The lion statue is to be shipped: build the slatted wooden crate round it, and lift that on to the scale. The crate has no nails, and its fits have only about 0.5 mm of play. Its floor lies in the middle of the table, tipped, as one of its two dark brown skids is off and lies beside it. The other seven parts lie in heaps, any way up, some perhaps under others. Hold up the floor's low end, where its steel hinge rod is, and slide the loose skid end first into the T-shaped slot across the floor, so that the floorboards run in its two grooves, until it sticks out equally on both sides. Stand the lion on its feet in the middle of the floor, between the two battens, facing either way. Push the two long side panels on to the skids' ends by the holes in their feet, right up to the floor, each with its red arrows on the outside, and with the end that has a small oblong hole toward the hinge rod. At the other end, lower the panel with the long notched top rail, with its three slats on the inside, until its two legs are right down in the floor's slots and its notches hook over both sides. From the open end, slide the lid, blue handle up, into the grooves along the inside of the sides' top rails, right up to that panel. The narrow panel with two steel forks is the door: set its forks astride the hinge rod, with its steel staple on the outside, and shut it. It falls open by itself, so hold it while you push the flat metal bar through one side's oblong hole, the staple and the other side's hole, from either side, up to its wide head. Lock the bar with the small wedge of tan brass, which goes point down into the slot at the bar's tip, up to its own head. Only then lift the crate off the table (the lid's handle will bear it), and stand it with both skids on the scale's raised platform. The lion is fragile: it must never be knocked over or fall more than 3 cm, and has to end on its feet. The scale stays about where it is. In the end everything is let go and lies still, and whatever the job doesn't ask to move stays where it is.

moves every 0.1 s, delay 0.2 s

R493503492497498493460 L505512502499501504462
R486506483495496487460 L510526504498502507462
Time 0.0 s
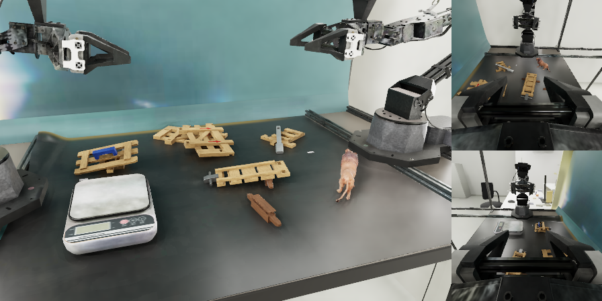C524 R537523435403504475474496597067 L456524409595512529529498404068

R475509467491495476471 L516539506499502511476
R481502472493496483490 L513536506500504511495
R478505466491497478500 L517545508500506514500
R477508464491498475500 L521558510500508518500
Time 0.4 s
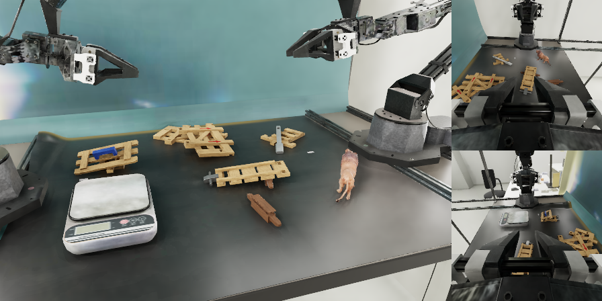C524 R532528430407521471472507596027 L459533410594520527529496404031

R480509467494501478500 L516542507501506513500
R478513462496503476500 L519539506500506512500
R474519456499507472500 L524546508499506514500
R472527449500510467500 L528560511498506518500
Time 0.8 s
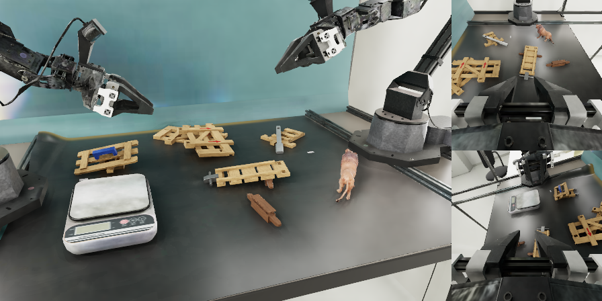C524 R524535418419549468480528594026 L465553412590540519522499402031

R477532449503516468500 L528562512497506518500
R481535449505521470500 L529562512497506518500
R487537451510525476500 L524549511498505514500
R491537450513528481500 L520537509499503510500
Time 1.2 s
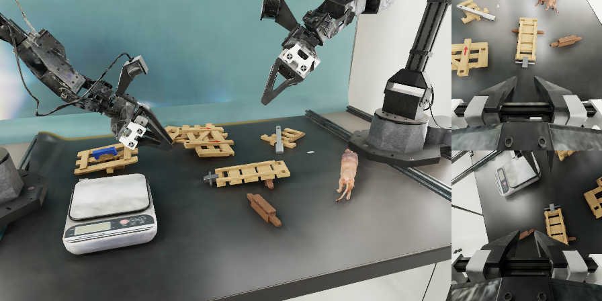C524 R516549403440578481508529595026 L473574415580559511515499401031

R497537454517530489500 L512518506499501505500
R502536456519532494500 L507504504
R508532459520532502500 L505496503
R513531462521532507500 L503495502
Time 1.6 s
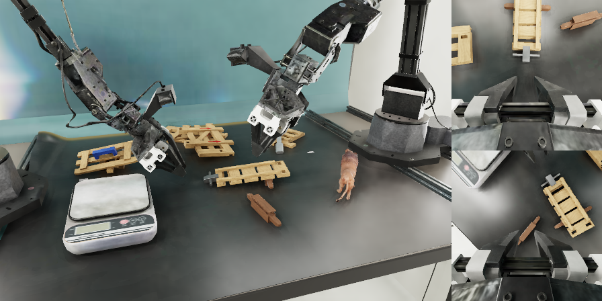C524 R514567388461591515549506587026 L478588417571570506511498401031

R520526465521530514500 L503494503
R525523467521528519500 L503493503
R524514474516521519500 L503493503
R520505479512515518500 L502495502
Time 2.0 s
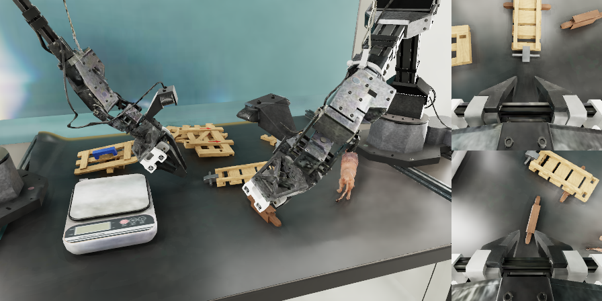C524 R521587374470576558582490556026 L479588417571570506511498401031

R509493488506508512500 L501495501
R501486493501504507500 L501496501
R497481495498501505500 L501498500
R496481495498501505500
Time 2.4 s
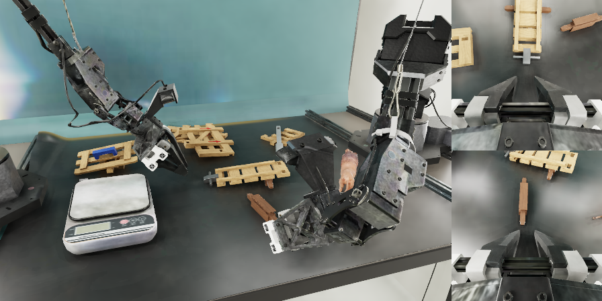C524 R527593370469564570589494544026 L479587417572569507511498401031

R496481496498501504500
R497482496498500504500
R497484496498500503500
R498486496497500503500
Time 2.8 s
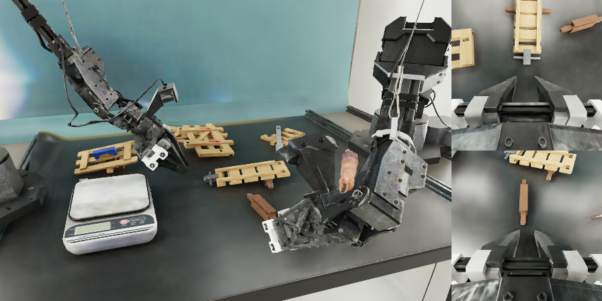C524 R526592370469563571590495544026 L479587417572569507511498401031

R498488498498500502500
R500492498
R500497499
hold
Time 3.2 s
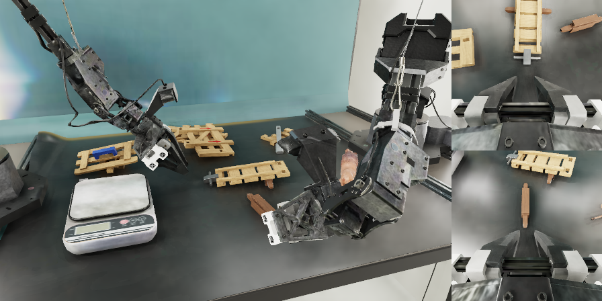C524 R525589370467564570590498544026 L479587417572569507511498401031

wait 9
R495504506498500501500 L508505500501502500500
R492508511496501501500 L515508501502503499500
R491509513497501501500 L516510500
R492511515 L513511498
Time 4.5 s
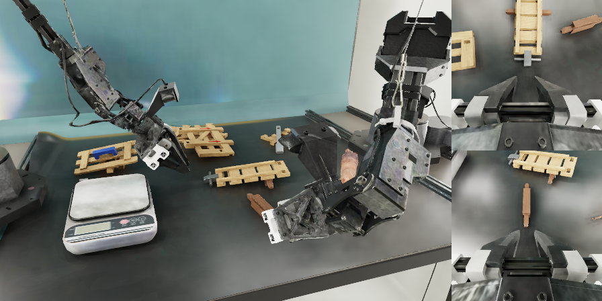C524 R525588369466565567589501545026 L481587418573568507510500400031

R493512516 L510512498
R495510514 L509511498
R496509512 L507509499
R497507509 L507508498
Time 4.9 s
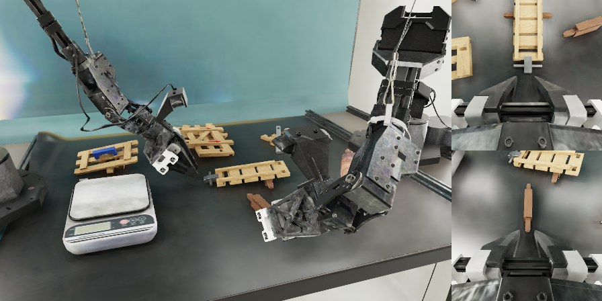C524 R523591372465566566589502545026 L485589418573568507509500400031

R498504507 L506509498
R499504507 L507509497
R499504506 L507510498
R499503507 L506508498
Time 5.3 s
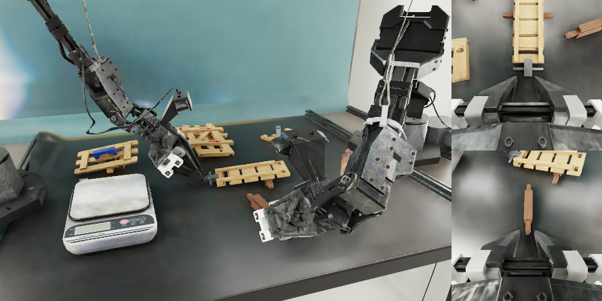C524 R522592373465566566589502545026 L487591419573568507509500400031

R499503506 L503506498
R499503505 L502503497
R499502503 L500505497
R500501502 L501504497
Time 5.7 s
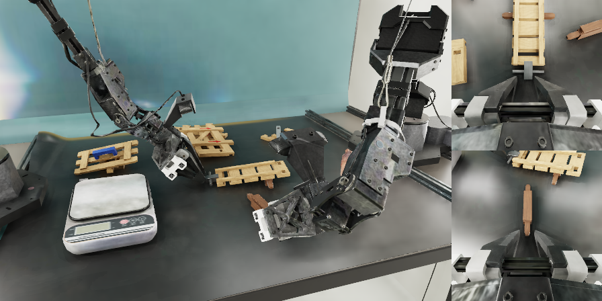C524 R522592374466566567590501544026 L488592419573568507509500400031

L500504498
L500503497
hold
hold
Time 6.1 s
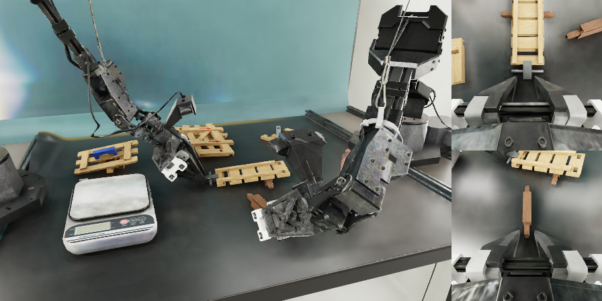C524 R522593375466566567590501544026 L489593418573568507509500400031

hold
hold
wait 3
R500500500500500500475 L500500501500500500469
R500500500500500500475 L500501500500500500469
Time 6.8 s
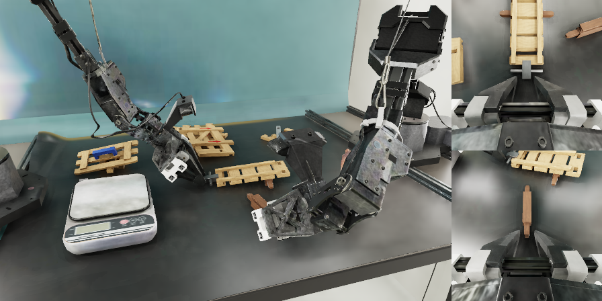C524 R522593375466566567590501544026 L489593418573568506509500400031

R500501500500500500488 L500500501500500500483
R500500500500500500492 L500500500501500500485
R500500500500501500492 L500500500500500500485
R499500500500501500492 L500500500500500500485
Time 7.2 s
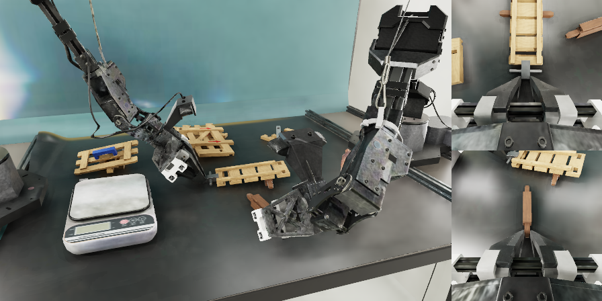C524 R522593375466566567590501544009 L489593418573568506509500400016

R500493500 L500495499500499501490
R500487500 L501490498500498502490
R500479499 L501489495499496504490
R499473498 L502489494499495504490
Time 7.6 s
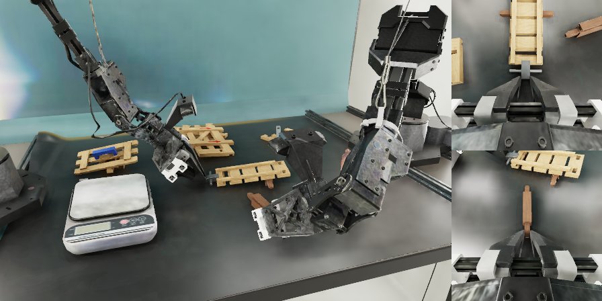C524 R522592375467565568590501543009 L489593418572569507509500400016

R499475497 L502490494500494503490
R497479498 L502492495500495503490
R498486498 L503491494499494503490
R498491498 L503490493499494504490
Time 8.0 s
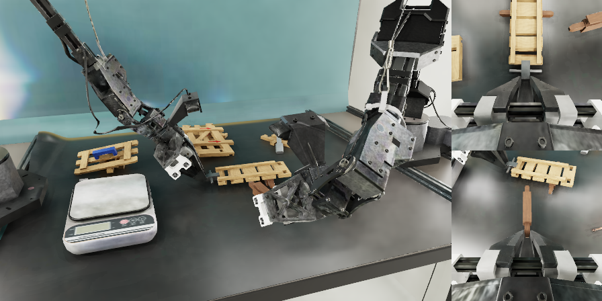C524 R523586375467565568590500543009 L489591416568573510515499401016

R497494497 L503491492499494504490
R498495497 L502491493499494504490
R498495497 L502491493499494504490
R498496498 L501492493500494504490
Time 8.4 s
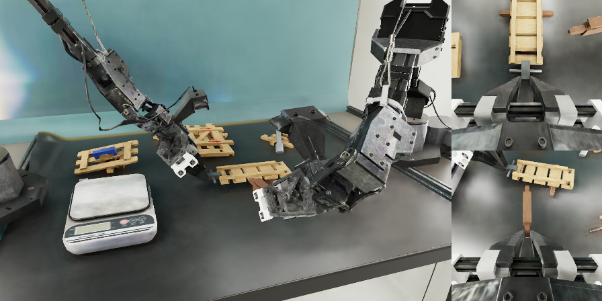C524 R522584375467565568590501543009 L490590414563576513522499402016

R498496499 L501493494500494503490
R499497499 L500495497501497502490
R499498499 L500495501
L500495501
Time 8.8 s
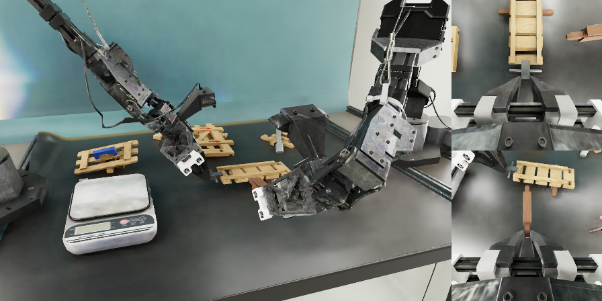C524 R522583375467566568590501543009 L491588411558580516529498404016

L500495501
L501495500
L501495500
L501496501
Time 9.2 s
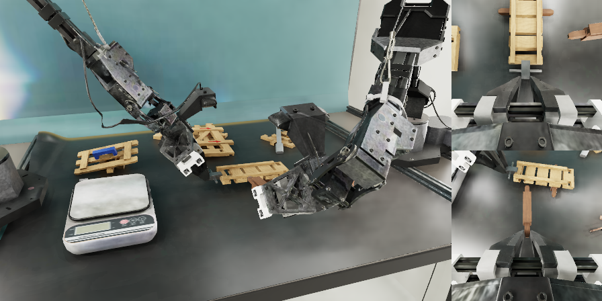C524 R522583375467566568590501543009 L490588411557580517529499404016

L501496500
L501498500
hold
hold
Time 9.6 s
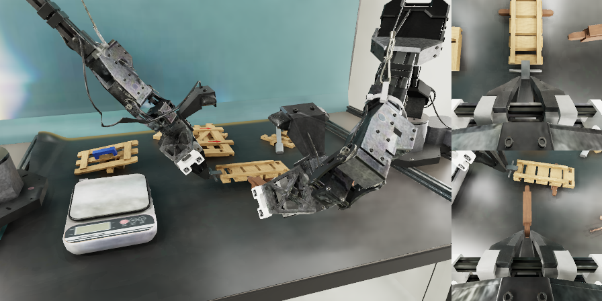C524 R522583375467566568590501543009 L490588412557580517529499404016

hold
R493507503501503500492
R485513505501506500492
R480519508502509500492
R480524509503510499492
R481525509503510499492
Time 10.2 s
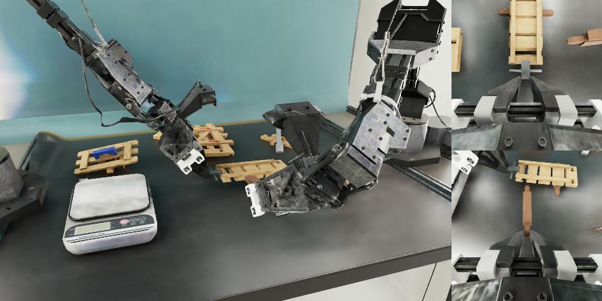C524 R519583375469566568592503539009 L491587412558580517529499404016

R483524508503509499492
R490519506503506499492
R497513503502502498492
R501509501
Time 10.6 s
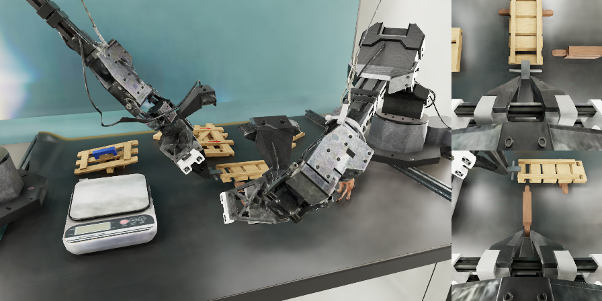C524 R511588377476565572596503529009 L491587411558580517529499404016

R502510501
R502509501
R503510501
R502508500
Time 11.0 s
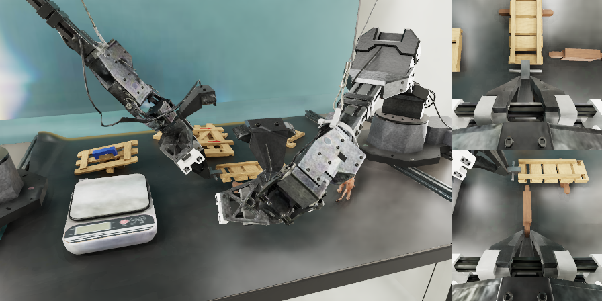C524 R511589378477565573596503527009 L491587411558580517529499404016

R501505500
R501502500
hold
hold
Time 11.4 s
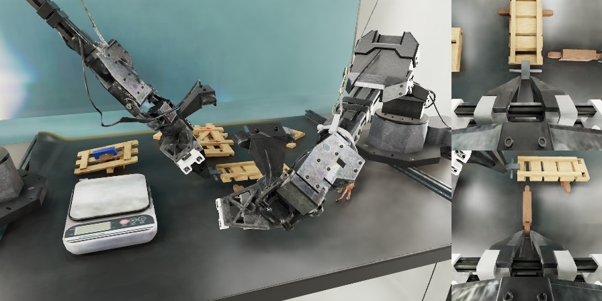C524 R511591378478564574596501528009 L491587411558580517529499404016

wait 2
R499500506500500501492
R498500512499499501492
R499498511
R497494512498499502492
R496494514
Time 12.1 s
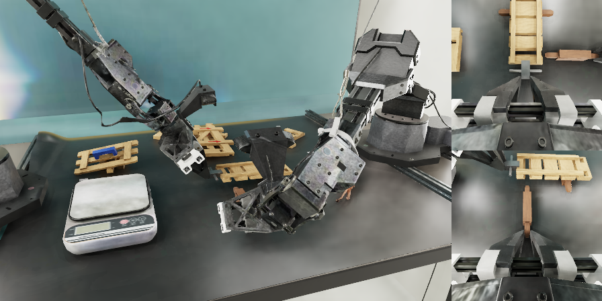C524 R511593380477564573595501530009 L491587411558580517529499404016

R496493513
R496494513
R496494513499501501492
R496494512
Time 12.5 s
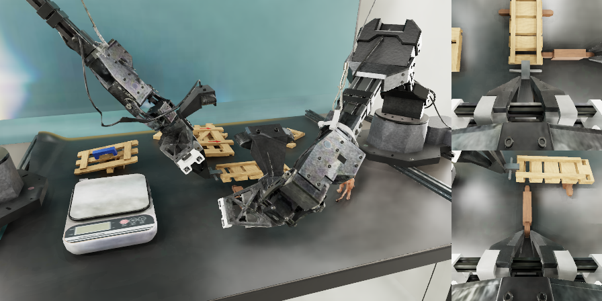C524 R511593382475565572595502531009 L491587411558580517529499404016

R496495512
R497494509
R497493506
R498494505
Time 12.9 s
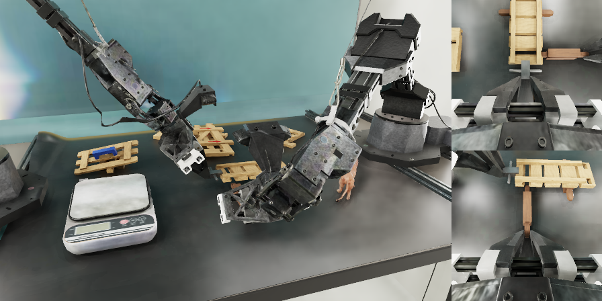C524 R510593385475565572595502531009 L491587411558580517529499404016

R498495506
R498494505
R498494505
R498494503
R499495500
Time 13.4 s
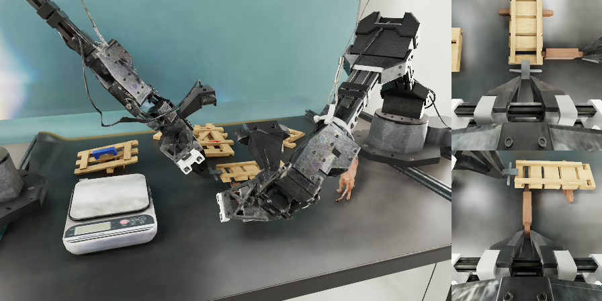C524 R510593386476565572595502530009 L491587411558580517529499404016

R500498500
R501499500
hold
hold
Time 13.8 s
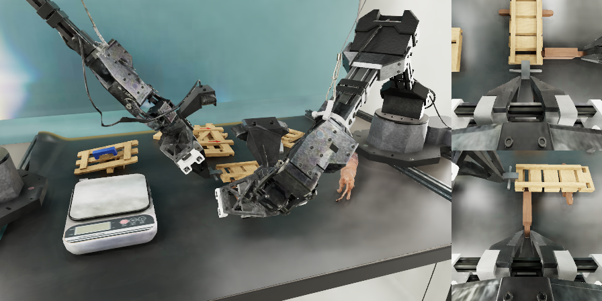C524 R510591386476565572595503530009 L491587411558580517529499404016

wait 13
R499499500
R498499501499500501492
hold
hold
hold
hold
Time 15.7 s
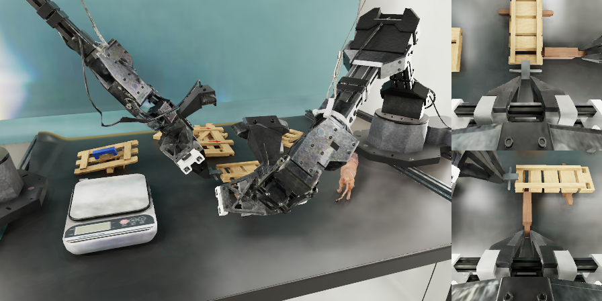C524 R510591386475566571595504530009 L491587412558580517529499404016

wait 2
R500500502
R498500505
R497499506
R497499507
R497499505
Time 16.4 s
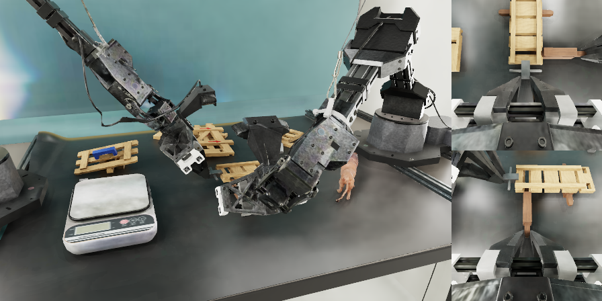C524 R510591387475566571595504530009 L491587411558580517529499404016

R498499503
hold
hold
hold
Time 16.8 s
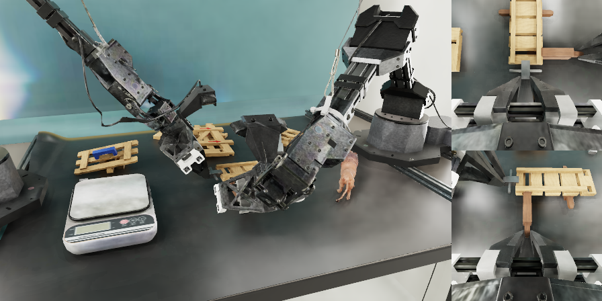C524 R509591388475566571595504530009 L491587412558580517529499404016

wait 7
R499500503
R498500507
R497500511
R495500514499501499492
R494501516 L500501498
R495501515 L501500498
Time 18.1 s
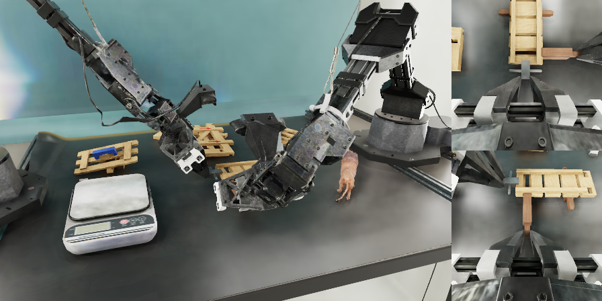C524 R508591391475566571595504530009 L491587412558580517530499405016

R496501513 L500501498
R497500511
R498501510
R497501510
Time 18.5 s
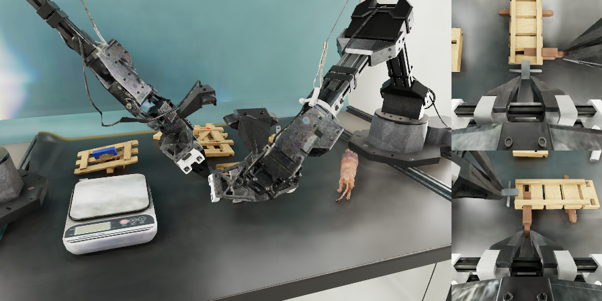C524 R506591396476566571596504529009 L491587412558580517529499404016

R497501510
R498501507
R498501507
R498502507
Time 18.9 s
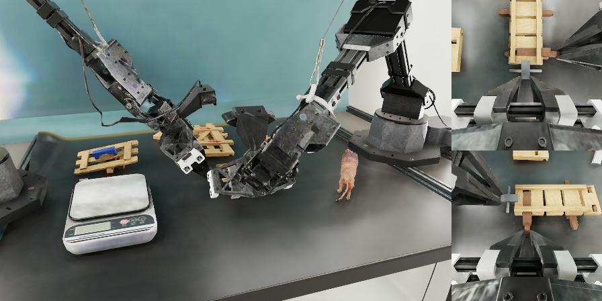C524 R506591399476566571595504529009 L491587412558580517530499404016

R498502508
R497502509
R497501508
R497502507
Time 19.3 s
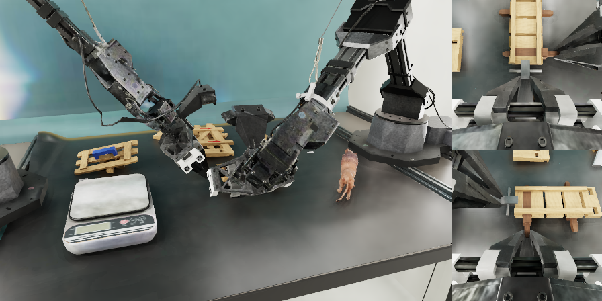C524 R505591401475567570595504530009 L491587412558580517530499405016

R497502507 L500501498
R497501506 L500500498
R497501506 L500501498
R498501505 L500501498
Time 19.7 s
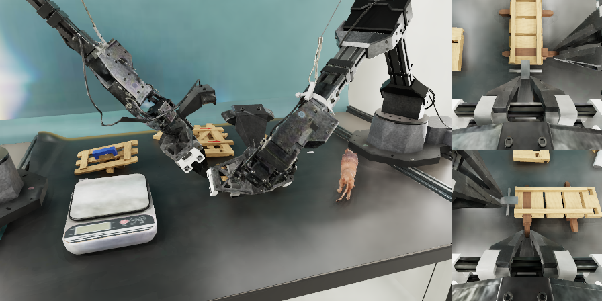C524 R505591401475567570595504530009 L491587412558580517530499405016

R499502504 L500500498
R499501503
R499501503
R500501501
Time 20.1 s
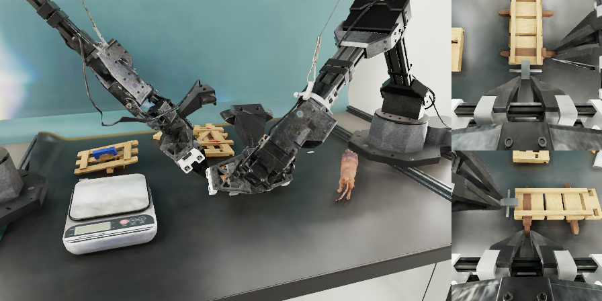C524 R505591402476567570595504530009 L491587412558580517530499405016

R502501496 L499500503
R504501493 L498501506
R503501493 L499500506
R503500494 L498501505
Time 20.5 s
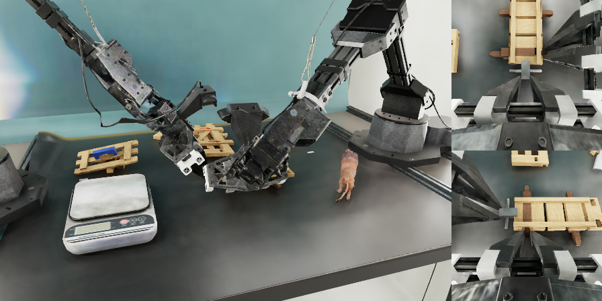C524 R504591404477567571596504528009 L491587410558580516528499404016

R502500495 L499500505
R502501495 L499500504
R502501496 L499500504
R501501498 L500500503
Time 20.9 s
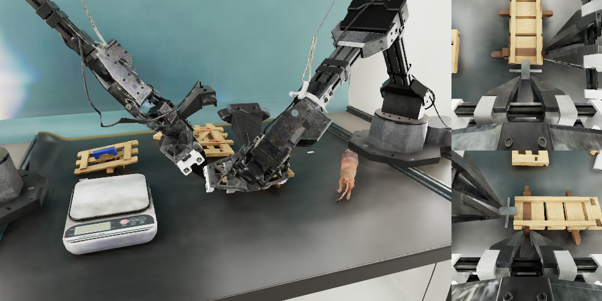C524 R504591404476566571596504528009 L491587410558580516528499404016

hold
hold
hold
hold
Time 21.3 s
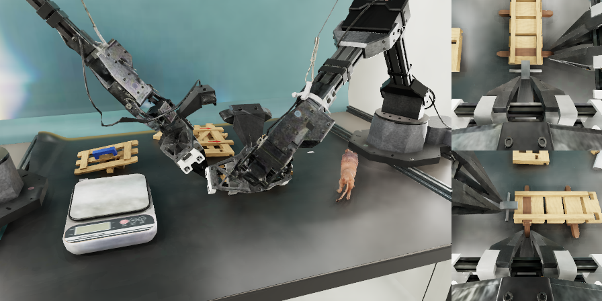C524 R505591403476566571596504529009 L491587412558580517530499404016

R500500500500500500514 L500500499500501500514
R499500501500500500513 L500501499500501500512
R499500501500500500510 L500501499500500500509
hold
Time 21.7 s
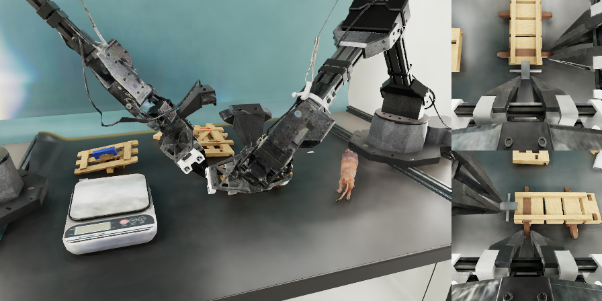C524 R505591403476567571596503529020 L491587411558580517529499404026

hold
hold
hold
R501497497 L497497499
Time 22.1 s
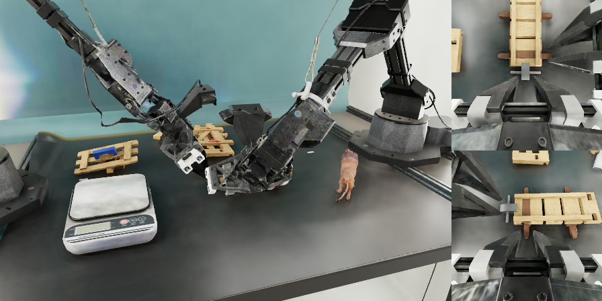C524 R505591403476567571596503529021 L491587412558579517529499404026

R502493493 L494493499
R507487487498501501500 L487480496
R512481482497501501500 L479470493
R526475483490504501500 L474458491
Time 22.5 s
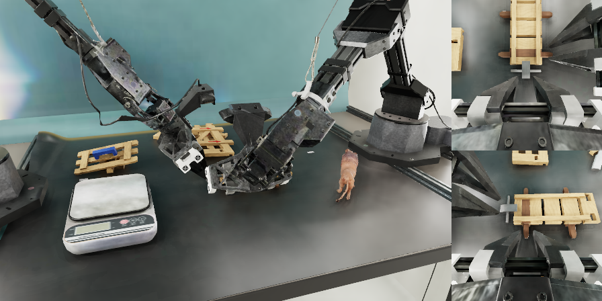C524 R505590402477566571596503529021 L489585411558580517528500404026

R539471487485508501500 L472450490
R552475498479512500500 L477455491
R560481506476515499500 L482466492
R566485511476517498500 L490483494
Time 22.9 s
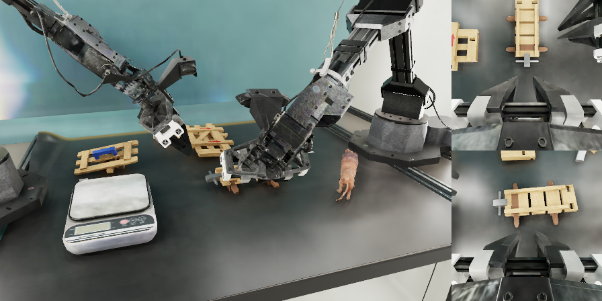C524 R517582398482577562598507520021 L480569409559579518529500404026

R568490513477517497500 L496494496
R567493514479518497500 L499500498
R566497514481518497500 L500502498
R559500513484517497500 L500500499
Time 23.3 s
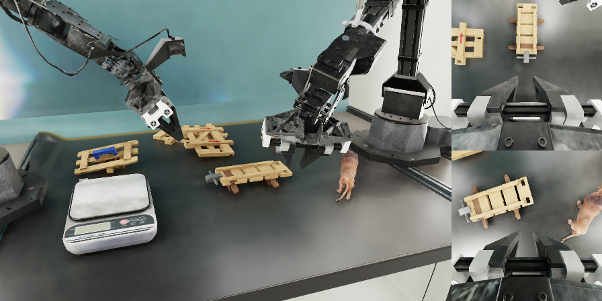C524 R539576402494592540600508496021 L478564408558579517530499405026

R553503511486515497500
R546505511488514496500
R541506510490513496500
R526506506495508497500
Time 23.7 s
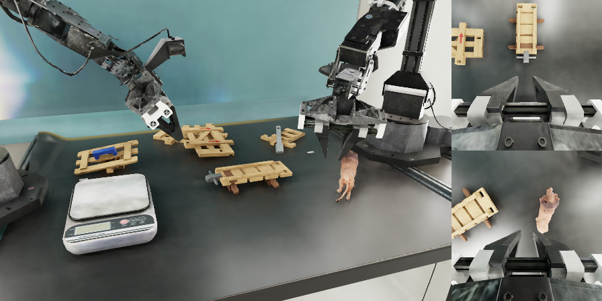C524 R554574406501597523597505477021 L478564408558579517530499405026

R514506504499504497500
R508506501
R506506501
R506507502
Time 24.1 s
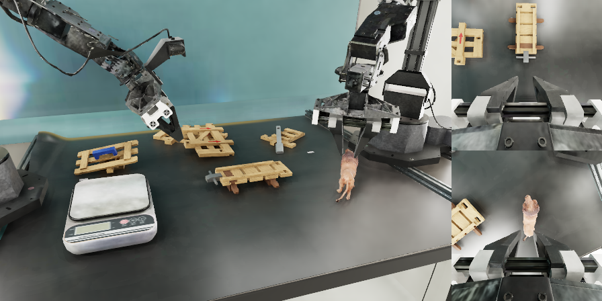C524 R561574407504599516595501469021 L478564408558579517530499404026

R506506503
R504505502
R503504501
R502503500
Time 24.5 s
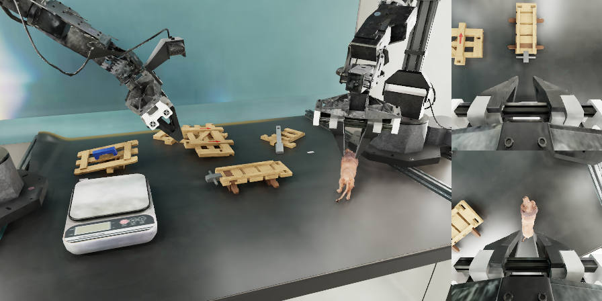C524 R562575408505599516595500468021 L478564408558579517530499404026

R501502500
hold
hold
hold
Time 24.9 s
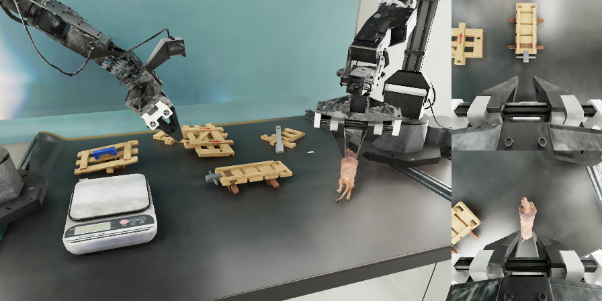C524 R563575408506598517595500468021 L478564408558579517530499404026

hold
R500500500500500500525
R500500500500500501525
R500500500500499500514
hold
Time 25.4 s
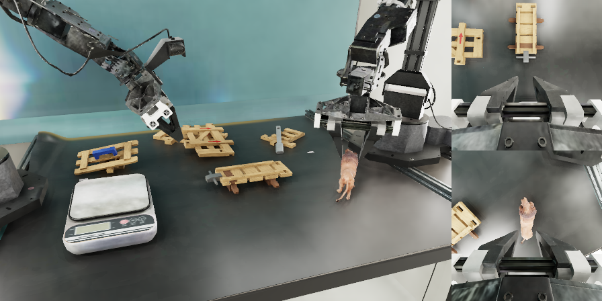C524 R563576408506598517595500468037 L478564408558579517530499404026

hold
hold
hold
R499509501500501500500
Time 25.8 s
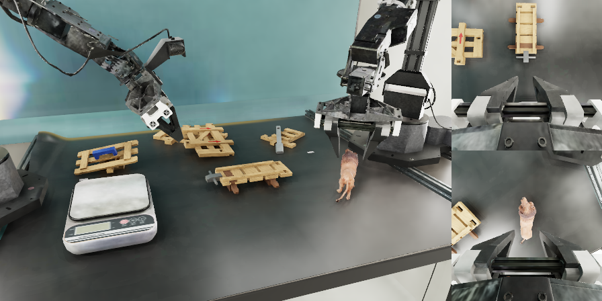C524 R563576408506598517595500468045 L478564408558579517530499404026

R499517501500502500500
R500517502
R500516502
R500514503
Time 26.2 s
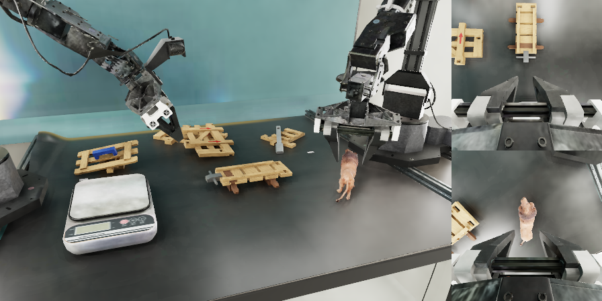C524 R563579408506598517595500468045 L478564408558579517530499404026

R500513503
R499508502
R499507503
R499508504
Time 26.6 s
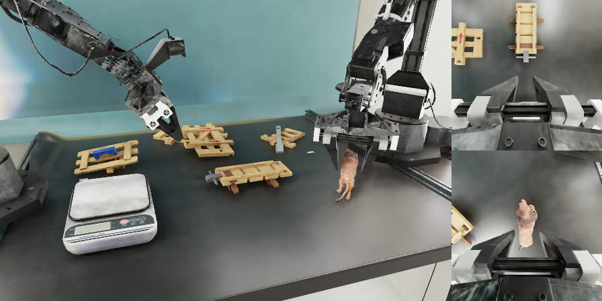C524 R563583408506598517595500468045 L478564408558579517530499404026

R499509503
R500509504
R500507503
R499504502
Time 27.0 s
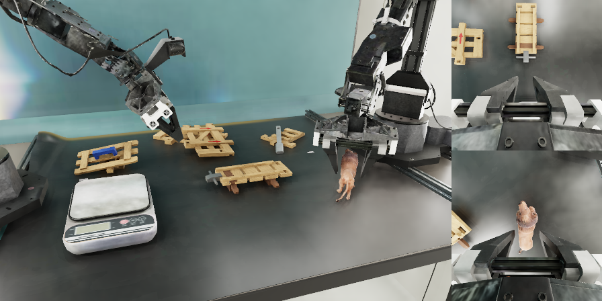C524 R563586408506598516595499468045 L478564408558579517530499404026

R498502502
R498501502
R499501502
R499501502
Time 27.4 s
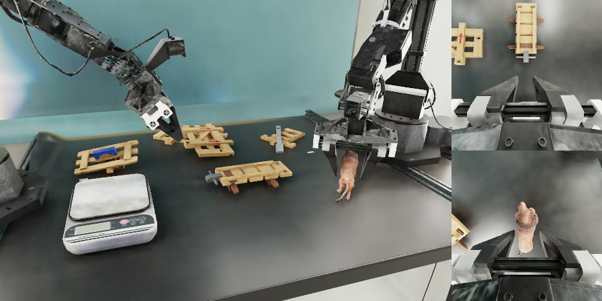C524 R564587409506598516595499468045 L478564408558579517530499404026

R499501502
R499500502
hold
hold
hold
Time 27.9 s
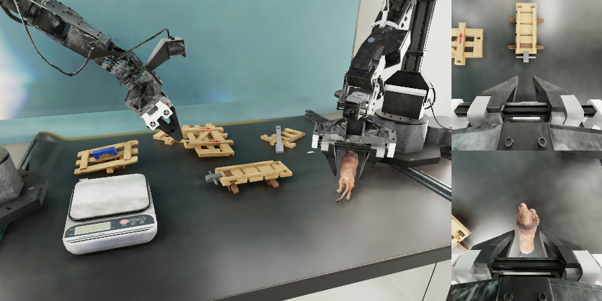C524 R563587409506598517594500467045 L478564408558579517530499404026

hold
R500499500500500501460
R500500500500501500460
R500499499500500500469
R500499499499500500474
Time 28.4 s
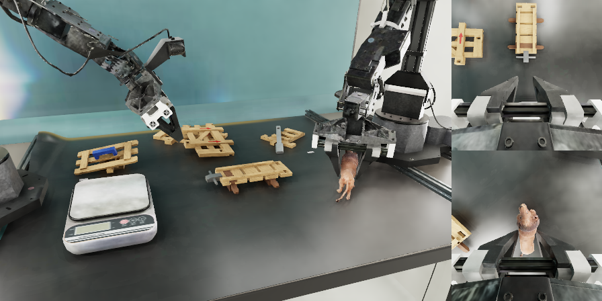C524 R563587409506598517594500467030 L478564408558579517530499404026

R500499499499500500474
R500499499500500500474
R499492499
R500486499
R499474498
R498466497
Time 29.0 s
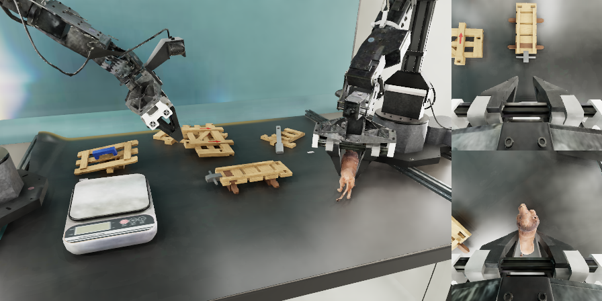C524 R564586410507598518594499466028 L478564408558579517530499404026

R497473496
R497485496
R496494496
R497496496
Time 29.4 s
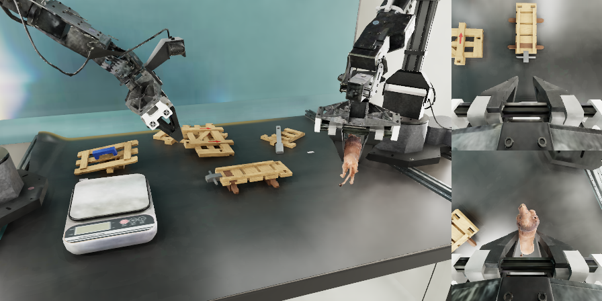C524 R564578410507598518594499466028 L478564408558579517530499404026

R497496496
R498498496
R498499498
hold
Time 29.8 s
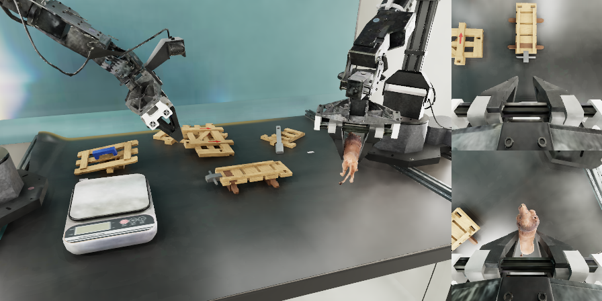C524 R564577410507598517594500466028 L478564408558579517530499404026

hold
hold
R493498500500493500490 L488496497
R487497502500486500490 L476491495
R479496504501477500490 L468485493
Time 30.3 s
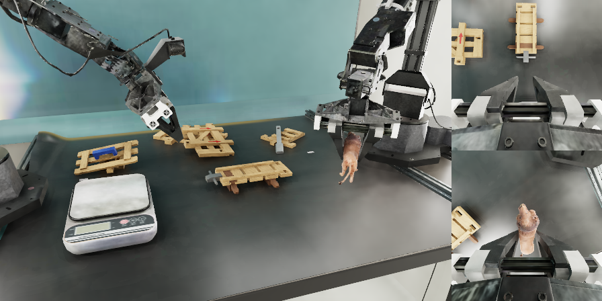C524 R563577409506598517595500468028 L477564408558580517530499404026

R473496506502472500490 L466484492
R472496506502471500490 L477491495
R472496507502471500490 L489497497
R473496506502472500490 L497500499
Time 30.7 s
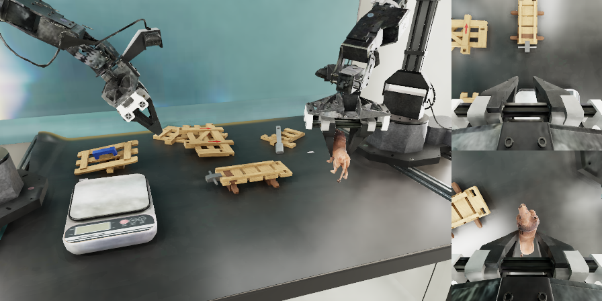C524 R555575410500598517600500503028 L466559405558579517530499405026

R472495505502472500490
R472496505502473500490
R472496505502473501490
R473496505502474501490
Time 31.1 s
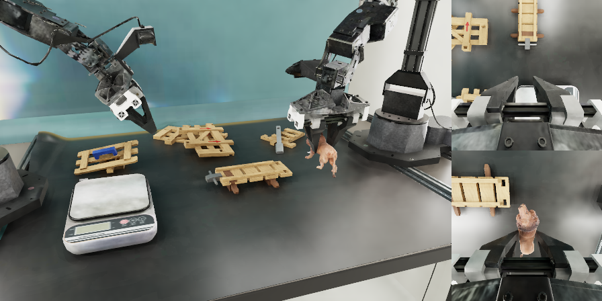C524 R546573411494598518592498539028 L466559405558579517530499405026

R473496504501474501490
R473496505501475501490
R473496505501475501490
R473495504501475501490
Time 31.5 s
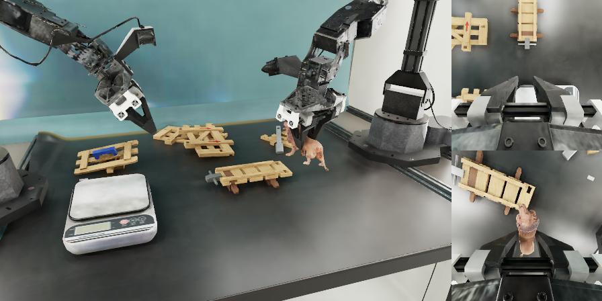C524 R538571413488598516573498568028 L466559405558580517530499404026

R474496505501474500490
R471494504501473501490
R471495504501472501490
R469494504501471501490
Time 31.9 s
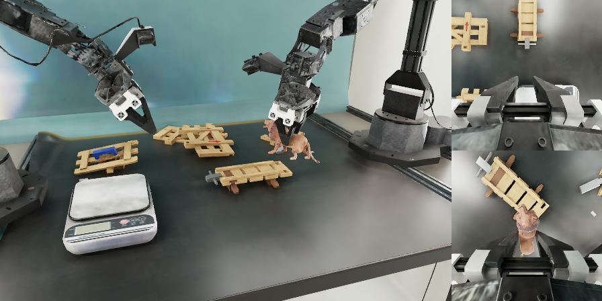C524 R529569414484598512545496589028 L466559405558580517530499404026

R468493503500470500490
R469494504500471500490
R470495503500472501490
R473499502500476501490
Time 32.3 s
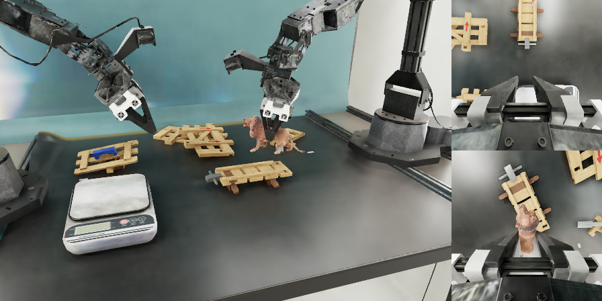C524 R521567416482598507511495599028 L466559405558580517530499404026

R476501502499480502490
R481506501499485501490
R484509501499488501490
R490517501499494501490
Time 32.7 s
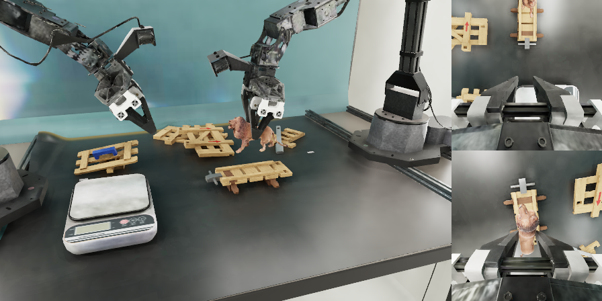C524 R513568417481598502480495598028 L466559405558580517529499404026

R493523500
R497519500
R500512501
R501505502
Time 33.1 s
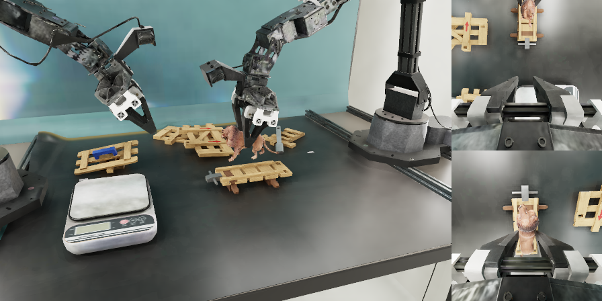C524 R509573417480598499472495596028 L466559405558580517529499404026

R502504502
R501503502
R502503502
R502503502
R500502501
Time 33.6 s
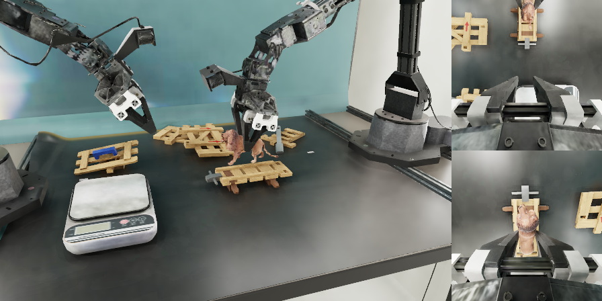C524 R509574417480598499472495596028 L466559405558580517529499404026

R500501500
hold
hold
hold
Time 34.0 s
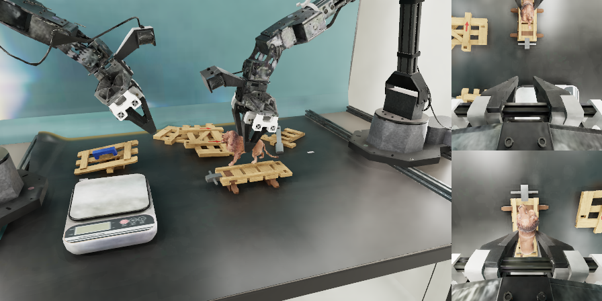C524 R510575417480598499473495596028 L466559405558580517529499404026

R499504499501499498490
R499508499502498496490
R498507499503499496490
R495504498
R495503496
R496501497
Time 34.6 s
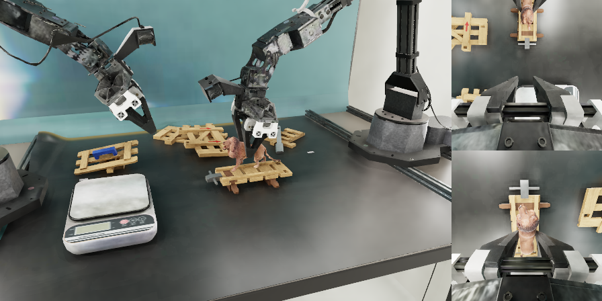C524 R510579418485599502471494596028 L466559405558580517529499404026

R495502497
R495503497
R497503497
R497503497
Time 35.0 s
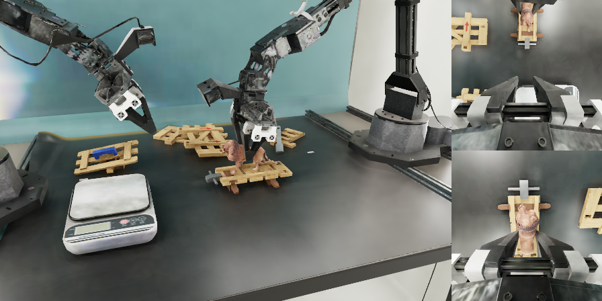C524 R510580418485599502472494596028 L466559405558580517529499404026

R497502497
R499503498
R498503497
R498503498
R499502498
R499502498
R498503497
R498503497500499500519
R498503497500499500519
R499502498500499500515
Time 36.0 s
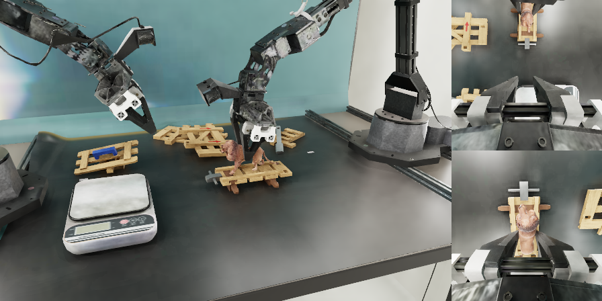C524 R510580418485599502472494596029 L466559405558580517529499404026

R499499498
R499499498
R498498498
R499498498
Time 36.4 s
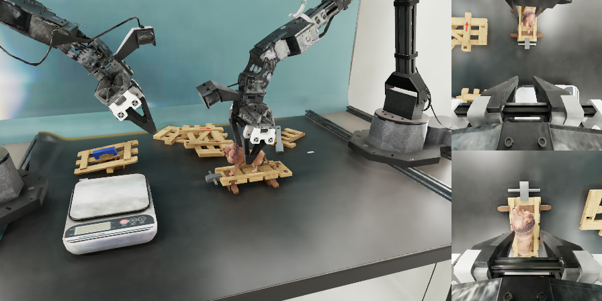C524 R510581417485599502471494596045 L466559405558580517529499404026

R500493498
R501487498
R503477499
R502467498
R503461498
R503461498
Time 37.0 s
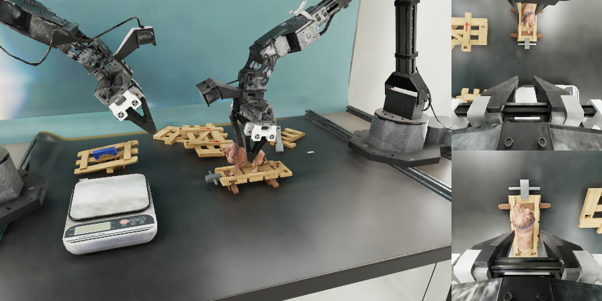C524 R510577417486599503471494596045 L466559405558580517529499404026

R494459509503495505500
R484456520506489508500
R471470536512481512500
R464486549517476515500
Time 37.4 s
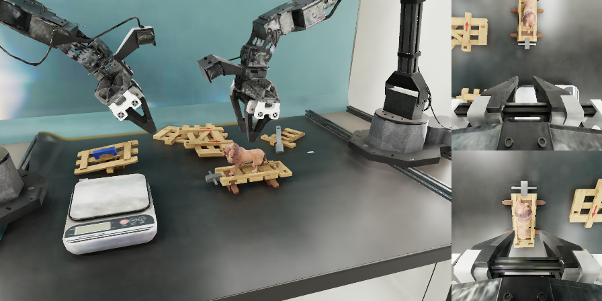C524 R509565419483598504464490593045 L466559405558580517529499404026

R461496554520473515500
R465501554522472513500
R471503550523472510500
R474504547524471508500
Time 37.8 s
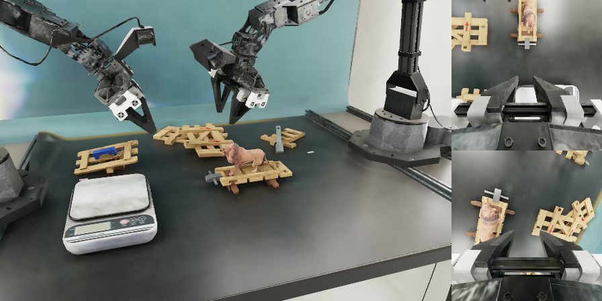C524 R497562433465593515442467574045 L466559405558580517529499404026

R478505543524471506500
R480506541524471505500
R484507537524471503500
R487509533525471501500
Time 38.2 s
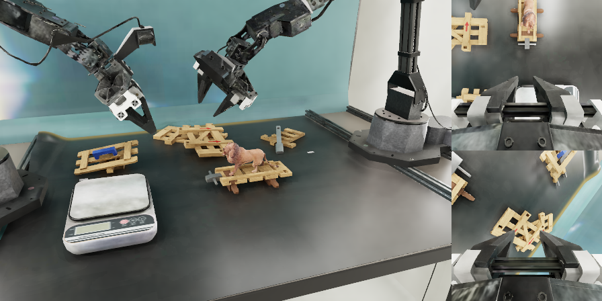C524 R486562449446581524424441528045 L466559405558580517529499404026

R490510529525471500500
R492509527524471500500
R495511523524471499500
R497512521524470498500
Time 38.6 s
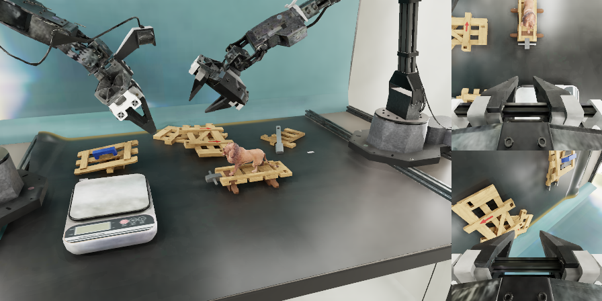C524 R480563459435572524424438479045 L466559405558580517529499404026

R500514517524470497500
R503517515523470496500
R507519512523469496500
R509520510522469495500
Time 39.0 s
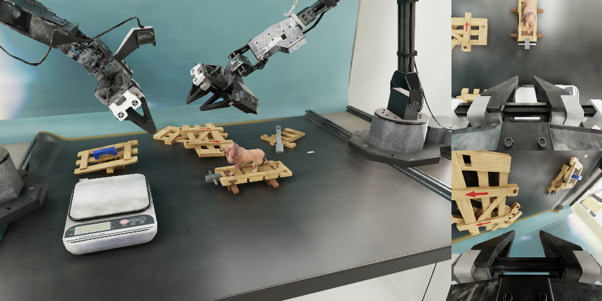C524 R478565464428567519438450440045 L466559405558580517529499404026

R513522506522469495500
R515524504521468495500
R519525502520468495500
R522526501519467495500
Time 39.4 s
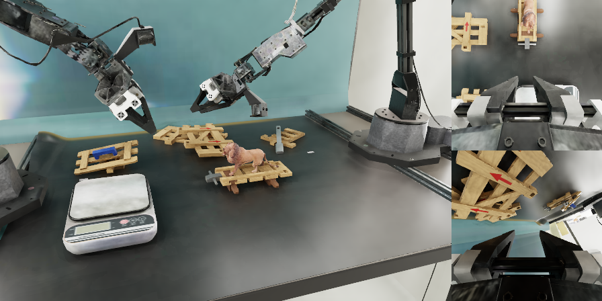C524 R480569465425565507468473409045 L466559405558580517529499404026

R526527499517468495500
R529528498516468495500
R526524497513474496500
R523521498510479496500
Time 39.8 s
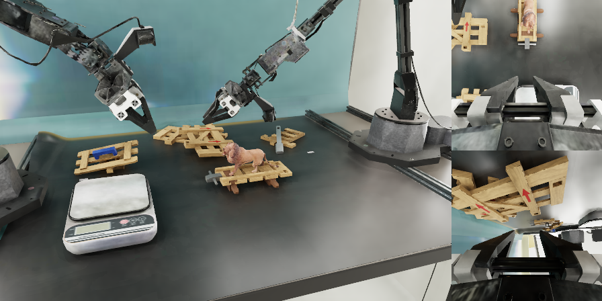C524 R486577464427568490514500401045 L466559405558580517529499404026

R516515499505488497500
R511510500502495497500
R508507501
R507507502
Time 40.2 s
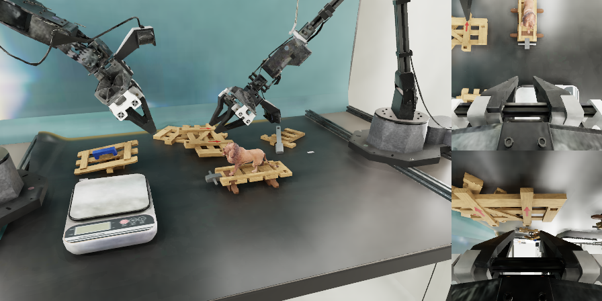C524 R490580463431570482533508406045 L466559405558580517529499404026

R507507502
R507506502
R506506502
R503503502
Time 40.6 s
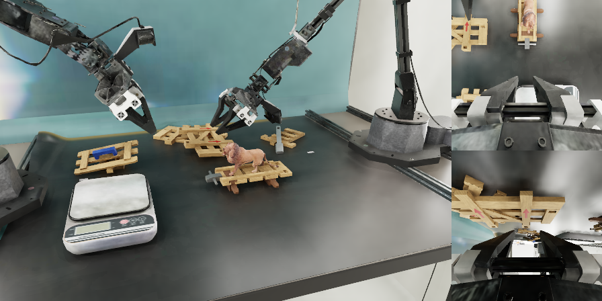C524 R491581463432571482533508406045 L466559405558580517529499404026

R501502501
R501502501
hold
hold
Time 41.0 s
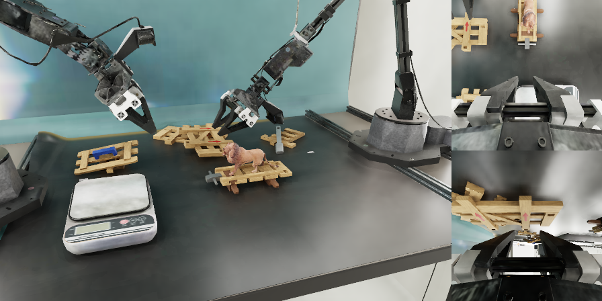C524 R492582463433572482533508406045 L466559405558580517529499404026

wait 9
R492505499499501502484
R485509498499501504484
R485509498499501504490
R484505497499501504500
R483502495500500504500
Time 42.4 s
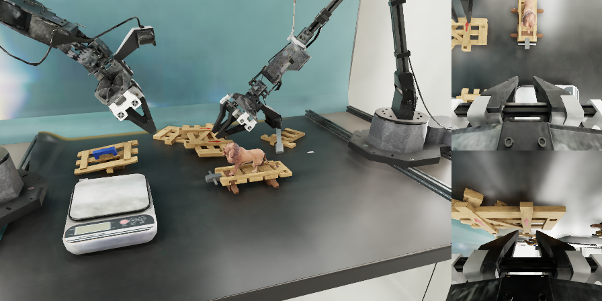C524 R491585464431571483532508405030 L466559405558580517529499404026

R485502494500499503500
R488500494
R489499495
R489500495
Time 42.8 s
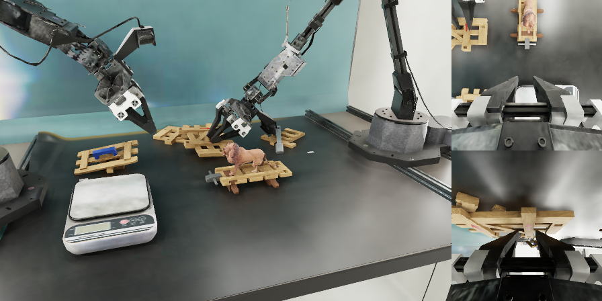C524 R488588464430569484530508405029 L466559405558580517529499404026

R488500495
R488500494
R490499494
R493497495
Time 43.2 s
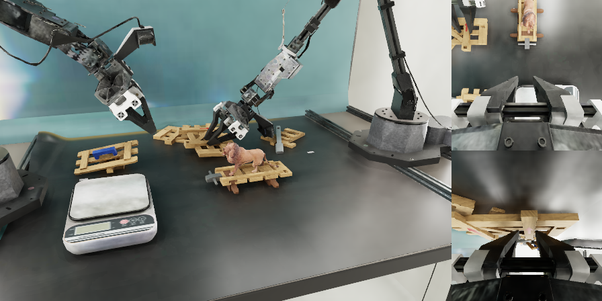C524 R485590463430569483530507405029 L466559405558580517529499404026

R495498495
R495498496
R495498496
R495498495
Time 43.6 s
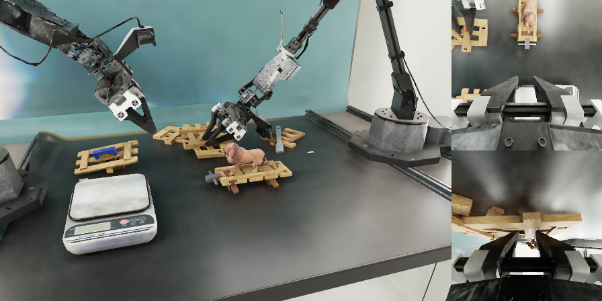C524 R484590463429569483530508405029 L466559405558580517529499404026

R497497496
R497497498
R498498500
R499498501
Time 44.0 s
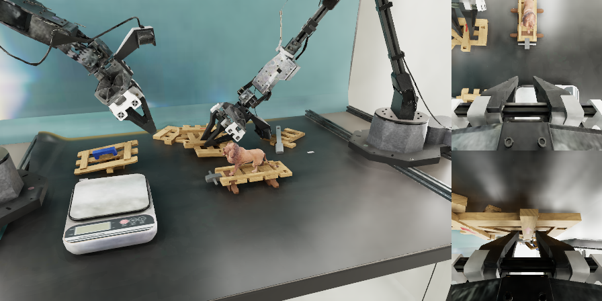C524 R484590462429569483531508405029 L466559405558580517529499404026

hold
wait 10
R500499501500500500472
R500499500500500500472
R499499501500500500484
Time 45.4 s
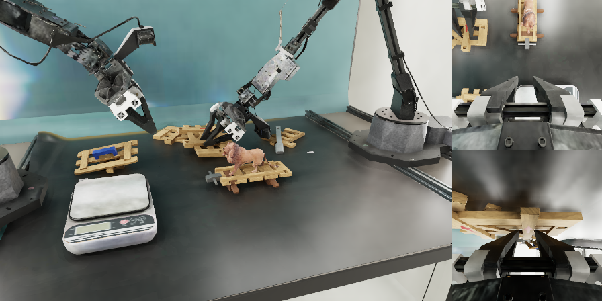C524 R483590462429568483531508405017 L466559405558580517529499404026

R500500500500500500484
R500499500500500500484
R500493500
R500486500
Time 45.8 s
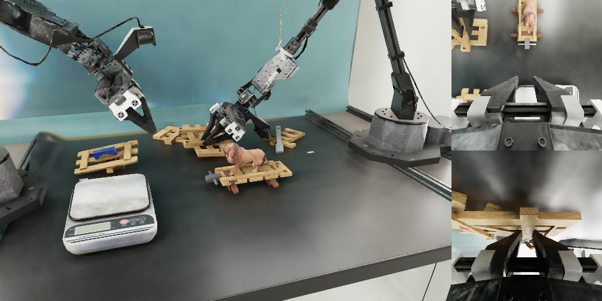C524 R483590462429568483531509405017 L466559405558580517529499404026

R499473501
R498464501
R498472501
R499486502
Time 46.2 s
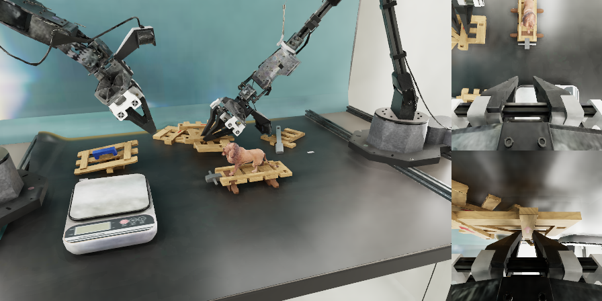C524 R484583462430569482530506405017 L466559405558580517529499404026

R499495501
R499496501
R499496501
R499496502
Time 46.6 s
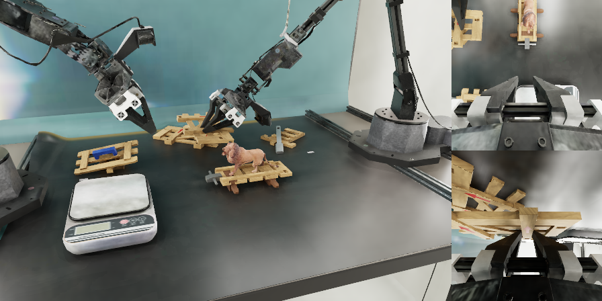C524 R484580462430569482532508406017 L466559405558580517529499404026

R499498500
R499498500
hold
hold
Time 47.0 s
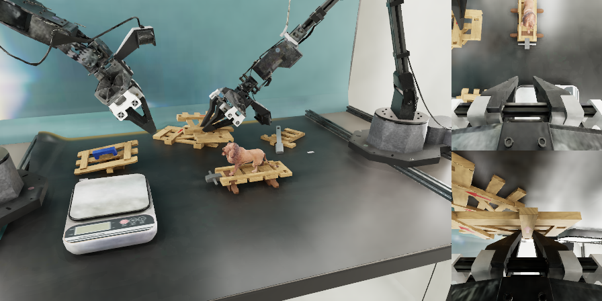C524 R483580462429569482531508405017 L466559405558580517529499404026

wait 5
R492488498502500503490 L507501500497495503485
R484477496504500506490 L515502500494490506485
R480465500505507508490 L528505500492482510491
R480460503505515509490 L537507499491476513500
R485460508503519508490 L542510499493472513500
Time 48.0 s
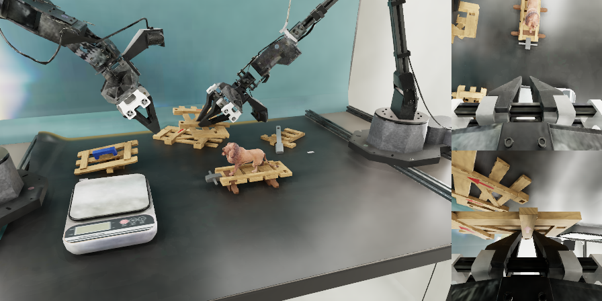C524 R479573462425565487528513405017 L470561405551584518543494410012

R488463509502520507490 L542513499495470513500
R494468512500521505490 L540515499498468511500
R498472512498522504490 L539516498501467509500
R504484512496521500490 L535518497504469507500
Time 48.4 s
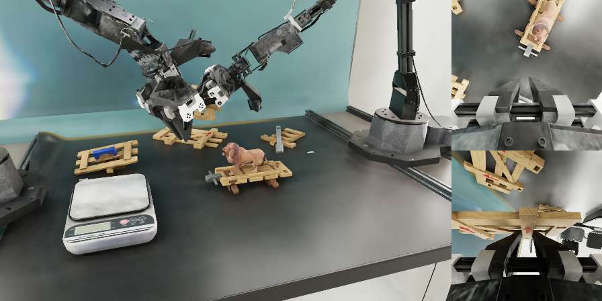C524 R475561465420559506506518402017 L482565405531592524571495430012

R507494511496520498490 L532518497507470505500
R511506511494520495490 L527517496509471503500
R513513510494520494490 L525517496510472502500
R510515510493519493490 L523517495512472500500
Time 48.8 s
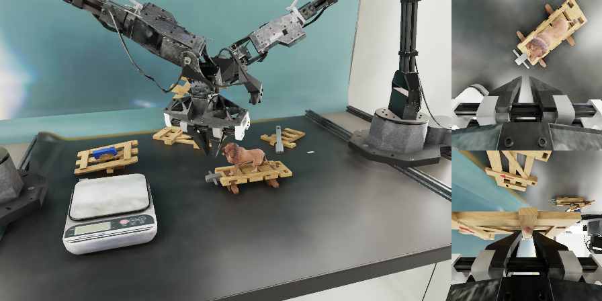C524 R476556471424560525480514403017 L494573404510593536594503465012

R507517511492518492490 L521517495513472499500
R505522511490518491490 L517516494514474498500
R504523511490518491490 L515514494514476497500
R502521510488519491490 L512510494513480496500
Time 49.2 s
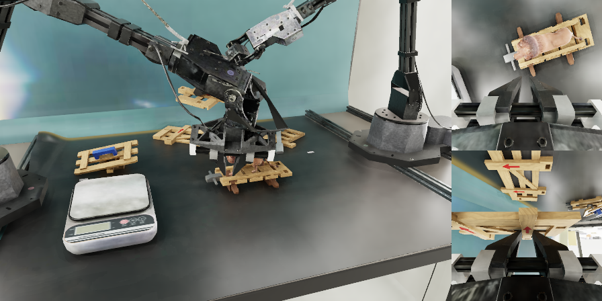C524 R480559475436567536457508410017 L502582402494587549600506502012

R499518508486519491490 L509507494512483496500
R498518504482519490490 L506499497508491497500
R498519500478520489490 L503494499504497499500
R497517494477518489490 L502490501502499498500
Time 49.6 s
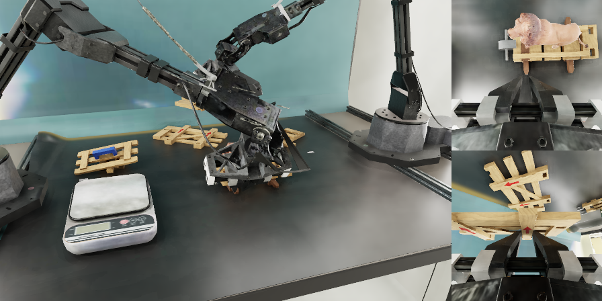C524 R480563477451579538438499421017 L505589400483580558596501527012

R497517488477516490490 L502490502
R496514483477512490490 L501490502
R496512480477510491490 L501490501
R494507477476507492490 L501491501
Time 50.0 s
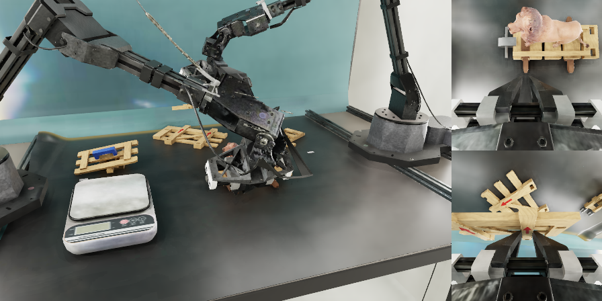C524 R479567474469593521421487440017 L505589400483579559596500528012

R494504474476505492490 L501492501
R493502471475503493490 L501493500
R493500471475503493490 L501493499
R496500471475502492490 L501494500
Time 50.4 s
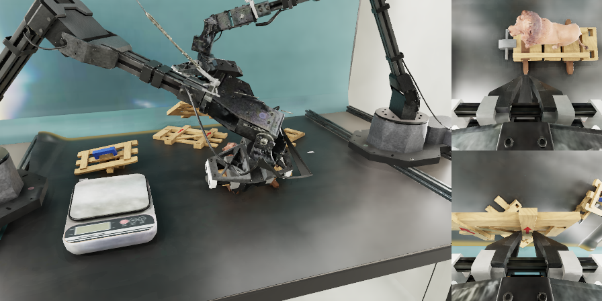C524 R477568466477597499416480449017 L505589400482578560596500528012

R500501471475501491490 L501497499
R506505472475501489490 L500498500
R510508472475501487490
R514511474476502486490
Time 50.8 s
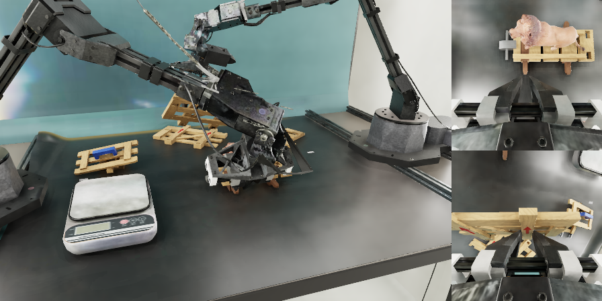C524 R476567455485595471413474458017 L505587400483578560596499529012

R516513476477502485490
R519515477479502484490
R523518478482502483490
R526519478483502482490
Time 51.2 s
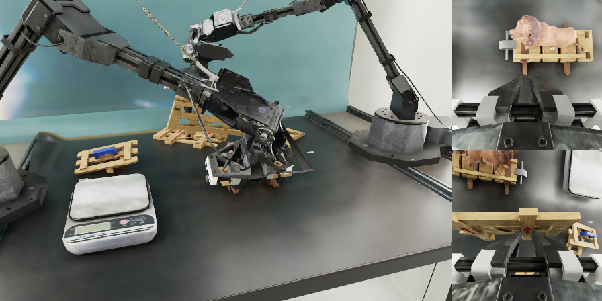C524 R481569445500584445408478466017 L506587400483579560596499529012

R527521477484501482490
R529521478486501482490
R529521479487501482490
R522516484491501486490
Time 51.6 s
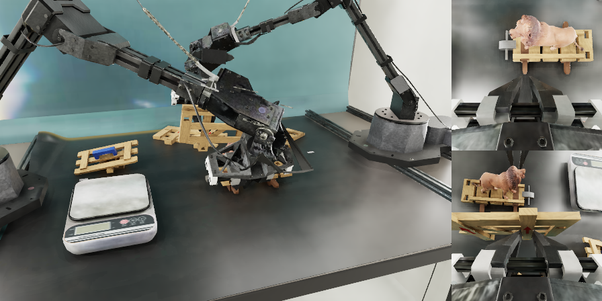C524 R489574438513572432405490470017 L506587400484579560596498529012

R512510490495500492490
R508506493497500495490
R506506495498500496490
R506506495498500496490
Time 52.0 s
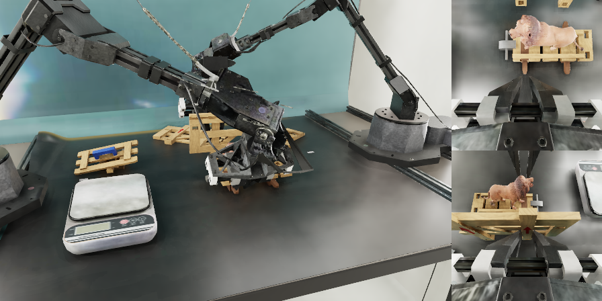C524 R493577436519567428404496471017 L506587400484579560596498529012

R506507495497500496490
R504504495498500497490
R502503498
R502501499
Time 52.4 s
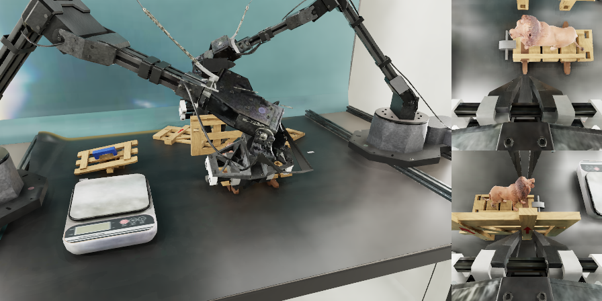C524 R494578435520565427404498471017 L506587400483579560596499529012

hold
hold
hold
hold
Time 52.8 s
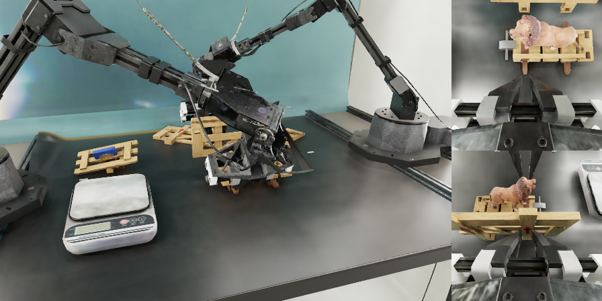C524 R495578435521565427404499471017 L506587400483579560596499529012

R500502498 L499502504498500500500
R502504494 L498505508495500499500
R502506493 L496505511493500498500
R502506493499499500490 L496504514494499498500
R501504494 L497504514495499499500
R500503497 L497503511495499499500
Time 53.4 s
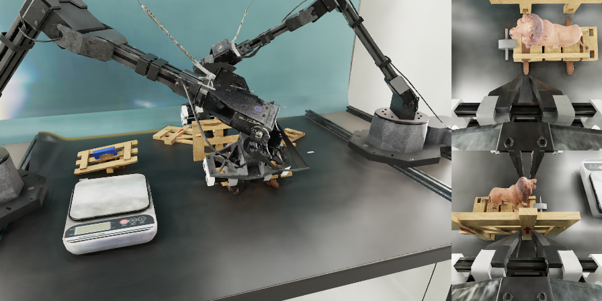C524 R495580433522564427404500471017 L505589402485582555596498528012

L497504509495500499500
L497504510495499499500
L498503510496499500500
L498502508
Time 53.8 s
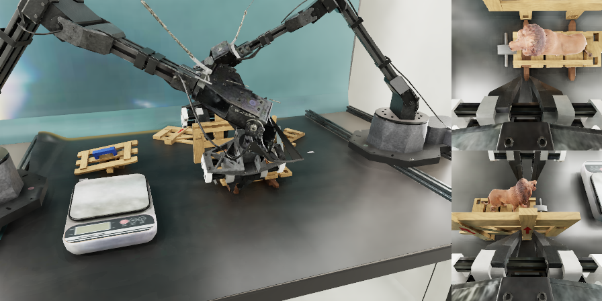C524 R496580432522564426404500471017 L504590404486585551596499528012

L499501505
L498501505
L499501504
L499501504
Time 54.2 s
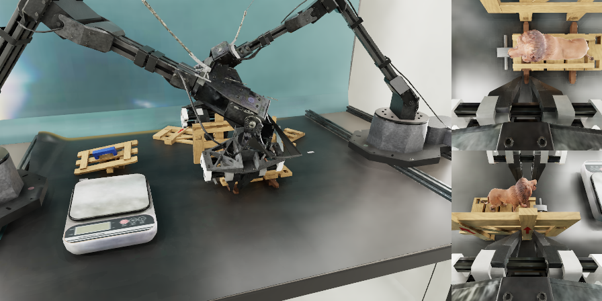C524 R495581432522564426404499471018 L503591405486586549596499528012

L500501503
L499501503
L499500502
hold
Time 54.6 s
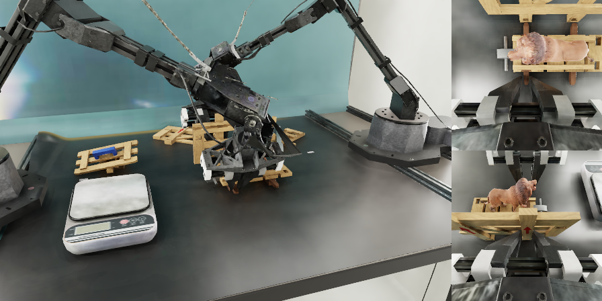C524 R495581432522564426404499471018 L503591406486586549596499529012

hold
hold
R500500500
R500501501
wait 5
R501501498
R502501496
R501500495
R502499493
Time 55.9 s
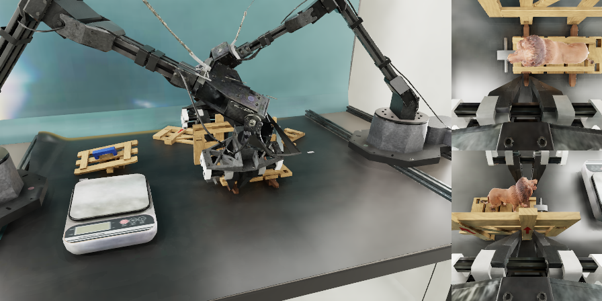C524 R496581432522564426404499471018 L503591406486586548596500529012

R502498493
R502498493
R501497494
R501497494
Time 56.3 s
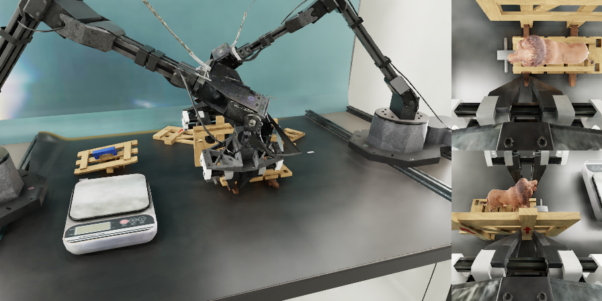C524 R496582431522563426404500472017 L503591406486586548596500529012

R502497494
R502498494
R501497494
R501497494
R501498494
R501497494
R501497496
R499496499
R499496502
R498496504501499501490
R497497504
R497497504
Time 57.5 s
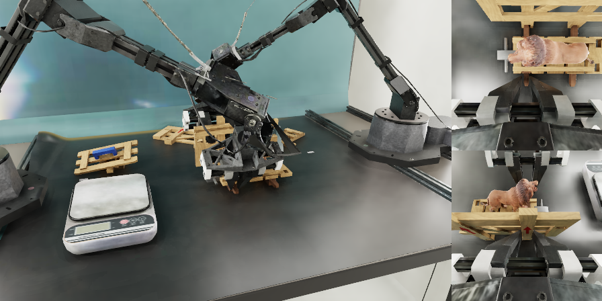C524 R497582430522563426404500471017 L503591406486586548596500529012

R496497504
R496497503
R497497504
R496496503
R497497503
R498498502
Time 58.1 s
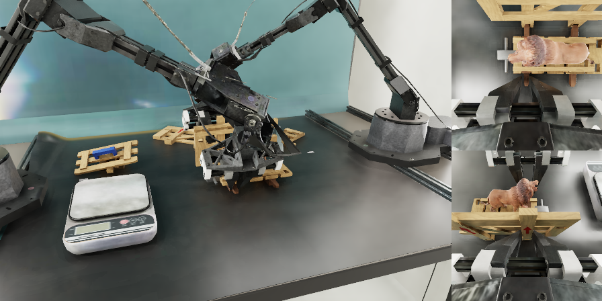C524 R496581431522564427404500471017 L503591406486586548596500529012

R499499502
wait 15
R501499498
R502500495
R502499494
R504500492
R504499493
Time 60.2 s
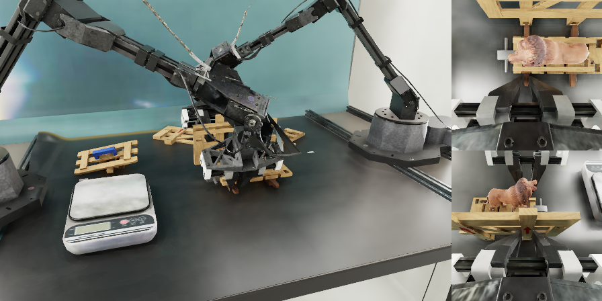C524 R496581431522564427404499471018 L503591406486586548596500529012

R503498493
R503497493
R503497493
R502496494
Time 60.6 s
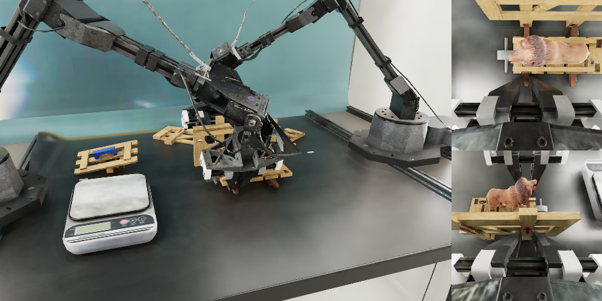C524 R496582431521564426404499471018 L503591406486586548596500529012

R502497494
R502498496
R502499498
hold
hold
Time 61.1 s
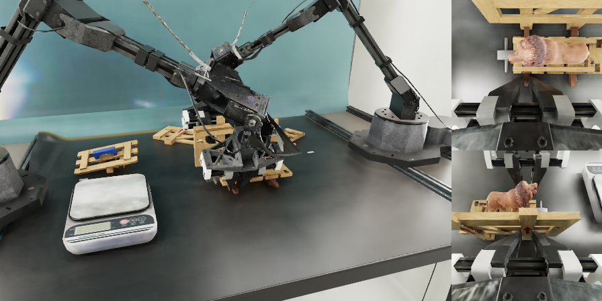C524 R496581429522564427404499471017 L503591406486586548596500529012

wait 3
R501500497
R501500494499501500490
R502500495
R502500492
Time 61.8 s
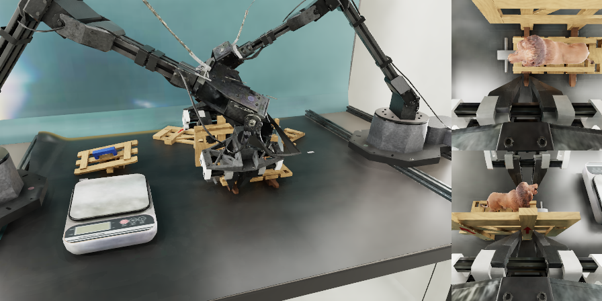C524 R497581429521564426404499471018 L503591406486586548596500529012

R502500493
R502500494
R502500494
R502501493
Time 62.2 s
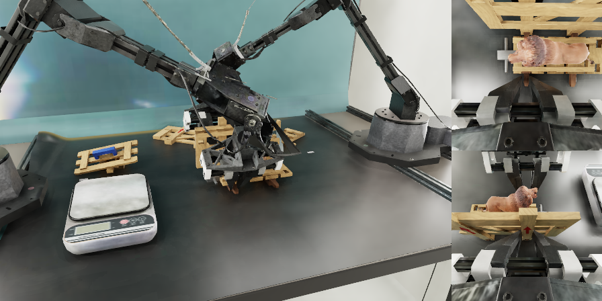C524 R497581427521564426404499472018 L503591406486586548596500529012

R501500494
R502500493499499499490
R502500493
R502500493
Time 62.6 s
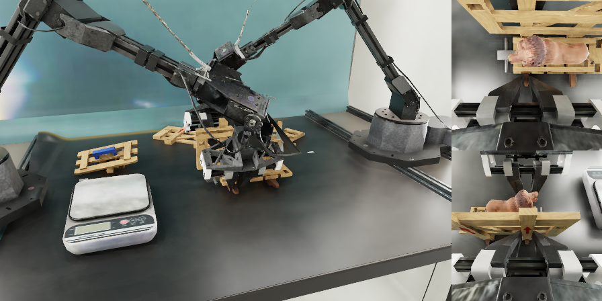C524 R498581425521564426404499472018 L503591406486586548596500529012

R502500495
R501500496
R501500497
R501500497
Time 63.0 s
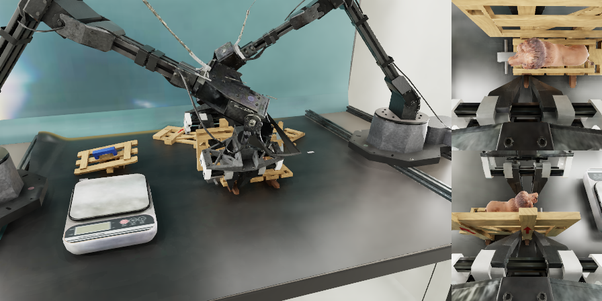C524 R498581424521563426404499471017 L503591406486586548596500529012

R501500497
R501500497
R501500498
R501501498
hold
R501500499499500500516
R501500498499500500516
R500501500500500500513
R499501503
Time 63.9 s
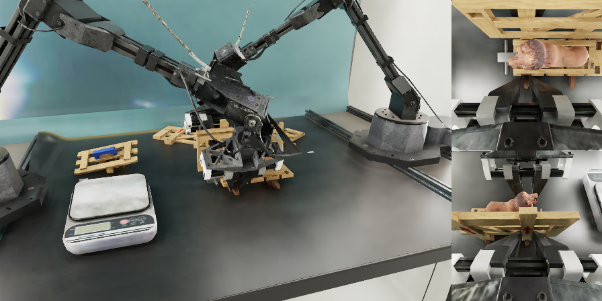C524 R498581423522563425404499472024 L503591406486586549596500529012

R499501503
R500501503
hold
R499496506
R497493511
R495485519503504496500
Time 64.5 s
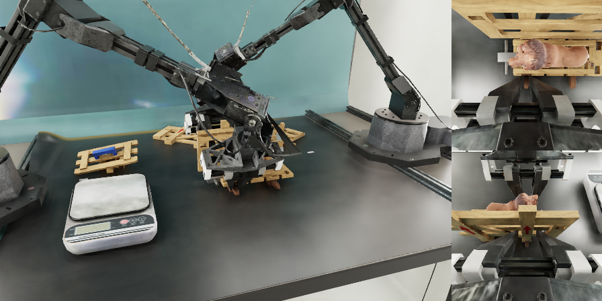C524 R499581423522563425404499471032 L503591406486586549596500529012

R493479525506507492500
R494479523508510491500
R496483519509511491500
R497486514510511490500
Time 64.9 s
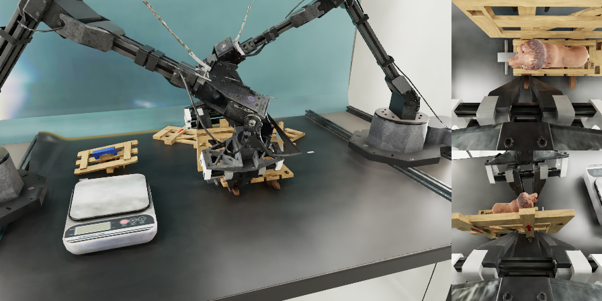C524 R499577427524564427403509476032 L503591406486586549596500529012

R497487512511512489500
R498487511512513488500 L502499493
R498486511513515488500 L503498488
R499485511514516487500 L501490482
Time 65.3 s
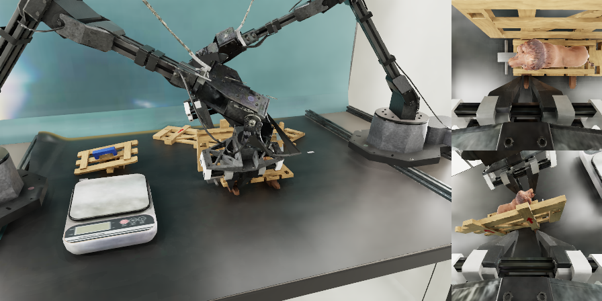C524 R499573431524569432404526492032 L503591406486586549596500529012

R499485511514516487500 L499483477
R499484510515517488500 L491471473
R498484510515518489500 L485459470
R499482512517522488500 L469452473
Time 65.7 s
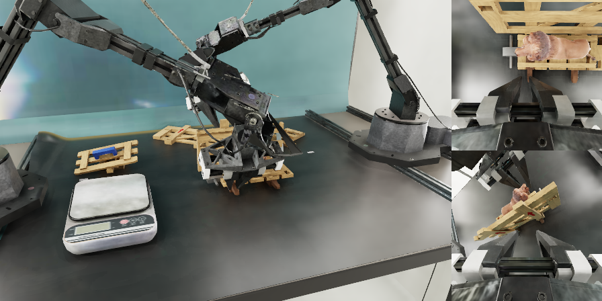C524 R500569434525575439412544518032 L502587402484586549596501529012

R500480514519525486500 L456450478500502500500
R499478515520528487500 L450453494501504500500
R499477515520530487500 L450457506502507500500
R499476516520531489500 L457473531503512500500
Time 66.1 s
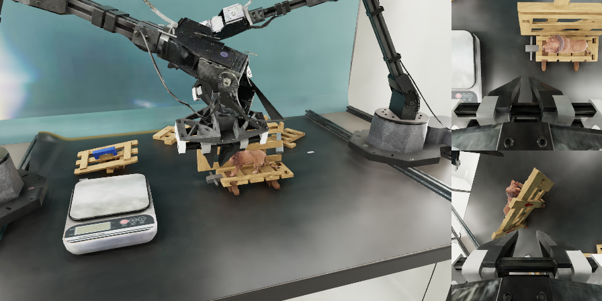C524 R502562438524584451436552557032 L489568394487586549596498527012

R499475517520532490500 L464486551504515500500
R499474517520533492500 L471497566505515500500
R499474517520534493500 L474501571506515500500
R499474516519534495500 L476503570506516501500
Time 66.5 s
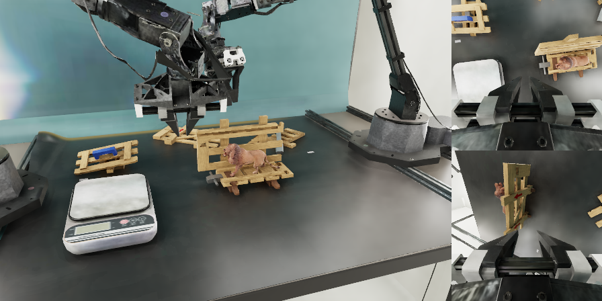C524 R503555443521591464476541588032 L476559408497584553599496511012

R499474517519535497500 L476504569506517501500
R499473517518536498500 L476504571506518501500
R499473518517536499500 L476505572505518501500
R500473517516536500500 L480509571505517500500
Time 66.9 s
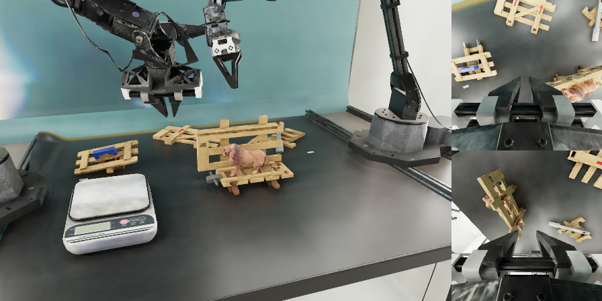C524 R504548447517595475516522596032 L468558430508581558600496492012

R500473517516537501500 L485513571505516500500
R500472517516538503500 L506530559503512500500
R500472517515538504500 L525545547501508501500
R501471517515538505500 L543557532500506501500
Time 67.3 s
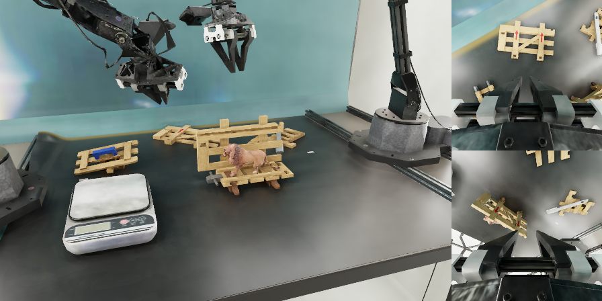C524 R506539452511599488559503580032 L461559455521577560596496473012

R502472517514538506500 L552560524500504501500
R502472518513538508500 L545552517
R502471518512538508500 L536542512
R501476516510531508500 L524526505
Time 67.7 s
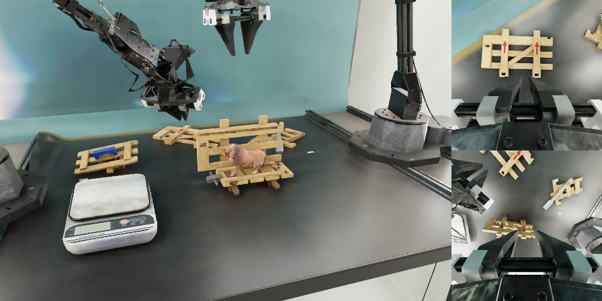C524 R508530456505600500590496543032 L473575468523576560595496468012

R500481514509525507500 L514515500
R498488510506514505500 L508509498
R497494507504506502500 L506509498
R496498505502502501500 L506508498
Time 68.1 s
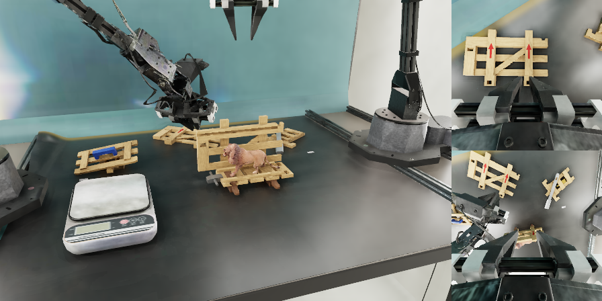C524 R509522460499600510600500507032 L479582470523576560594497467012

R495498504 L506508498
R494499505 L504506498
R494499504 L502505498
R496501504
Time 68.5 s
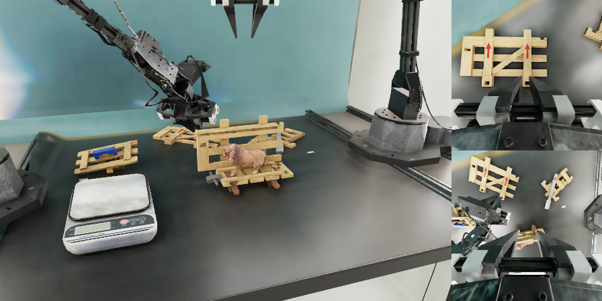C524 R509521460499599511600501505032 L480583470524576560594497467012

R497503503
R498503502
R498503502
R499502500
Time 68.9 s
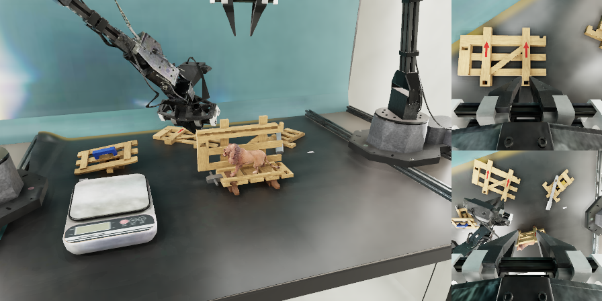C524 R509521461498599512600501504032 L481584470524577560594497466012

hold
hold
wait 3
L500499499500500500520
L500499499500500500520
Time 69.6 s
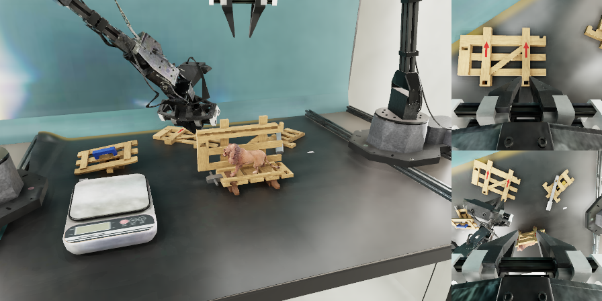C524 R508521461498599512600501504032 L481584470524577560594497467012

L500499500500500500512
hold
hold
hold
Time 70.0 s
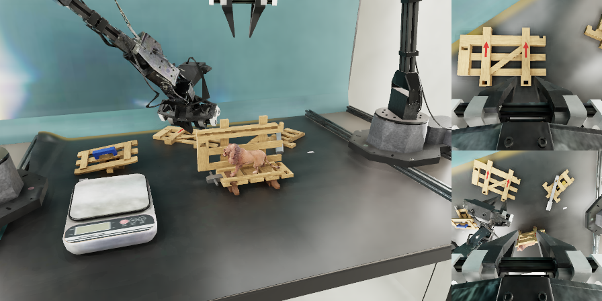C524 R508521461498599512600501504032 L481584470524577560594497466031

hold
L504506506500500501500
L506511511501500502500
L505514512
L504513511
L501511512
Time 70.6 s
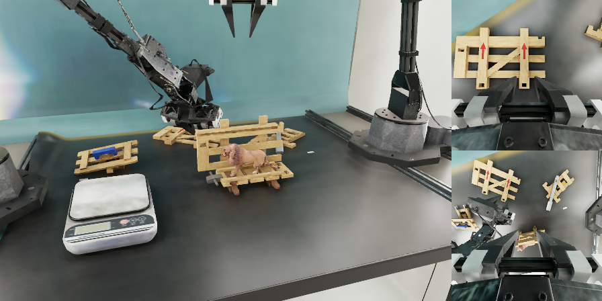C524 R508521461498599512600501504032 L482586471523577560594498466031

L500510512500499501500
L500506510
L500505509
L499506509
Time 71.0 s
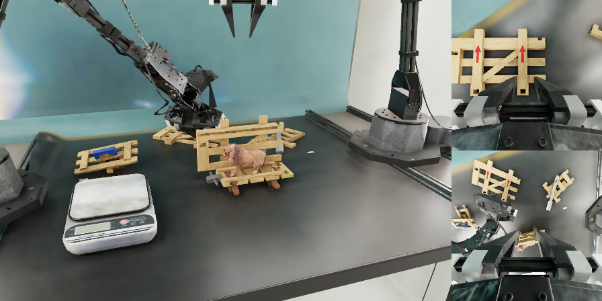C524 R508521461498599512600501504032 L484590474522577560594499466031

L500507508
L499508509
L499504509
L498503507
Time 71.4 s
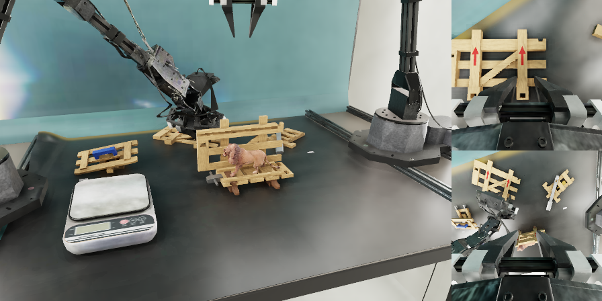C524 R508521461498599512600501504032 L485592475522577560594500466031

L498501505
L498501504
L498501504
L498500504
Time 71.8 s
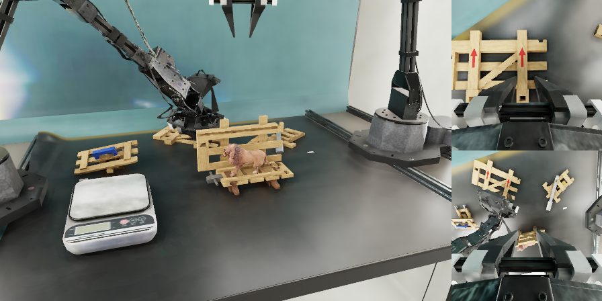C524 R508521461498599512600501504032 L485593476522577560594500466031

L498500503
L499500502
hold
hold
hold
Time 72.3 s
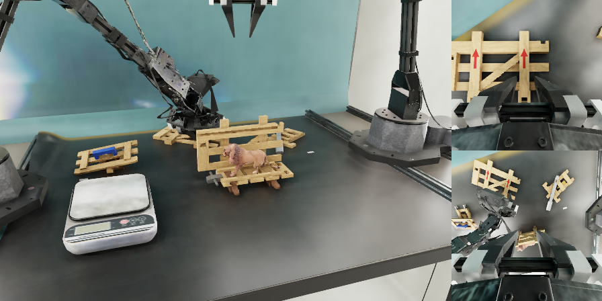C524 R508521461498599512600501504032 L484593477522577560594500466031

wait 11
L500499500500500500468
L501499499500500500468
L500499500500500500482
L500499500500500500483
L500499500500500500483
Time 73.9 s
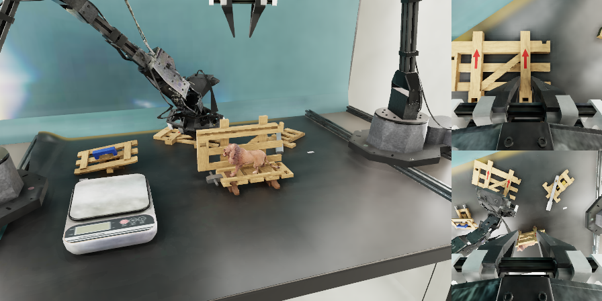C524 R508521461498599512600501504032 L484593477522577560594500466018

L500499500500500500483
L500493499
L500486500
L500474500
L501462500
L502466501502500497490
L503478501502500497490
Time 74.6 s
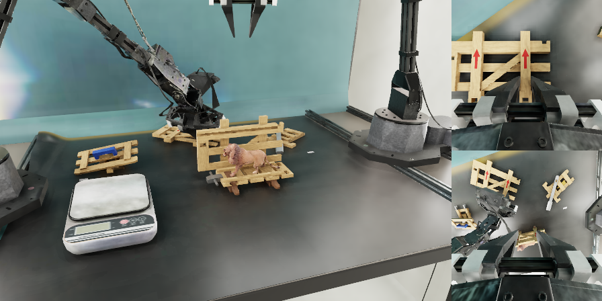C524 R508521461498599512600501504032 L483589477520578559594502466018

L501489501
L501491500
L501491500
L502491500
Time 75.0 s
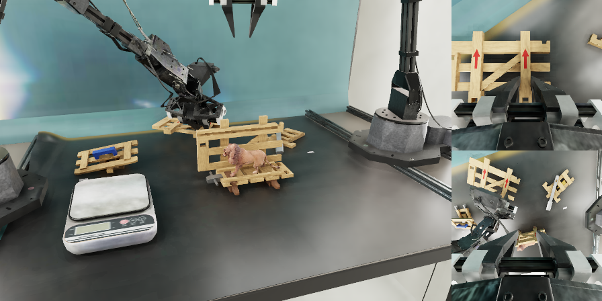C524 R508521461498599512600501504032 L484585477521578560594501466018

L501493500
L502495500
L500498500
hold
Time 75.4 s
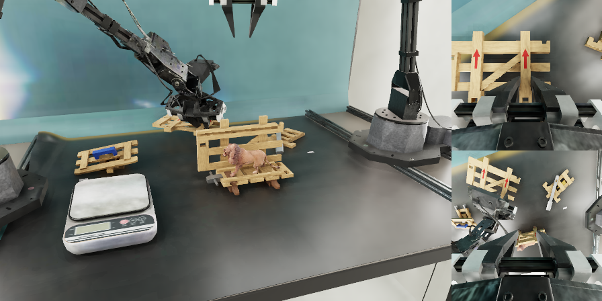C524 R508521461498599512600501504032 L484583477521577560594500467018

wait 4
L503501489
L506501478
L510498471501499500490
L513494470503499500490
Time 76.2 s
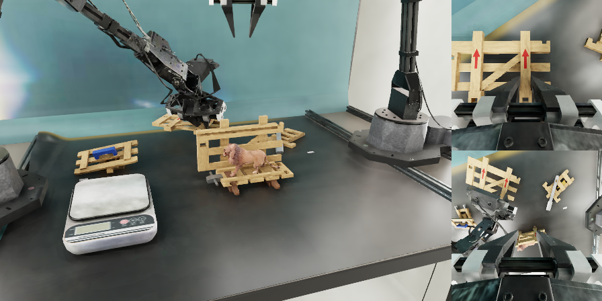C524 R508521461498599512600501504032 L485582475521577561595500467018

L513491473505498500490
L513489475507497500490
L512486482509495500490
L514482486510495500490
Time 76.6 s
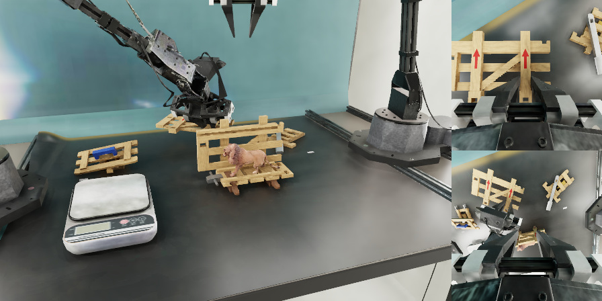C524 R508521461498599512600501504032 L489580467521574564595500469018

L515477496513494499490
L515477502514493499490
L515477506515492500490
L514480506514492501490
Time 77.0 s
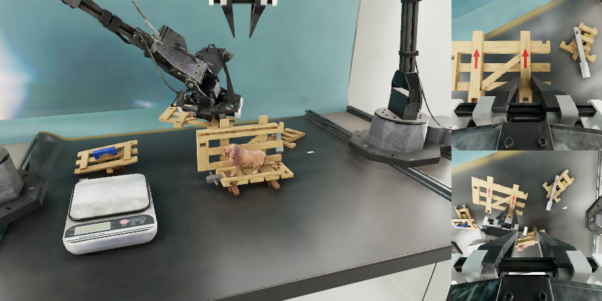C524 R508521461498599512600501504032 L494571463517565575597502476018

R487506501 L515480505515492500490
R475512502 L515479506515491500490
R452522504 L518475506517491500490
R437529506 L519472506519490499490
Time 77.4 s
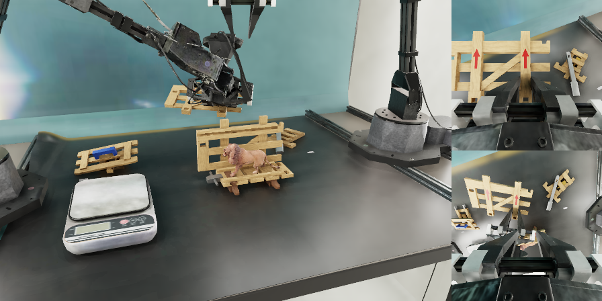C524 R507523461499599512600500504032 L498561465510550586599503487018

R442527507 L519471507520489499490
R453521507 L519472505519490499490
R473508505 L512484504512493500490
R488501504 L507495501506497501490
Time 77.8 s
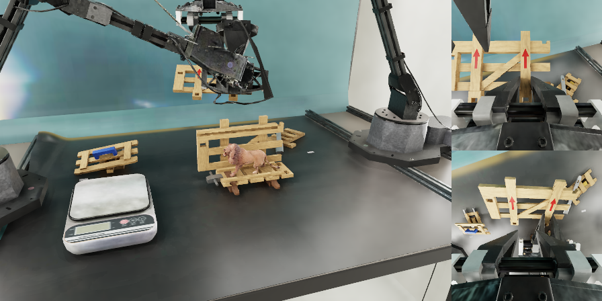C524 R486534462499599512600500504032 L505548467498528596600502502018

R496496503 L503503501503499502490
R498496502 L502505501
R498497503 L502505500
R498496503 L502505500
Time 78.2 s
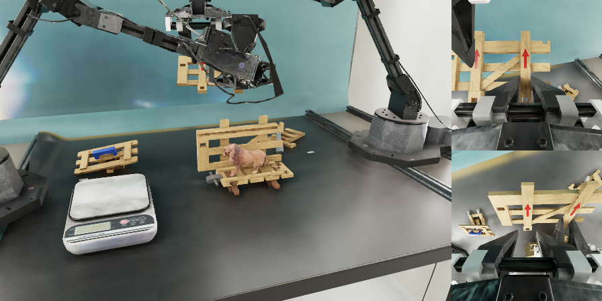C524 R484535462499599512600500504032 L506545468495524597600501505018

R499497503 L502504500
R499499502 L502501499
L501501499
hold
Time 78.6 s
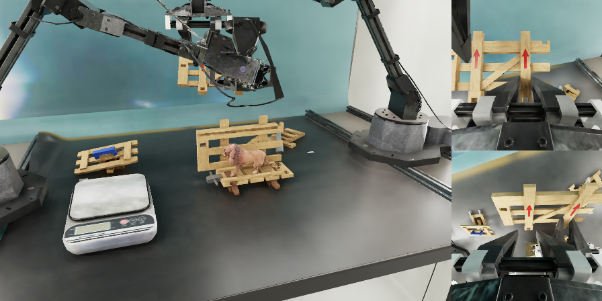C524 R483534463498599512600501504032 L507546468495523597600503505018

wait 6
R503508502500499502500
R505515504500498503500
R506513505500499503500
R506509504
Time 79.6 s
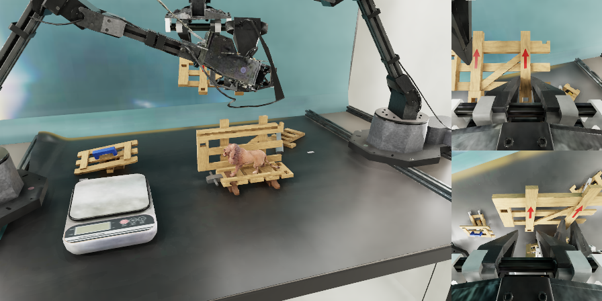C524 R483538464498599512600502505032 L507546468495522597600503505018

R504508504
R504507503
R504502502
R503502501
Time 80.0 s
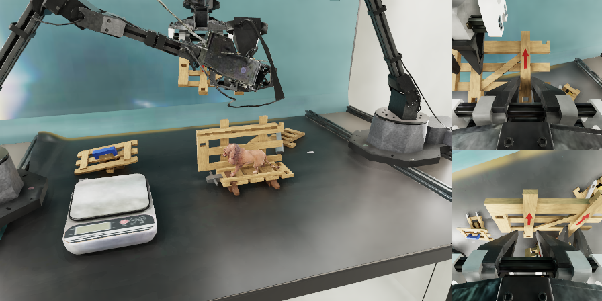C524 R484543465496599512600503506032 L507546468495522597600503505018

R503502501
R503503502
R503504502
R503501501
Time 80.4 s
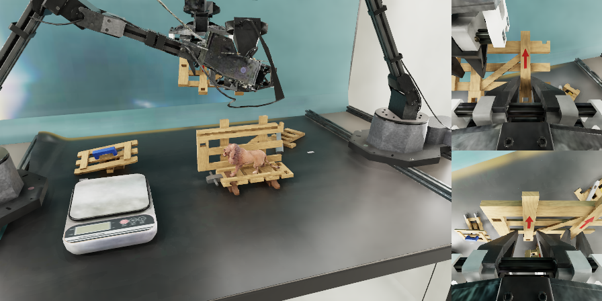C524 R484545465496599512600503506032 L507546468495522597600503505018

R504497501
R504496500
R504496500
R504496501
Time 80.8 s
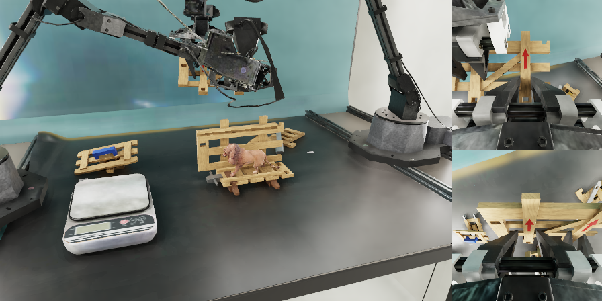C524 R484546465496599512600503506032 L507546468495522597600503505018

R504496500
R502497500
R502498501
hold
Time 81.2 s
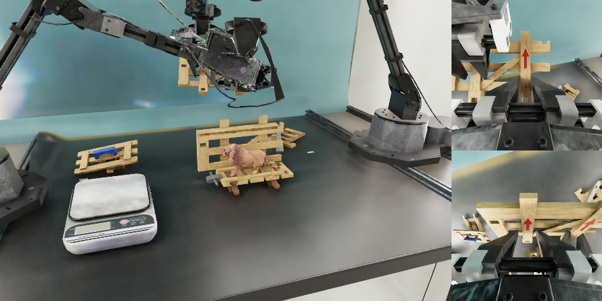C524 R484546465496599512600503506032 L507546468495522597600503505018

hold
hold
hold
hold
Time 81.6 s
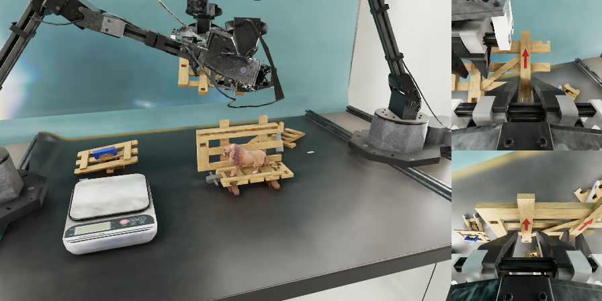C524 R485546465496599512600504505032 L507546468495522597600503505018

R500500500500500500468
R500500499500499500468
R499500499500499500482
R500499500500500500484
R500501499500500500484
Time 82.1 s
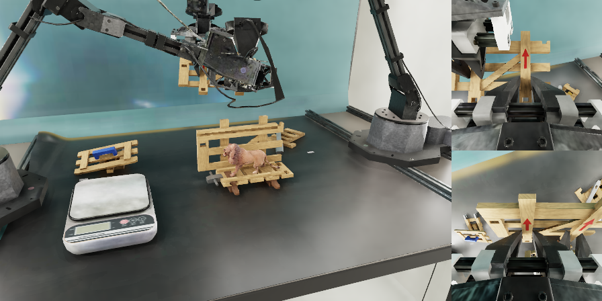C524 R485546465495599512600504505017 L507547468495522597600503504018

R500500500500500500484
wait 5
L500500500500500500515
L500500500499500500515
L500500500499500500512
hold
hold
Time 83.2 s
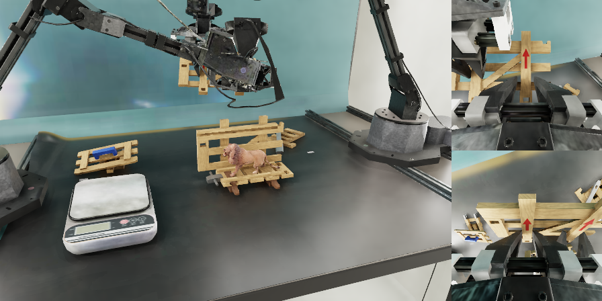C524 R485546465495599512600504505017 L507547467495523597600503505030

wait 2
L501498495
L500496489
L497489470
L494482451
R507501509504500497490 L478466448
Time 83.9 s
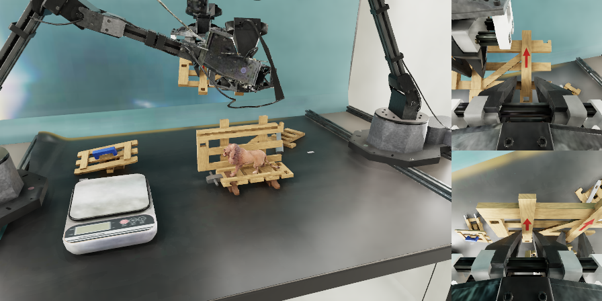C524 R484546465495599512600504505018 L506547466494523597600504506031

R513501519509500494490 L460451456501502498500
R516495523513500493490 L449458475497499504500
R516489522515500494490 L448474488493497512500
R514480520516500497490 L459502497486497522500
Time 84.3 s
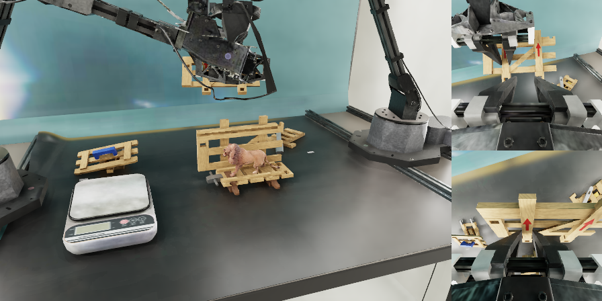C524 R487546470500598520600498505018 L496535449495524597600506503031

R512476518516499498490 L468519503481498527500
R507473509514498501490 L474529506477499529500
R503471503512497503490 L475530508475499529500
R496468494509496507490 L478528505474501527500
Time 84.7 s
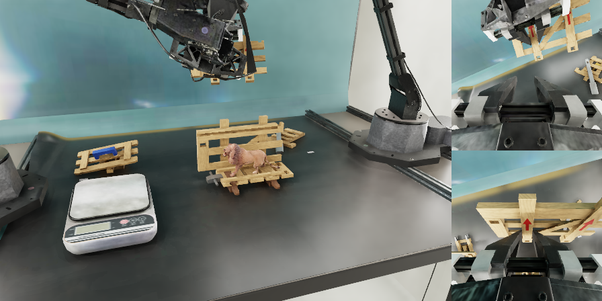C524 R491540477503593536600495504018 L486537448486539591594534501031

R491466487506495510490 L482527502474503524500
R487457480505495515490 L486528499475505521500
R485450477505494518490 L487527499476505519500
R485440471504493522490 L489524497477506516500
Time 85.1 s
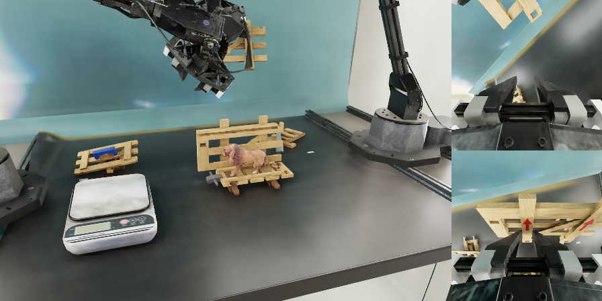C524 R490528474493589545600504509018 L477548448471561574574563477031

R485434467504492524490 L490522497477506514500
R489435467503492523490 L493519496479506512500
R493436469502493523490 L494518497480506511500
R497439471501493522490 L495515496482506509500
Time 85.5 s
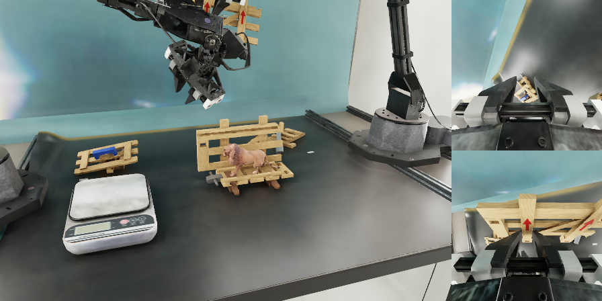C524 R486511465470583547595525517018 L474555447465572560559566454031

R499440473501494521490 L496514496483506507500
R502442471500494521490 L497512497484506506500
R503445468499494520490 L497512496484506505500
R503450463498492520490 L498513495483508505500
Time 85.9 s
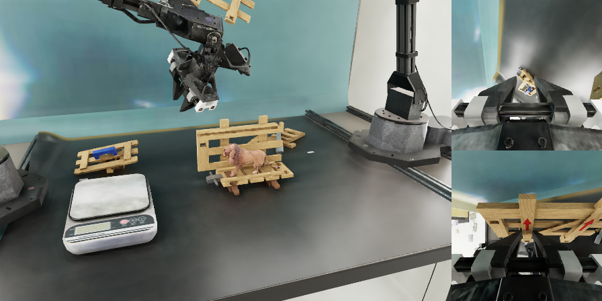C524 R486488454445571544583550525018 L472560444461581544544558432031

R503455461498492519490 L499513494481509504500
R502461457497492517490 L499513493479510504500
R501464455496492516490 L499512493478510503500
R497477449496491513490 L500512492477512502500
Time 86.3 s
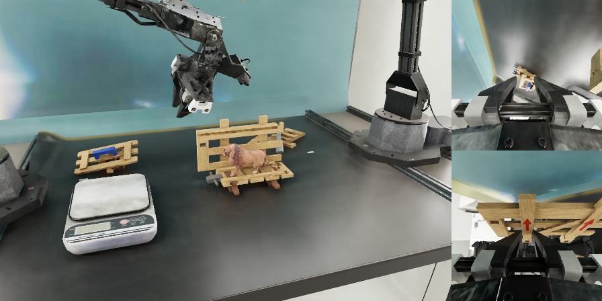C524 R488471441427558537568568529018 L471563441461587530531543415031

R493490445497490509490 L501512491476513501500
R491498461499492505490 L502509494484508500500
R491504479500496502490 L501506498493502500500
R491505492 L501504500
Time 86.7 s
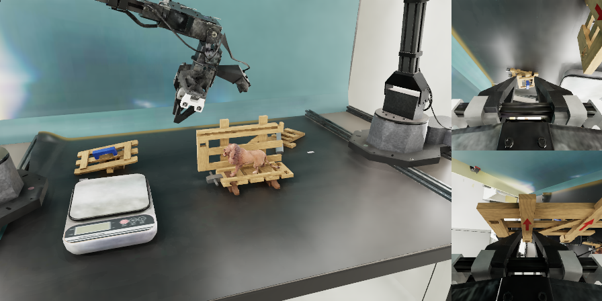C524 R489465427418550527557577531018 L471566438462592514516521404031

R492506496 L501503501
R491508496 L501503501
R492506497 L501502501
R494506496 L501503501
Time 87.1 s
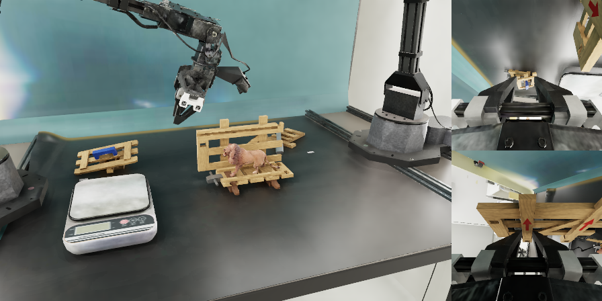C524 R488464424416549525555578531018 L471567437463592511515518403031

R496503498
R498501498
hold
hold
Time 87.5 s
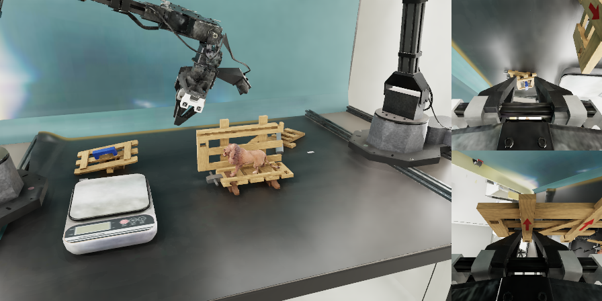C524 R487466424417549526555577532018 L471567438463592510515517403031

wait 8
R497504479500496501490 L501502495489508499500
R494507457498493502490 L502504490478515497500
R494511440497490502490 L505504488473519494500
R496513436497489502490 L507503489473519492500
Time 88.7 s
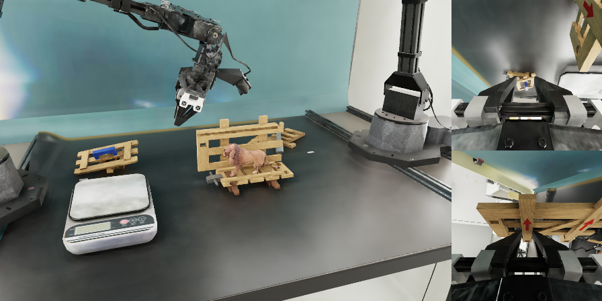C524 R485467419416548524554578533018 L472568436464593502507505400031

R498512440498490502490 L508500488475520490500
R499512442497490503490 L510500488475520488500
R501518444498491501490 L511497488477520486500
R501525443499492499490 L511496489478519485500
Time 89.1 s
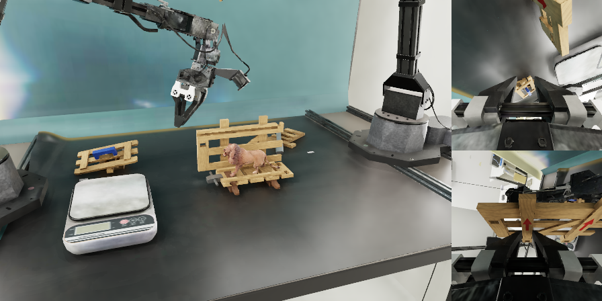C524 R484472397413547511548579537018 L474568432473594480481474405031

R501535447500494497490 L511494491480518484500
R502537450501495496490 L512494491481517484500
R503541456502496495490 L511493493483516483500
R504544458503497495490 L511491493484515482500
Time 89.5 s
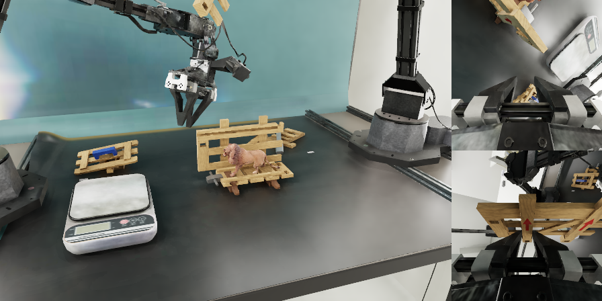C524 R484483379413550504547578541018 L478567429484591462454459421031

R506544460503497495490 L511490494486514482500
R507549460504497494490 L511490496487513482500
R509552465505499493490 L511490496488512482500
R510555470506500492490 L511490496488512482500
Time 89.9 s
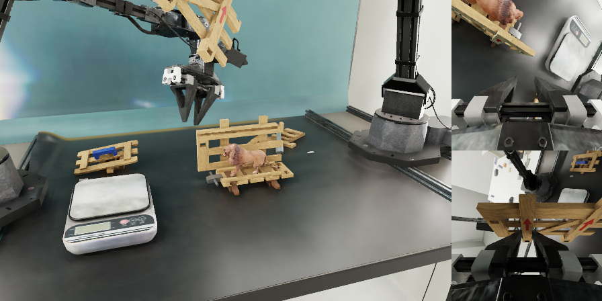C524 R485499364417555503550573546018 L481564428494586449432459439031

R511558481508503491490 L511488497489512480500
R511556491509504491490 L512486498490512479500
R511557501511506491490 L513486498490512478500
R511556507512508491490 L513487500490511478500
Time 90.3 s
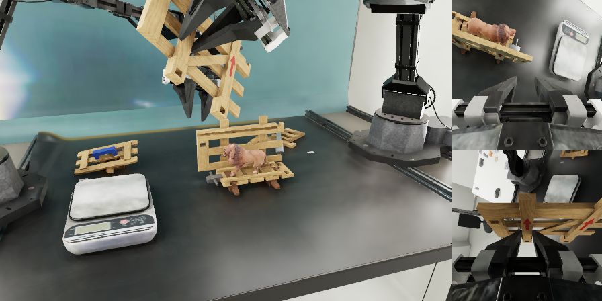C524 R488519356423563510558564551017 L485561427505579439416470454031

R512554514513510490490 L514490501491511478500
R514553518514510490490 L515491502492510477500
R517550523516511490490 L517503503494507483500
R519548526517512491490 L519515504496503490500
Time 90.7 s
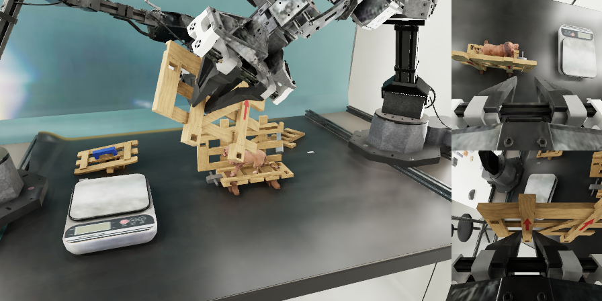C524 R491539360433569527570548553017 L489558428516570431405490469031

R521545530518513491490 L521525504498502495500
R523543531519513492490 L521529505499501497500
R523539533520513492490 L522530503499501497500
R523535534519513493490 L523532502
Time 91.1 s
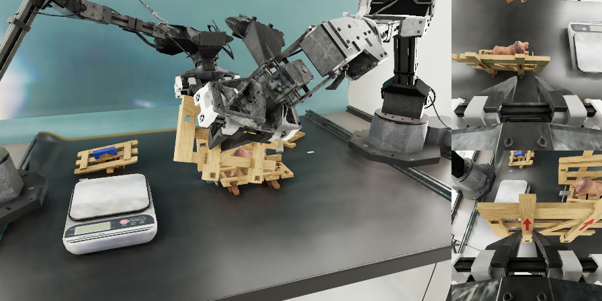C524 R496554368444568547580531551017 L494564431519567429404496471031

R521527534518513494490 L525533502
R518521535517514495490 L526532501499502498500
R515518535516514495490 L525532501
R513517534515513495490 L524530501
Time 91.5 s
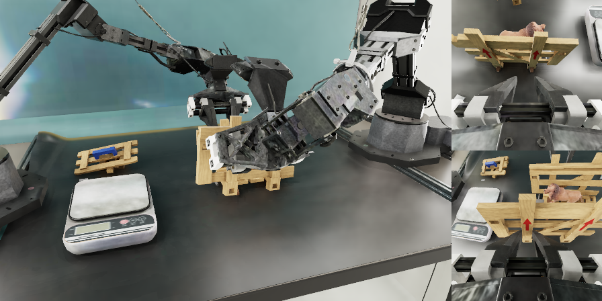C524 R503567379458560568589513544018 L501577435520567429405496470031

R507520530511512495490 L517516498
R504525526507511495490 L509503495
R503517517503508497490 L505495494
R502505510501505499490 L505493494
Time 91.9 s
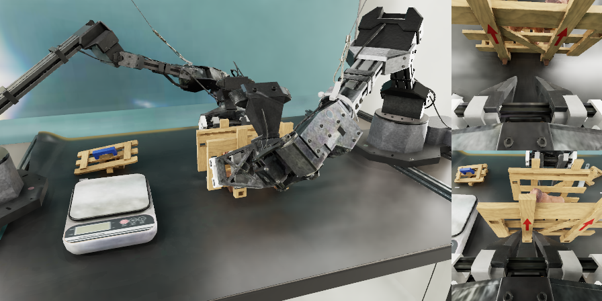C524 R506575388471551581594501534018 L506588437519567429404496471031

R503498505 L504494495
R504497504 L504495493
R503497503 L504495495
R503496503 L502496496
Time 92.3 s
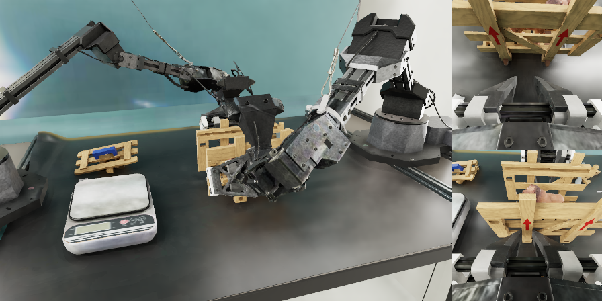C524 R506579391475550583595498530018 L507587437520567428404497471031

R502496503 L501497500
R502497502 L500498500
R501497502
R500497502
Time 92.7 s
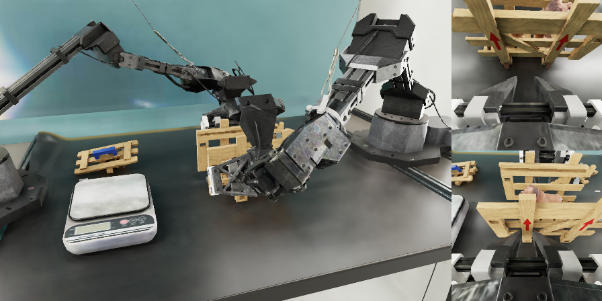C524 R507579391476549584596498529018 L508587436519566428404497472031

R499496501
R499496500 L500498501
R499497500
R500497499
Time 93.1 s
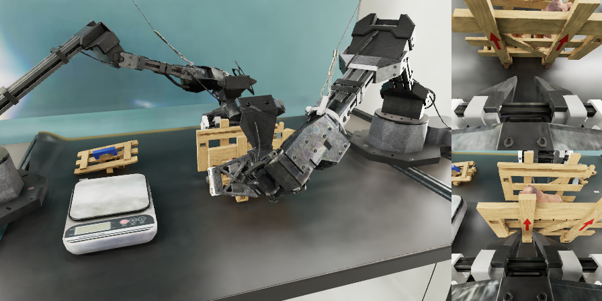C524 R507579392477549584596497528018 L508587436519566428404497472031

R500498498
hold
hold
hold
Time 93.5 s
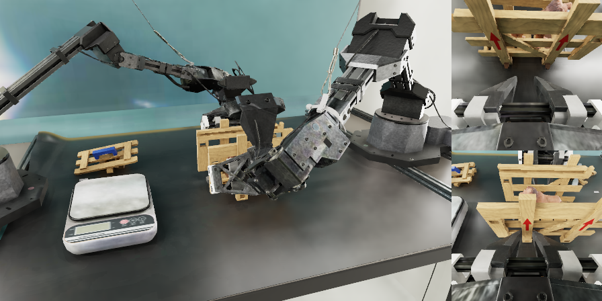C524 R507578392477549584596498528018 L508587436519566428404497472031

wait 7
R500502503499499501490 L500502495503500500536
R498506507 L501504490506500500536
R500508510500499501490 L503505486507501500523
R501509511500499501490 L503507485507501501505
R500508511 L501506488506501501500
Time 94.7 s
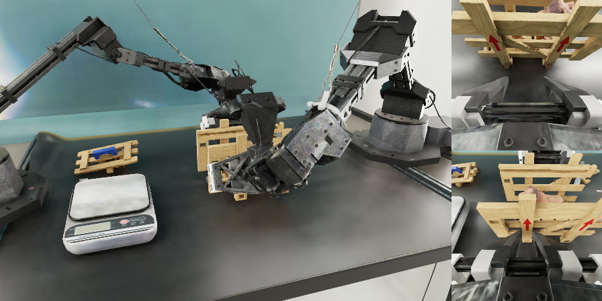C524 R506579392475550583596500529018 L508587434520569431404499471065

R500506508 L499505494504500501500
R501505506 L499505495503500501500
R501503505 L499506493503500501500
R501502505 L500506492504501501500
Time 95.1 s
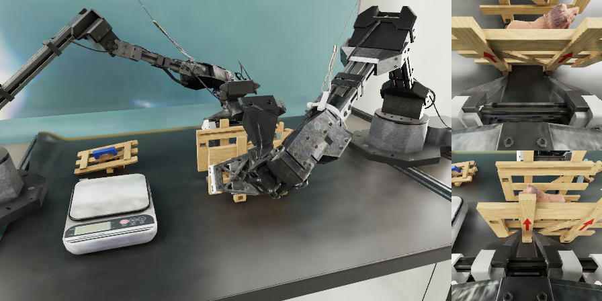C524 R506580394474551582595501530018 L509588431520573435404500471067

R501502504 L501505490505501501500
R501503505 L500504493503501501500
R501502503 L499502496
R500501502 L498503499
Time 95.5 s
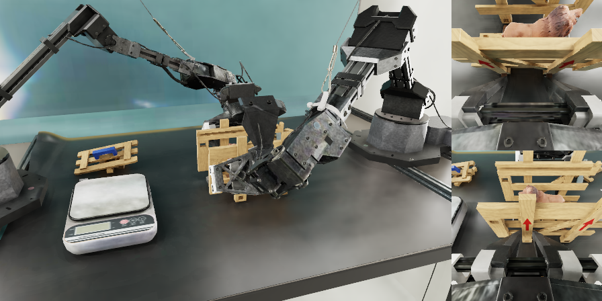C524 R507581394474551582595501530018 L509589428519576438404501472067

L498503500
L498503500
L499503501
hold
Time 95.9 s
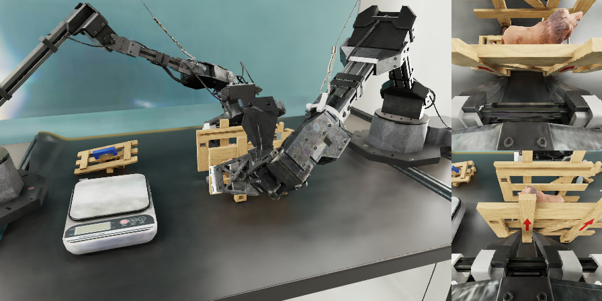C524 R507581395474550583596500530018 L509590428519577438404501472067

L499502500
L499502499
hold
hold
hold
hold
hold
hold
R500501500
R499502500
R500502500
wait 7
R499501501
R499501503
R498501505
R498501507
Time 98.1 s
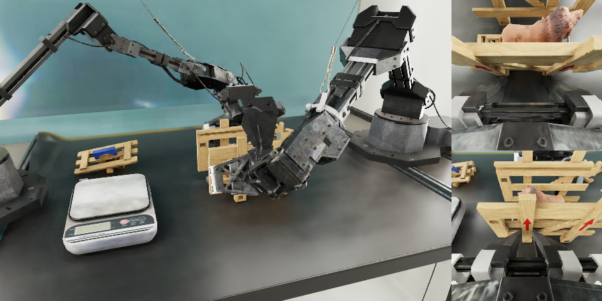C524 R506581395474550582595501530018 L509590428518577439404501472067

R498501508
R497499508
R498498506
R498498505
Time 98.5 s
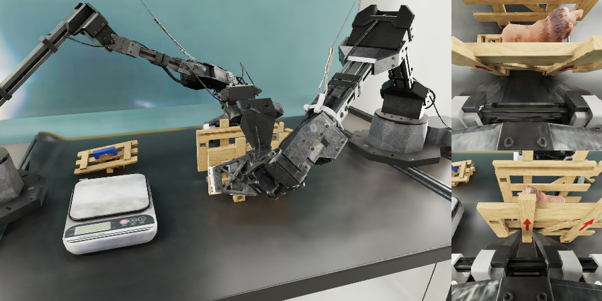C524 R506582397474550582595500530018 L509590428518577439404501472067

R499499504
R499499504
R499498504
R499499503
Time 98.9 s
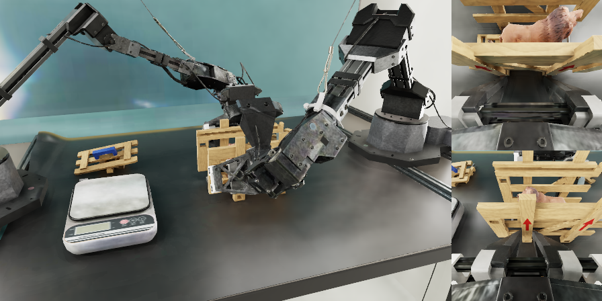C524 R506582397474550582595500530018 L509590428518577439404501472067

R500500503
hold
hold
hold
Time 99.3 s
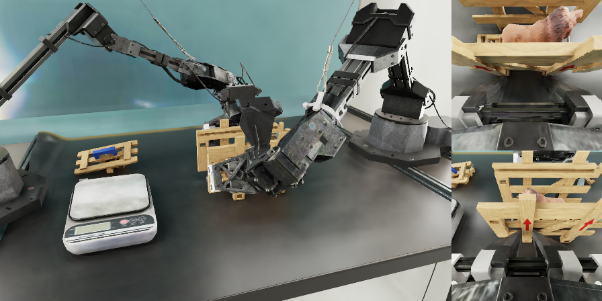C524 R506582398474550583595500530018 L509590428518577439404501472067

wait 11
R499500502
R498500505
R498500506
R498500507501500500490
R497500508
R497500505
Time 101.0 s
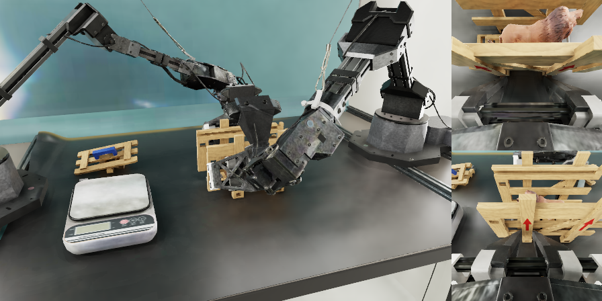C524 R505582400474550583596501530018 L509590428518577439404501472067

R498501506
R498500507501500501490
R498500506
R497500506
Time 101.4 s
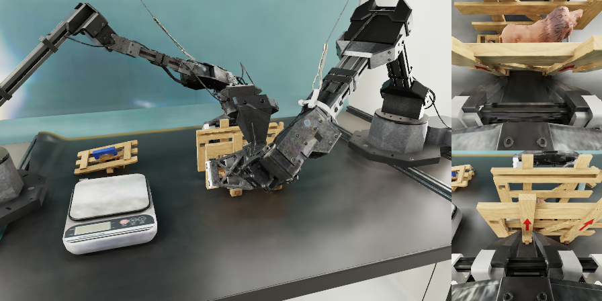C524 R505582401474549583595501530018 L509590428518577439404501472067

R497501507501500500490
R497501507
R497501505
R498501505
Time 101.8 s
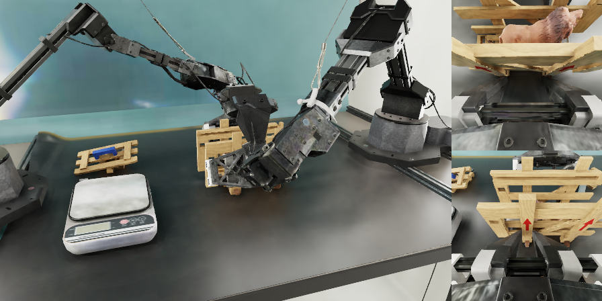C524 R504582403473549583595501530018 L509590428518577439404501472067

R498500505
R498500505
R498500505
R497500505
R498500504
R498501504
R499501502 L501499498
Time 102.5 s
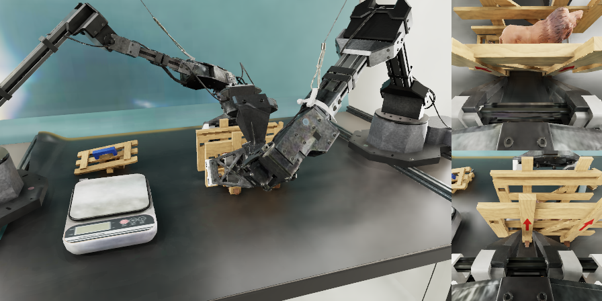C524 R504582403473549583595501530018 L509590428519577439404501472067

L501500498
L501500498
hold
L501500498
hold
L501500498
hold
hold
L501500498
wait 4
R500500501501500500514
R500500500501500500513
R500501500500500500510
R505502494
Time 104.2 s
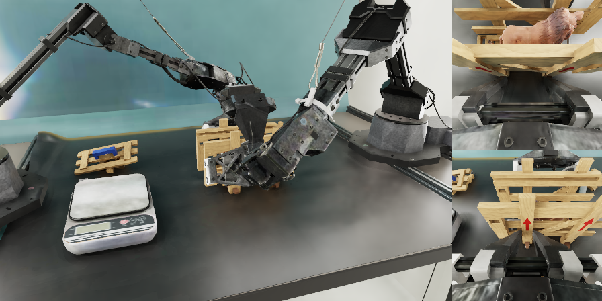C524 R503581405474548584596501529023 L509590428519577439404501472067

R505503492
R505502493
R505498489 L499499505
R505494487 L498498509
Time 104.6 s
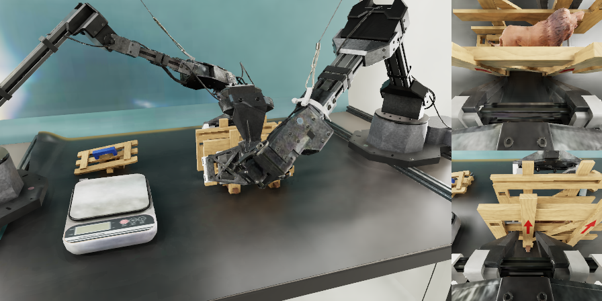C524 R503581405474548584596501529029 L509590428518577439404501472067

R506485483 L494494516
R505477480 L489490522
R504471480 L481485526
R504467482 L474479531
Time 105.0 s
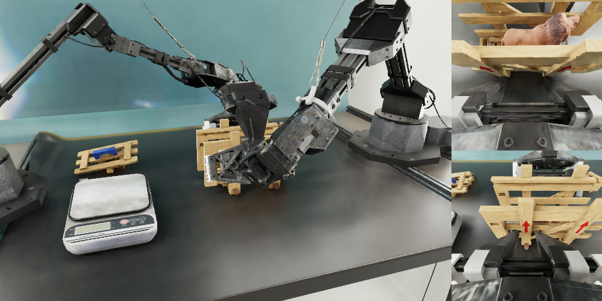C524 R504578403475547585596500529029 L509588428517576438403501474067

R502459486 L461472526502497500500
R501452490498499502500 L451468519502497500500
R500452499496500502500 L447467512502497500500
R501454505494500501500 L447469509
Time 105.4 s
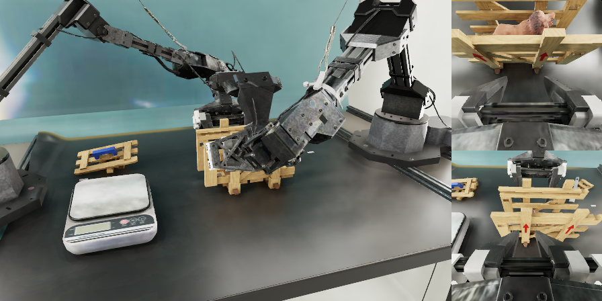C524 R505569399475546585596498529029 L501582432517576437403500474067

R500459517491502499500 L455476509
R500466529490503497500 L462481509
R506476549485506495500 L475490510
R513483562481508494500 L484496509
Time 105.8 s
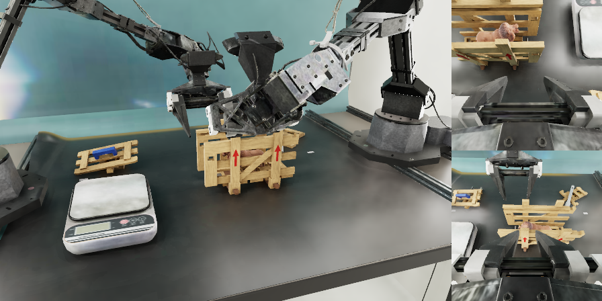C524 R506554404477553582596498528029 L485571432518576438404501474067

R524491567477509495500 L489500509
R533496568475510495500 L490500510
R543503561474511498500 L490500510
R550508556473512499500 L491500510
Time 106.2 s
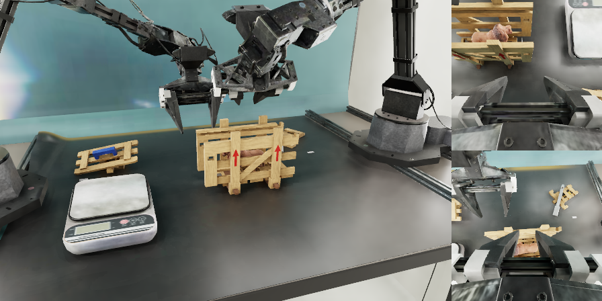C524 R513550428491573568599497517029 L484570431518576438404501474067

R558515545473513501500 L493499509
R562520539473515503500 L496501505
R546535537479512503500 L499500502
R527548539485509502500
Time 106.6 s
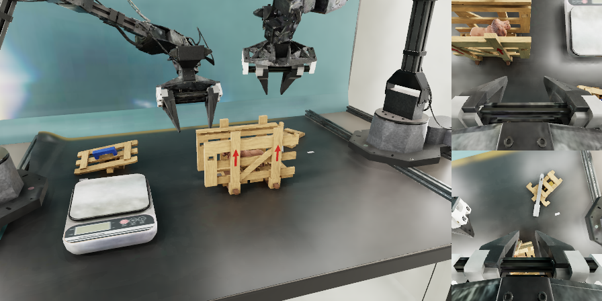C524 R532552447499591542600501500029 L481570434518577439404500472067

R506560542492505501500
R494564543496502500500
R490557536
R492547528
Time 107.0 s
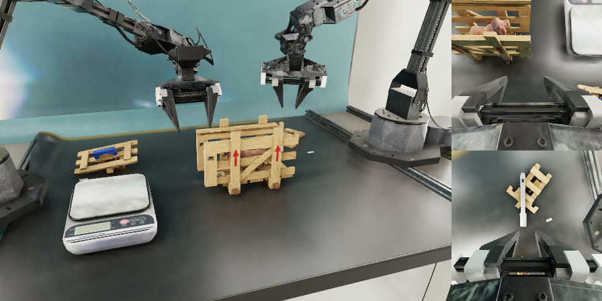C524 R538569463499595531600504491029 L481570434518577439404500472067

R495529514
R498516504
R499510499
R500508498
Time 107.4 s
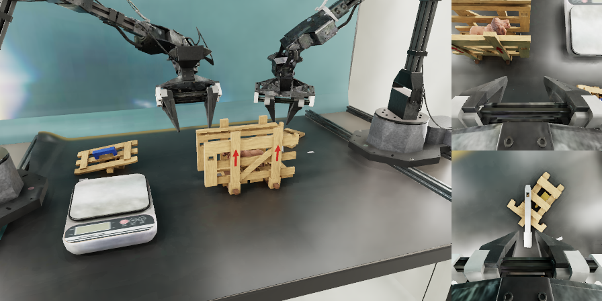C524 R536578470498595530599505491029 L481570434518577439404500472067

R500507498
R500507497
R500505498
R500503498
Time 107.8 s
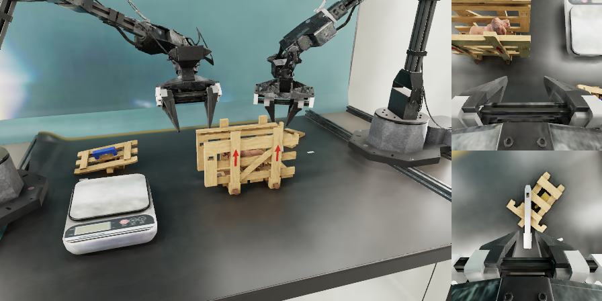C524 R536580470499595530600504491029 L481570434518577439404500472067

R501502498
hold
hold
hold
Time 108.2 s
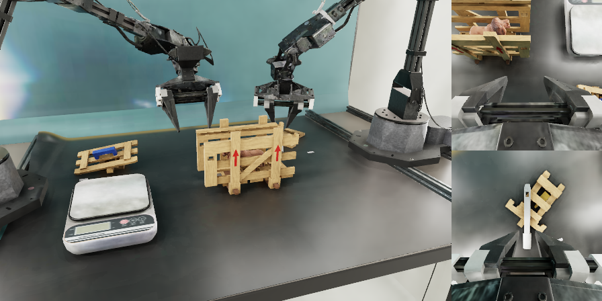C524 R536581470500595530600503491029 L481570434518577439404500472067

R499509500501500498500
R499516500502501497500
R498518501502501497500
R497515501502501497500
R497508501
R497506503
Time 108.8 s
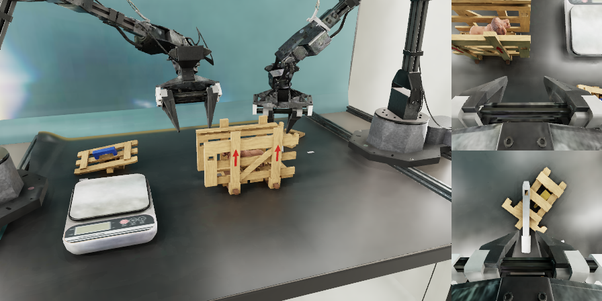C524 R536587470505595531600498491029 L481570434518577439404500472067

R496505503
R496506504
R498506504
R499507505
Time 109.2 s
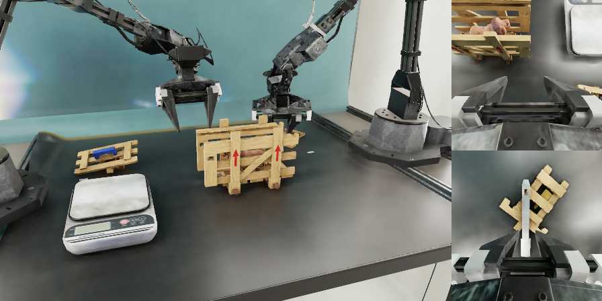C524 R536589470505595532600497491029 L481570434518577439404500472067

R500507506
R502505505
R502502505
R501500504
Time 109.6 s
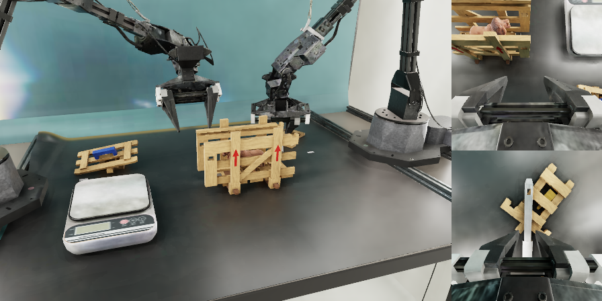C524 R535591471504595532600498492029 L481570434518577439404500472067

R501499504
R501500503
R501500503
R501500502
R501500502
hold
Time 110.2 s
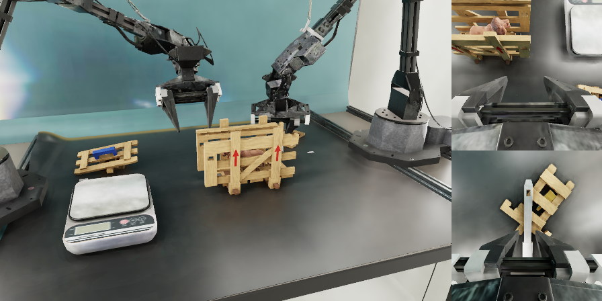C524 R536592471505595532600498491029 L481570434518577439404500472067

hold
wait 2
R499499500500500501472
R500500500500499500472
R501500500500500500485
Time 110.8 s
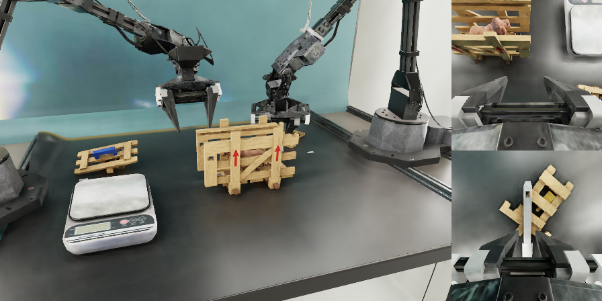C524 R536592471505595532600498491016 L481570434518577439404500472067

R500500500500500500489
R500500500500499500489
R500500500500500500489
R500493500
R500486500
R499474499
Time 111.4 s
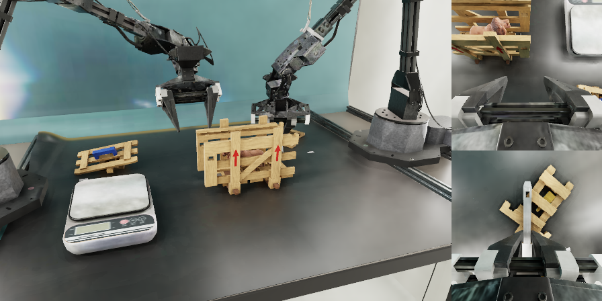C524 R536591471505595532600498491012 L481570434518577439404500472067

R497464499
R494472499
R494484499
R494493499
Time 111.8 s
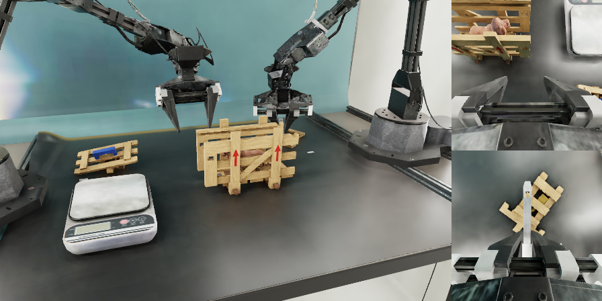C524 R537584472506594533599496490012 L481570434518577439404500472067

R493494499
R494494499
R493494499
R495495499
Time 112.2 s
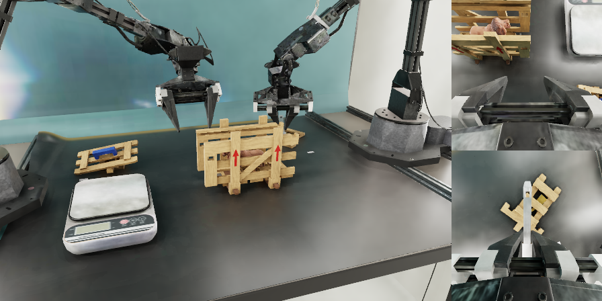C524 R537583471506594532599497490012 L481570434518577439404500472067

R498498500
hold
hold
hold
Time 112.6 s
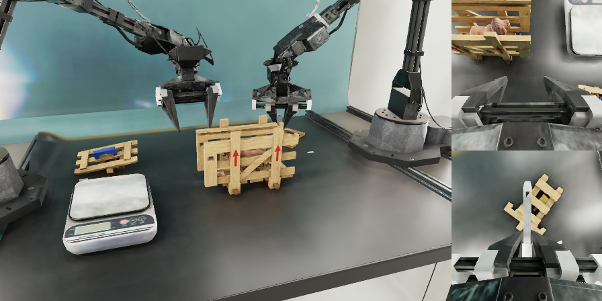C524 R536582471505594532600498490012 L481570434518577439404500472067

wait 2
R510500495
R520500489
R535503481499499500490
R544507476
R545511476496499500490
R544515477494499500490
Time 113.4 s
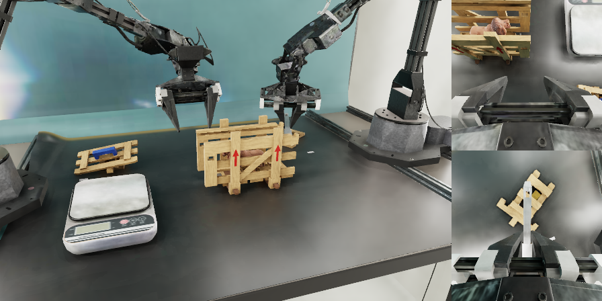C524 R542581468503595532600500491012 L481570434518577439404500472067

R539517481493500501490
R537519482493500501490
R534520482493500501490
R533521483492500500490
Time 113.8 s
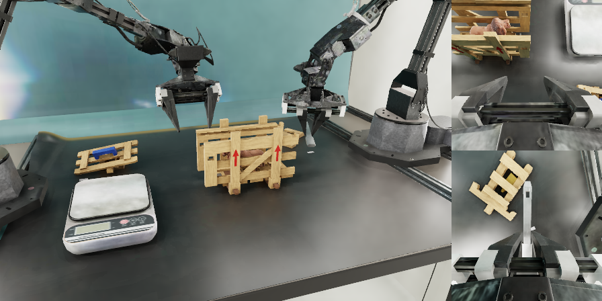C524 R555584460499597525600503492012 L481570434518577439404500472067

R524516489495500499490
R516511495498500498490
R511507498500500497490
R510507500500500497490
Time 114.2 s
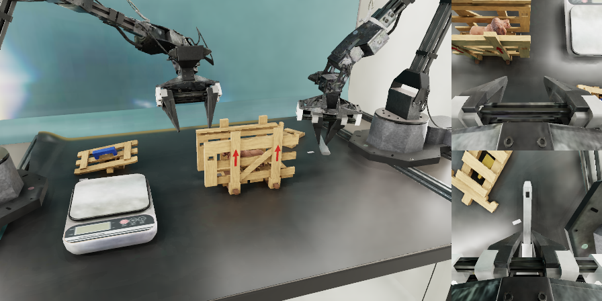C524 R562588455495598518599506492012 L481570434518577439404500472067

R509506500500500497490
R509506500500500497490
R506505501
R505504500
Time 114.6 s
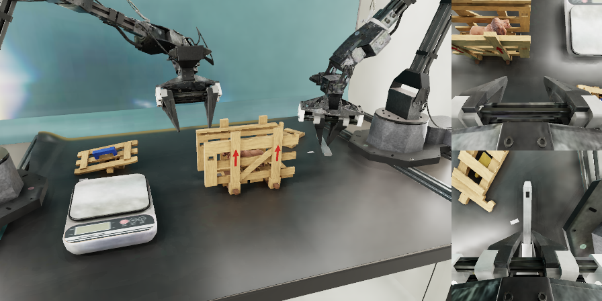C524 R563588455495598518599506492012 L481570434518577439404500472067

R503502500
hold
hold
hold
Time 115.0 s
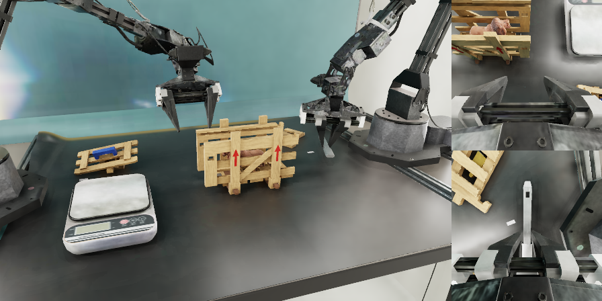C524 R564589455497598518600504492012 L481570434518577439404500472067

R500503500
R500506500
R500507500
R499507501
R499507500
R500506501
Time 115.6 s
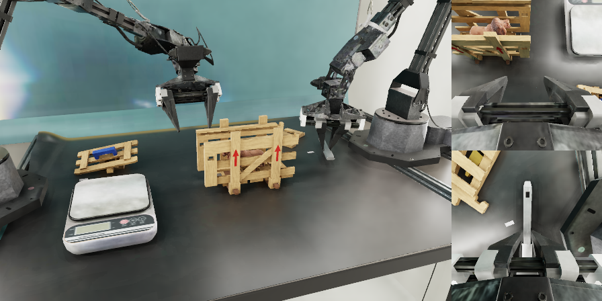C524 R564591455497598518600504492012 L481570434518577439404500472067

R500506501
R499507501
R500507501
R500504500
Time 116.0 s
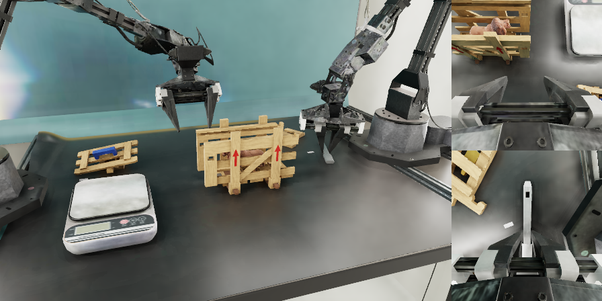C524 R564593455497598518600504492012 L481570434518577439404500472067

R500500500
hold
hold
R502499500
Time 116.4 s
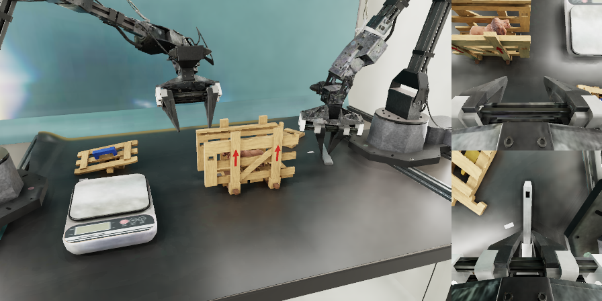C524 R564594455497598518600505492013 L481570434518577439404500472067

R502498500
R502498500
hold
hold
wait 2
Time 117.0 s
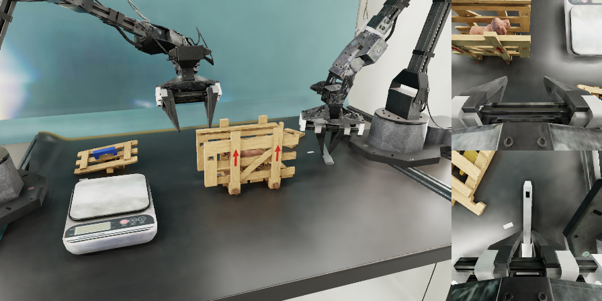C524 R564594455497598518600504492013 L481570434518577439404500472067

hold
hold
hold
hold
hold
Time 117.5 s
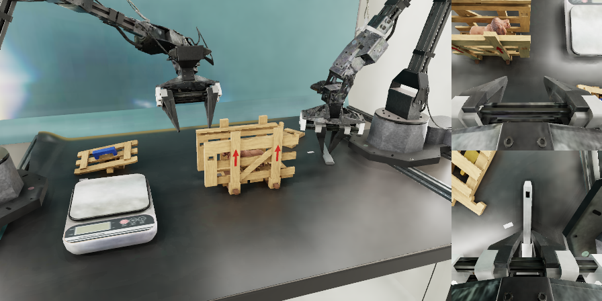C524 R564593455497598518600504492013 L481570434518577439404500472067

R500501500500500500514 L500500499500501500461
R500501500500500500513 L500500500500500500461
R500501500500500500510 L500500500500500500474
L500500500500500500494
hold
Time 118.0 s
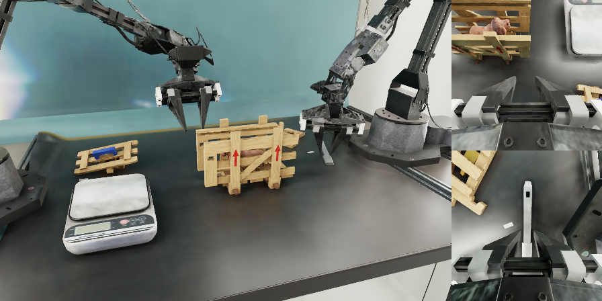C524 R564593455497598518600504492023 L481570434518577439404500472032

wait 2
R501496499 L508492503502498496500
R501491499 L517483507505495493500
R499482500499501500500 L532467515510490487500
R496475500497503501500 L544456519513487482500
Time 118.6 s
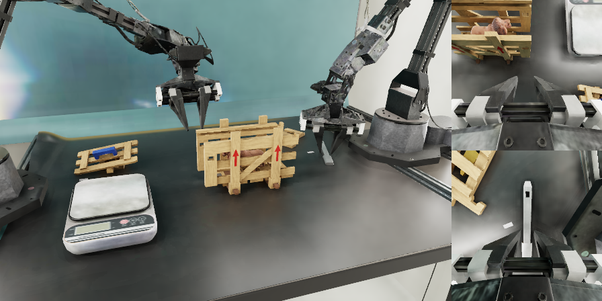C524 R565593455498598518600504491023 L483569435522578441405504470028

R490474508494507504500 L550448520515486479500
R487477516492512505500 L552447519515485479500
R481484531487518507500 L553447518516485479500
R477490541483523508500 L553446519516485479500
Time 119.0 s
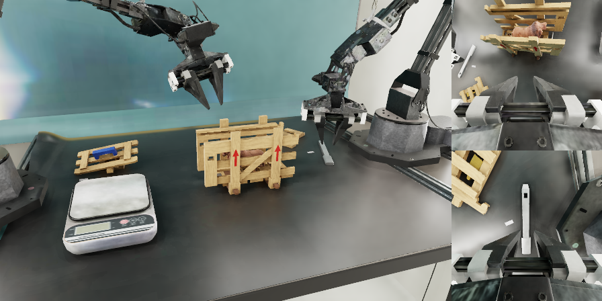C524 R565586457498599513599504486023 L498554443547579461415529457028

R474493550481527509500 L544454515513488483500
R473493552480528509500 L535462511510491486500
R472493552481527509500 L521477505506495491500
R473493552482527509500 L511486502503497495500
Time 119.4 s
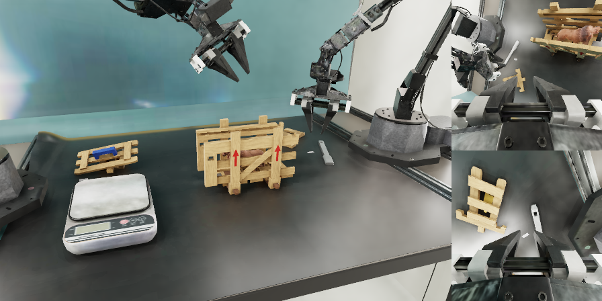C524 R558584472492599492591504458023 L513540450566573482429552452028

R476493543485522508500 L505491499
R480493536488517507500 L504492499
R486493522494510505500 L504492498
R490494512498504504500 L504492497
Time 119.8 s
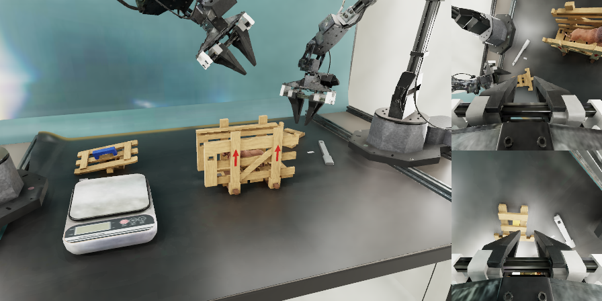C524 R553584486482596477577499436023 L514539451568571485432555451028

R493494507501501503500 L503493497
R494494506 L503496498
R494494506 L501497500
R494494506
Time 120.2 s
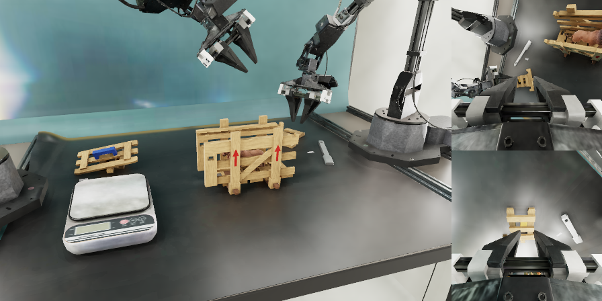C524 R551584488479594474574497432023 L515537450570570485433556452028

R495495504
R497496503
R499498502
R499498501
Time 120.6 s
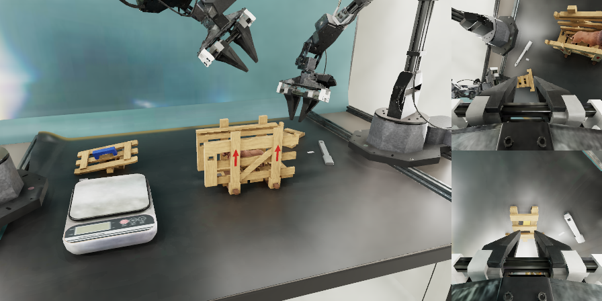C524 R550583490478594474573499432023 L515537450570570485433556451028

hold
hold
hold
hold
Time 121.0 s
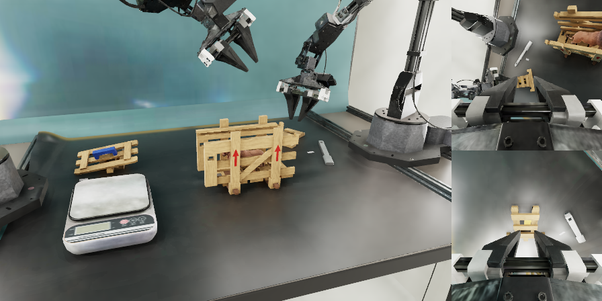C524 R550583490477594475573500432023 L515537450570570485433556451028

hold
R500500500500500500540
R500500500500500500540
R500501500500500500531
R500500501500500500512
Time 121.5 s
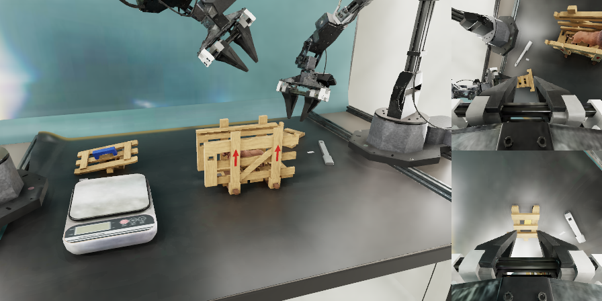C524 R550583490477594475573500432056 L515537450570570485433556451028

hold
hold
hold
hold
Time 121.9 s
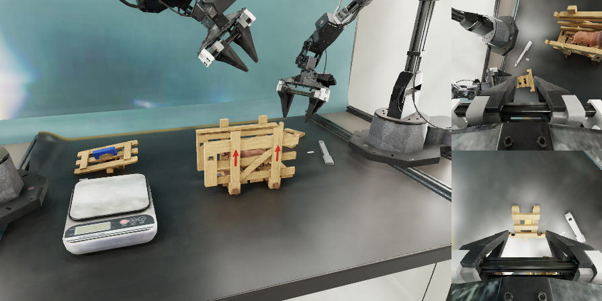C524 R550582490477594475573500432067 L515537450570570485433556451028

R497509497
R493516497
R494518495
R496518492
R498517491
R499516491
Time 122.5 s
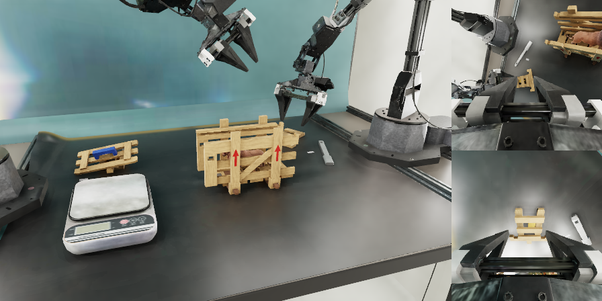C524 R547586491476594476573501431067 L515537450570570485433556451028

R501513491
R502511491
R502512491
R502513490
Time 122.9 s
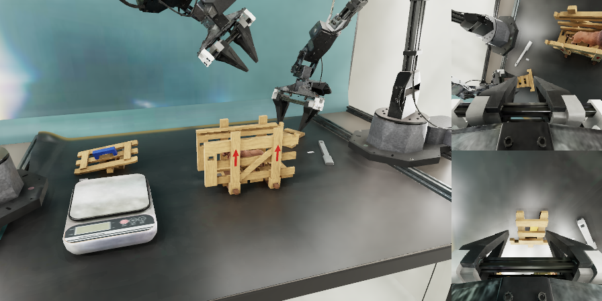C524 R546589490475594477573502431067 L515537450570570485433556451028

R501513490
R502511491
R503507492
R504505492
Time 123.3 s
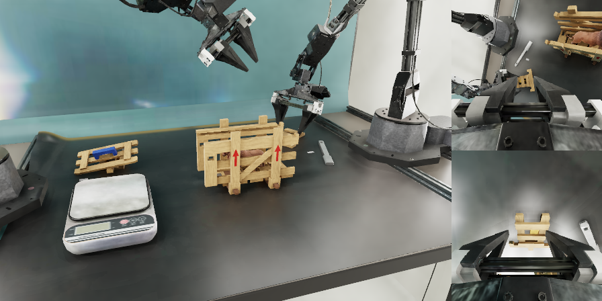C524 R545592489475594476573502431067 L516537450570570485433556451028

R505506492498499498500
R504505492
R504505492498499498500
R504504493
R503504494
R504504493
R504504493
R503504494
R503500494
R503496494
R503497494
R502500496
R501500498
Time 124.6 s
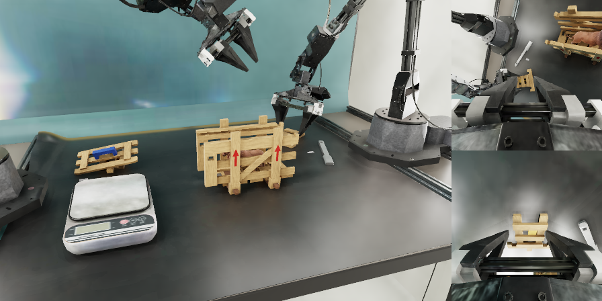C524 R546592488477594475573500432067 L516537450570570485433556451028

hold
hold
hold
hold
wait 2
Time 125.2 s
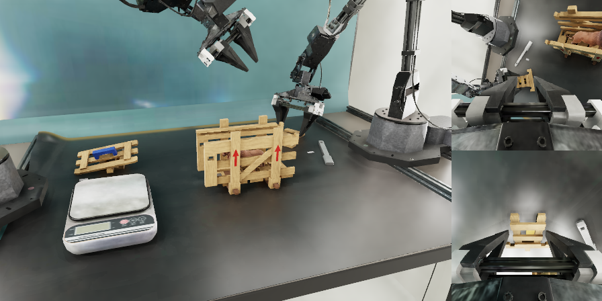C524 R546592487477594474573499432067 L516537450570570485433556451028

hold
hold
hold
hold
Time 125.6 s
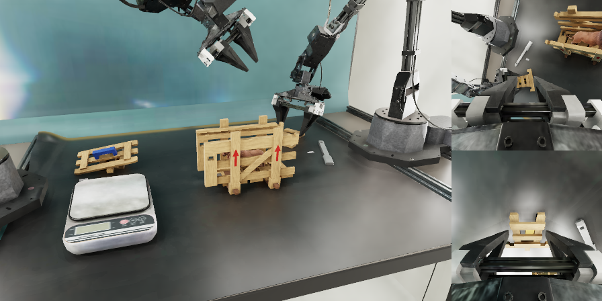C524 R546592487477594475573499432067 L516537450570570485433556451028

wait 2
R500500500500501500460
R500500500500501500460
R500500500500500500460
R500500500500500500466
R500500501500500500478
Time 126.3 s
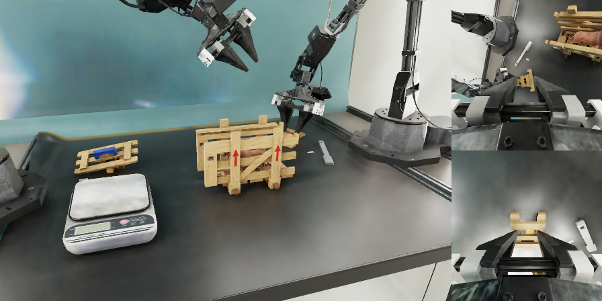C524 R546592487477594475573500431029 L516537450570570485433556451028

R500500500500500500495
hold
hold
hold
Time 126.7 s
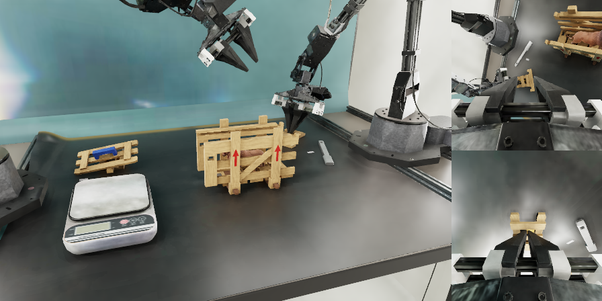C524 R546592487477594475573500431000 L516537450570570485433556451028

R500494500
R500487501
R500476500
R498466502
R496474503
R496486504
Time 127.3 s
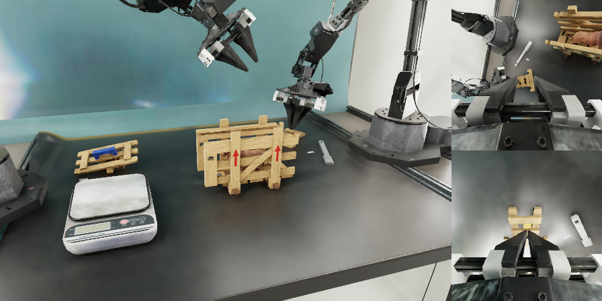C524 R547586487478594474572498431000 L516537450570570485433556451028

R497495504
R496497504
R496497504
R495496504
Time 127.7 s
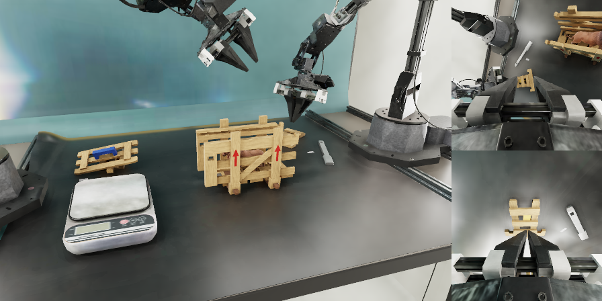C524 R547583486478594474573498432000 L516537450570570485433556451028

R497498503
R498499502
hold
hold
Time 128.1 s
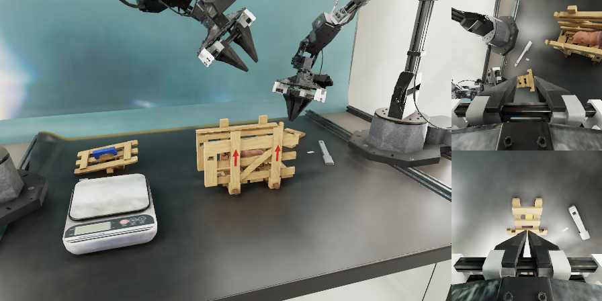C524 R546582487477594475573500431000 L516537450570570485433556451028

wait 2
R500500500500500500540
R500500500500500500540
R500500500500500500540
R500500500500500500538
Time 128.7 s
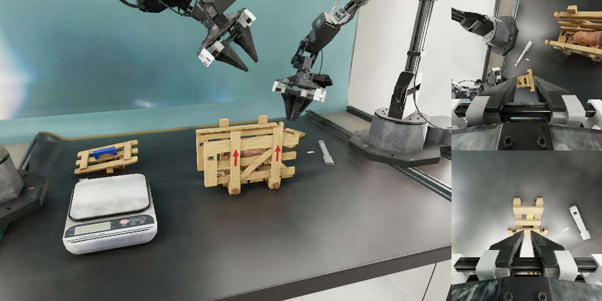C524 R546582488477594475573500431030 L516537450570570485433556451028

R500500500500500500525
R500500499500500500511
hold
hold
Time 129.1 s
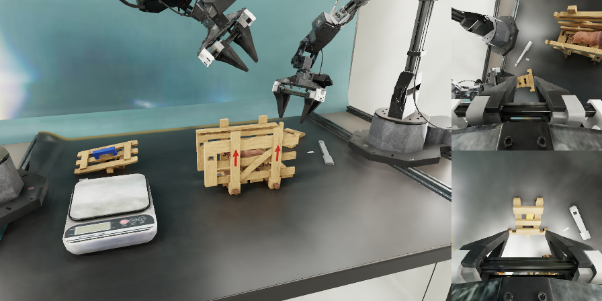C524 R546582488477594475573500431067 L516537450570570485433556451028

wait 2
R503491502
R505482504
R505469507
R506459509
R506453509
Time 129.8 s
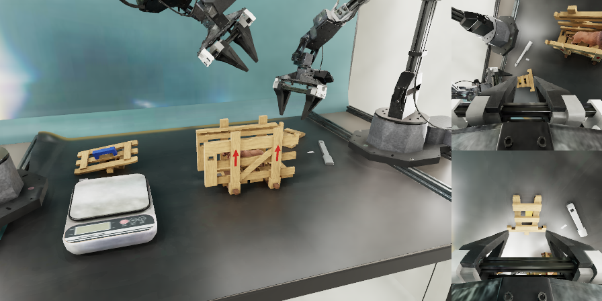C524 R547578488477594475573499432067 L516537450570570485433556451028

R506450509
R504467506
R502484504
R501495503
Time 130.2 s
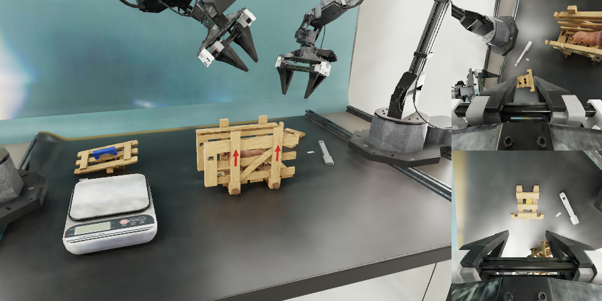C524 R548563490477594475573500432067 L515537450570570485433556451028

R501498504
R501499503
R500500502
hold
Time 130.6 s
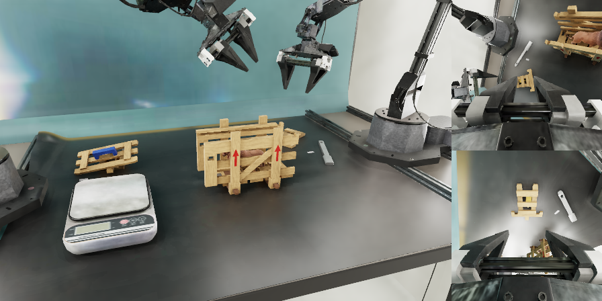C524 R548561490477594475573500432067 L515537450570570485433556451028

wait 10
R502512501496500503500
R503523502492500507500 L501501500
R507545504485500512500
R508559503481501515500
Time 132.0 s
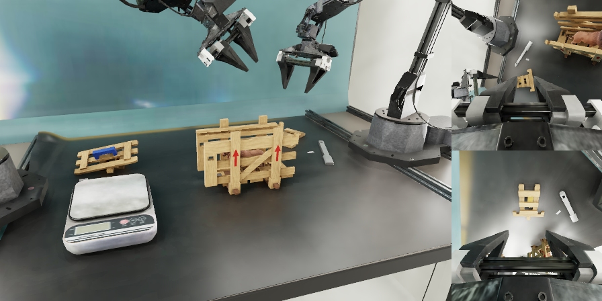C524 R548562491474593473574501432067 L515537450570570485433556451028

R508555502482502513500
R506543499485503511500
R503525495490502506500
R502511494494501502500
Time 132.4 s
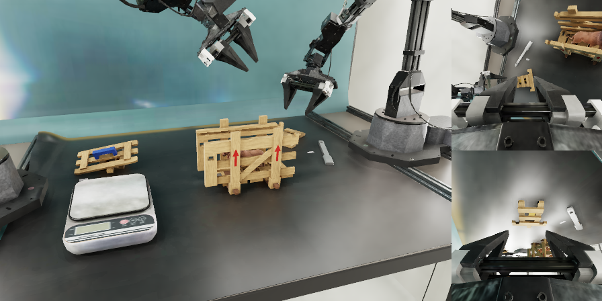C524 R551579495460581458574501432067 L516537451570570485433556451028

R501504493
R501502493
R501501494
R501502494
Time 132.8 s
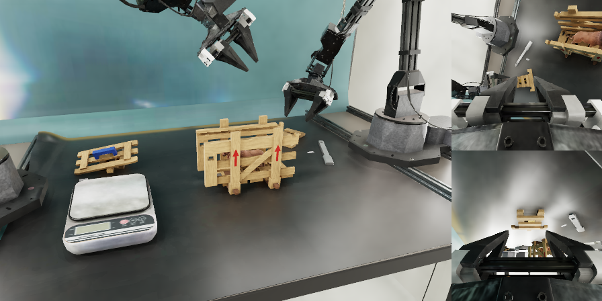C524 R551583495457577454573500431067 L516537451570570485433556451028

R501502495
R501501496
R501500497
R500500498
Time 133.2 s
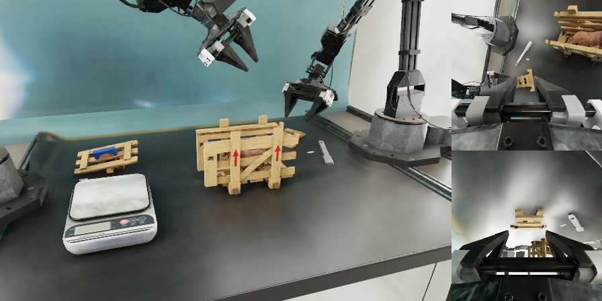C524 R551583494457577453573500432067 L516537451570570485433556451028

hold
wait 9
R499500498504501497500 L503494507505499500500
R497500497508501493500 L505487513511498500500
R496499496511501491500 L509476525520496501500
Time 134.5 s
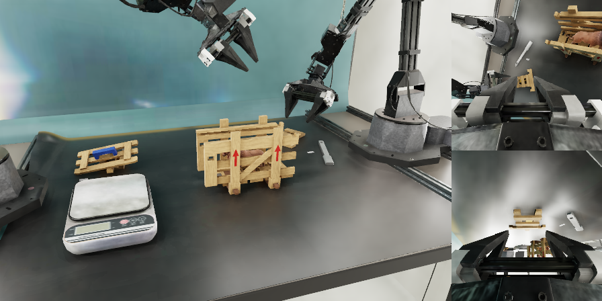C524 R551584493457577453573499432067 L516537451570570486433557452028

R496498495511500491500 L513469532526495501500
R497498498508500495500 L512472529524496501500
R498498501504500498500 L510480524519496501500
R500498503 L506490515511497501500
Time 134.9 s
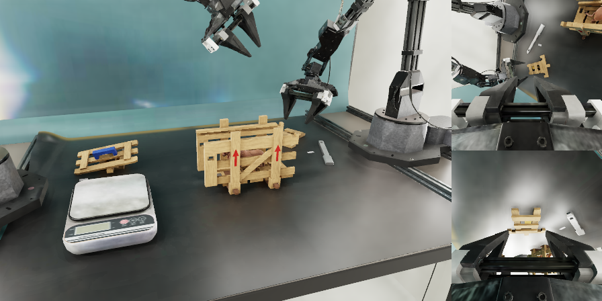C524 R550584491465585461573498431067 L518528459569572505434566464028

R501498503 L504497508505499500500
R500498503 L503501504
R500498503 L503501503
R500498503 L502502503
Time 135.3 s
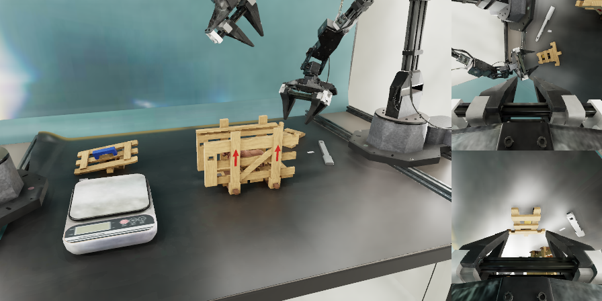C524 R550584490466586462573498432067 L519524463568571516434570471028

R500498503 L502501502
R500499502 L502502502
L502501501
hold
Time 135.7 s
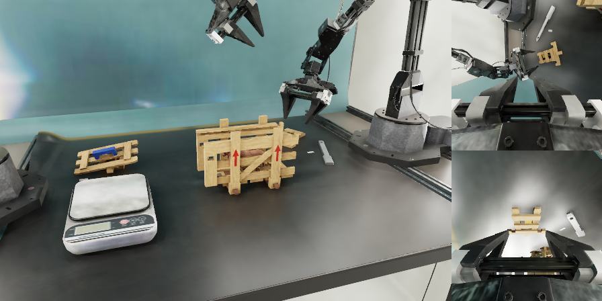C524 R550584491466586463573499431067 L520525464568571516434570471028

hold
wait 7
R497507499
R495514496
R496513496
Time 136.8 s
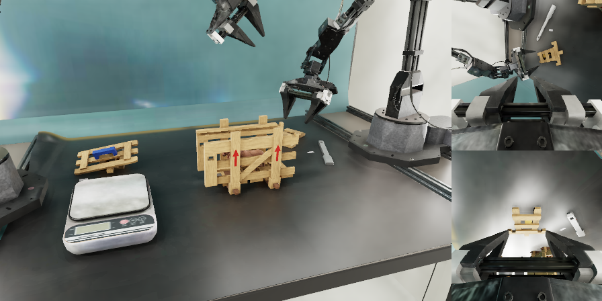C524 R550584491466587463572499431067 L520524464568571517434570471028

R497513492
R498513491
R498514490
R499514490
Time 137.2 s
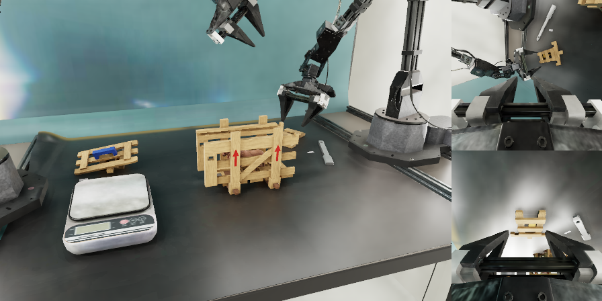C524 R548587491465587465572501430067 L520525464568571516434570471028

R499510492
R500510492
R500511491
R500509491
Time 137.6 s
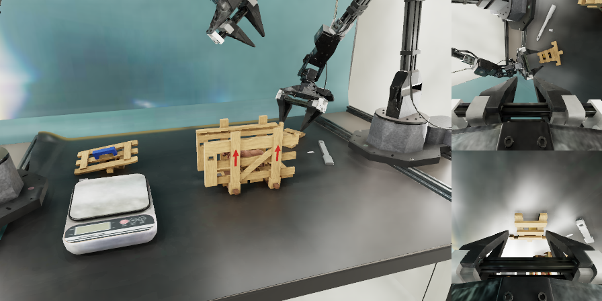C524 R547589490465587465572501430067 L520525464568571516434570471028

R500510491
R500510491
R501509491
R501506493
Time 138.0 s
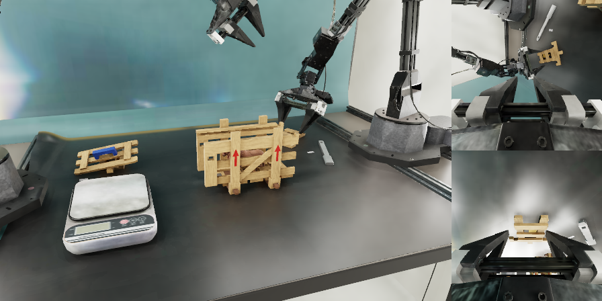C524 R546591489465587465571501430067 L520525464568571516434570471028

R502506493
R502505493
R502505494
R502504494
R502503495
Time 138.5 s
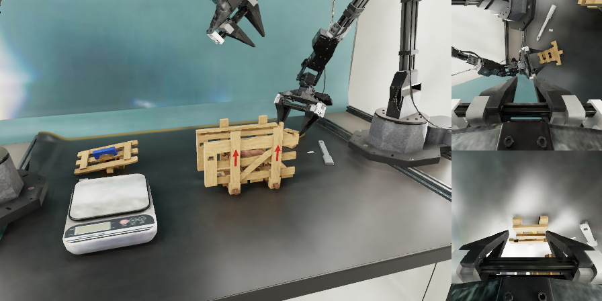C524 R546592489465587465572500430067 L520525464568571516434570471028

R501502496
R501501499
hold
hold
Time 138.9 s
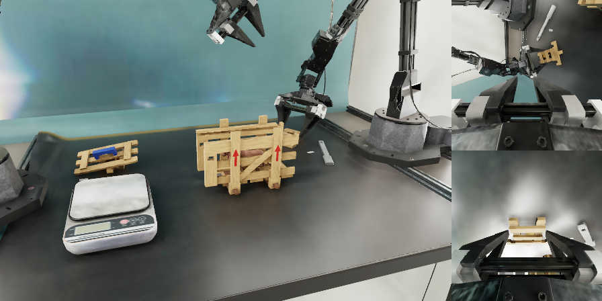C524 R546593488466587463572499431067 L520525464568571516434570471028

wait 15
R500501500501500500460
R499500500501500500460
R500500500500500500460
R501500500500501500460
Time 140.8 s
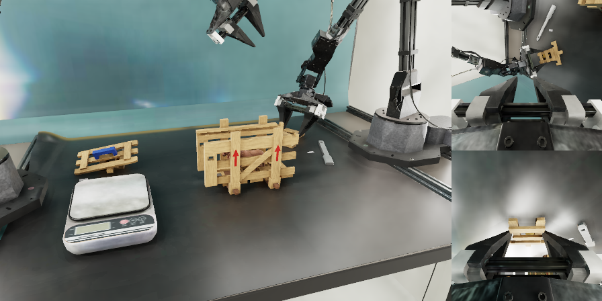C524 R546593488466587463572499431056 L520525464568571516434570471028

R500500499500500500460
R501494499
R500487499
R500474500
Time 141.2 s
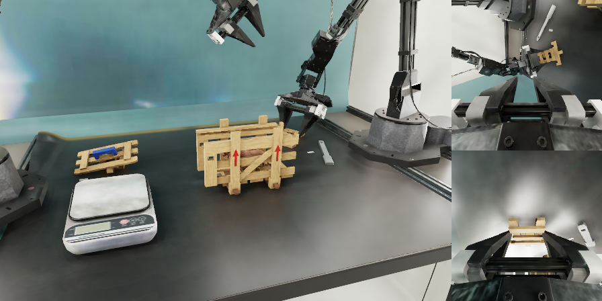C524 R546593488466587463572499431056 L520525464568571516434570471028

R498464501
R497473503
R496484504
R496493504
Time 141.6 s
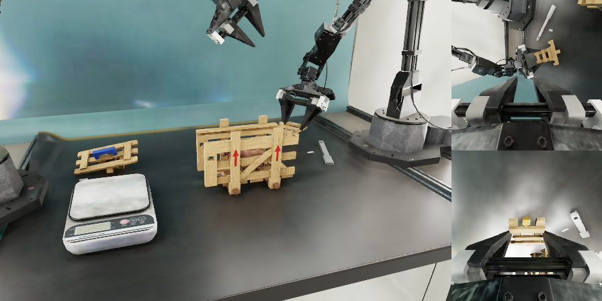C524 R547586486467587462572497431056 L520525464568571516434570471028

R495494504
R495494505
R495494505
R496495504
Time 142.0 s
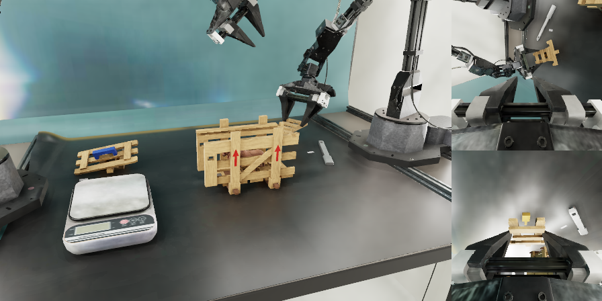C524 R547584487467587463572498431056 L520525464568571516434570471028

R499498501
hold
hold
hold
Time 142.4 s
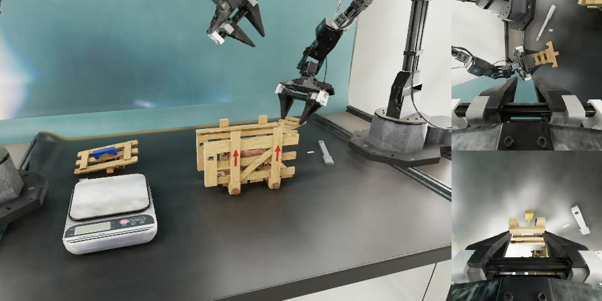C524 R546583487466587464572499431056 L520525464568571516434570471028

R495497495500493502490
R492495490499486504490 L499500500
R495497480498477504490
R500500472497471503490
R503498473500468502490
R505495476504467502490
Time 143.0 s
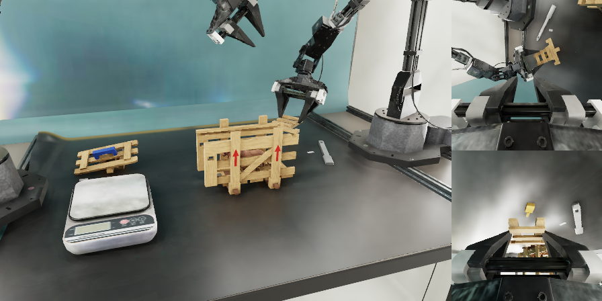C524 R544581483470585457584503446056 L520525464568571516434570471028

R506489484508467504490
R506482490511467506490
R505475495514468507490
R506472497516467508490
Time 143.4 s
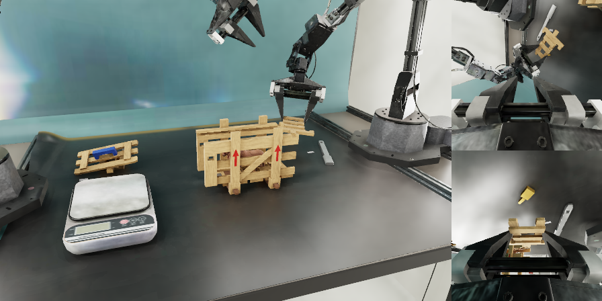C524 R546578475486587453599510490056 L520525464568571517435570471028

R506469499517466508490
R506468501518466508490
R506468502518467507490 L499498501
R506468503518469506490
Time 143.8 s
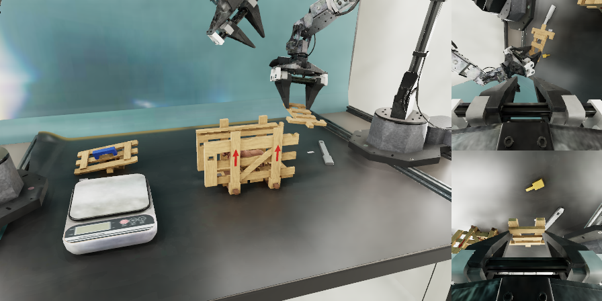C524 R548568474493594465594518528056 L520525464568571516434570471028

R506468504518470506490 L500498500
R507467504518471505490
R508466505519472505490 L499498501
R508465505519473504490 L500498500
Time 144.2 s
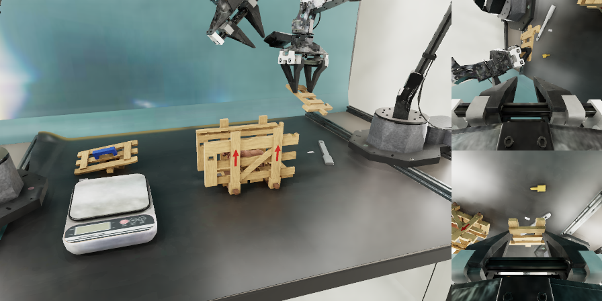C524 R551557474495599484574515565056 L520525464568571516434570471028

R508464506519474504490 L500499499
R509463506519475503490 L500498500
R510464506519474502490
R510465506520473501490 L500497500
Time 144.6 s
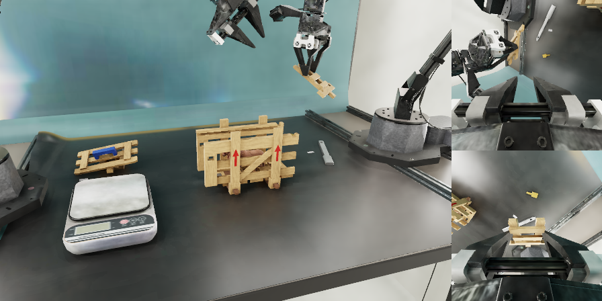C524 R555543476491599507544498590056 L520525464568571516434570471028

R508469506520471499490
R507474505520469496490
R505483503517469492490
R503490503516470489490
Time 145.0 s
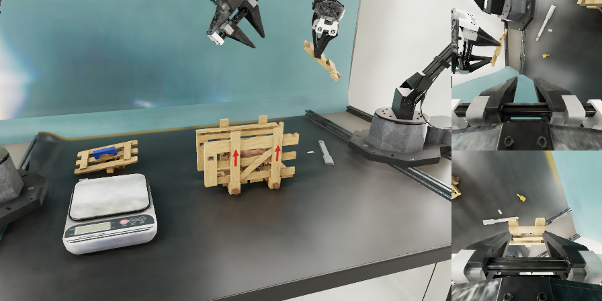C524 R558532477485596523513479597056 L520525464568571516434570471028

R501498502514472486490
R500504500513473484490
R499511498512473480490 L500498500
R499517497512472477490
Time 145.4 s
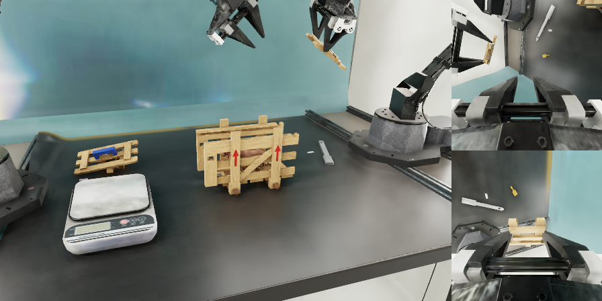C524 R560528477485592536469461587056 L520525464568571516434569471028

R496522495511473473490
R495523494511475471490 L500498499
R495522494511477471490
R494519494511478472490
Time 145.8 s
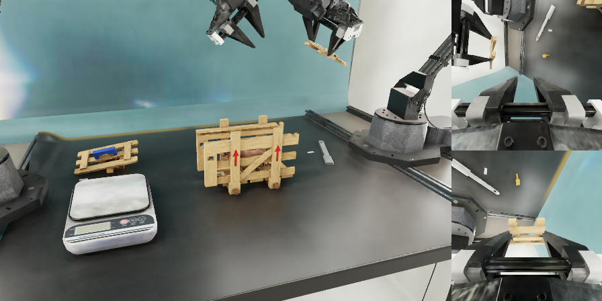C524 R560531475495590543436464568056 L520525464568571516434570471028

R495517494512478472490
R495516494512479473490
R495514494513479473490
R495513494513479474490
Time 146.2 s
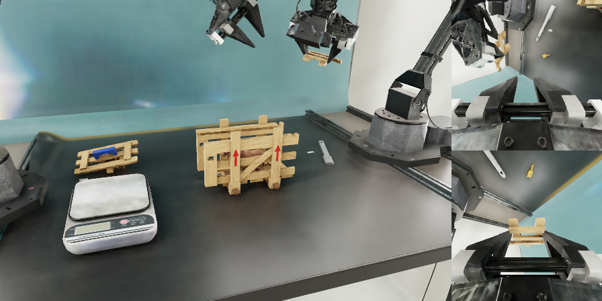C524 R557537472509582556409484539056 L520525464568571516434570471028

R494511493514478474490
R493510492516478473490
R491508491518476472490
R489507492519475473490
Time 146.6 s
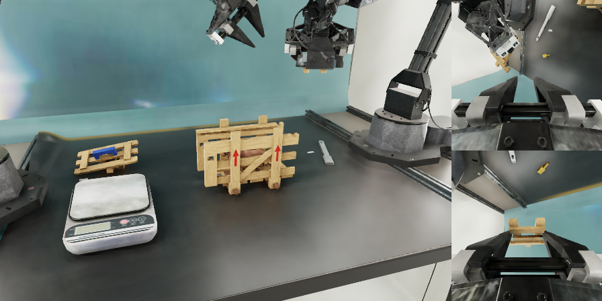C524 R554539468514569571401508512056 L520525464568571516434570471028

R487505491521474474490
R485504490522474475490
R485502489521476477490
R486501488521477479490
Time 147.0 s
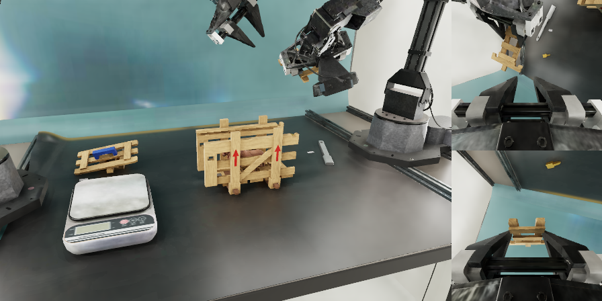C524 R549540464506549587408537486056 L520525464568571516434570471028

R487501489519480482490
R488501489518482484490
R490501489517484485490
R490501489516486487490
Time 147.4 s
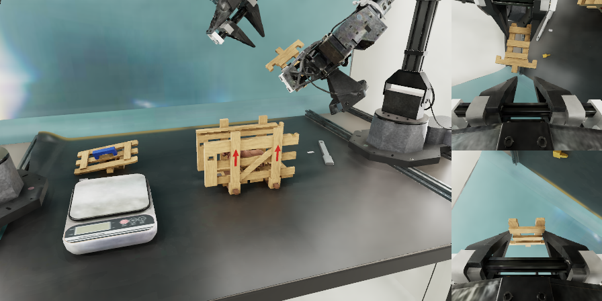C524 R544540458491531595423558473056 L520525464568571516434570471028

R495502494512491491490
R498502500508496494490
R500501503505499496490
R501501503504499497490
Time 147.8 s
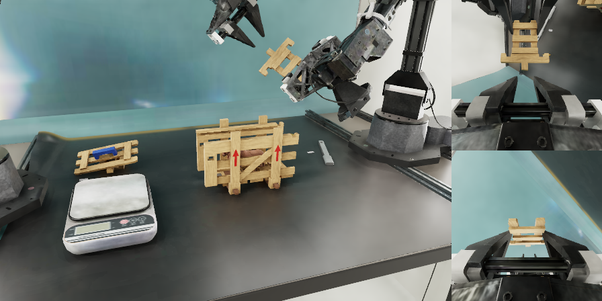C524 R541540455482523596432568471056 L520525464568571516434570471028

R501501503504499497490
R501502503504500497490
R501502503503500497490
R501501502
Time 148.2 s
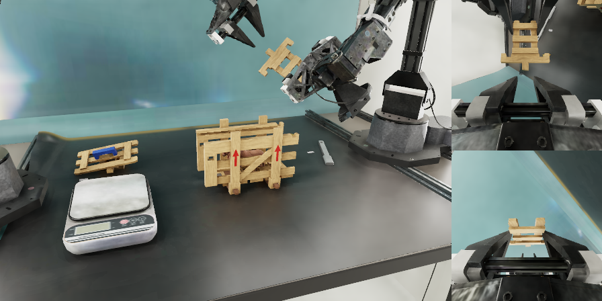C524 R541540455482521596433569472056 L520525464568571516434570471028

hold
hold
hold
hold
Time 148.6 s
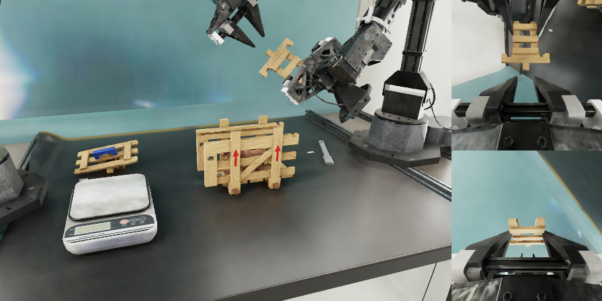C524 R541541455482519596435571474056 L520525464568571516434570471028

hold
L506507502501500498500
L511511502501501497500
L512516502501501497500
L511521502
L511522500
L510521499
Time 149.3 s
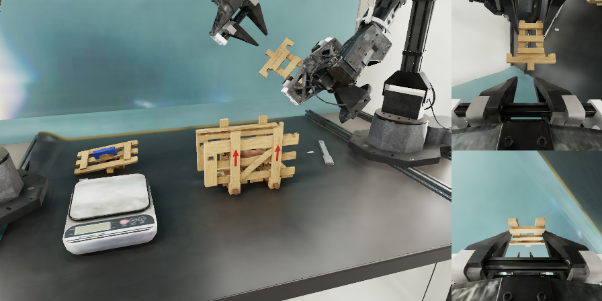C524 R541541455482519596435571474056 L523525465572567519438574473028

L510519500
L510515500
L510514501
L510513500
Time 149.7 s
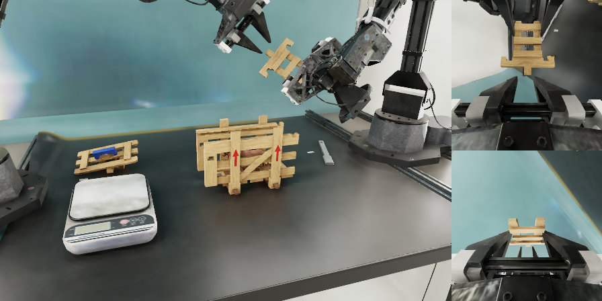C524 R541541455482519596435571474056 L525529466572568518437573473028

L507510501
L505509500
L504507500
L504508499
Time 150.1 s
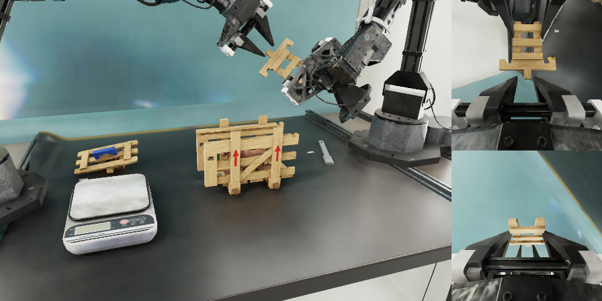C524 R541541455482519596435571474056 L526530466572568518437573473028

L503508499
L503509499
L502507500
L502504499
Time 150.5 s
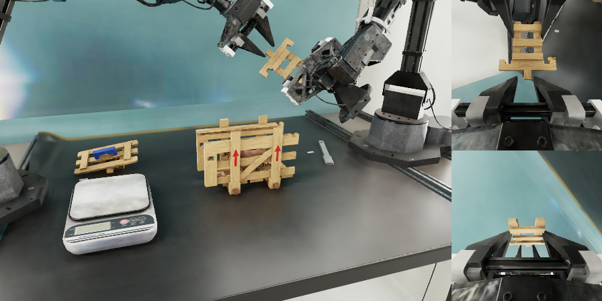C524 R541541455482519596435571474056 L527531466571568517437573473028

hold
hold
hold
hold
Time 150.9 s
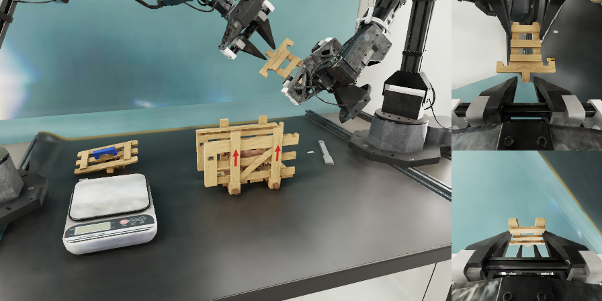C524 R541541455482519596435571474056 L527532466571568517437573473028

L500500500500501499472
L500501500500501500472
L499501500500500500485
L499500501500500500488
L499499500500500499488
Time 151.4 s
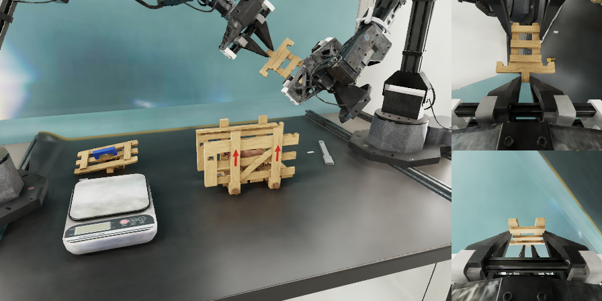C524 R542541455482519597435571474056 L527532466571568517437573473013

L500500500500500500488
hold
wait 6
R500499501500500501514
R500499501500500501513
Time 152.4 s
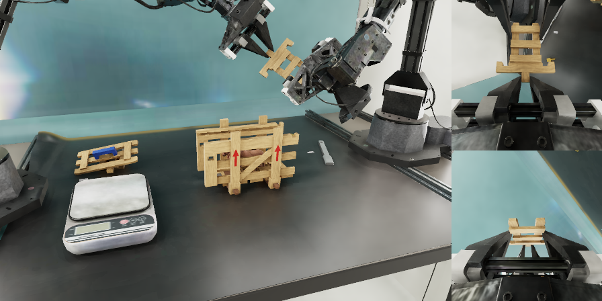C524 R542541455482519597435571474056 L527532466571568517437573473013

R500499500500500500511
hold
hold
hold
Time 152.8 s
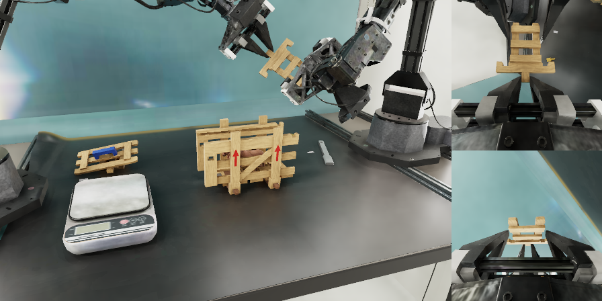C524 R541541455482519596435571473067 L527532466571568517437573473013

hold
R502499495
R502498489
R512494473
R520492458
R543495472498500501500 L489492494
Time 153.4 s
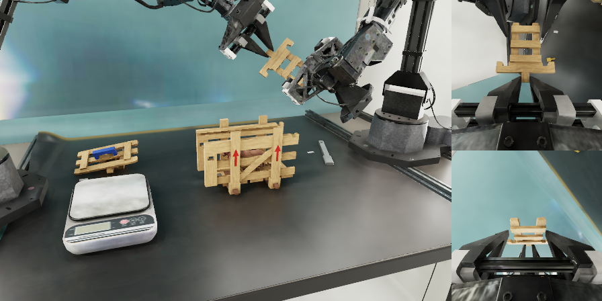C524 R543540454483519597435571475067 L527532466571568517437573473013

R561499492496501502500 L479486488
R551505505484508503500 L460471478
R531510506473513503500 L447457471
R513513505466517504500 L439454469
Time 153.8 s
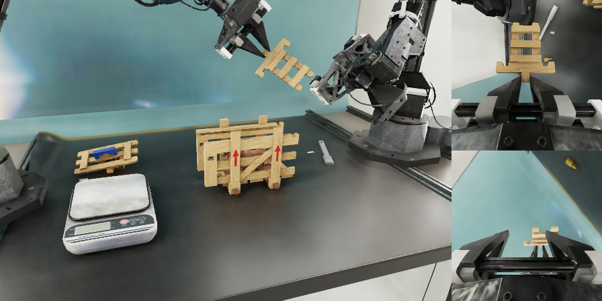C524 R557538446484523596433569472067 L523531463570569516436572472013

R505514502464519505500 L437458469
R500514499463519506500 L453470472506506503490
R498513497463519507500 L470480474511512506490
R497512495463519507500 L501498481518519509490
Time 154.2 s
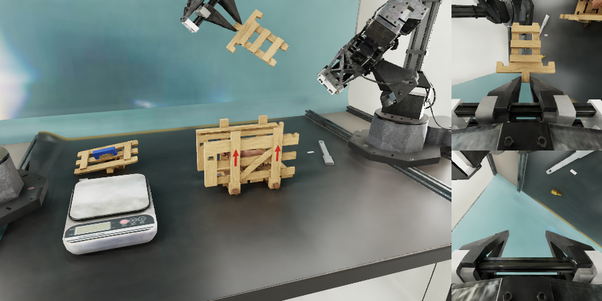C524 R564543449500557582424553463067 L505514452572567517437574475013

R496511495463518507500 L525513484522524511490
R495511495462518507500 L541519485525527511490
R494510495462519507500 L545524485525528512490
R495511496463519506500 L542524485524527512490
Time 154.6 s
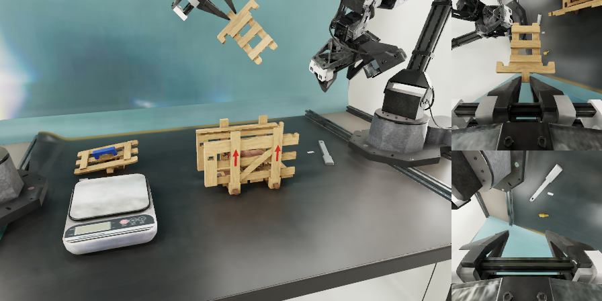C524 R564548450510587548412530463067 L505511446570570516429570508013

R496512496463519506500 L539524485523525511490
R496512495463520506500 L536524484522523510490
R495511496463521506500 L534524484521522509490
R494511496462520506500 L530522484519521508490
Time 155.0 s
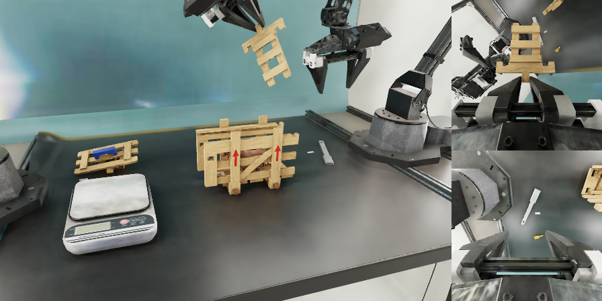C524 R564551450509600503404510474067 L519517440566574515431551551013

R493510496462520505500 L527520485517519507490
R493509496463520505500 L523519486515517507490
R493509496464520504500 L521518487515515507490
R493507497466519503500 L520520486514515506490
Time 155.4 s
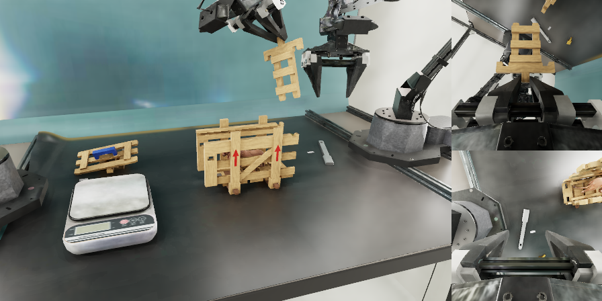C524 R563556450496589455400494498067 L530524434563576516445530578013

R494506497468518503500 L519520486514515506490
R493507498469516503500 L519522485514515506490
R491507498469516503500 L519523484514515506490
R485512499469516503500 L514530487511512505490
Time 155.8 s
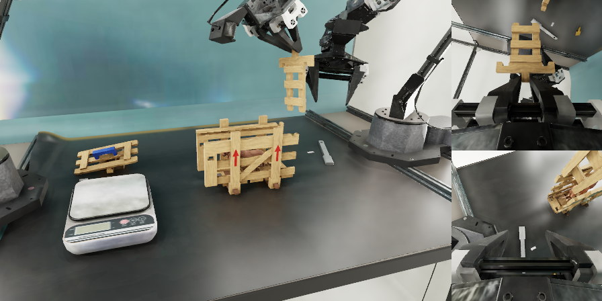C524 R563559449481567428402493519067 L537529430562577517459513590013

R480515500470516503500 L510536492508509503490
R464527499478512501500 L505546496505505503490
R450537498486509499500 L502553499504503503490
R450536497493505499500 L500553500503502503490
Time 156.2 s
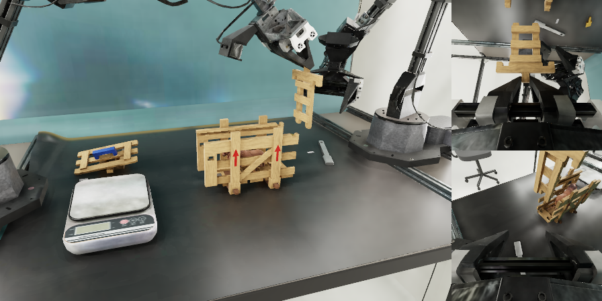C524 R558564449468542415406497534067 L541536426562577518468504595013

R456530498497502499500 L499552499502502503490
R472517500 L498537499501502503490
R486507500 L497522498501502502490
R493502502 L497512499502502502490
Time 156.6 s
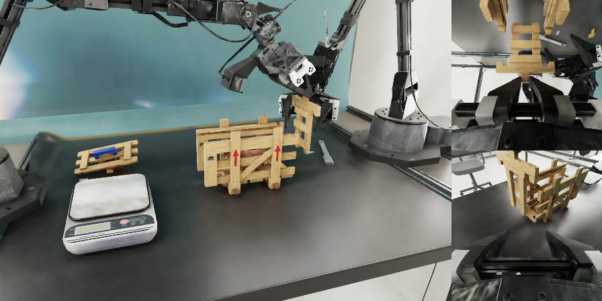C524 R544575447464535413408501538067 L542551426562577518469502595013

R495501501 L497509499
R495501501 L497507499
R495500501 L498508499
R497500501 L498505499
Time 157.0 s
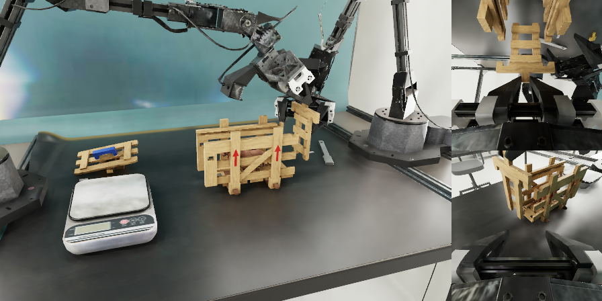C524 R542576448464535413408501539067 L542553426561577518470502595013

L498505499
L500502499
hold
hold
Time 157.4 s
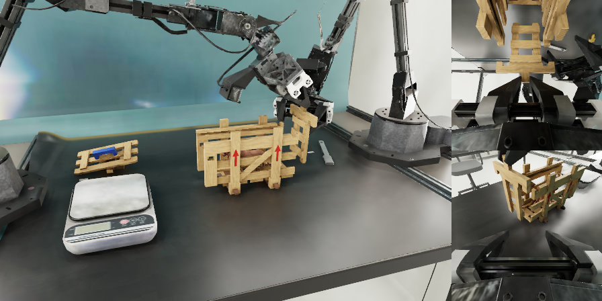C524 R541576448463535414408501539067 L541555426560578518471500596013

hold
hold
L493500498
L486504495
L488498496
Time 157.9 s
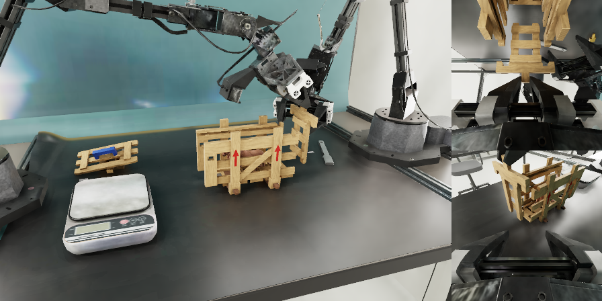C524 R541576448463535414408501539067 L541557426560578518471500596013

L489490496501500497490
L489490497501500497490
L489489497501499497490
L490491496
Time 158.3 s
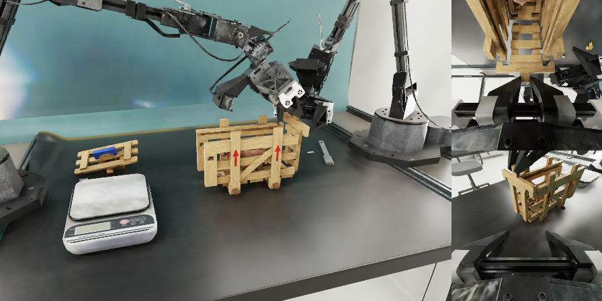C524 R541576448463535414408501539067 L537559424559578518472499596013

L491492498
L491494499
L491495498
L492495499
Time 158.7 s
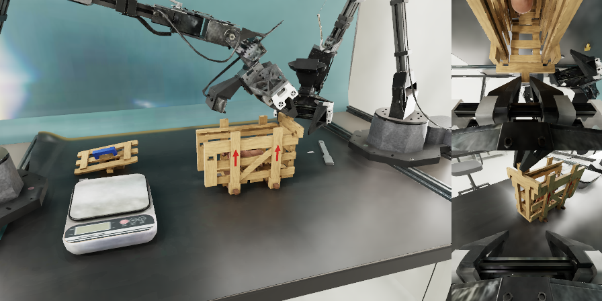C524 R541576448463535414408501539067 L534559423560578519472498596013

L495496499
L497495499
L498493500
L499493500
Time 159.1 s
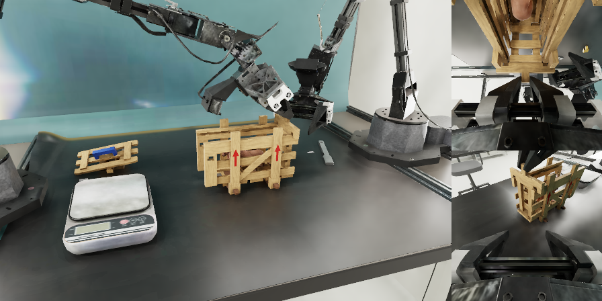C524 R541576448463535414408501539067 L532560423560578519472498596013

L499493500
L499493500
L499495501
L500497501
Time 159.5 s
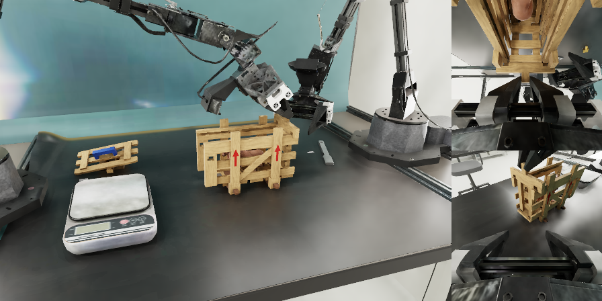C524 R541576448463535414408501539067 L532559423560577519471499596013

L500498500
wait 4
L500503500
L500505500
L501504500
L500504500
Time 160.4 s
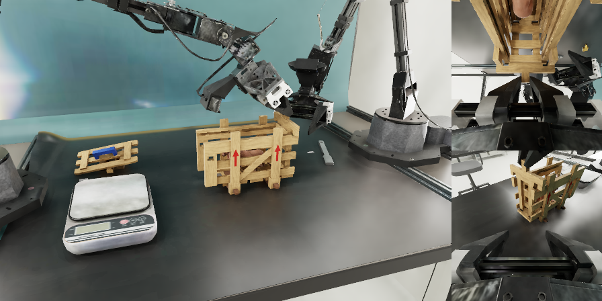C524 R541576448463535414408501539067 L532559423561577519471499596013

L500504500
L501503500
L500503500
L500503500
L500502501
L500502500
L500503500
L500502501
L500502500
L500503500
L500502500
L500502500
L500502501
L500502500
L500502500
L500502500
L500502500
hold
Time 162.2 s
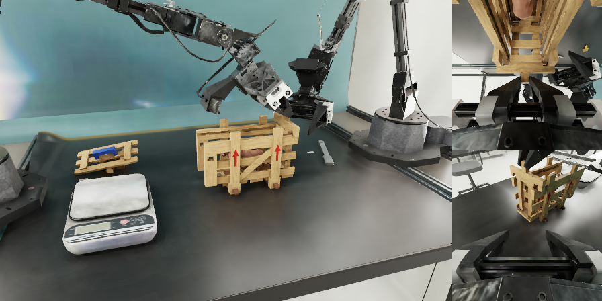C524 R541576448463535414408501539067 L532559423561577519471499596013

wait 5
L500502500
L500503500
L500504500
L500505500
L500503500
hold
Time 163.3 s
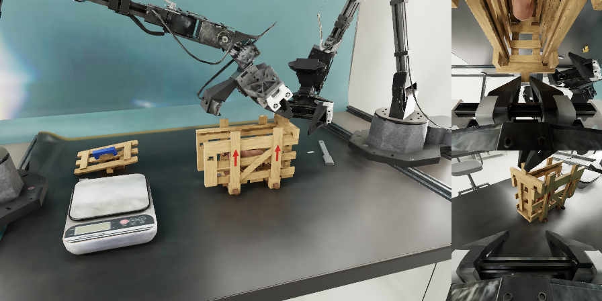C524 R541576448463535414408501539067 L532560423561577519471499596013

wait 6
L500503500
L499505500
L500506500
L500507500
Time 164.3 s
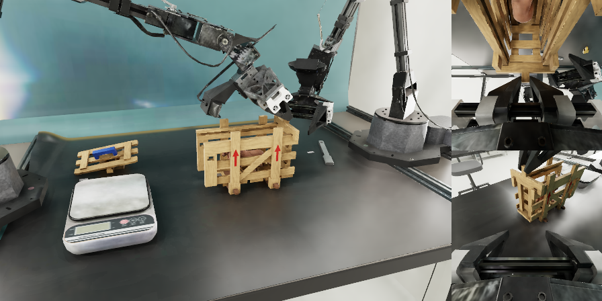C524 R541576448463535414408501539067 L532561423561577519471499596013

L500505500
L500503500
hold
L500503500
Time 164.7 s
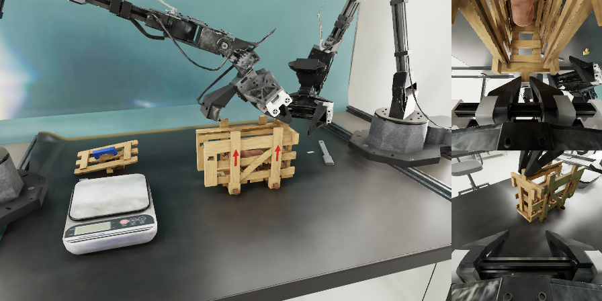C524 R541576448463535414408501539067 L532562423561577519471499596013

hold
L499502500
L499502500
hold
L499502501
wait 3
L499502501
L499502500
hold
hold
L499502500500500500514
L500501499500500500513
L499502500500500500510
L501497500
L501497500
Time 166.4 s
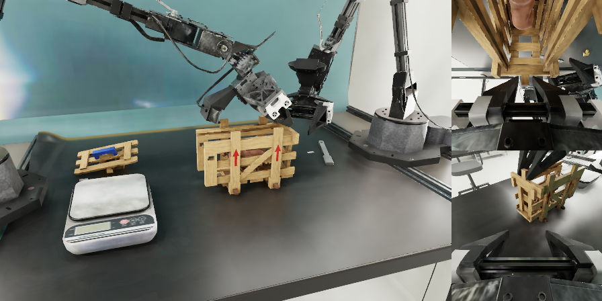C524 R541576448463535414408501539067 L532564423561577519471499596024

L500497500
L497493499
L493489498
L485482497498498500500
L479475498496495499500
L477469498494491497500
L475468501494489497500
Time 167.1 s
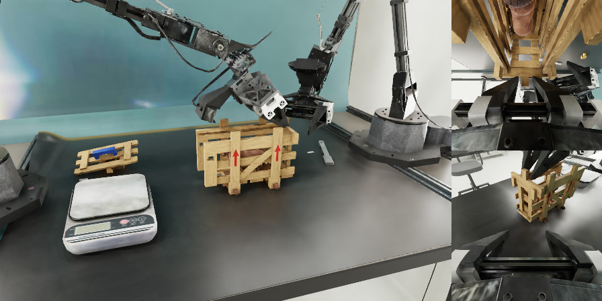C524 R541576448463535414408501539067 L528563422559578519470500595025

L471474505490483497500
L468478508487478497500
L462480510484473497500
L458482511483470497500
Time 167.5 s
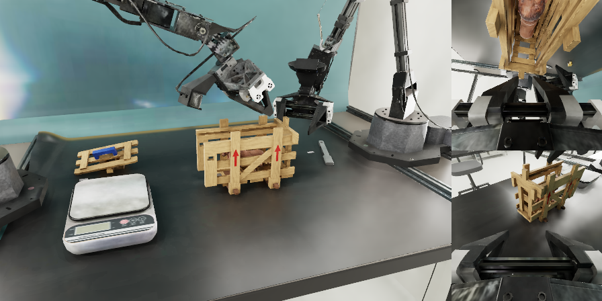C524 R541576448463535414408501539067 L517557421556580520450513586025

L456484512484468497500
L456485510485468497500
L455487508484467496500
L453488508484466496500
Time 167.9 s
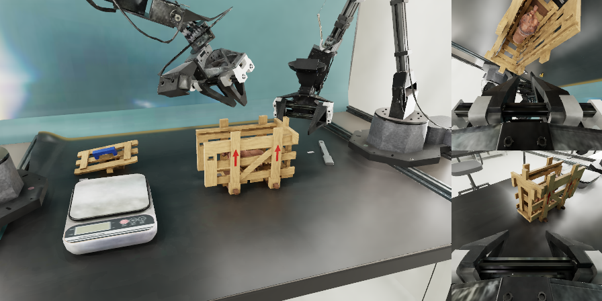C524 R541576448463535414408501539067 L504554424550584523425528560025

L451491507485465495500
L450493506485464496500
L450496505486464495500
L449497505487463495500
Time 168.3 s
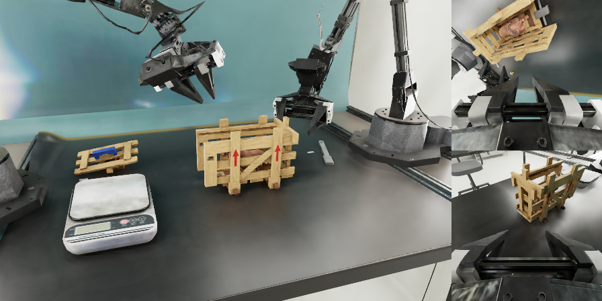C524 R541576448463535414408501539067 L486551425542587526409541509025

L450499504488463495500
L450501502488462495500
L450503502489462495500
L450505502489462495500
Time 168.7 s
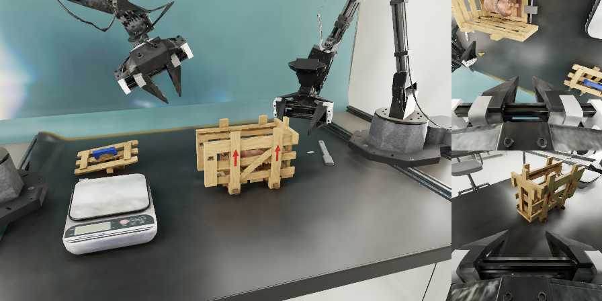C524 R541576448463535414408501539067 L470551426535589530417544466025

L451506500490462494500
L451508500491462494500
L451509498492462494500
L452511498493462495500
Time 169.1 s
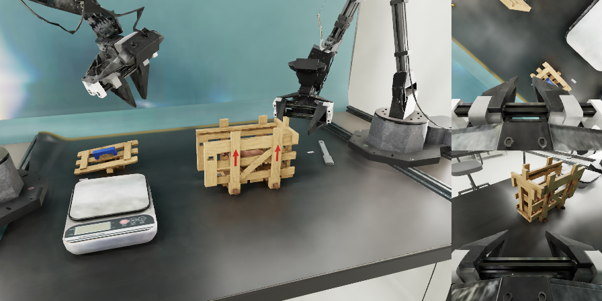C524 R541576448463535414408501539067 L452553425526591532448541425025

L453513498494461495500
L453513497495461495500
L466531505497470496500
L478547514498478497500
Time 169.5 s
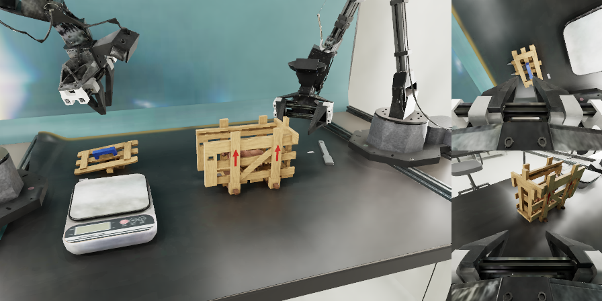C524 R541576448463535414408501539067 L435556424517592534494536407025

L492550518499489499500
L500545518499496500500
L502528511
L501514506
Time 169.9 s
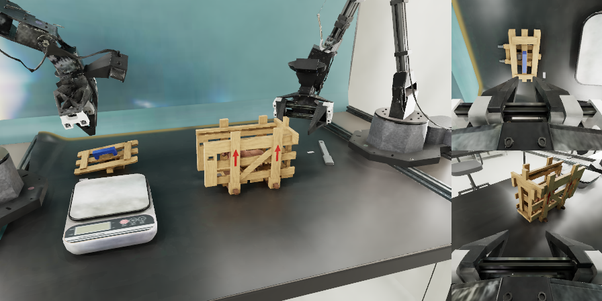C524 R541576448463535414408501539067 L428572428512593536518533407025

L500505502
L500504501
L500503502
L499503501
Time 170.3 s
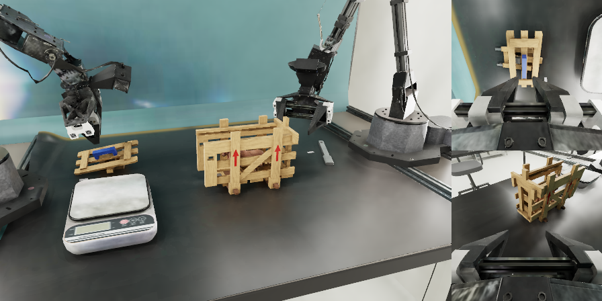C524 R541576448463535414408501539067 L428575429513593535519533407025

L500502501
hold
hold
hold
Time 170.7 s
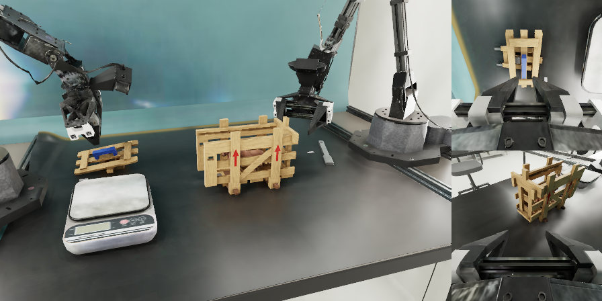C524 R541576448463535414408501539067 L428575429512593535518533407025

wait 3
L500507505501501500500
L499513508502501499500
L497515508502502499500
L497515505
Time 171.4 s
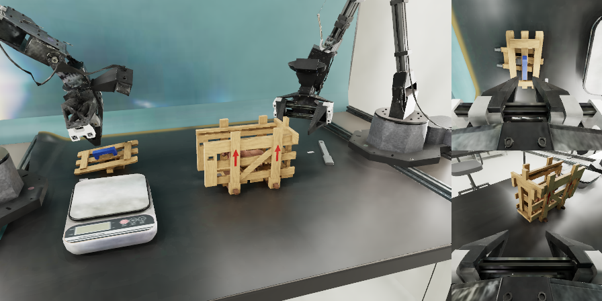C524 R541576448463535414408501539067 L428577431513592536518534408025

L499513504
L499512502
L499508501
L499508501
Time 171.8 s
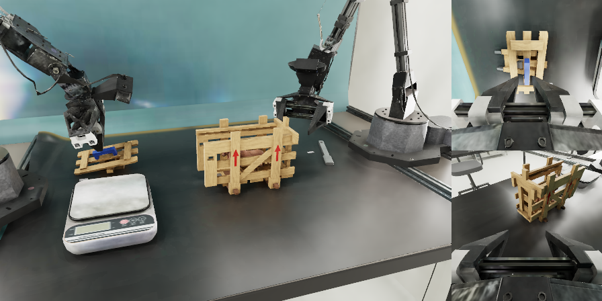C524 R541576448463535414408501539067 L428581433514592537517535408025

L499508502
L499509502
L499509502
L499507500
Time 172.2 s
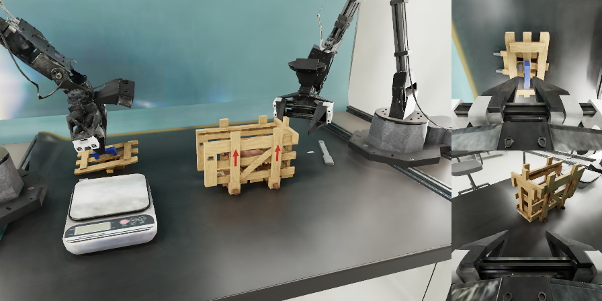C524 R541576448463535414408501539067 L428583434514592537517535408025

L499504499
L497503498
L498502498
L498501498
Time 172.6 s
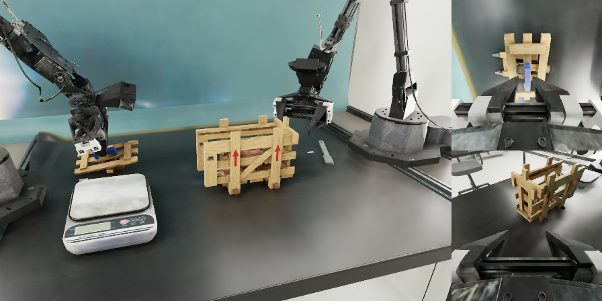C524 R541576448463535414408501539067 L429585435514592537517535408025

L498502498
hold
hold
hold
hold
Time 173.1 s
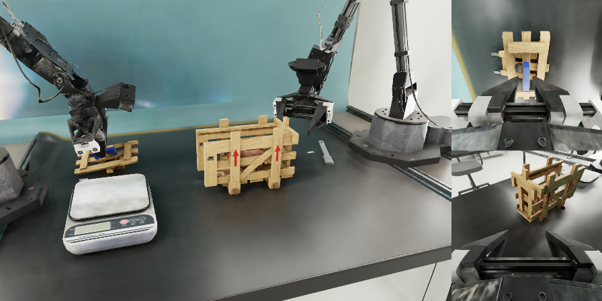C524 R541576448463535414408501539067 L428585434513592537517535408025

hold
L500500500500500500475
L500499500500500500475
L500499500500500500488
L501499500500500500492
L501499500500500500492
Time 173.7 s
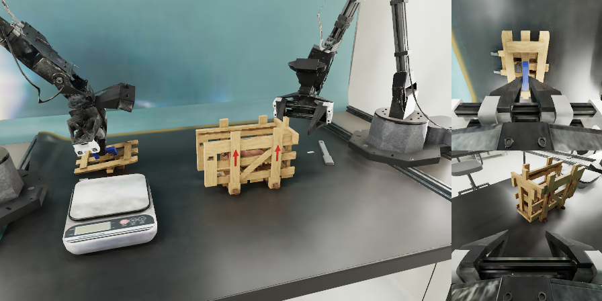C524 R541576448463535414408501539067 L428585434513592537517535408009

L501499500501500500492
L500494500
L501486500
L501474500
L503465501
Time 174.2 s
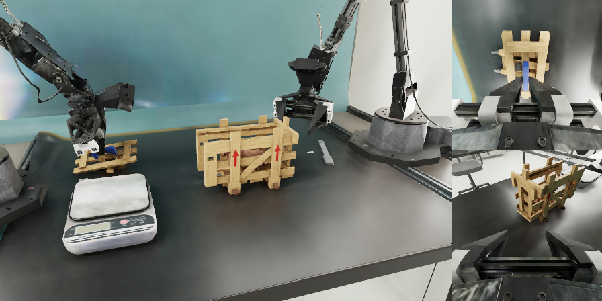C524 R541576448463535414408501539067 L427585434512592537517535408009

L504473502
L504486502
L504494502
L505496503
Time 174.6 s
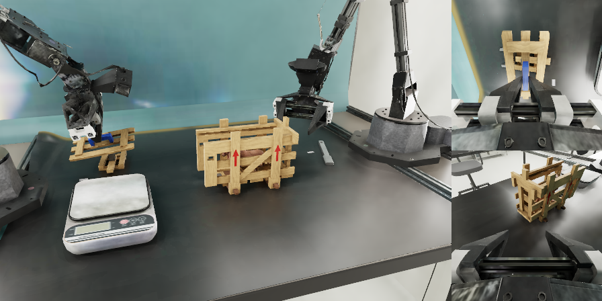C524 R541576448463535414408501539067 L427577434512592537517535408009

L504496502
L504496502
L503497502
L503498501
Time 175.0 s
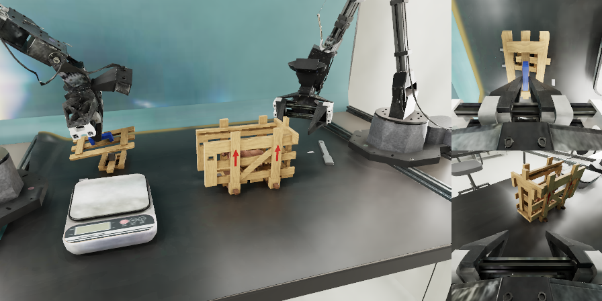C524 R541576448463535414408501539067 L427576434512592537517535408009

hold
hold
hold
hold
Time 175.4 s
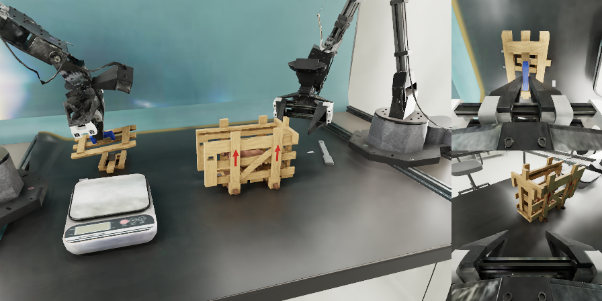C524 R541576448463535414408501539067 L428575434513592537517535408009

R486502499499497501463 L508498493497499501492
R472504496497493501464 L516494485494498501492
R449507492493487502476 L527491474491497503492
R433509490491482502494 L534489468489496504492
R425510488490481502500 L538487464487495504492
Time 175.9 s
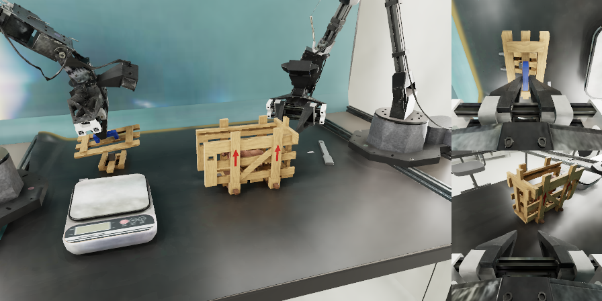C524 R533578447470532410405501533032 L433573430511594533519530407009

R423510487491480503500 L539486463487495504492
R423506485493485503500 L539486464487495505492
R422502483495490504500 L540485463487495504492
R435498483497495503500 L538486464487495504492
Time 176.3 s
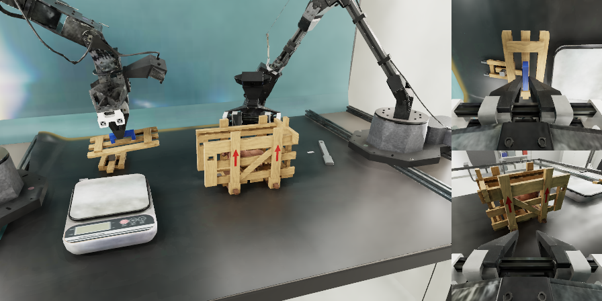C524 R510582444488522403401503513031 L446569419506598520523518404009

R448495485499498503500 L535487467488495504492
R470494492 L530489472490496503492
R484493497 L525490476492497503492
R492492500 L514493485495498502492
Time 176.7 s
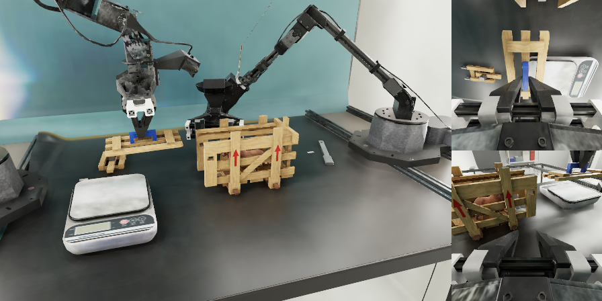C524 R489584438494518402400503507031 L459565407501600506528505404009

R495492500 L506496494
R495493501 L501497499
R495493501
R496494500 L499498501
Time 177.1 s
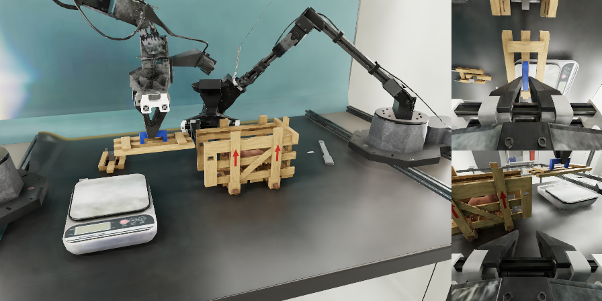C524 R487584438494518402400502507031 L465563403499600500530501405009

R498496500
R499496500
R499497500
R499498500
R500498500
R500498500
R500498500
hold
R500498500
R500498500
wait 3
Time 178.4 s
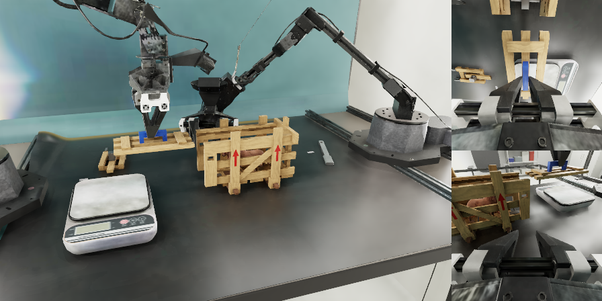C524 R486583438493518402400501507031 L464563402499600500530500405009

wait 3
L502503502
L504504503500502499492
L506505506
L505506505
L507506504499502500492
L509504504
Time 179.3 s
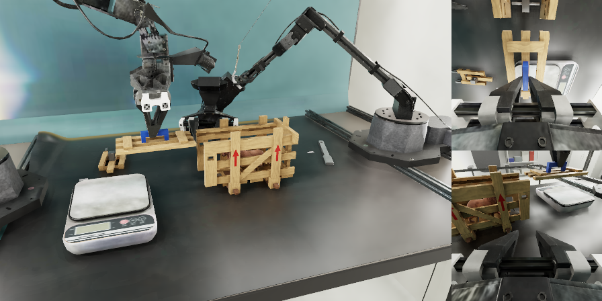C524 R486583438493518402400501507031 L465563403500600500529500404009

L509503504
L506504503
L504504502
L503503501
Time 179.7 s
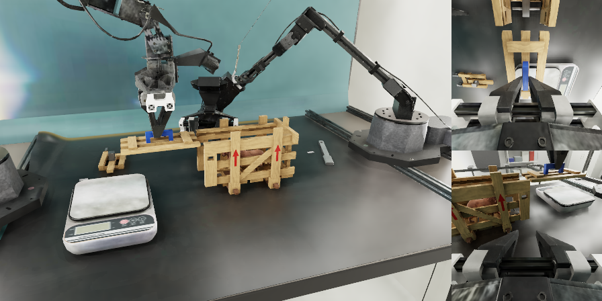C524 R486583438493518402400501507031 L467563404501600500528499404009

L502503500
L502503500
L502503501
L502502501
L501502500
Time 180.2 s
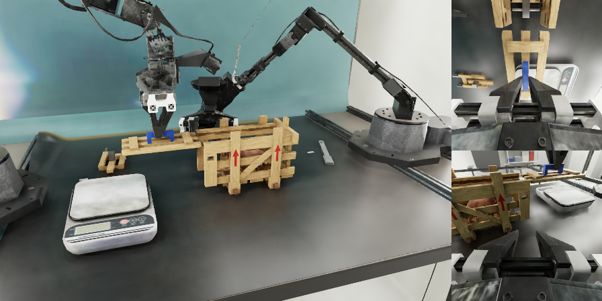C524 R486583438493518402400501507031 L468564405501600500528499404009

hold
hold
hold
L502500501
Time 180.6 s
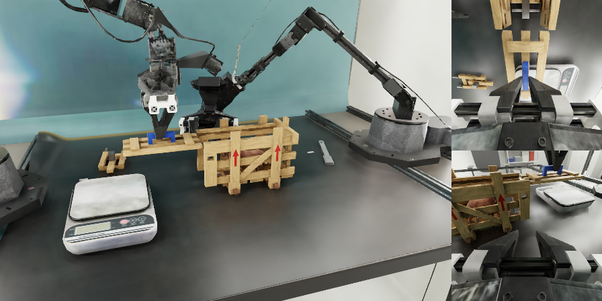C524 R486583438493518402400501507031 L468564405500600500528499404009

L504501501
L506501502
L507501502
L504500501
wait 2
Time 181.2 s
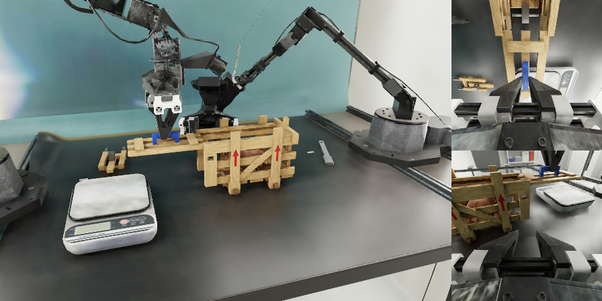C524 R486583438493518402400501507031 L470565405501600500528499404009

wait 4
L503500501
L506500502
L508500503
L508500502
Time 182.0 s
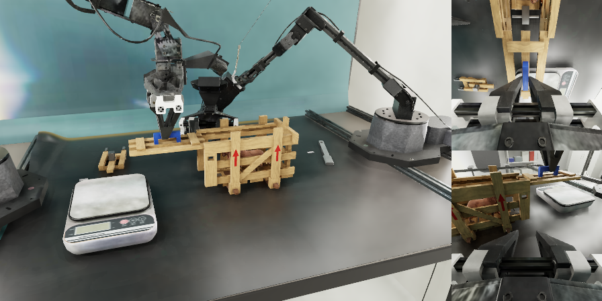C524 R486583438493518402400501507031 L471565405500600499528499404009

L508500502
L508500502
L505500502
L505500502
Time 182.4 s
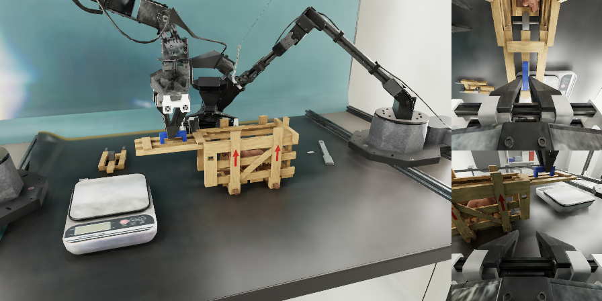C524 R486583438493518402400501507031 L474565406500600499528499404009

L507500502
L505500502
L502500500
hold
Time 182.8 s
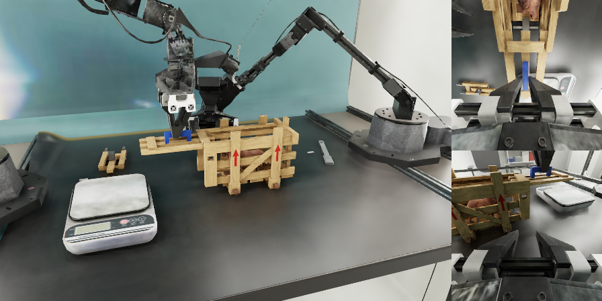C524 R486583438493518402400501507031 L476565407500600499528499404009

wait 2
L506502502501500500514
L512504504501500500513
L516506504500500500509
L516506505
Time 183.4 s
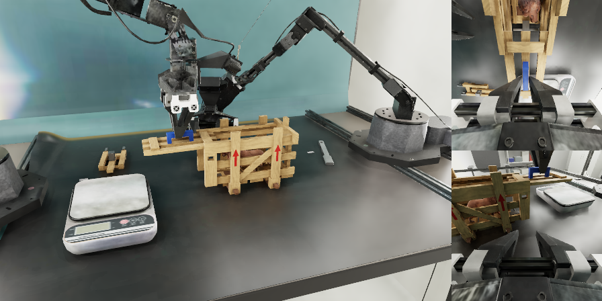C524 R486583438493518402400501507031 L477565407500600499528499404015

L516505504
L515504504
L514502504
L513502503
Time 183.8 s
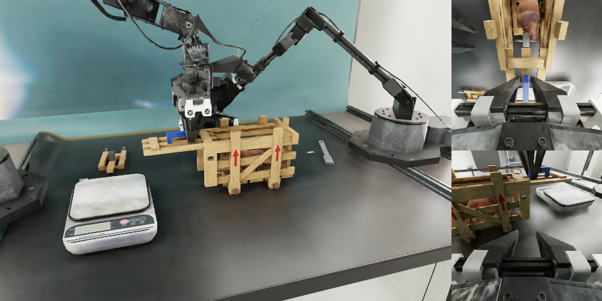C524 R486583438493518402400501507031 L483567409500600500528500404020

L513501504
L514500504
L514499504
L514499504
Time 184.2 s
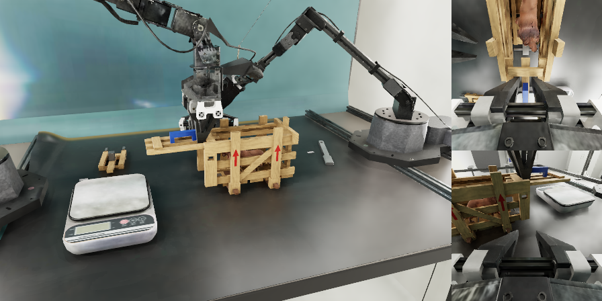C524 R486583438493518402400501507031 L488568411500600499528500404020

L509498503
L508498503
L508497502
L508498502
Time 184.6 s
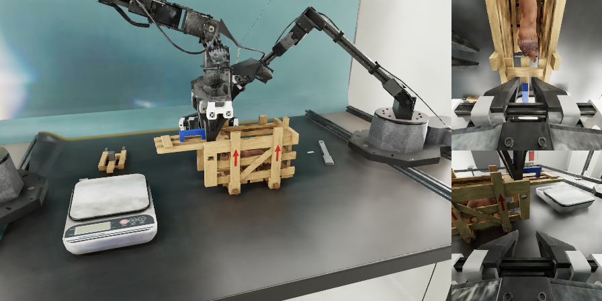C524 R486583438493518402400501507031 L492569412500600499528500404020

L505498502
L506497502
L507496502
L509496502
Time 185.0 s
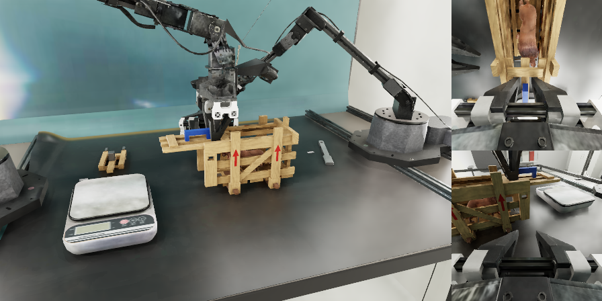C524 R486583438493518402400501507031 L494569412500600499528500404020

L506496501
L503497501
L501497501
L501497500
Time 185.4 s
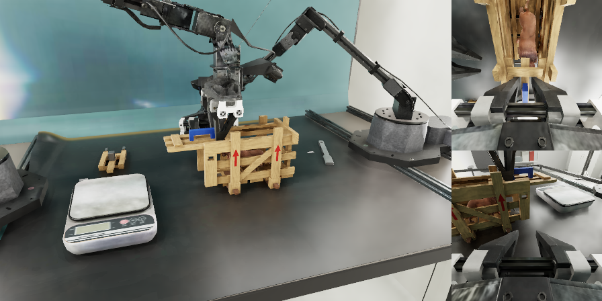C524 R486583438493518402400501507031 L496569413500600499528500404020

L501497500
L500496501
L500498501
L501497500
L501497499
L500498500
L500498500
L500498499
L500498499
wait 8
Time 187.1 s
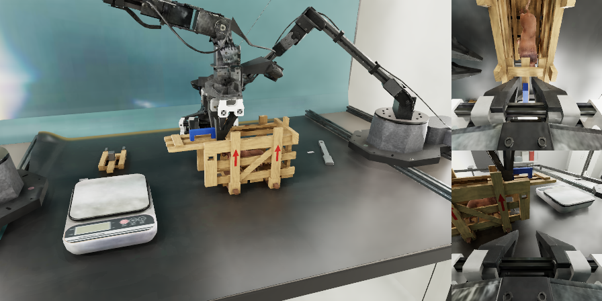C524 R486583438493518402400501507031 L497568413500600500528500404020

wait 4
L504500501
L507500502501500499500
L511500503
L512503504501500499500
L514507504
L515508505500500500500
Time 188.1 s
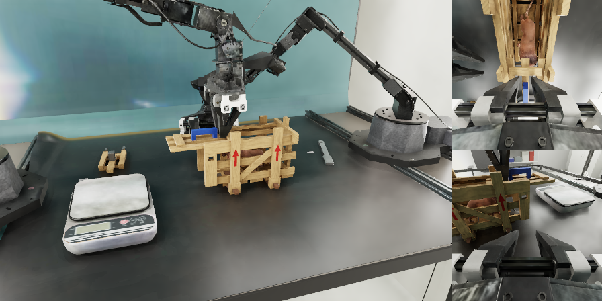C524 R486583438493518402400501507031 L500566414503600501528500404020

L515508505
L515507504500500500500
L514507504
L515507504500500500500
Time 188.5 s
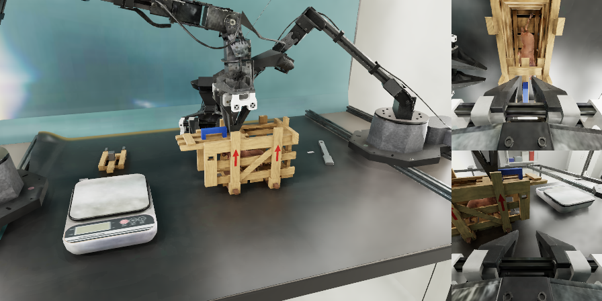C524 R486583438493518402400501507031 L504566415505600501528500404020

L515508504
L514508504500500500500
L515507505
L515507505500500499500
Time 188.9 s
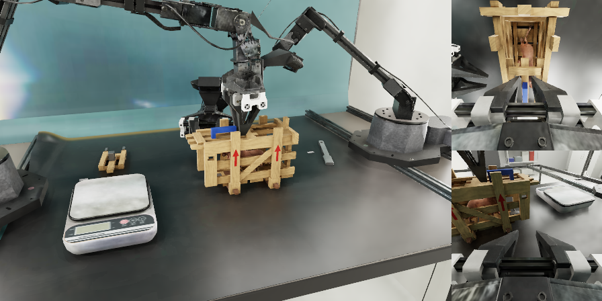C524 R486583438493518402400501507031 L510566416507600501528500404020

L515508505
L514507505500500500500
L514507506500500500500
L514507506
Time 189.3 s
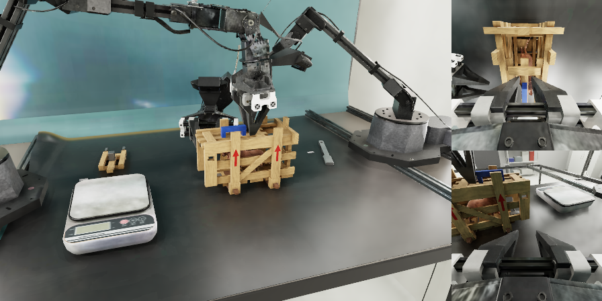C524 R486583438493518402400501507031 L514566417508600502528499404020

L510506505
L507508504500499501500
L508506505
L509507505500499500500
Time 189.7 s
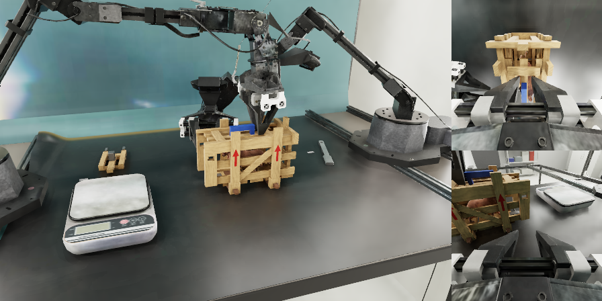C524 R486583438493518402400501507031 L519566418510600502527499404020

L506507504
L505506504
L506506505
L508505505
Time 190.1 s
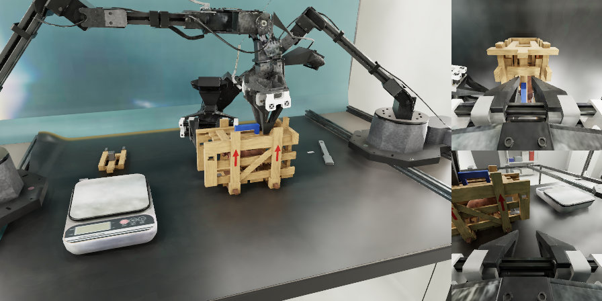C524 R486583438493518402400501507031 L521566419511599502527499404020

L505506505
L503506504
L501506504
L500506503
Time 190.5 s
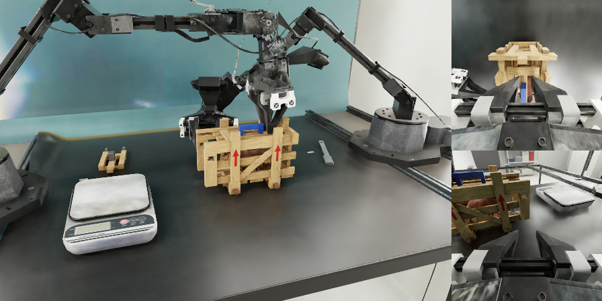C524 R486583438493518402400501507031 L523566419511599502527499404020

L499507503
L500506503
L500505503
L500504503
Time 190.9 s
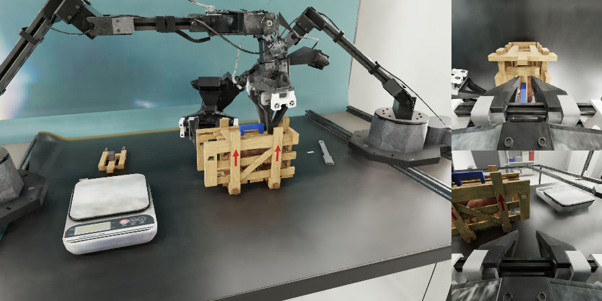C524 R486583438493518402400501507031 L523566419510599502527499404020

L500503502
L500502502
L500503501
L500503501
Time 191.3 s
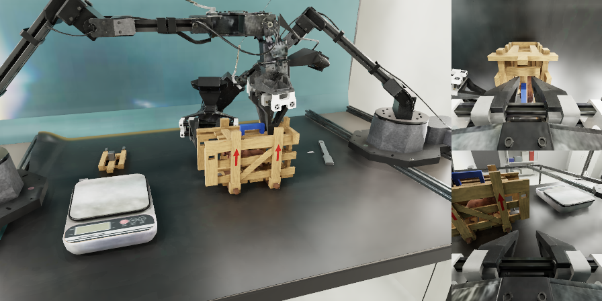C524 R486583438493518402400501507031 L523567420510599502527499404020

L500502501
hold
hold
hold
hold
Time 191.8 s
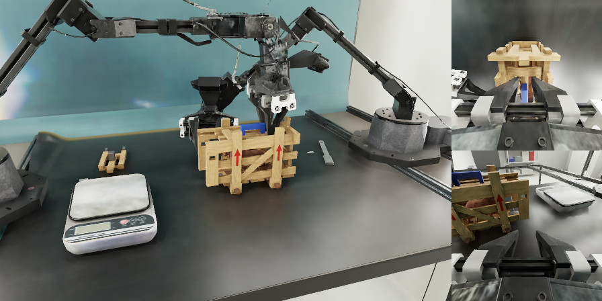C524 R486583438493518402400501507031 L523568420510600502528499404020

L498494499501500499507
L496489499501500500507
L497477499501500499505
L498464499
L499456500501498498500
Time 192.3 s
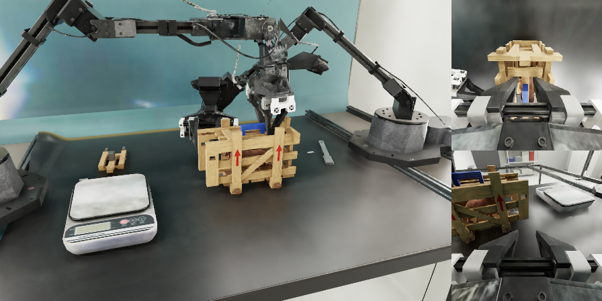C524 R486583438493518402400501507031 L523568420508600502528500404027

L499454501501497498500
L483462502504484500500
L467472504506472502500
L452476504509465501500
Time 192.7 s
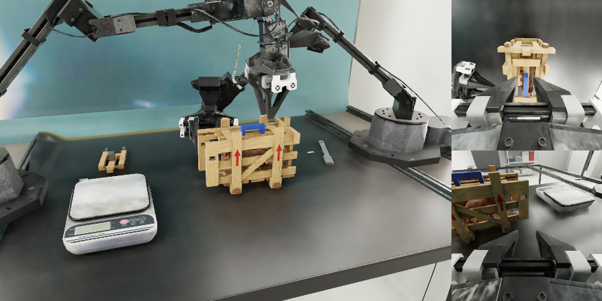C524 R486583438493518402400501507031 L522557421508600504533501406027

L444476502511465499500
L434484501512465498500
L428490499512466498500
L423496498513468497500
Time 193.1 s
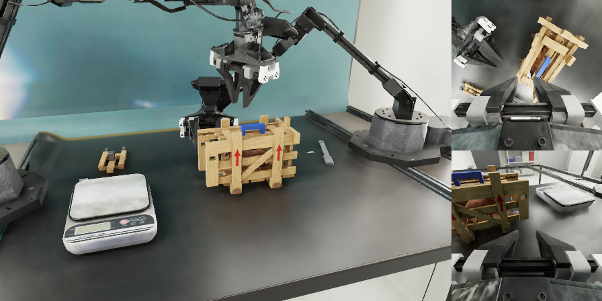C524 R486583438493518402400501507031 L505552424502599517571511431027

L421501498513469496500
L420508497513472495500
L420513498513475495500
L421518498513477495500
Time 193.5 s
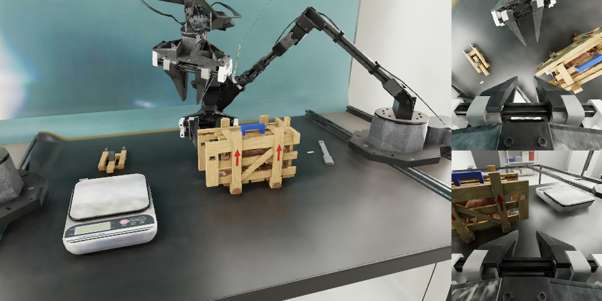C524 R486583438493518402400501507031 L478551425496595531595514470027

L422522498512479495500
L424528497511481494500
L425532497511482494500
L447550497508489497500
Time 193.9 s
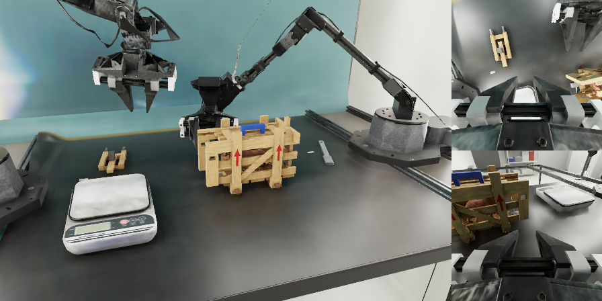C524 R486583438493518402400501507031 L447557424493590544600504508027

L468567498504496500500
L485564498502501503500
L491555498501502505500
L493533498500502505500
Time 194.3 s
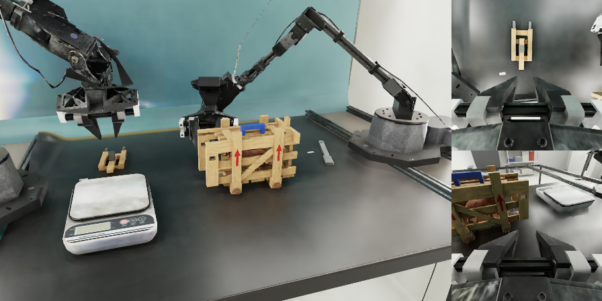C524 R486583438493518402400501507031 L434575424494587549598495521027

L494517498500503505500
L494508499501502505500
L493507499501501505500
L493506498500502505500
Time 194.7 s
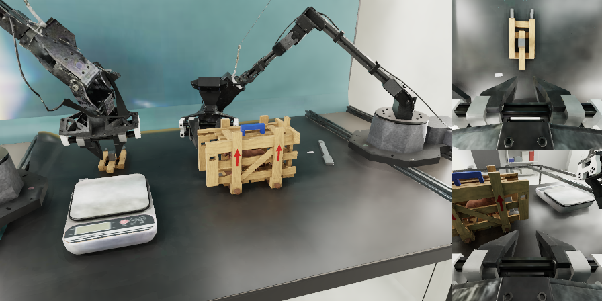C524 R486583438493518402400501507031 L434582424494587549598496520027

L493506498500502505500
L494504498500501504500
L497502500
L498502500
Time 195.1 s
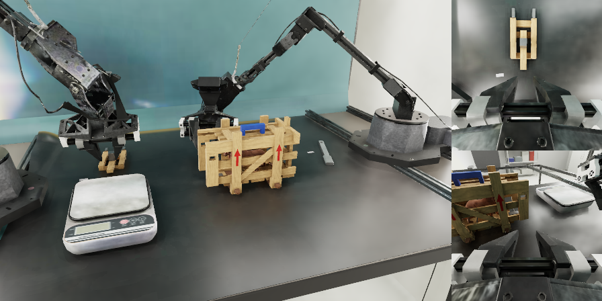C524 R486583438493518402400501507031 L433583423492587549598498519027

hold
hold
hold
hold
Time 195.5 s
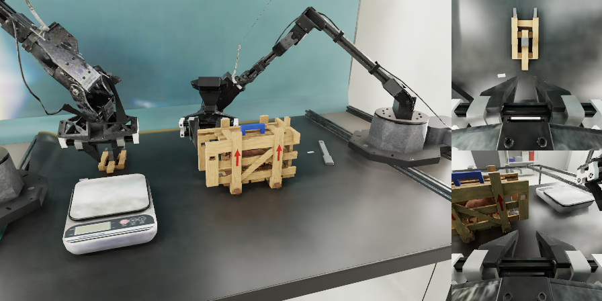C524 R486583438493518402400501507031 L433583423491586549598500519027

L498507504
L497514507
L497516509
L496514509
L497509506
L498507505
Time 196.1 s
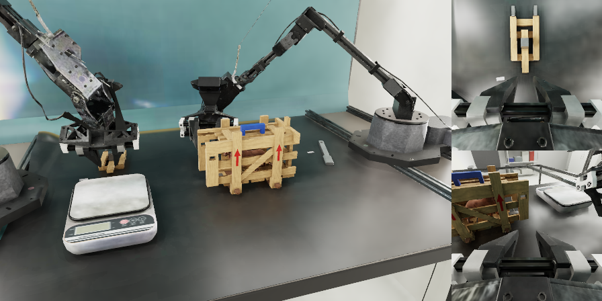C524 R486583438493518402400501507031 L432588425491586549599500517027

L499507505
L498508506
L497508506
L498508506
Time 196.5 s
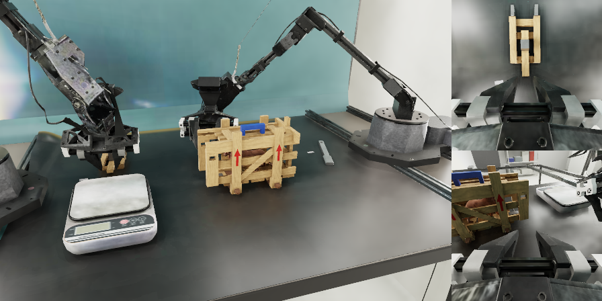C524 R486583438493518402400501507031 L432591427491586550599500517027

L498507506
L498505504
L498502502
hold
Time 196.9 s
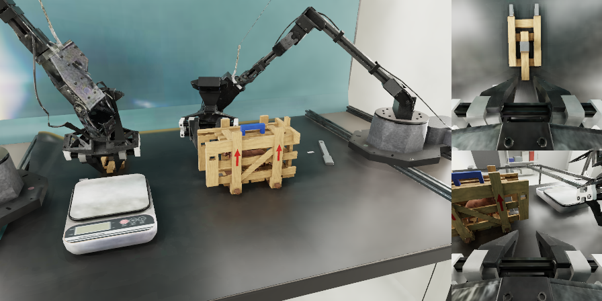C524 R486583438493518402400501507031 L431593428491586550599500517027

L498501501
L498500501
hold
hold
hold
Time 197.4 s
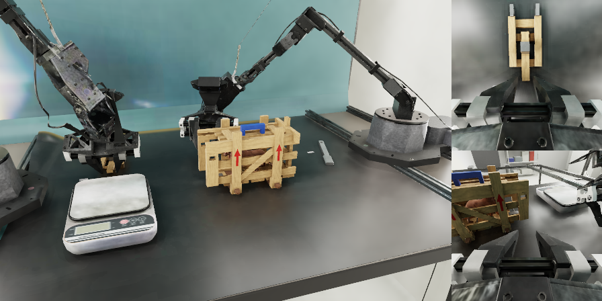C524 R486583438493518402400501507031 L431593428491586550599500517027

hold
hold
L500500500500499500472
L500500500500500500472
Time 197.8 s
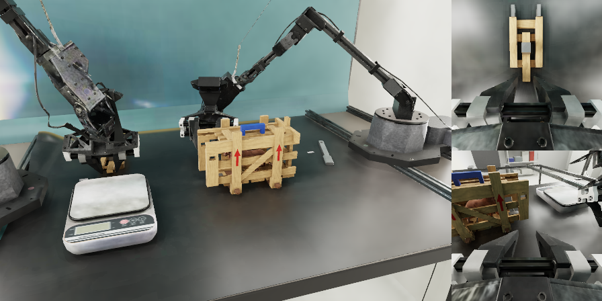C524 R486583438493518402400501507031 L431593428491587549598500518027

L501500501500500500486
L500500500500500500487
L501500500500500500487
L500500500500500500487
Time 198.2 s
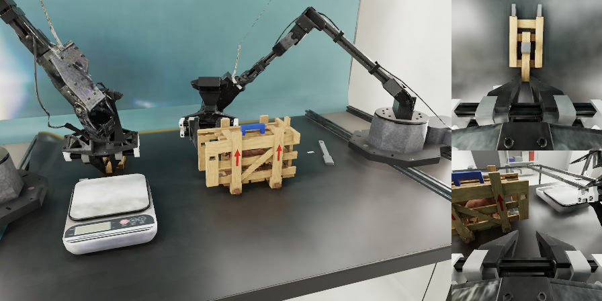C524 R486583438493518402400501507031 L431593428491587549598500518014

L501493501
L500487500
L501474501
L503465501
L504473501
L504486501
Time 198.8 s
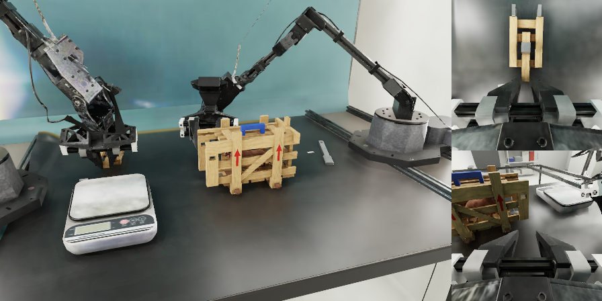C524 R486583438493518402400501507031 L430588428490587549598502518014

L505494501
L506496502
L506496502
L505496502
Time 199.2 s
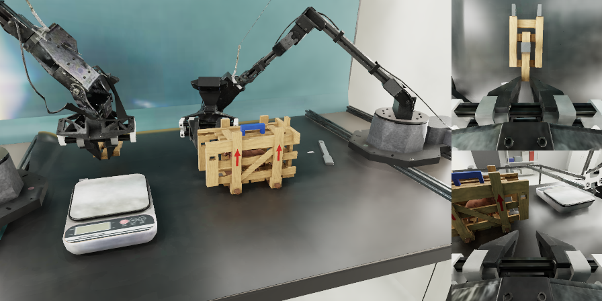C524 R486583438493518402400501507031 L430584428489587549598501519014

L504497501
L503498500
L502499500
L501499500
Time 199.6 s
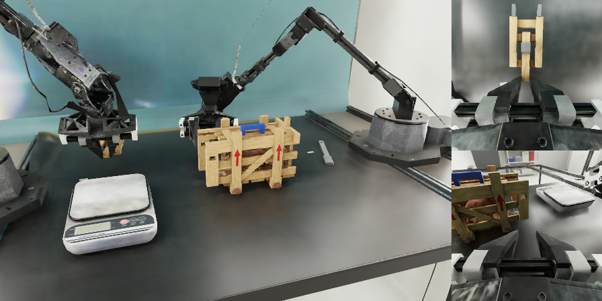C524 R486583438493518402400501507031 L431584428490587549598500519014

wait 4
R502497499505500500500 L500487500
R505495497510499499500 L500474500
R509490494518500498500 L500452500
R513486491524499499500 L500438499
R512486493523499500500 L499430498
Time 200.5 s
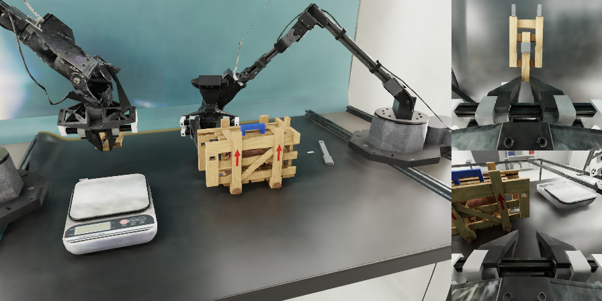C524 R487582438494526404400501507031 L431577429491586550598500517014

R510489493518499499500 L499428498
R506495497510500499500 L503429498499498498490
R503498499505500500500 L506431497499498496490
L525468489495497486490
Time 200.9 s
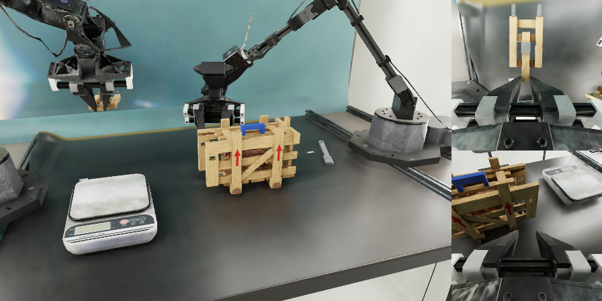C524 R491578436495548412400501506031 L431553429491586549598500518014

L541505482491495476490
L553528476487493469490
L554537472485492469490
L550536469483490470490
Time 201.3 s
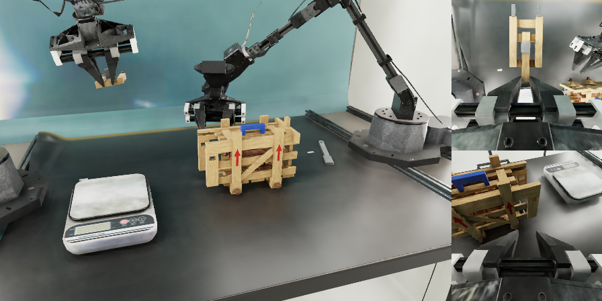C524 R491578436495550414400501506031 L440543425506590544595481524014

L545534469481488471490
L540528470480486473490
L536524472479486474490
L530519475480486476490
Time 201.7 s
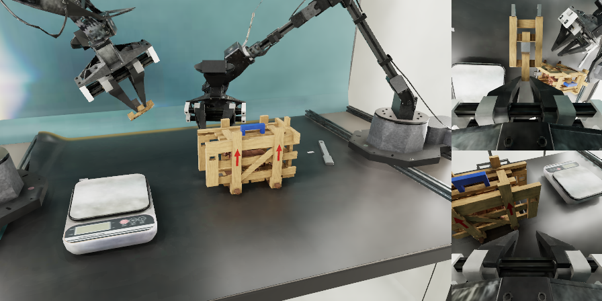C524 R491578436495551414400501506031 L459554414539588528574452547014

L525516479481486479490
L520513482483487482490
L517511485484488484490
L514509488485489485490
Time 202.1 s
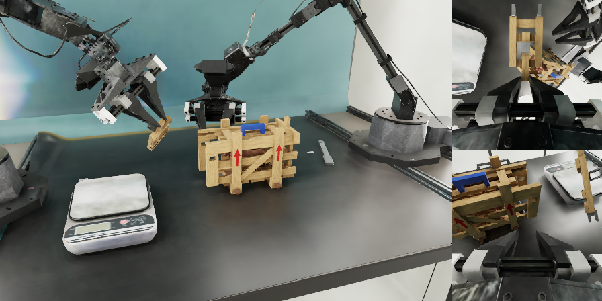C524 R491578436495551414400501506031 L468558408557580519552447567014

L512507490485489486490
L510506492486489487490
L509506494486488488490
L507505495486489488490
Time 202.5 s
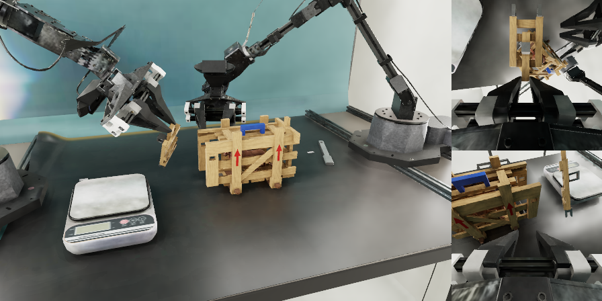C524 R491578436495551414400501506031 L474560404570570515529453583014

L507504496486489488490
L505503497486488488490
L503503499486488488490
L502503500486488488490
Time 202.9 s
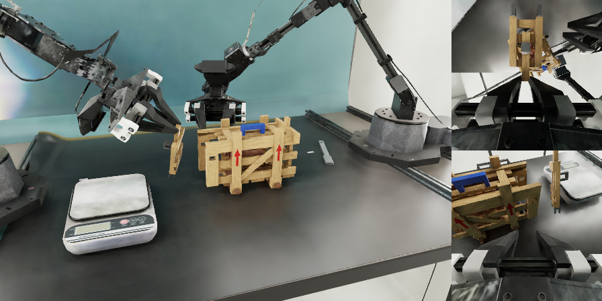C524 R491578436495551414400501506031 L476560403577561515513462591014

L501503501487488488490
L501502503487488488490
L499501504487488488490
L497501506488488488490
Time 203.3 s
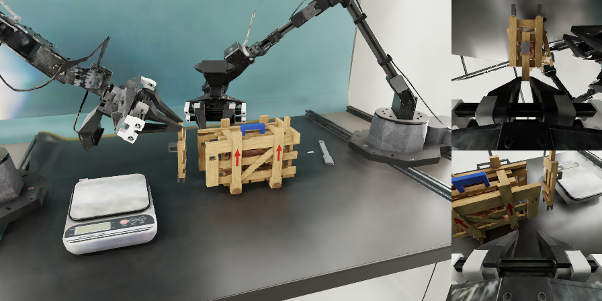C524 R491578436495551414400501506031 L478559403584551518494476597014

L497501506488489489490
L496501507488489489490
L494500508488488489490
L495502506493492493490
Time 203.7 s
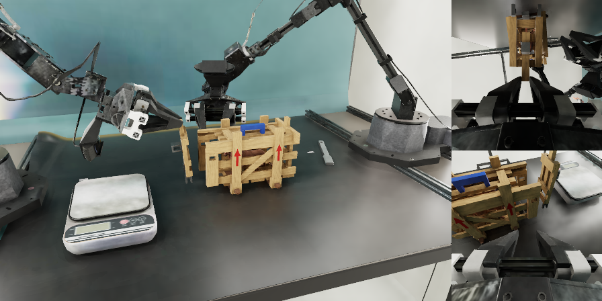C524 R491578436495551414400501506031 L478557406589540524477494597014

L496504503496496497490
L497506501498498499490
L497505501
L498505500
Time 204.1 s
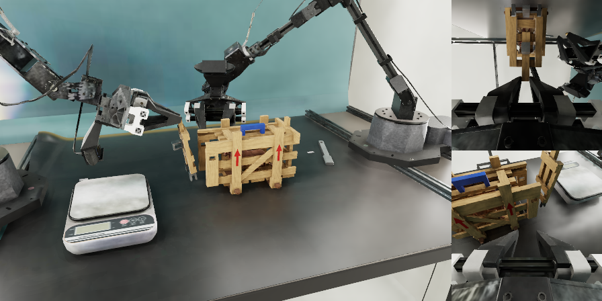C524 R491578436495551414400501506031 L477556407590535527471500596014

L498505500
L498503500
L499502500
hold
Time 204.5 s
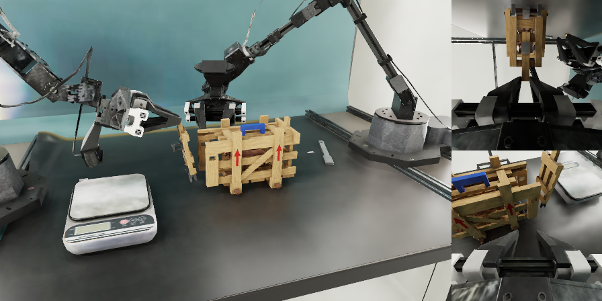C524 R491578436495551414400501506031 L477557407590535527471501596014

hold
hold
hold
L508500502500501500490
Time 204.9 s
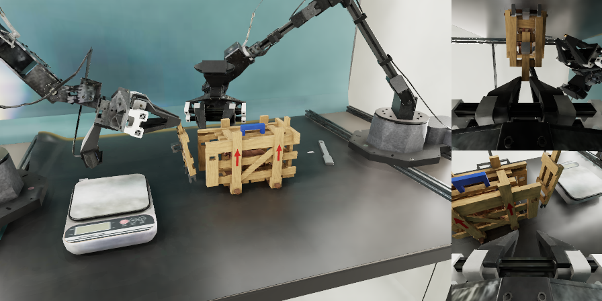C524 R491578436495551414400501506031 L476558407589535527470501595014

L516499505501502499490
L515496505
L515494508
L516494507
L514494507501500497490
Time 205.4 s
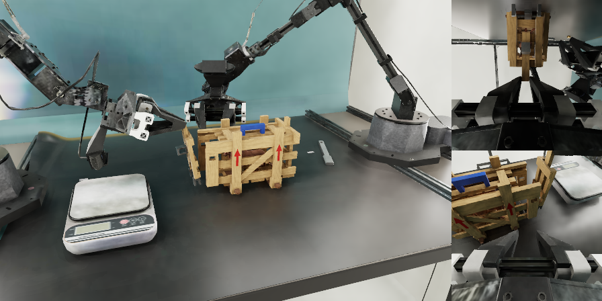C524 R491578436495551414400501506031 L479559407590536525472501596014

L513494507
L513493507
L513493507
L511494508
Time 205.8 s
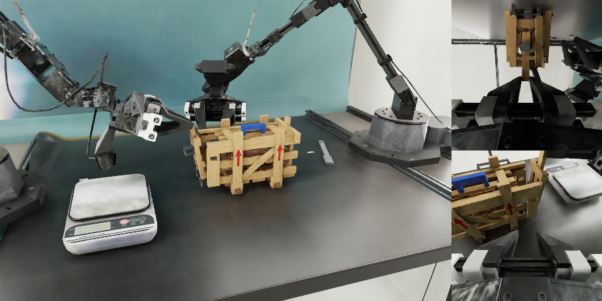C524 R491578436495551414400501506031 L483560408590536525473501596014

L511494507
L511495507
L510493506
L507493505
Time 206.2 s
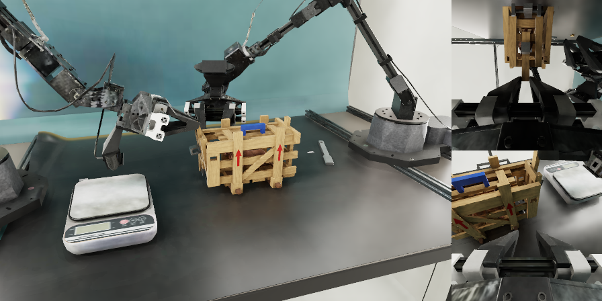C524 R491578436495551414400501506031 L486560408590535525473501596014

L505492505
L503493505
L503493505
L503493505
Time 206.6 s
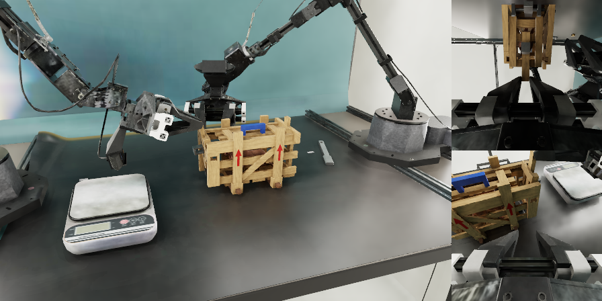C524 R491578436495551414400501506031 L487560409590535525473501596014

L503494505
L501496503
L501498501
hold
hold
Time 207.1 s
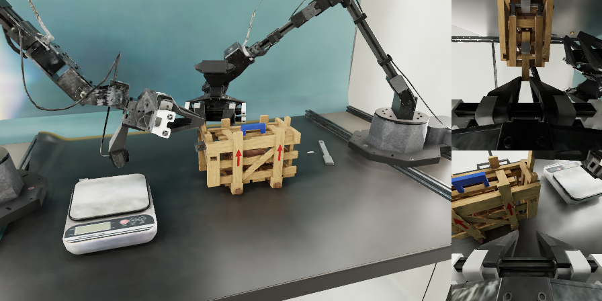C524 R491578436495551414400501506031 L488559410590534526472501596014

L501498499
L502497499501499499490
L502498498
L501499498
L501500497
L502499497
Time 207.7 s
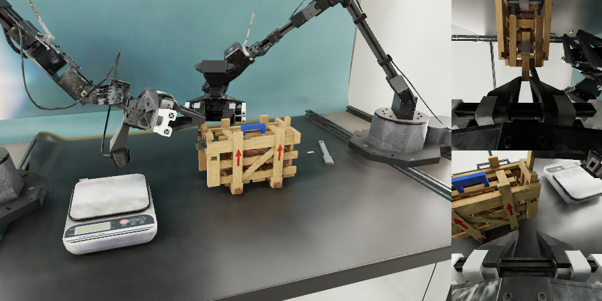C524 R491578436495551414400501506031 L488558411590533527471501596014

L501500497
L501500497
hold
hold
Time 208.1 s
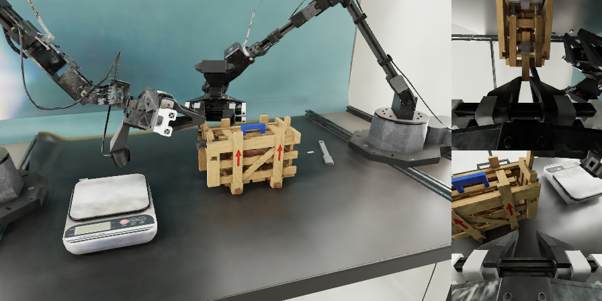C524 R491578436495551414400501506031 L488558410590533527471501596014

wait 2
L500503499
L501504500
L501506500
L501508500
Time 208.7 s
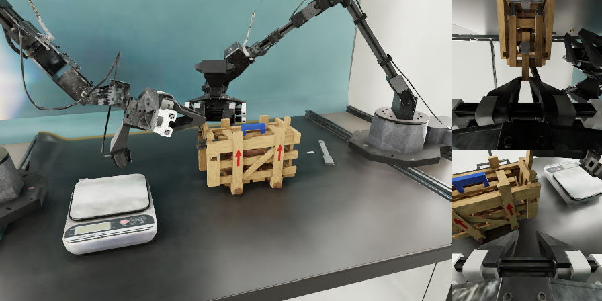C524 R491578436495551414400501506031 L489558410591533527471501596014

L501508500
L501508500
L500506500
L499503500
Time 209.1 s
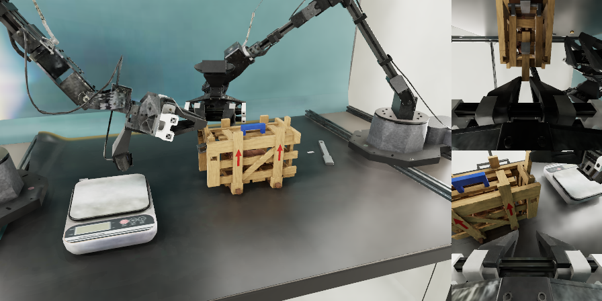C524 R491578436495551414400501506031 L489560410591533527471500596014

L499502500
hold
hold
hold
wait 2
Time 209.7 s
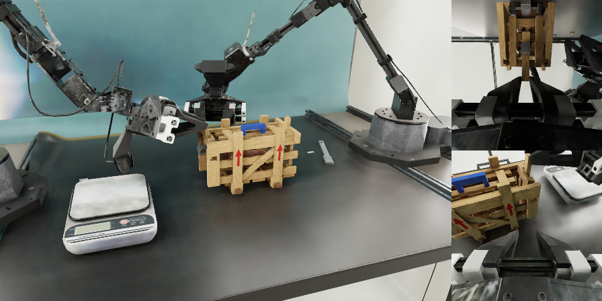C524 R491578436495551414400501506031 L489561410591533527471500596014

hold
L500504501
L500507501
L504504500499500503490
L506502502498500507490
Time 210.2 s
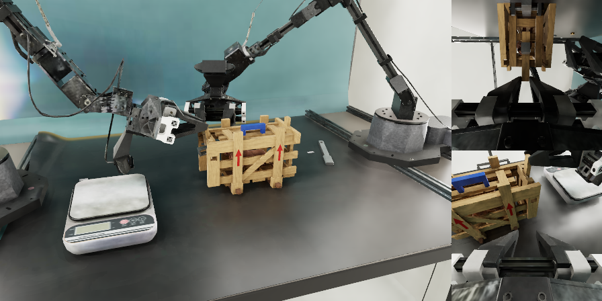C524 R491578436495551414400501506031 L489561410591533527471501596014

L506499502499500506490
L506499502499500506490
L506500502498500507490
L506499502498500506490
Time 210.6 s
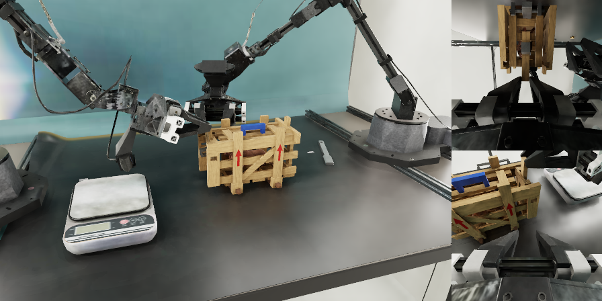C524 R491578436495551414400501506031 L491562410589538526471501596014

L505501501498500507490
L506500502498500507490
L505500502499500506490
L502500500499500504490
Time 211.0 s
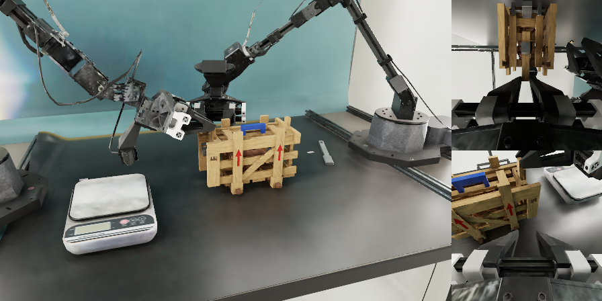C524 R491578436495551414400501506031 L493562411585545525471501596014

L501500500
L500500500
hold
hold
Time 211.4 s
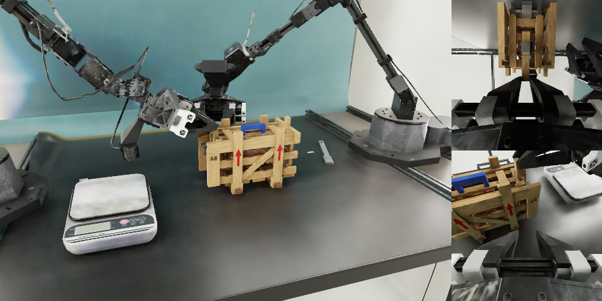C524 R491578436495551414400501506031 L494562411584548525471501596014

hold
hold
hold
R504500501502503494500
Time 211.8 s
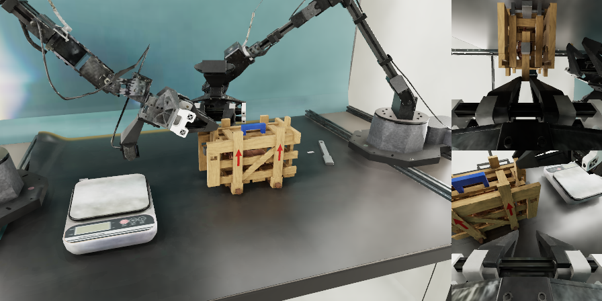C524 R491578436495551414400501506031 L494562411584548525471501596014

R509500501504506487500
R517499503508510480500
R523500503510512474500
R525500503511514473500
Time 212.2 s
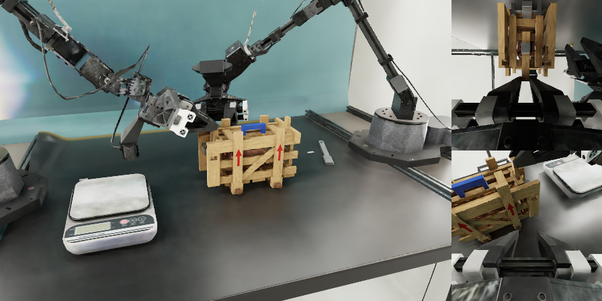C524 R494578436496554416401512512031 L494562411584548525471501596014

R525501504512515473500
R525501506513516474500
R525500507513516476500
R525501507513516478500
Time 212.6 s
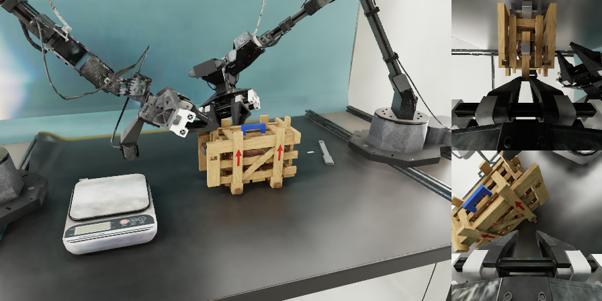C524 R503577438502566425419545537031 L494562411584548525471501596014

R524502508512517479500
R523501508512517481500
R522501509513517482500
R521502508513516483500
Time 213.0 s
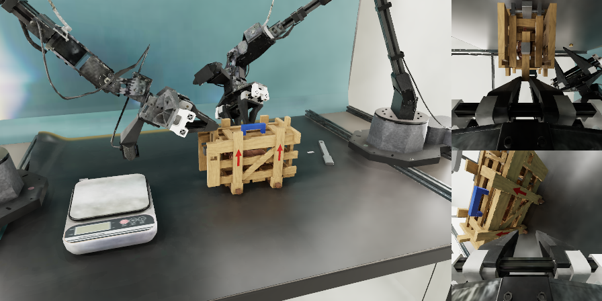C524 R511577440506574433442557558031 L494562411584548525471501596014

R521502508513516484500
R520502509512516486500
R519502510512517487500
R520503511512518487500
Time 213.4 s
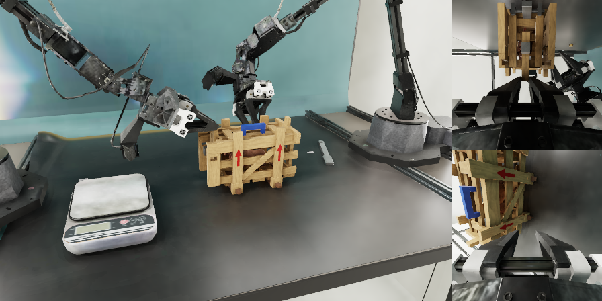C524 R519576443510582444474556578031 L494562411584548525471501596014

R520502510512517488500
R520503511513518488500
R520503512514519488500
R521503512514521489500
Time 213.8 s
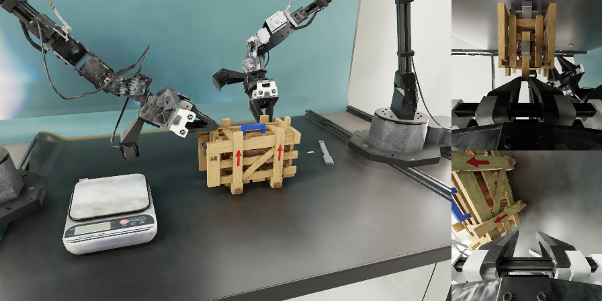C524 R526575446511588454504546589031 L494562411584548525471501596014

R521503513515522490500
R522504515515524490500
R523503515516525491500
R523503517517526492500
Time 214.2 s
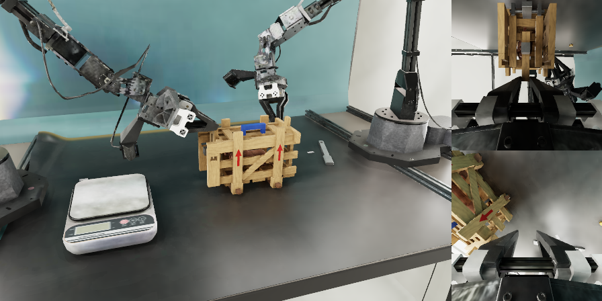C524 R534575449511593466536528589031 L494562411584548525471501596014

R524504517517527492500
R524504518517528494500
R523504519517529495500
R523504520518530497500
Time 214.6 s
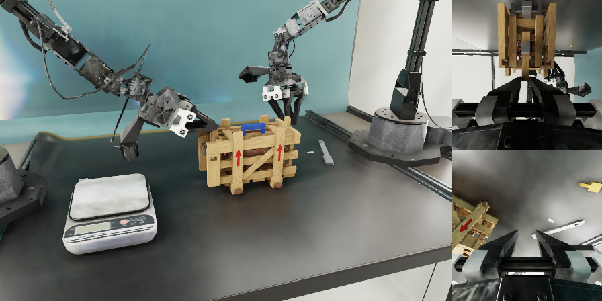C524 R542574454510598481569507572031 L494562411584548525471501596014

R523504520518530498500
R522504520517531501500
R522504521517531502500
R522505518516530503500
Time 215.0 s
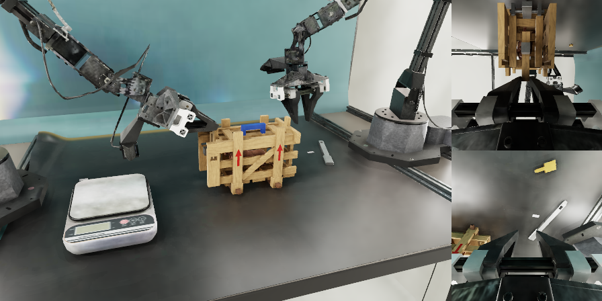C524 R550574460507600497593495536031 L494562411584548525471501596014

R521506514515529504500
R521511495512522503500
R521515479510517503500
R520518462506506500500
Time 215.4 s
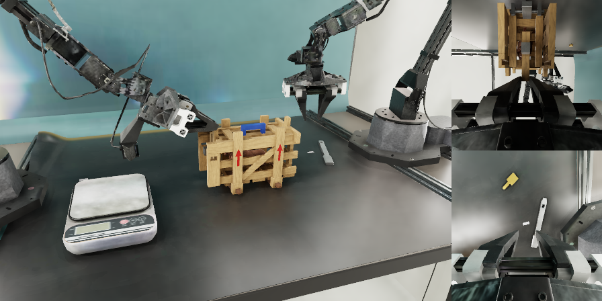C524 R557574463502599512600498495031 L494562411584548525471501596014

R519520453504500499500
R516519456503497497500
R514518463503496497500
R509513480503497497500
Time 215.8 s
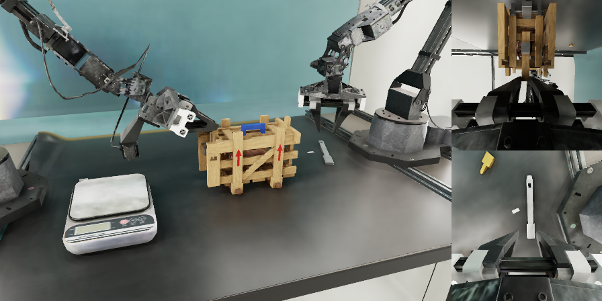C524 R563578449500599515599502487031 L494562411584548525471501596014

R505509494503498497500
R502507503503499497500
R502507504503499497500
R501507504503499497500
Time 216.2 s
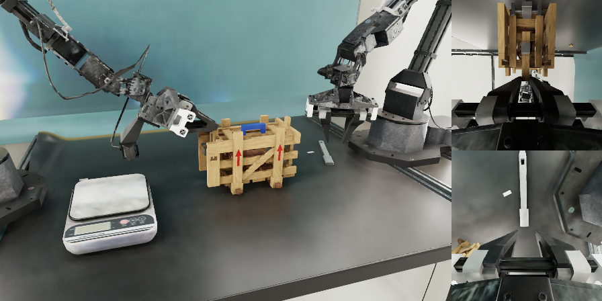C524 R565580441500599515599502489031 L494562411584548525471501596014

R501506504503499497500
R501504504502499498500
R500502503
R500502501
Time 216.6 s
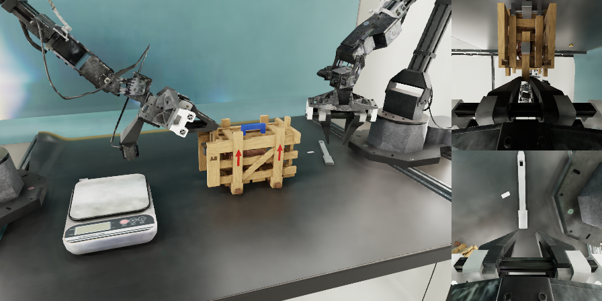C524 R565581441502599517599500490031 L494562411584548525471501596014

hold
hold
hold
hold
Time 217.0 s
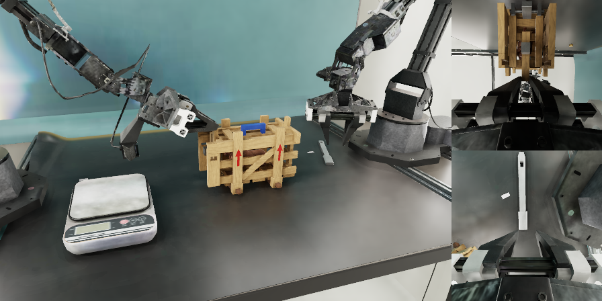C524 R565582442502598517600500490031 L494562411584548525471501596014

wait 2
R496509498
R492516497
R492516496
R495515498
R498514500
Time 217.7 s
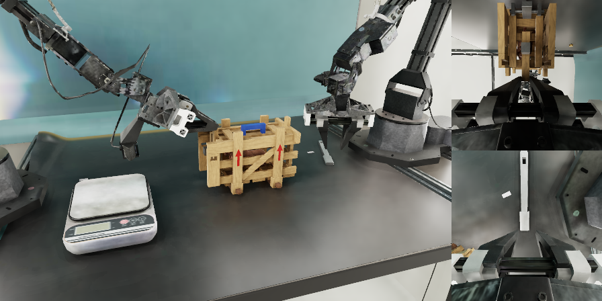C524 R564586441502598517600500491031 L494562411584548525471501596014

R499512501
R499508501
R500507501
R501508501
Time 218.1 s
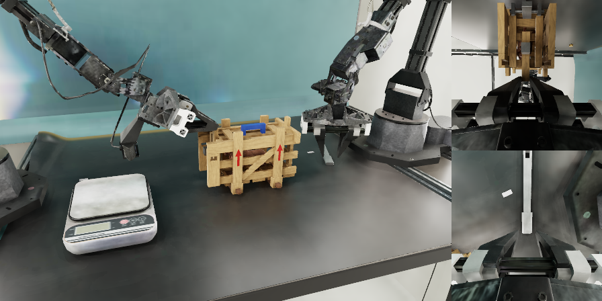C524 R563590441502598517600500491031 L494562411584548525471501596014

R501509502
R500508502
R501506502
R501504501
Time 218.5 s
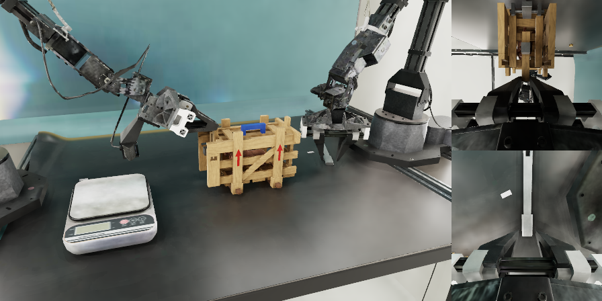C524 R563593441502598517600500491031 L494562411584548525471501596014

R501502501
hold
hold
hold
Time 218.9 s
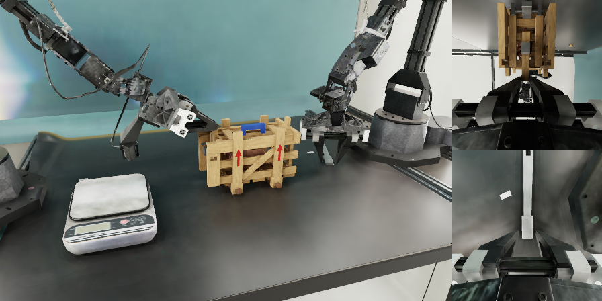C524 R563594441502598517600500491031 L494562411584548525471501596014

hold
hold
hold
hold
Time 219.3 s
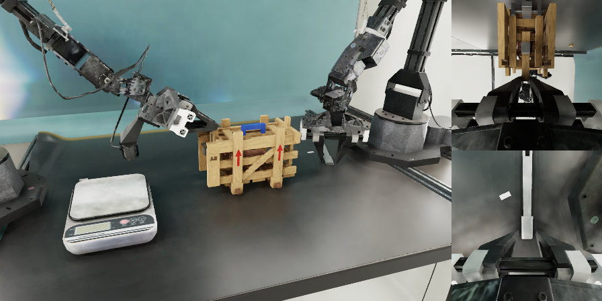C524 R563594442502598517600500491031 L494562411584548525471501596014

R500500500500500500470
R500499499500500500470
R500500499500500500482
R499499499500500500482
R500500500500500500482
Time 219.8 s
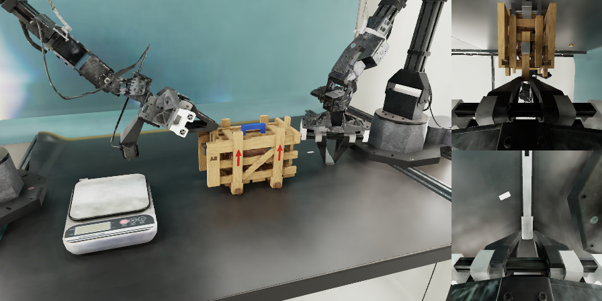C524 R563594442502598517600500490019 L494562411584548525471501596014

R500493499
R499486499
R498474499
R496466498
R495474497
R495486497
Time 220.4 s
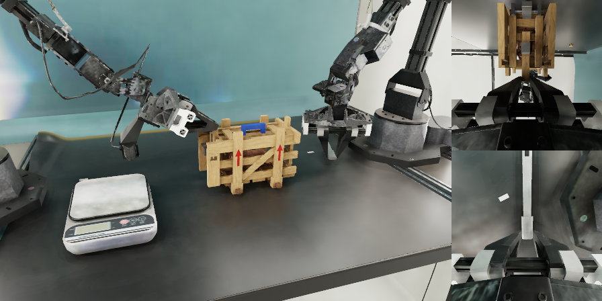C524 R564587442503598518599498490019 L494562411584548525471501596014

R495494498
R495496497
R495496497
R495497497
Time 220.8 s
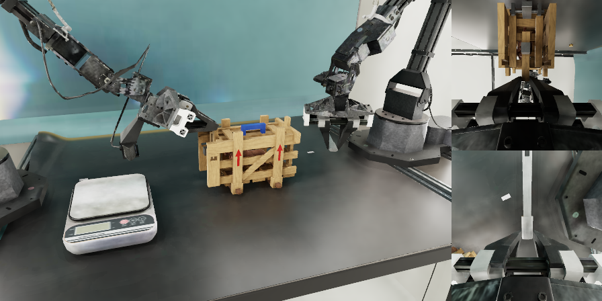C524 R564585442504598518599498490019 L494562411584548525471501596014

R496497498
R497498499
hold
hold
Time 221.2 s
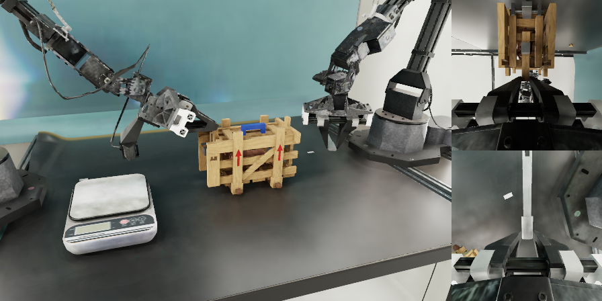C524 R563584442502598518599499490019 L494562411584548525471501596014

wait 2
R490491498497502506490
R481482495494504511490
R473474495493507515490
R469470496493508516490
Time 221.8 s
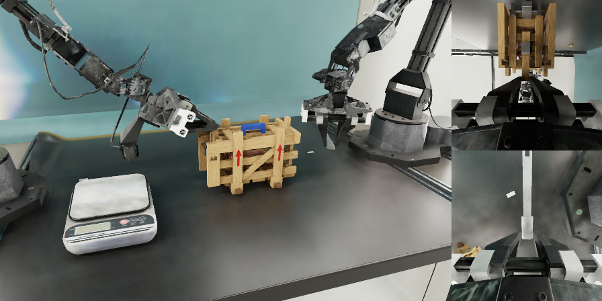C524 R561582441499599516599503489019 L494562411584548525471501596014

R469469496494507516490
R470470497494506516490
R469471497496503516490
R468472498497501516490
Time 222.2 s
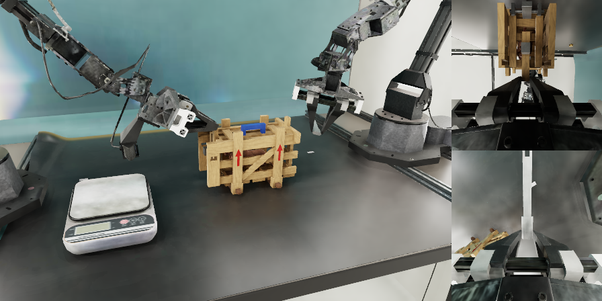C524 R551572439482598508596520481019 L494562411584548525471501596014

R467471499498499515490
R467471499498499515490
R464469499501497513490
R463469499503495511490
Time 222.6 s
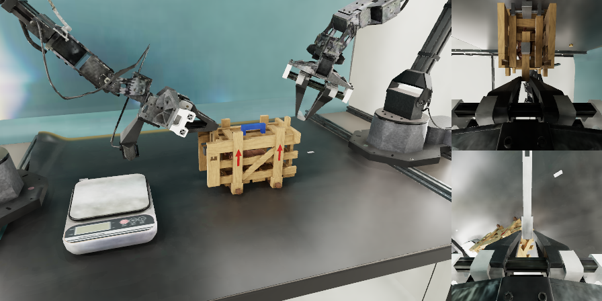C524 R540561438463593504590537478019 L494562411584548525471501596014

R461471490505493505490
R460472483505493502490
R461475469506492496490
R462478456506490492490
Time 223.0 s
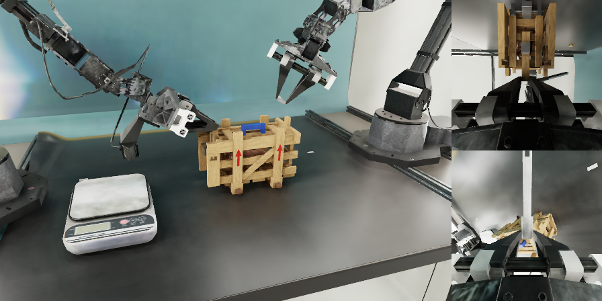C524 R527551436455589506588545486019 L494562411584548525471501596014

R465482445506489489490
R467485438505489488490
R474491432506488486490
R478494429506487486490
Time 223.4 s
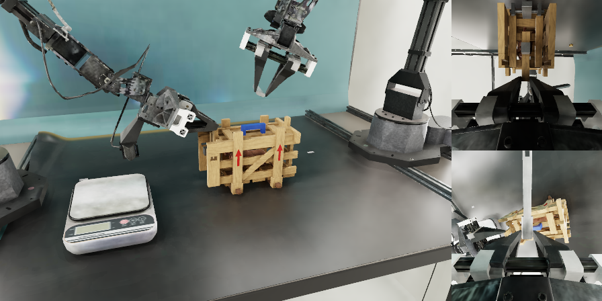C524 R514545419467594508594534499019 L494562411584548525471501596014

R487498431506487487490
R493501435505488488490
R501504442505489489490
R505505446504489490490
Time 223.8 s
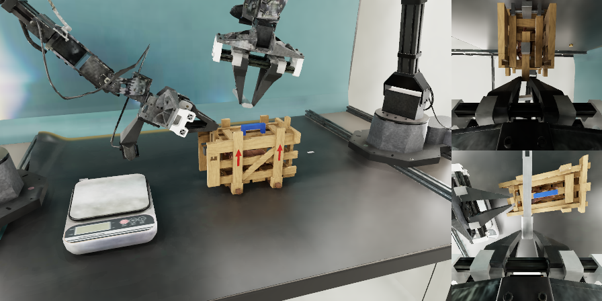C524 R508546395483598512598516515019 L494562411584548525471501596014

R508504451503490492490
R509504457503491493490
R510505462503492494490
R512508465503493494490
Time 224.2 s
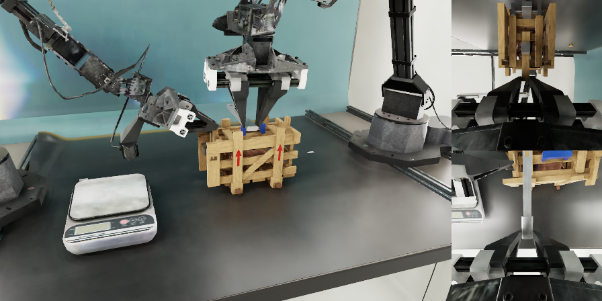C524 R510550378494599516596502528019 L494562411584548525471501596014

R512509468502493495490
R510510470502494496490
R500515478500497499490
R490518486498500502490
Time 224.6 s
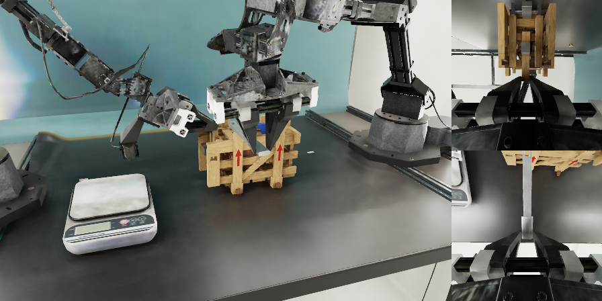C524 R513556367501598520593492535019 L494562411584548525471501596014

R483522492497502504490
R481523494497503505490
R479523497497505506490
R477521500496505507490
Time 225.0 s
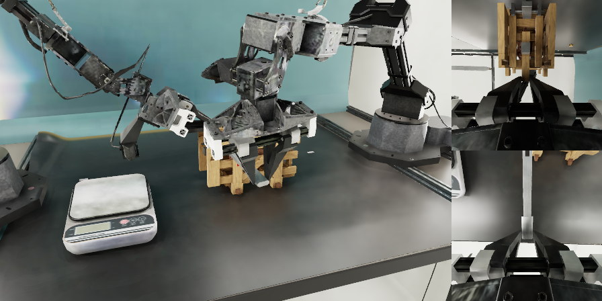C524 R511566363500598520593492536019 L494562411584548525471501596014

R483511502497504505490
R491502503499502503490
R496496503
R498493501
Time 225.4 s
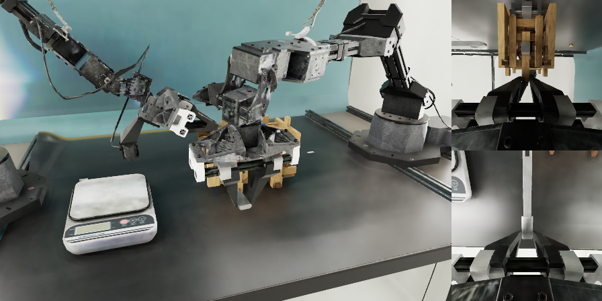C524 R506574361496598517594498533019 L494562411584548525471501596014

R498492501
R498492501
R498492500
R499492500
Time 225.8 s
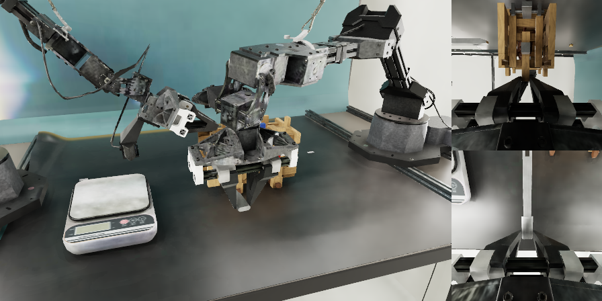C524 R505575362496598518594498533019 L494562411584548525471501596014

R499492500
R499494500
R499493500
R500495500
R500497501
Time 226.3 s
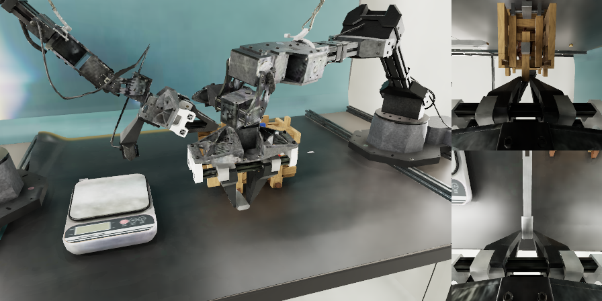C524 R505574362496598518595499532019 L494562411584548525471501596014

hold
hold
hold
hold
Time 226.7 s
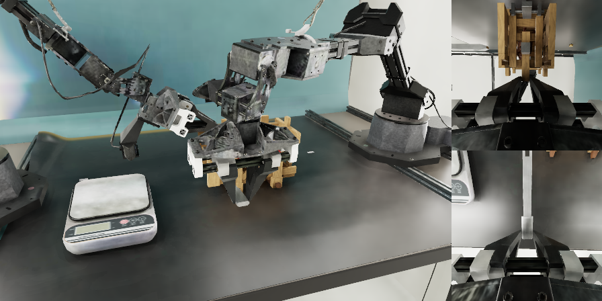C524 R505573362495598517595499532019 L494562411584548525471501596014

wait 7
R499500503
R499500505499501501490
R498500507
R498499507499502501490
R499501507
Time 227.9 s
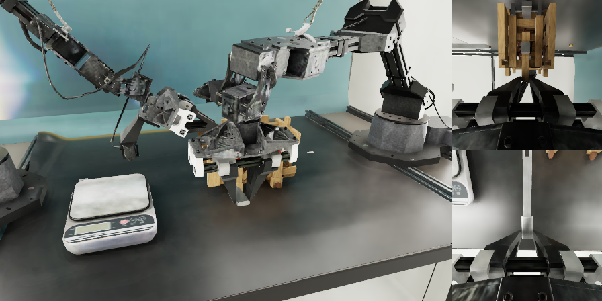C524 R505573363494598517595500532019 L494562411584548525471501596014

R499501506500501501490
R499501503
hold
hold
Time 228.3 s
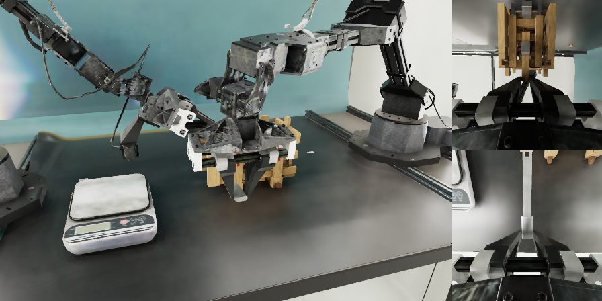C524 R504572366494598516595501530019 L494562411584548525471501596014

hold
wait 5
R500501502
R498502505
R497498506
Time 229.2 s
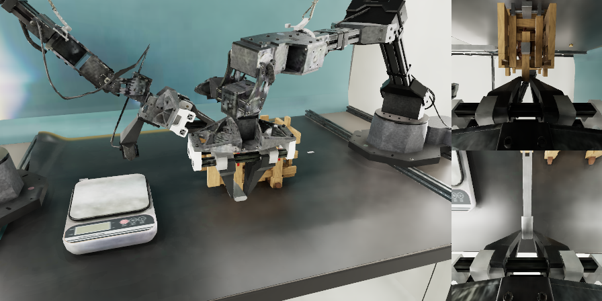C524 R504573366493598517595501530019 L494562411584548525471501596014

R495497508
R495497509
R495497509
R495498507
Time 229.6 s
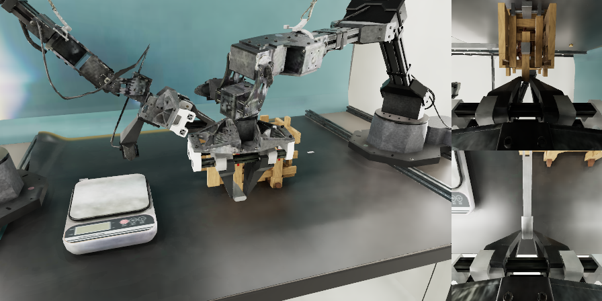C524 R504573367494598517595501530019 L494562411584548525471501596014

R495498506
R494497507
R494498507
R494497506
R494498506
R495499506
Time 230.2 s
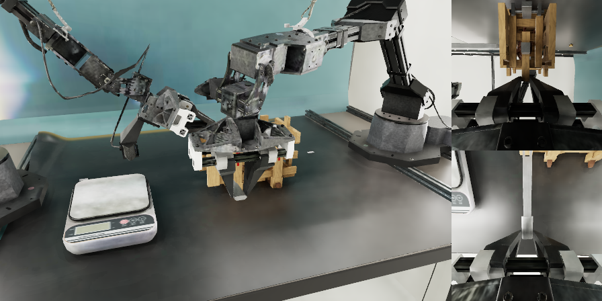C524 R504573367493598516595501531019 L494562411584548525471501596014

R496498505
R496499505
R497500504
R497499504
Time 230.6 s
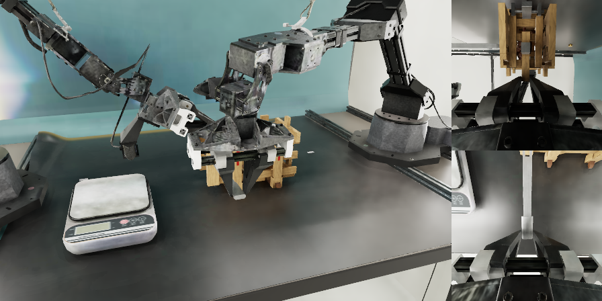C524 R504573368494599516595501531019 L494562412584548525471501596014

R496499504
hold
R507501492
R508501489
R507501490
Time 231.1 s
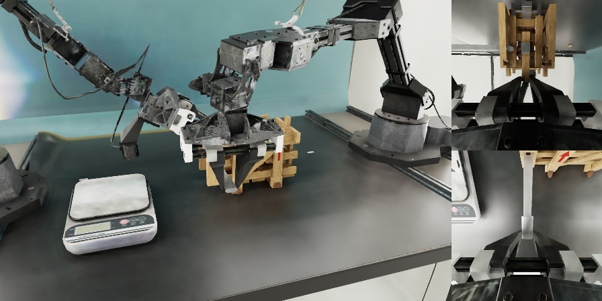C524 R501572372494598517596502528019 L494562412584548525471501596014

R506501491
R504500494
R502500497
R501501499
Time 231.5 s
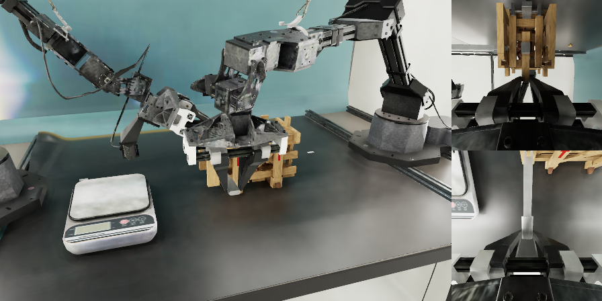C524 R502572370493598517596502530019 L494562412584548525471501596014

hold
R501501498
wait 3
R499501502
R498501506
R497501508
R497500511
R497501512
R495501514
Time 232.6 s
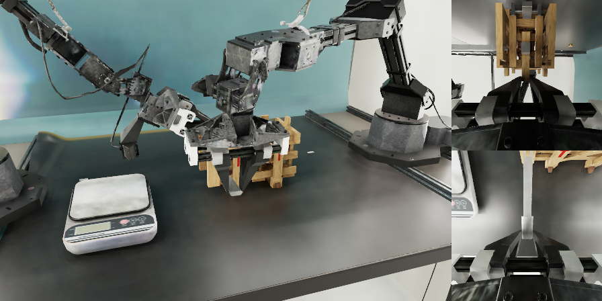C524 R503572370493598516595502530019 L494562412584548525471501596014

R494501516501501501490
R494500516
R494500516
R493500518
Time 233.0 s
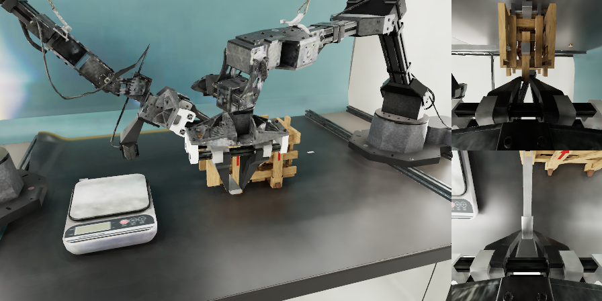C524 R502573371492598516595503531019 L494562412584548525471501596014

R492501519
R491501520
R490501522502503500490
R489501524502503500490
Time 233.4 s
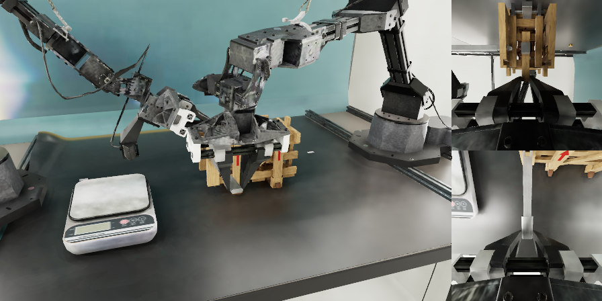C524 R503572372491599515594503533019 L494562412584548525471501596014

R489501525502504499490
R487501527502504500490
R486501530502504500490
R485502531502505500490
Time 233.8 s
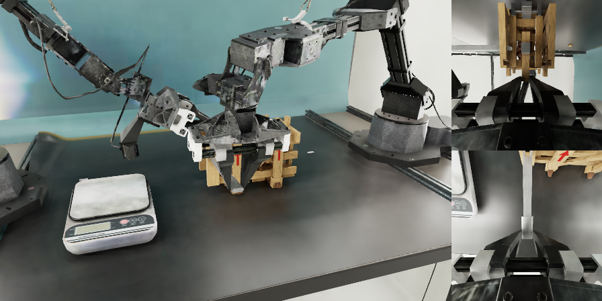C524 R503572372491599514594503534019 L494562412584548525471501596014

R486502529503505500490
R500500500500500500490
R500500500
R499499502
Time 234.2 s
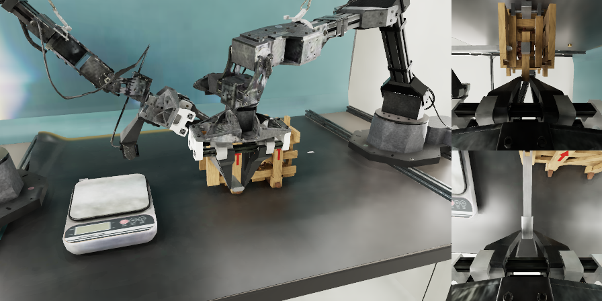C524 R504572372491599513594504534019 L494562412584548525471501596014

R498499504
R498500505
R497499504
R495500505501502499490
R493500507501504499490
R491502508501505499490
R489505510502505498490
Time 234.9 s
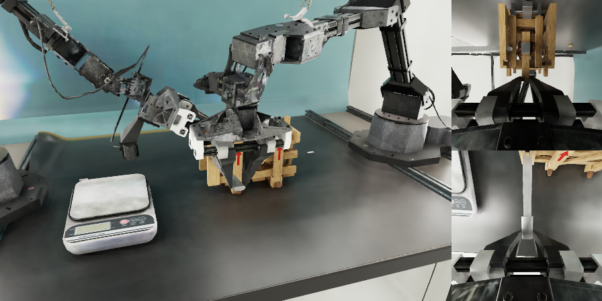C524 R504571372492599513594503534019 L494562412584548525471501596014

R490505510502505499490
R491505510502504500490
R491506510502503500490
R492505509
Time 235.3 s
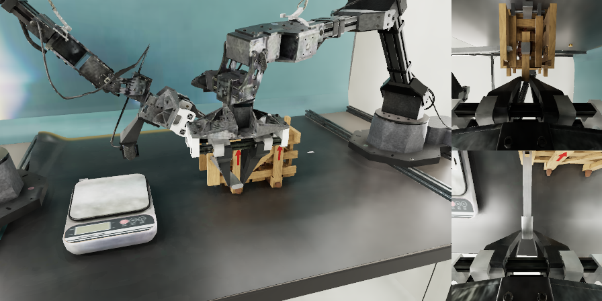C524 R503571372494599513595502532019 L494562412584548525471501596014

R492506509
R492505510
R493505509
R494505508
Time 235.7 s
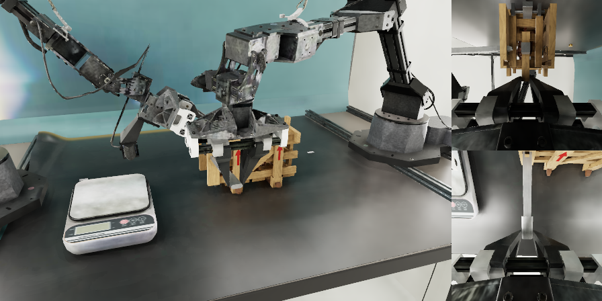C524 R503571372494599514595502531019 L494562412584548525471501596014

R496504506
R501501498
R505500491
R505500491
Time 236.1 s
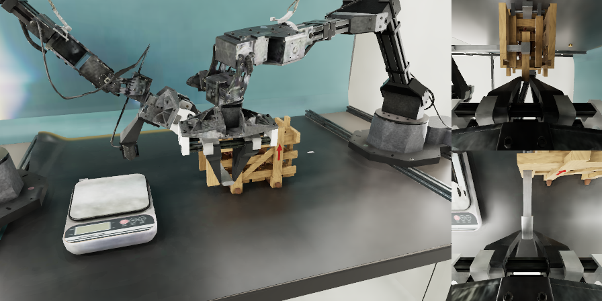C524 R499572377494599516596501527019 L494562412584548525471501596014

R505500493
R504500493
R503500495
R503500496
R502500497
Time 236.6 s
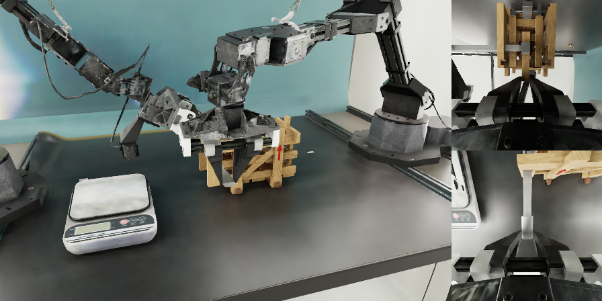C524 R500572376494599516596501528019 L494562412584548525471501596014

R501501498
hold
hold
hold
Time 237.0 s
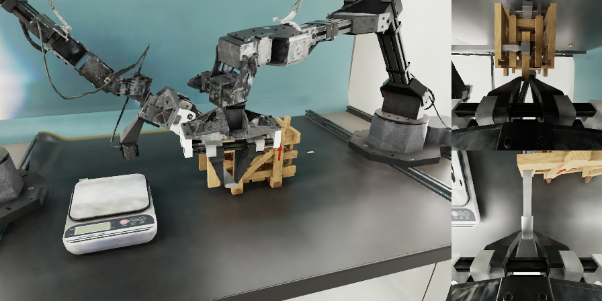C524 R501572375494599516596501529019 L494562412584548525471501596014

L501500500
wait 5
R499500503
R499500506
R498499508
R498499510
R496497513
R496495513
R495496516
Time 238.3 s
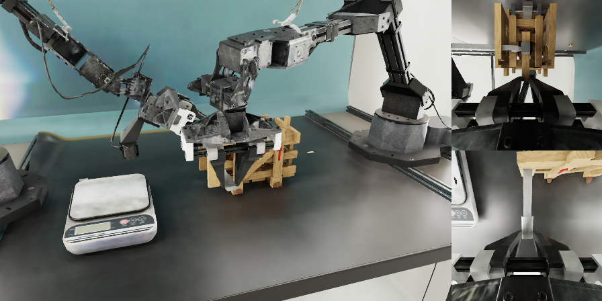C524 R501573375494599515595501531019 L494562412584548525471501596014

R494495517
R493495517
R493495518
R493495520
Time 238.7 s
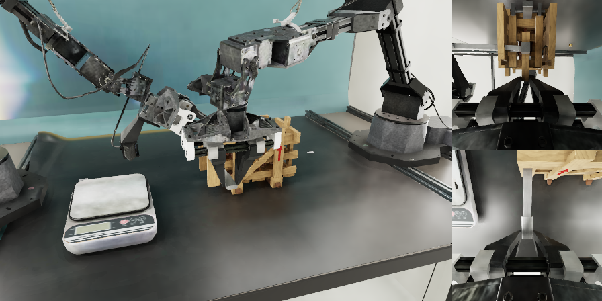C524 R501573376494599515595501531019 L494562412584548525471501596014

R493496519
R492496520501503500490
R492496519501503500490
R492496519501504500490
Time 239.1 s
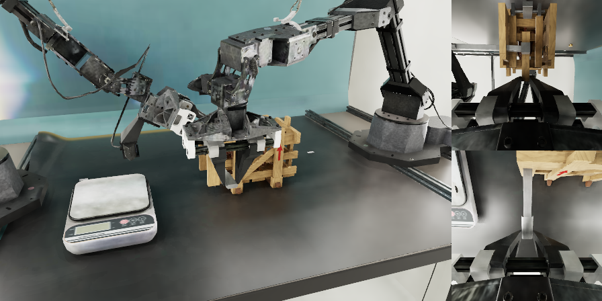C524 R501573377494599514595501532019 L494562412584548525471501596014

R492496518501504500490
R492496519501504500490
R492496519501504500490
R492496517502503501490
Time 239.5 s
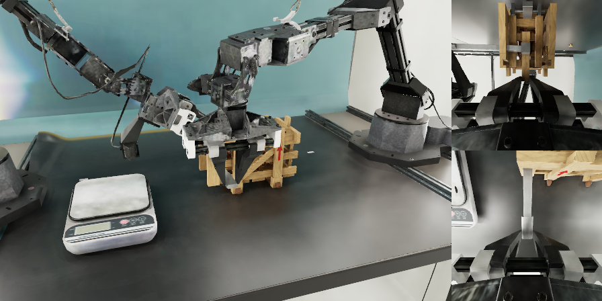C524 R501573377494599513595501532019 L494562412584548525471501596014

R500500500500500500490
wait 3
R500499499
R500497495499501500490
R500498495
R500497492498502500490
R500498489498502500490
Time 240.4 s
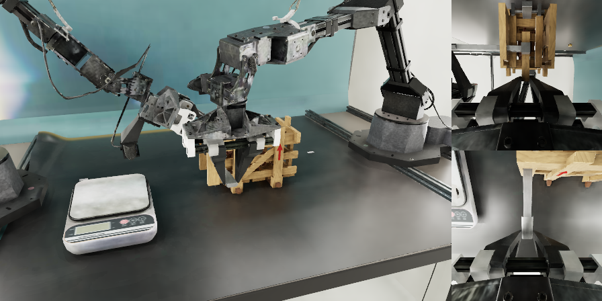C524 R501573377495599513595501532019 L494562412584548525471501596013

R501499489
R501500490
R502500491 L500500502
R503499490
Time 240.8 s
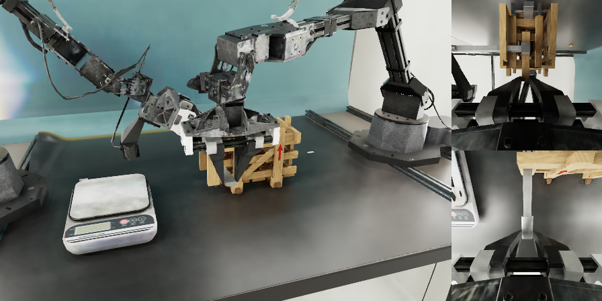C524 R501572376496599512595501530019 L494562411584548525471501596013

R502500491
R502499491
R502501493
R502501494
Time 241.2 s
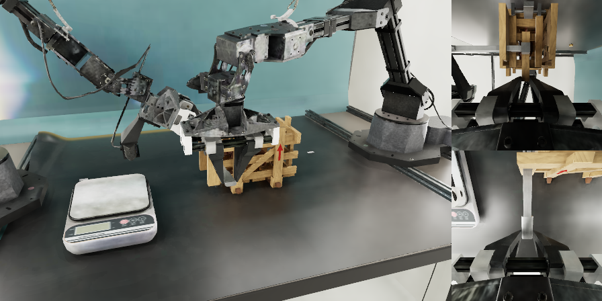C524 R500572376496599512596501529019 L494562411584548525471501596014

R502501494
R502500496
R502501498
hold
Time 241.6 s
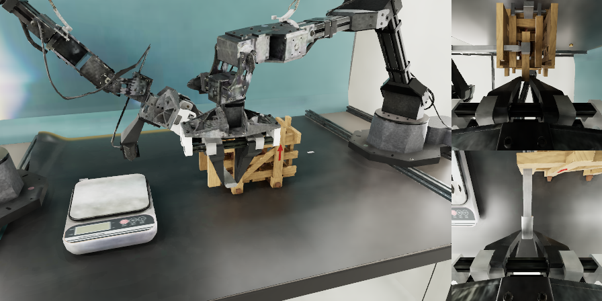C524 R501572375496599512596501529019 L494562411584548525471501596014

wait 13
L500501501
L502500501
hold
hold
hold
hold
hold
hold
hold
R499499503
R498499506
R497500508
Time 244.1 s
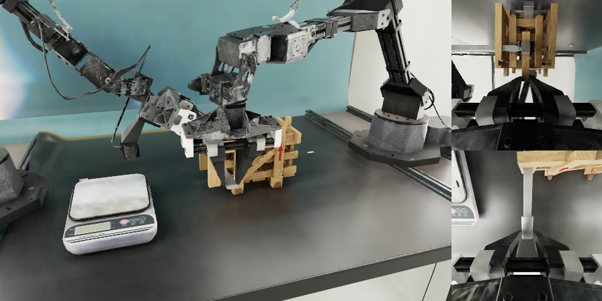C524 R501572374495599511595501530019 L494562411584548525471501596014

R496500510
R495500511
R494499512
R493499513499503501490
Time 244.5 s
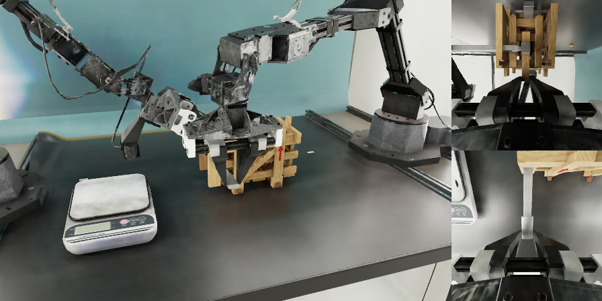C524 R502572375495599511595501532019 L494562411584548525471501596014

R494499513
R494498513
R493499515
R492499517500503500490
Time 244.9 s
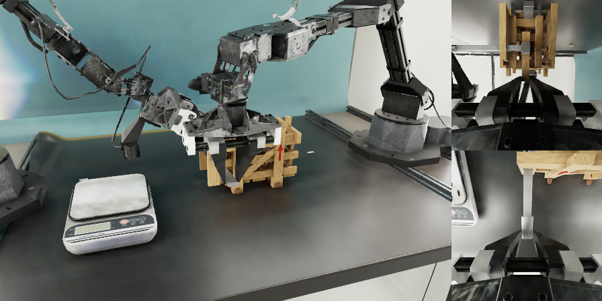C524 R501572377495599510595502532019 L495562411584548525471501596014

R492500518501503500490
R491500517501504500490
R491501517501504500490
R491500517501504500490
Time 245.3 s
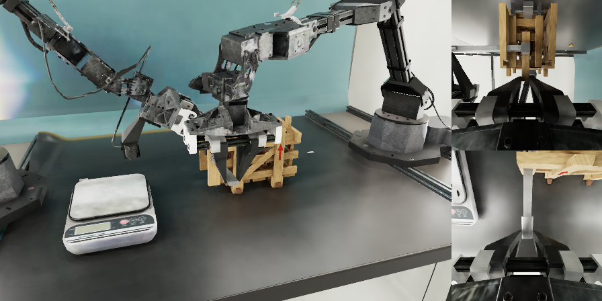C524 R502572377494599509594502533019 L495562412584548525471501596014

R490501517501504500490
R490500516501504500490
R491501515501504500490
R492501514502503500490
R491501515502503500490
R492500514501503500490
R492500512501503500490
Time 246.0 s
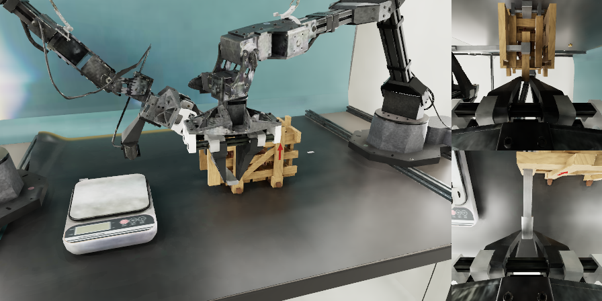C524 R501572378495599509595502532019 L494562412584548526470501596014

R492501512 L500501498
R493501512
R492500512 L501500498
R494500509 L501500498
R495500505 L501500498
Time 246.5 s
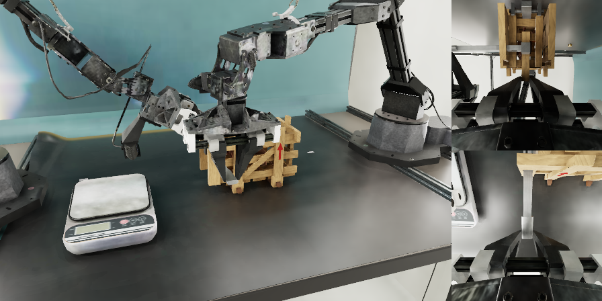C524 R501572378495599509595502532019 L495562412584548526470501595014

R497500502 L501500498
R497500499 L500501498
R498500496501501500490 L500501498
R500502493 L500500498
R501501492 L500501498
R502500489
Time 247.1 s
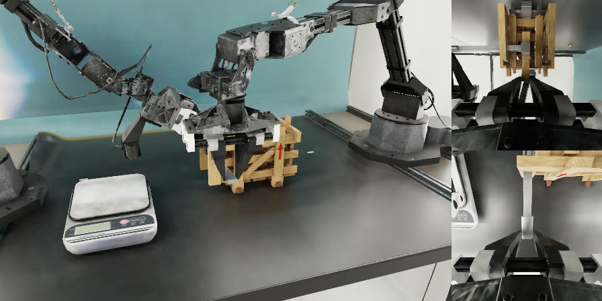C524 R501572378496599510595501531019 L495562412584548526470501596014

R503500487 L499501498
R503501486
R503502487
R503501488
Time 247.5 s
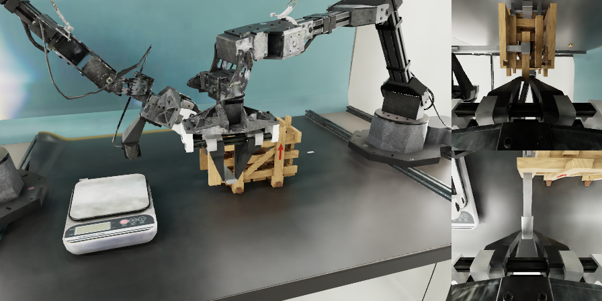C524 R501572378496599511595500530019 L495562412584548525471501596014

R504501488
R504501488
R503500490
R503499491
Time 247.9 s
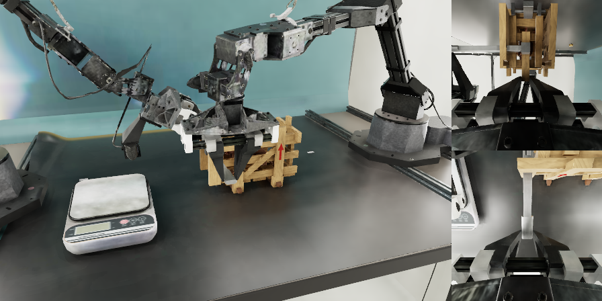C524 R501572378496599511596500529019 L495562412584548525471501596014

R502500494
R501500497
hold
hold
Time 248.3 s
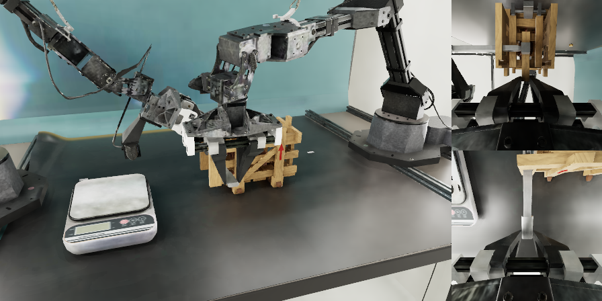C524 R502572375496599511595501530019 L495562412584548525471501596014

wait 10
L500500501
L501500501
hold
hold
hold
hold
R498500504
R499501506
R498500507
R497499510
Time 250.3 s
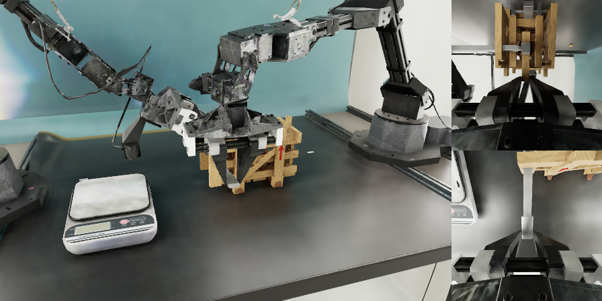C524 R502572375496599511595501530019 L495562412584548525471501596014

R497497512
R496496512
R497497512
R496497513
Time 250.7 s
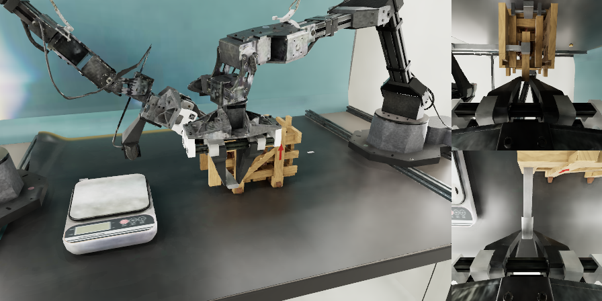C524 R501573377496599511595501531019 L495562412584548525471501596014

R495496515
R495497516
R493498520
R493498519
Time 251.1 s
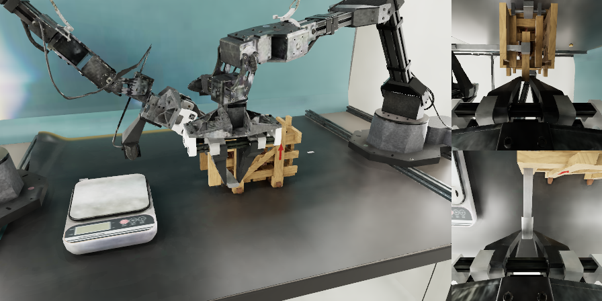C524 R502573377495599510595501533019 L495562412584548525471501596014

R493498519
R493498519501503499490
R493498518
R493499518501503500490
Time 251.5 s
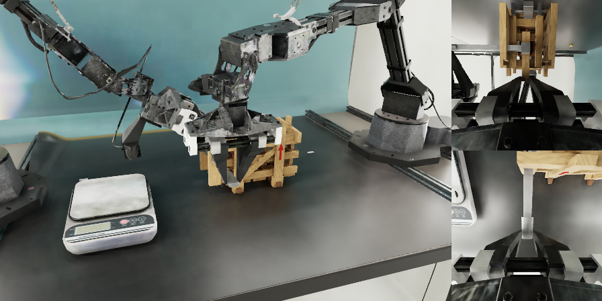C524 R502573377495599509594502533019 L495562412584548525471501596014

R492498518502503500490
R492498518502503500490
R492498518502503500490
R500500500500500500490
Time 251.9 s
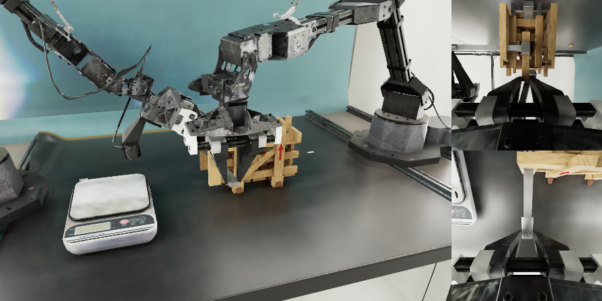C524 R502573377495600508594502533019 L495562412584548525471501596014

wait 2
R499500502
R498500502500501500490
R496500504500503500490 L500499500
R495499505500503500490
R495501507500503500490
R494500509500503500490
R493500511501503500490
R492500513501503500490
R491500515500503500490
R491501515501504500490
R492501515501503500490
R492500515501503500490
R492500515501503500490
R492500515501503500490
R492500515501503500490
R492500514501503500490
R492500515501503500490
R492500515501503500490
R492500515501503500490
R492500515501504500490
R492500515501503500490 L499499500
R492500514501503500490
R492500514501503500490 L498499499
R492501514502503500490 L498499499
R492499514501504501490 L498500499
R492500514501503501490 L498498499
R492500515502504500490 L498499499
R492499514502503500490 L498500499
R492499514501503501490 L498499499
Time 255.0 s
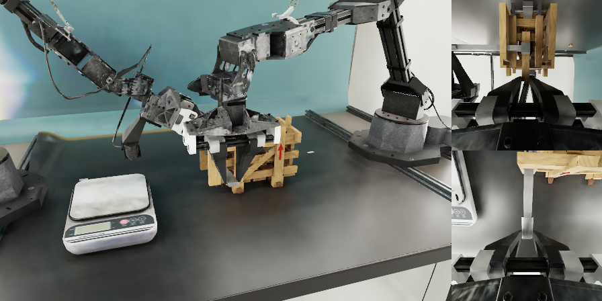C524 R501573377496600507594502533019 L495562412584548525471501596014

R492500514501503501490 L498499500
R491499515501504501490 L498499500
R493499514502503500490 L498499499
R492500515502503500490 L498499499
R492499514501503500490 L498499500
R491500515501504500490 L498499499
R489500516501505500490 L498499499
R488500518501505500490 L498499499
R487500518501506500490 L498499500
R487500517501506500490 L498499499
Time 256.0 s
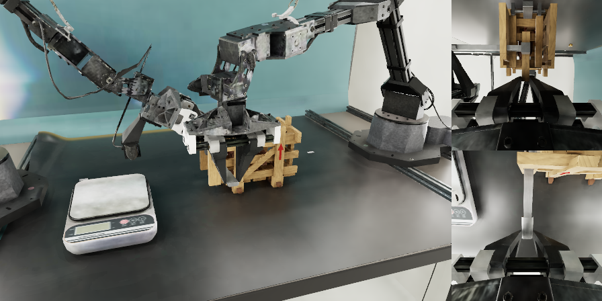C524 R501573377496600507594502533019 L495562412584548525471501596014

R488500517501505500490 L498499499
R491501512501504500490 L498499499
R497501502 L498500499
R497501501
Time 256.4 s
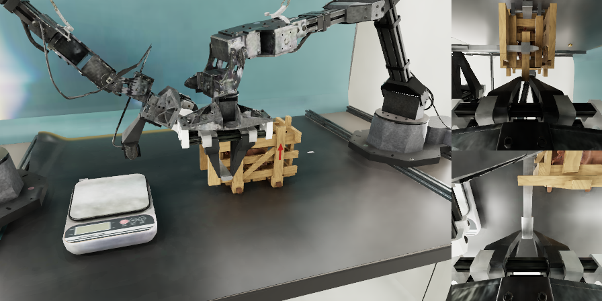C524 R499572382497600508596501529019 L495562412584548526471501596014

R497501500
hold
hold
hold
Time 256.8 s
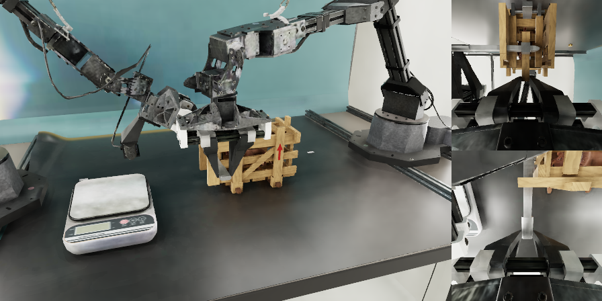C524 R498572382497600508596501528019 L494562412584549525471500596014

hold
hold
hold
hold
hold
hold
L501498500
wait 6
R501500501 L500499500501500499514
R501499502500498501490 L501499500501500499512
R502500502 L495497498501500500509
R506500500500497500490 L489495500
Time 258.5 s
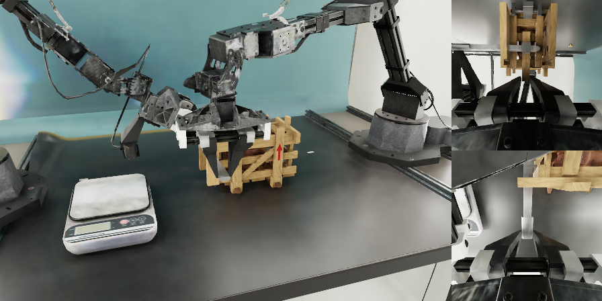C524 R497573383496600508596502527019 L494562411584548525471501596020

R506499500500497500490 L481493497
R506499500501497499490 L475492496
R506499499501497499490 L471492496
R506500500 L470492497
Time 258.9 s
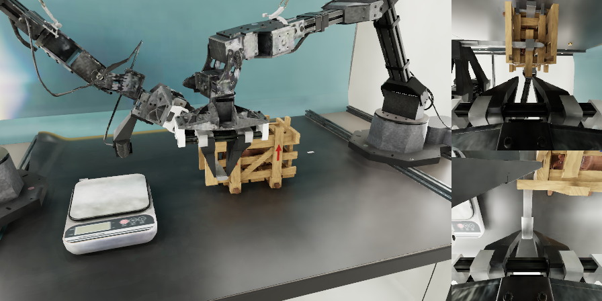C524 R497573383495600507596503528019 L489559409584548525471501596024

R505499500 L468497496
R505498499 L467500496
R505500499 L462504495503502503500
R504499500 L458506494506505506500
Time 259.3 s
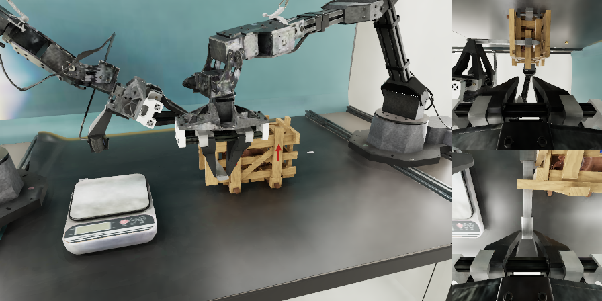C524 R497573383495600508596503529019 L480556407584547525471500596024

R504498499 L473512497514512512500
R503499499 L489516500520517517500
R503499499 L500519504524521519500
R502500499 L506517506525523519500
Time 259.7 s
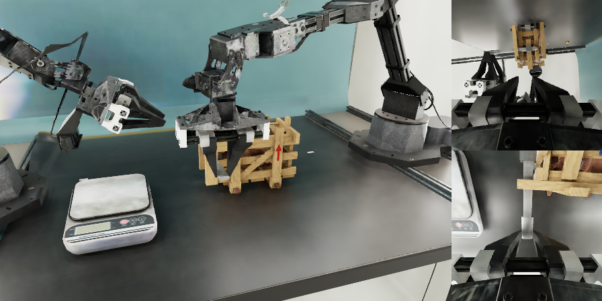C524 R497573383495600508595502530019 L469557403583552521484487598024

R502499499 L510514507525525517500
R502500497 L509514508524527516500
R502500498 L509513508521528515500
R501499498 L508513508518527513500
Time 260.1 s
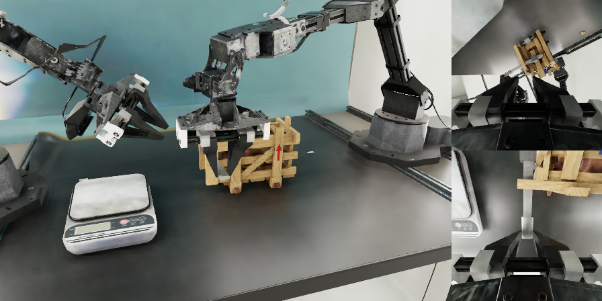C524 R498573384495600508595502530019 L470563403574565513526453584024

L508511507517528511500
L507510507517529511500
L506509507515528509500
L505509508515527508500
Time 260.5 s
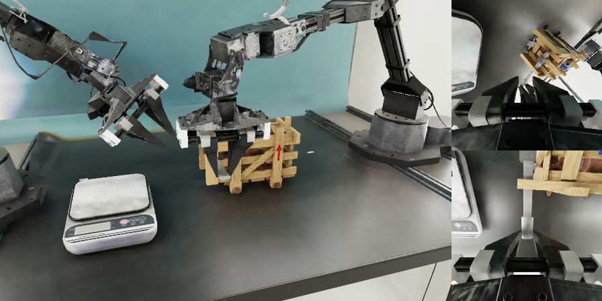C524 R498573384495600508595502530019 L472567404567574502561443555024

L505508509513527506500
L504507509513528505500
L504506510512527503500
L504505509511527502500
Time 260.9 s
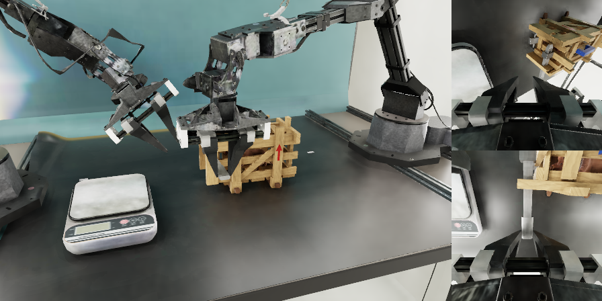C524 R498573384495600508595502530019 L473569404560580492579442518024

L503505509509526501500
R500499498 L503504509508525501500
L503503510508524500500
L503503510508524499500
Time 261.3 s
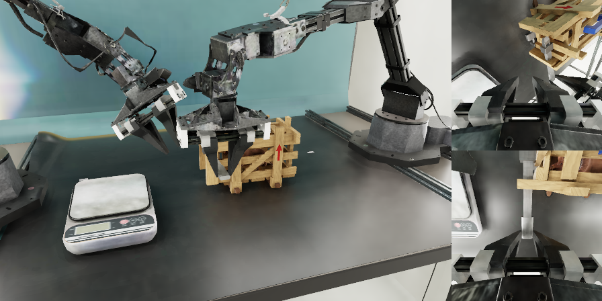C524 R498573384495600508595502530019 L474570405555582483581443486024

L502502510507523498500
L501502511506523497500
L502501510505522496500
L502501510505522496500
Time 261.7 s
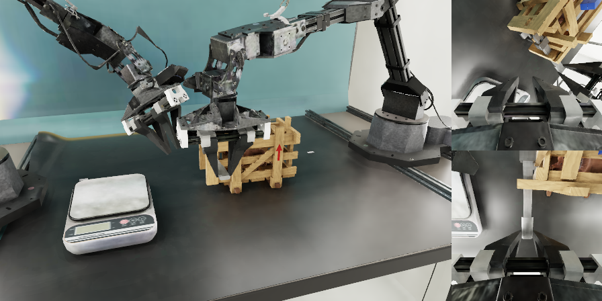C524 R498573384495600508595502530019 L475571405549583474571445456024

L502500510505522495500
L501500511504522494500
L500500511504522493500
L501499512503522493500
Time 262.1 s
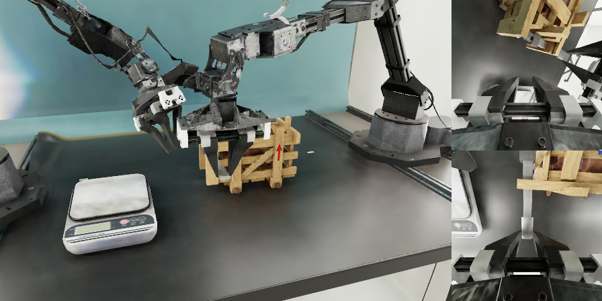C524 R498573384496600508595502530019 L475571406544583465551445434024

L502497512503523491500
L501497512503525490500
L499497513503528487500
L499496514503531485500
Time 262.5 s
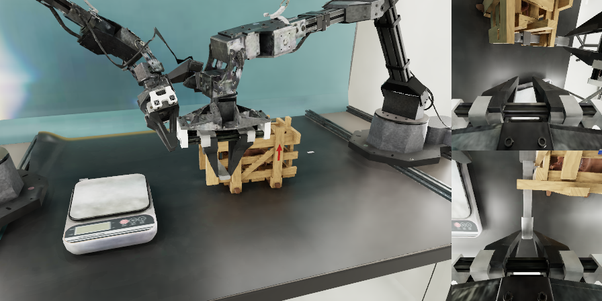C524 R498573384496600508595502530019 L474571408539580455518445418024

L498496515502532482500
L498494515501532481500
L497493516501531479500
L496492516500530478500
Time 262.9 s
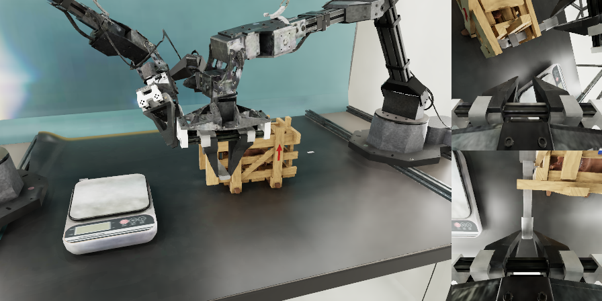C524 R498573384496600508595502530019 L473570410533575442471450418024

L495492516499529476500
L495491517498528475500
L494490517498527473500
L493490518497527472500
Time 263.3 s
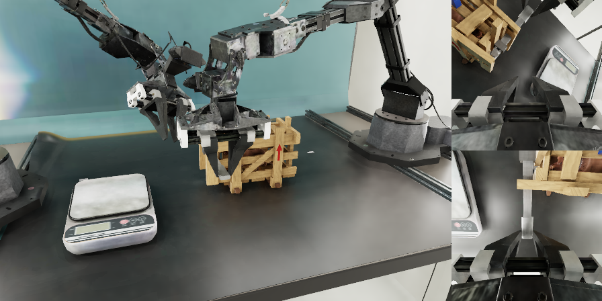C524 R498573384496600508595502530019 L472568413528568432434463435024

L499490520497523474500
L504491521497520476500
L523493525497512483500
L538494526497507489500
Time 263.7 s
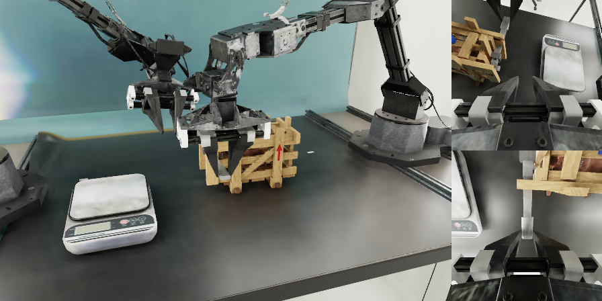C524 R498573384496600508595502530019 L470565417524558422408488463024

L542496524498503494500
L540496520499501497500
L525496512
L511495507
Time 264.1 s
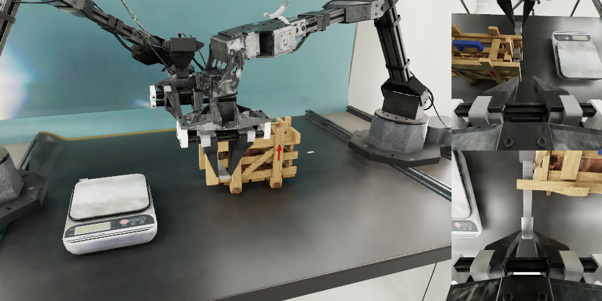C524 R498573384496600508595502530019 L482564426523554419404498472024

L503495504
L501495504
L501495504
L501496503
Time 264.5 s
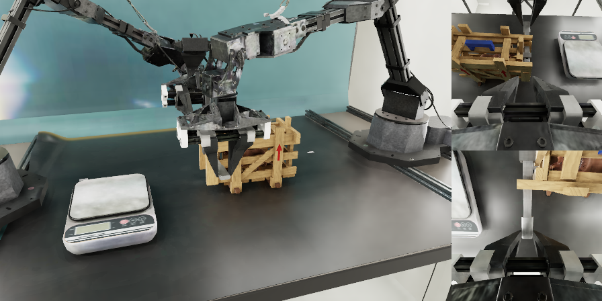C524 R498573384496600508595502530019 L486564427522554419404498472024

L500497503
L500498503
L500498503
L499499503
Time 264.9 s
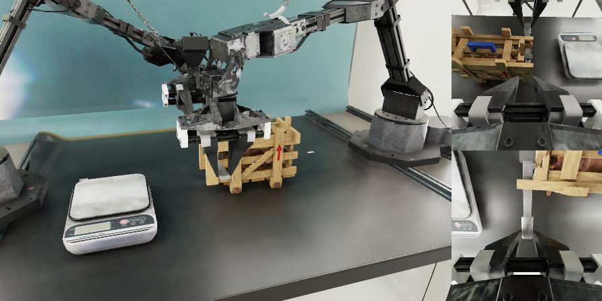C524 R498573384496600508595502530019 L487563427523553419404499472024

L499500502
hold
hold
hold
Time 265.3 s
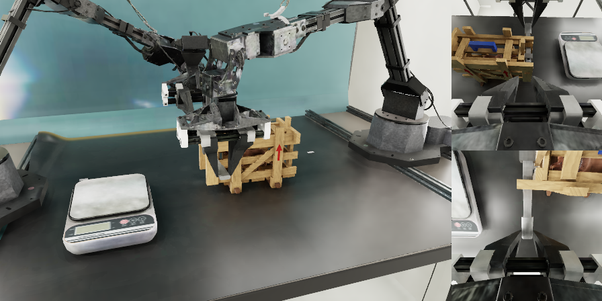C524 R498573384496600508595502530019 L487563428524553419404499471024

hold
L499500499500501500475
L500500499500500500475
L500500499500500499489
hold
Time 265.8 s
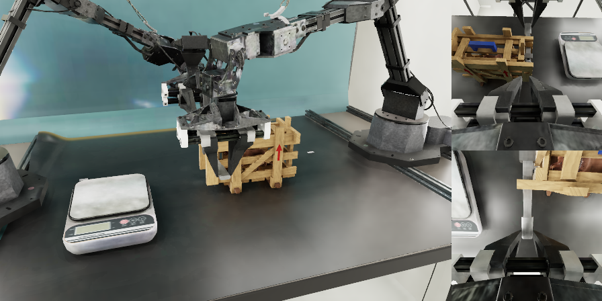C524 R498573384496600508595502530019 L486563428524553419404499471006

hold
hold
R500500501 L500505495504501501500
R499500502500501500490 L501508492507502502500
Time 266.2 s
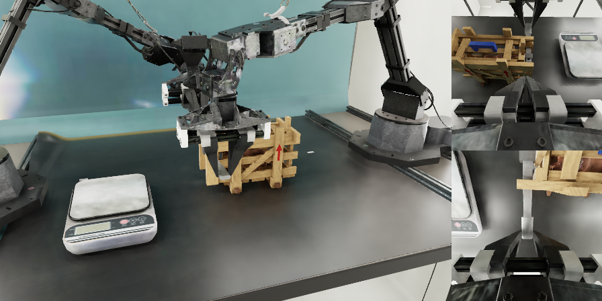C524 R498573384496600508595502530019 L487563428524553419404500471000

L501505492506502501500
R499500502499502500490 L502501490507503500500
R499499502 L501500490507503500500
R498499503 L501500490507503501500
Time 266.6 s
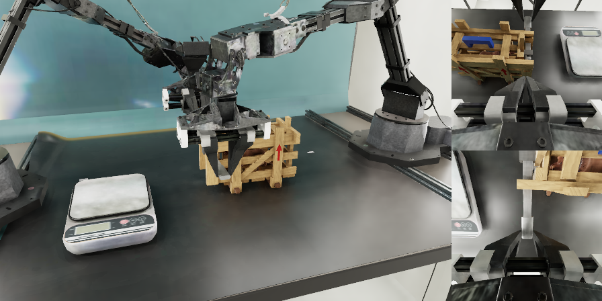C524 R498573384495600508595502530019 L487567427522558421404499472000

R499500503 L501500492506502500500
R498499504500502499490 L501498491504502500500
R498499503 L501496491503501500500
R498499504 L501496492
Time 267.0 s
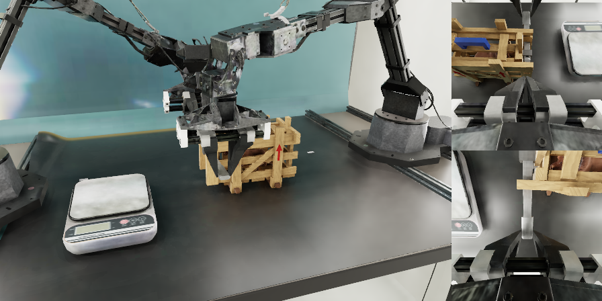C524 R498573383495600508596502529019 L487569424520563425403499474000

R497501504499503499490 L501496494
R496501505499503499490 L500495497
R496501504 L500495498
R497502504 L500495498
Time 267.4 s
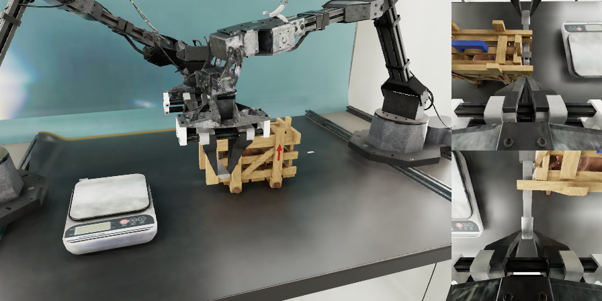C524 R498572384496600507596502527019 L487569423520563425403499474000

R498504503 L501495497
R498504503 L500496497
R498502503 L500498499
R498503502
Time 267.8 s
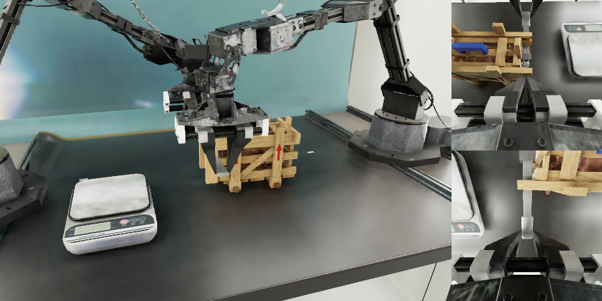C524 R497572384497600507596502527019 L487568423519564426403500475000

R499504502
R499502502
R499502502
R499501502
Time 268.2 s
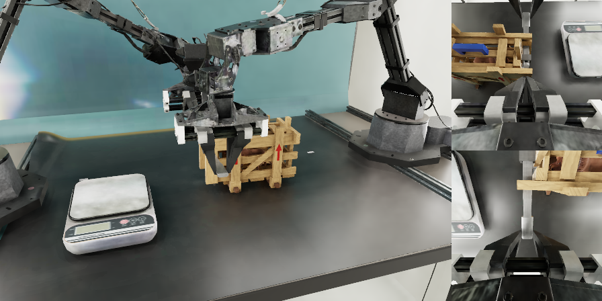C524 R497572384497600507596502527019 L487568423519564426403500475000

R500502502
hold
hold
hold
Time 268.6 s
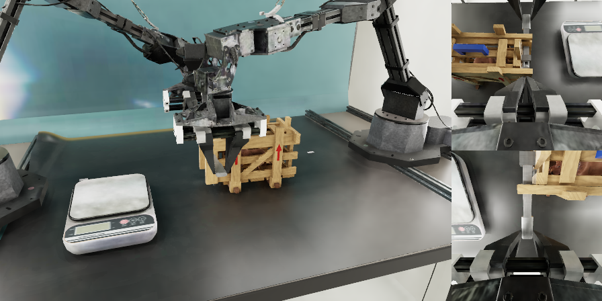C524 R497572385497600507597501526019 L487568422519564426403500475000

R501500498
R501502499
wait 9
R499500502500501500490
R499501504
R497501506501501500490
R497502507501502500490
R496502510
R495500511
R496500512
R496500514
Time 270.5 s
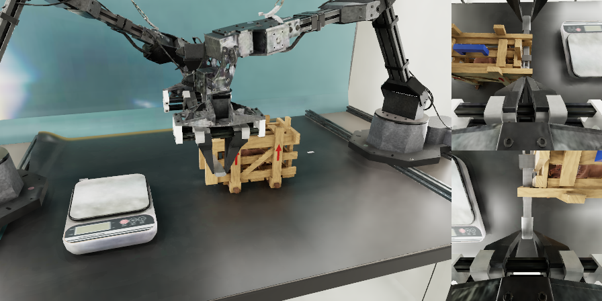C524 R496572386497600507597501525019 L487568422519564426403500475000

R496501517
R495499519
R496499517
R495499519
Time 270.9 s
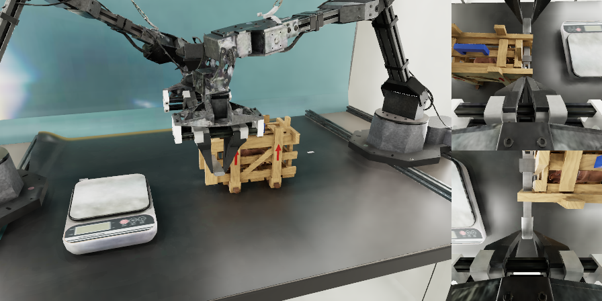C524 R496573387497600507597501525019 L487568422519564426403500475000

R495500521
R494499523
R493499525502503500490
R492500527502503500490 L501500498
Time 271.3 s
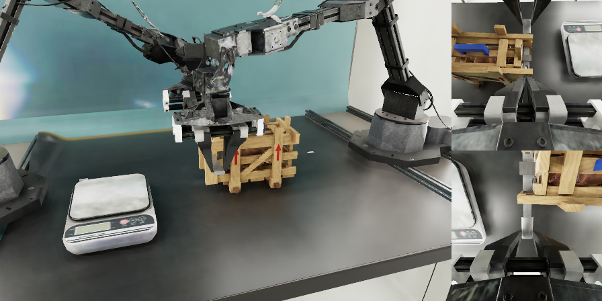C524 R496573388496600506597502526019 L487568423519564426403500475000

R492500529502503500490
R492500528502503500490 L500501498
R492500527502504500490 L501500498
R491499527502504500490 L501500497
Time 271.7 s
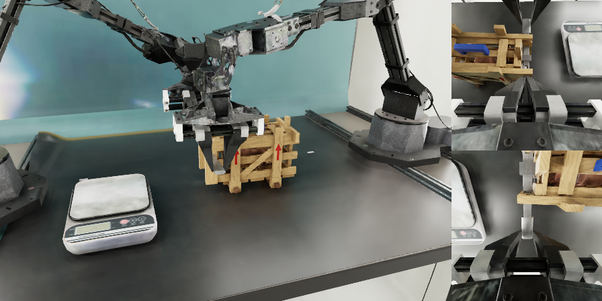C524 R496573388496600506596502527019 L487568423520564426403500474000

R491500527502504500490 L500500498
R491499527502504500490
R492500527503504499490 L500501498
R491500527502504499490 L500500498
R491500527502504499490 L501500498
R491500527502504500490 L501500498
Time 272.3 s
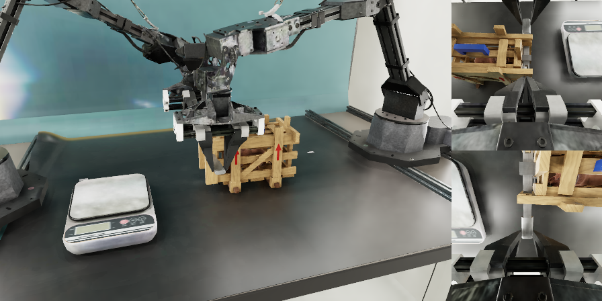C524 R496573388496600506596502527019 L487568423520564426403500474000

R491499527502504500490
R491499527502504500490 L501500498
R490500527503504500490
R490499527503504500490 L500500498
R491500527502504500490
R490499527502505500490
R491500526503504500490
R491499524501505499490
R490498521499506499490
R489497519498507499490
R489497515497507500490
R493497507497504501490 L498501504
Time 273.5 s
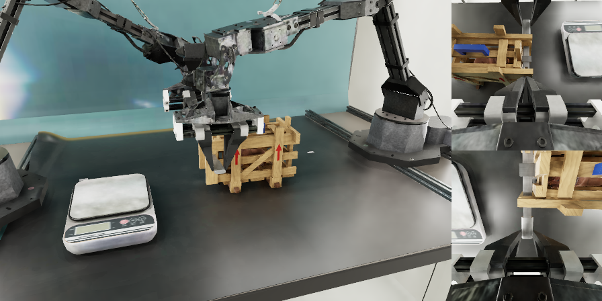C524 R495573390497600505597502525019 L488568422519564426403500475000

R495498507498503500490 L498500504
R495497508499503500490 L498500504
R495497508500503501490 L498501504
R495497507500503501490 L498501503
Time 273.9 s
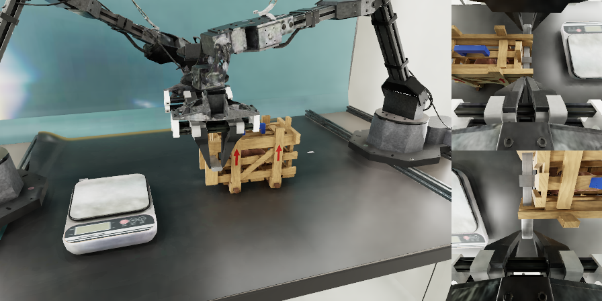C524 R494572391498600503597501523019 L488568422519564426403500476000

R495497507499503501490 L498500503
R496498507 L499500503
R497498505
R498498503
hold
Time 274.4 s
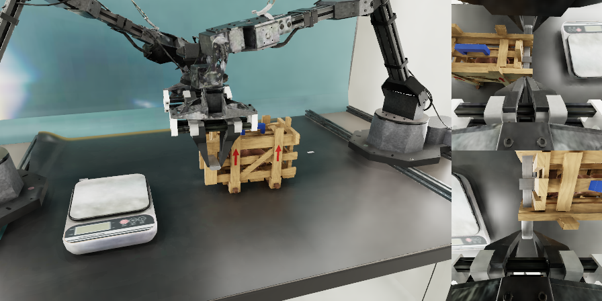C524 R493572393498600502598502521019 L488568422519564426403500475000

R501497499
R500498498
R500498498
R501498499
hold
R500499499
hold
R501499499
R501499499
R501499499
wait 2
R501498499
R500498498
hold
R500499501501500500490
R499500504
R498501506502501500490
R497501507
R497502509503501500490
R497502510503501500490
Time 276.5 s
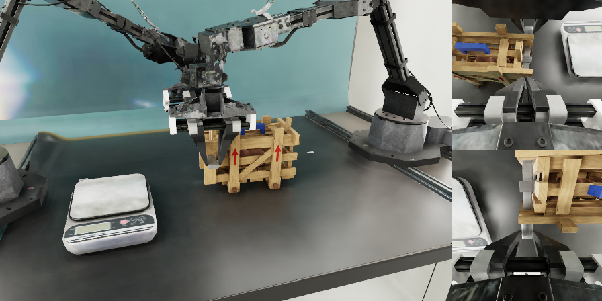C524 R493572393497600503598502520019 L487568422519564426403500475000

R497502510
R497502507
R498502506
R498502507
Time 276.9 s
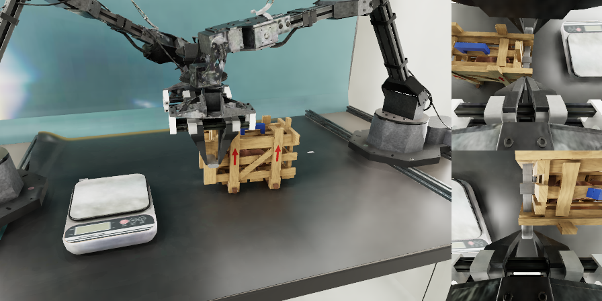C524 R493572394497600504598502520019 L487568423519564426403500475000

R497502508
R498503507
R497502506
R498501506
R498501506
R498502505
R500503502
R501506500 L500500500
R501505501500500499490
R501505500
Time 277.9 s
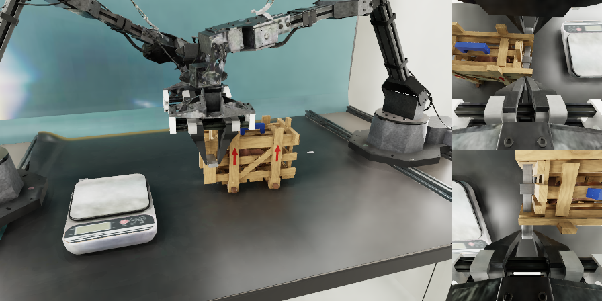C524 R492572395496600505598502520019 L487568423520564426403500474000

R501505500
R502505500
R501505500
R502504500
R502504500
R501504500
R501504500
R501504500
R501503500
R501503500
R501504500
R501504500500500499514
R501502500500500500513
R501503500500500499511
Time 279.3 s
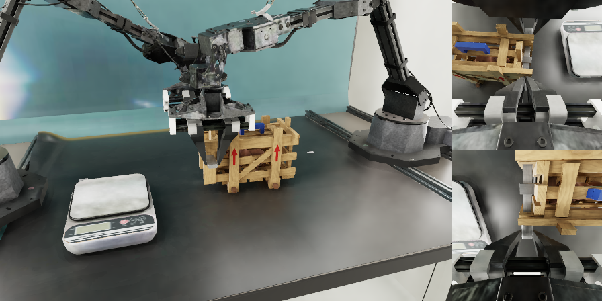C524 R492573395496600505598502520020 L487568423519564426403500475000

R502502496
R502501495
R502502496
R502501496
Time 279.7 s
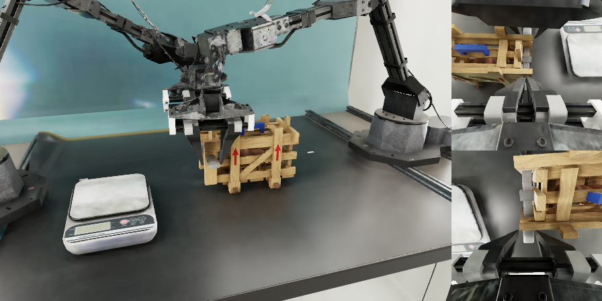C524 R492573396497600505598502519031 L487568422519564426403500475000

R502495496 L499499505
R502489496 L498498510
R505478495 L496489522
R506469494 L493482532
R511460495499500503500 L493479529
R514451493498499504500 L493478523500497501500
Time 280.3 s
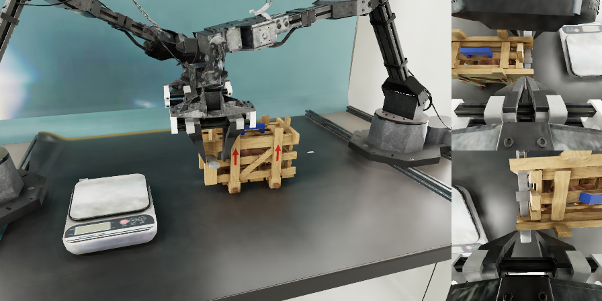C524 R494572397500600507598499519031 L488564424518564425403501477000

R525447494498499504500 L495487514
R536448494498499503500 L496494510
R549447500498500502500 L496497510
R556445507497502502500 L497498510
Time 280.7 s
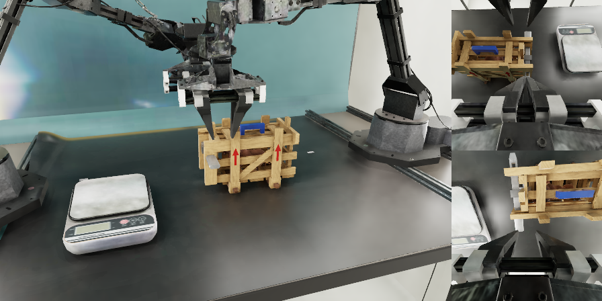C524 R500557398498600506598500519031 L487558429518564425403500477000

R555460526495507502500 L497498510
R550476543493512503500 L496498510
R541495559491518503500 L497498508
R534506568490521503500 L497499505
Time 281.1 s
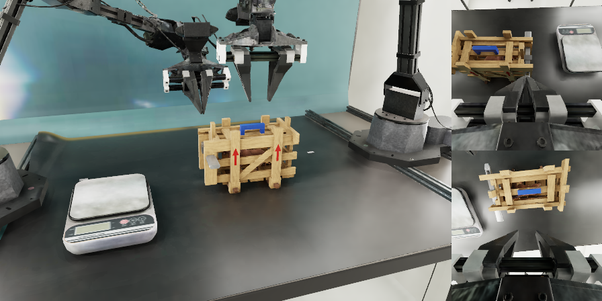C524 R519542406497600502599503512031 L486558430519564425403500476000

R530513571489523503500 L499499502
R530516569489522503500
R529517569489522503500
R528518568489522502500
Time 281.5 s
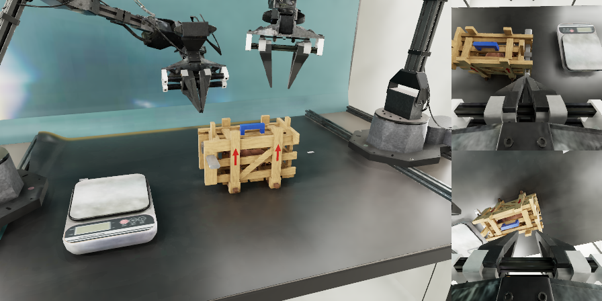C524 R528544429493599493599506487031 L486558431519564426403500475000

R528519568489522502500
R528519568489522502500
R527519568489523502500
R527520568488523502500
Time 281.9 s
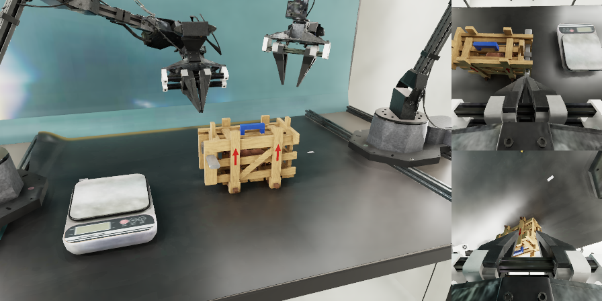C524 R539549456486598484592507460031 L486558431519564426403500475000

R524526565489522502500
R523535561489520502500
R514554539491514501500
R507571521494508500500
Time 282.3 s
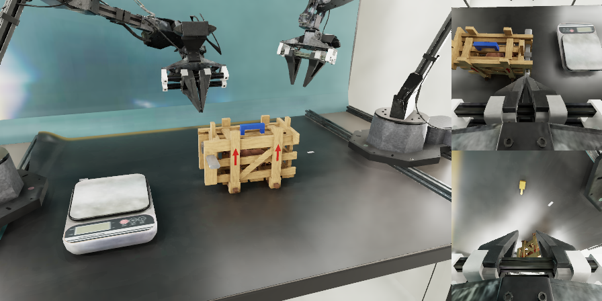C524 R549556482477595478577504437031 L486558431519564426403500475000

R500566505496503500500
R499555499497502500500
R498533497
R499516496
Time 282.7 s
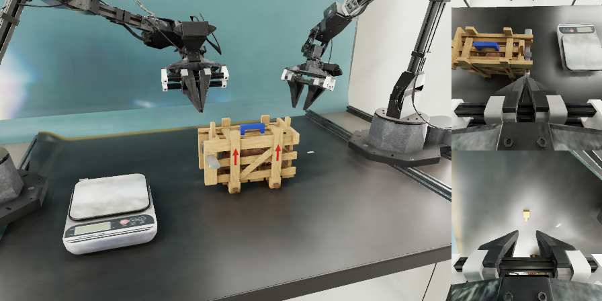C524 R552576491474593475571501430031 L486558431519564426403500475000

R499507495
R499506495
R499505496
R499505495
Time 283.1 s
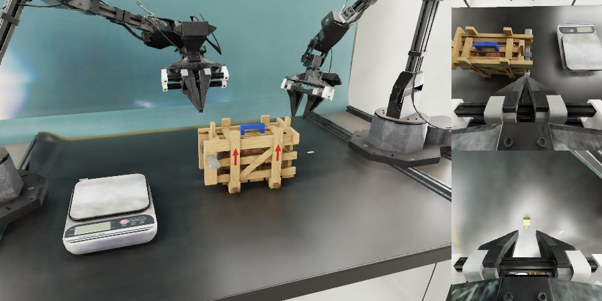C524 R552581491473593475570501429031 L486558431519564426403500475000

R499503496
R499502497
R499501498
hold
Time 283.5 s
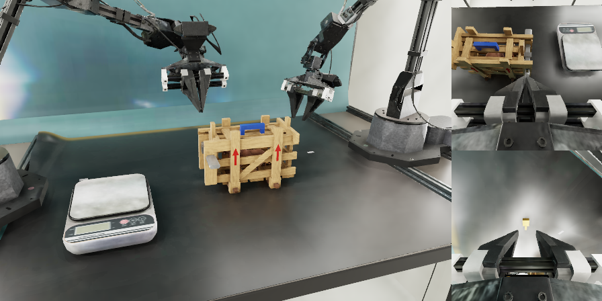C524 R552582490474593474570500429031 L486558431519564426403500475000

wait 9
R499503498
R497504498
R496505498
R495505498500501500500
R496506498
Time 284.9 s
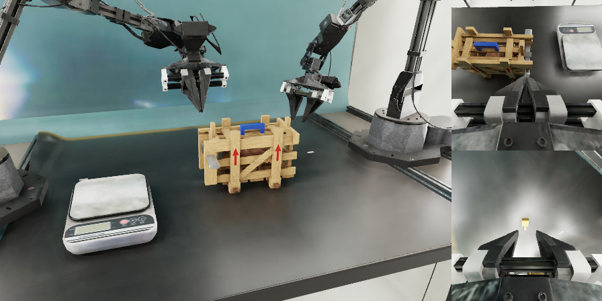C524 R551584489474593474570500429031 L486558431519564426403500475000

R496504499500502500500
R496505499
R496506498
R496505498500502500500
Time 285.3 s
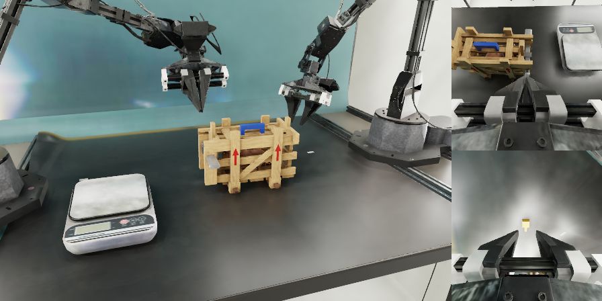C524 R550585489474593474570499429031 L486558431519564426403500475000

R496505498
R497506498
R497505498
R498506499
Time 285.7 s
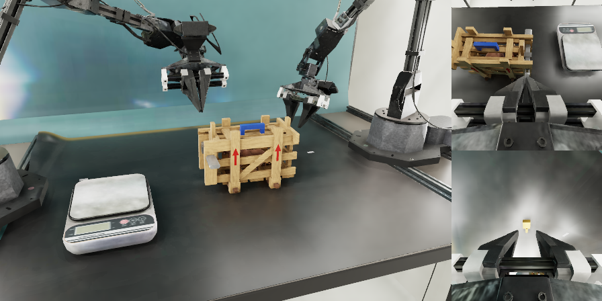C524 R549587488474593474569499428031 L486558431519564426403500475000

R497506499
R498505499
R498506498
R498507498
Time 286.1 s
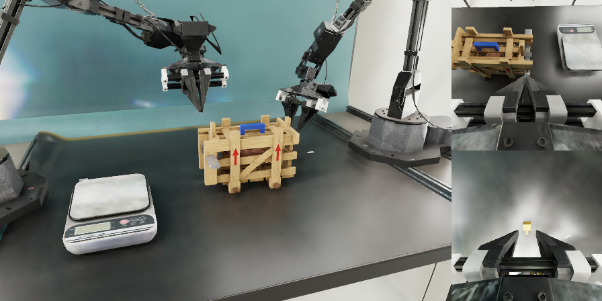C524 R548589487474593474568499427031 L486558431519564426403500475000

R498506499
R498506499
R498506499
R499505499
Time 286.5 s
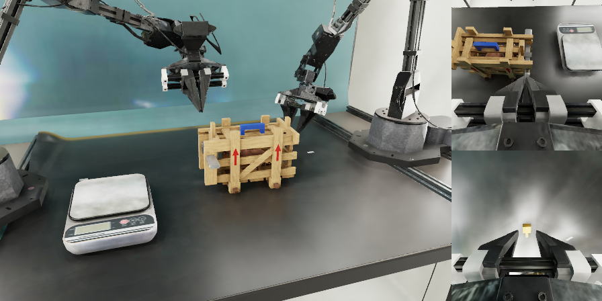C524 R547591487474593474568499427031 L486557431519564426403500475000

R499504500
R500505499
R500505500
R500505500
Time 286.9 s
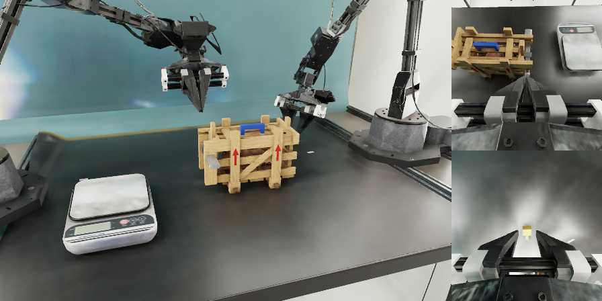C524 R547593486474593474568499427031 L486557431519564426403500475000

R500505500
R500500500
R500500500
R500499500
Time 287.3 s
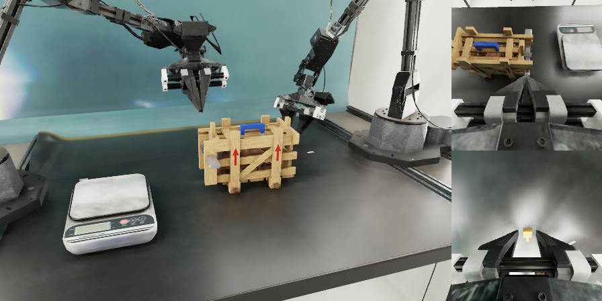C524 R546594486473593474568500427031 L486557431519564426403500475000

hold
R501500499500499500469
R501500500500500500469
R501500500500500500483
R500499500500500500486
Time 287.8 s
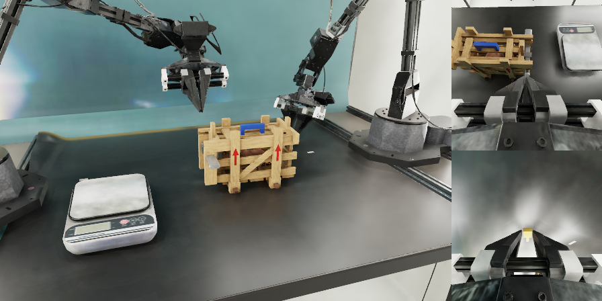C524 R546594486473593474568499427015 L486557431519564426403500475000

R500499500500500500486
R500499500500500500486
R500493500
R500486500
R499474501
R498465503
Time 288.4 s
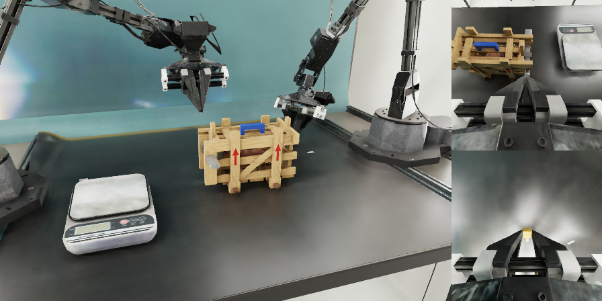C524 R547594486474593473568498427015 L486557431519564426403500475000

R495472504
R495485506502500502490
R495492505
R494494505
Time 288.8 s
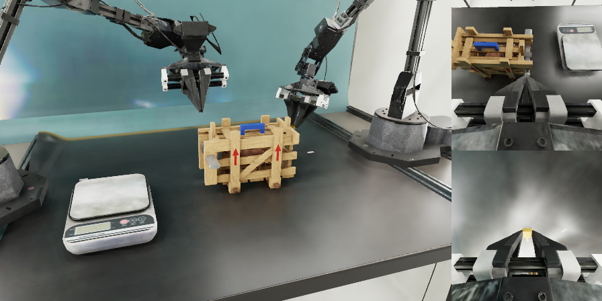C524 R548586485475593472569497427015 L486557431519564426403500475000

R495495505
R494495506502500502490
R496496504
R497497503
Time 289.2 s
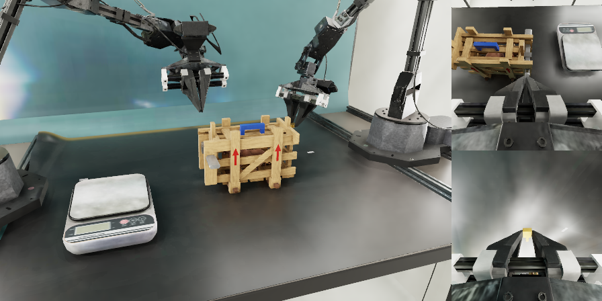C524 R547585485474593473568498427015 L486557431519564426403500475000

R498498501
hold
hold
hold
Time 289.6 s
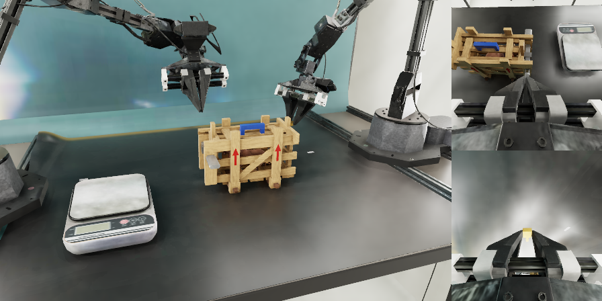C524 R547584486473593474569499427015 L486557431519564426403500475000

hold
R504496488 L500487500500500500530
R507492475 L500474500500500500530
R516489452 L520472486502493498521
R522488437 L540475473504485495500
R515486438499491501490 L556486459505479492500
R508486446500484502490 L561495450504476492500
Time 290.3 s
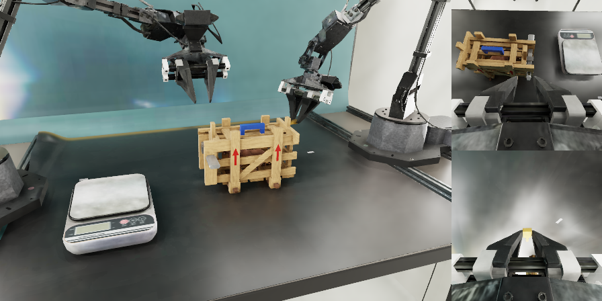C524 R548580476472593475568501426015 L489551430524565428405500468029

R495488464499475504490 L557498449502470492500
R485491478499468506490 L554497450501466491500
R475490489500465510490 L544496455498463491500
R470489492499465511490 L535495459497463491500
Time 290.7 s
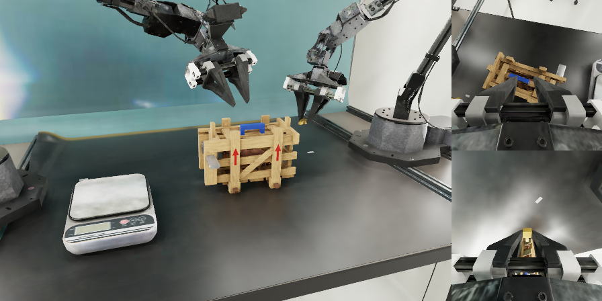C524 R549573460473591469583506445015 L510549414551566444421511440029

R469490491499465512490 L520495468495462491500
R469491491498465512490 L509495474495462492500
R470492490498465514490 L495497482495462492500
R470491490498466515490 L485498487495462491500
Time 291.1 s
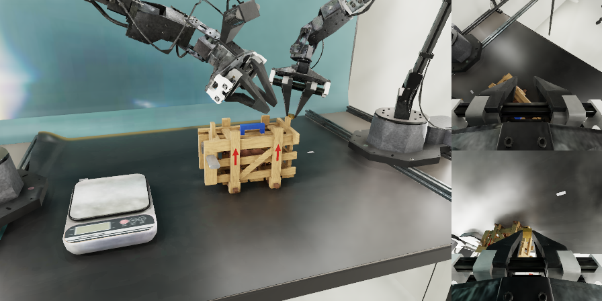C524 R538569456476587457597522492015 L523546399579556476462514409029

R470493489498467516490 L471500496496462491500
R470493489497467516490 L462501502496462491500
R471494489497468517490 L450500509498463489500
R472493489496469518490 L440501512500464489500
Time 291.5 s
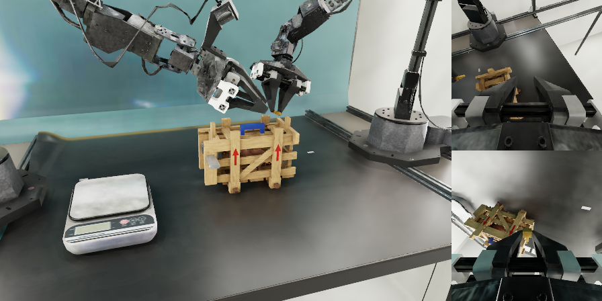C524 R527565453480582446585542532015 L515544396588545512509509401029

R472494489496470519490 L432499517502466488500
R473494489496471520490 L428498521504467488500
R473494488496472520490 L426496523506470488500
R474495488495473520490 L426495523508472488500
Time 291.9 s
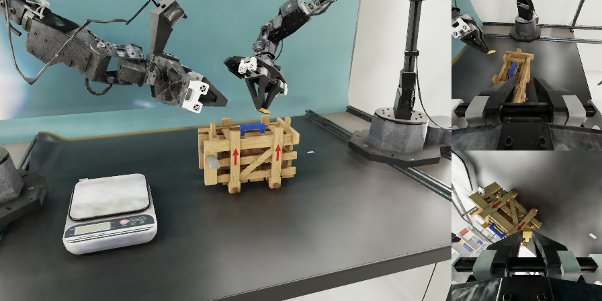C524 R518563449485576437554560559015 L492541401581532549552502414029

R475495487495473521490 L446522517507481492500
R476496488494474522490 L468549510506489496500
R477495487494474522490 L486571504506497501500
R477496487494475523490 L495577501507500503500
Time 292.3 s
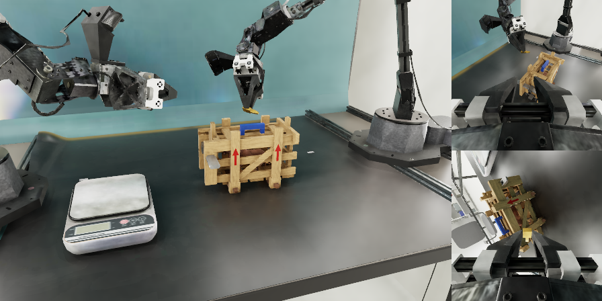C524 R510562446490569429514572568015 L472545407568519571573494432029

R478496487493475523490 L498566499506502504500
R479496487493476523490 L499553499506503505500
R481496487493478523490 L498532499505503505500
R482496488492480522490 L497517500505502504500
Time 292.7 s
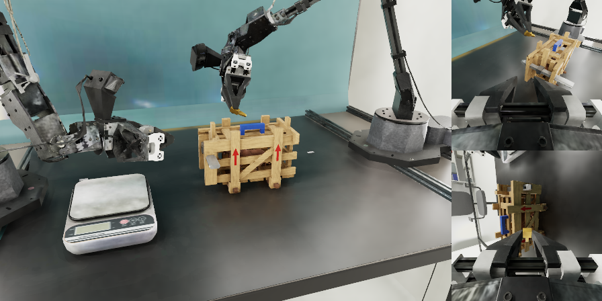C524 R504561442495563423477575562015 L471565408566518573575494434029

R484497488492481521490 L497509500504502503500
R486497489493483520490 L497507500503502503500
R487496489493484519490 L497507500503502503500
R487496490493485519490 L497507500503502503500
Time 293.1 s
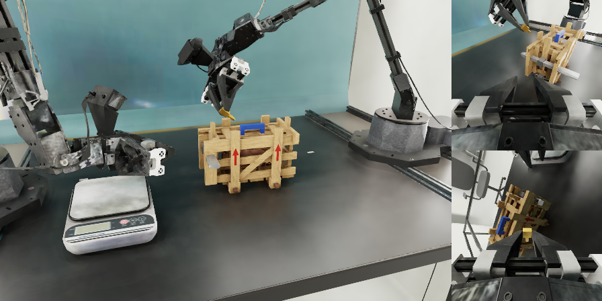C524 R497561438500556417440567545015 L471570408567518573574496433029

R488496490492486518490 L497505500502501502500
R490497491493486517490 L498503500
R490497492493488517490
R491497492493488516490
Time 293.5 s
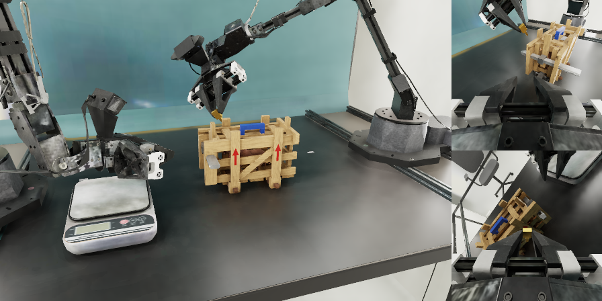C524 R494562436504551414422556529015 L471571408567518572573499432029

R492496492492489516490
R493496491493489516490
R493496492493490515490
R493496492493490515490
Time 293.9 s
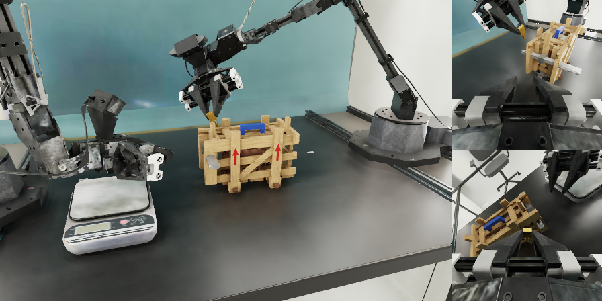C524 R491562433508546411408539511015 L470571408567517572573500432029

R493497492493490515490
R494496493492491514490
R494496493492491514490
R494496493493491514490
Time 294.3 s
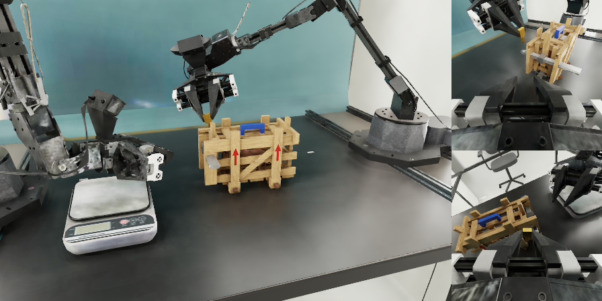C524 R489563431512541410403522497015 L470571408567517572573500432029

R494496494493492515490
R495496493493492514490
R497496495494495509490
R498496497496497504490
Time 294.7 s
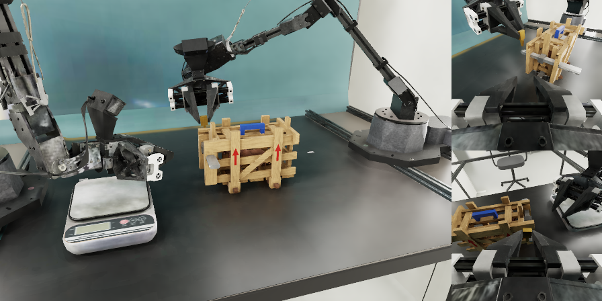C524 R487563429515538409401507487015 L470571408567517572573500432029

R499495498498499502490
R499496500
R499495499
R499495499
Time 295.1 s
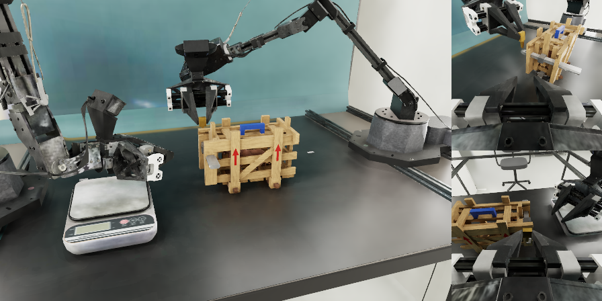C524 R486563428516536408401502483015 L470571408567517572573500432029

R500495500
R500496500
R500497500
R500497500
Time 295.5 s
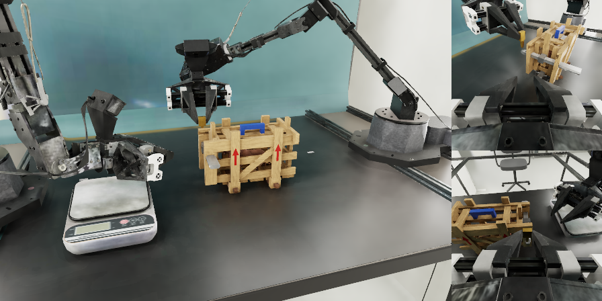C524 R486563428516536408401501483015 L470571408567518572573500432029

R501498501
R500498500
R500497500
hold
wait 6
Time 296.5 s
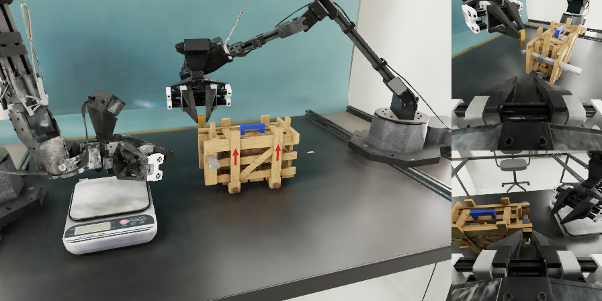C524 R486562428516535408401501483015 L470571408567518572573500432029

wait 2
R501502497500498500490
R501502494
R502504492500496500490
R501504491500496501490
R501506491500496501490
R501508491501496500490
R501508494501497500490
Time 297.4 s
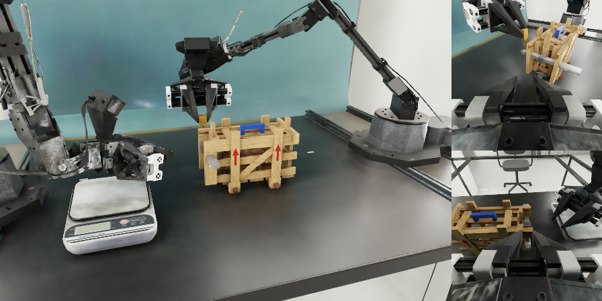C524 R487562425518535408402500480015 L470571408567518572573500432029

R500509497
R500510499
R499508499
R500509499
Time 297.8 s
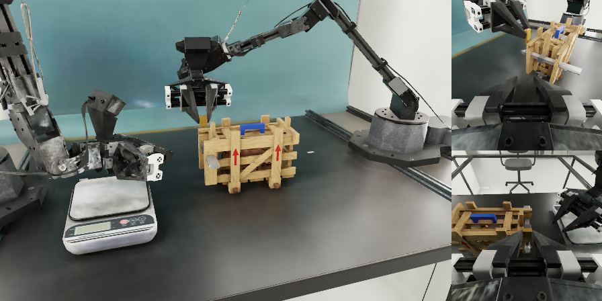C524 R487561424520536409403498478015 L470571408567518572573500432029

R500509500
R500508499
R500505500
R500502499
hold
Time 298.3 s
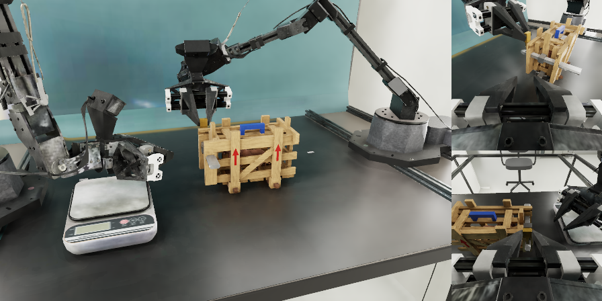C524 R487563424521536409403499477015 L470571408567518572573500432029

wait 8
R499502500
R499506500
R500508500
R500508500
R500507500
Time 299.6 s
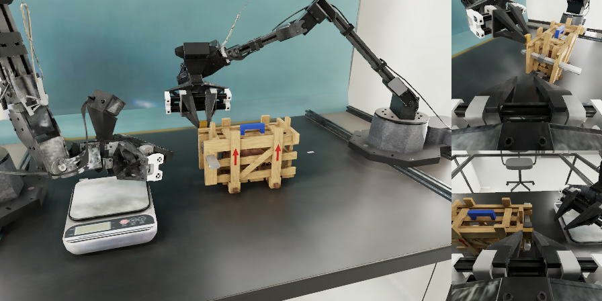C524 R487564423521536409403499477015 L470571408567518572573500432029

R500509500
R501506500
R501504500
hold
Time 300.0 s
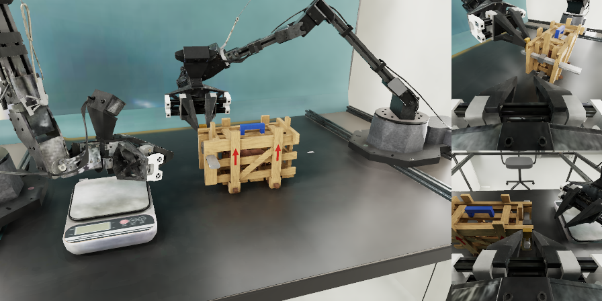C524 R487566423521536409403499477015 L470571408567518572573500432029

hold
R501502500
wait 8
R500503500
R500506499
R501507499
R500507499499500500490
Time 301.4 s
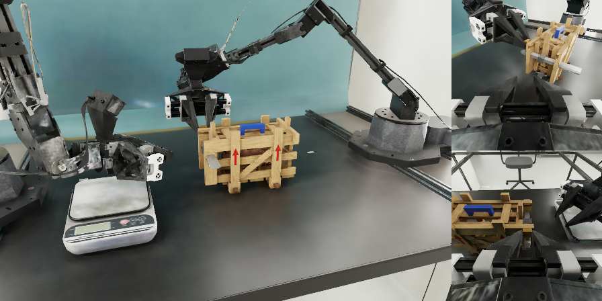C524 R487567423521536409403499477015 L470571408567518572573500432029

R500509500
R500509499
R500505500
R500505500
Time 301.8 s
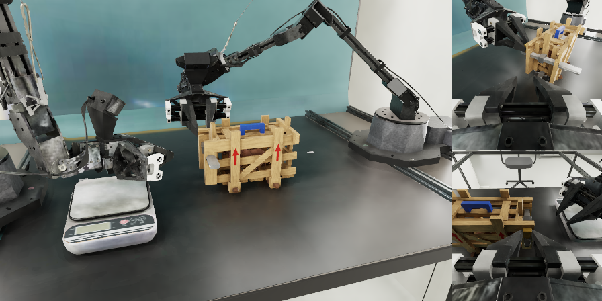C524 R487570423521535409403498477015 L470571408567517572573500432029

R501504500
R500505500
R501505500
R501505500
R501504500
R500504501
R501505500
R501505500
R501505500500500499514 L500499500500500500538
R501504500500500499513 L500499500500500500538
R501504500500500499510 L500500500500500500524
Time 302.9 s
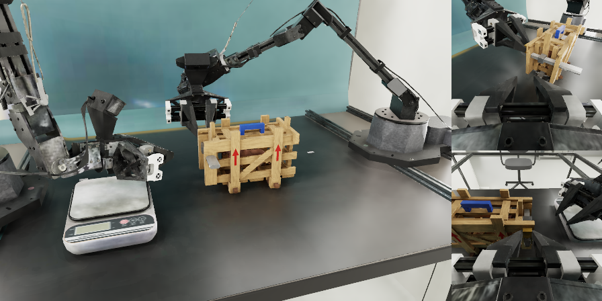C524 R487570423521535408403498477016 L470571408567517572573500432036

R500497500 L500500501500500500506
R499497500
R500498499
R499497500
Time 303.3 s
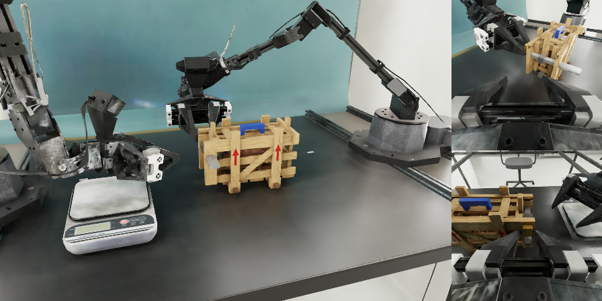C524 R487572423521535409403499477027 L470571407567517572573500432067

R498496505 L494488494
R497494510 L487477488
R499492520501500501500 L478457476
R500492531503501501500 L470445468
R509497530506501501500 L487450457494506496500
R517501526508501502500 L507462451488510493500
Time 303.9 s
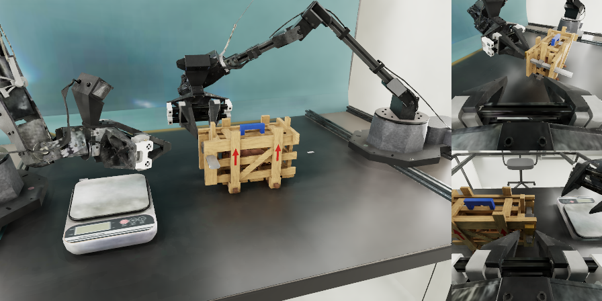C524 R488571426522535409403500476027 L466561402567517572573501432067

R529505518509500503500 L534479445482515491500
R535508513510499503500 L550489441478519490500
R540518512512499503500 L557495436478522491500
R542527513513500503500 L558497435478523492500
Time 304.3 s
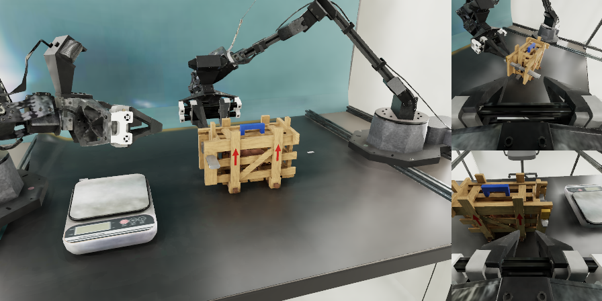C524 R495574434522542412403501476027 L470549385578521559563483424067

R529533511509500502500 L556496434479523494500
R513532508505501502500 L555495433479523495500
R504520505 L552495430479525498500
R503512503 L550496429480525500500
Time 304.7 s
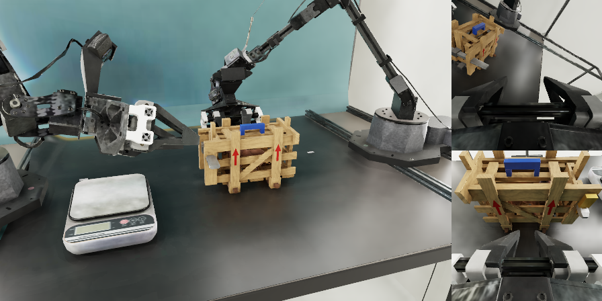C524 R507583436522553418403500475027 L489549363592526529539455420067

R502506503 L546498428481526505500
R502505503 L543501426481527508500
R502504503 L540510430484528516500
R502504502 L538518435487528521500
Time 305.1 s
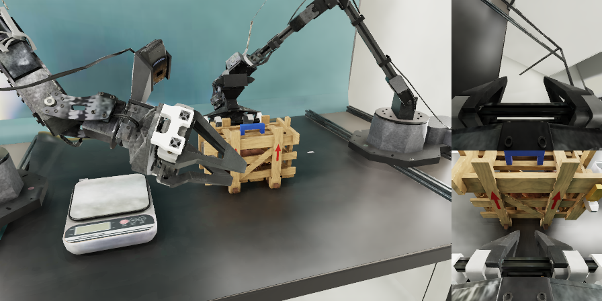C524 R507586436521554419403500475027 L506550337594533493517434427067

R502503502 L530521455492522523500
R501502502 L521519482500512519500
L521525495504507524500
L523533517512500529500
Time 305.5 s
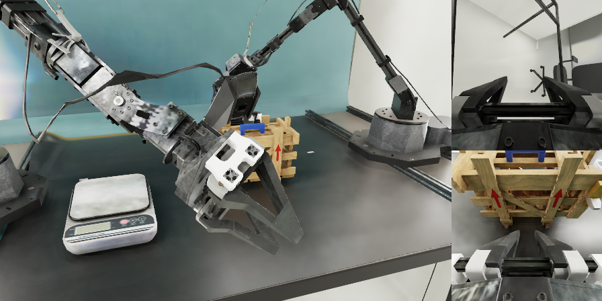C524 R508587437521554419403500476027 L516559317576552461517426435067

L523540539518495532500
L523532561522486528500
L521524572524480524500
L517512578525475519500
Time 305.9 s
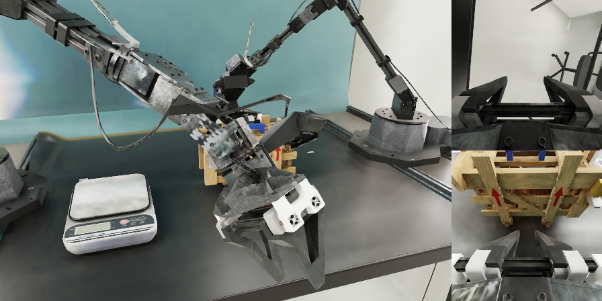C524 R508587437521554419403501476027 L522575323550581470544446428067

L514505580525473515500
L511494580524471510500
L508489580524469507500
L504481577525467504500
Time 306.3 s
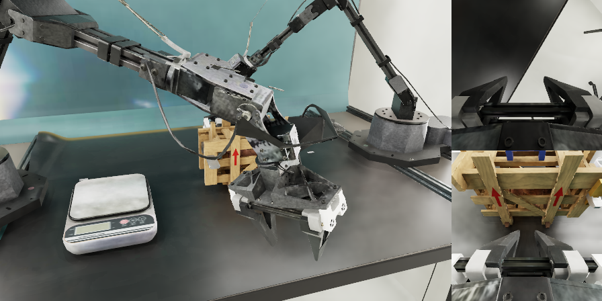C524 R508587437521554419403501476027 L525584353527595514578486439067

L500477573525467502500
L495471567525466499500
L492468565524466497500
L487466560524466495500
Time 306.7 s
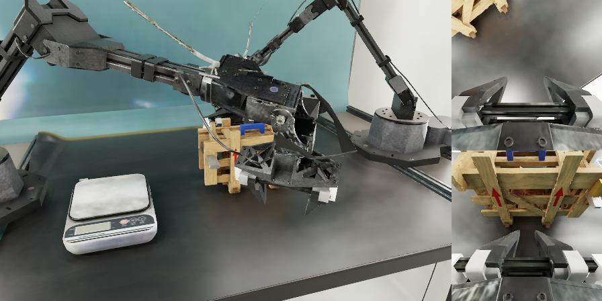C524 R508587437521554419403501476027 L524581376511588545595504469067

L484465555525466494500
L487494540519473494500
L490524528514481495500
L495537516508490497500
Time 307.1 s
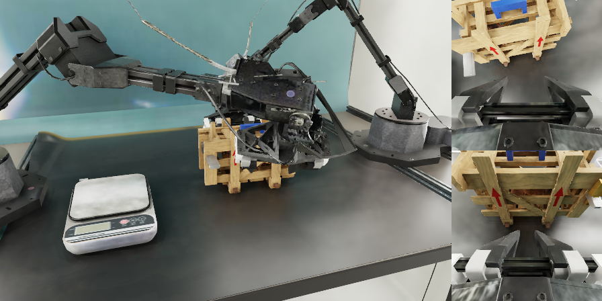C524 R508587437521554419403501476027 L519574395490572569599504510067

L498537507504496499500
L500518504
L500503504
L500494502
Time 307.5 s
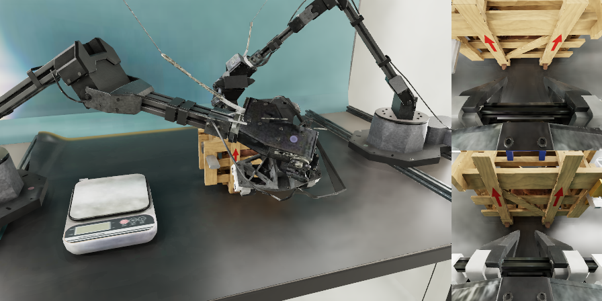C524 R508587437521554419403501476027 L517588400484566573598500522067

L500493502
L501491503
L500493502
L501492502
L501493502
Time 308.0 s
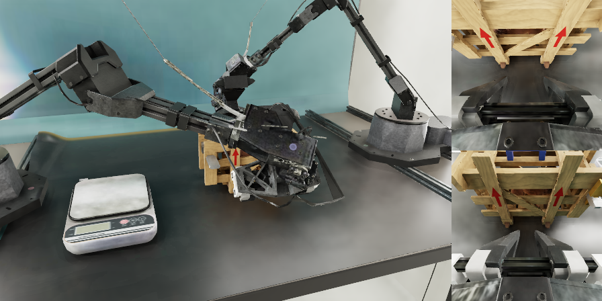C524 R508587437521554419403501476027 L517589400483566574598500522067

L502494501
L501495501
L502494501
L502494500
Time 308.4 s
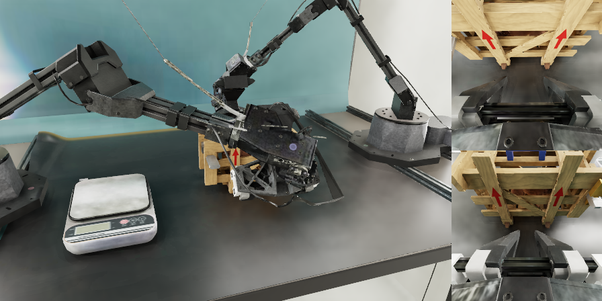C524 R508587437521554419403501476027 L517589400483565574597500523067

L502496499
L501496500
L501496500
L501497500
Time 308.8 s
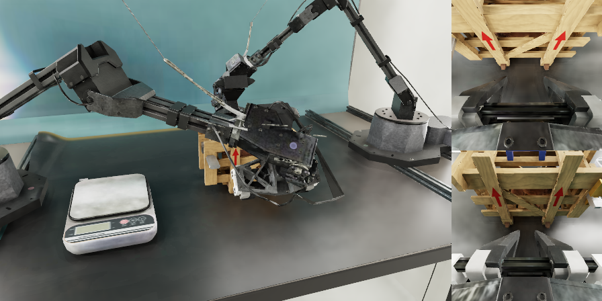C524 R508587437521554419403501476027 L517589400483565574597500523067

L500498500
hold
hold
hold
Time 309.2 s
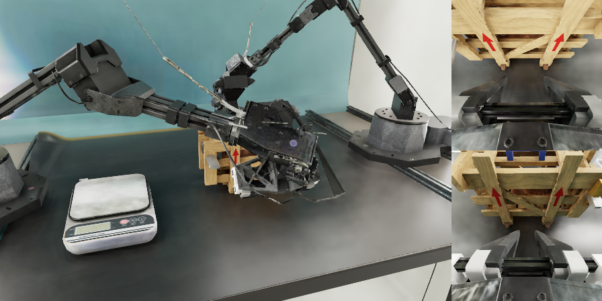C524 R508587437521554419403501476027 L517587400484565574597499523067

hold
L499502500
hold
L499502500
hold
R500500500500500500540
R500501500500500500540
R500500500500500500528
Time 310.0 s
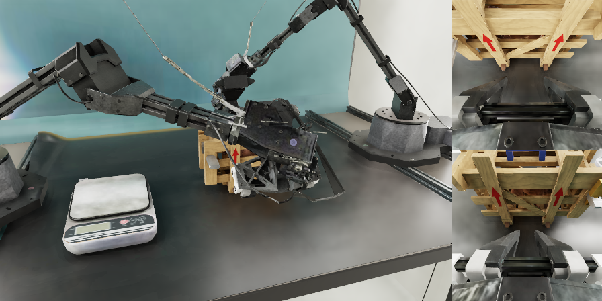C524 R508587437521554419403501476040 L517588400484565574597499523067

R499500500500500500509
hold
hold
hold
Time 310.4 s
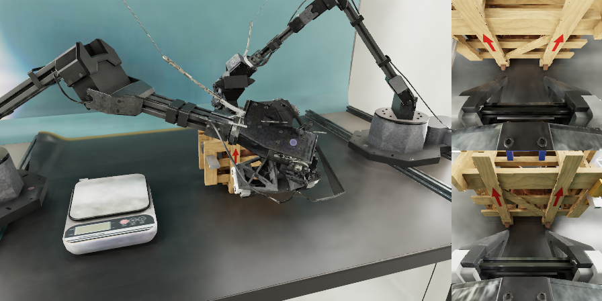C524 R508587437521554419403501476067 L517588400484565574597499523067

hold
R501504494505500501500 L498504506494500499500
R502508489509500502500 L496506510490500498500
R503506489508499502500 L497503511491500498500
R503501487507499503500 L497502511492499498500
R502499489506500503500 L497503508493500499500
R502499491506500503500 L497502506494501498500
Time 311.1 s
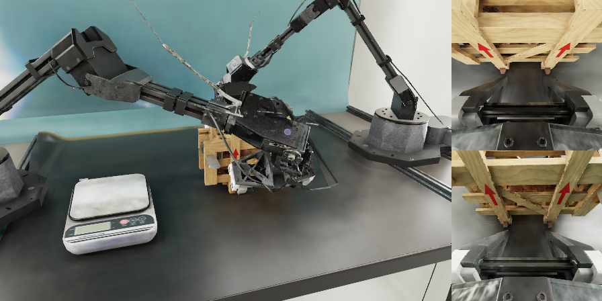C524 R509591435520560423403502476067 L516590403485572568597499523067

R501498493504500502500 L499500505496501499500
R501497492 L499500504
R502496492 L499500505
R502495490 L498500507
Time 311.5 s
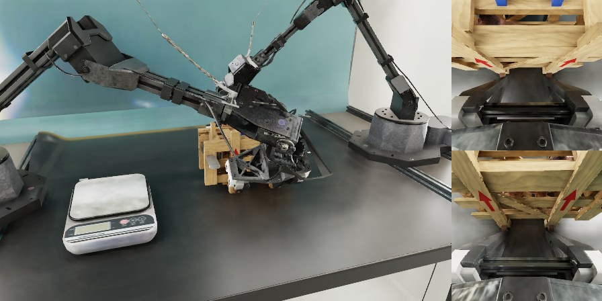C524 R509592433519564426403501476067 L515591406486576563597499523067

R502495489 L499500507
R501495492 L499499505
R500495494 L500499504
R500495497 L500499504
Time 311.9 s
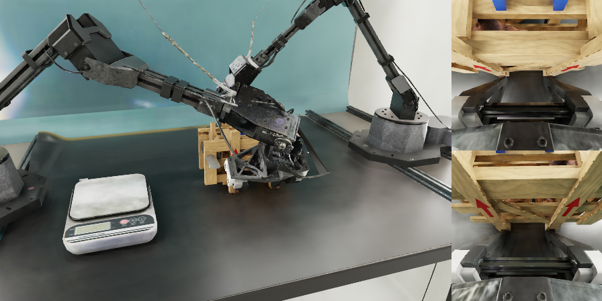C524 R510593430519565426403502476067 L515591407486576563597499523067

R500494496 L500498503
R501495496 L500498504
R501495497 L500499504
R500496497 L500498504
R500497497 L500499504
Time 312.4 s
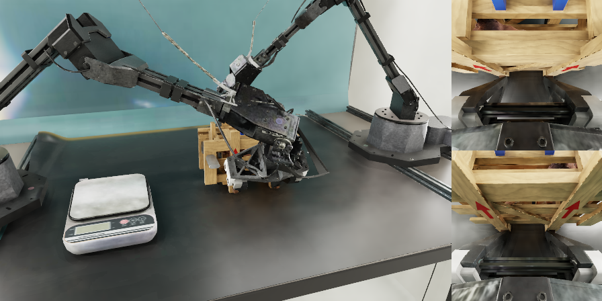C524 R510592430519565426403501476067 L515591407486576563597499522067

R501498497 L500499503
R501499497 L500499503
R501500498 L500499502
R501499498 L500500503
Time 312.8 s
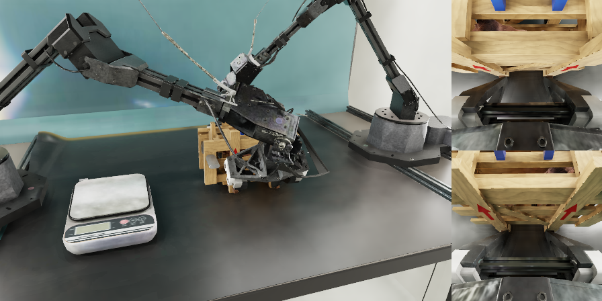C524 R510592430518565426403501477067 L515591407486577563598499522067

R501499498 L499499502
R500500498 L499499502
R500500498 L500499502
R501499498 L500500502
R501500498 L500500502
R500500498
R500499498
R500500498
L499501502
hold
R501500498
R499499504 L501499495
R498497509 L502497490
R497493517 L504488484
R496489525 L505482479
R495485539 L506474474
R495482550501503502500 L507470469
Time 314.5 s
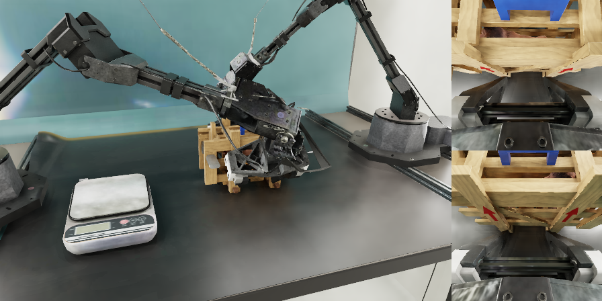C524 R511590430522564427404502473067 L515587408484576563597500525067

R500482563501504502500 L506457470499503499500
R507484571501504502500 L506447471499504498500
R509489564501504501500 L504442477497507499500
R507491554502504501500 L504442481495511500500
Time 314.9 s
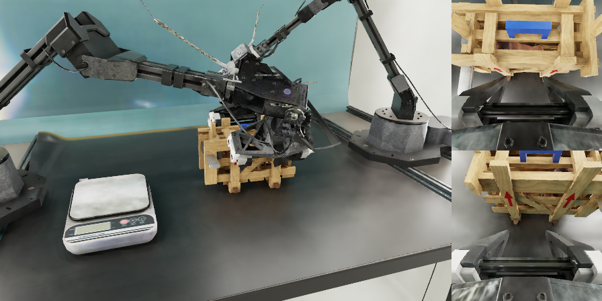C524 R512584442523564426404502472067 L515576406482575563597501526067

R502495536502504501500 L503453485493517501500
R500498523501503501500 L502463488491520502500
R498500517501503502500 L500479493488525504500
R497500516501503502500 L499493496487529506500
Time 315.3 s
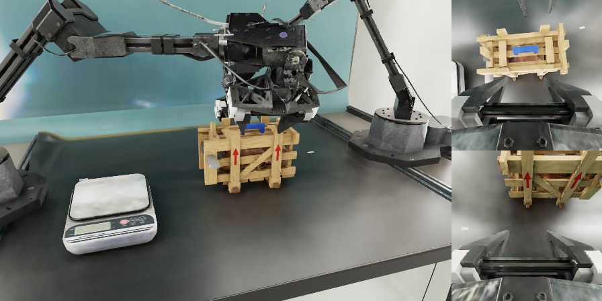C524 R515581455522564426404502473067 L516556406489579561599505511067

R497501515502503501500 L499500497486531507500
R497501515502504501500 L500502495486531507500
R497501513501503501500 L500503494486530506500
R498500508 L500504493486529506500
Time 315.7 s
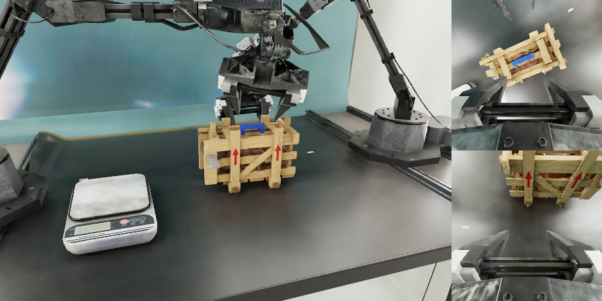C524 R515581456522564426404501473067 L514553410499586552597513480067

R499501504 L500504493486528505500
L500503493486527505500
L501503492486527506500
L502504492486527506500
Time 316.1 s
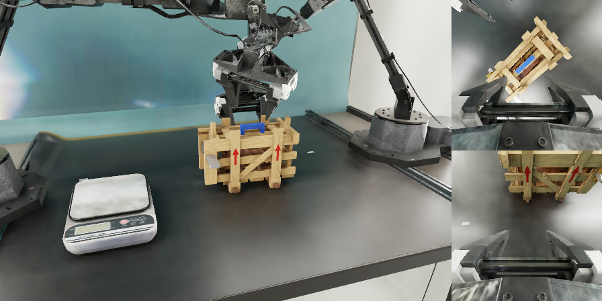C524 R514581458519565426403500475067 L512553415506594535581516443067

L502503492486527505500
L503501493486528505500
L504499493485529505500
L504500494485530506500
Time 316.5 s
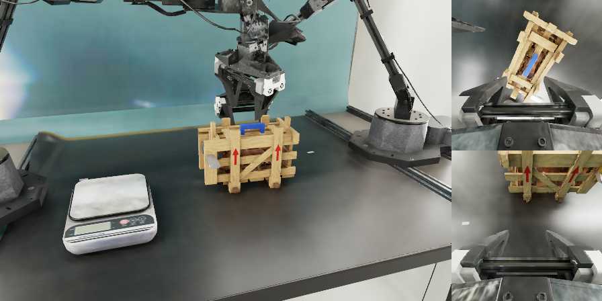C524 R514581458519565426403500475067 L510554419505598519557513419067

L505506492486526506500
L506510490488521505500
L508509486492513502500
L510509482495507501500
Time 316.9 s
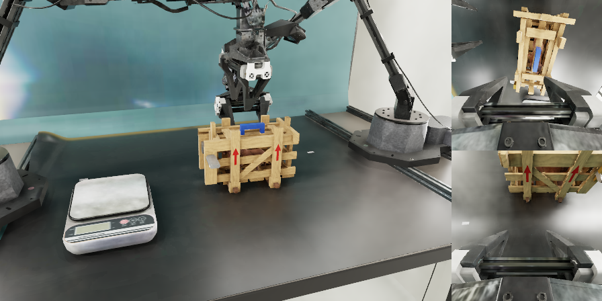C524 R514581459519565426403500475067 L508552423501600504529503404067

L511509481497504500500
L511509480497504500500
L511510480497504500500
L511510479497504500500
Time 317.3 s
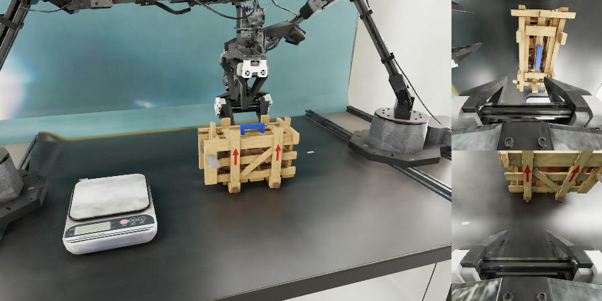C524 R514581458519565426403500475067 L508552424500600502527502404067

L509506483498503499500
L506504487
L503501493
hold
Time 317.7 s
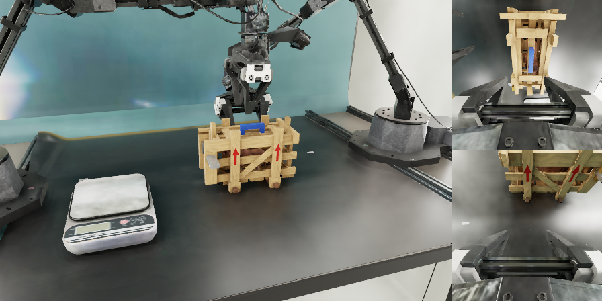C524 R514581458519565426403500475067 L510554420500600500524500403067

hold
hold
L500500501500500500460
L500500500500500500460
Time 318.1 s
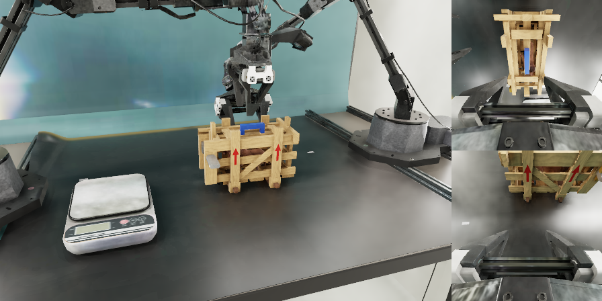C524 R514581459519565426403501475067 L510554419500600499523499403067

L500501501500500500470
L500500501500500500490
hold
hold
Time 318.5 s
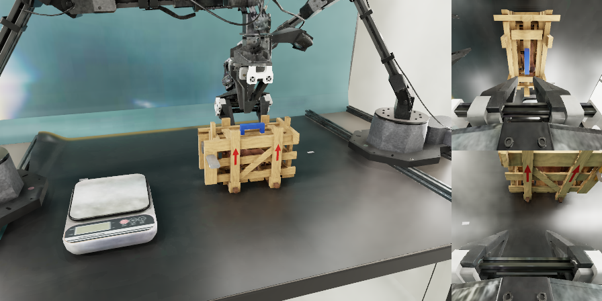C524 R514581459519565426403501475067 L511555419500600499523499403025

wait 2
L500508499
L500516499
L500519498
L499518498
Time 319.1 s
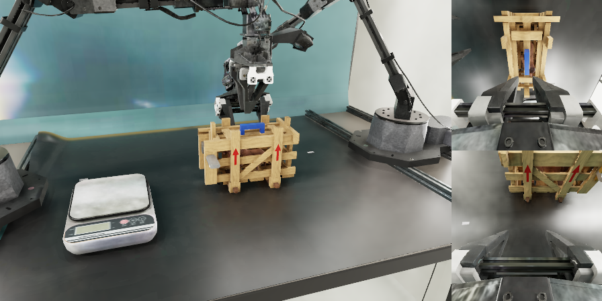C524 R514581459519565426403501475067 L511556419501600500523499403025

L498516498
L498514498
L498510497
L498511497
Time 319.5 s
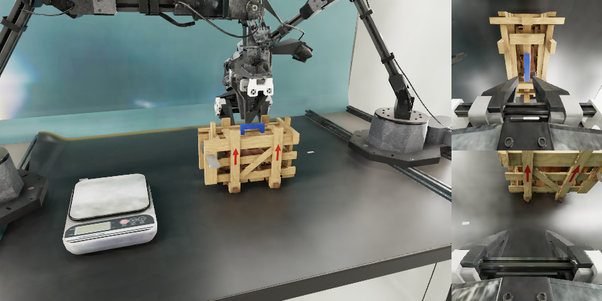C524 R514581459519565426403501475067 L511561419501600500523499403025

L498512497
L498513498
L498513498
L497510498
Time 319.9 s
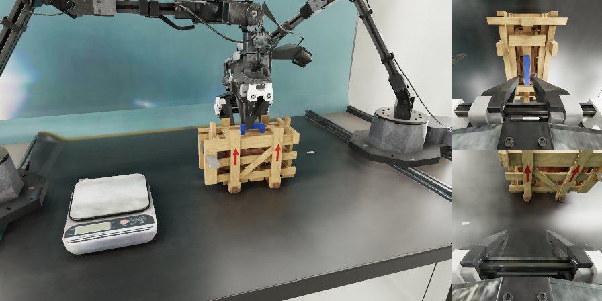C524 R514581459519565426403501475067 L511563419501600500523499403025

L498506498
L498504497
L498504498
L498505497
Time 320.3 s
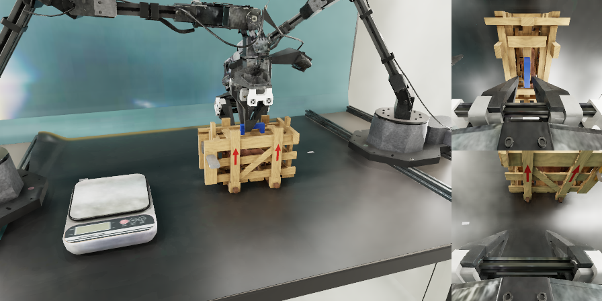C524 R514581459519565426403501475067 L511565419501600500523499403025

L498504498
L497503498
L499501498
hold
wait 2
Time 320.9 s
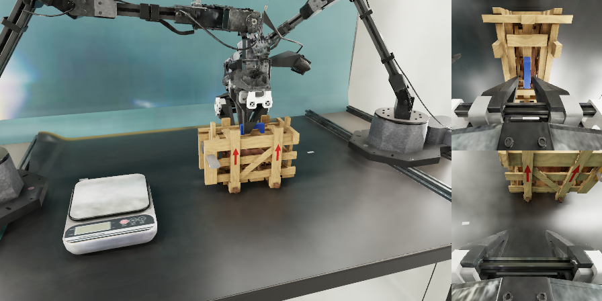C524 R514581459519565426403501475067 L511566419500600499523499403025

L500499499500500499475
L500499500500500499475
L500498500500500499489
L500498501500500499492
L500498501500500499492
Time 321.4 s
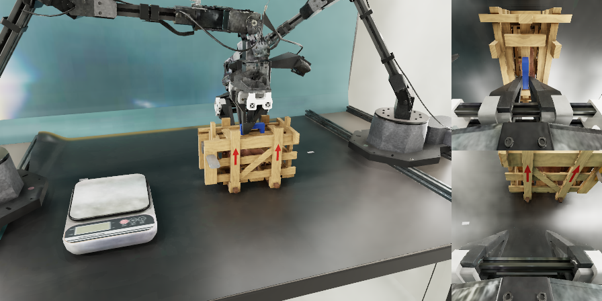C524 R514581459519565426403501475067 L511566418500600499523499403009

L500498502500500500492
L501494501
L500490501
L501484500
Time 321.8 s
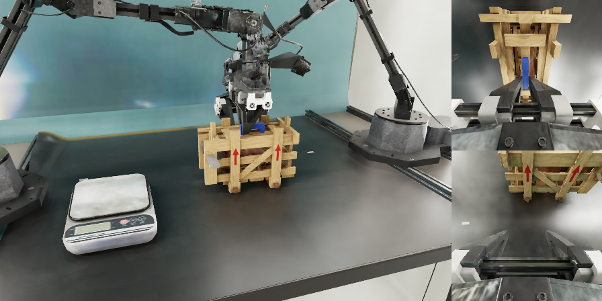C524 R514581459519565426403501475067 L510566418500600499523499403009

L502479501
L504475501
L505472502
L505477500501500497492
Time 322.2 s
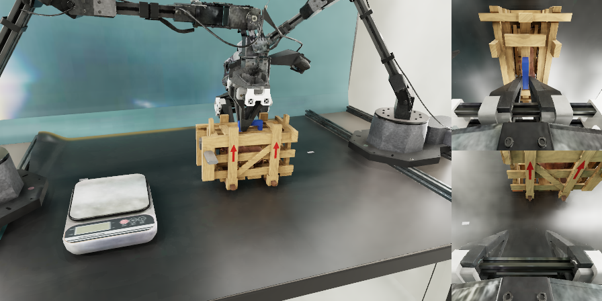C524 R514581459519565426403501475067 L509564418498600498523499403009

L503486502
L503490501
L503490501
L503491501
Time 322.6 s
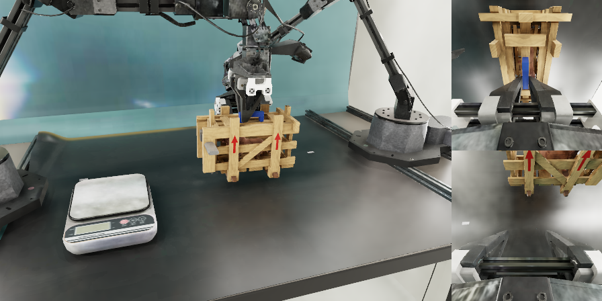C524 R514581459519565426403501475067 L510560418499600499523499403009

L504490501
L503491501
L502493500
L501495500
L501496501
L500498500
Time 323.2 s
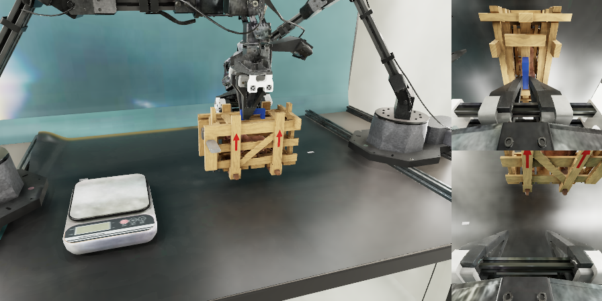C524 R514581459519565426403501475067 L511558418500600499523499403009

hold
L499498500
L500492500
L500488501
L492483497
L484482493
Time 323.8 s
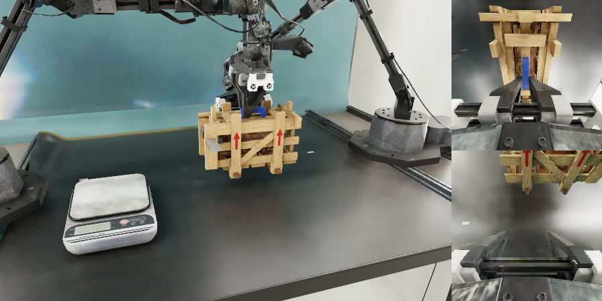C524 R514581459519565426403500475067 L511557418500600499524499403009

L471486487
L464493484500499500492
L473500487
L472503485
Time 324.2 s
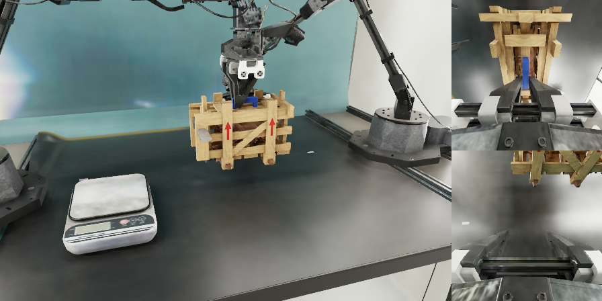C524 R514581459519565426403500475067 L505552416501600499524499403009

L467505484500499501492
L473504487
L472504486
L467506484499499502492
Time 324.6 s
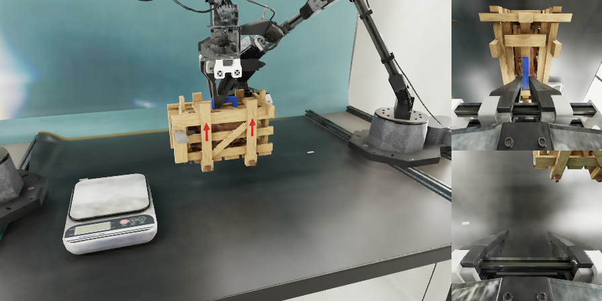C524 R514581459519565426403500475067 L495551411502600500526499403009

L473507487499499503492
L472507487
L467508485
L473508487
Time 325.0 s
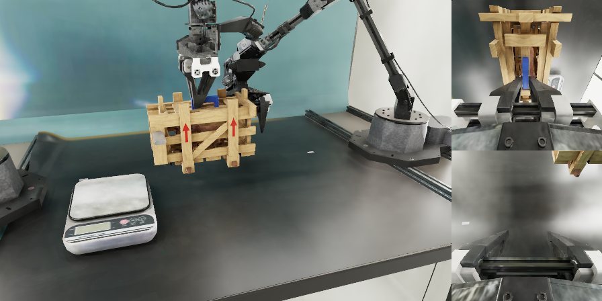C524 R514581459519565426403500475067 L485550407502600500527499404009

L471508486499499502492
L467510484
L473510488499499503492
L472510486499500503492
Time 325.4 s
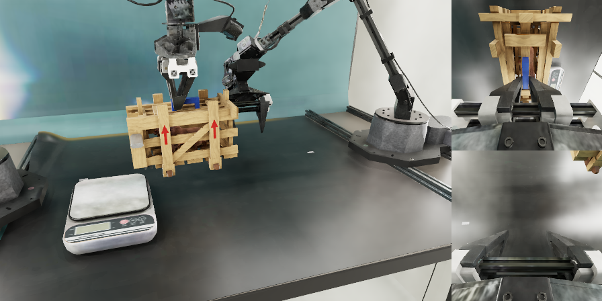C524 R514581459519565426403500475067 L475549402503600500529499404009

L467511485500499504492
L473511487499499504492
L472512486499500504492
L467512486500499504492
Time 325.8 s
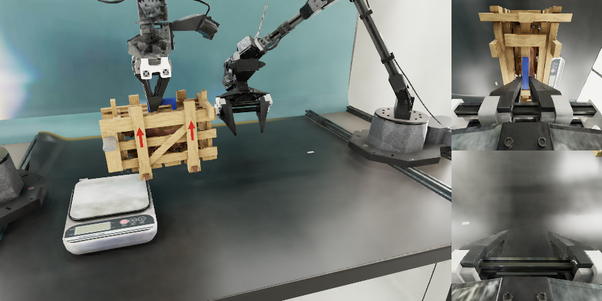C524 R514581459519565426403500475067 L465548398504600500530499404009

L473512488500500504492
L474512487499500504492
L472513488499500505492
L472513488499499505492
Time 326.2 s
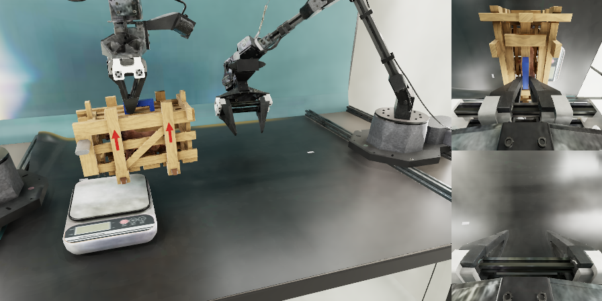C524 R514581459519565426403500475067 L457548394504600500531499405009

L476514489500500505492
L480514491500500505492
L483514492499500505492
L485514494499500505492
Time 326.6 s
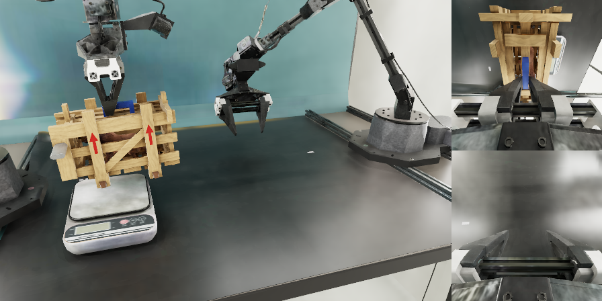C524 R514581459519565426403500475067 L449548390505600500532498405009

L487515495500500506492
L488515495500500507492
L490514495500500506492
L492517497500500506492
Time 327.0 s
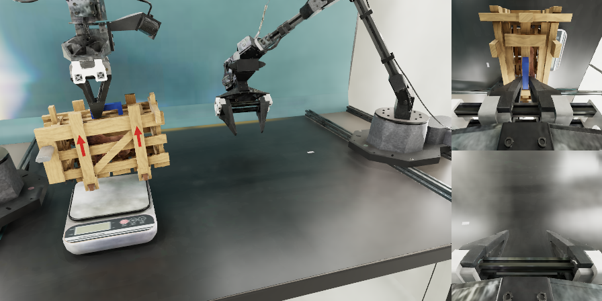C524 R514581459519565426403500475067 L445548389505600500532498405009

L495519498500501506492
L497518500500500506492
L498516500500501506492
L498515500500501506492
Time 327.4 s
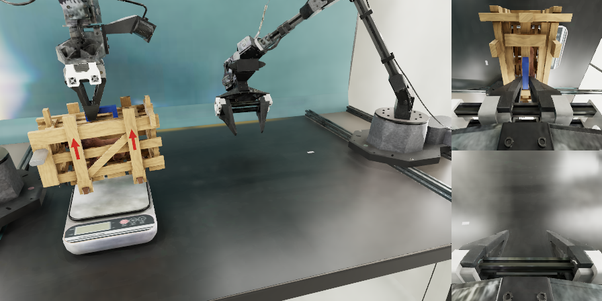C524 R514581459519565426403500475067 L444549388505600500532498405009

L498515500500500506492
L498515500500500506492
L498515500500500506492
L498512500500501505492
L498507500500500503492
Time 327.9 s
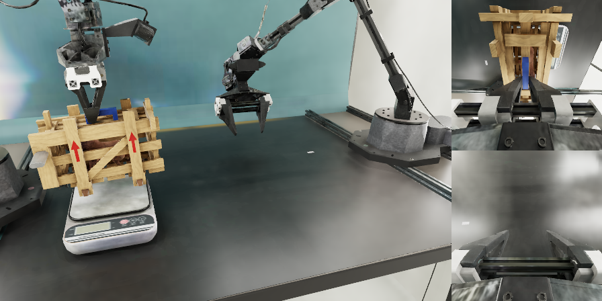C524 R514581459519565426403500475067 L444551388504600500532498405009

L499504500
L501502500
hold
hold
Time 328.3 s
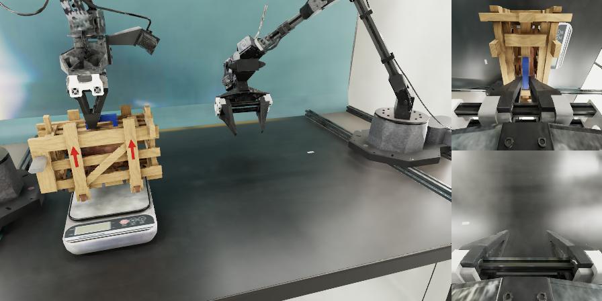C524 R514581459519565426403500475067 L443553388501600500532499405009

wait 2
L500503499500502500492
L502505498500503500492
L502505498500504500492
L501506499
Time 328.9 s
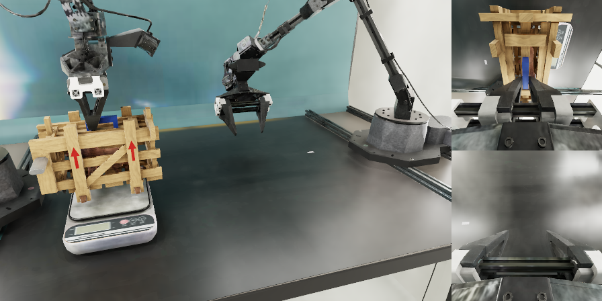C524 R514581459519565426403500475067 L443554388501600500531500405009

L501506499
L501507499
L500507499
L500507500
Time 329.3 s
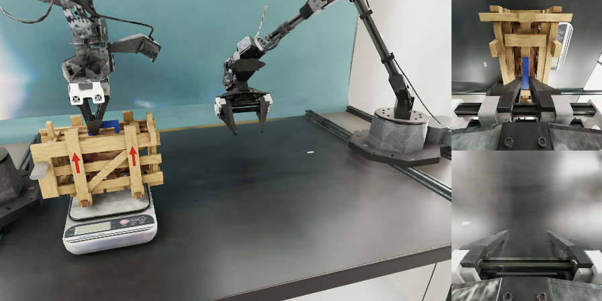C524 R514581459519565426403500475067 L444556387501600500529500404009

L500506500
L500507500
L499510500
L500500500
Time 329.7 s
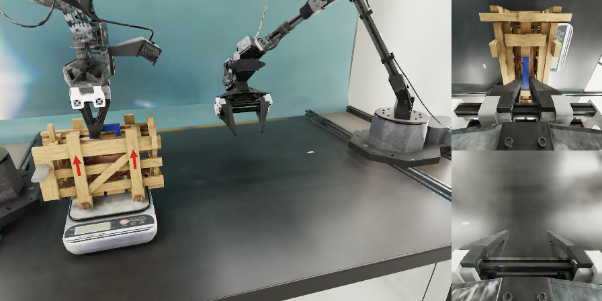C524 R514581459519565426403500475067 L444557387501600500529499404009

L500500500
L500501500
hold
L500500499500500500514
L500500499500500500513
L500500499500500500510
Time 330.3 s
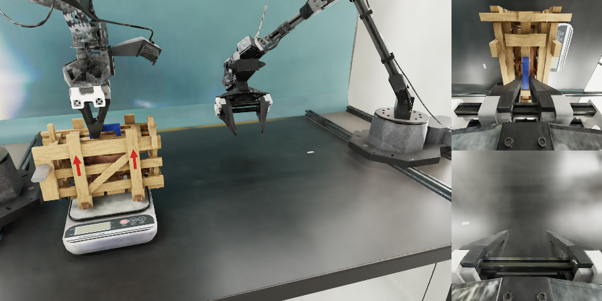C524 R514581459519565426403500475067 L444557388502600500529499404011

hold
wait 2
L500496500
L500492500
L500483500
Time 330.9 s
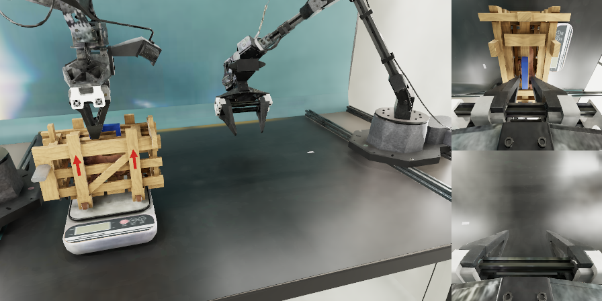C524 R514581459519565426403500475067 L444557387501600500529500404020

L500476500
L498470500
L496467500
L487462500
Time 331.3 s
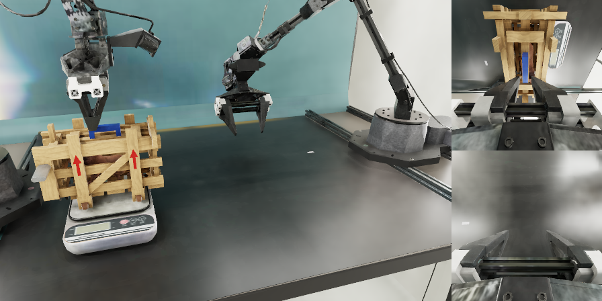C524 R514581459519565426403500475067 L444552387500600500529500404020

L479458501
L477465501
L477473500
L486484501
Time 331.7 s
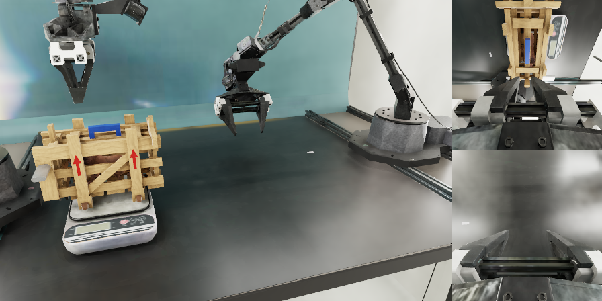C524 R514581459519565426403500475067 L439540387500600500529500404020

L494492501
L500497501
L501497501
L500498500
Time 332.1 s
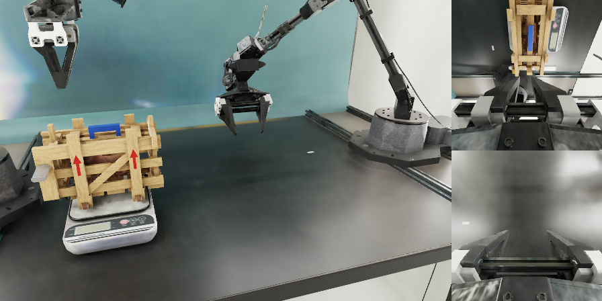C524 R514581459519565426403500475067 L434535387501600500529500404020

L501497501
hold
hold
hold
hold
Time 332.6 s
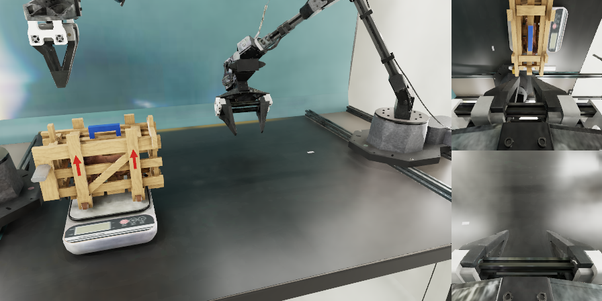C524 R514581459519565426403500475067 L434535387501600500529500404020

hold
hold
hold
hold
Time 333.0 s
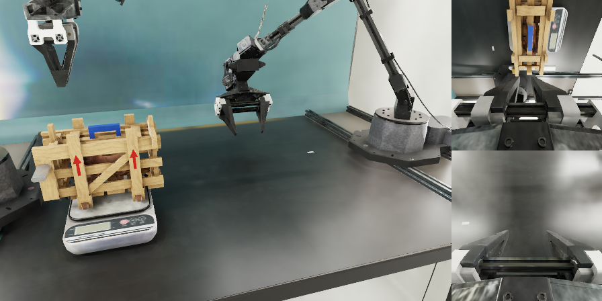C524 R514581459519565426403500475067 L434535387501600500529499404020

hold
hold
hold
hold
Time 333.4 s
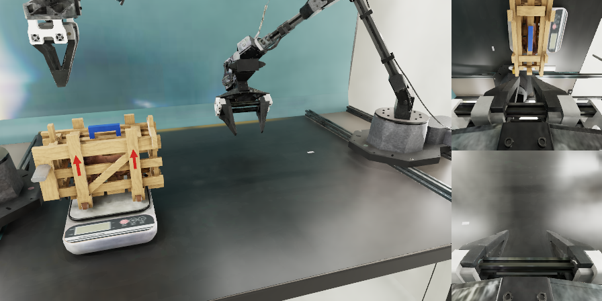C524 R514581459519565426403500475067 L434535387501600500529499404020

hold
hold
hold
hold
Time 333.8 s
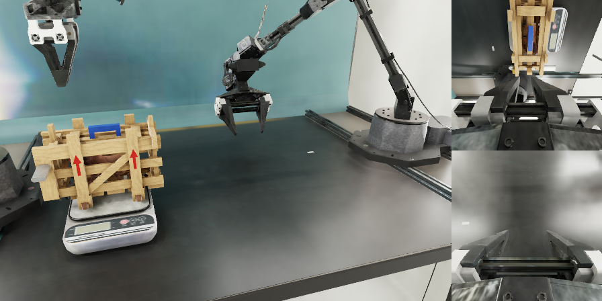C524 R514581459519565426403500475067 L434535387501600500529499404020

done
